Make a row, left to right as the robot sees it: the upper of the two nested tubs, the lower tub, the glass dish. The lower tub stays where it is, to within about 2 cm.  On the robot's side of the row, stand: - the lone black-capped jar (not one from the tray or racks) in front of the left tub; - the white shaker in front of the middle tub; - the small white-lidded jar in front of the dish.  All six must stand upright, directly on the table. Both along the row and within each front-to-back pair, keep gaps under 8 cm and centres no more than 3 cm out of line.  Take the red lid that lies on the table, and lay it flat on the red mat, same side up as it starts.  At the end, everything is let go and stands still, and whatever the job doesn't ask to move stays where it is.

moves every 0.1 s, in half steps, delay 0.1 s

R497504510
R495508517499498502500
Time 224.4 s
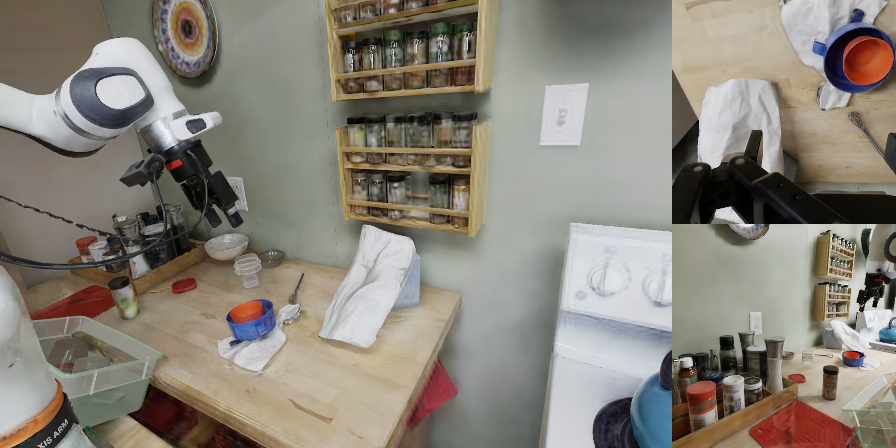C521 R441559418533594503433522571088e351474320

R490516535
R487522552501496504500
R482528574500496508500
R480532588499496510500
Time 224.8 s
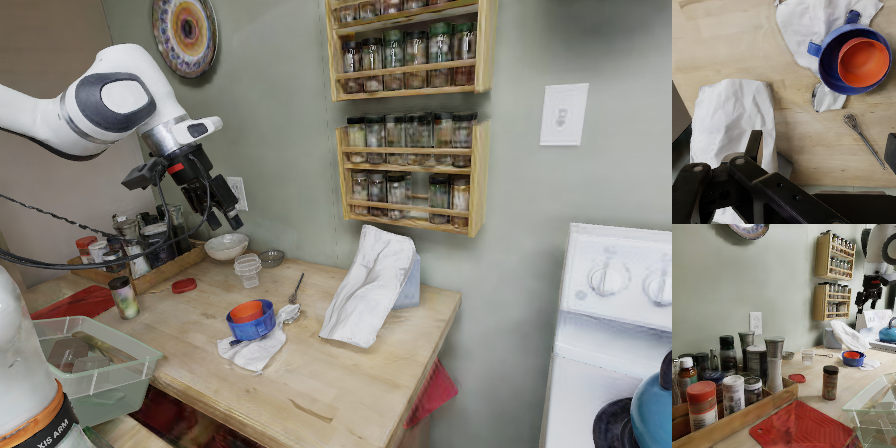C521 R440562421533594503431522569088e353473323

R478536598500496515500
R478540604499494516500
R477540606499494518500
R477540606498492520500
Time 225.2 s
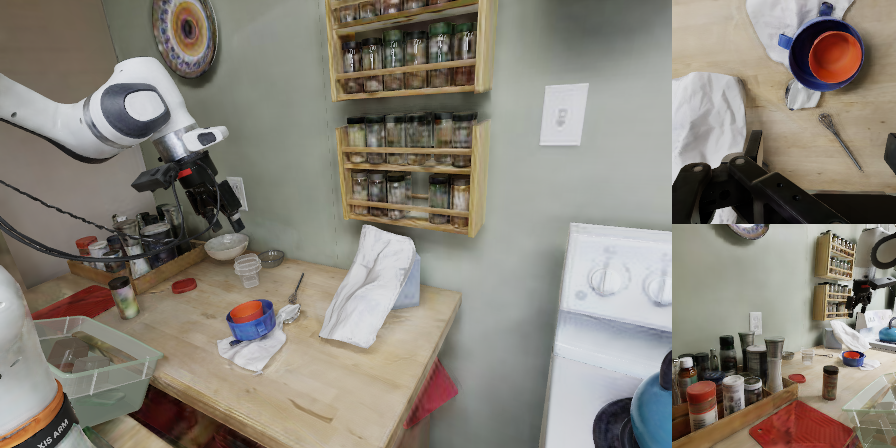C521 R437567432528596502428519566088e361468332

R477540606498494520500
R479540606499494518500
R479540606499494516500
R477540606500494515500
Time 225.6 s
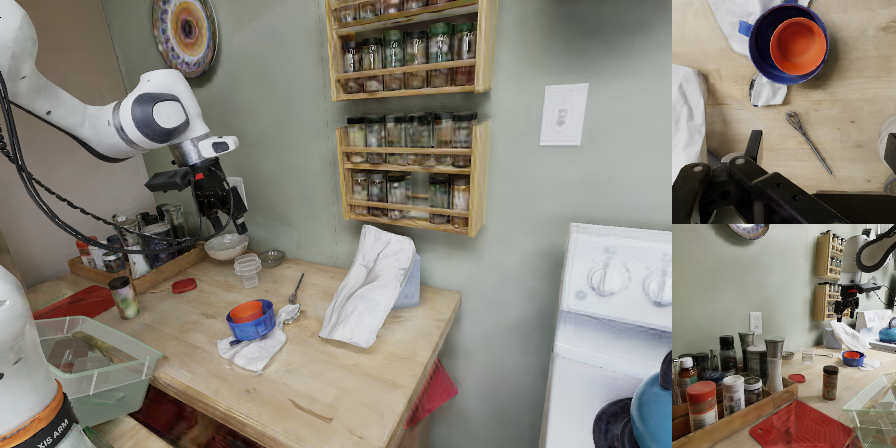C521 R433573444520598502424515563088e370465344

R477540608500494515500
R475538607500496513500
R475538607500498513500
R475540605500498513500
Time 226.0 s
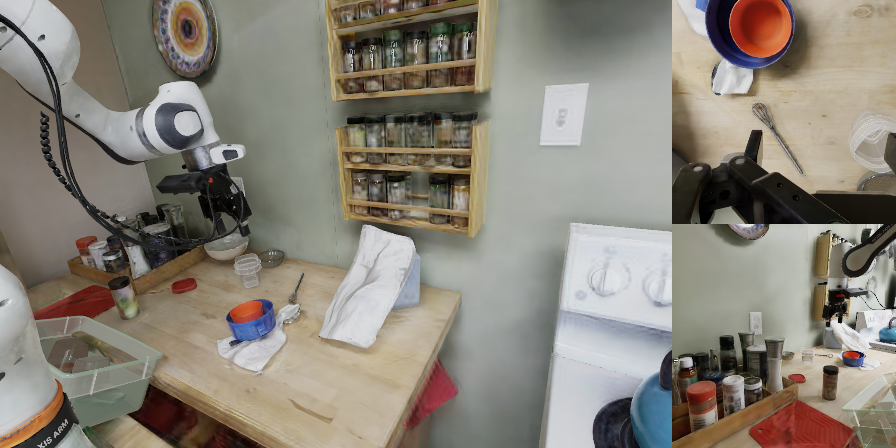C521 R430579457515599501420512560088e378465356

R477540606500498513500
R478542604500498513500
R485530581502500509500
R487530573502500509500
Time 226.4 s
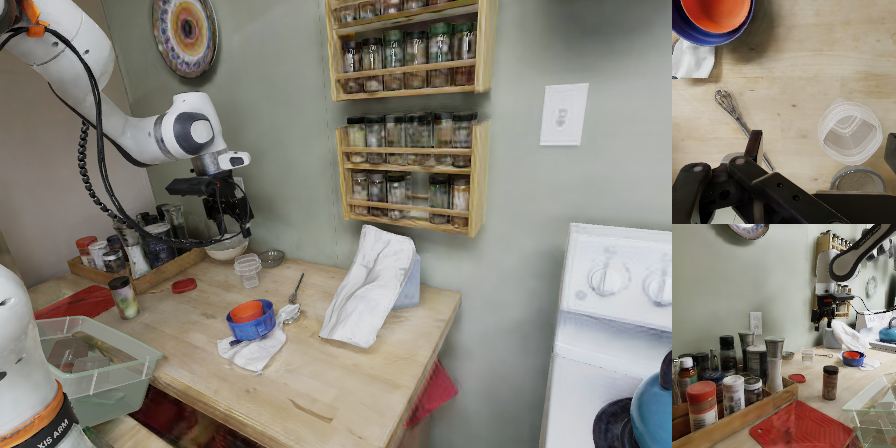C521 R427585469510599500418508557088e385467367

R487528567502500509500
R487526565502498509500
R489518551502500507500
R491518545502500507500
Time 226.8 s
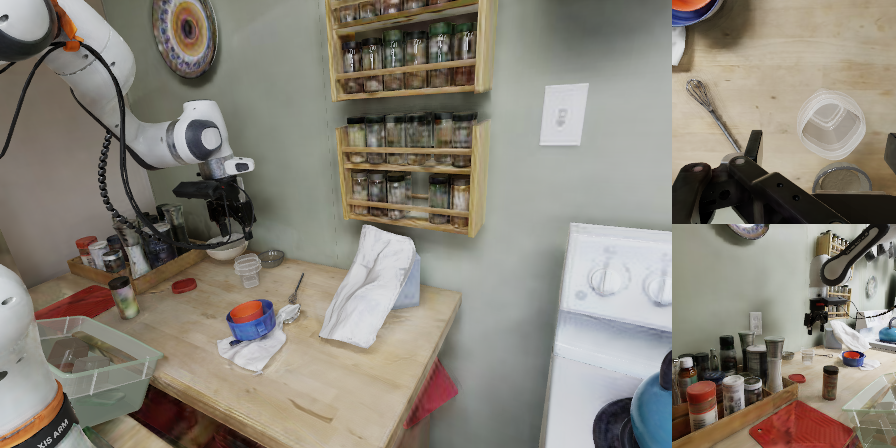C521 R425589477507600500417506556088e390470374

R491516539500500506500
R491514537500498506500
R490514535500498506500
R491512531500498506500
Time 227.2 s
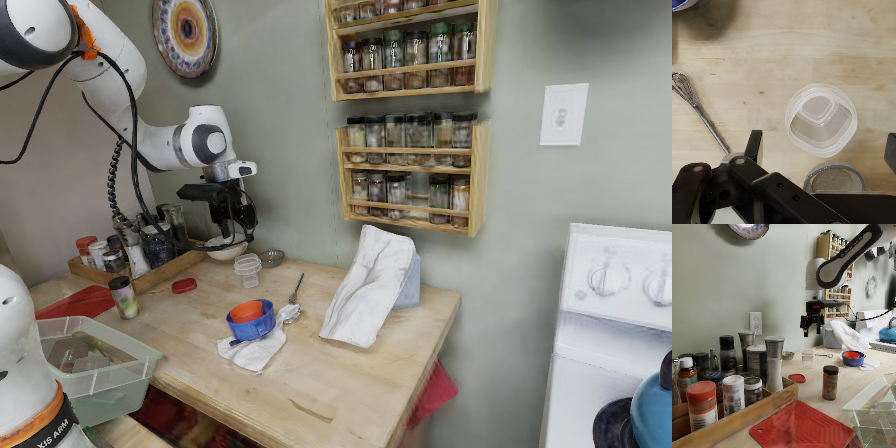C521 R424592480505600500417504555088e392472378

R493512525500498506500
R494514521500496508500
R494514519500496508500
R495510517502496509500
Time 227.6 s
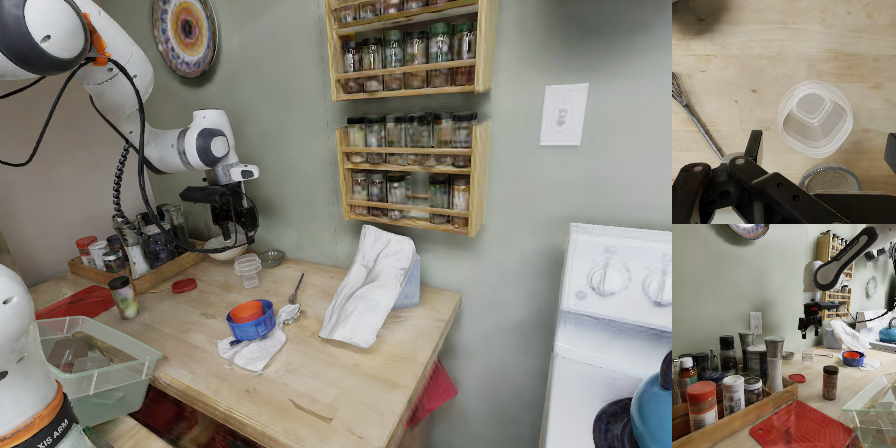C521 R424595482503600499416503555088e394473381

R496504515502498507500
R496498513503498505500
R499496512
R499494512
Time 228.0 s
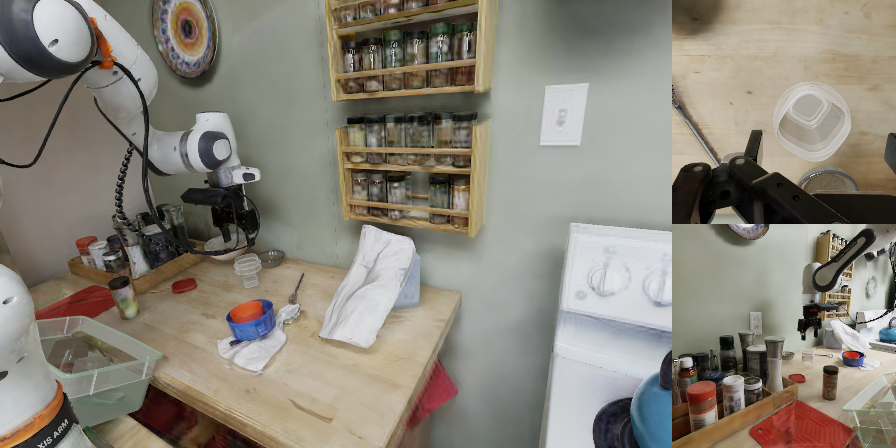C521 R423596483502600499416502554088e395474382

R499496512
R499496510
R500498506
R499500504
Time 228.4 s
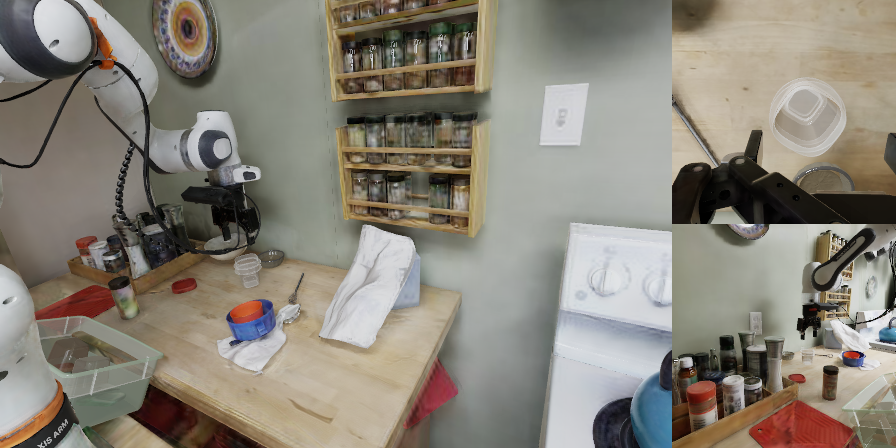C521 R423596484501600500416500554088e395474382

R500502500
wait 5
R500502500500506500500
R502506501500512500500
R504512501500524500500
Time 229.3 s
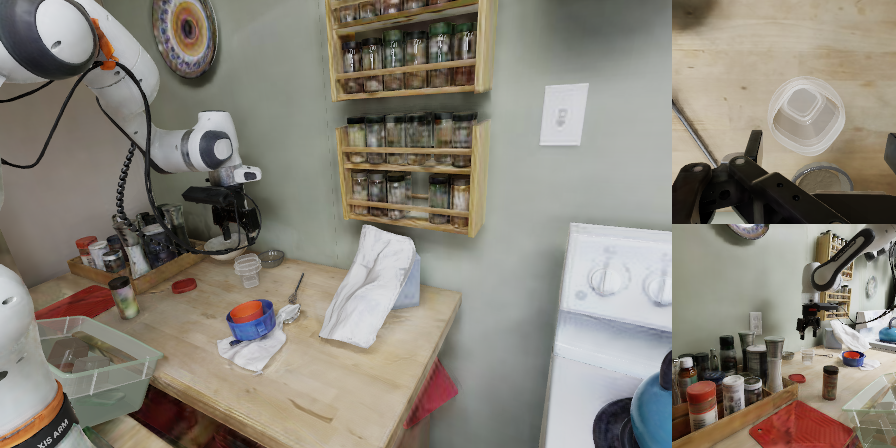C521 R423596485500600500416500554088e395474383

R506518502500534500500
R507526504500544500500
R509530505498552499500
R509532505499556498500
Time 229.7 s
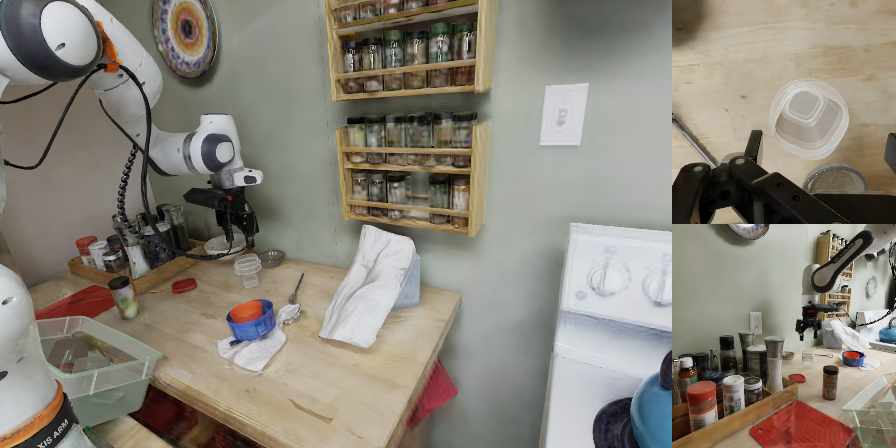C521 R424598484499600500425499566088e396475384

R508532507499556498500
R506530508499552498500
R504526507499546498500
R504532507501532496500
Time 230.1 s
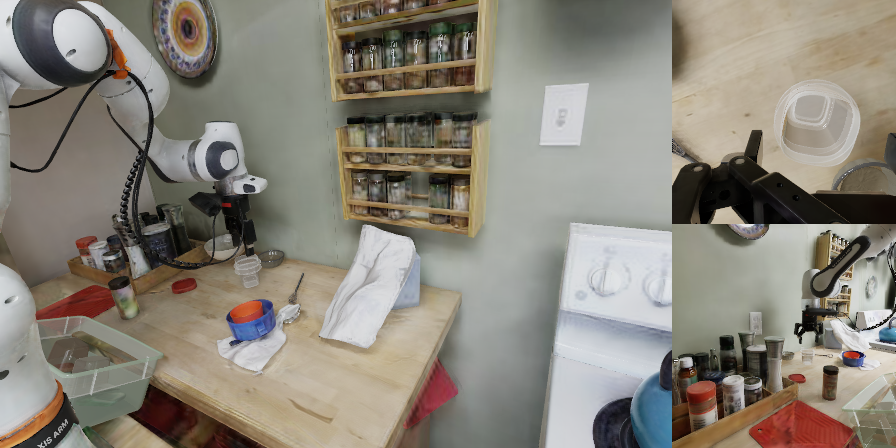C521 R425603485498600500444499583088e397477386

R502538507501520496500
R503540505499512496500
R502540501499508498500
R502526499499506496500
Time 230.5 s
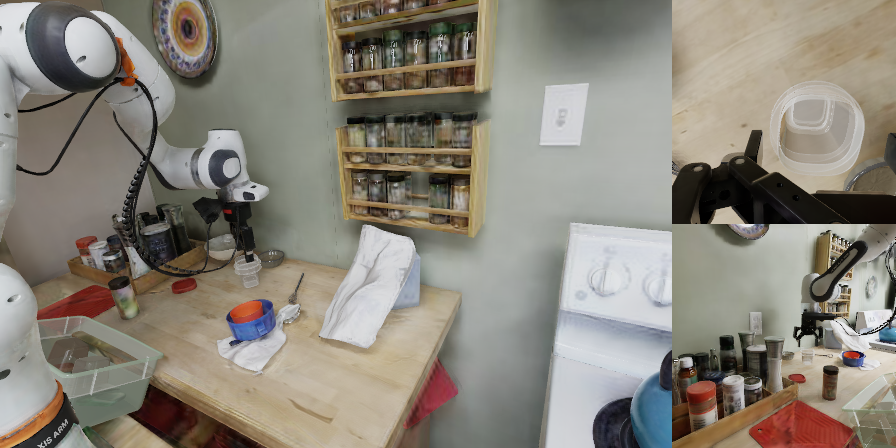C521 R425608486498600500452499587088e399478388

R504514499499504496500
R504506499499504496500
R504500499500504494500
R504500499500504494500
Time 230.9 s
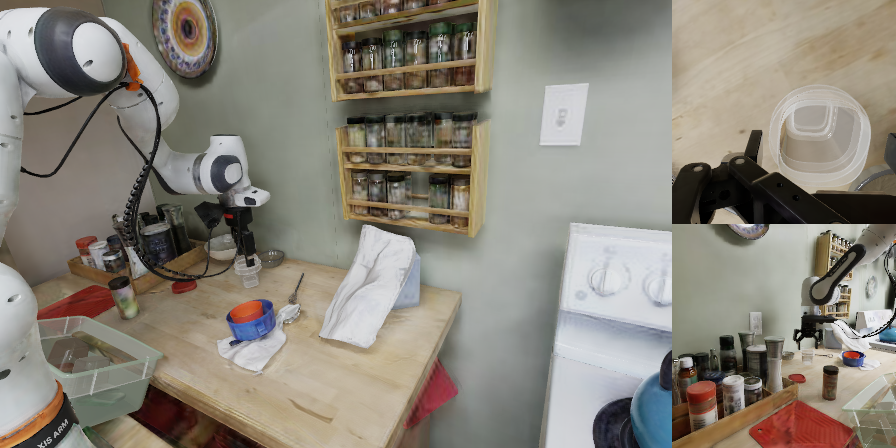C521 R425610486497600500452499588088e399480390

R502500499499504496500
R503500497497504495460
R503500497499502496460
R503500497499500496460
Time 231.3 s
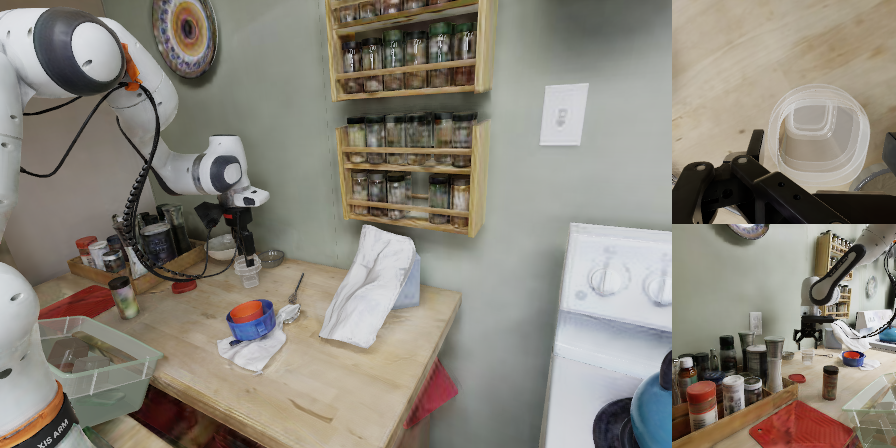C521 R425610486499600500454499589081e399480390

R502500499499500498460
R501500496500500500460
R501500498500500500460
R501500498500500500460
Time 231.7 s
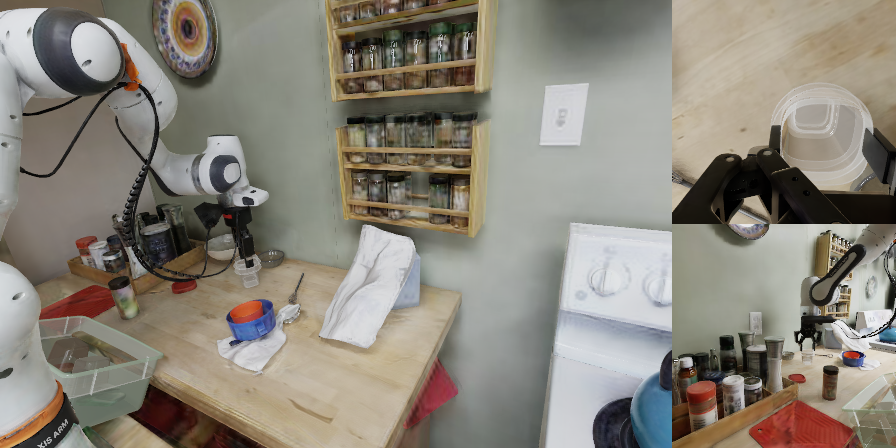C521 R425610486500600500454500589063e399480390

R501500498500500500460
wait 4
R501490496
R499480496
R500466494
R496452491
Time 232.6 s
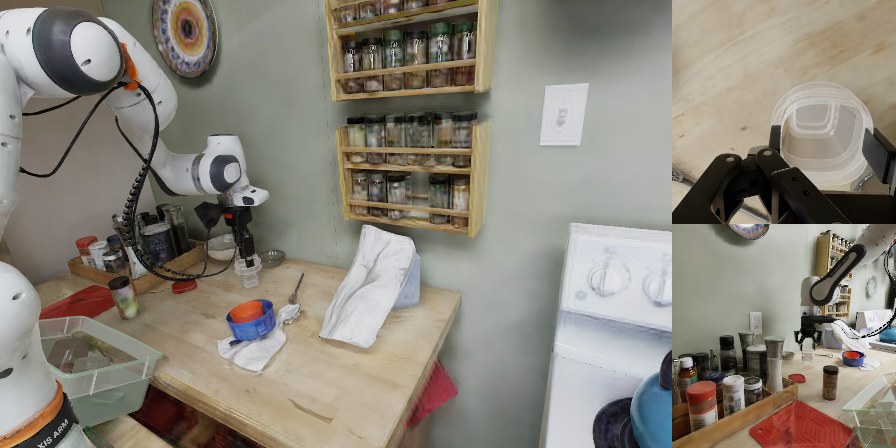C521 R425610486500600500454500589063e398479390

R495442488
R492436485
R490430485
R488428484
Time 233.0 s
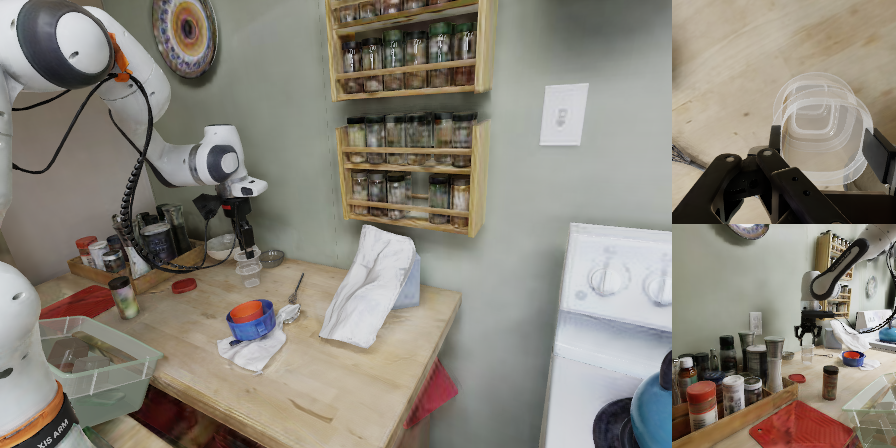C521 R426603486502600501454500589063e397477387

R487436486496500505490
R484446489496500507490
R484466491496498507490
R485480496498498508490
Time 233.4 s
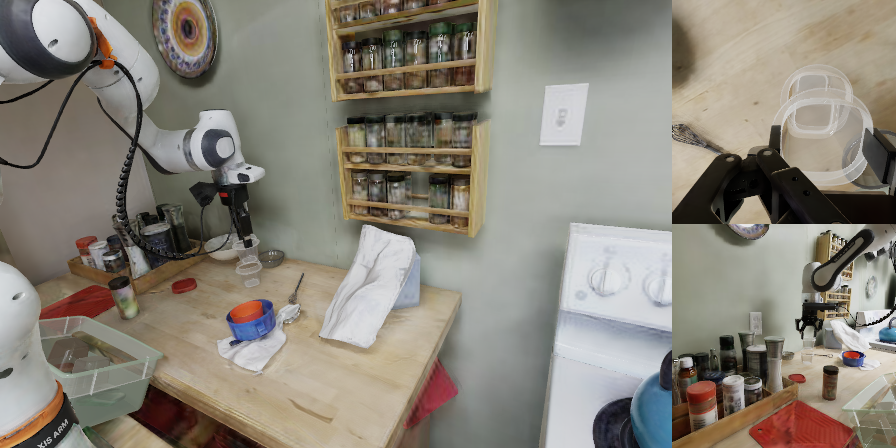C521 R427595485503600501454501589062e394474383

R484490497498498508490
R484492497497498510490
R484492497497498510490
R484492497497498510490
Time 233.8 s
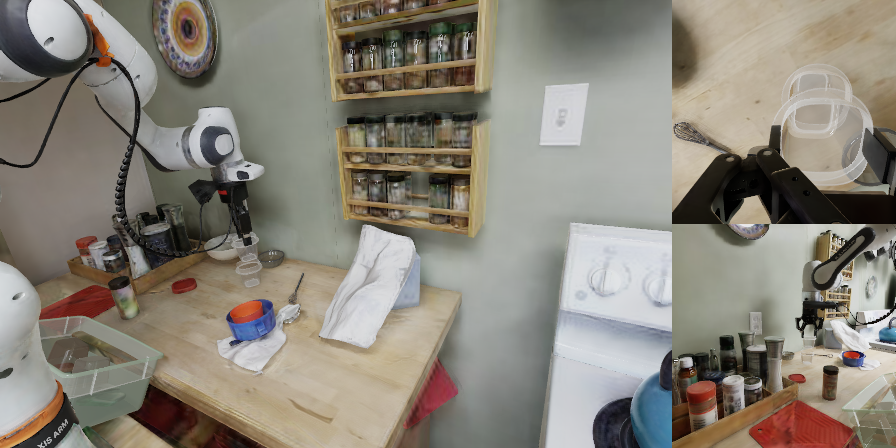C521 R427594485503600501455501589062e394474382

R488492499498498506490
R494492500
R498494501
hold
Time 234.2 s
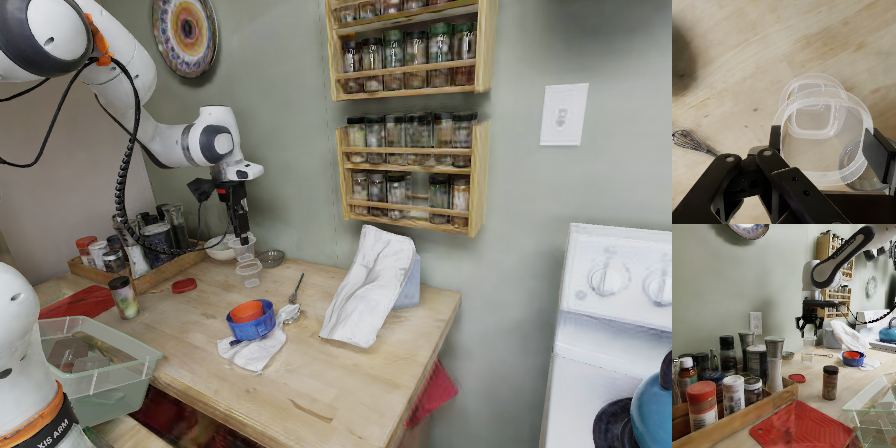C521 R425593485500600500454500589062e394474382

hold
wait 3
R493502504500498500490
R485502510500496500490
R471502521500492500490
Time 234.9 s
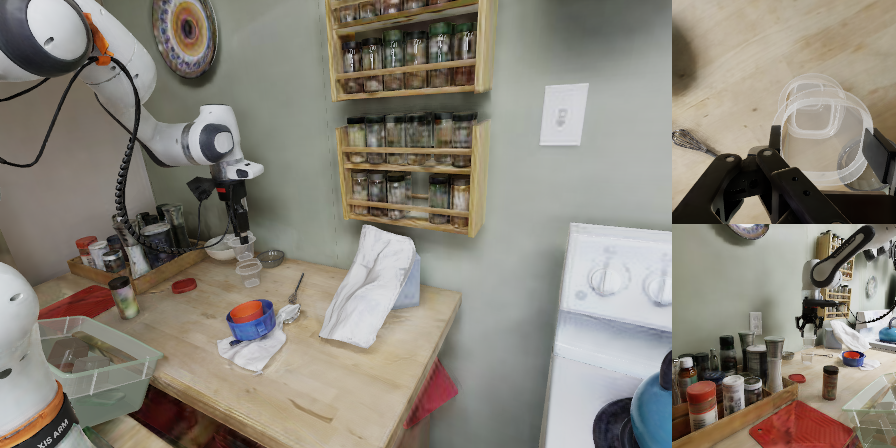C521 R424592485500600500453500589062e394474382

R462504531500490500490
R448506541500486500490
R439510551498482499490
R435510558498480499490
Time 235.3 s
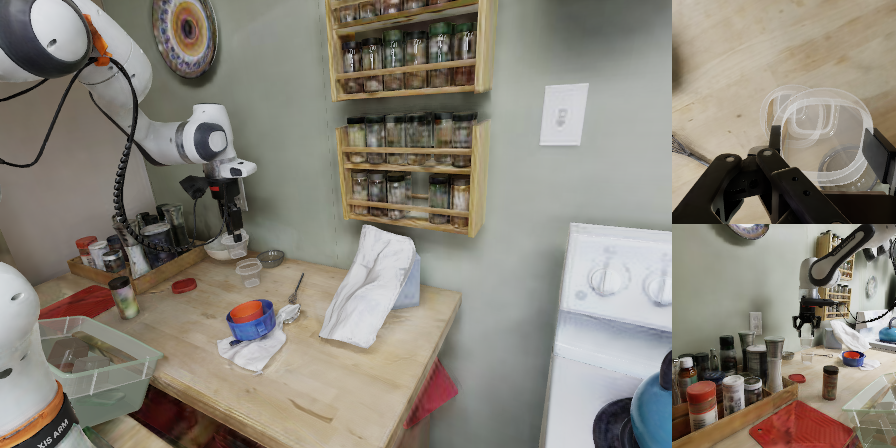C521 R418591488499600501449499586062e393474383

R434508562499480498490
R443522558499474498490
R453538553499470496490
R471564542497470495490
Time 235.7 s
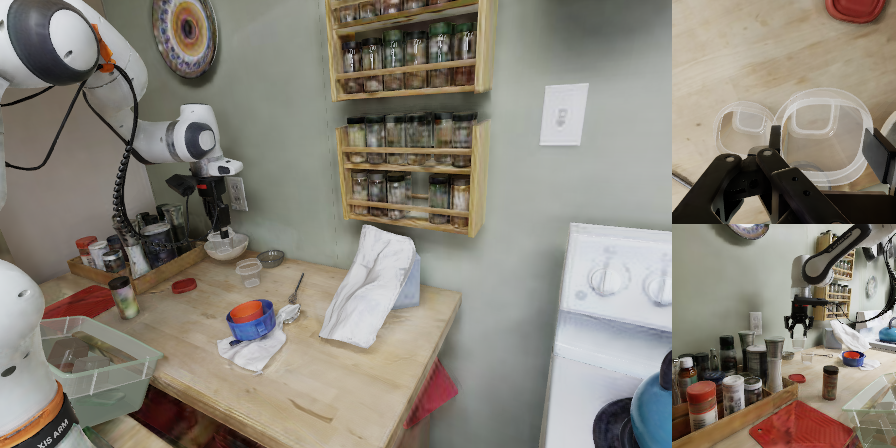C521 R407592495498600501440498580062e392476387

R487582532497474495490
R498570527499482496490
R505570526504486495490
R505562524506488495490
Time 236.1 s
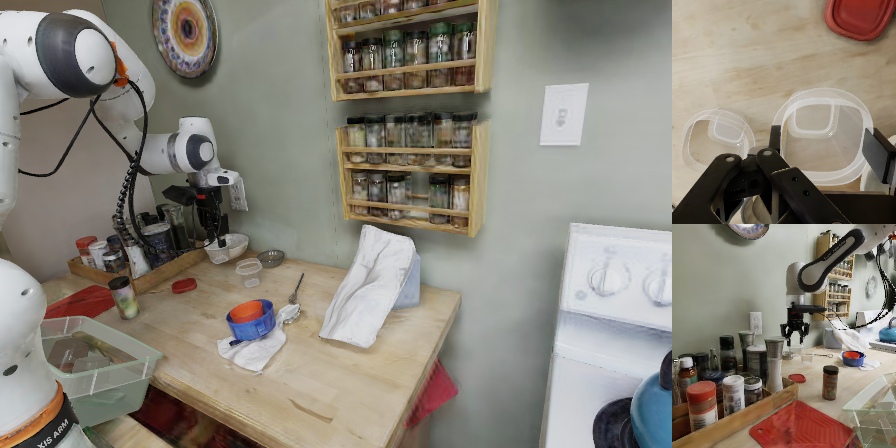C521 R403600497497600498431500573062e394480392

R506558523506488493490
R505546520504492493490
R505542518504492493490
R505538518504494495490
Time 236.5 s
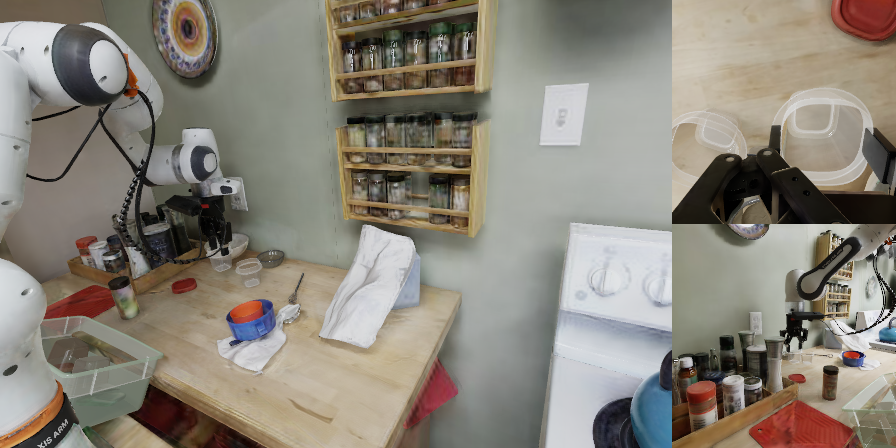C521 R403606498497600498428500570062e395482395

R505536518506494495490
R507536519506494495490
R508530517506496493490
R508530517504496493490
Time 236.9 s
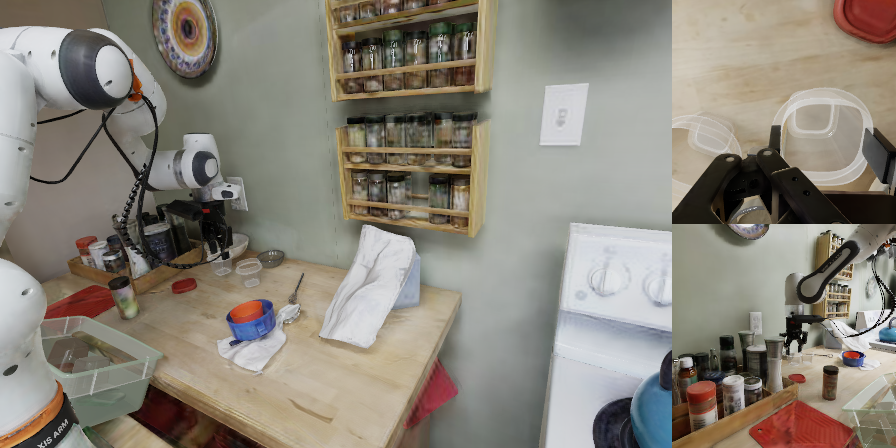C521 R402610498497600498427499569062e396484397

R508530515504496493490
R508532515504498493490
R508528517506498493490
R508524517506498493490
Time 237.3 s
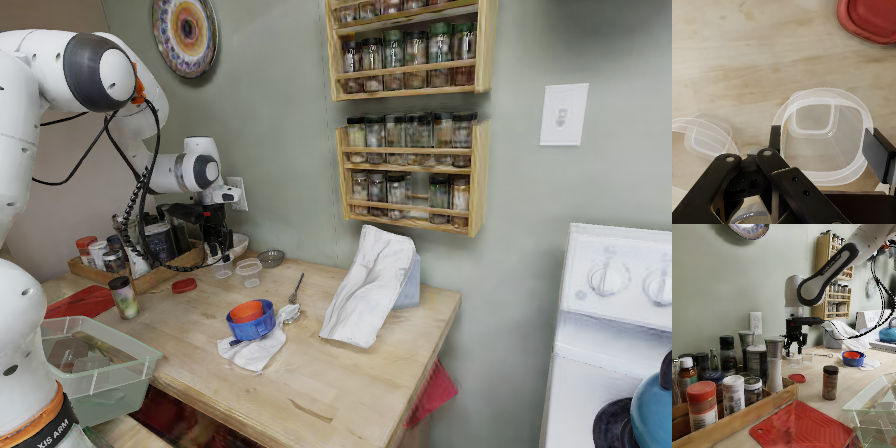C521 R402612498497600498427500568062e396484398

R508518515504498493490
R509516513504498493490
R509514513504498493490
R509514513504498493490
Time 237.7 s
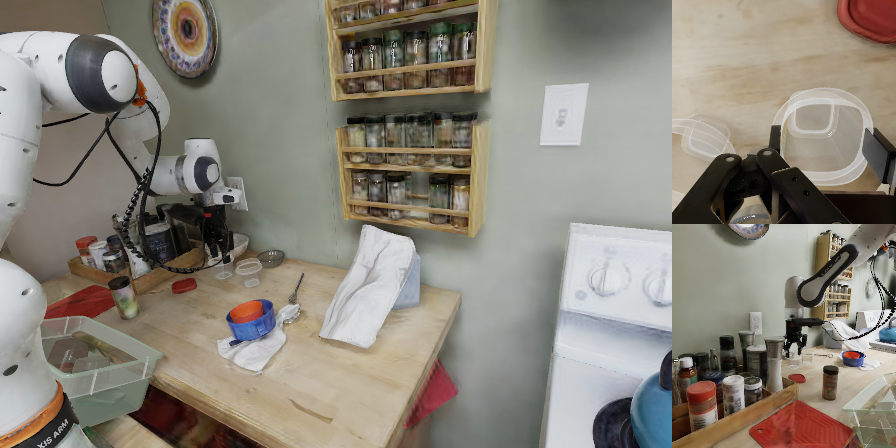C521 R403613498497600498427499568062e396485398

R505514512504500495490
R502510509
R500506506
R501502504
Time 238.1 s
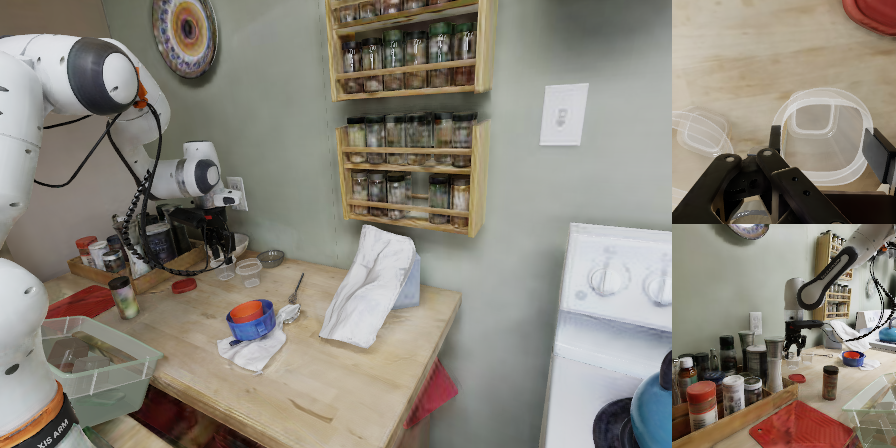C521 R403614500500600500426500567062e396486399

hold
hold
hold
hold
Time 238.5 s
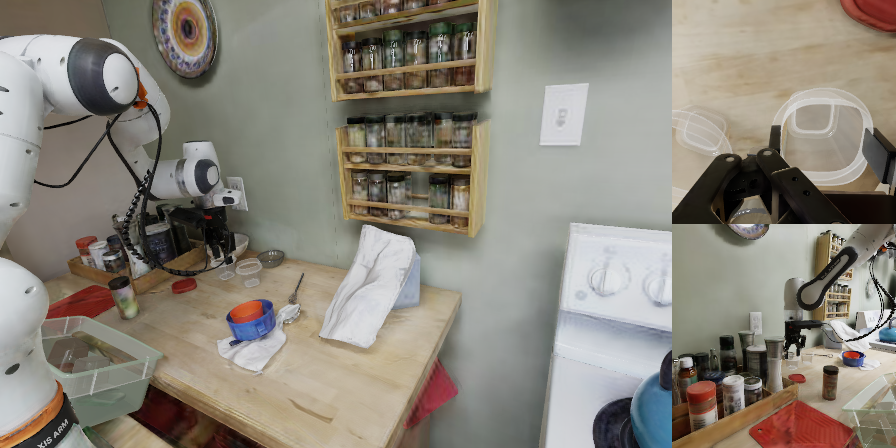C521 R403614500500600500426500568062e396486400

hold
R501502498500500500518
R501500498500500500518
R501500498500500500518
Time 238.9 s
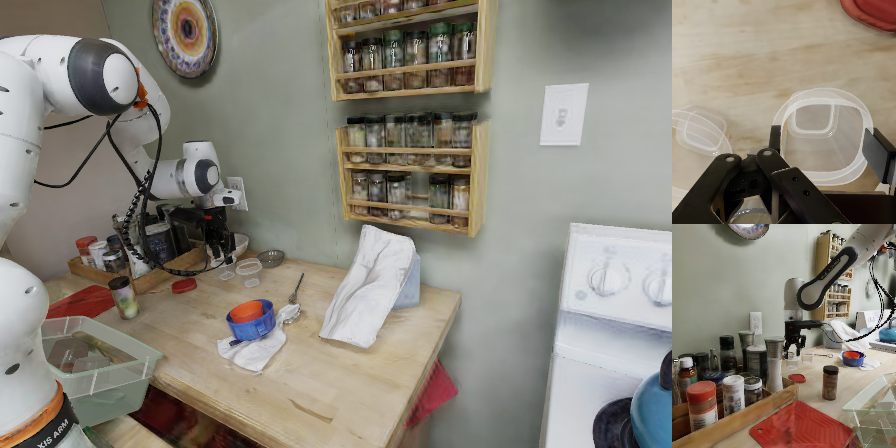C521 R403614500500600500426500568065e396486400

R501500498500500500511
hold
R500496500
R500496500
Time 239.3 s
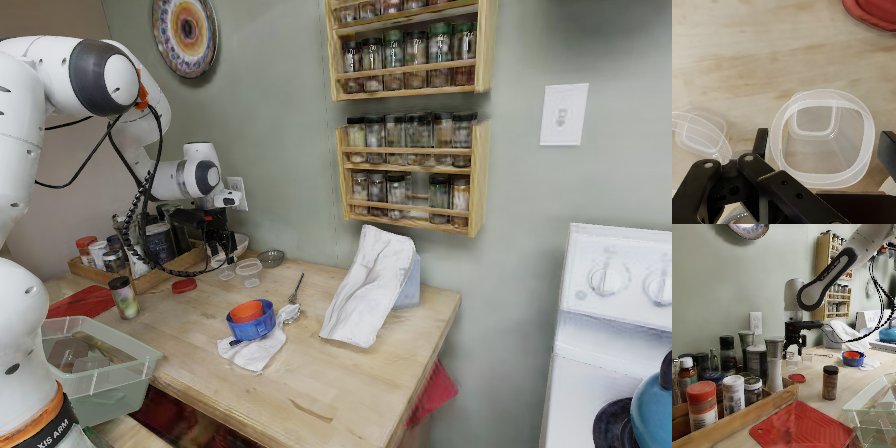C521 R403615500500600500426500568080e396486400

R500496500
R500496500
R499496498
R499496498
R499496498
R499488498
R499478498
R501460498501500502500
R499446496503502505500
R512436493509504511495
R524432488513508518495
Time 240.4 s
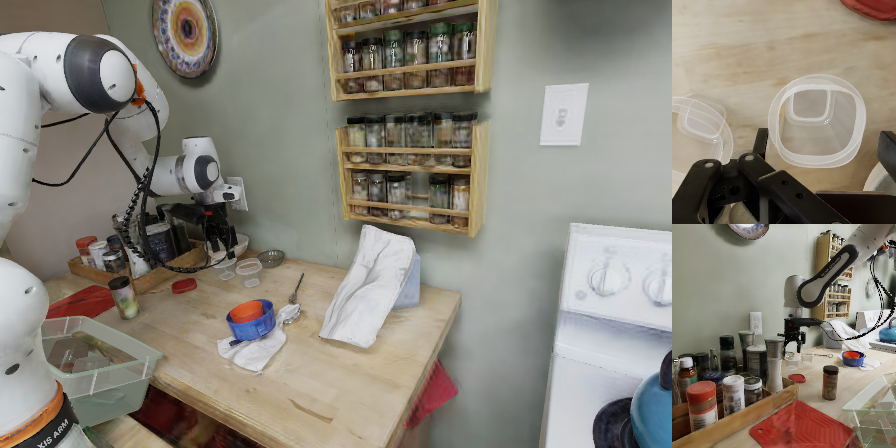C521 R404610502501600503427499568079e396485398

R547450482514508523483
R564472481516506523487
R573488484519506522484
R573498486519504520494
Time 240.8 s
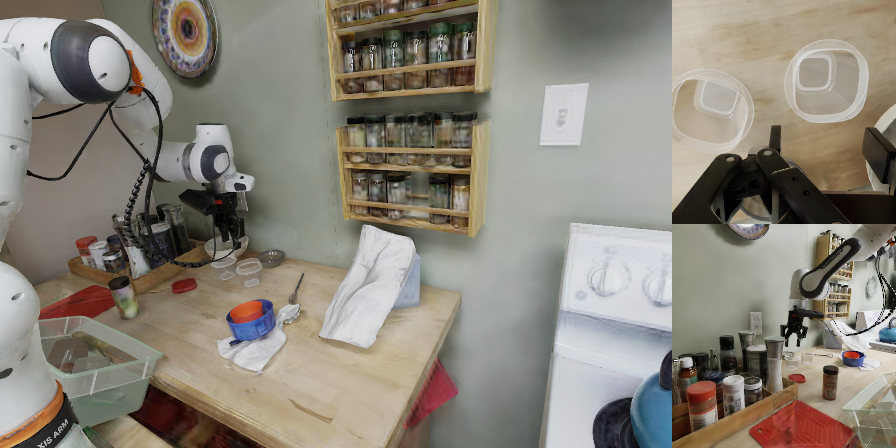C521 R413603502493599510432488572062e399482393

R570496489521506521495
R569494493521506521500
R568498497522506523500
R568506501523506521500
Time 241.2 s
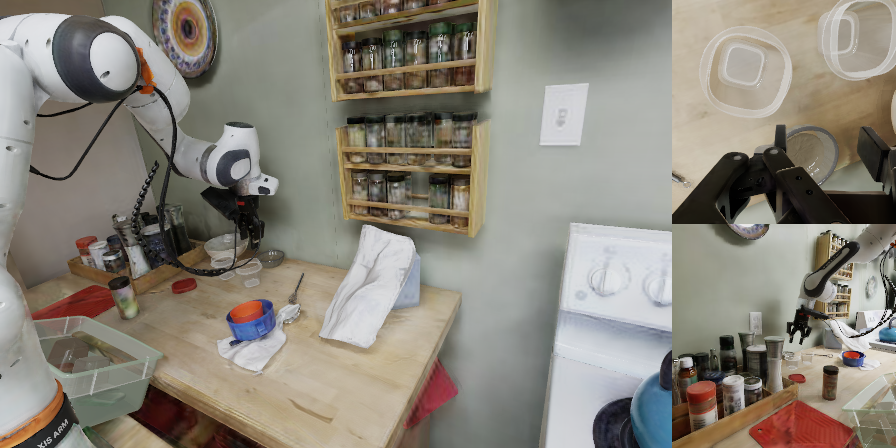C521 R426602501485597520437475573056e405481390

R545510503518502518500
R538518505514502515500
R530520511515500513500
R531518515515500513500
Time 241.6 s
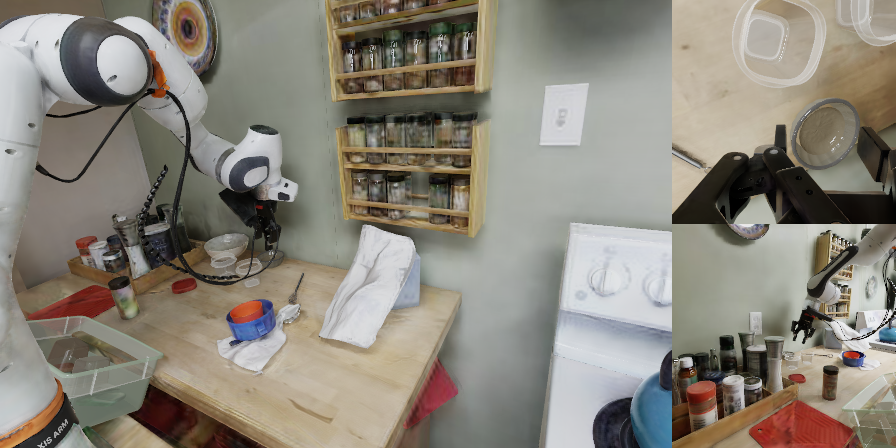C521 R436603500479594527441466573056e410483388

R523514515511500512500
R523512515510500509500
R518510516510500509500
R516508517510500509500
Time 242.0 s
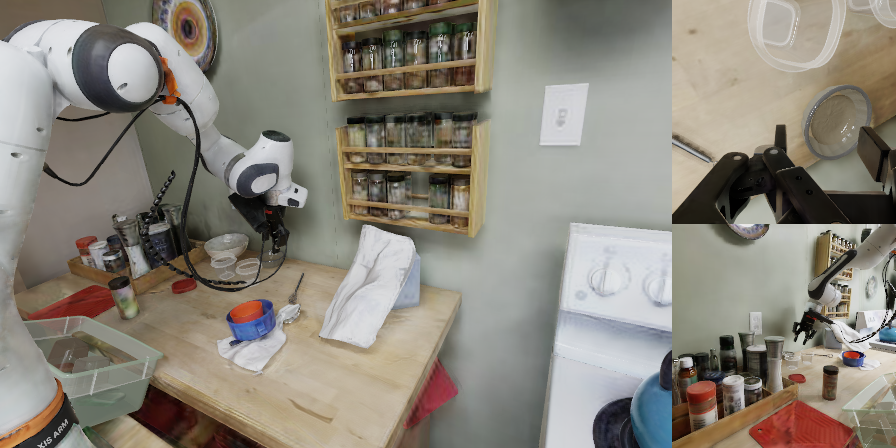C521 R441605500477592530443462573056e414484388

R516508515510500509500
R514508515510500507500
R513508514510500507500
R513508514510500507500
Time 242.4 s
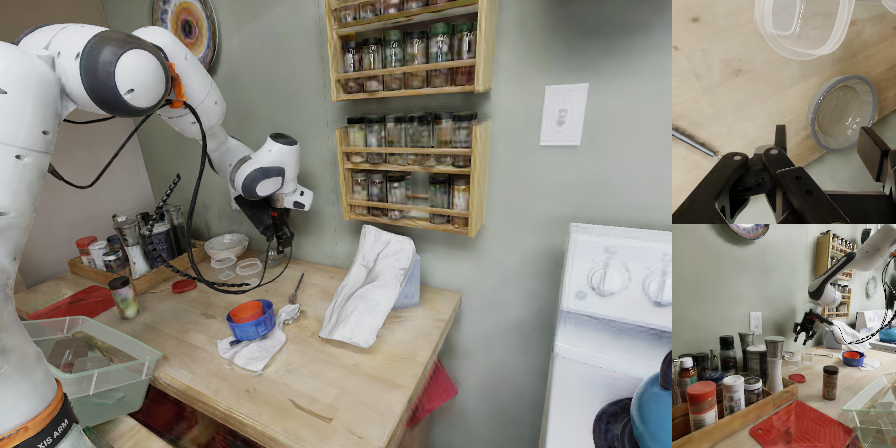C521 R443606500475591532445459573056e416486388

R511508514508498507500
R509506513508498507500
R502504513507498506500
R498502514507498506500
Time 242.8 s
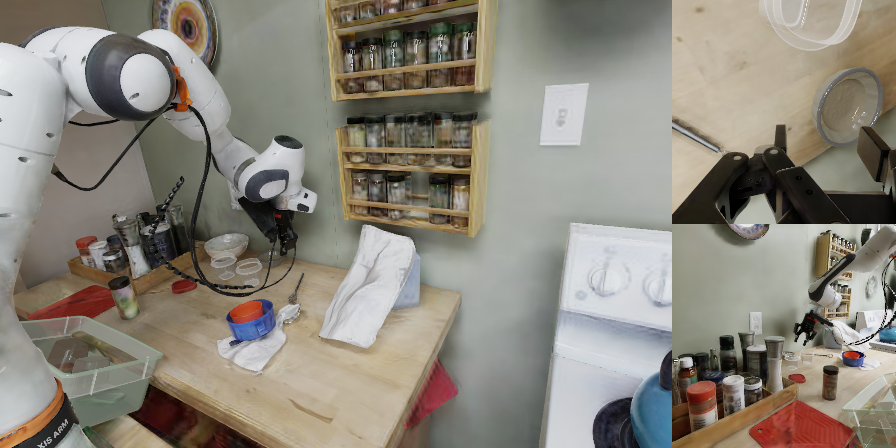C521 R445607500475591534445458572056e417487388

R496500513507498506500
R497500512507498506500
R497500510507498506500
R498500508505498504500
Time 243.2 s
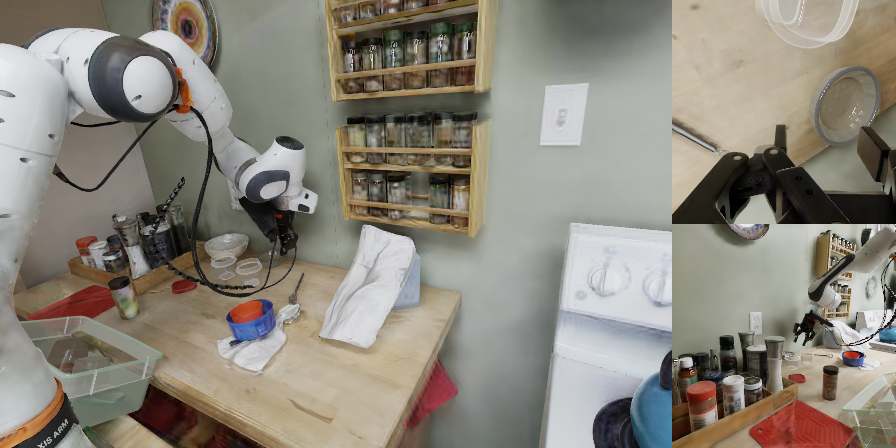C521 R445607501474590535446457572056e418487388

R499502504
hold
hold
hold
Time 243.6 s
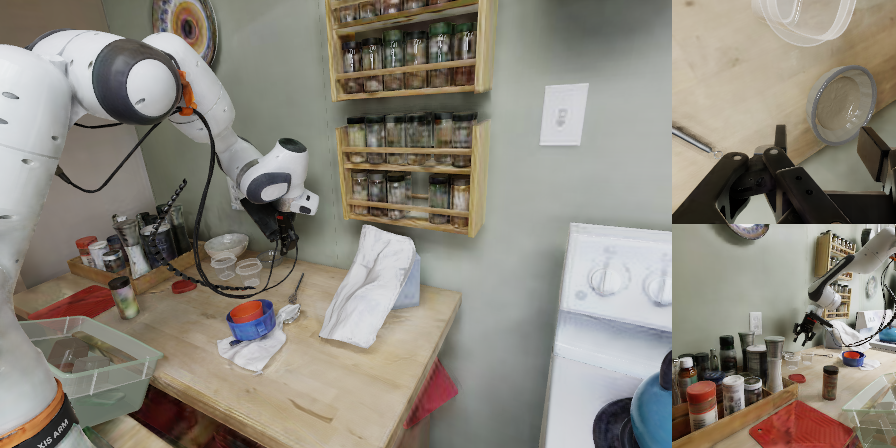C521 R445607502472589536446454571056e419488388

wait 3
R499508504500502500494
R496516507500502500494
R492534514498500499482
R486548519498500499487
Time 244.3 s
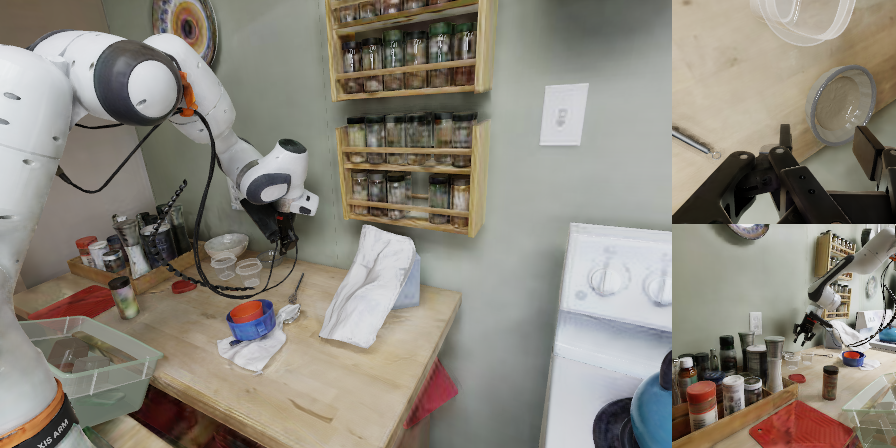C521 R445608502472589536446454571049e419489389

R484556525498500499481
R486560527499500498491
R488558526499500498492
R491554522
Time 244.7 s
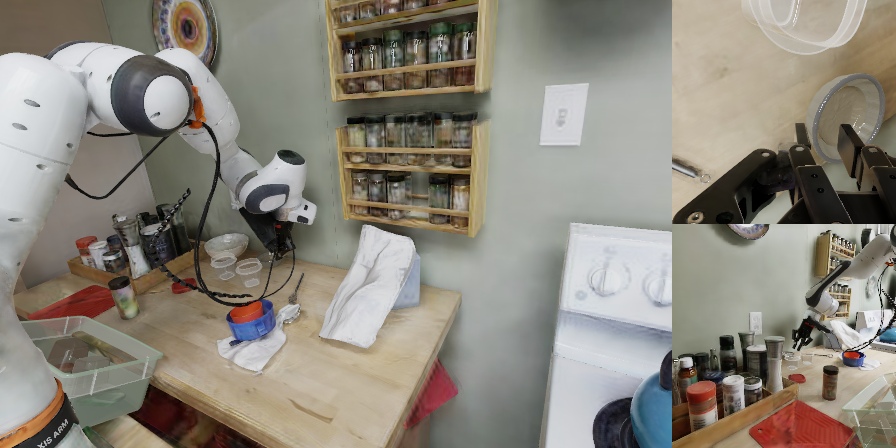C521 R442615505471588537447453570028e421492392

R496546520
R499540516
R503528511497500495500
R507518506497500495500
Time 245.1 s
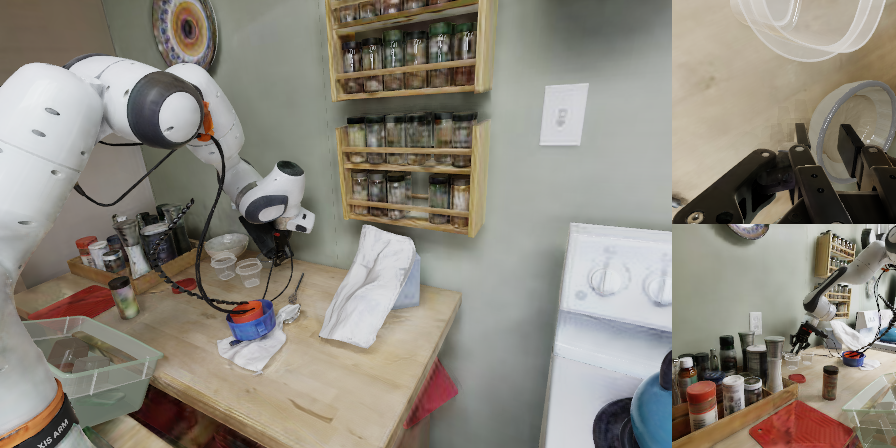C521 R440621508470588537447452570028e423497395

R508510502495498494500
R508506500495498494500
R506506500495498494472
R505506497495498494472
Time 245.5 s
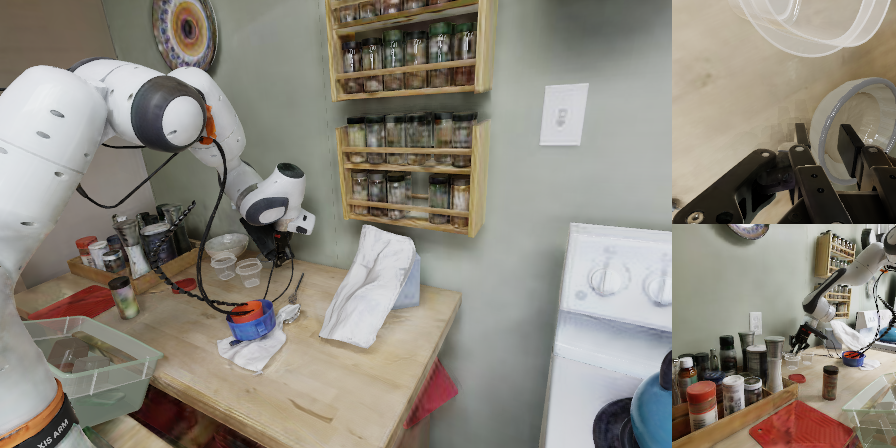C521 R440622509471588538447452570027e423498396

R501506496495500496474
R501504498496500499485
R501502498498502499492
R499502496498502501492
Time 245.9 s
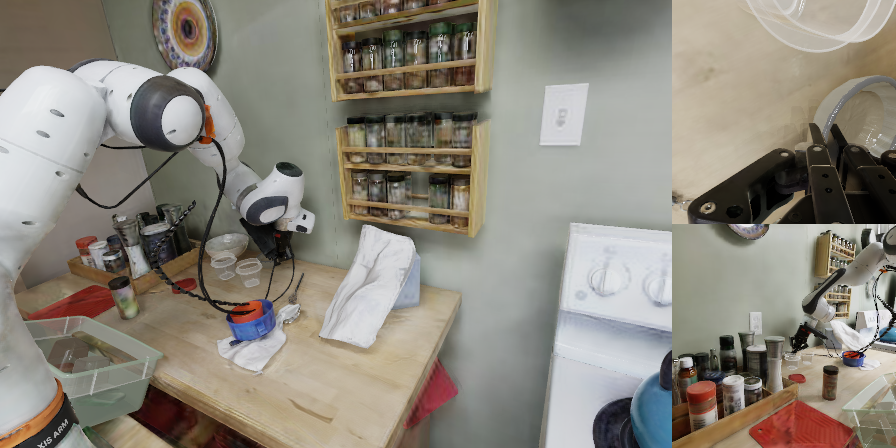C521 R441622509472589536445454570009e422498397

R499502496498502501492
R499502496
R499502496
R499502496
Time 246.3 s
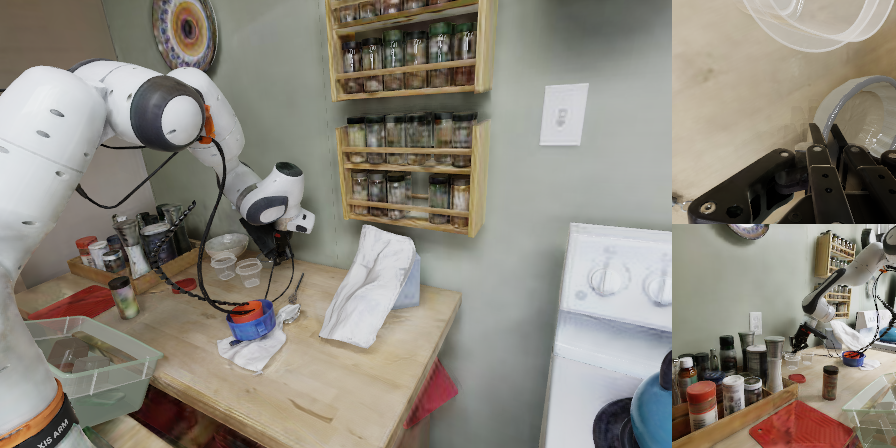C521 R441622509473589536446454571009e422498397

R499502496
R498494493
R498486493
R498476493
R498466493
R498458493
R497452495
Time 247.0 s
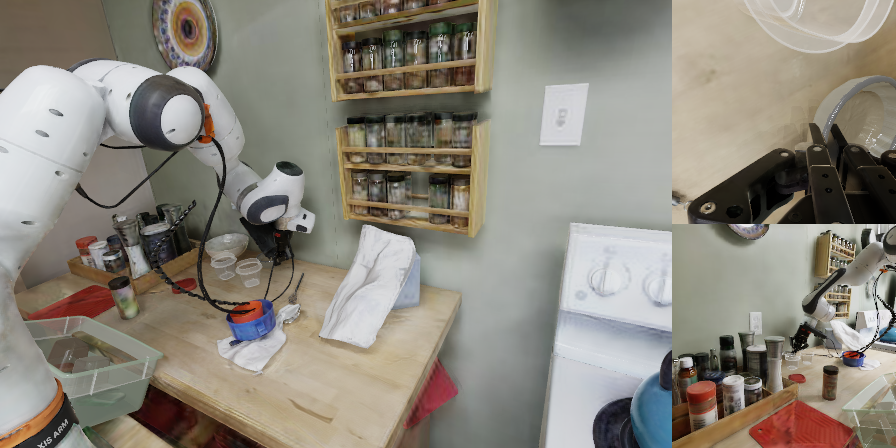C521 R441622508472589536446455571009e422497396

R495458496
R495466496
R495474494
R493478494
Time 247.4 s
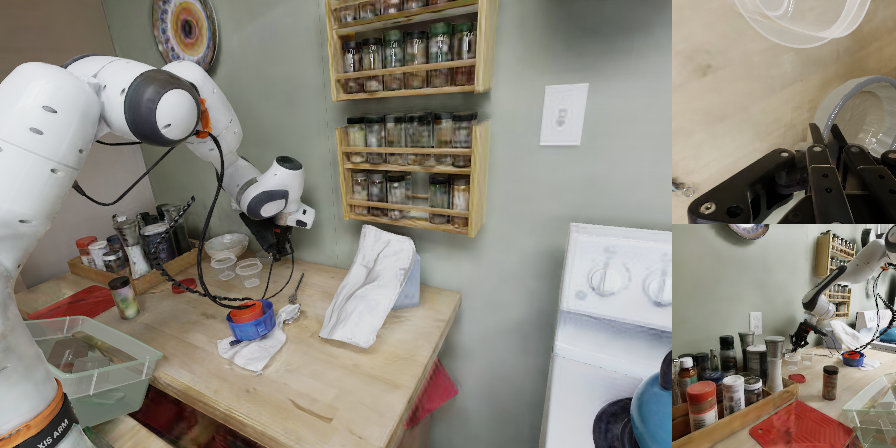C521 R441619509472589536446455571009e421496396

R493480494
R495478494
R495480494
R493484494
R495492494
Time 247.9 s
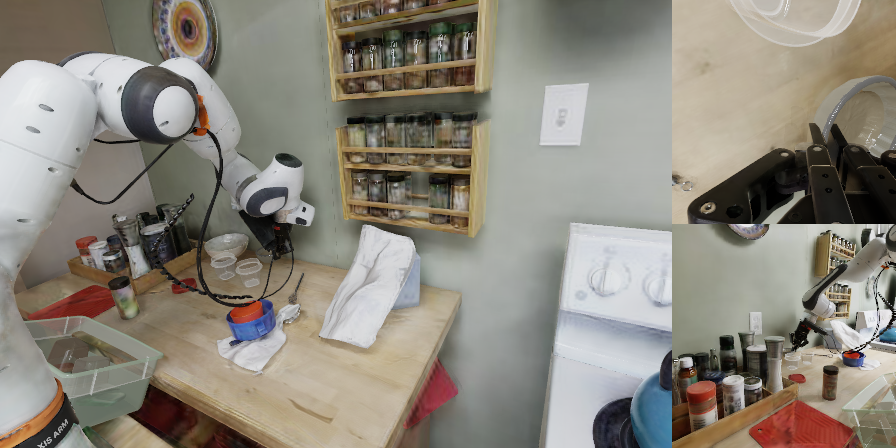C521 R441617509473589535446455571009e421495395

R495498494
hold
hold
hold
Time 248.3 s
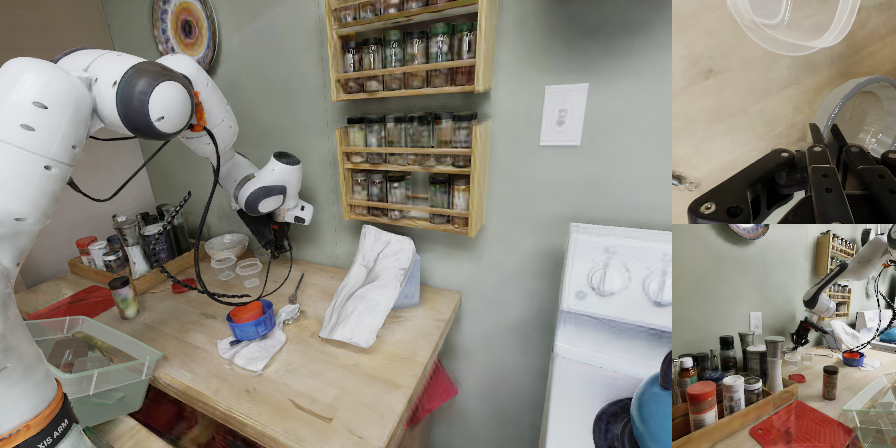C521 R440616507473590535446456571009e420494394

R500498506
R500498506
R500500506
R500500506
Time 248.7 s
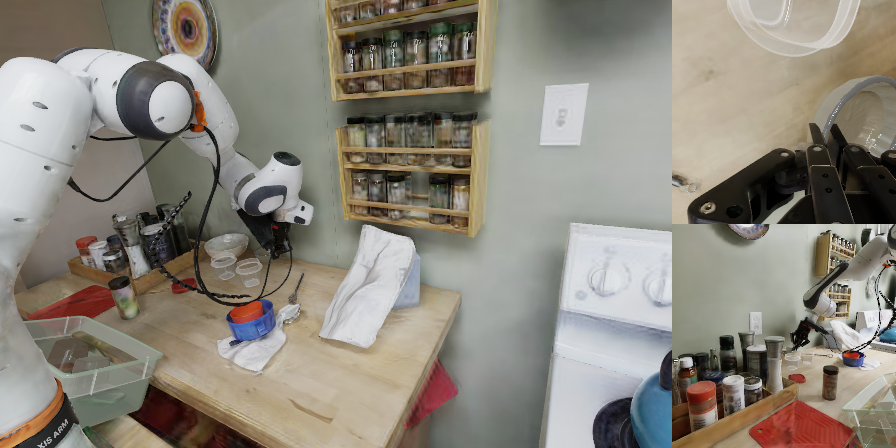C521 R440616507472589535446455571009e420494394

R501500504
R501502504
R503502505
R503502505
R503502505
R503502505
R503502505
R503502505
R505498497502502499492
R505496489502504499492
R511500470501508498492
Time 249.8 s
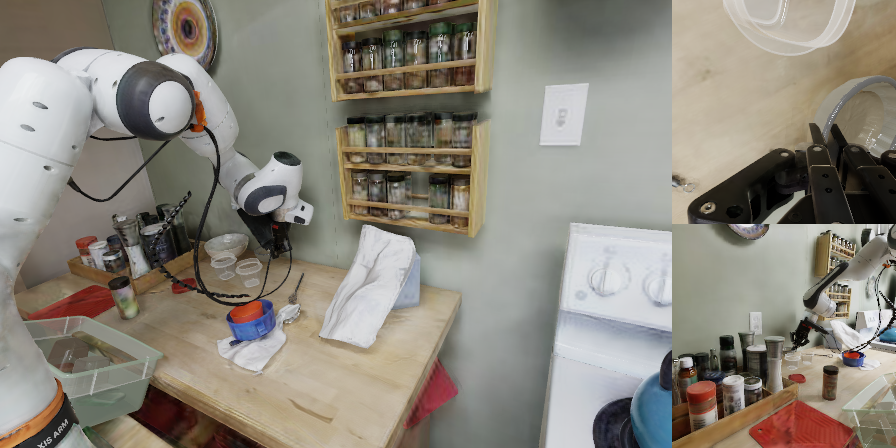C521 R440616508472589536447455572009e420494394

R512506451501510498492
R521506429499512498492
R527502414499514498492
R538494407499516498492
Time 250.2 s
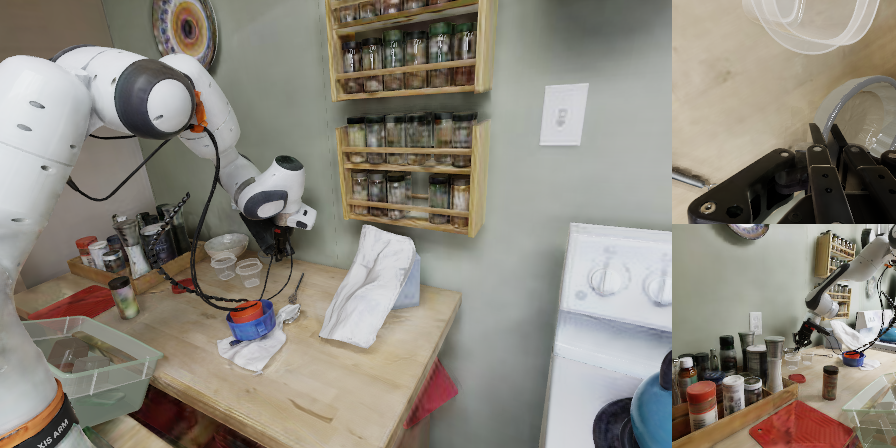C521 R444617504474589538451454574009e421493392

R543488404499514498492
R539484403499516498492
R533482401499516498492
R517484399497516497492
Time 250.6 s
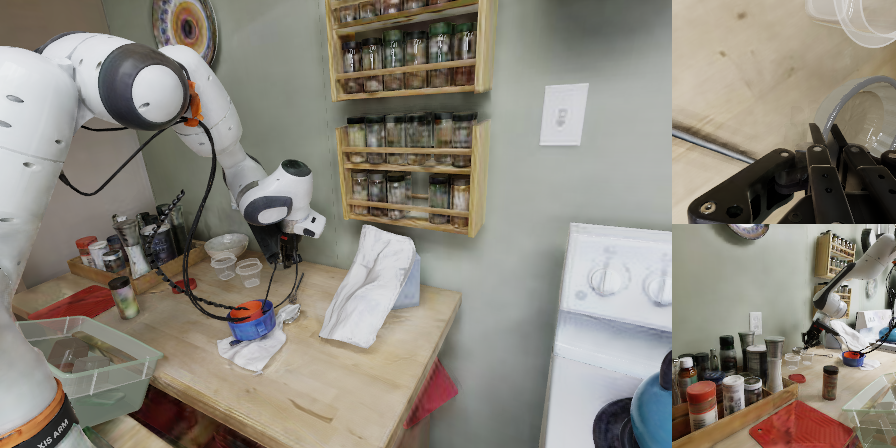C521 R452617492477588541458453578009e422489386

R502486394497516497492
R483490393497516495492
R473492394497514495492
R473494415497510495492
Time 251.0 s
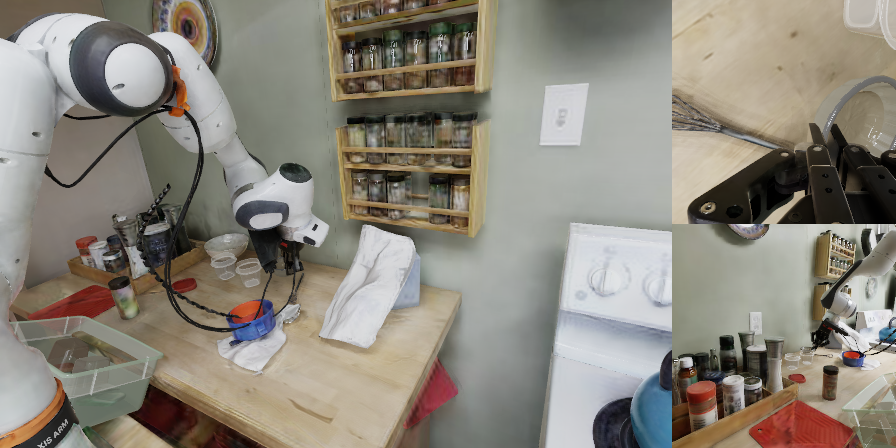C521 R454617480480588543465452581009e421484380

R473496421495508494492
R477496431495508494492
R477498437497508495492
R482496449497506495492
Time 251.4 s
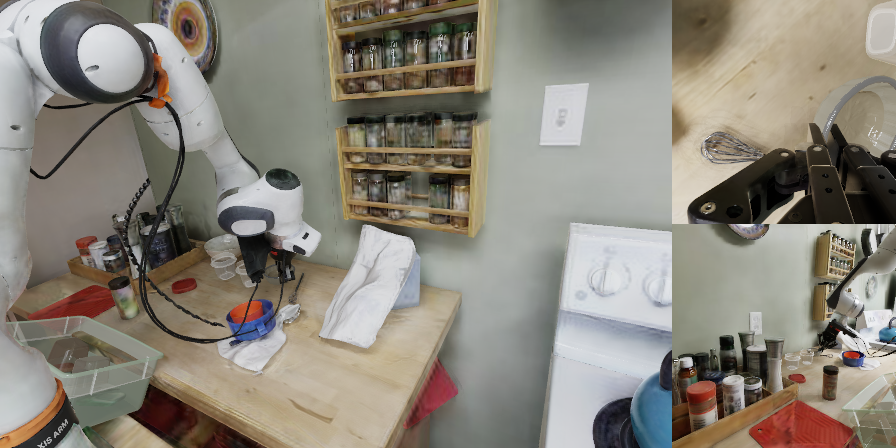C521 R451617471482588543469453583009e418480376

R488502457497506495492
R492506464497506495492
R493508469497506495492
R493510473497506497492
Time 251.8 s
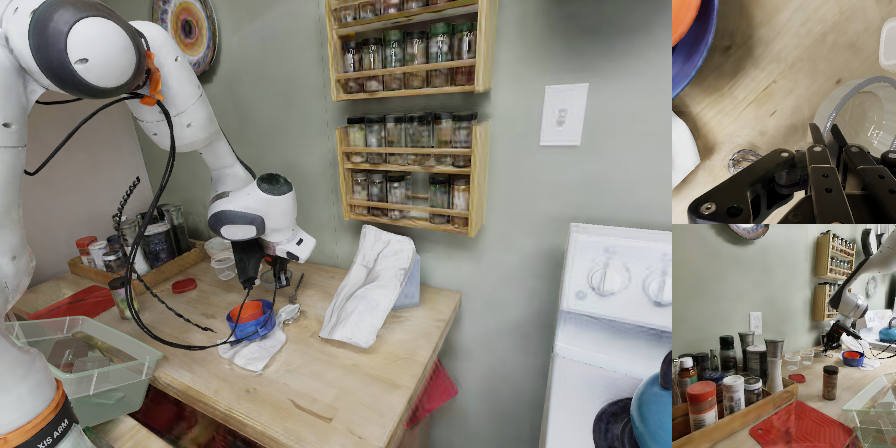C521 R449619467484589544472453584009e417479374

R496512478
R498514485
R501514490
R500512492
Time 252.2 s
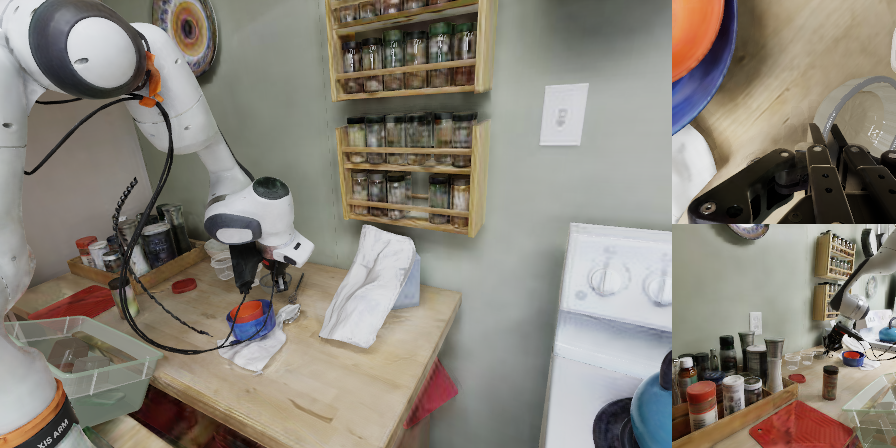C521 R449620465485589543474454585009e417479374

R500510492
R500506494
R502504494
R501502496
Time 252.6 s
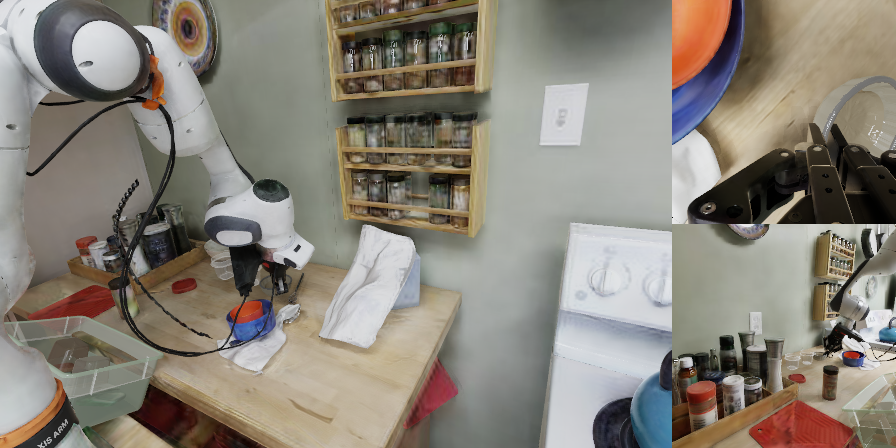C521 R449621464485589543474455585009e418480374

R501502496
R499502496
R497502495
R497502495
hold
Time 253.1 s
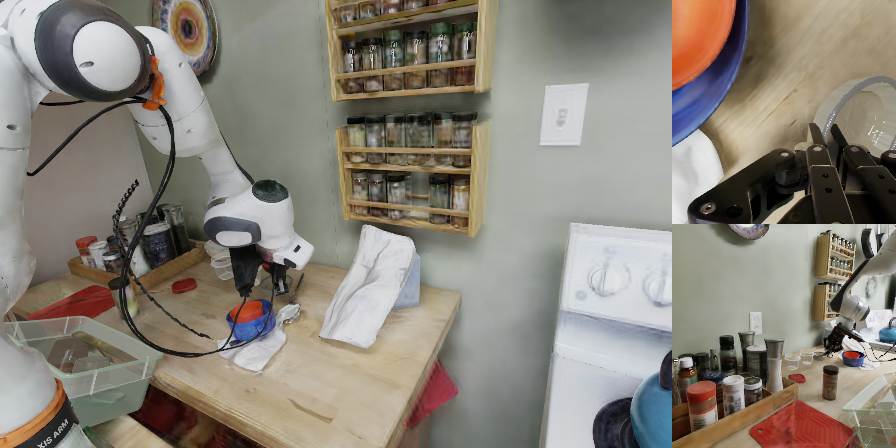C521 R449622464486589543473455585009e418480374

hold
hold
hold
hold
R500498500500500500515
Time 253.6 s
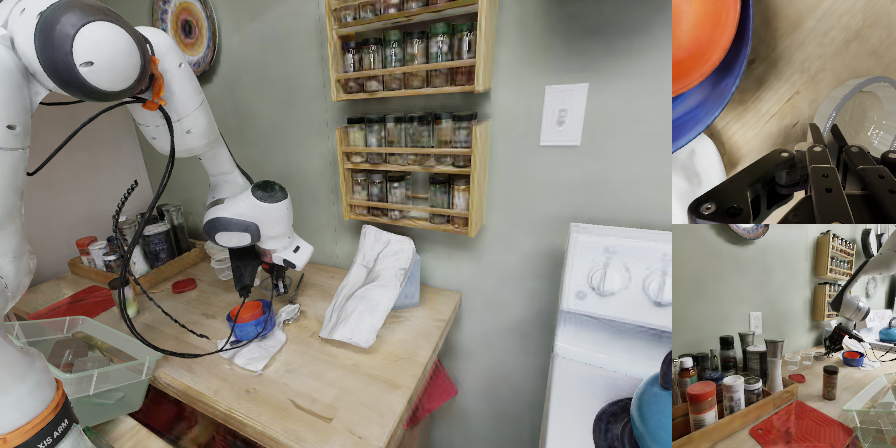C521 R449622464486589543473455585009e418480374

R500498500500500500515
R500498500500500500515
R500498500500500500505
hold
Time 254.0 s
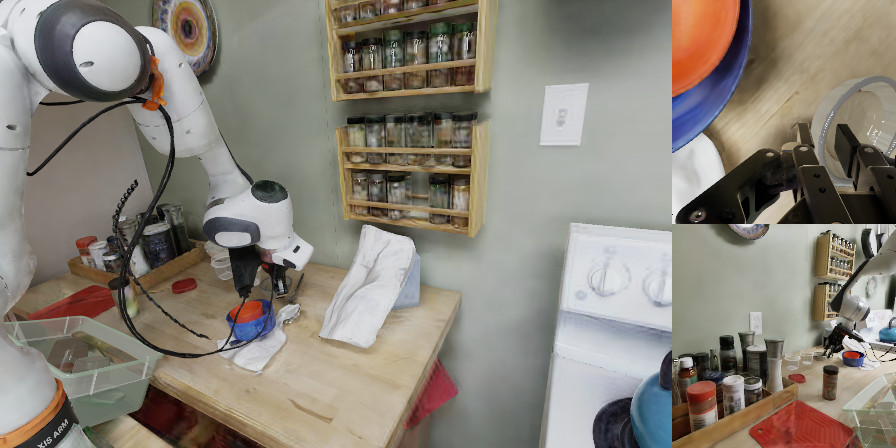C521 R449622464486589543473455585024e418479374

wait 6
R503490497
R504482493
R504464487
R499450481498498499500
R477436485492494500508
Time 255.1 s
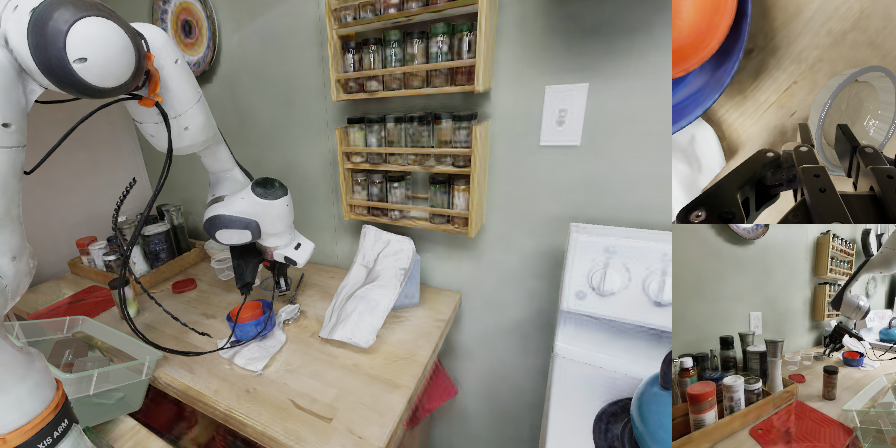C521 R451619464488589544473455585024e416478373

R457428491486492498508
R434436499480492496522
R417448505479492494516
R407466506481494494525
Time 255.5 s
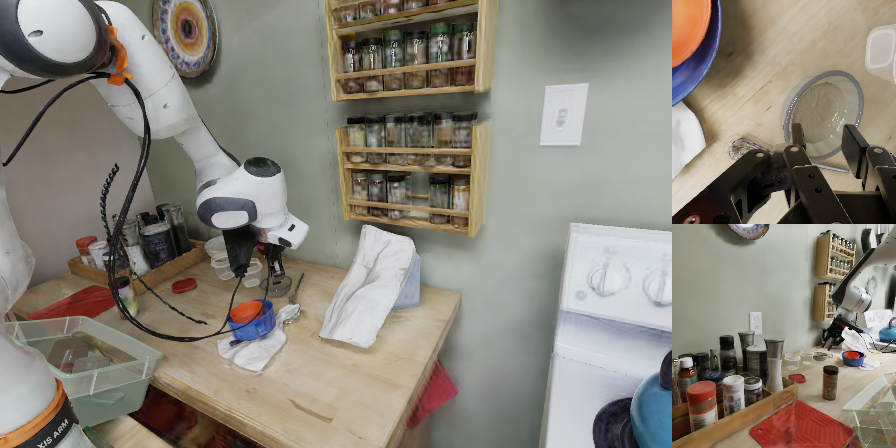C521 R446610465488591540469458585039e407473372

R405480505482494497515
R407488504482496497522
R411492505482496497516
R412494508482496497524
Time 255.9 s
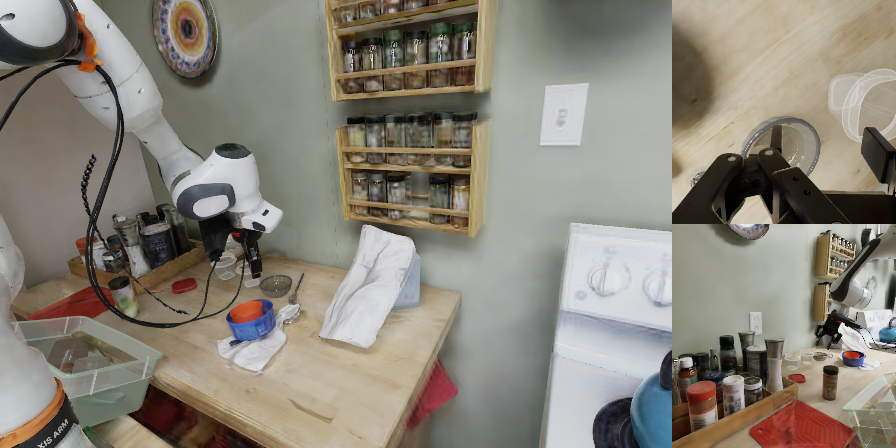C521 R432606469489593534464464586066e398470372

R414494508480496496515
R415496513477494493517
R418498516474492490507
R421502521476494491500
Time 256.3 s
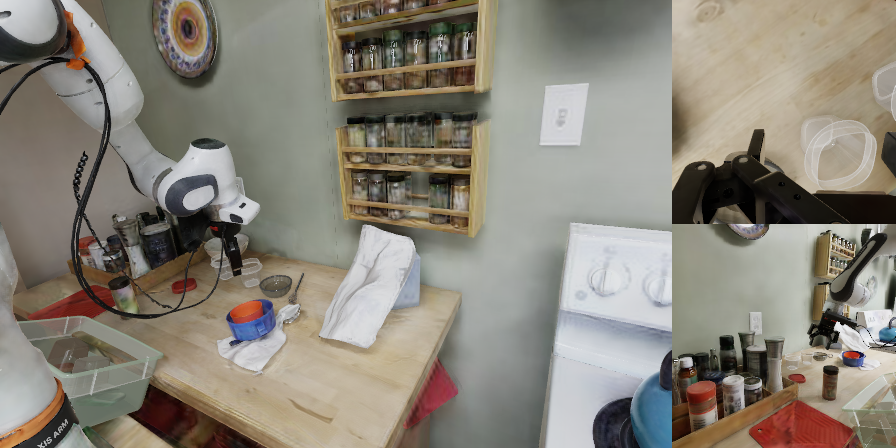C521 R418605473491596527459472587087e393470373

R423504528479496494500
R425508530481496494500
R426514532483498495500
R425520534484498497500
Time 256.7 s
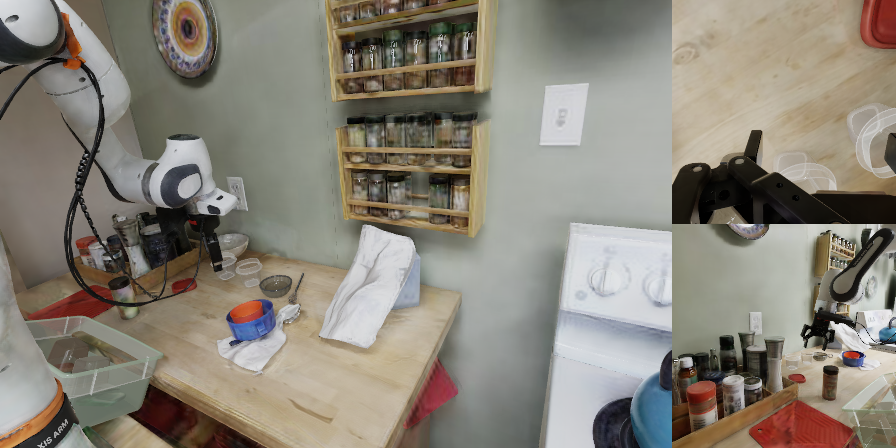C521 R405604477494598518455481587089e391470374

R425524536484498497500
R427526537484498497500
R428526539485498496500
R454524530488500497500
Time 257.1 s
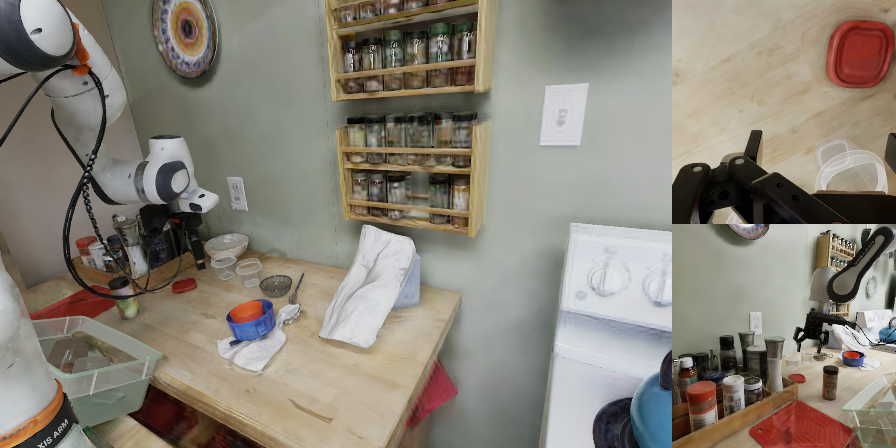C521 R392605481495599514452486586089e390472378

R459526527488500497500
R466526523487500494500
R466526523487500494500
R477522520489500495500
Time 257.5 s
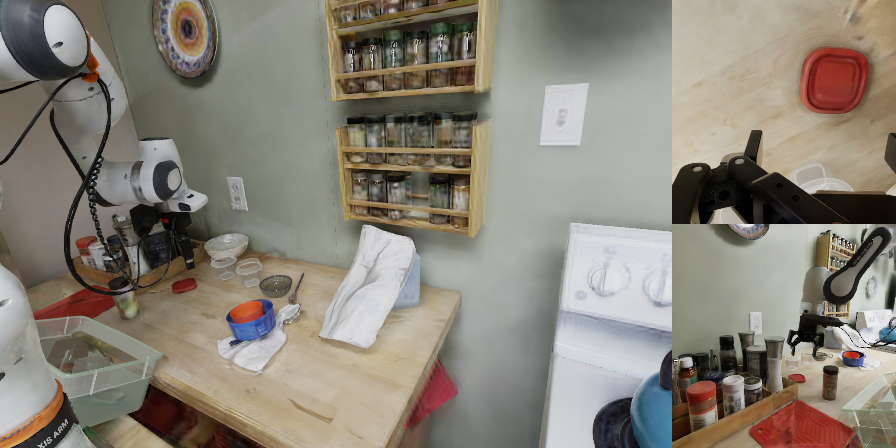C521 R384607485495599511450488586089e390474383

R482524518489500495500
R490526514487500494500
R490526514487500494500
R490526514490500493500
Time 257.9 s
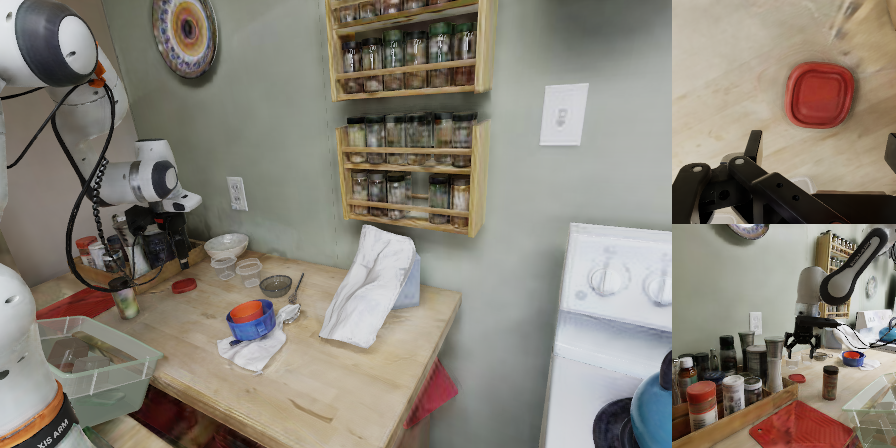C521 R379608487496600508449491586089e391475386

R492524512490502493500
R495526509490500493500
R498528508488500492500
R502530509488500492500
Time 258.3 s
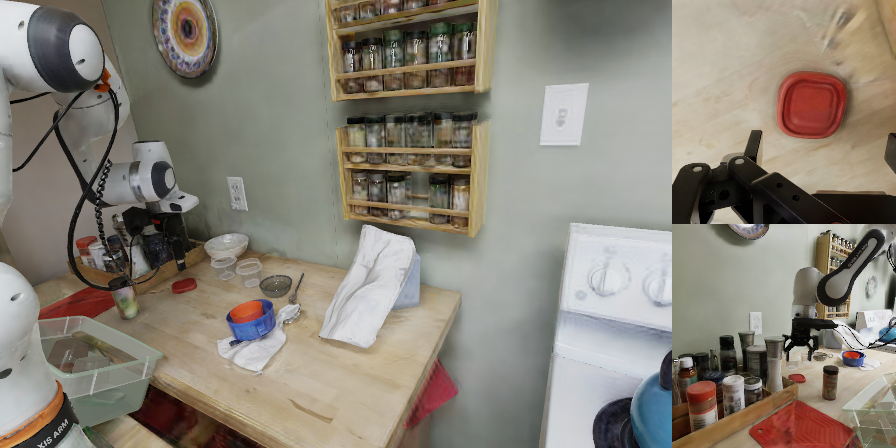C521 R376610488497600505448494585089e391477389

R504526507490500493500
R508522507492502493500
R511520505492502493500
R513516504494502492500
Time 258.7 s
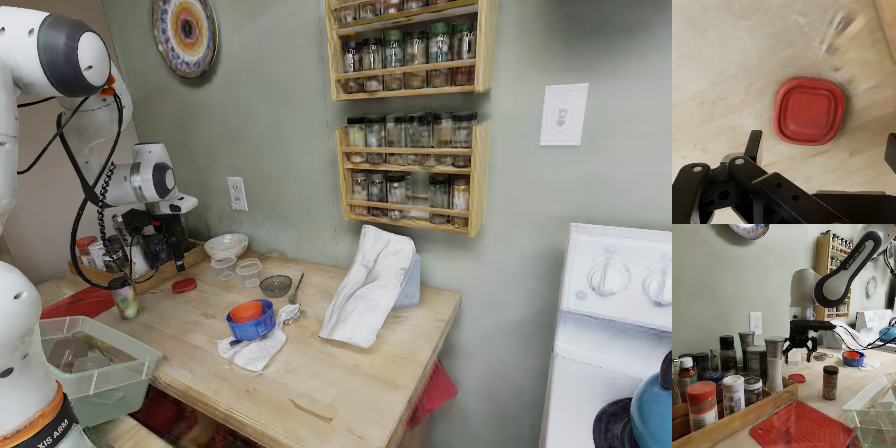C521 R375611488497600503447496585089e391478391

R512516501494502492500
R512516501494502492500
R508514502495502494500
R503510503
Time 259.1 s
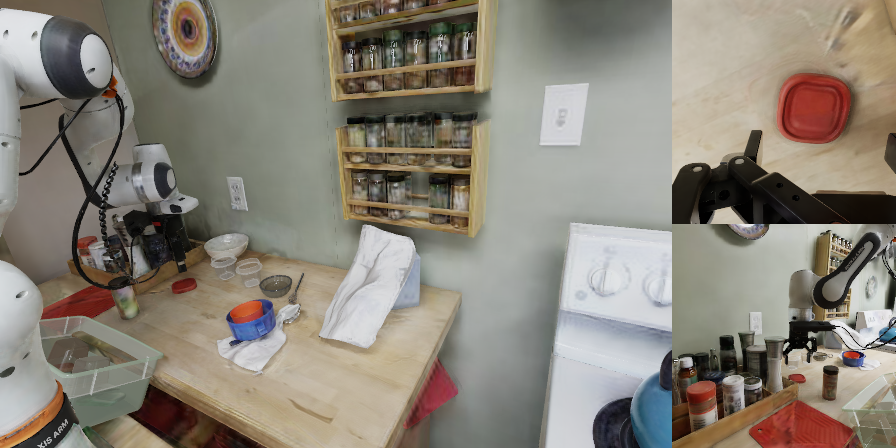C521 R376612488499600501447499585089e391479392

R501506502
hold
hold
hold
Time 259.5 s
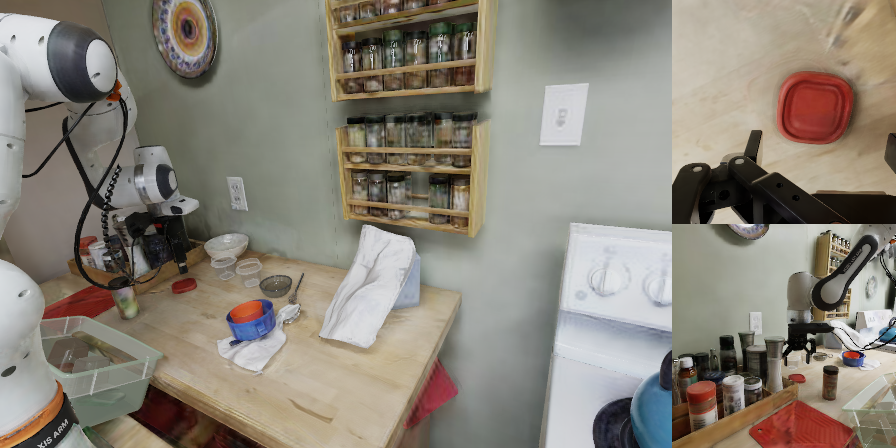C521 R376614489500600500448500585089e391480393

R501496498
R501496498
R501496498
R501496498
R501496498
R501498498
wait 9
R501502496496502505500
R501506496495506509500
R501510498490512520500
R500516500488516528500
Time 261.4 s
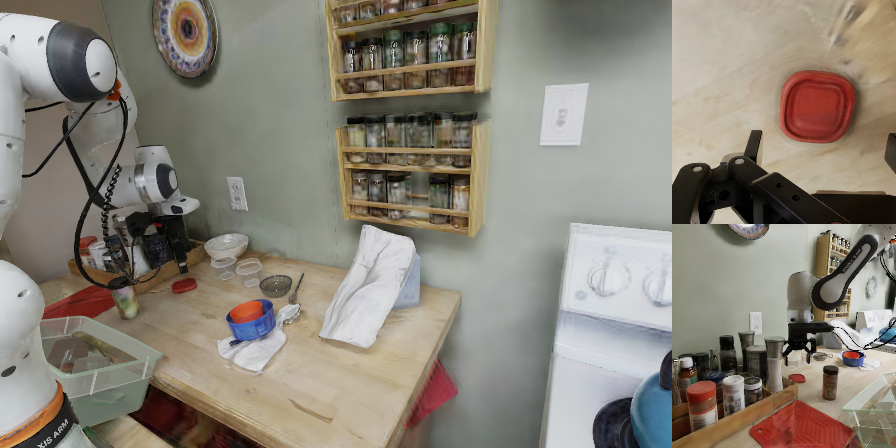C521 R377613488500600499449501586089e392480393

R498522506486516533500
R494528513486514533500
R489540516490510526500
R483550516494504519500
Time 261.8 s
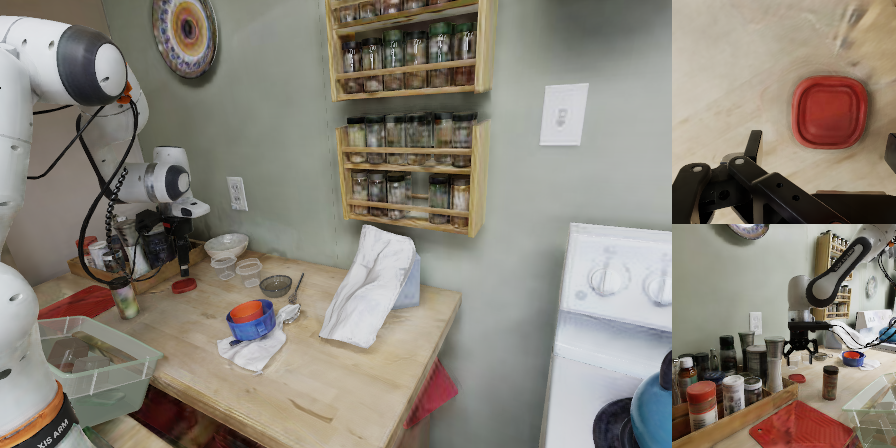C521 R379615486489599493457501590089e395482394

R477558514497502516500
R475560514499500512500
R478554519501500511500
R481548522504500507500
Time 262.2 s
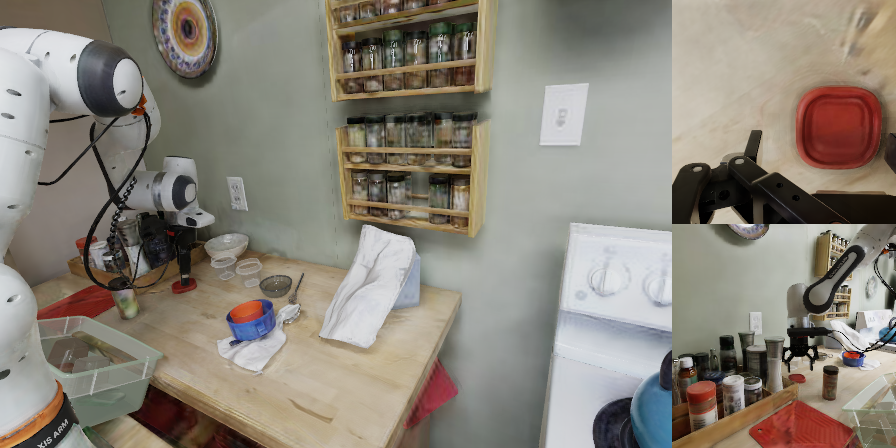C521 R377622485484598489458503591089e398485398

R487536523505500506500
R491524524505500504500
R495518524505500504500
R497514524505500504500
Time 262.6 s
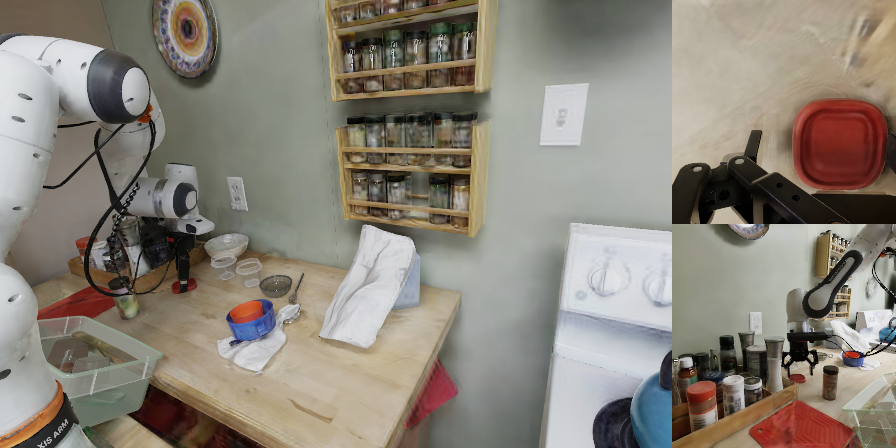C521 R375625485482598489458503591089e399487400

R500514523505500504460
R500514523505500504460
R499514518503500503460
R499512512503500503460
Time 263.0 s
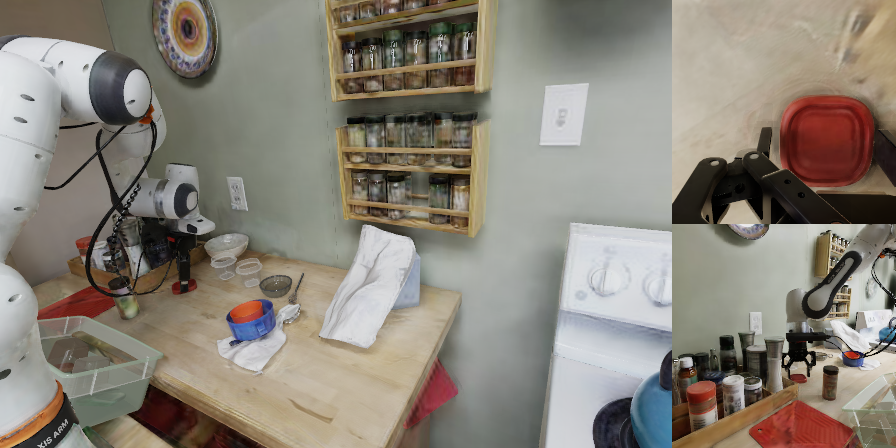C521 R376626487482598490458501591071e399488401

R498508508502500501460
R497508503502500501460
R497508503502500501460
R498508501
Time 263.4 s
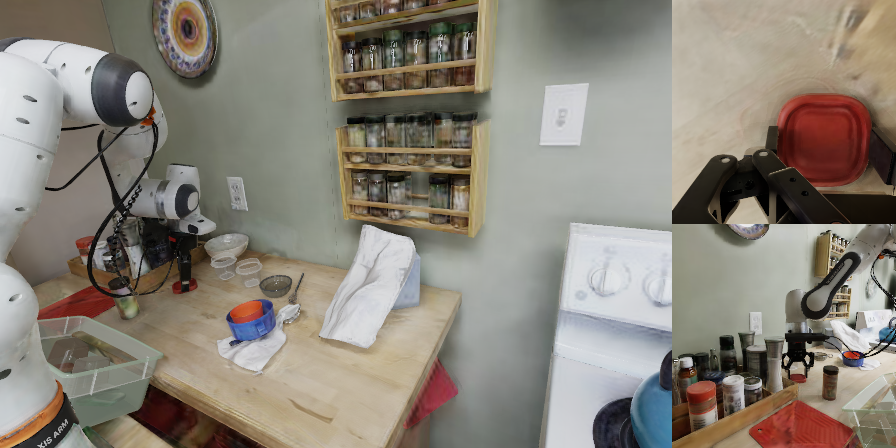C521 R376626488482598491458501591066e400489401

R498508501
R498508501
R498508501
R498500499
R498492499
R498476499
R498462499
R498448499
R497436495
R495434488
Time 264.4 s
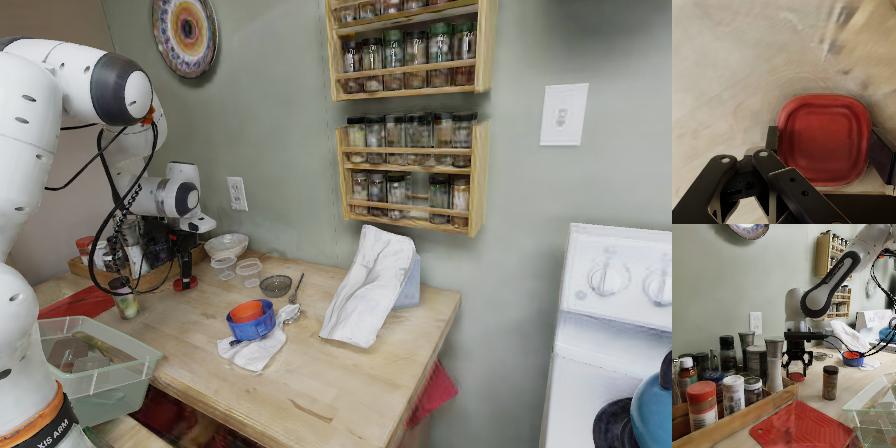C521 R376624490482598493458499591066e399488401

R497438482
R498452479493500502490
R499464477493500502490
R500472477493500502490
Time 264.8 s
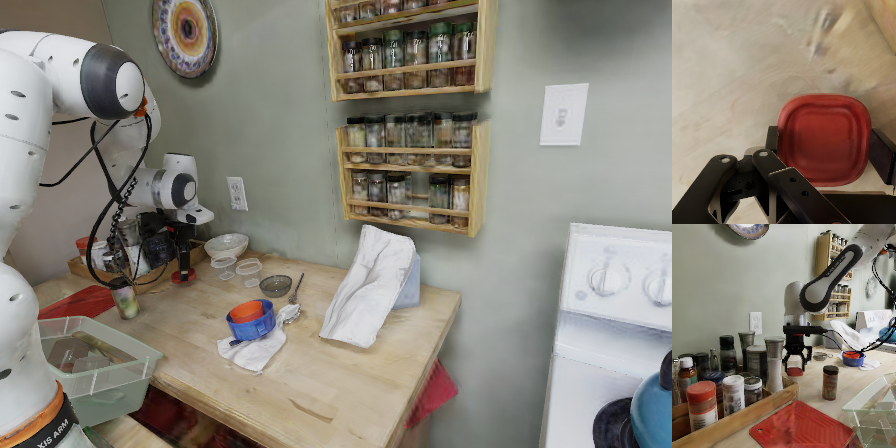C521 R375619491482598494458498591066e398486399

R500476477495500503490
R498476479
R498476479
R499478481
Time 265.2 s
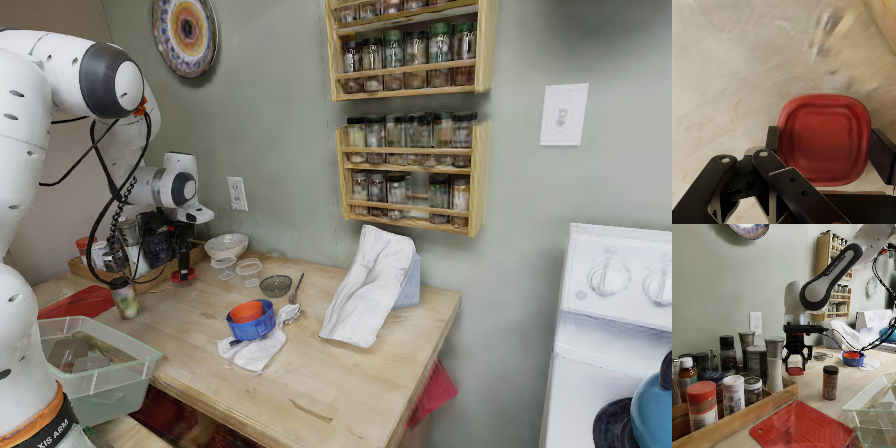C521 R375618490481598493458499591066e398485398

R500484485
R500492487
R501500490
R500504494
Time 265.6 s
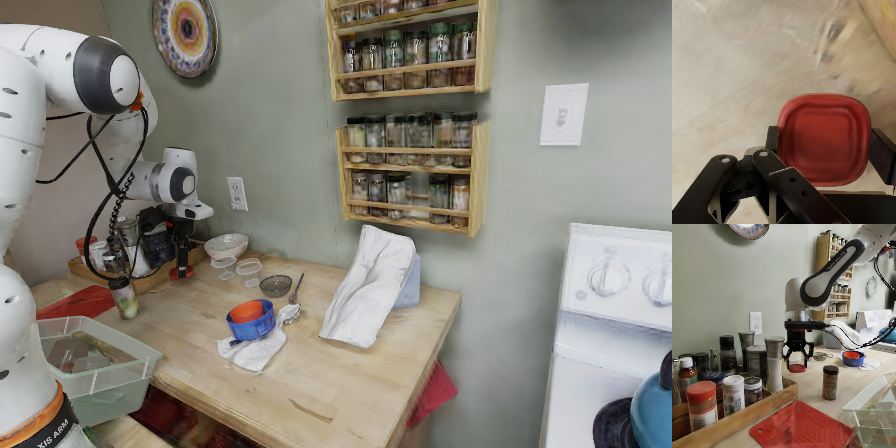C521 R375615488481598491458500591066e398484396

R501504498
R501502502
R500502506
R500502506
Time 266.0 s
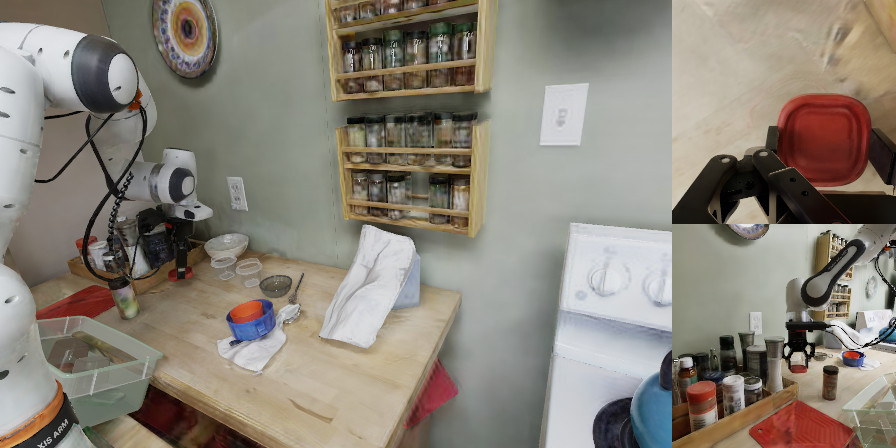C521 R375616487481598491458500591066e397483396

R500500506
R500502506
R500502506
R500500506
R500500506
R498502506
R499502504
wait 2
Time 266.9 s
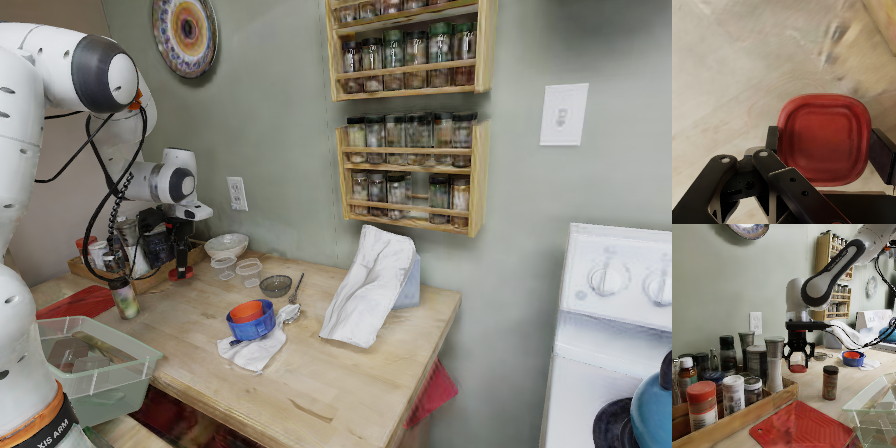C521 R375616488481598491458500591066e397483396

hold
R499492502500498500490
R500482500500494500490
R497462497500488500490
R494444492498482499490
R486426477496476499490
R482412463496470499490
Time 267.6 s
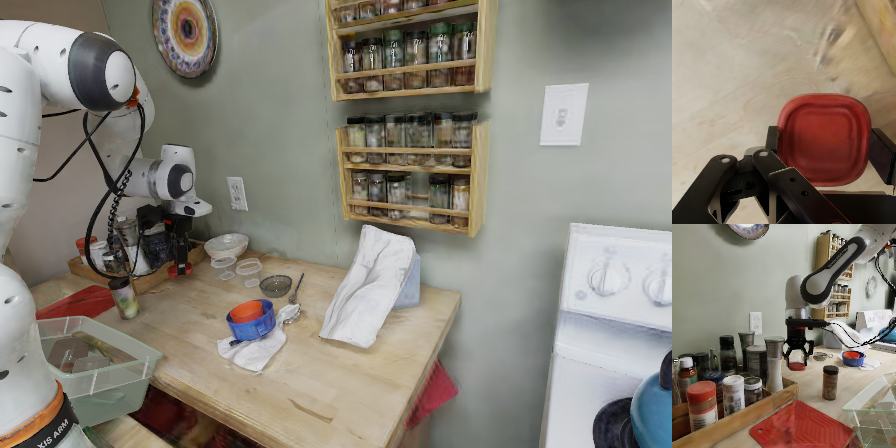C521 R375612489481598492452498588066e396482395

R473414448496468499490
R469420435496468499490
R462434422495466496490
R458446415495466496490
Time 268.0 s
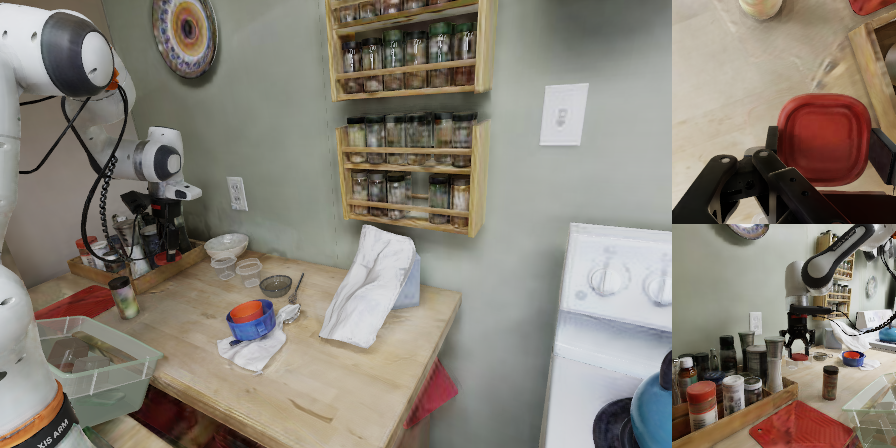C521 R369601485482598489439497579066e392477389

R448458416495466494490
R442466420495468494490
R435476429495468494490
R431484438497468495490
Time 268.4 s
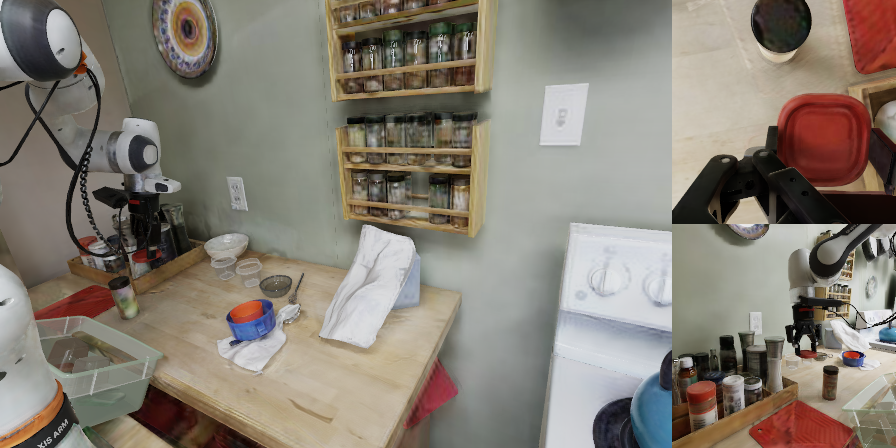C521 R359595477484598486426498567066e386473382

R425492449497468497490
R423496457497468497490
R421498464497468497490
R421498473497468495490
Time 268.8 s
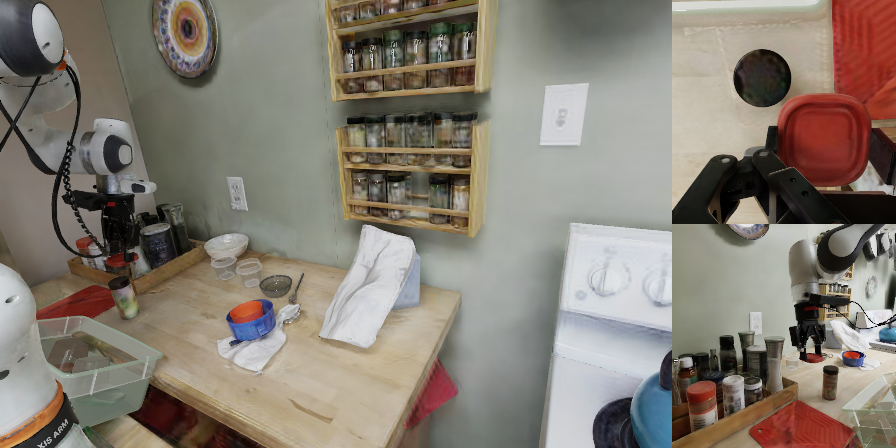C521 R346594471487598484416497554066e382471380

R423498479497468495490
R422498488495468494490
R421498500495468494490
R420496510495468494490
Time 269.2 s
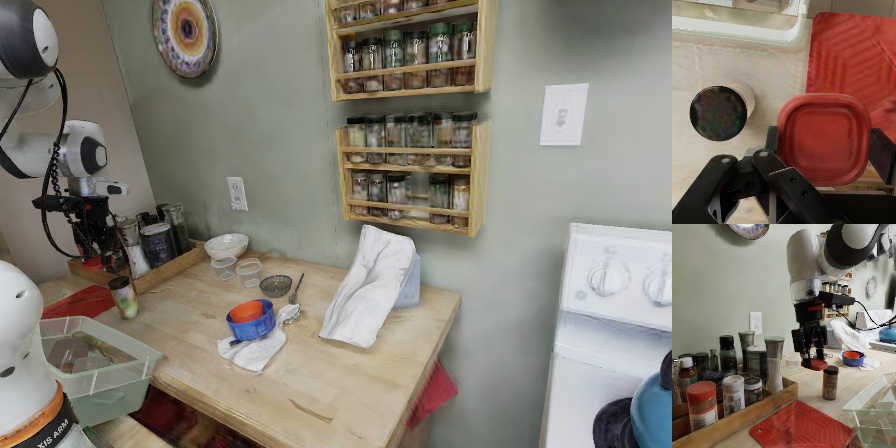C521 R332593467490598483409498540066e379472381

R419504514495464494490
R418512518495460496490
R426534518495456496490
R436552519495452496490
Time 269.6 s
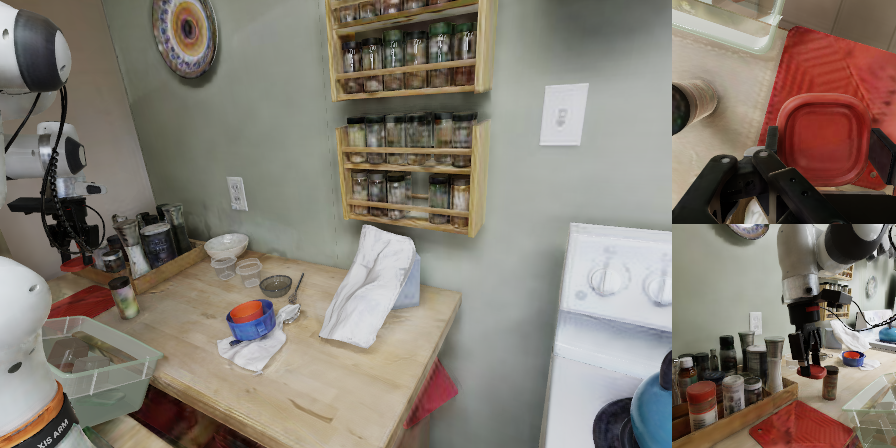C521 R319594468494598482403498522066e378475388

R453572518495454496490
R466584517495458496490
R480594519497462495490
R486594519499466496490
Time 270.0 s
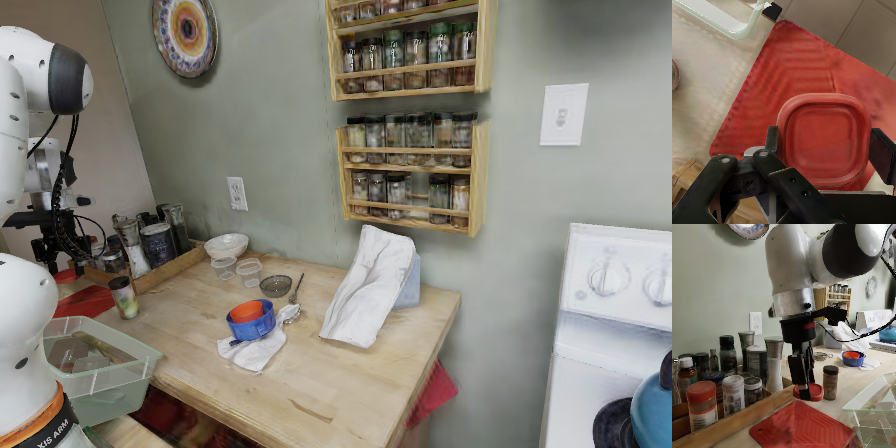C521 R311603468499598479400499500066e378482398

R492570521501476496490
R494562521501482498490
R496556522503484497490
R498554522503484497490
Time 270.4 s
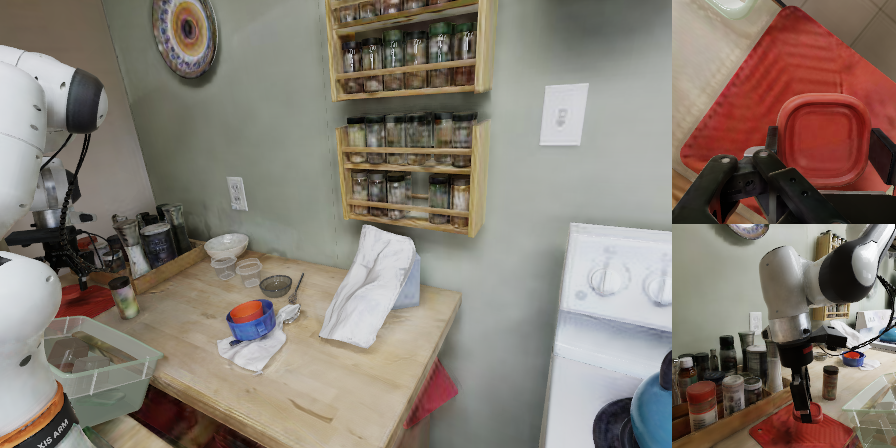C521 R309614468501597478401499488066e377489405

R499542518505488497490
R499538518505490497490
R503532520505492497490
R503530518505492497490
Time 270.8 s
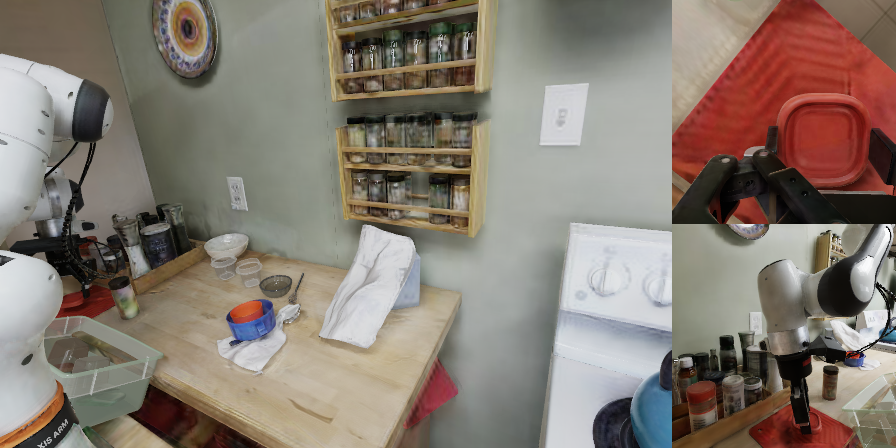C521 R308620468502597478402498482066e376492408

R503528518503492497490
R503524518504494495490
R503524518504496495490
R503526518506496495490
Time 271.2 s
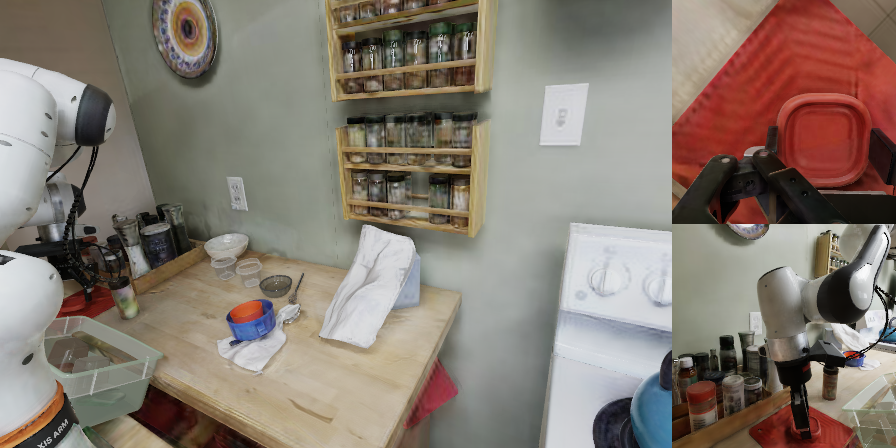C521 R308623468503597477402498480066e376494410

R503526518505496497490
R503522518505498497490
R504516516505498497490
R504512516506498495490
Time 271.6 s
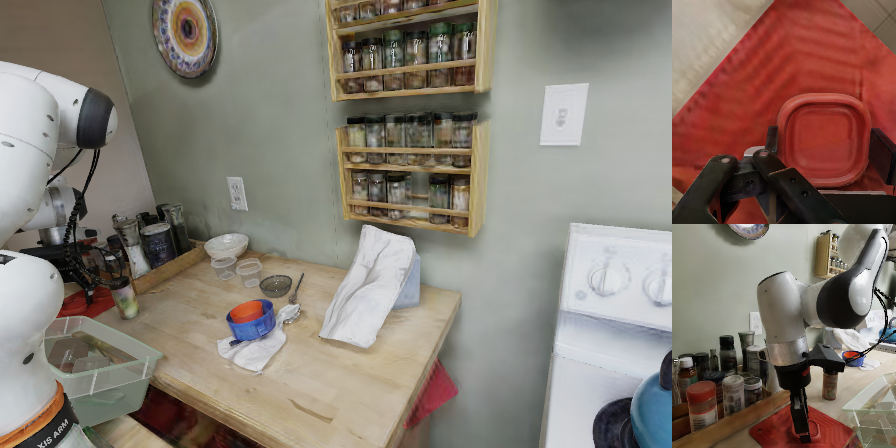C521 R308625469503597478402498479066e376495411

R504512516504498495490
R504512516504498495490
R504512516504498495490
R504512516
R504512516
R504512516
R504512516503500497516
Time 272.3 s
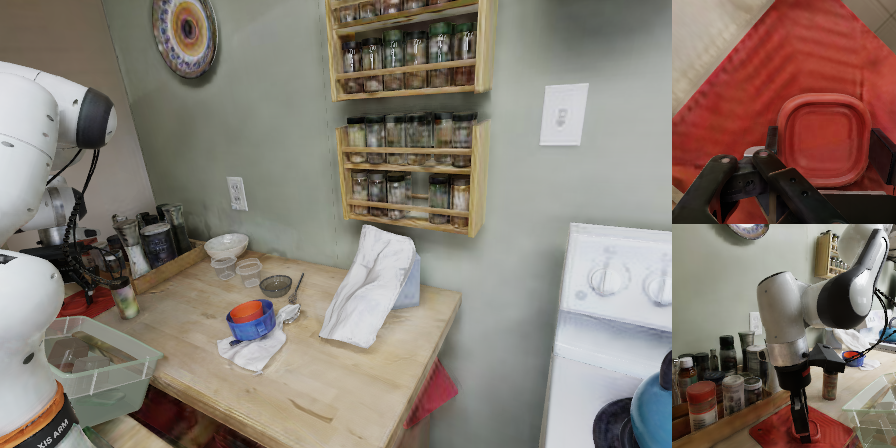C521 R308625469503597478402498479066e376495411

R504512516503500497516
R504512516503500497516
R502510515503500497509
R499506510
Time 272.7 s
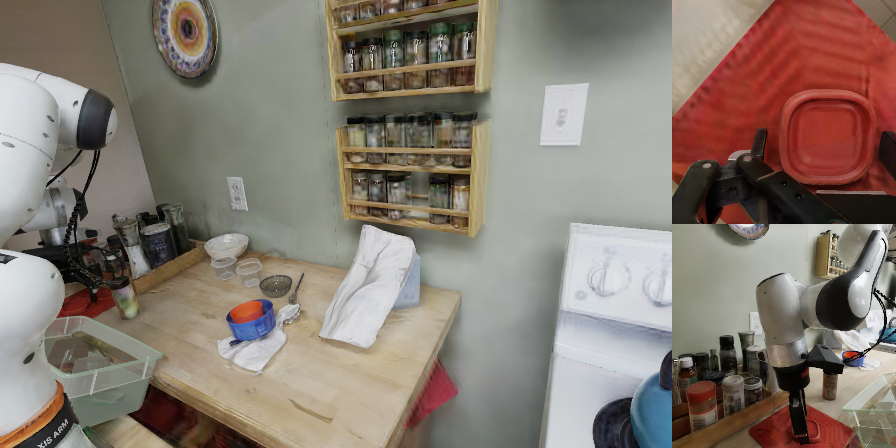C521 R309626470504598478402499478082e375496411

R497502503
hold
hold
R502496499
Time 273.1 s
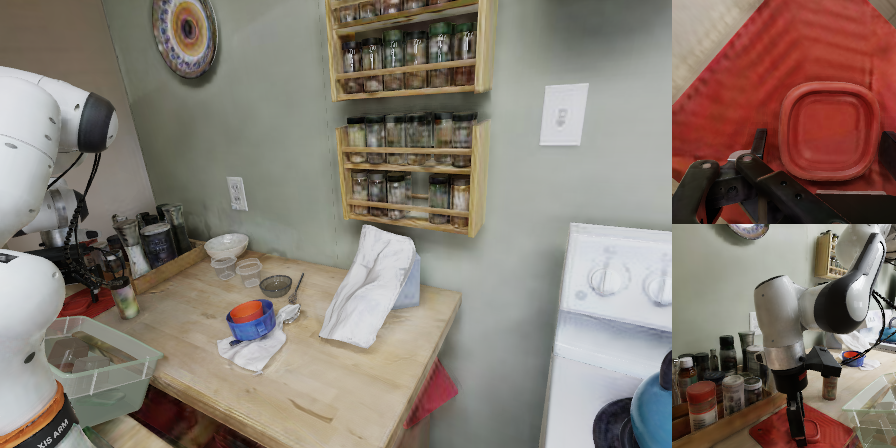C521 R308627471504598479402500478082e375497412

R502496499
R502496499
R502486499
R502476499
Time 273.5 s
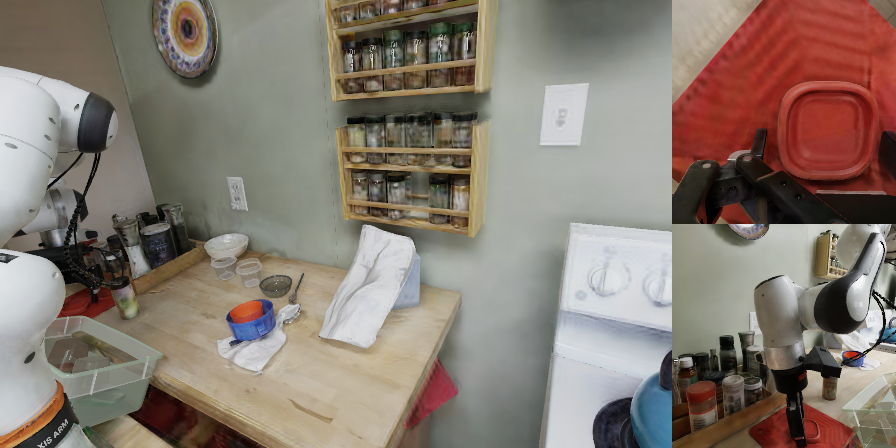C521 R308627471504598479402500479082e375497412

R503456497502498501500
R506438495
R512414489504496501500
R523398480504496501500
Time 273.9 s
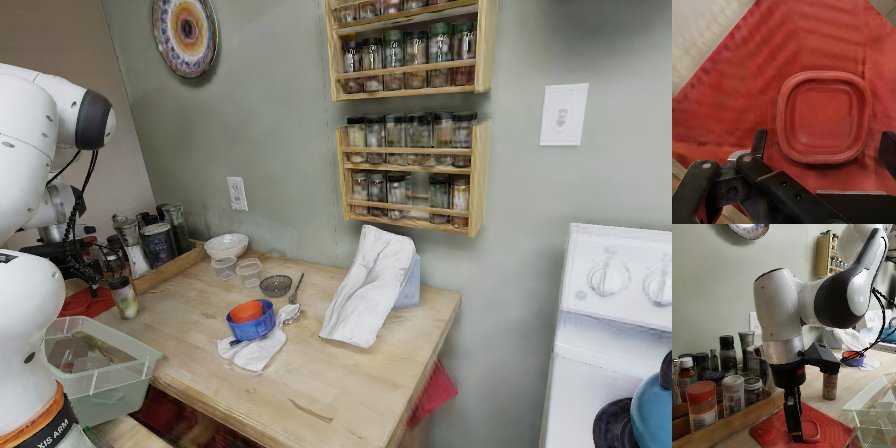C521 R308623473504598482402500479082e375495410

R543398467504496501500
R560404457504494501500
R580420448504492501495
R591434445504492501495
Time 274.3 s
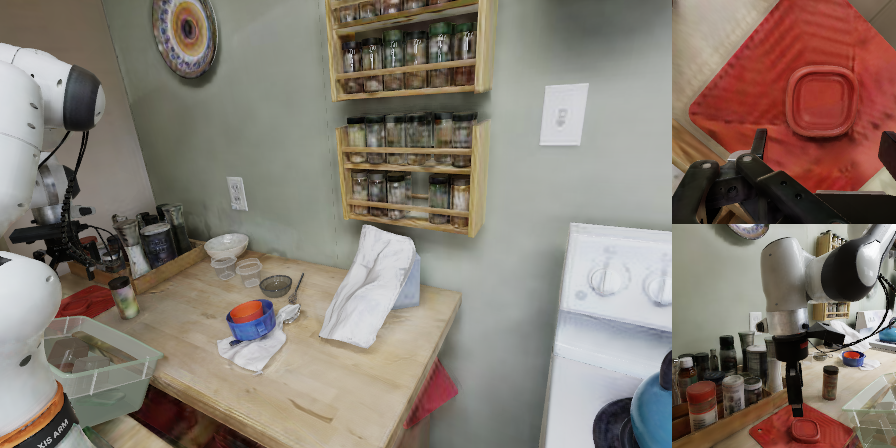C521 R311609473503599487402500478081e377486402

R597444445506492502500
R596450449508492502500
R596454449508492502500
R596456449508492502500
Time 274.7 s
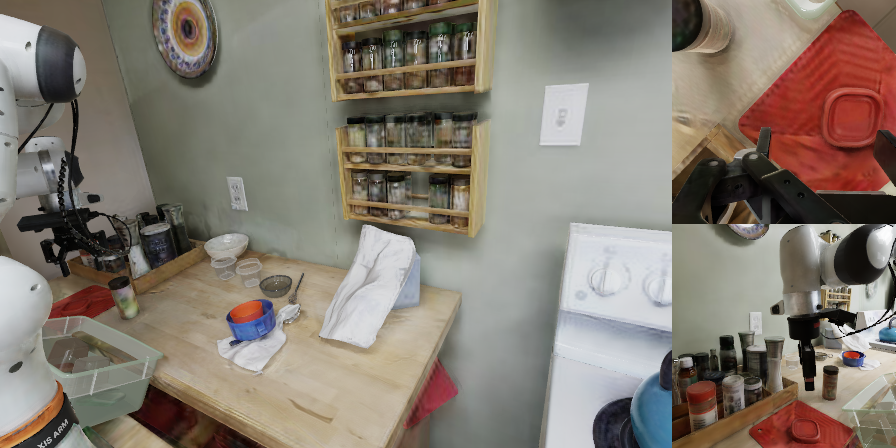C521 R323601469502599489403500476076e379477390

R596456449510492503500
R596458449510492501500
R575470457509494498500
R569476458507494496500
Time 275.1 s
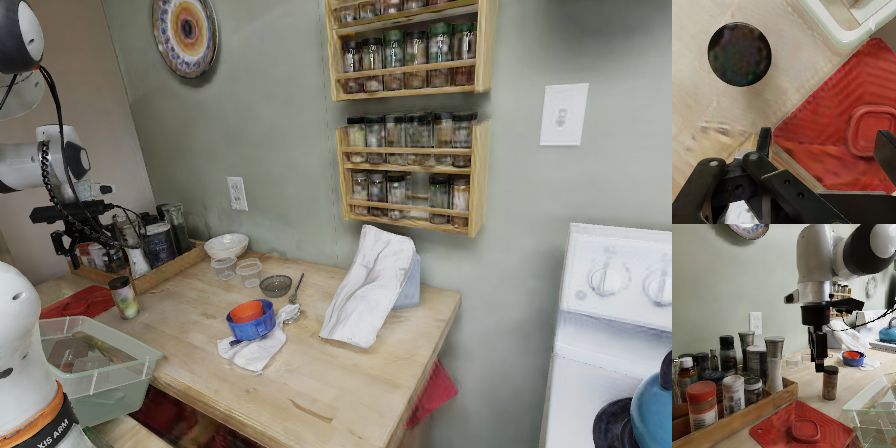C521 R335595465500600493404498474076e377470376

R562480460507496498500
R559484463506496500500
R548488472506496500500
R545492476506496500500
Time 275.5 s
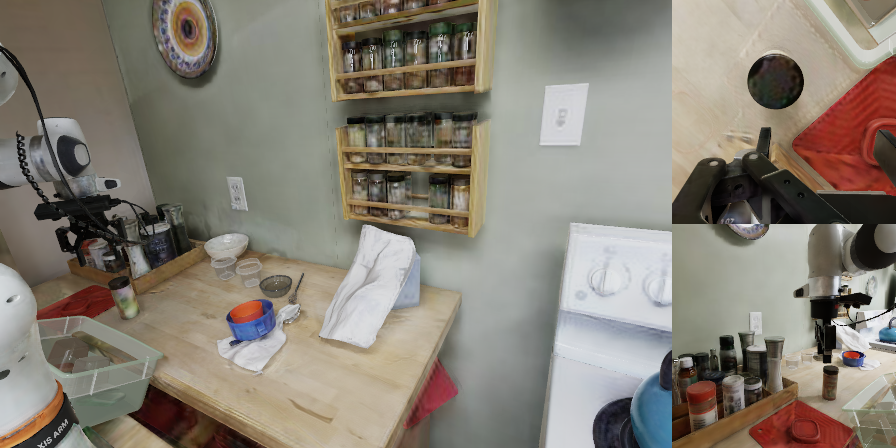C521 R342591462501600495404499473076e371467365

R540496476504496501500
R538500478504496501500
R535502479504496501500
R531502480504496501500
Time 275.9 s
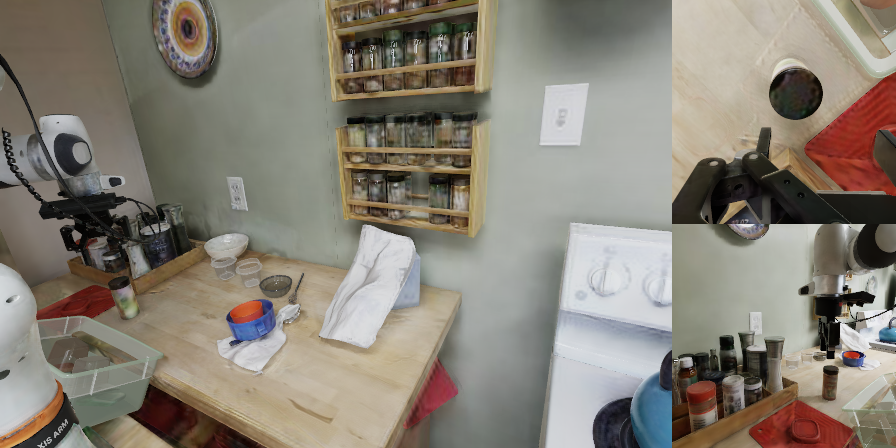C521 R347590460501600497404500472076e368466360

R527506481504496501500
R522512483506496502500
R520516483505496504500
R515514484503496503500
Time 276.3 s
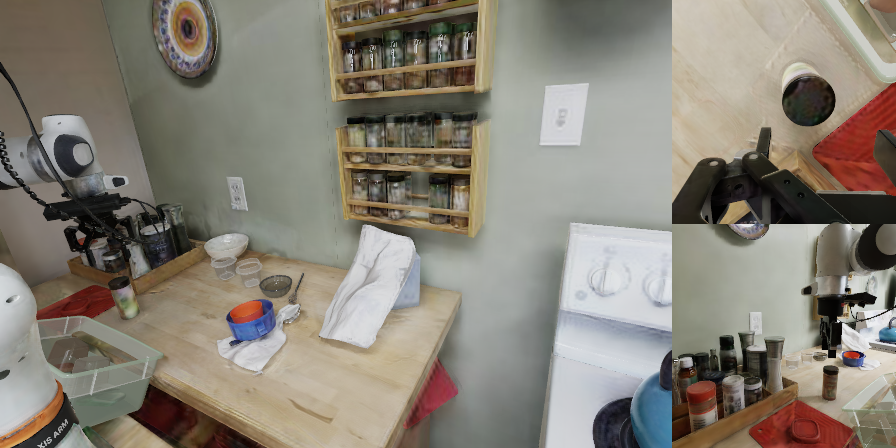C521 R349590459501600499404501472076e367466358

R511510484
R508506488
R505504489
R505504489
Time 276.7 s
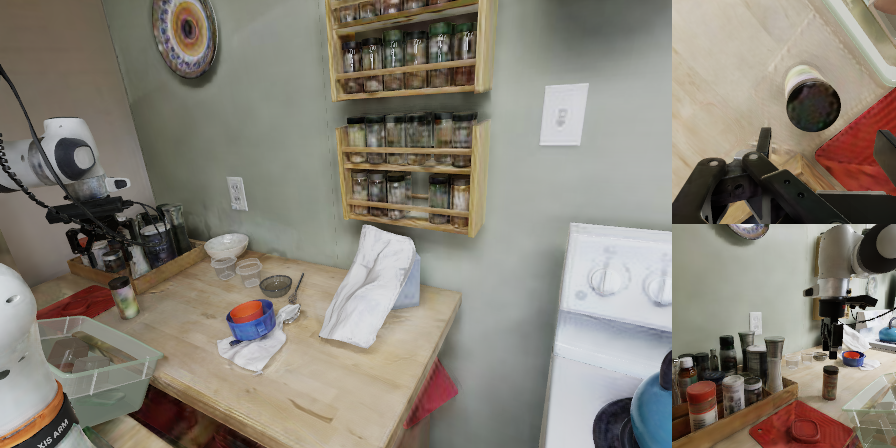C521 R350591459501600499404501471076e367466357

R505504489
R505502489
R506502493
R505500497
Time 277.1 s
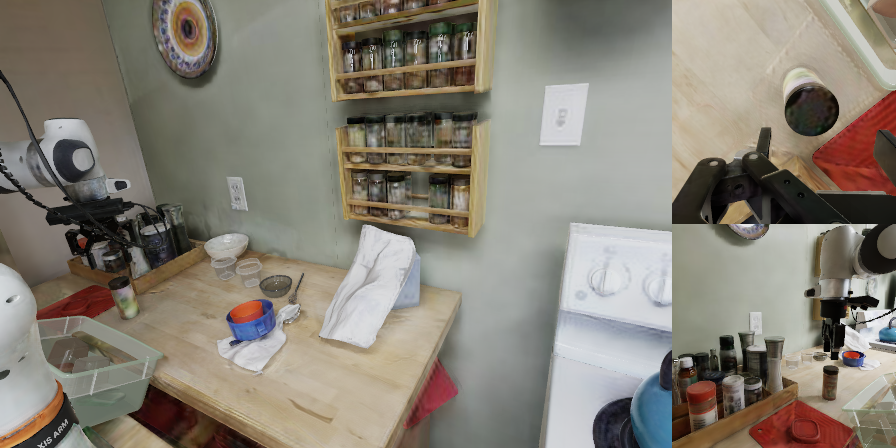C521 R351592457500600499404500470076e366466356

hold
hold
hold
hold
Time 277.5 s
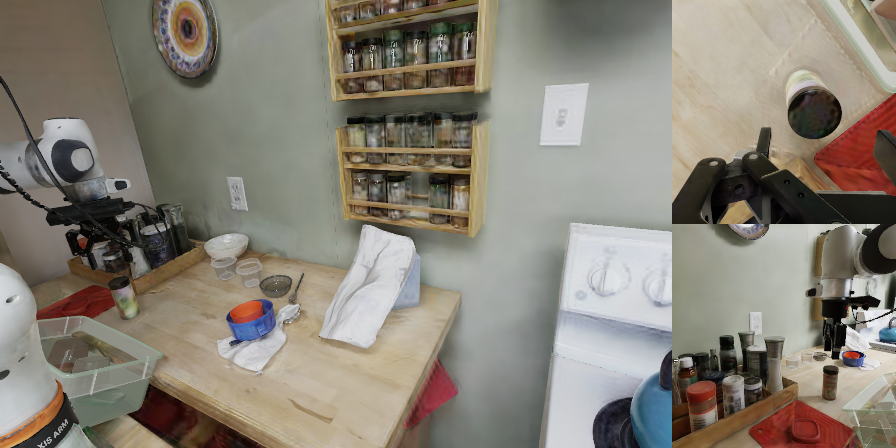C521 R351592457500600500405500470076e366466355

hold
R496502501
R496502501
R496502501
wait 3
R500510500
R500518500
R503536497
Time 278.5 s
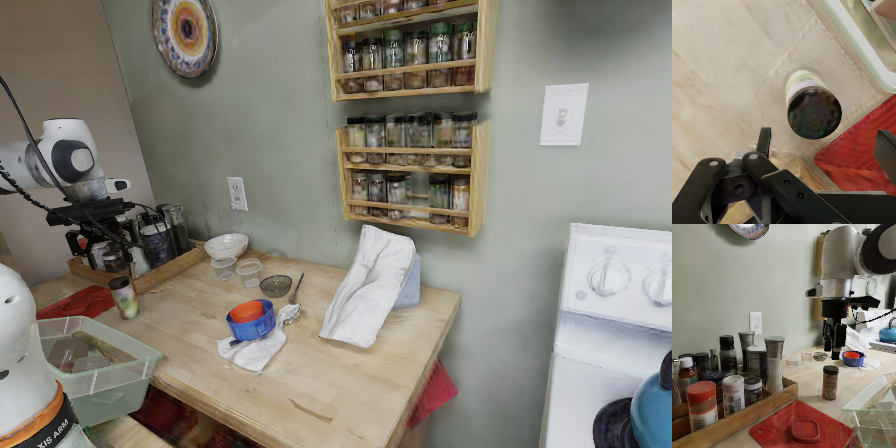C521 R351592457500600500405500470076e366466356

R506550493
R506556493
R508558494
R505556497
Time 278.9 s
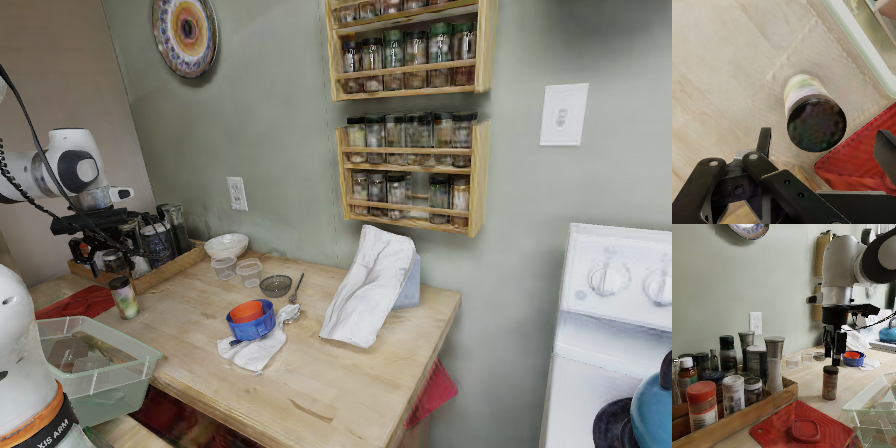C521 R351598456499600500405499470076e368466359

R502556499
R500548500
R500544500
R500530500
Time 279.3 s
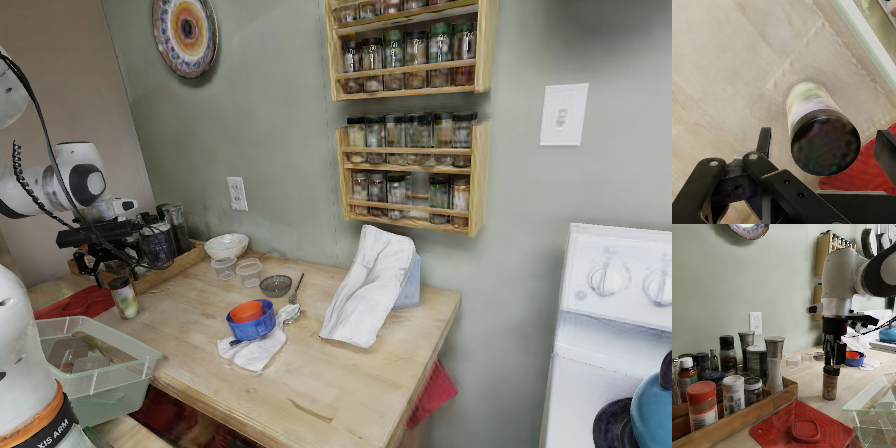C521 R352605456499600500405499469076e372467365

R500518500
R502510501
R502504501
R504502501501500496460
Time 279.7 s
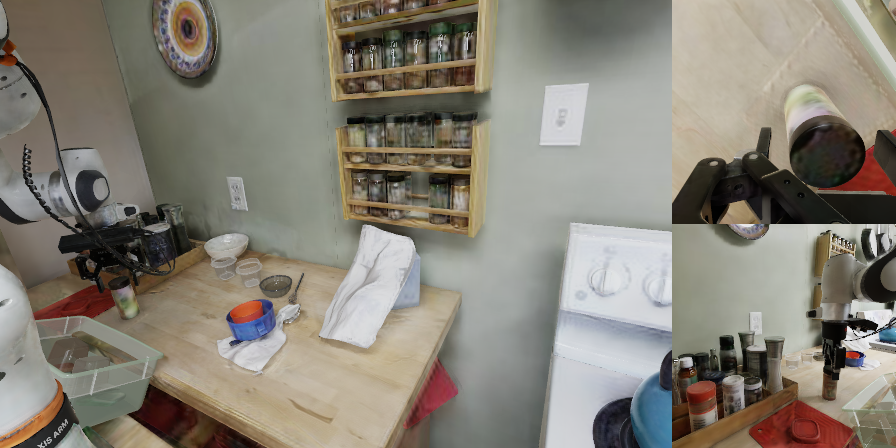C521 R352608456498600499405498470076e374467368

R504502501501500496460
R502502501501500496460
R502502501501502498460
R500502500501500498460
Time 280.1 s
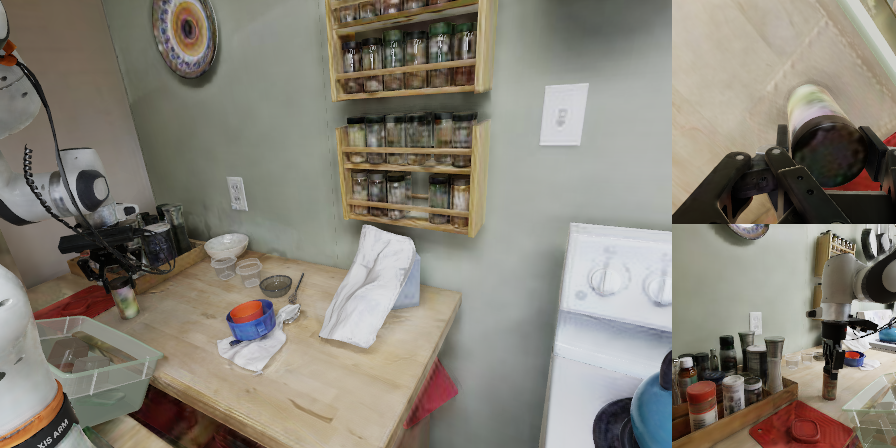C521 R352608456500600500405500470050e374467368

R499502498500500500460
R499502498500500500460
R499502498500500500460
hold
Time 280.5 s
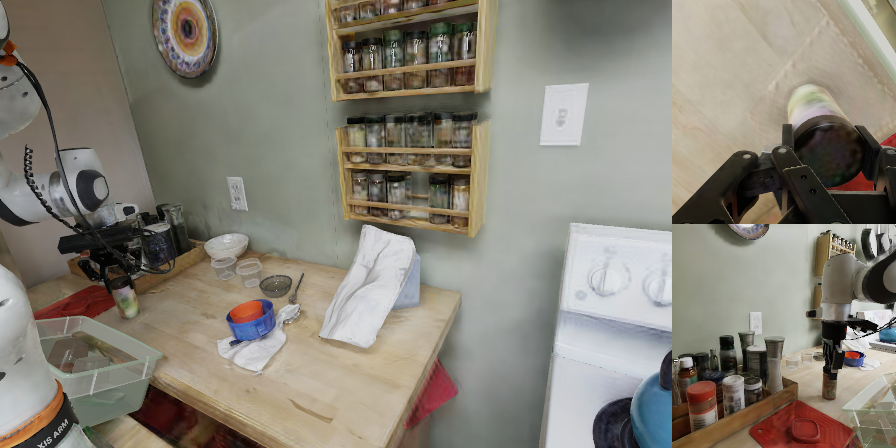C521 R352608456500600500405500470047e374467368

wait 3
R499494498
R499486498
R499472498
R499456498
R502442499
R507430498
R509432498
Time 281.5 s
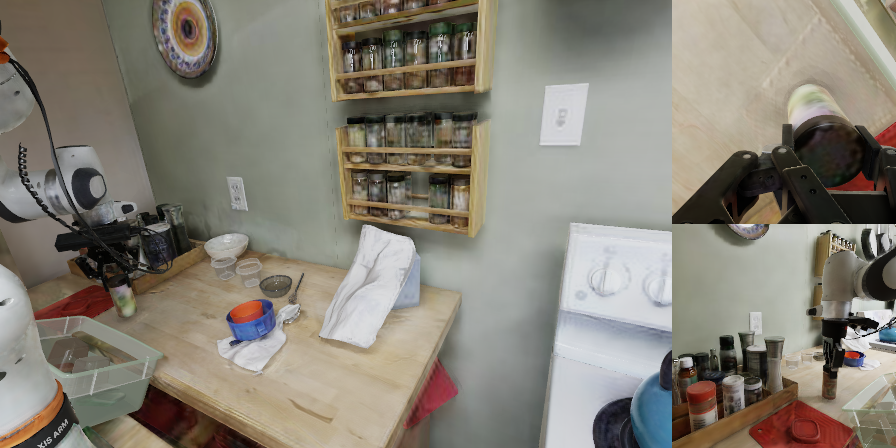C521 R351605456499600501404499471047e373467366

R507436498
R504450499
R502462499
R502470499
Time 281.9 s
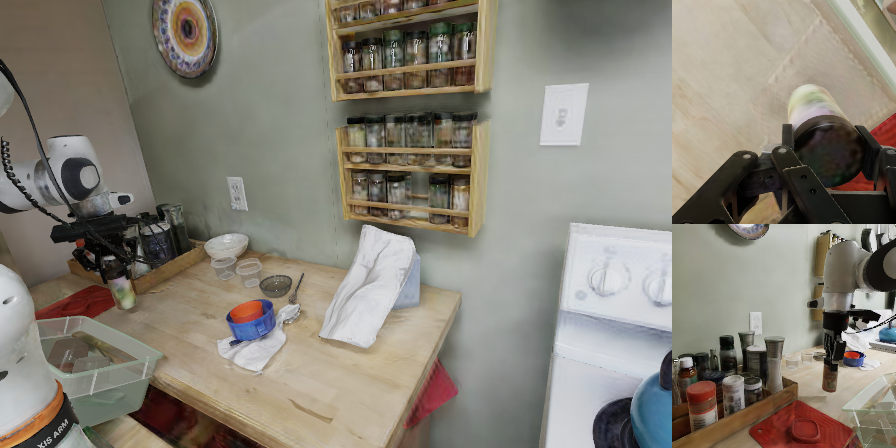C521 R352600456501600502404501471047e369466361

R502474499
R501474498
R500476500
R500482500
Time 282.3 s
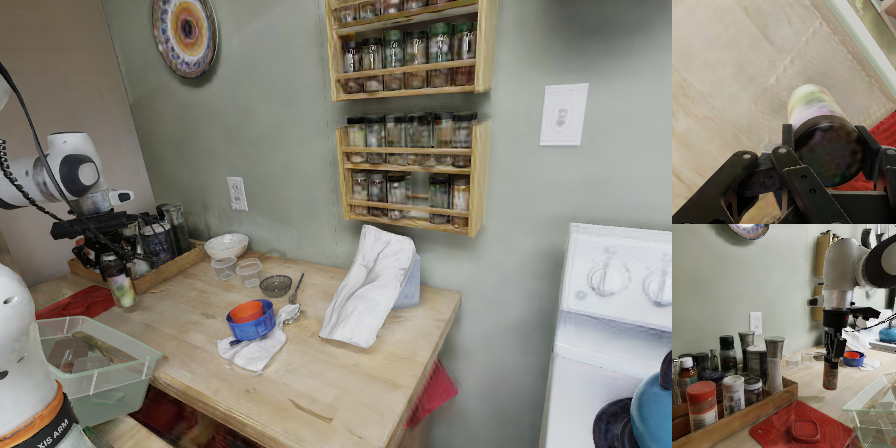C521 R352598456500600501404500471047e368466359

R500490500
hold
hold
R500504500
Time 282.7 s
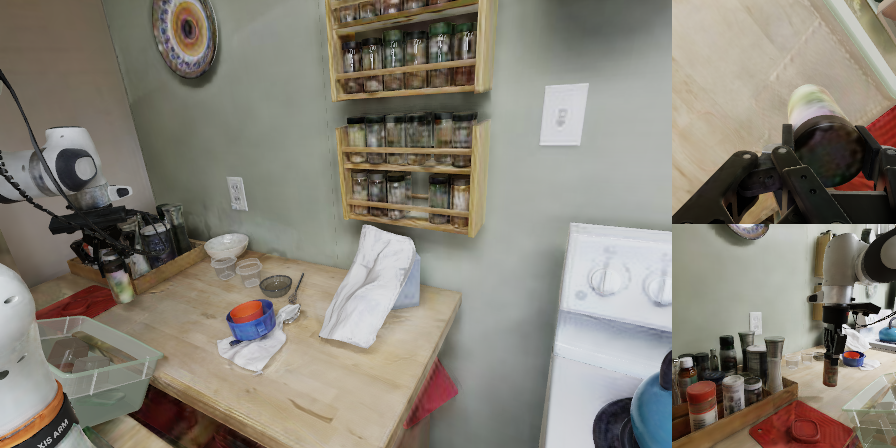C521 R352596456501600500405501470047e367466358

R500506500
R500506500
R500506500
R500506500
R500506500
R500504500
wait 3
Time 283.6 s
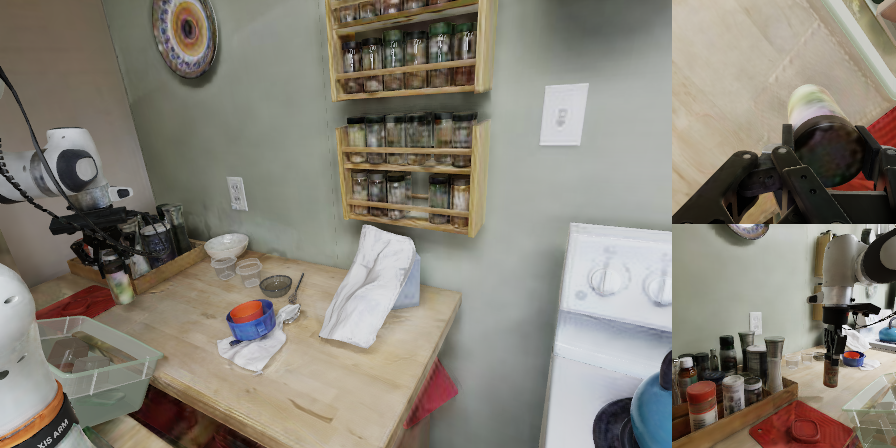C521 R352597456500600500405500470047e367466358

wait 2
R508500507
R515500513
R531502522500498500490
R543502531
R559504542500492500490
R566506551500488500490
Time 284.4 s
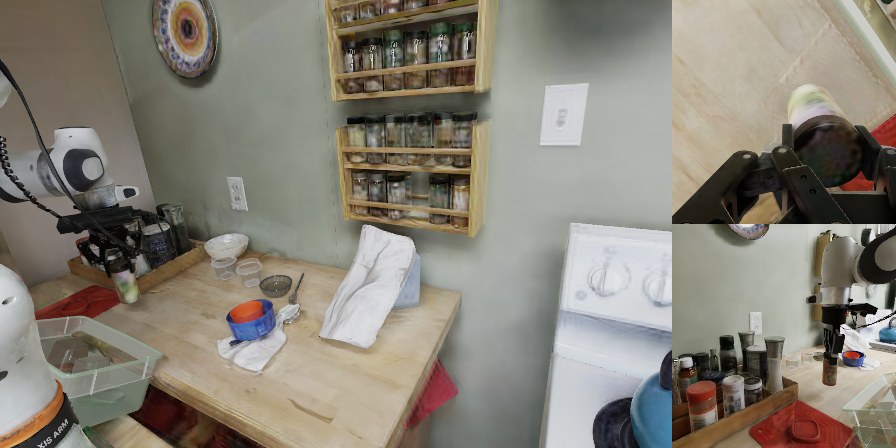C521 R356597458500600500405500470047e369466360

R571506556502486501490
R572506559502486501490
R572506561502488501490
R571504563502488501490
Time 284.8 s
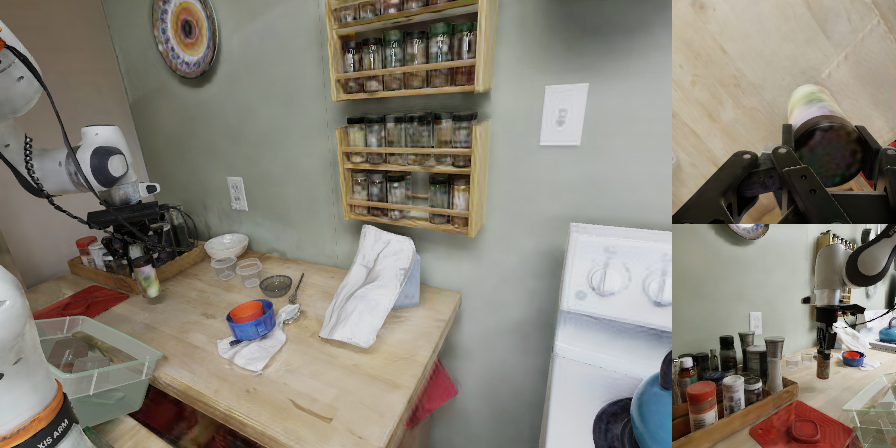C521 R367597464500600500406500465047e374467365

R571504563502490501490
R571502563500490500490
R572506561500490500490
R569510558499490502490
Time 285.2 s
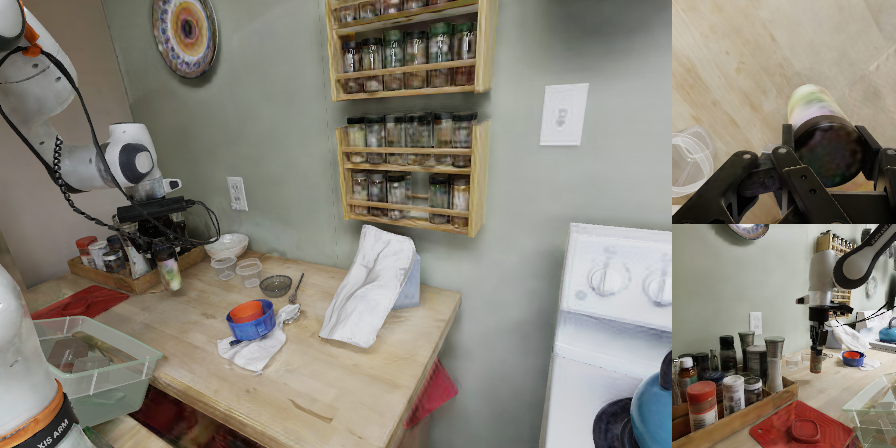C521 R379597471500600501408501462047e381468371

R548510541498492501490
R540518535498490501490
R533524530496490499490
R531524528498490499490
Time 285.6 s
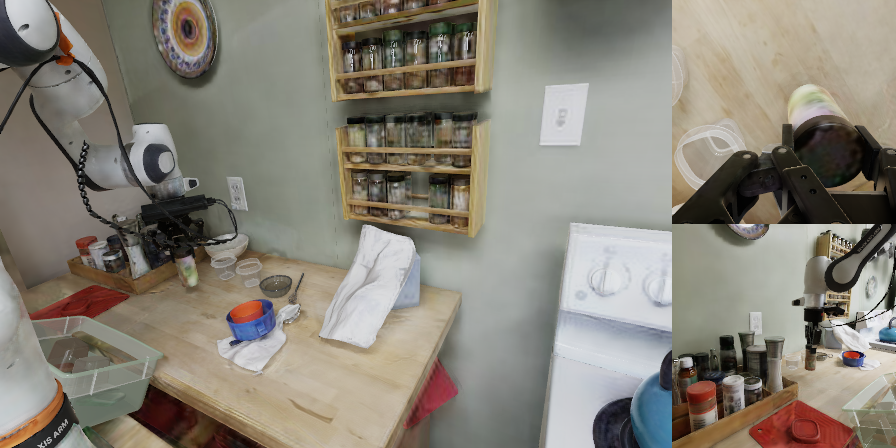C521 R387599477499600501409500459047e387470376

R522518523498492499490
R515520519498492499490
R510520515501494498490
R507520512501494498490
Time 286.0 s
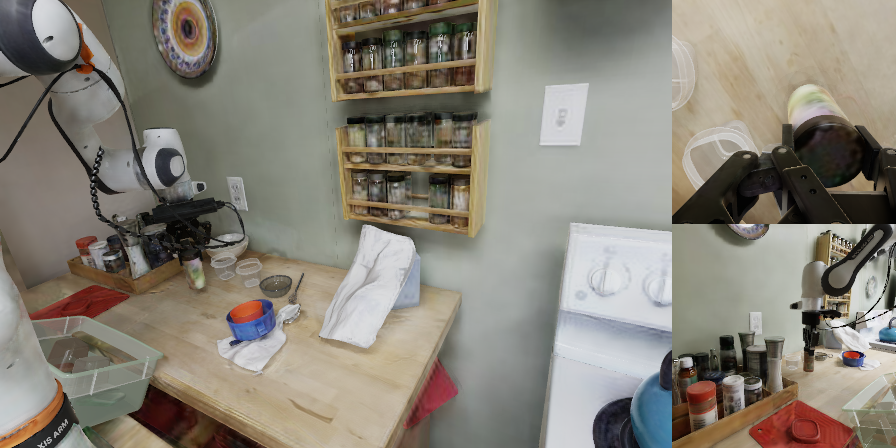C521 R390603479499600500410499456047e391472380

R507520512501494498490
R504516514
R504516516
R502518515
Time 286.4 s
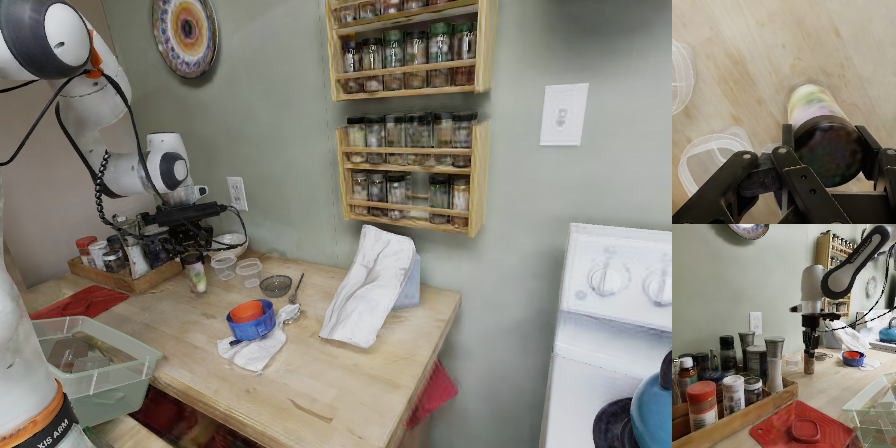C521 R391605478499600498411498455047e392473381

R502518515
R500514515
R500508515
R498504514
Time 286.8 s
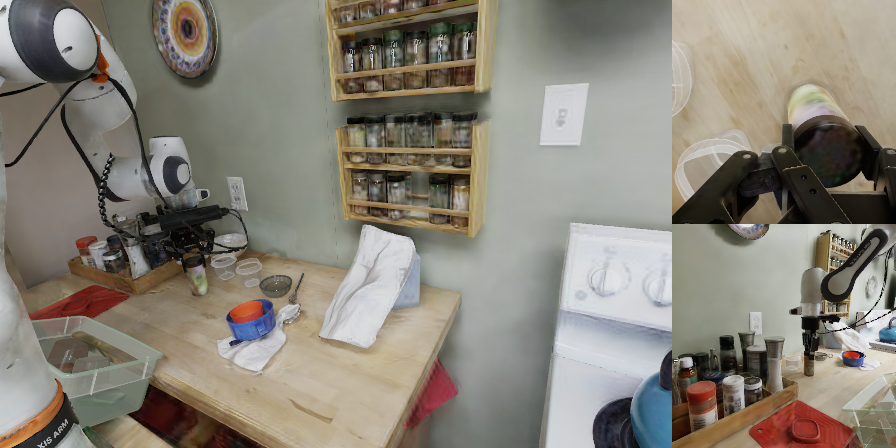C521 R391608479498600498411498454047e394474383

R498504514
R498504514
R498504514
R499504510
R498502506
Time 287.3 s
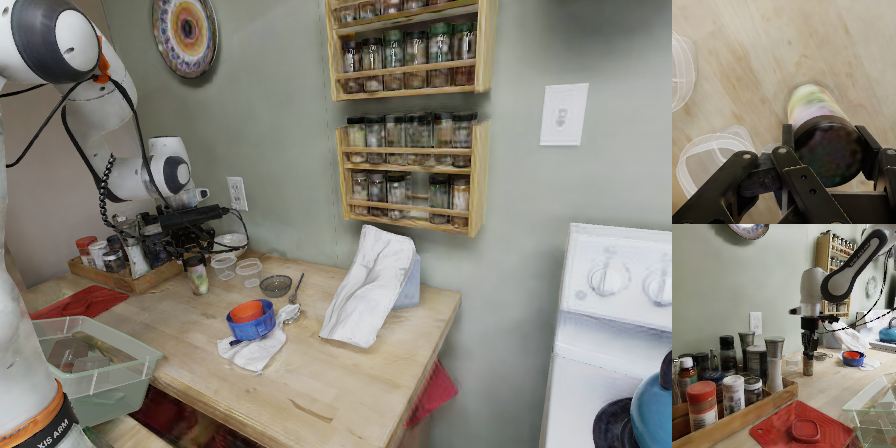C521 R391608480499600499412499453047e394474383

R499502504
hold
hold
hold
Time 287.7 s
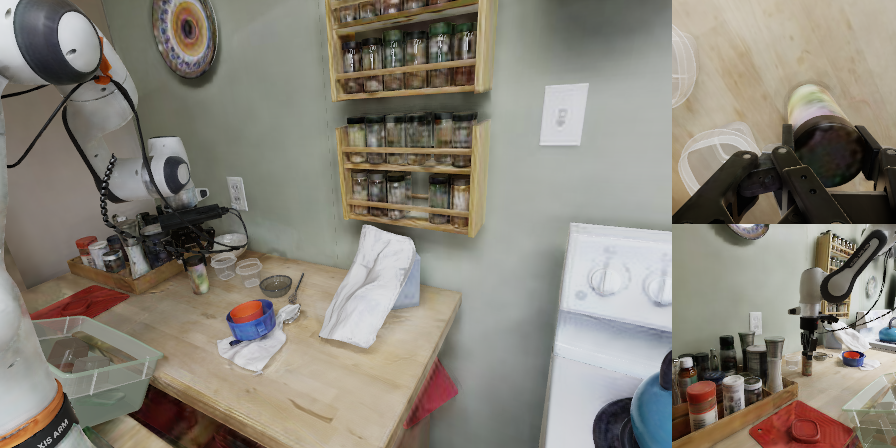C521 R391608481500600500411500454047e394474383

hold
R501502498500500500520
R501502498500500500520
R501502498500500500520
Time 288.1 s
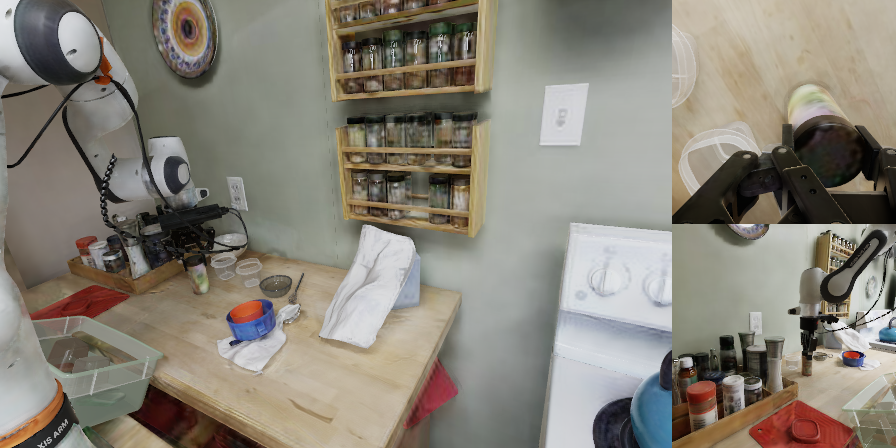C521 R391608481500600500411500454050e394475384

R501502498500500500513
hold
hold
R501496498
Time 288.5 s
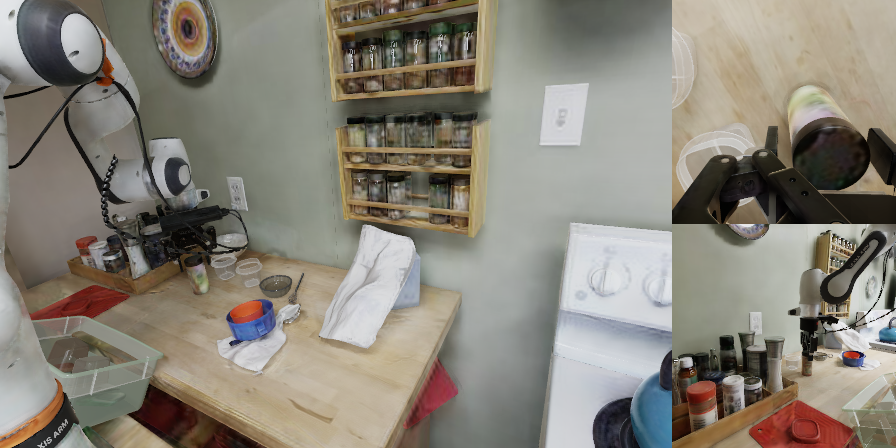C521 R391608481499600500411499454067e394475384

R501496498
R501496498
R501496498
R501496498
R501496498
R501486498
R501476498
R499458498
R497442495
R489422495
R481406492
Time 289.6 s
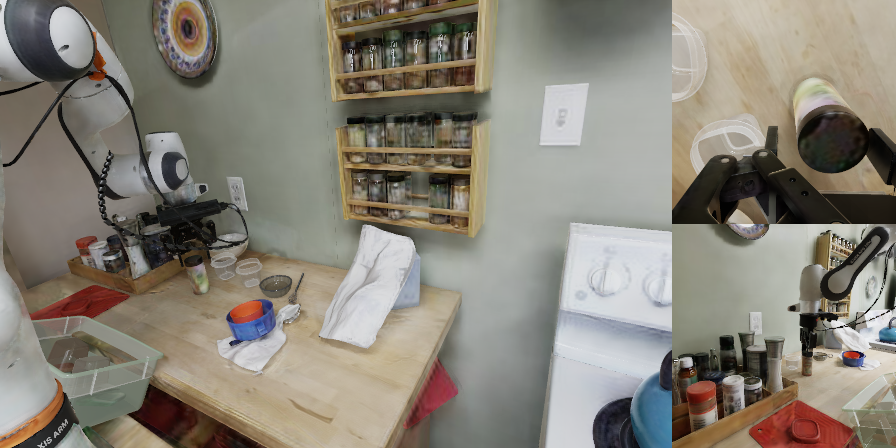C521 R391604482501600502411502454067e392473381

R468402497495498503500
R456404500495498503500
R445416503494496505500
R436428506494496505500
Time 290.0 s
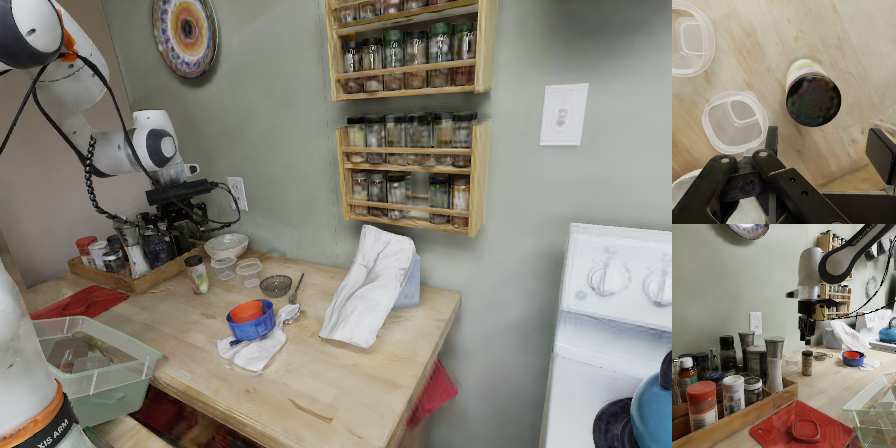C521 R387590484502600503411503455067e386470376

R428438510494498507500
R423444515494500507500
R418448518494500507500
R415452519492502506500
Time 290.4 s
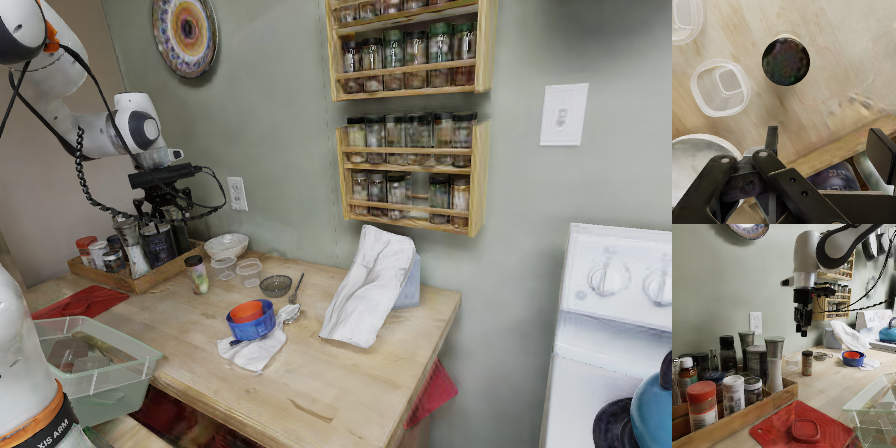C521 R378581487503600503412504453067e383469374

R415456521492502506500
R414462525492502506500
R414472529492500506500
R415480534493500504500
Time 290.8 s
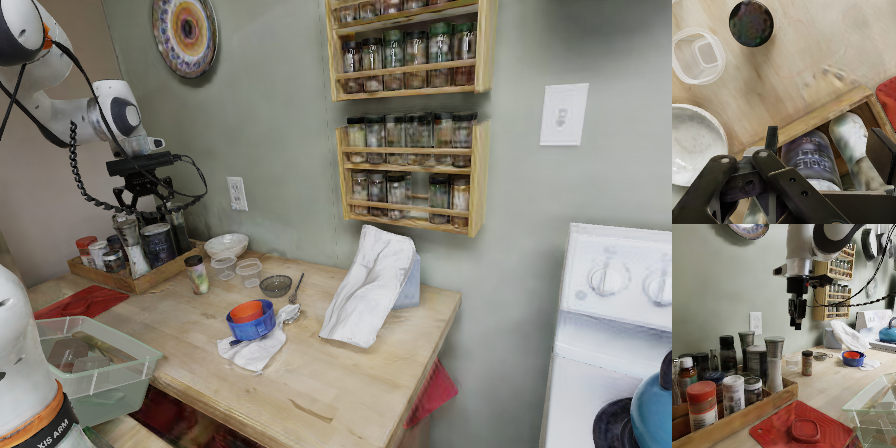C521 R365573490502600503411503454067e381469375

R415488535493500504500
R414494537493500504500
R413498539492500506500
R413502539492500506500
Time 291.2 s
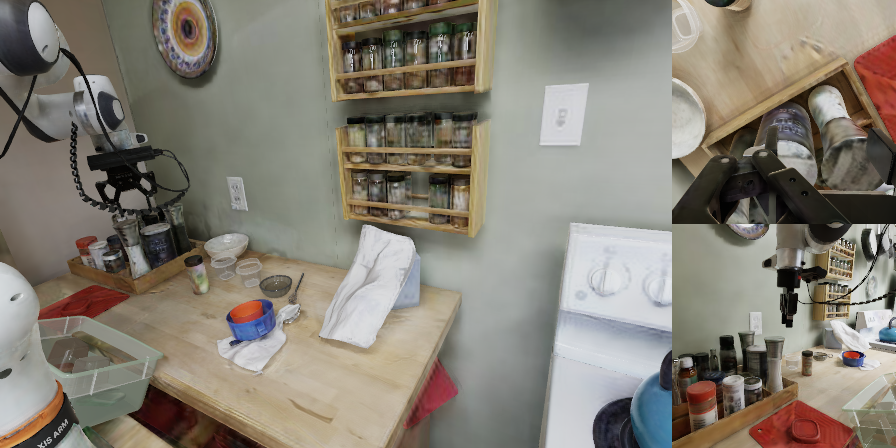C521 R352570495502600504411504454067e381472380

R413504539491500504500
R413508539491502504500
R413510541491502504500
R415512542493502504500
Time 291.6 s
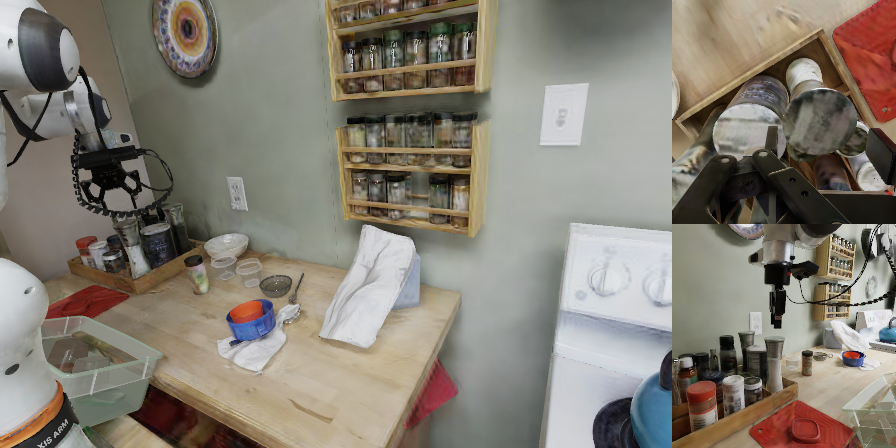C521 R339569499502600504411503454067e381476388

R417514542493500504500
R419516543491500502500
R421522542491502502500
R419526543491502502500
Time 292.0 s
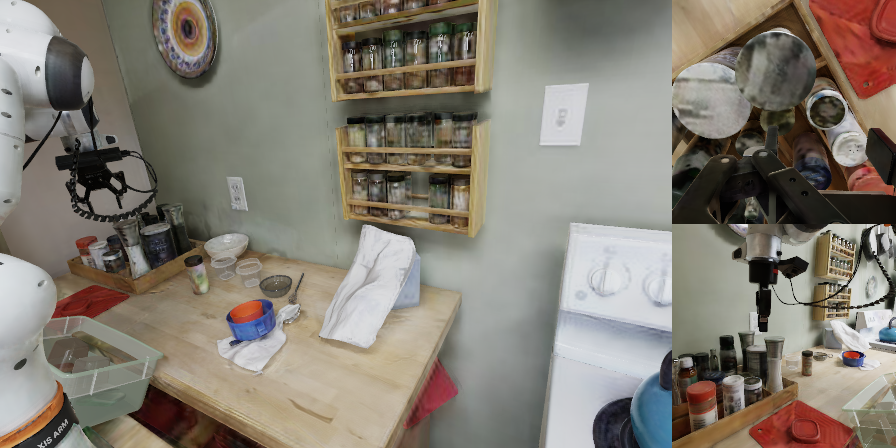C521 R325570504501600504412502453067e379481397

R423536542491502502500
R426544541491502502500
R451538532491502502500
R463544527491502502500
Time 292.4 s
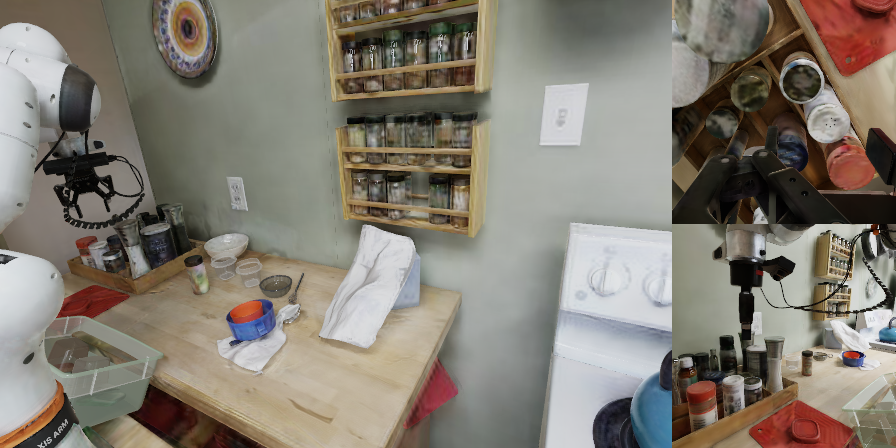C521 R313574509500600503412502453067e374489405

R474546524492502500500
R477548520494502500500
R485538514494502500500
R490536512494500500500
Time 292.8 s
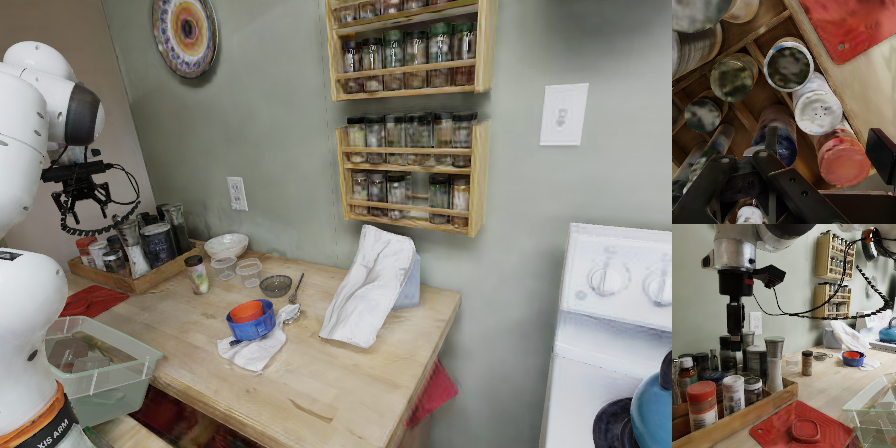C521 R307579512500600502411501454067e371494410

R495534511
R497534510
R497534510
R497532510
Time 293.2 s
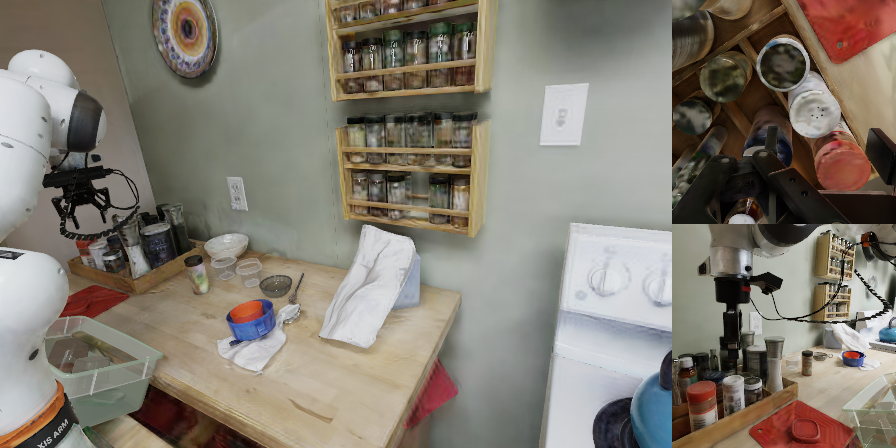C521 R306583512500600501412501453067e370497411

R499530510
R499530510
R501530511
R501526511
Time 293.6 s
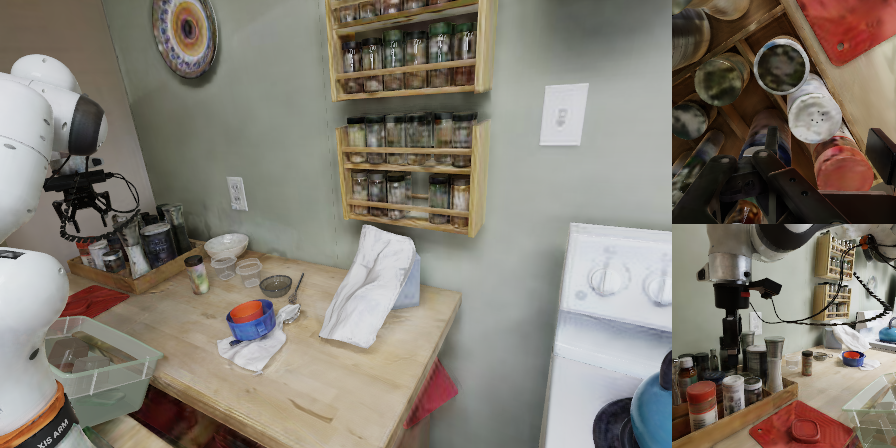C521 R305586512500600501412501453067e370498412

R502522509
R502516509
R500514508
R500512508
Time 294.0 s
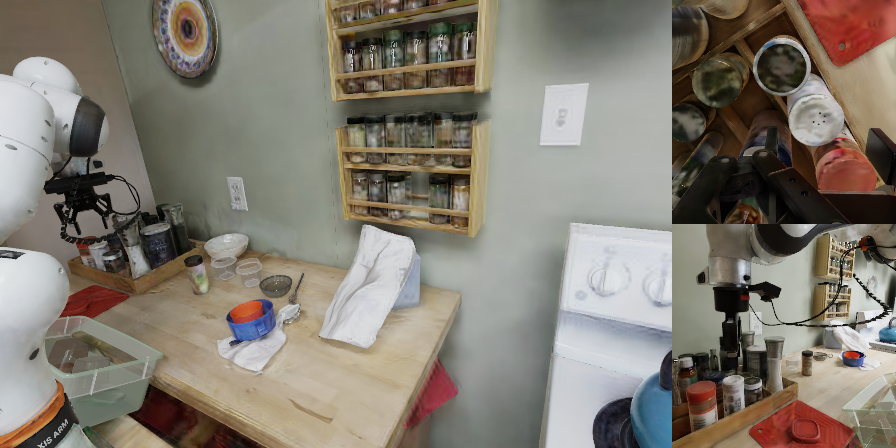C521 R305587513500600500412500453067e370499413

R502512509
R502512507
R500508506
R499504504
hold
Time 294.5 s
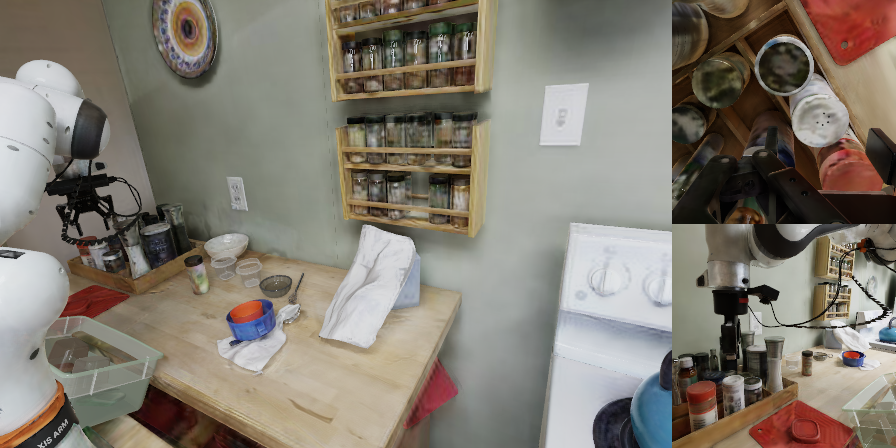C521 R306589513500600500411500454067e369500414

hold
hold
hold
hold
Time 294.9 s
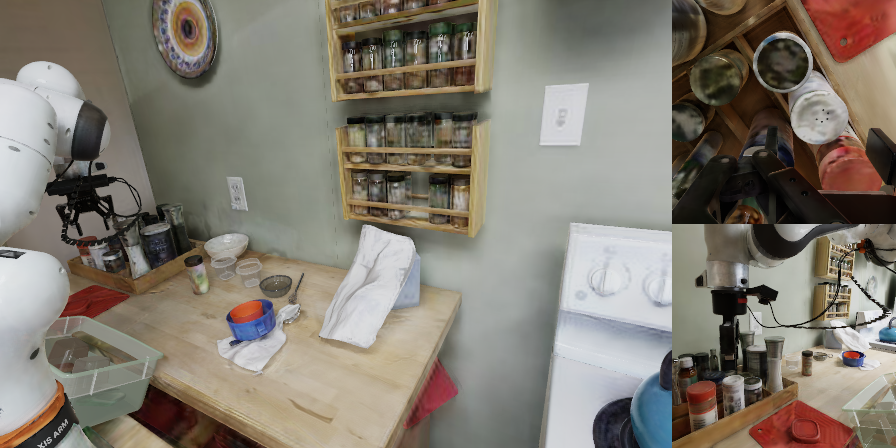C521 R305589514500600500411500454067e369500414

R503500497
R503500497
R503500497
R503500497
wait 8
R501508496500498500500
R499518496501494498500
R497532497501490498500
R494544500500486500500
R491552504502488501500
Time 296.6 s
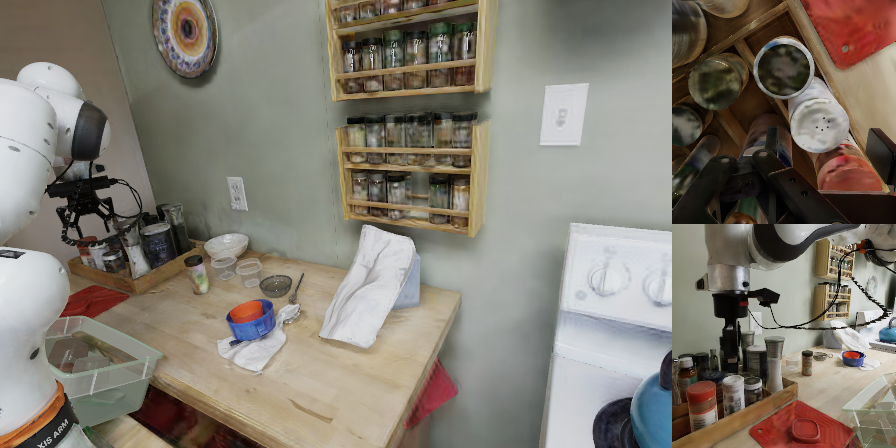C521 R306591513501600499413500451067e369501414

R489556509504490501500
R488556511504494501500
R488554511
R490546512
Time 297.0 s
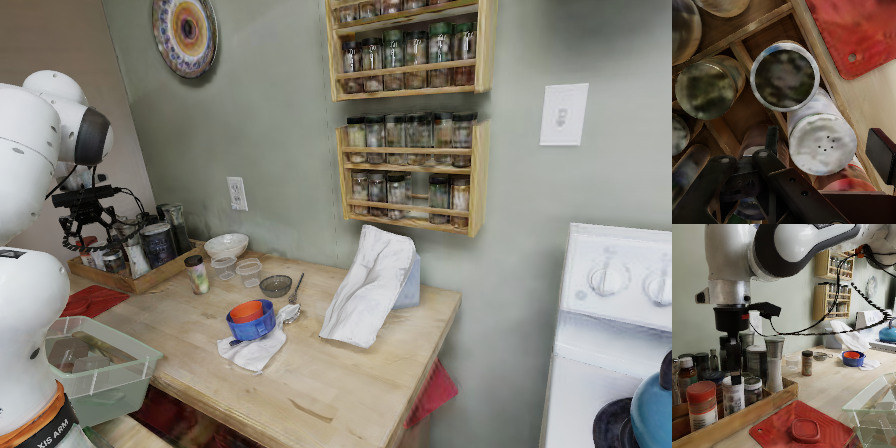C521 R306598512502600498415500447067e369503416

R490538512
R490526512505500504500
R490514512505500504500
R490508512
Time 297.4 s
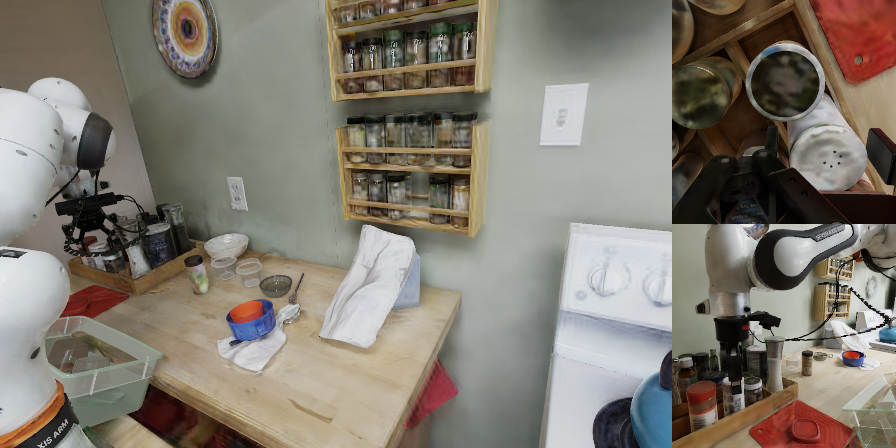C521 R306603512502600498416500446067e369505417

R490504512
R491504510505500504460
R491504510505500504460
R493506508504500501460
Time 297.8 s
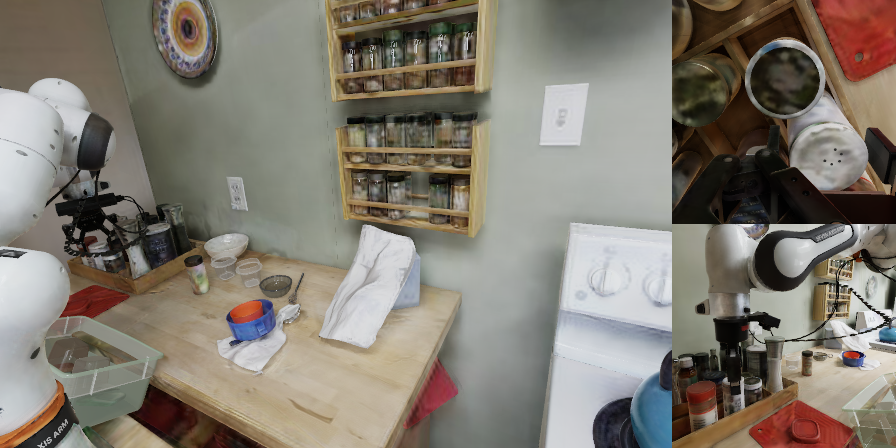C521 R305603513501600499416500446059e369505417

R496506505502500501460
R497504503500500500460
R497504503500502500460
R498504501500502500460
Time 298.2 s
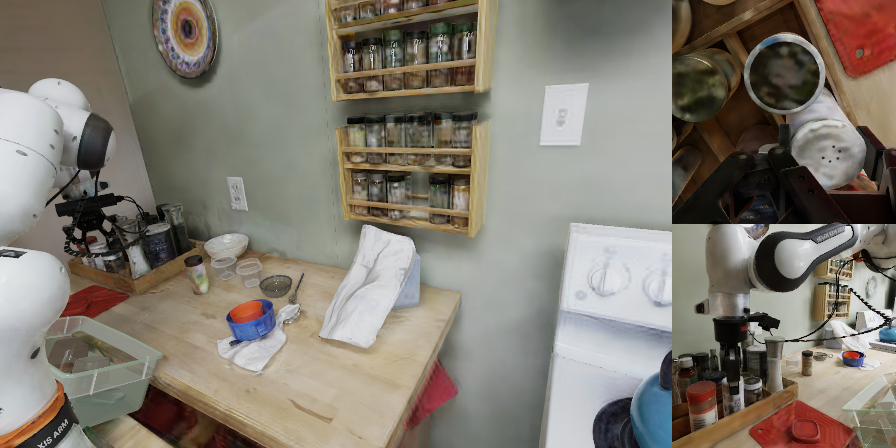C521 R305604513501600500416500446051e369505417

R498504501
R498504501
R498504501
R498504501
R497496503
R497486503
R495470503
R495452503
R494426505
R496402501
R497386495
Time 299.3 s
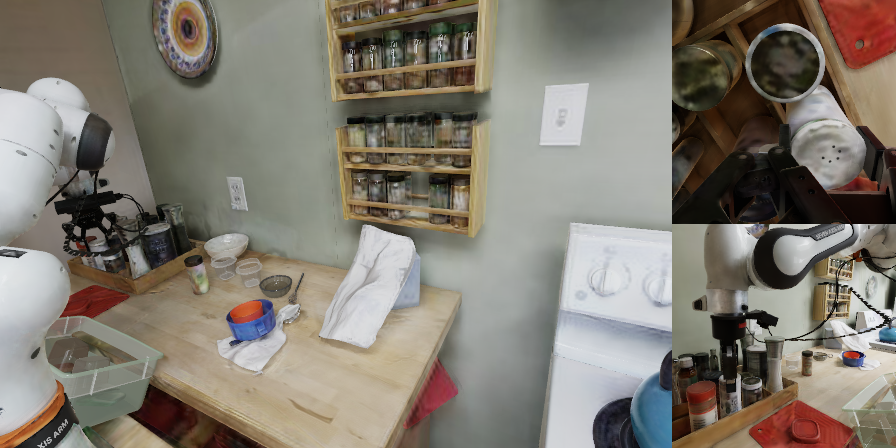C521 R304601515500600501416501447051e368505417

R498378487
R498384485
R501394484
R502414480494498500490
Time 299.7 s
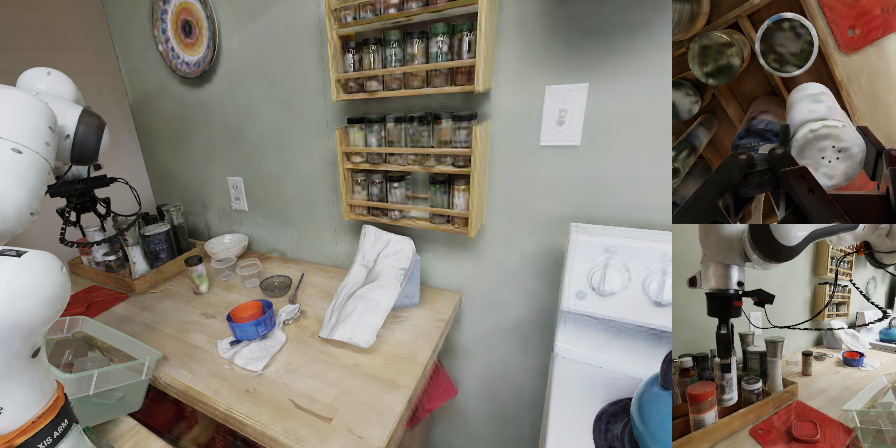C521 R303588517501600503415502447051e367502415

R500430477493496502490
R500448477491496502490
R503458476491496502490
R503464476491496502490
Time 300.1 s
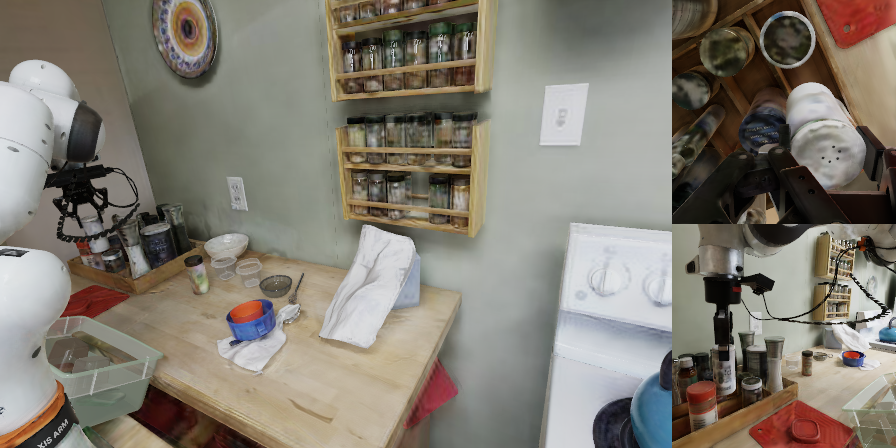C521 R303583517501600504415503448051e367501414

R501466475491496502490
R501466475491496502490
R500466477491496502490
R501468482494496500490
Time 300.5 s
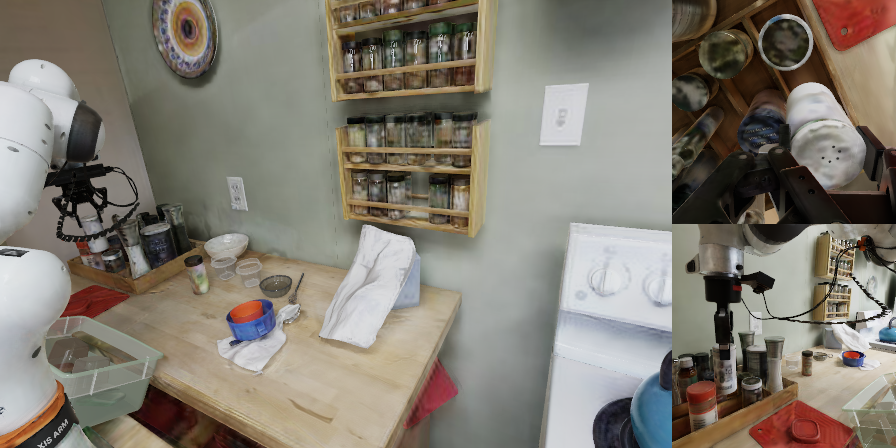C521 R303582516501600502415502448051e367501414

R502476486
R502488492
R503500497
R502506499
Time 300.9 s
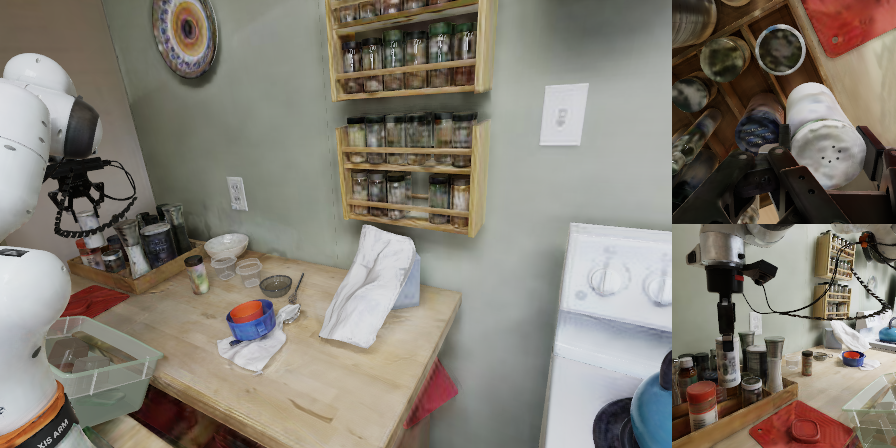C521 R303577514500600500416500446051e367499413

R502508501
R502508501
R502508501
R502508501
R501506502
R501504502
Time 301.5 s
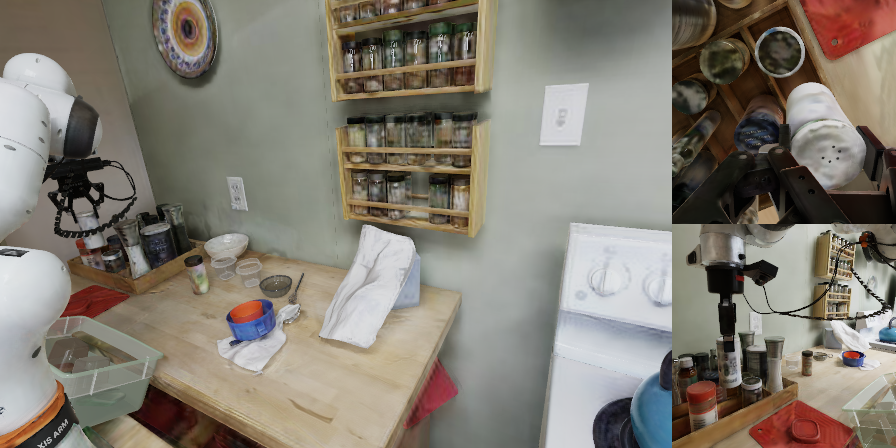C521 R303578514501600499416500446051e367499413

R501502504
hold
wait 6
R502498492501502502490
R507496483501504502490
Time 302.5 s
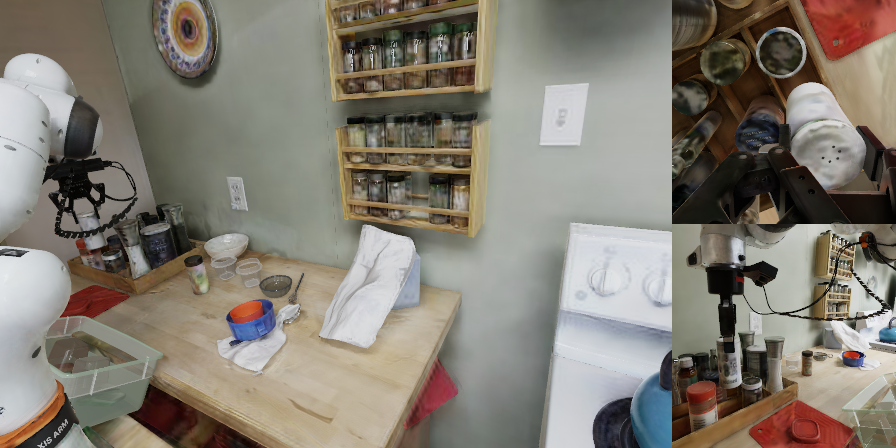C521 R303578514501600500416500446051e367499413

R516490461500508500490
R524482440500512500490
R536472419501516498490
R546468405501518498490
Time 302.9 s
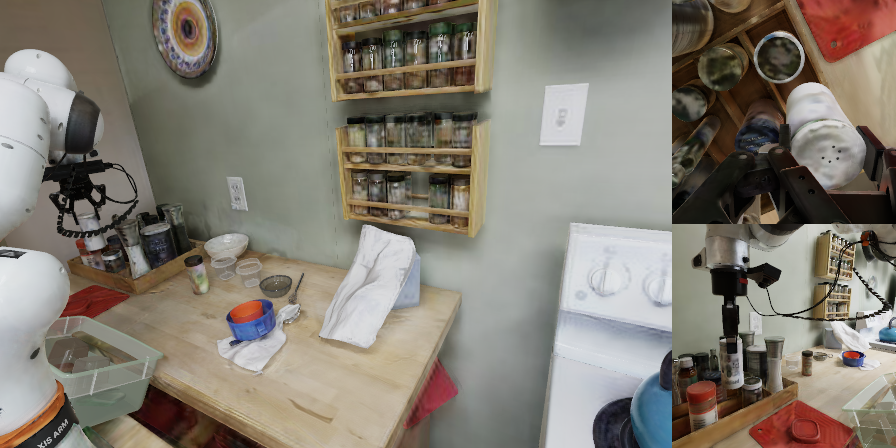C521 R304578512499600500414499448051e369496410

R558470396499520496490
R565476392499522496490
R571482392502522494490
R575486395502524494490
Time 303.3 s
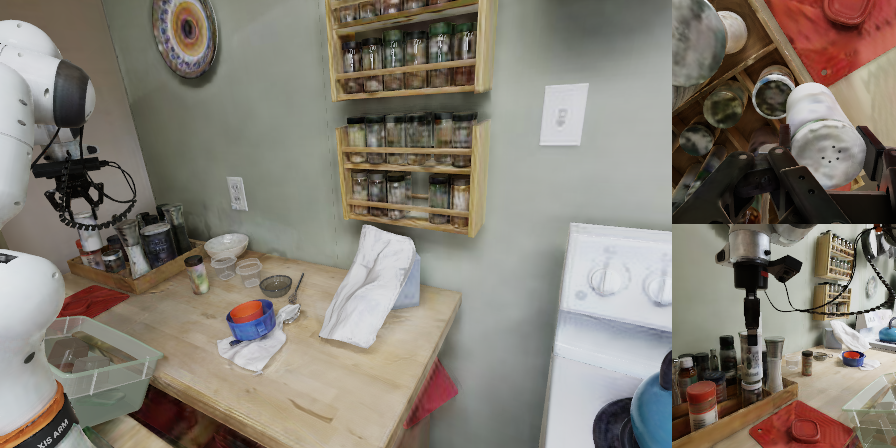C521 R311575501498600499411497455051e374485401

R580490398502524494490
R581492401502524494490
R586494406504524495490
R587496411504522495490
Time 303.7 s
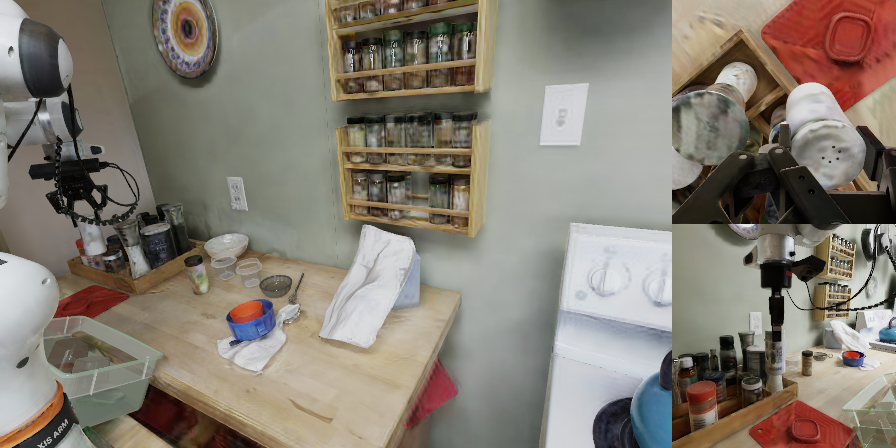C521 R321574490498600498406497465051e376476388

R589500418504522495490
R590502422504520495490
R594504429504518495490
R594504434504516495490
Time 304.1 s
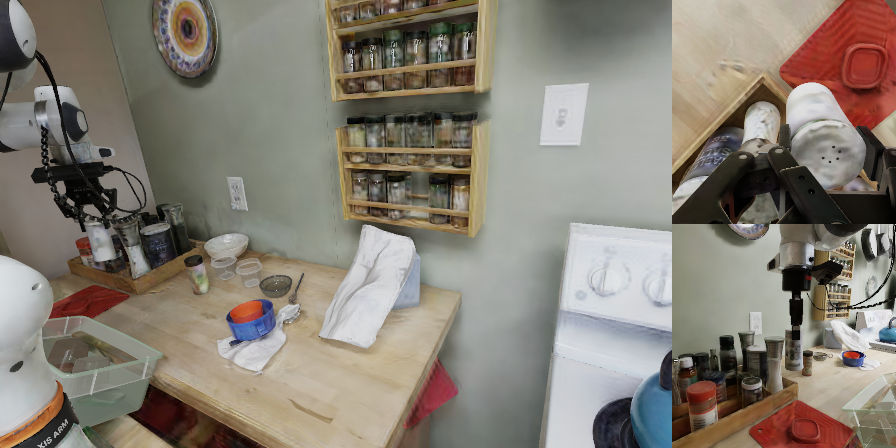C521 R333575480498600498403498477051e375470375

R597504441504516495490
R595502445503516497490
R594500448503516497490
R596498451503516497490
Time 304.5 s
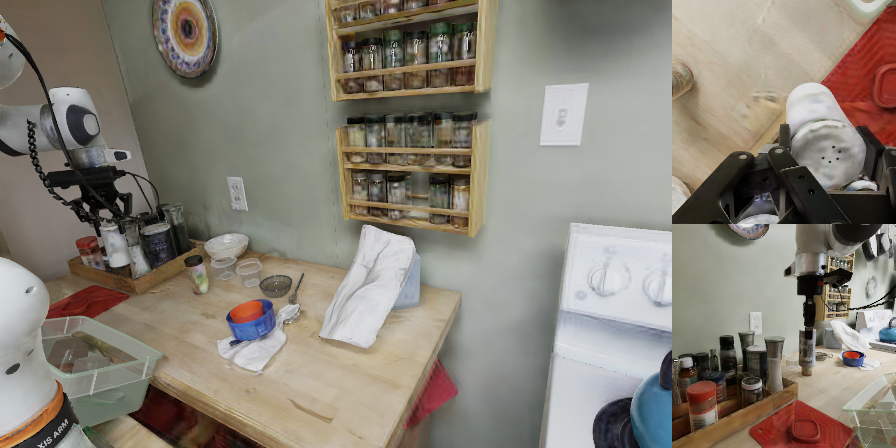C521 R347576474499600498401498486051e373467366

R594494457503516497490
R593492459503516497490
R594490465503516497490
R593490469502514499490
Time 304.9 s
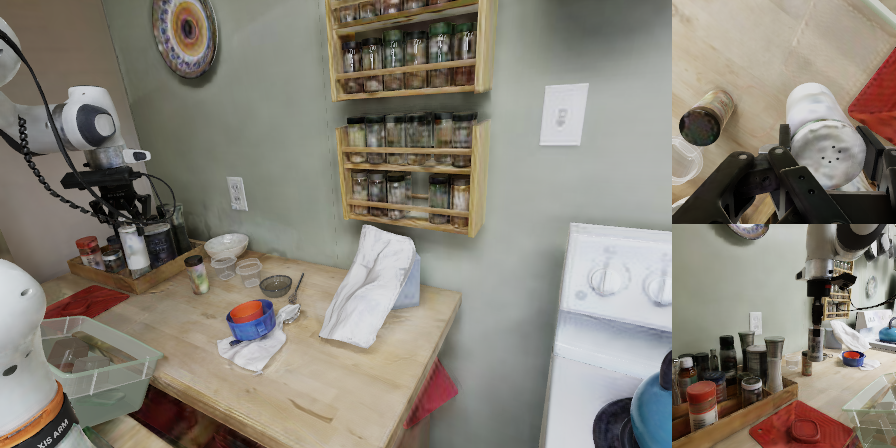C521 R362577469499600499400499496051e372466359

R591488473502514499490
R590486476502516499490
R589482482502516499490
R587480486502516499490
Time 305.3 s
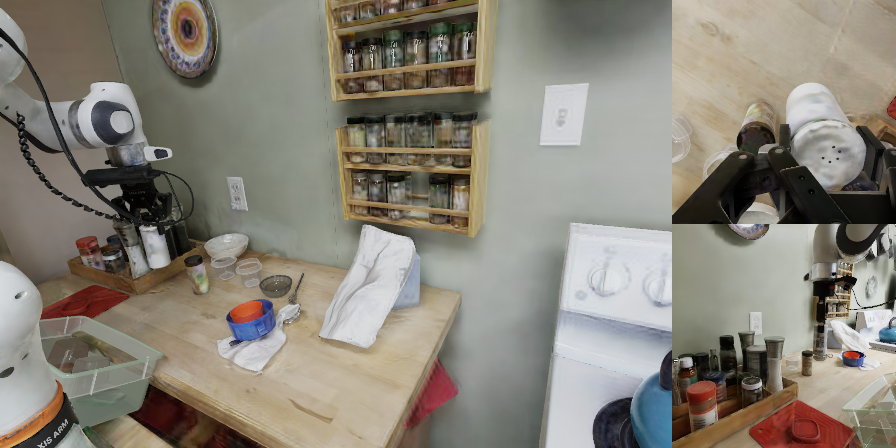C521 R377576466500600499400500505051e372465356

R586480490500516500490
R588482490500516500490
R588492492498518499490
R587498494498520499490
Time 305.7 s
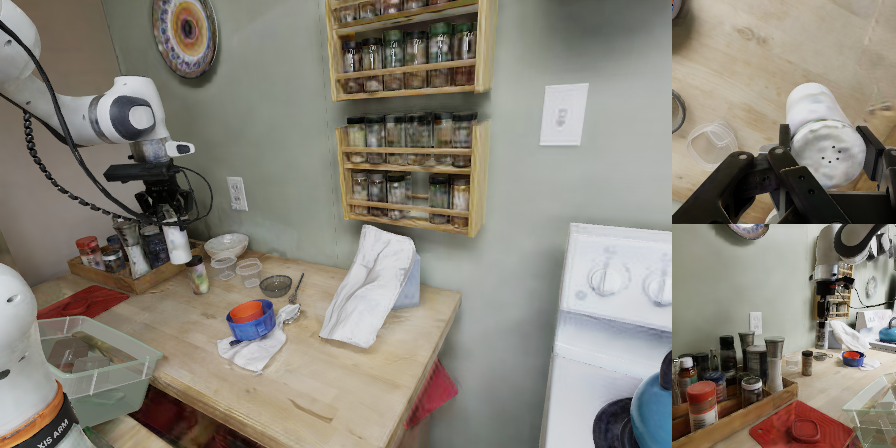C521 R391574466499600501401499515051e373465355

R582518499498520499490
R578534504496522499490
R567558507497524497490
R558576509497524497490
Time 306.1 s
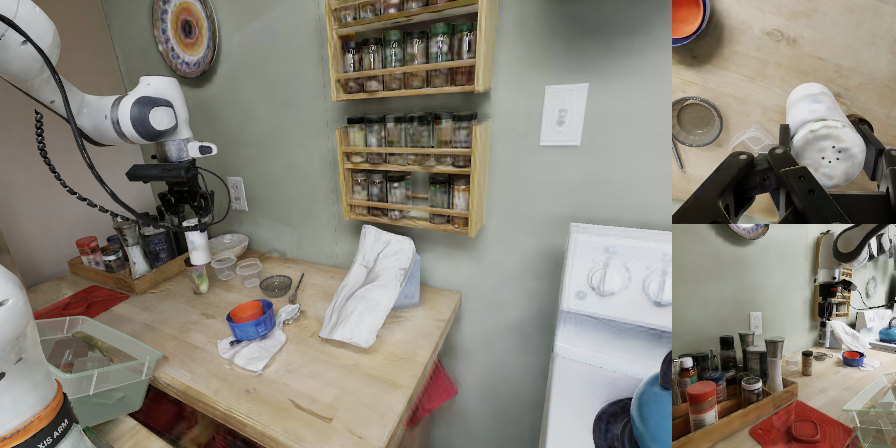C521 R404576465499600501404498527051e375465357

R543588509497524497490
R532594505497522497490
R520570504497516497490
R512564503497514497490
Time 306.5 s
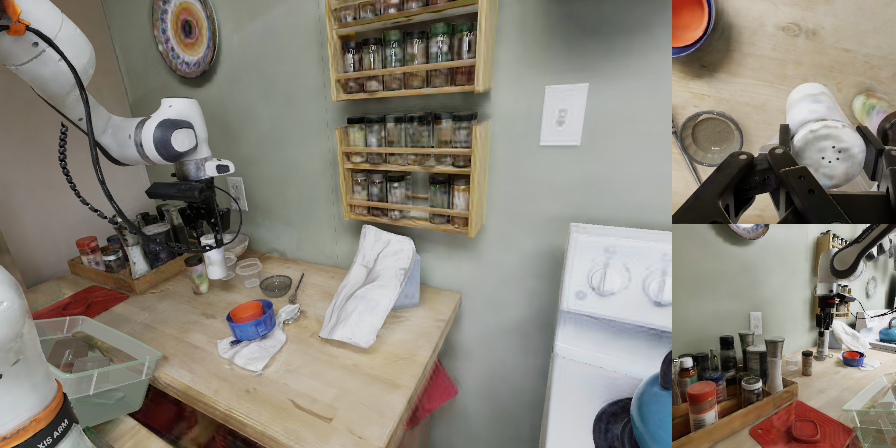C521 R411588466498600501407498538051e381466364

R508556502499512498490
R506552502499510496490
R504540499499508496490
R502536499497506495490
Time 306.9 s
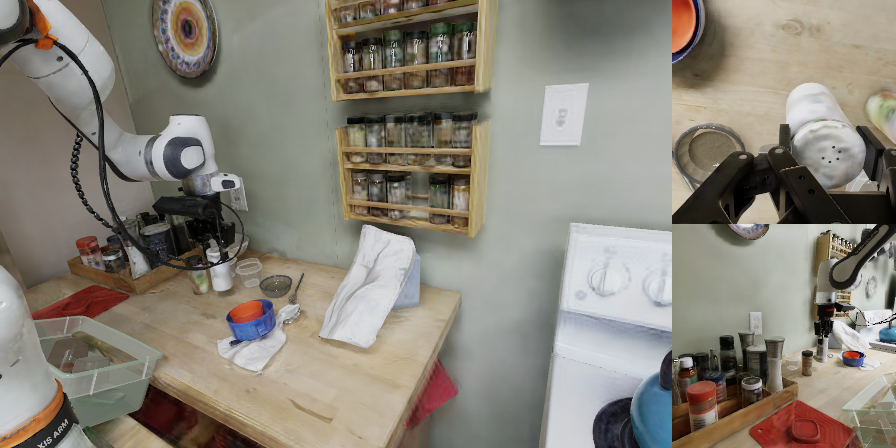C521 R412596466498600501410498543051e385468369

R502530499497506497490
R501528498497504497490
R500526500
R500522500499504496490
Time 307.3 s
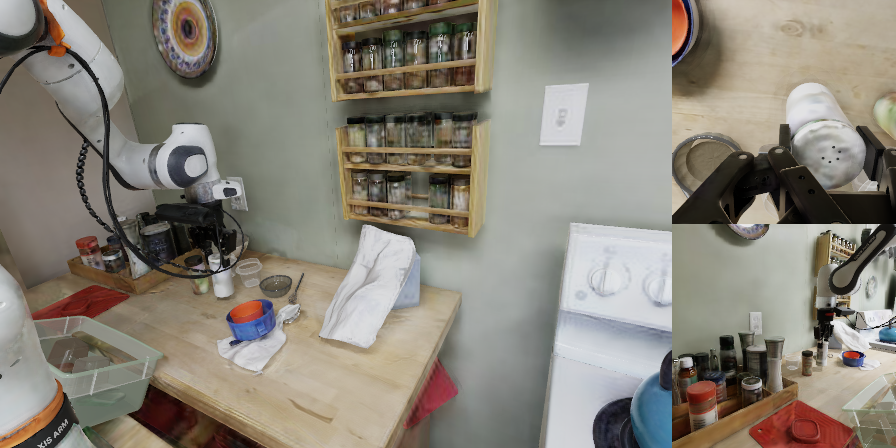C521 R413601466498600500411498545051e388469371

R500522500
R501522498
R501522498
R501518498
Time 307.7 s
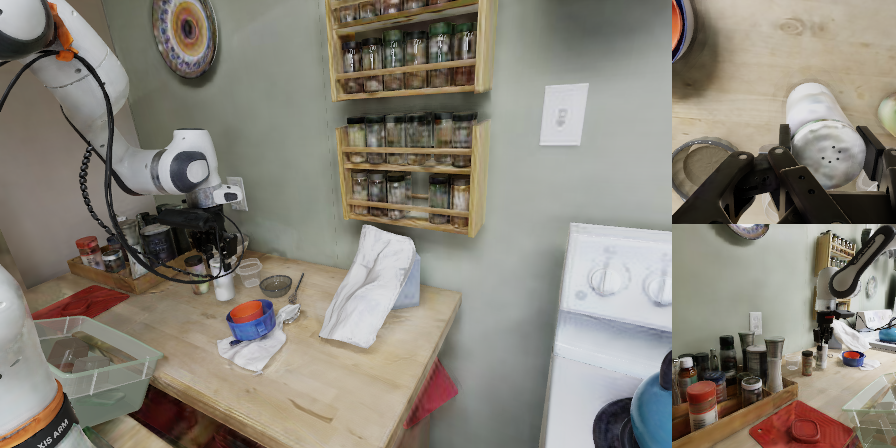C521 R413603466498600501411498547051e389469373

R499514498
R499508498
R499506498
R499506498
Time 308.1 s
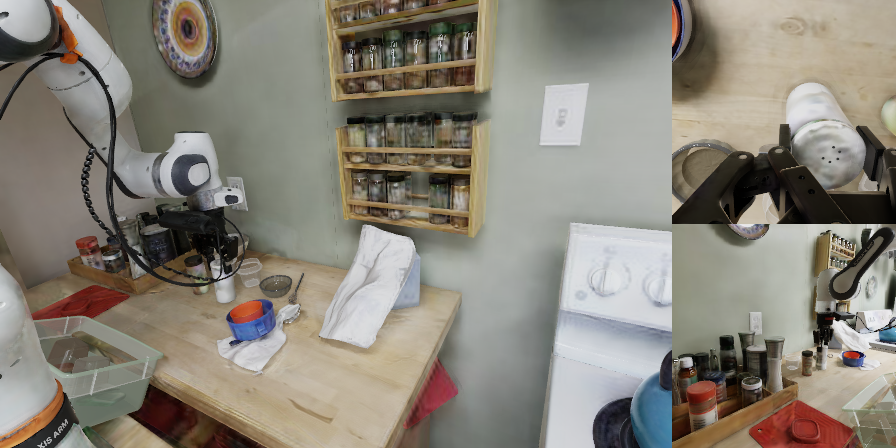C521 R413605466498600501412498547051e390470374

R499506498
R497506497
R495506496
R494504498
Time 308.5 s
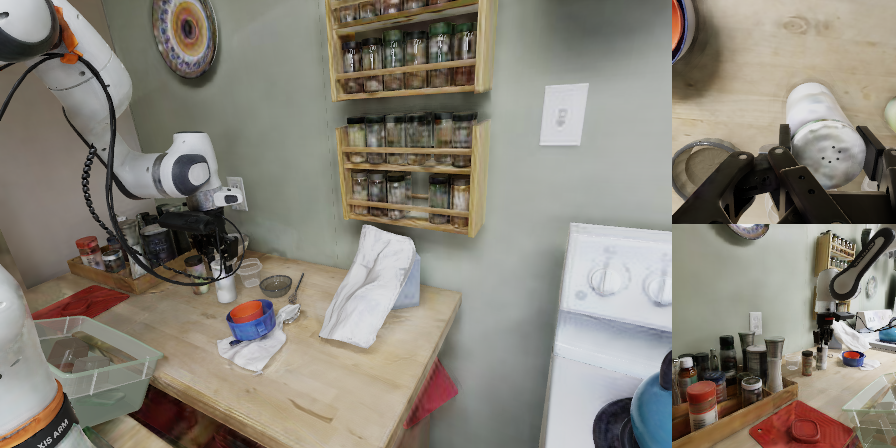C521 R413605466500600501412500547051e390470374

R494504498
R497504497
R497504497
R497504497
R497504497
R497504497
R497504497
R497504497
R497504497499498502520
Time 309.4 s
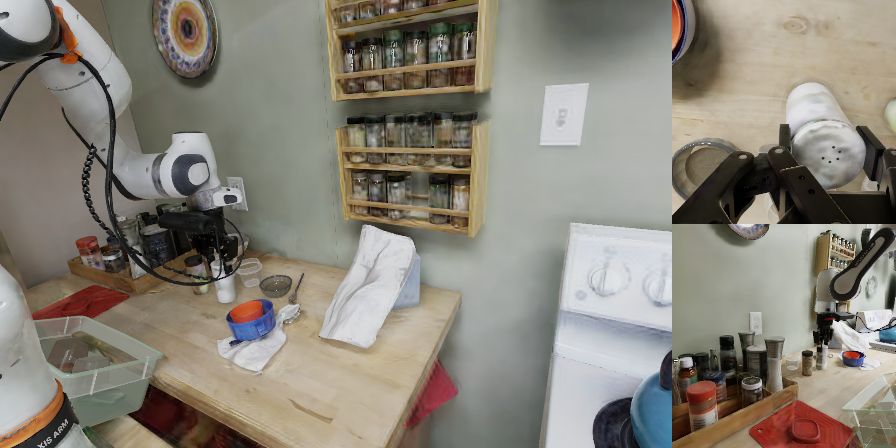C521 R413605466500600501412500547051e390470374

R497504497499498502520
R497504497499498502520
R498500501500500500513
R502492507
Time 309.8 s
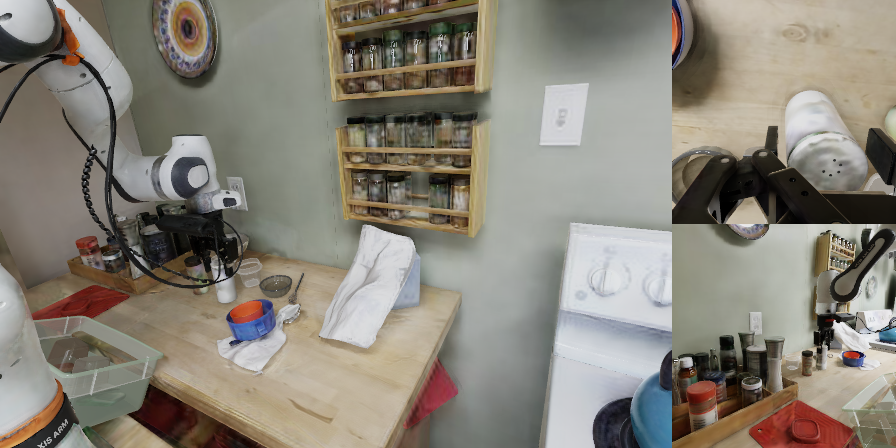C521 R412607465500600499411500547069e390470374

R504488507
R504488507
R505488506
R505490506
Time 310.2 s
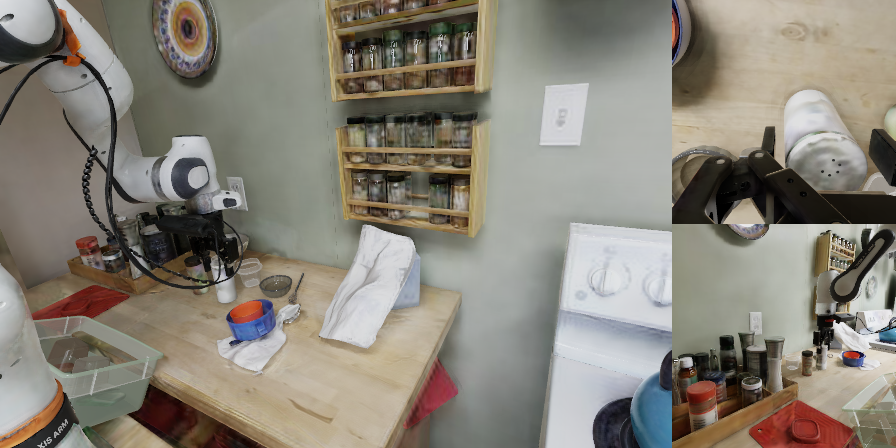C521 R412607466500600500411500546071e390470374

R504492501
R502494499
R501498496
R501490496
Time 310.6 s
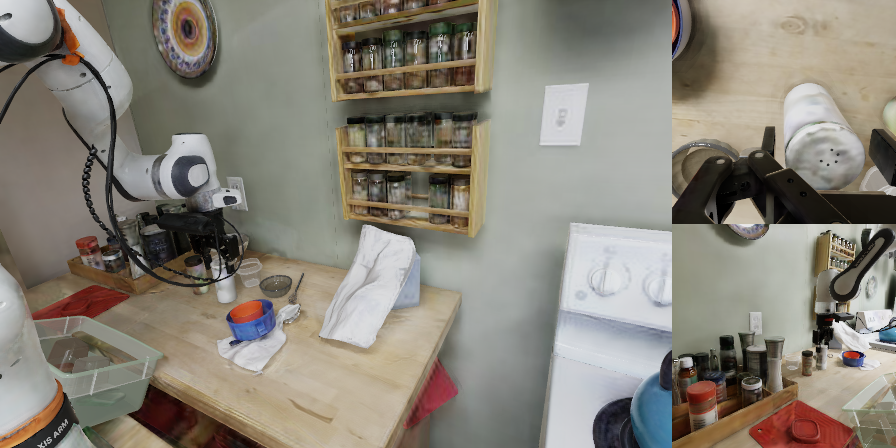C521 R413605467500600501411500547071e390470374

R499480496
R500462494
R498446493
R486430498497512503500
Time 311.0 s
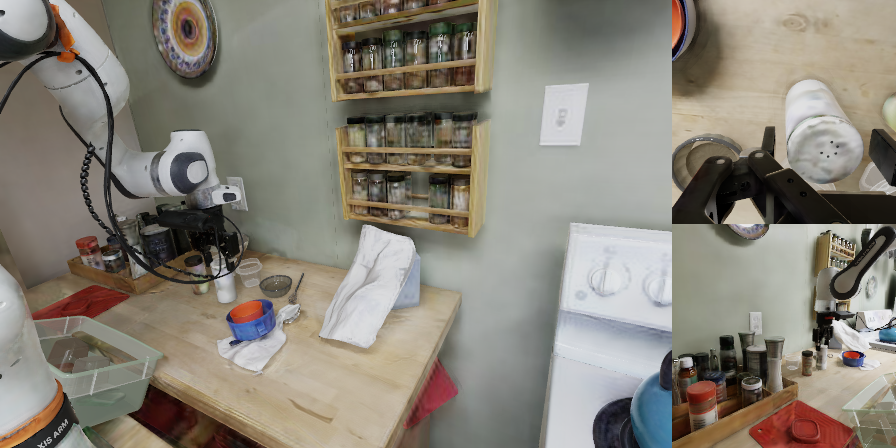C521 R413603467501600501412501547071e388469372

R472420504497520503500
R448428514499526504500
R429438521499528504500
R415458525497526503500
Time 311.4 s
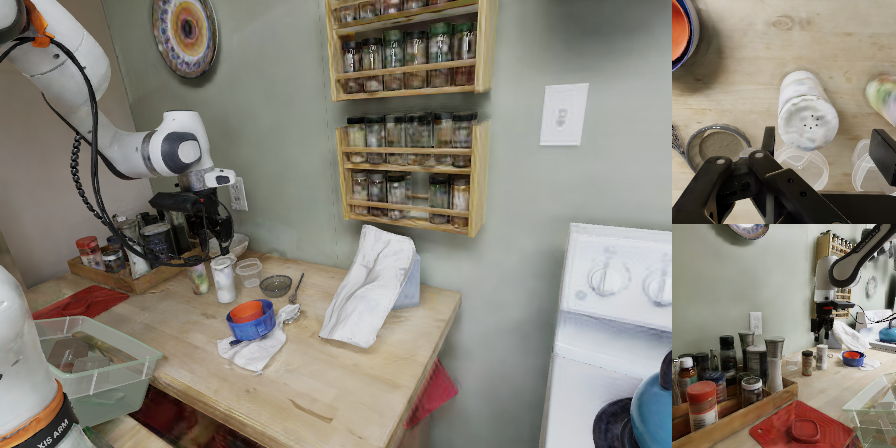C521 R410592468502600501416501554071e384467368

R411470528496524505500
R410480530496526505506
R412482530496526505506
R412482530496526505506
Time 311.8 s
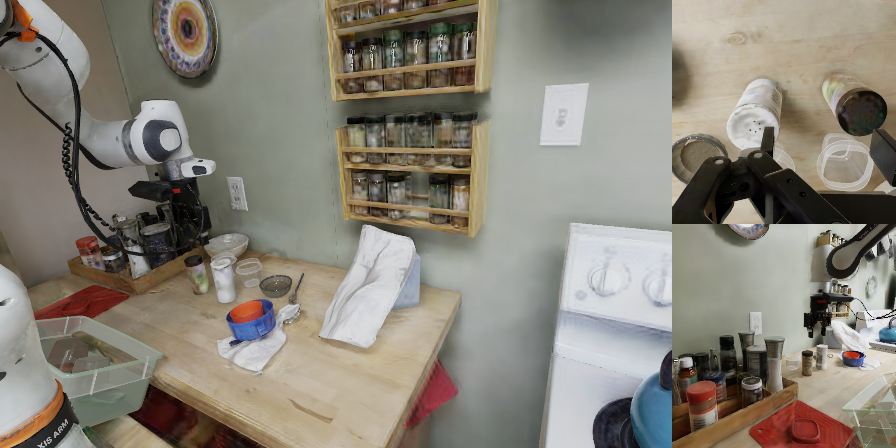C521 R398586473502600501423501564074e381467367

R414480531496526505500
R414478531496526505500
R414478531496526505500
R416476530496526505500
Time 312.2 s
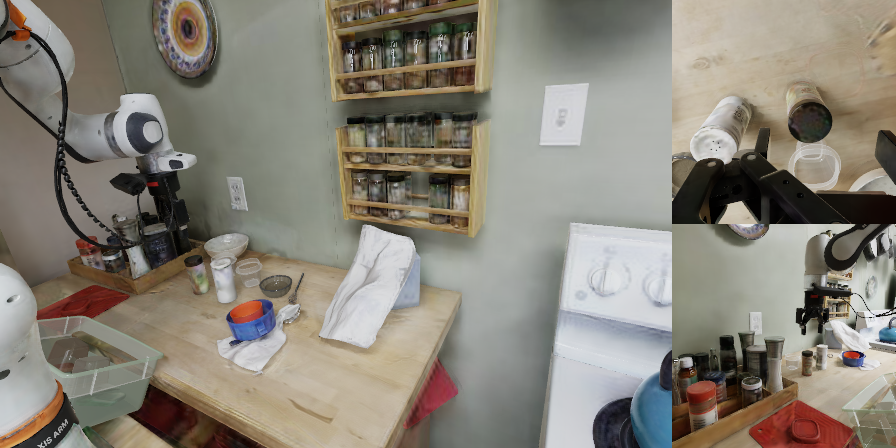C521 R385582477502600502432500573078e379467367

R416474530494524505500
R416474530494526505500
R418474532494528505500
R417478534495528503500
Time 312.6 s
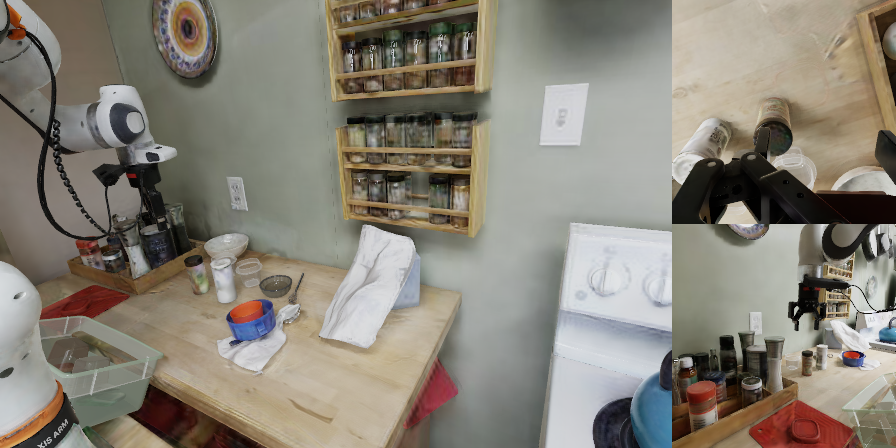C521 R372576481501600502441499581078e377467368

R418482537495526503500
R418488538495526503500
R419492541493526502500
R418498545493526502500
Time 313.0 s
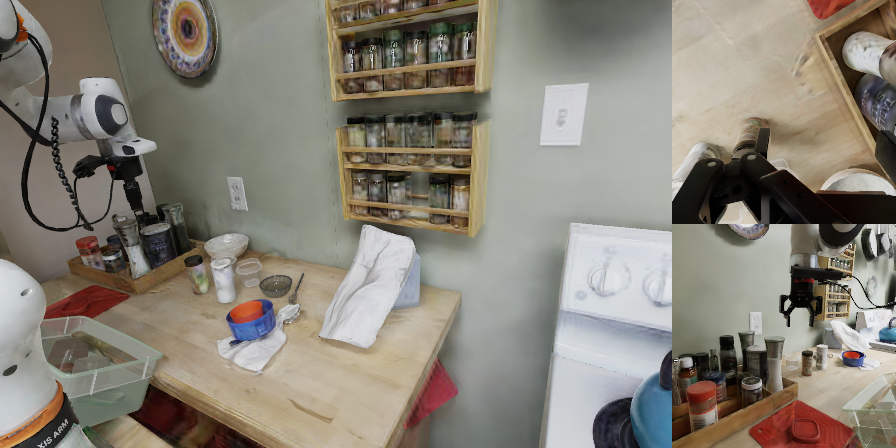C521 R359572485501600503453498588078e377468371

R417500549493524502500
R416504551495524503500
R418508551495522503500
R418510553493522502500
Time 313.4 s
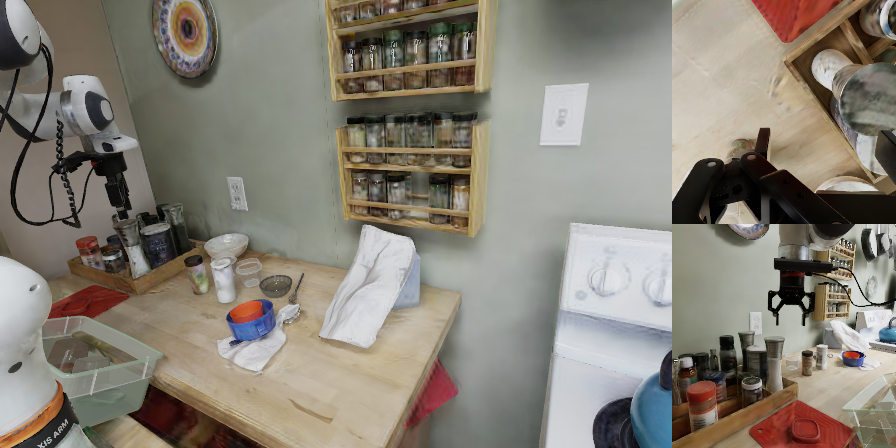C521 R347570490501600503463498593078e378470377

R418512553493522502500
R417518555493524502500
R419524557493526502500
R421538556493530502500
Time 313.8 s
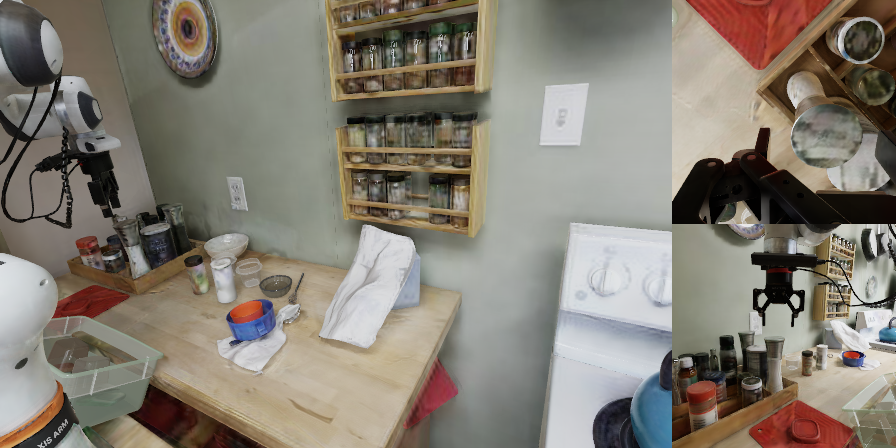C521 R335570496501600503474498597078e377474386

R425548555493532502500
R433564551493532502500
R440576547495534503500
R462562537496524501500
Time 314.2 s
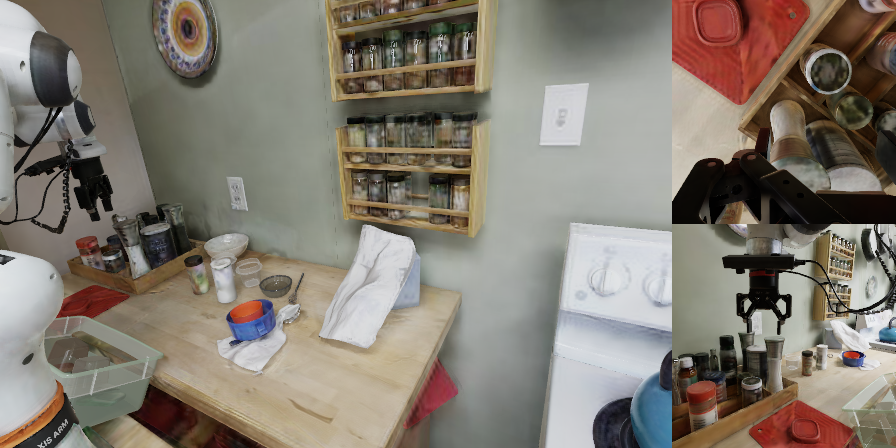C521 R323574502500600502489498599078e375481396

R472564531496522501500
R481562530498520501500
R482562526498520501500
R487552523500514500500
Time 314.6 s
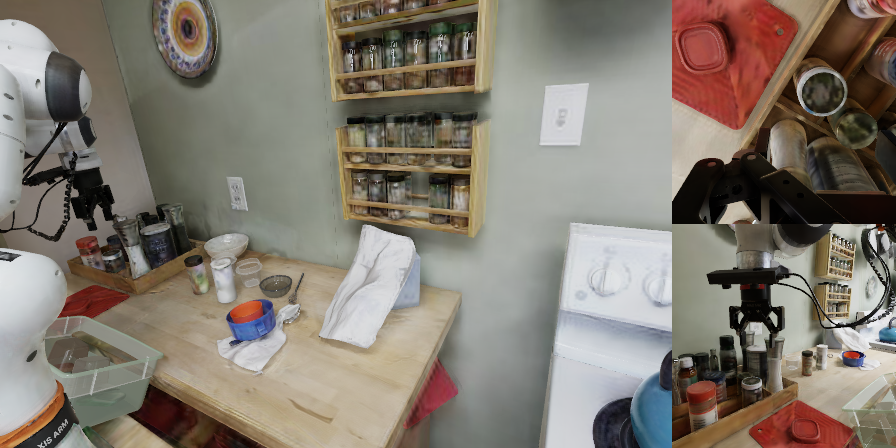C521 R319582504500600500500500600078e373485401

R487548521500512500500
R490546520502510501500
R492544519502510501500
R493542517502508501500
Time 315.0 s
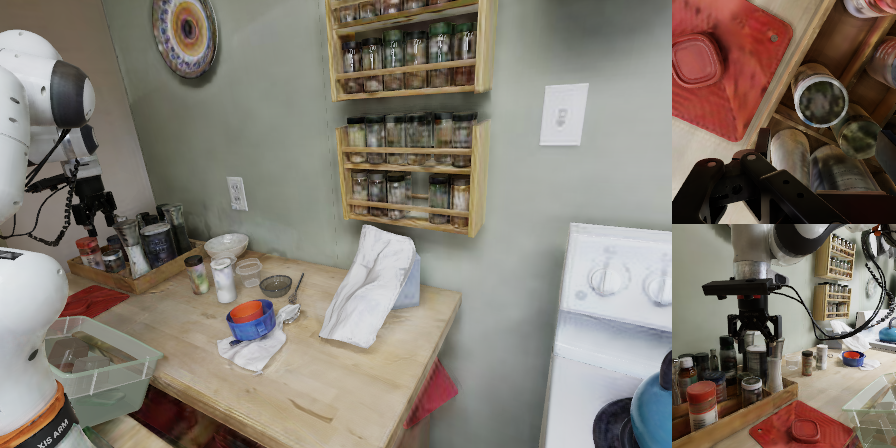C521 R318587505500600499506501600078e372488404

R494540515502508501500
R496538513502506501500
R496538513500506500500
R497540512500506500500
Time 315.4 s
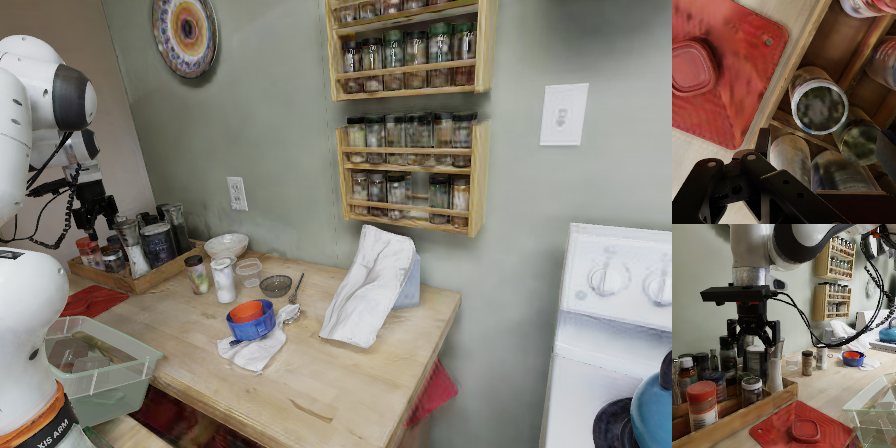C521 R317590506500600499509501600078e372489405

R497534512
R497530512
R497524512
R497522512
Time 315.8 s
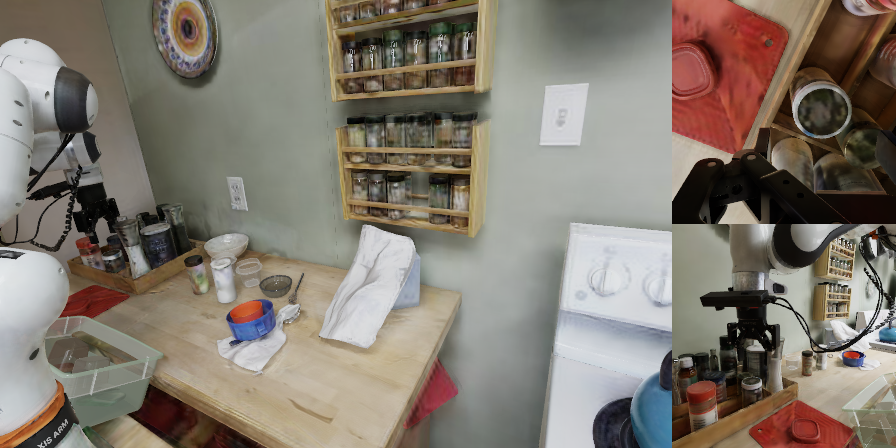C521 R317592506500600499510501599078e372490406

R497520512
R497520512
R497518510
R498514508
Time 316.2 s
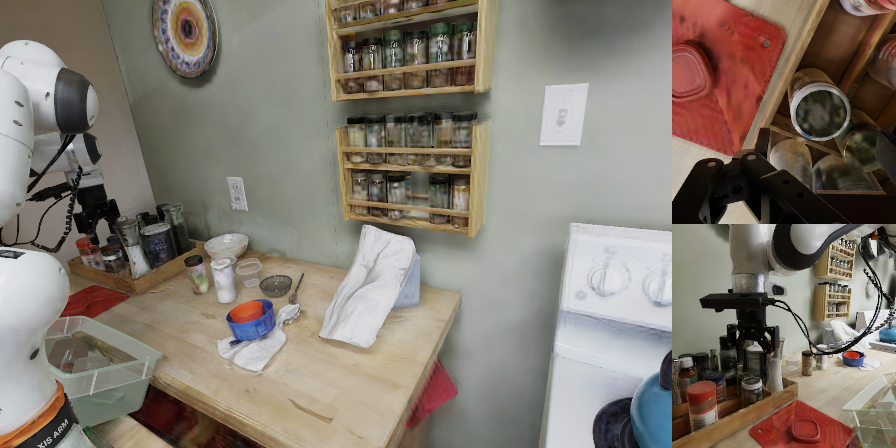C521 R317593507500600499511501599078e372490406

R498506506
R499500504
R499496502
hold
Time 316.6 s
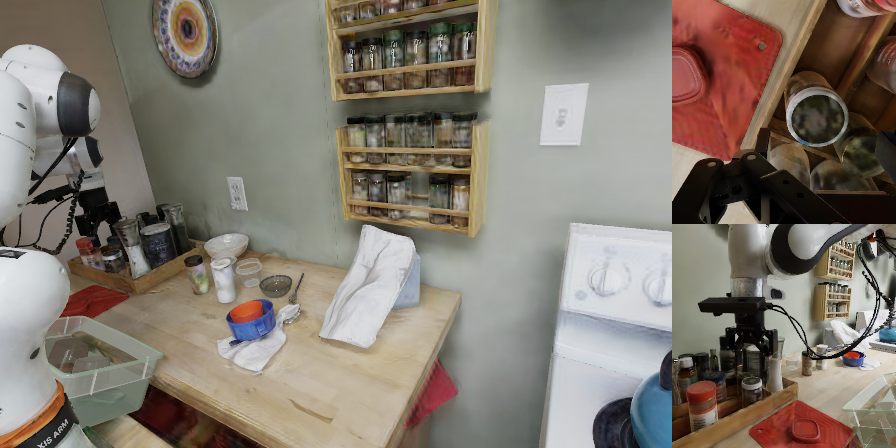C521 R317595508500600500511500599078e371492407

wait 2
R501500496
R501500496
R501500496
R503500497
R503500497
R503500497
R503500497
R503500497
R503500497
R503500497
R501500496
R501508496
R501518496
R501534496
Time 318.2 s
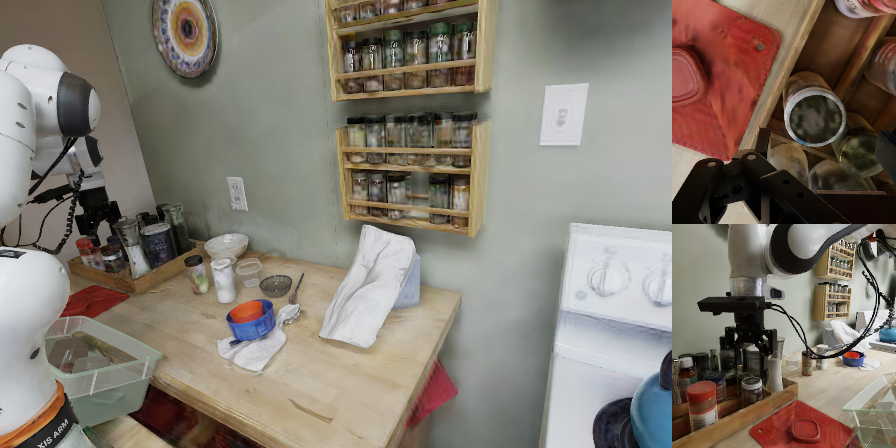C521 R317595508500600500511500599078e371492408

R501546498
R498554501
R494556507
R491554508
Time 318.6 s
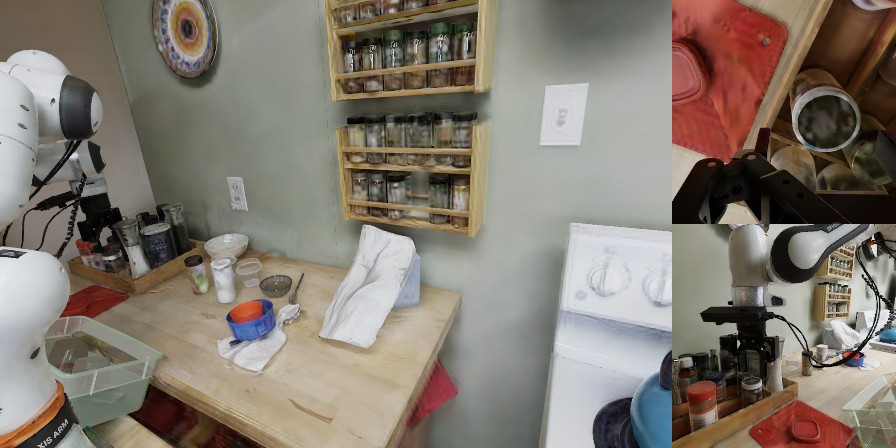C521 R318600506501600498511502599078e371493409

R491552510
R491544510505500504500
R491538510505500504500
R491524508
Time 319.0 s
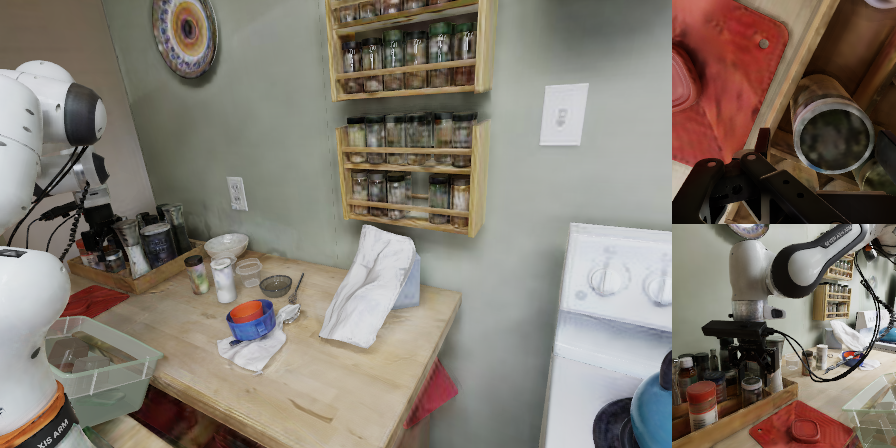C521 R318608506501600498511502599078e371496411

R491514508
R491506508
R493504508
R493504508506502502460
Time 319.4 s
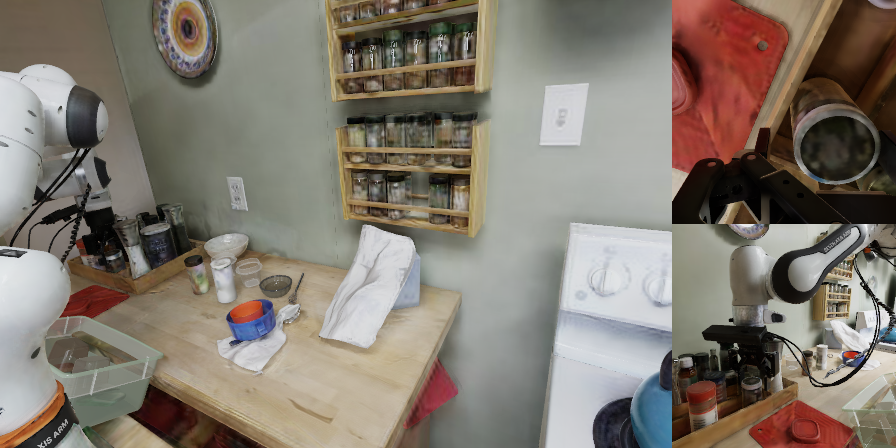C521 R318610506501600498511502599078e371497411

R493504508506502502460
R494504505504500501460
R498502501502500501460
R498500499500500500460
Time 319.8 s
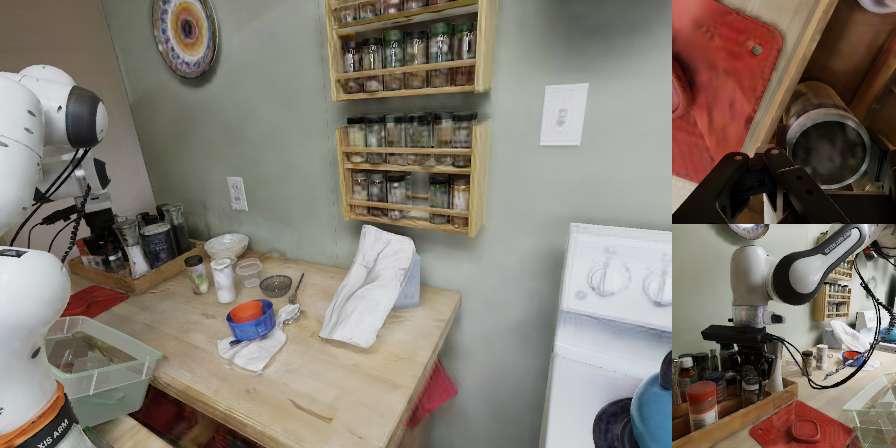C521 R317610507500600500511500599055e371497411

R500502500500500500460
R500502500500500500460
R500502500500500500460
hold
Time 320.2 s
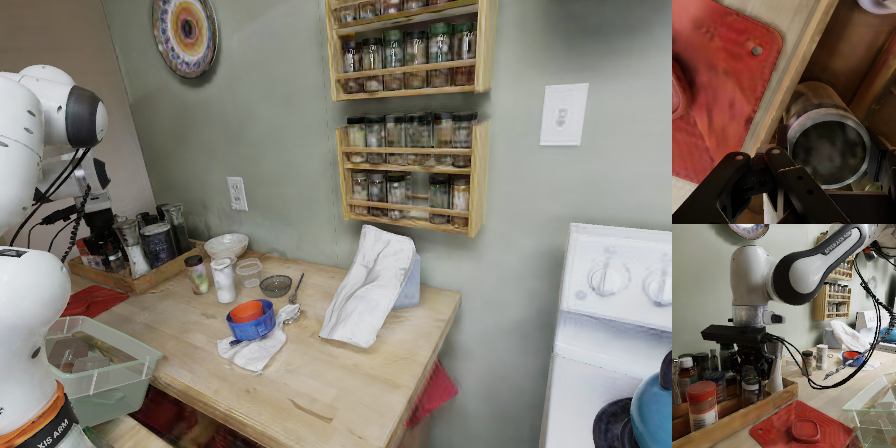C521 R317610507500600500511500599054e371496411

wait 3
R500492500
R500484500
R500468500
R500452500
R500430500
R501412498
R500406494
R499408489
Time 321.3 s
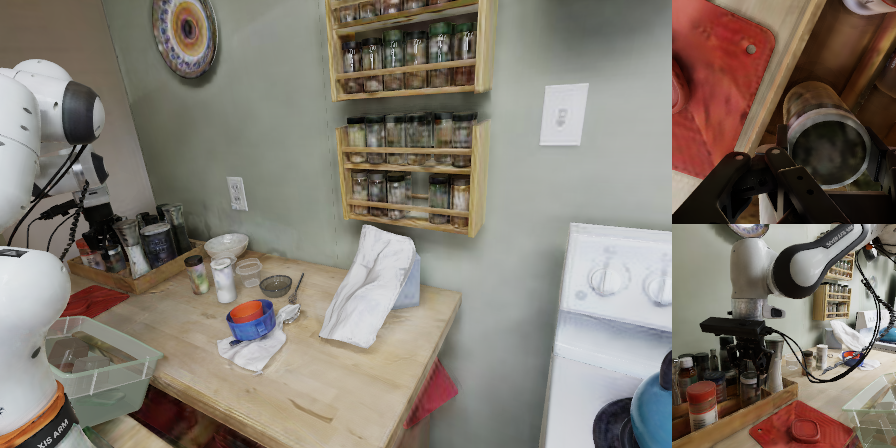C521 R317605509500600502511498599054e371494410

R499422489493500502490
R499434489493500502490
R497452489493500504490
R495464488493498504490
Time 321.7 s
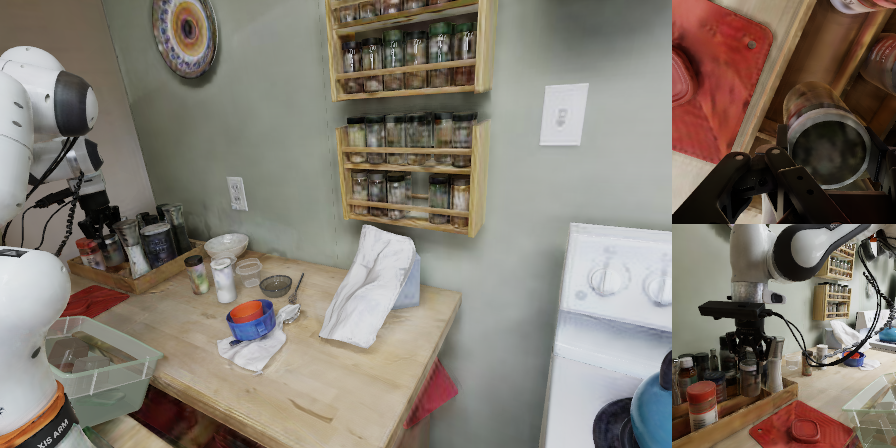C521 R317596509501600503512497599054e370491407

R496472486493498504490
R496474486491498504490
R496474486491498504490
R495474488493498504490
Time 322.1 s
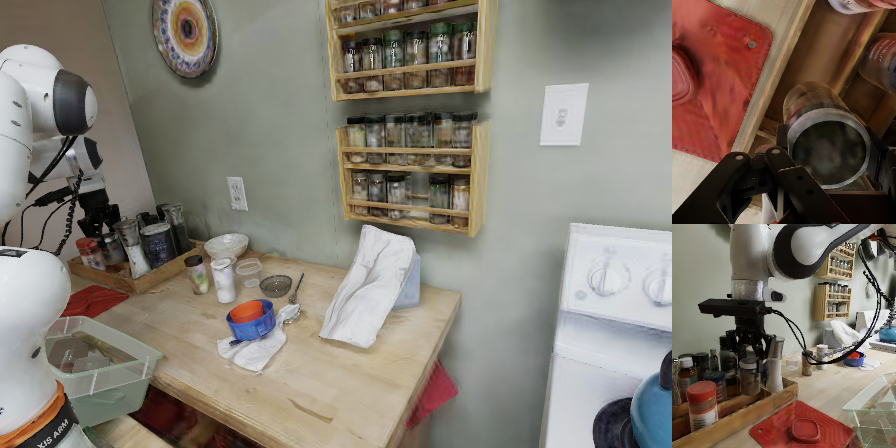C521 R317596509501600503513497599054e370491407

R496476491495496503490
R500482494
R503490497
R502498499
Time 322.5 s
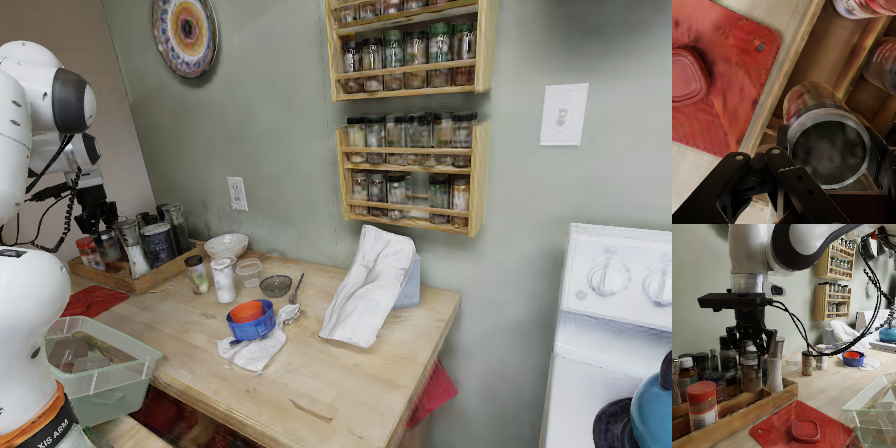C521 R317592507500600500511500599054e371490406

hold
R500504500
hold
hold
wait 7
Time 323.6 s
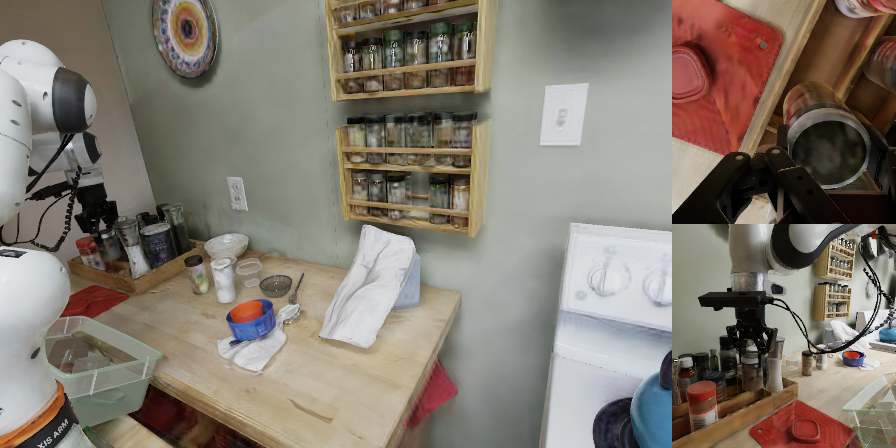C521 R317592507500600500511500599054e371490406

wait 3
R500494500500498500490
R501488498500494500490
R499478481500486500490
R501470463500478500490
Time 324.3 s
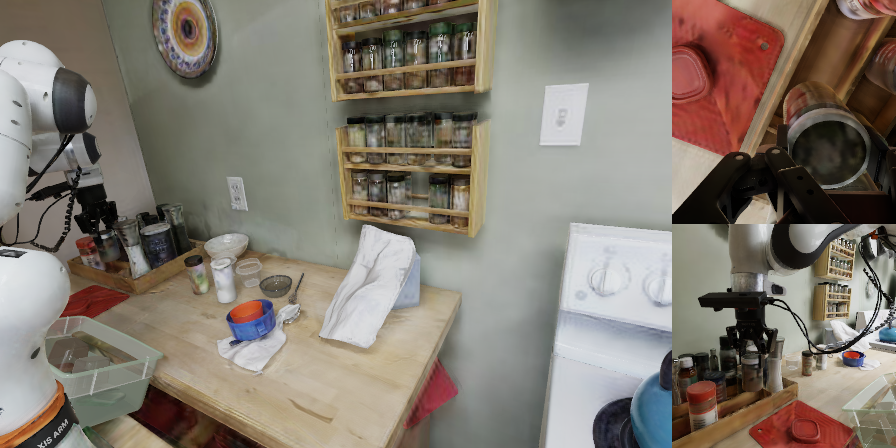C521 R316592507500600500509500600054e371490406

R502470436500476500490
R504472414501476498490
R513480400501470498490
R520486395502462499490
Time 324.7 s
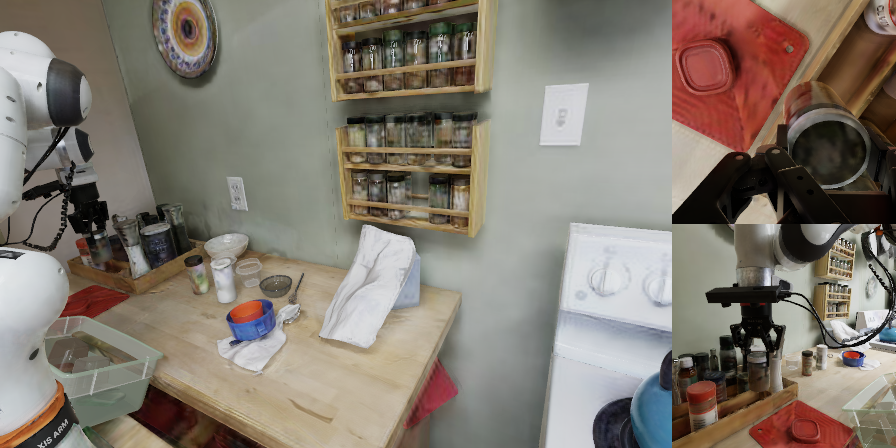C521 R314590500499600498498502600054e372486402

R538490399504460499490
R553494403504460499490
R569494408506464500490
R576492412506466500490
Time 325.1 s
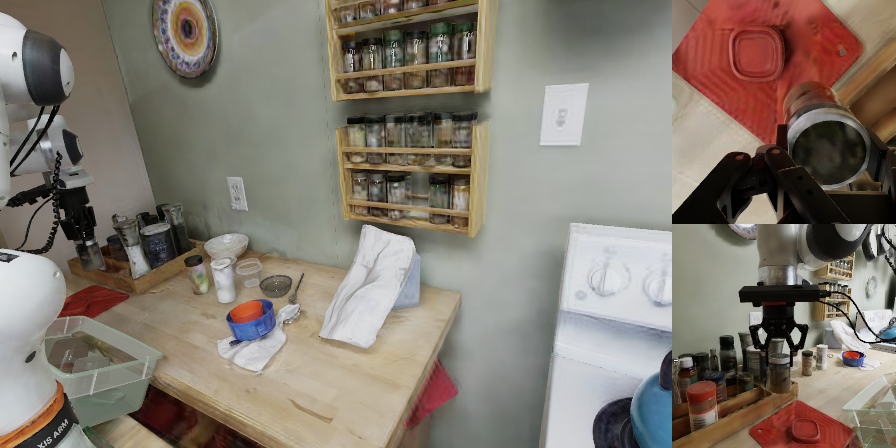C521 R317590486499600497478503597054e373478392

R579492415506470500490
R580490417506472500490
R581490422507474498490
R583490424509474498490
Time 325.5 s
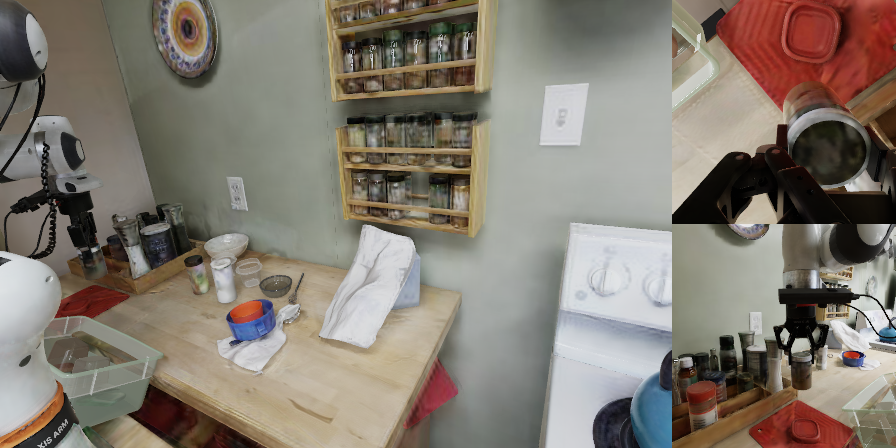C521 R327591475499600496463503593054e374472380

R583490429509476498490
R585490429509478498490
R587488432509480496490
R588488434509480496490
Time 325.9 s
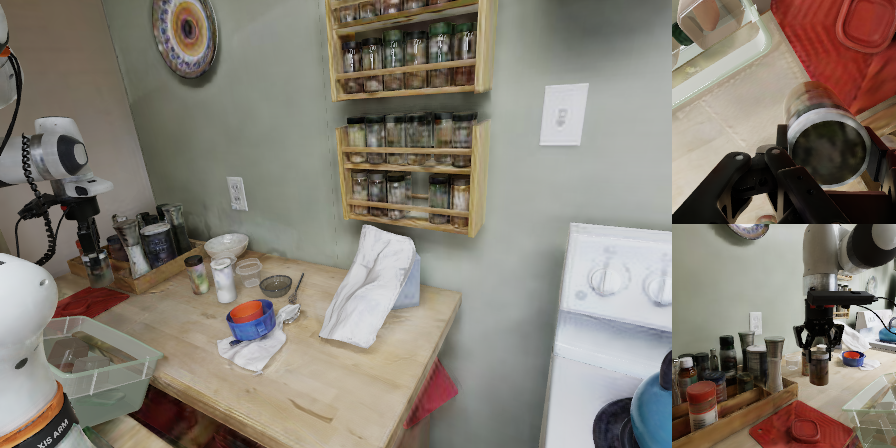C521 R337591464498600496452503588054e372467368

R589486438509480498490
R588486440509482498490
R590488443509482498490
R588488442509480498490
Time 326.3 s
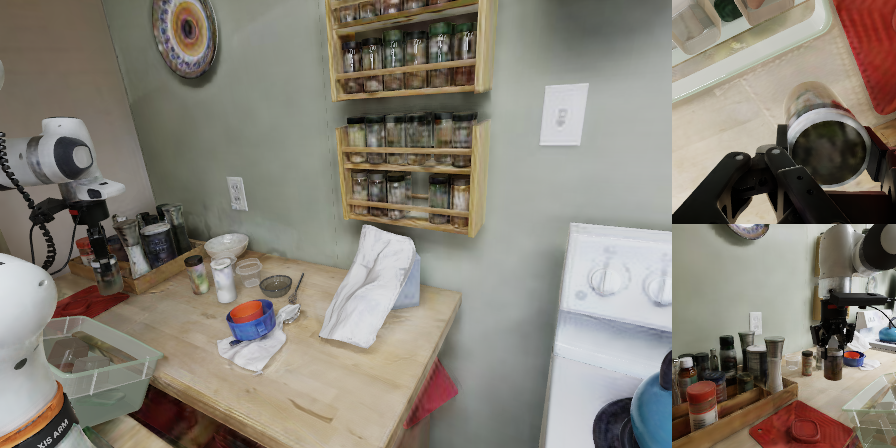C521 R349591455499600496444502583054e370465356

R588488442509478498490
R587488444509478498490
R586488448509478498490
R584488449509476498490
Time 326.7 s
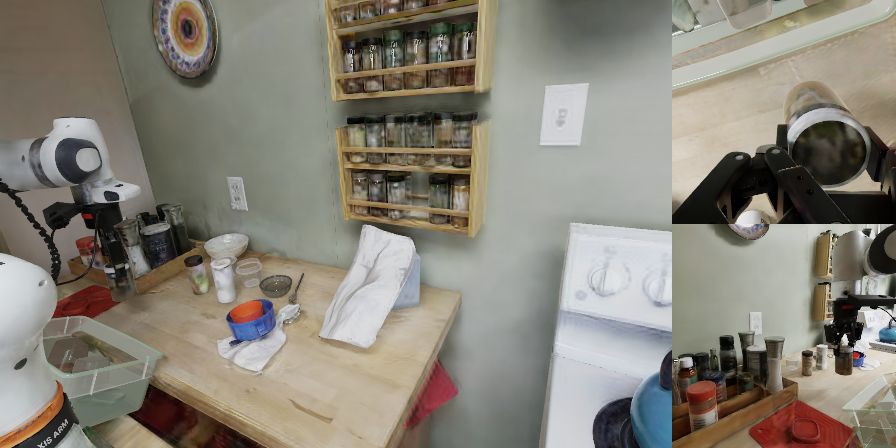C521 R362592446499600496436502576054e369465347

R584486454508474500490
R584486456508474500490
R587486461508472500490
R588486463508472500490
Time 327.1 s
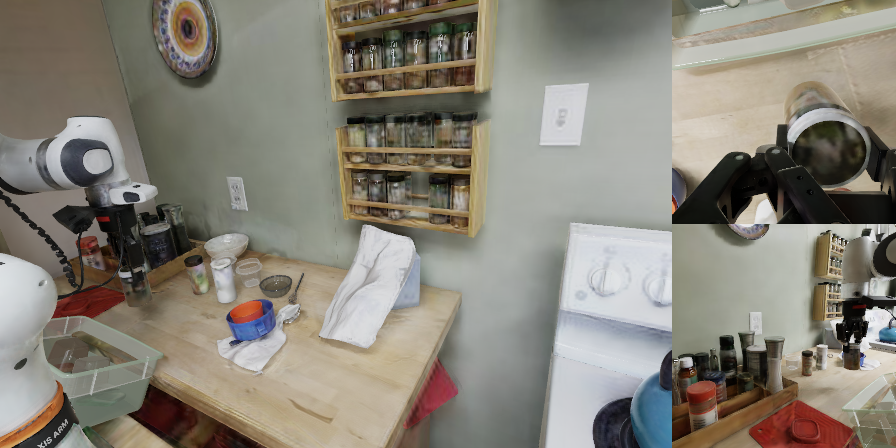C521 R375592439499600497427502568054e369465339

R593486469507470498490
R600484473507468496490
R603484482506464495490
R605482489506462495490
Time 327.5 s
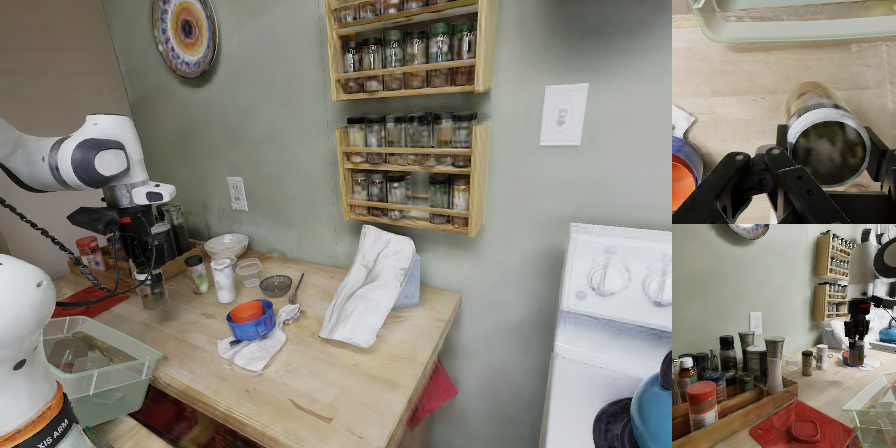C521 R387591434498600498418499557054e369466334

R606482502506460495490
R605480512504460495490
R601478532504458495490
R598478550503458497490
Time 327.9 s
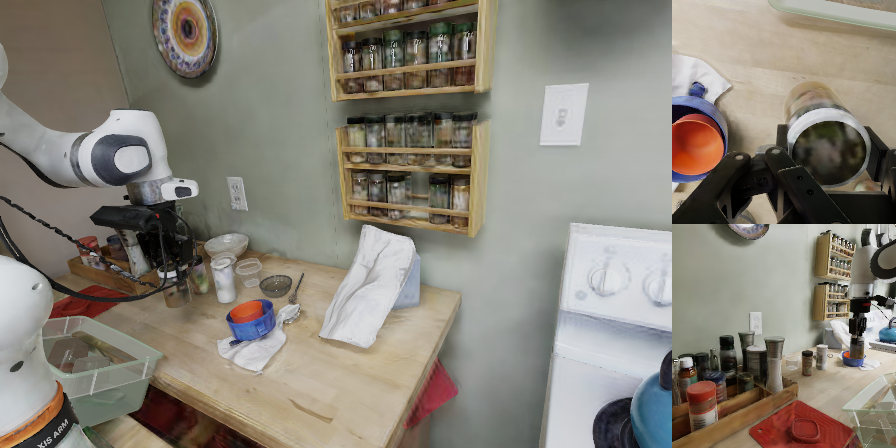C521 R401589433498600499409498541054e371466334

R594482563501460496490
R593486573501464496490
R592498577499464496490
R592506577499462496490
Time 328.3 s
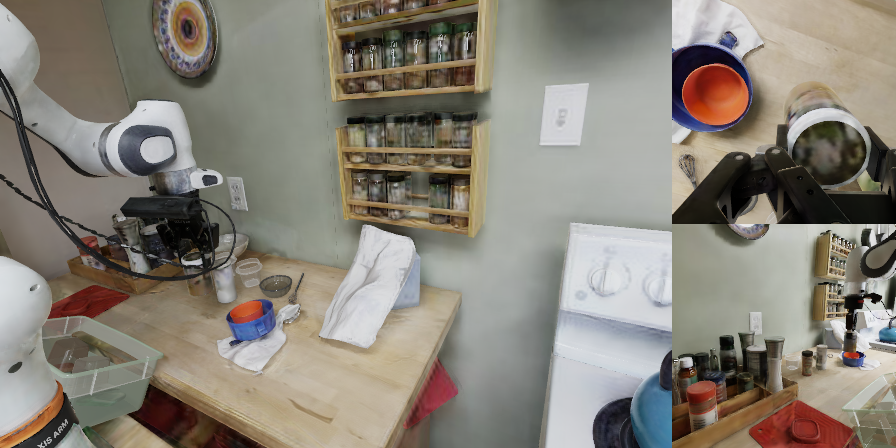C521 R412586439498600501403498523054e375465340

R591526574499460496490
R587542571499460496490
R577562564499460496490
R567574555499460496490
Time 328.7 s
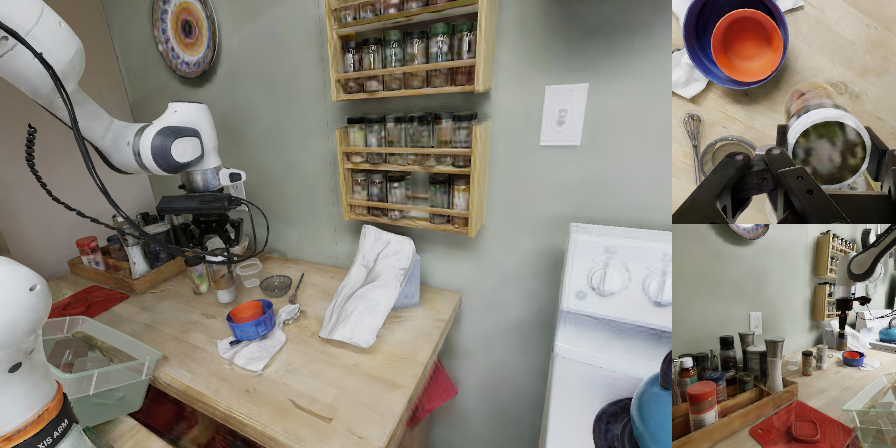C521 R422590447497600500400497504054e382465353

R550558542500470494490
R539556532500474494490
R531548528502478494490
R529544523502478494490
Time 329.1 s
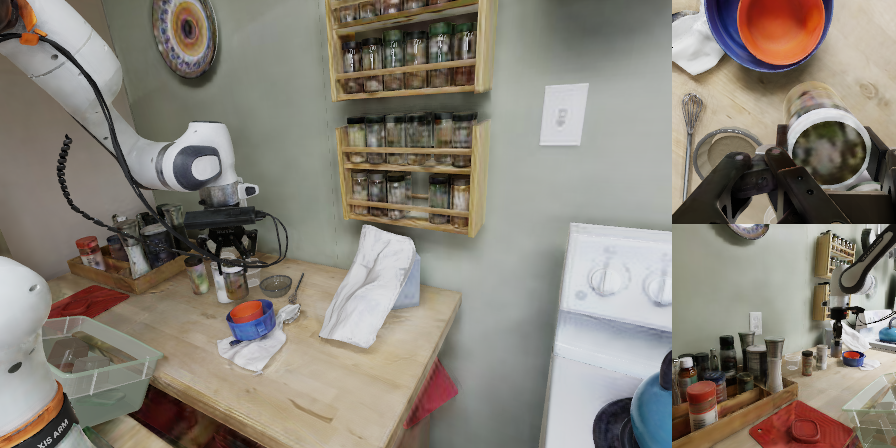C521 R427600451498600499401498490054e387467364

R525530520501484496490
R524528517501488496490
R524522517504490495490
R522522517504490495490
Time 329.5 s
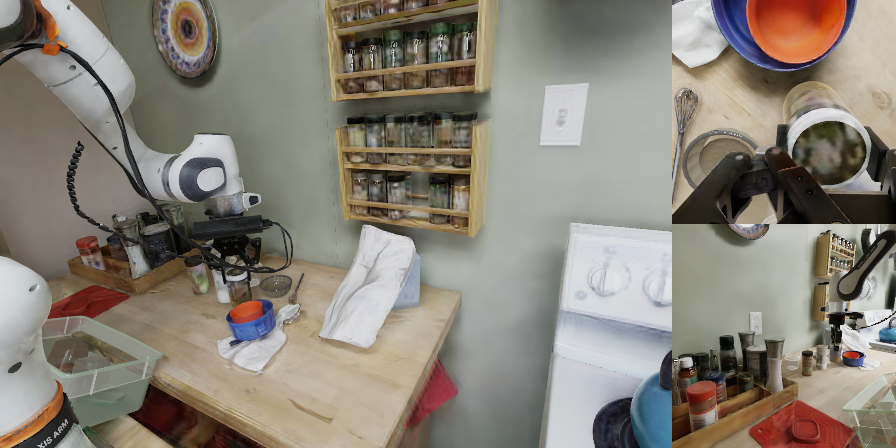C521 R428606452498600498401498483054e389468369

R521520514503490497490
R519516512503492497490
R519514512503494497490
R519514514503496497490
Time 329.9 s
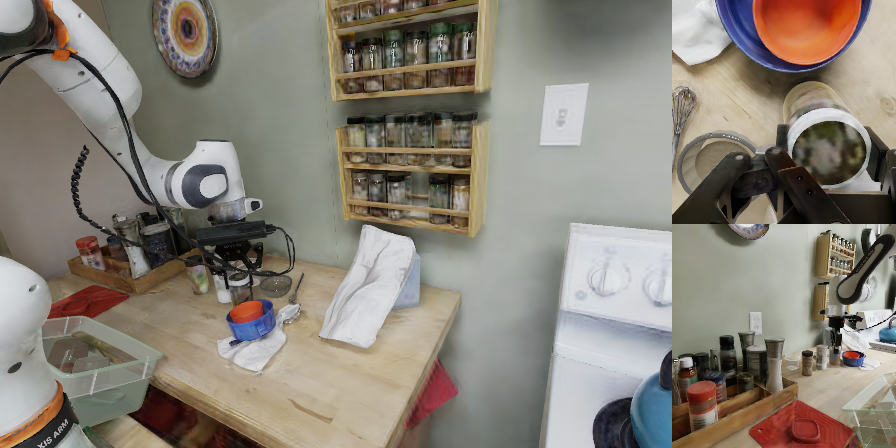C521 R428609452498600498402498480054e390469372

R519514514503498497490
R517510513503498497490
R517506513505498497490
R517504513505498497490
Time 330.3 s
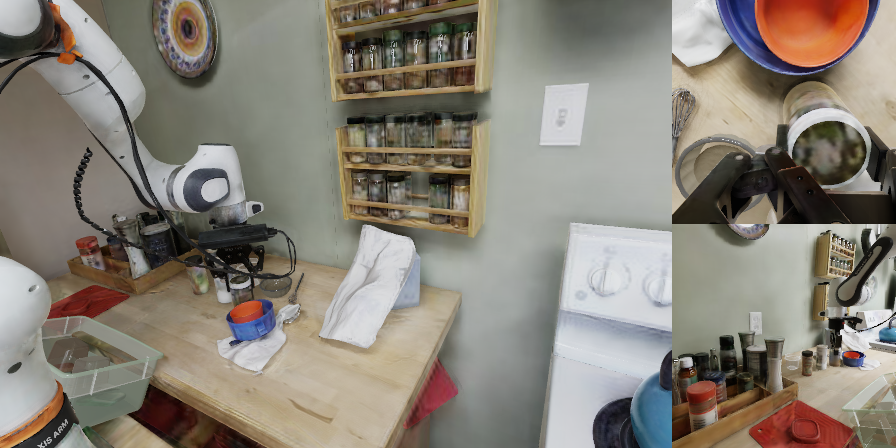C521 R429611452498600498402498480054e391469373

R515504513
R514504510
R514504510
R510502509
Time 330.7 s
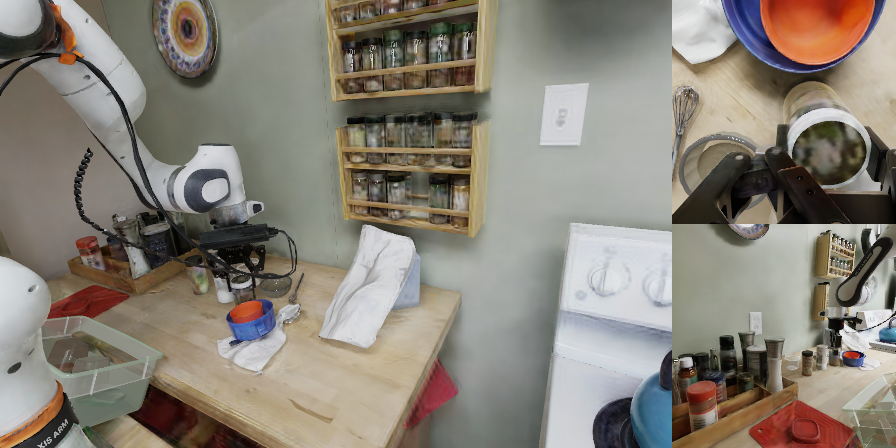C521 R430611453499600499402499479054e391470373

R508502507
R505502504
R503502503
hold
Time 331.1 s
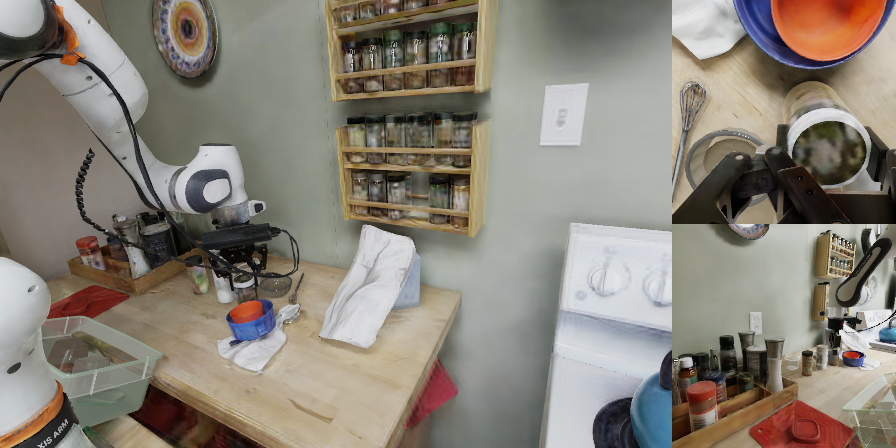C521 R431611454499600500402500479054e391470374

hold
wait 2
R499502498
R499502498498500499520
R499502498498500499520
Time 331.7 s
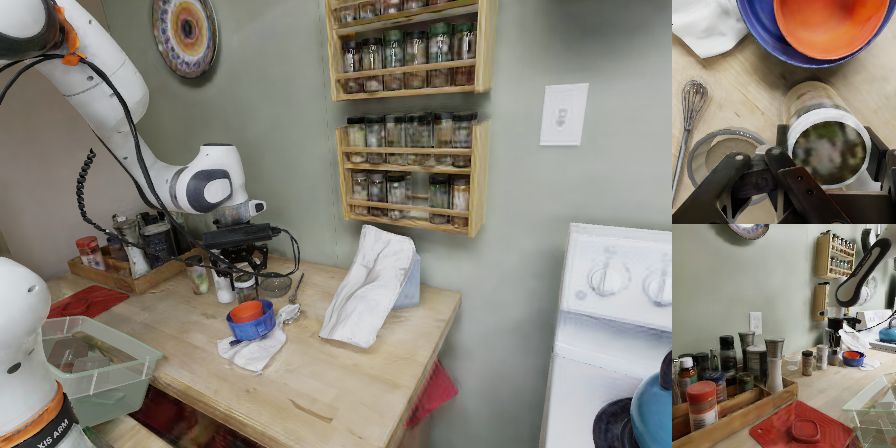C521 R431611454500600500402500479054e391470374

R499502498498500499520
R498500499500500500513
R499496502
R499492502
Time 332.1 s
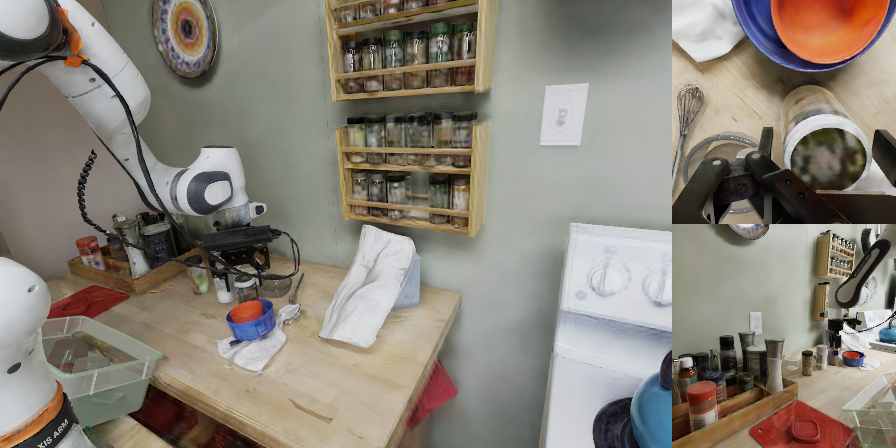C521 R431612454499600499402499479074e391470375

R499492502
R499494502
R498494499
R498494499
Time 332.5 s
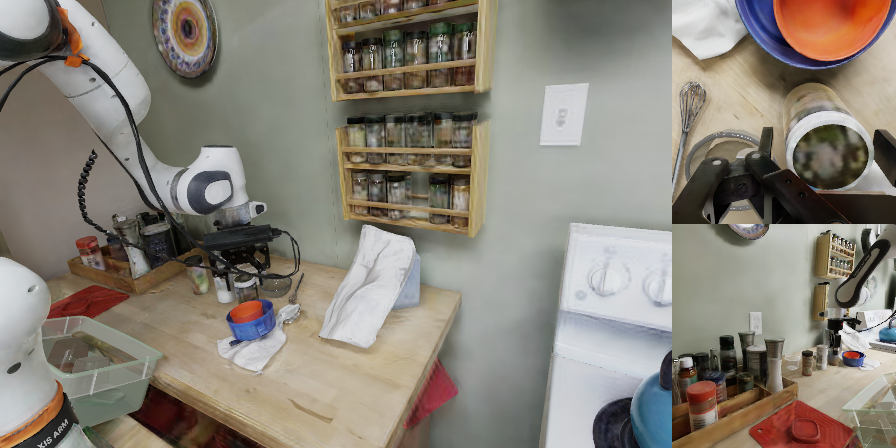C521 R431612454499600500402499479074e391470375

R497496497
R497496497
R497488497
R497480497
R497464495
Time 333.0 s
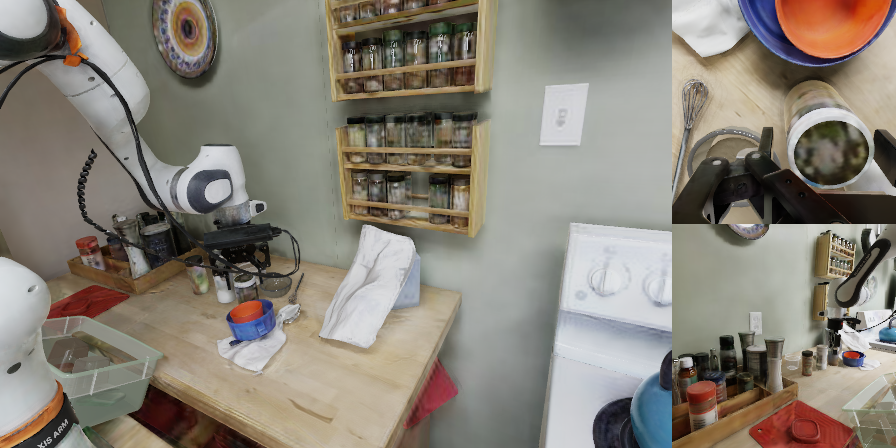C521 R431611455500600501402500479074e391470374

R496450493
R495434490500508500500
R493420490502518501500
R490410491506528500500
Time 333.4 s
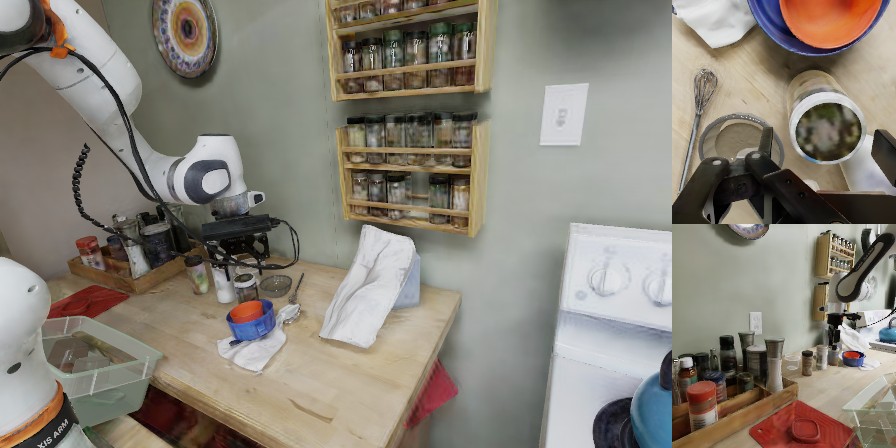C521 R432605456500600503402501480074e389468370

R488404492510536501500
R481406494512540501500
R474410495512544501500
R468424497512544501500
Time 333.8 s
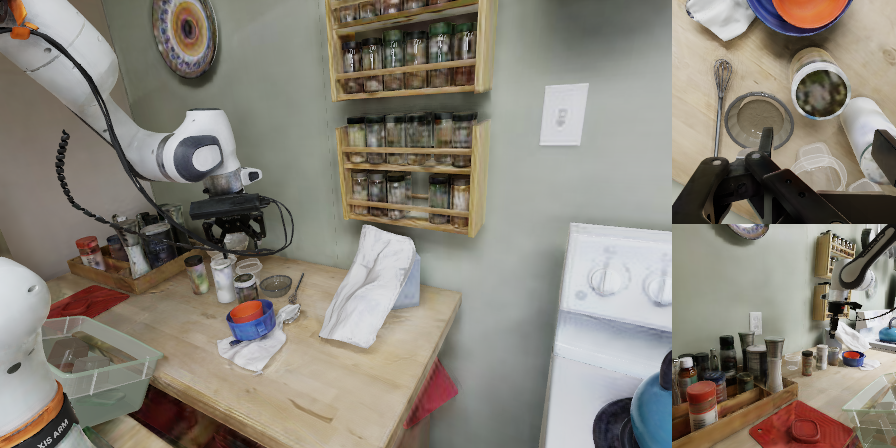C521 R432590458503599510400503495074e385466360

R463438499512542503500
R458450507512542503507
R457456512514544502507
R461468513512538501510
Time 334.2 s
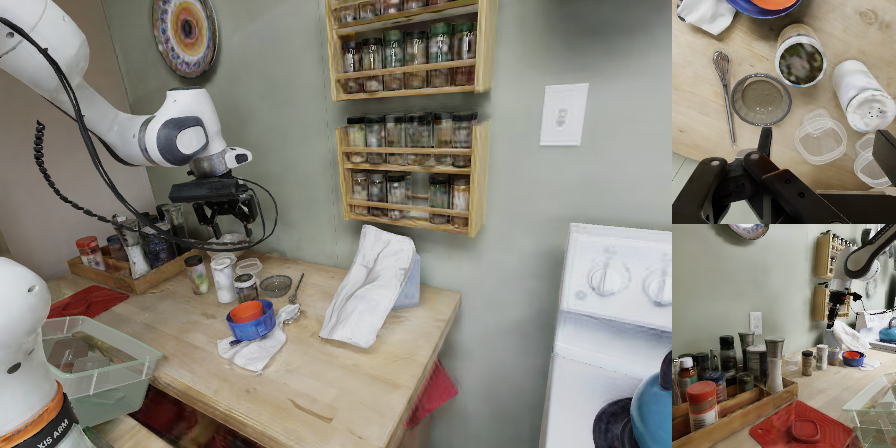C521 R428580461505598517401502516078e381465352

R468480509510530501505
R477492506506524500505
R484498504506522500500
R491502502504516499500
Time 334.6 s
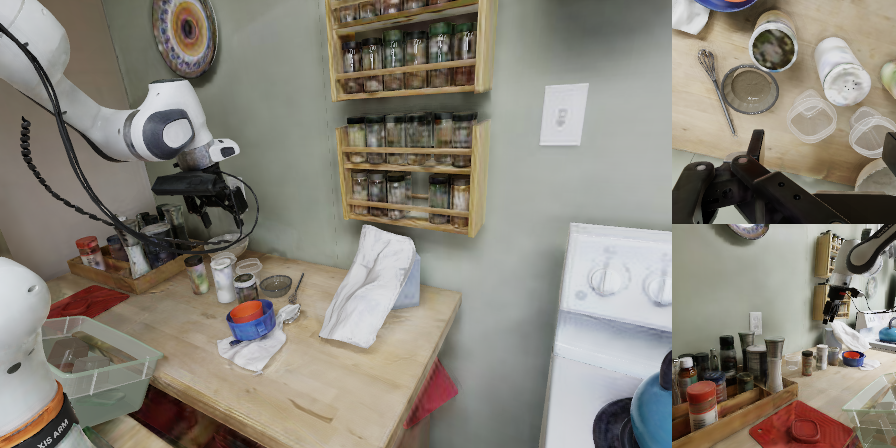C521 R423575463507597522404500529086e378464348

R493502502504514499500
R493502504502514499500
R493502502502514499500
R496502499501510498500
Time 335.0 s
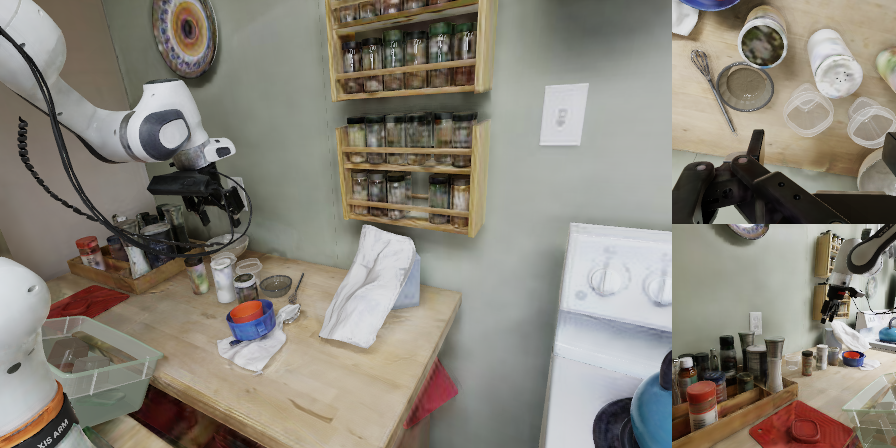C521 R421575465508597524406499535086e378464348

R501504496501508498500
R504504495501506498500
R504504493
R504506493
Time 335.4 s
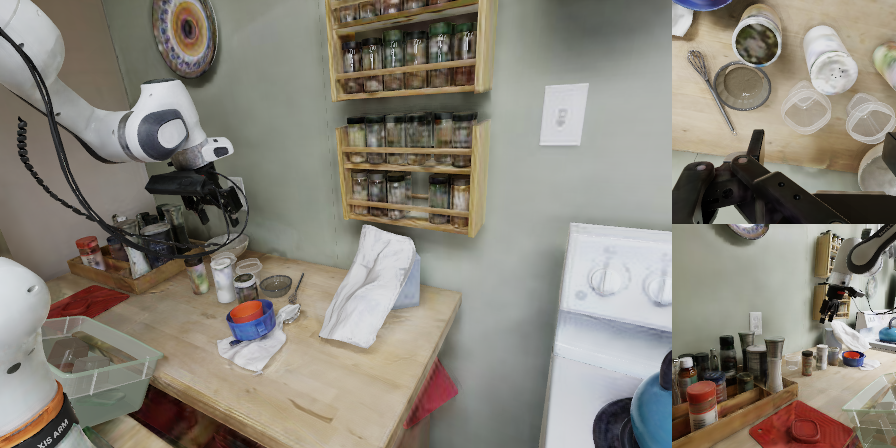C521 R420575466508597524407499537086e378464348

R502504492
R501504496
hold
hold
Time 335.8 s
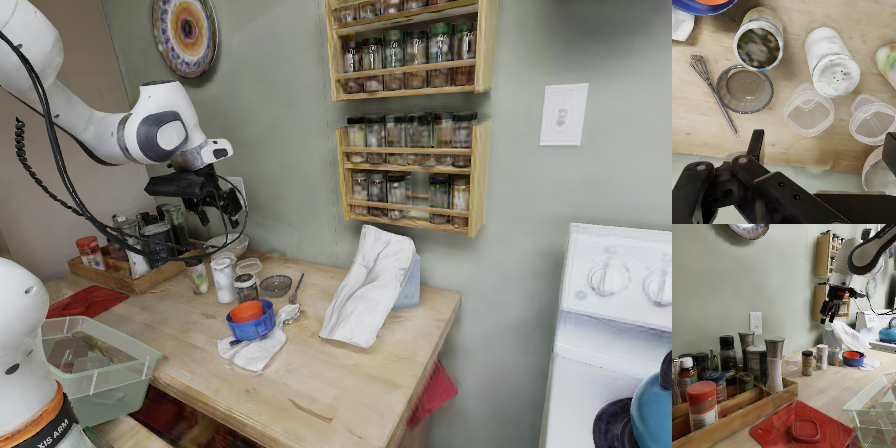C521 R420575465509597524408499538086e377464348

hold
hold
hold
hold
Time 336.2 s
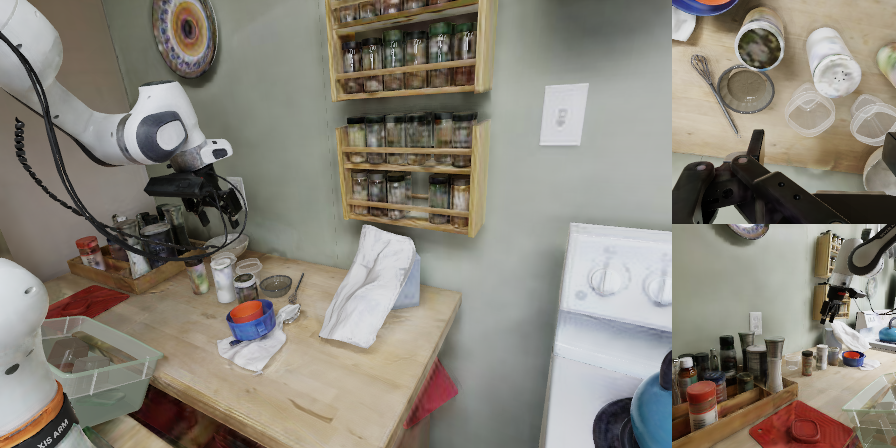C521 R421575465509597524408499538086e377464348

hold
hold
hold
hold
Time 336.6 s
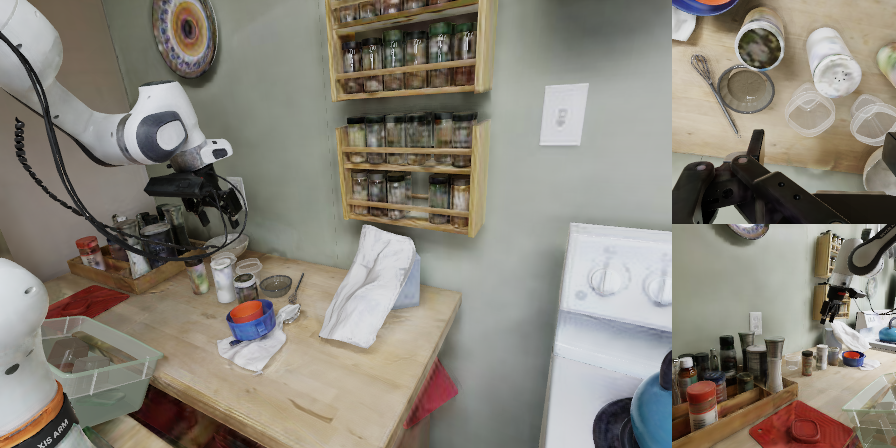C521 R421575465510597524408500538086e377464348

hold
hold
hold
hold
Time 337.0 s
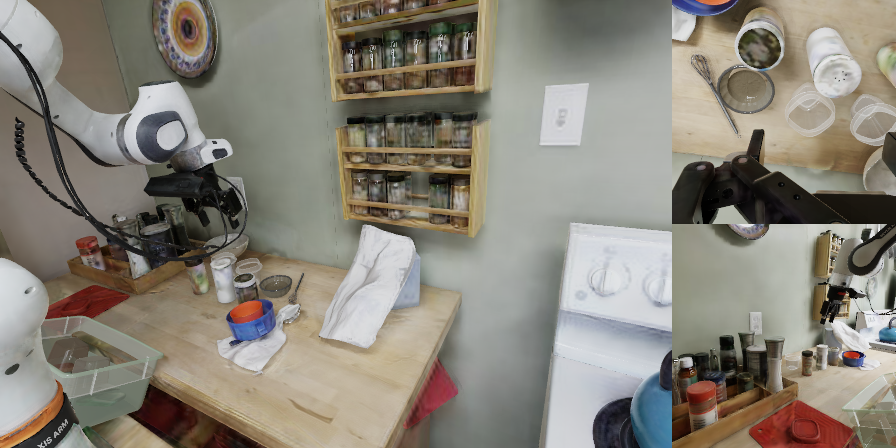C521 R421575465510597524408500538086e377464348

hold
hold
hold
hold
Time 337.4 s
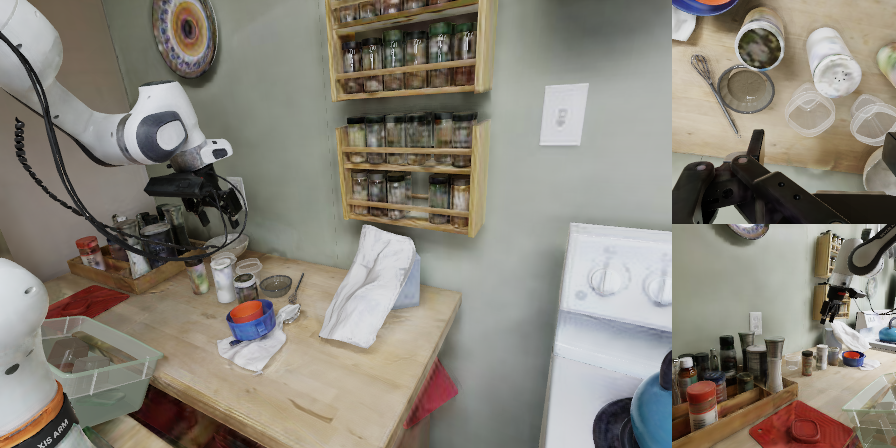C521 R421575465510597524408500538086e377464348

done
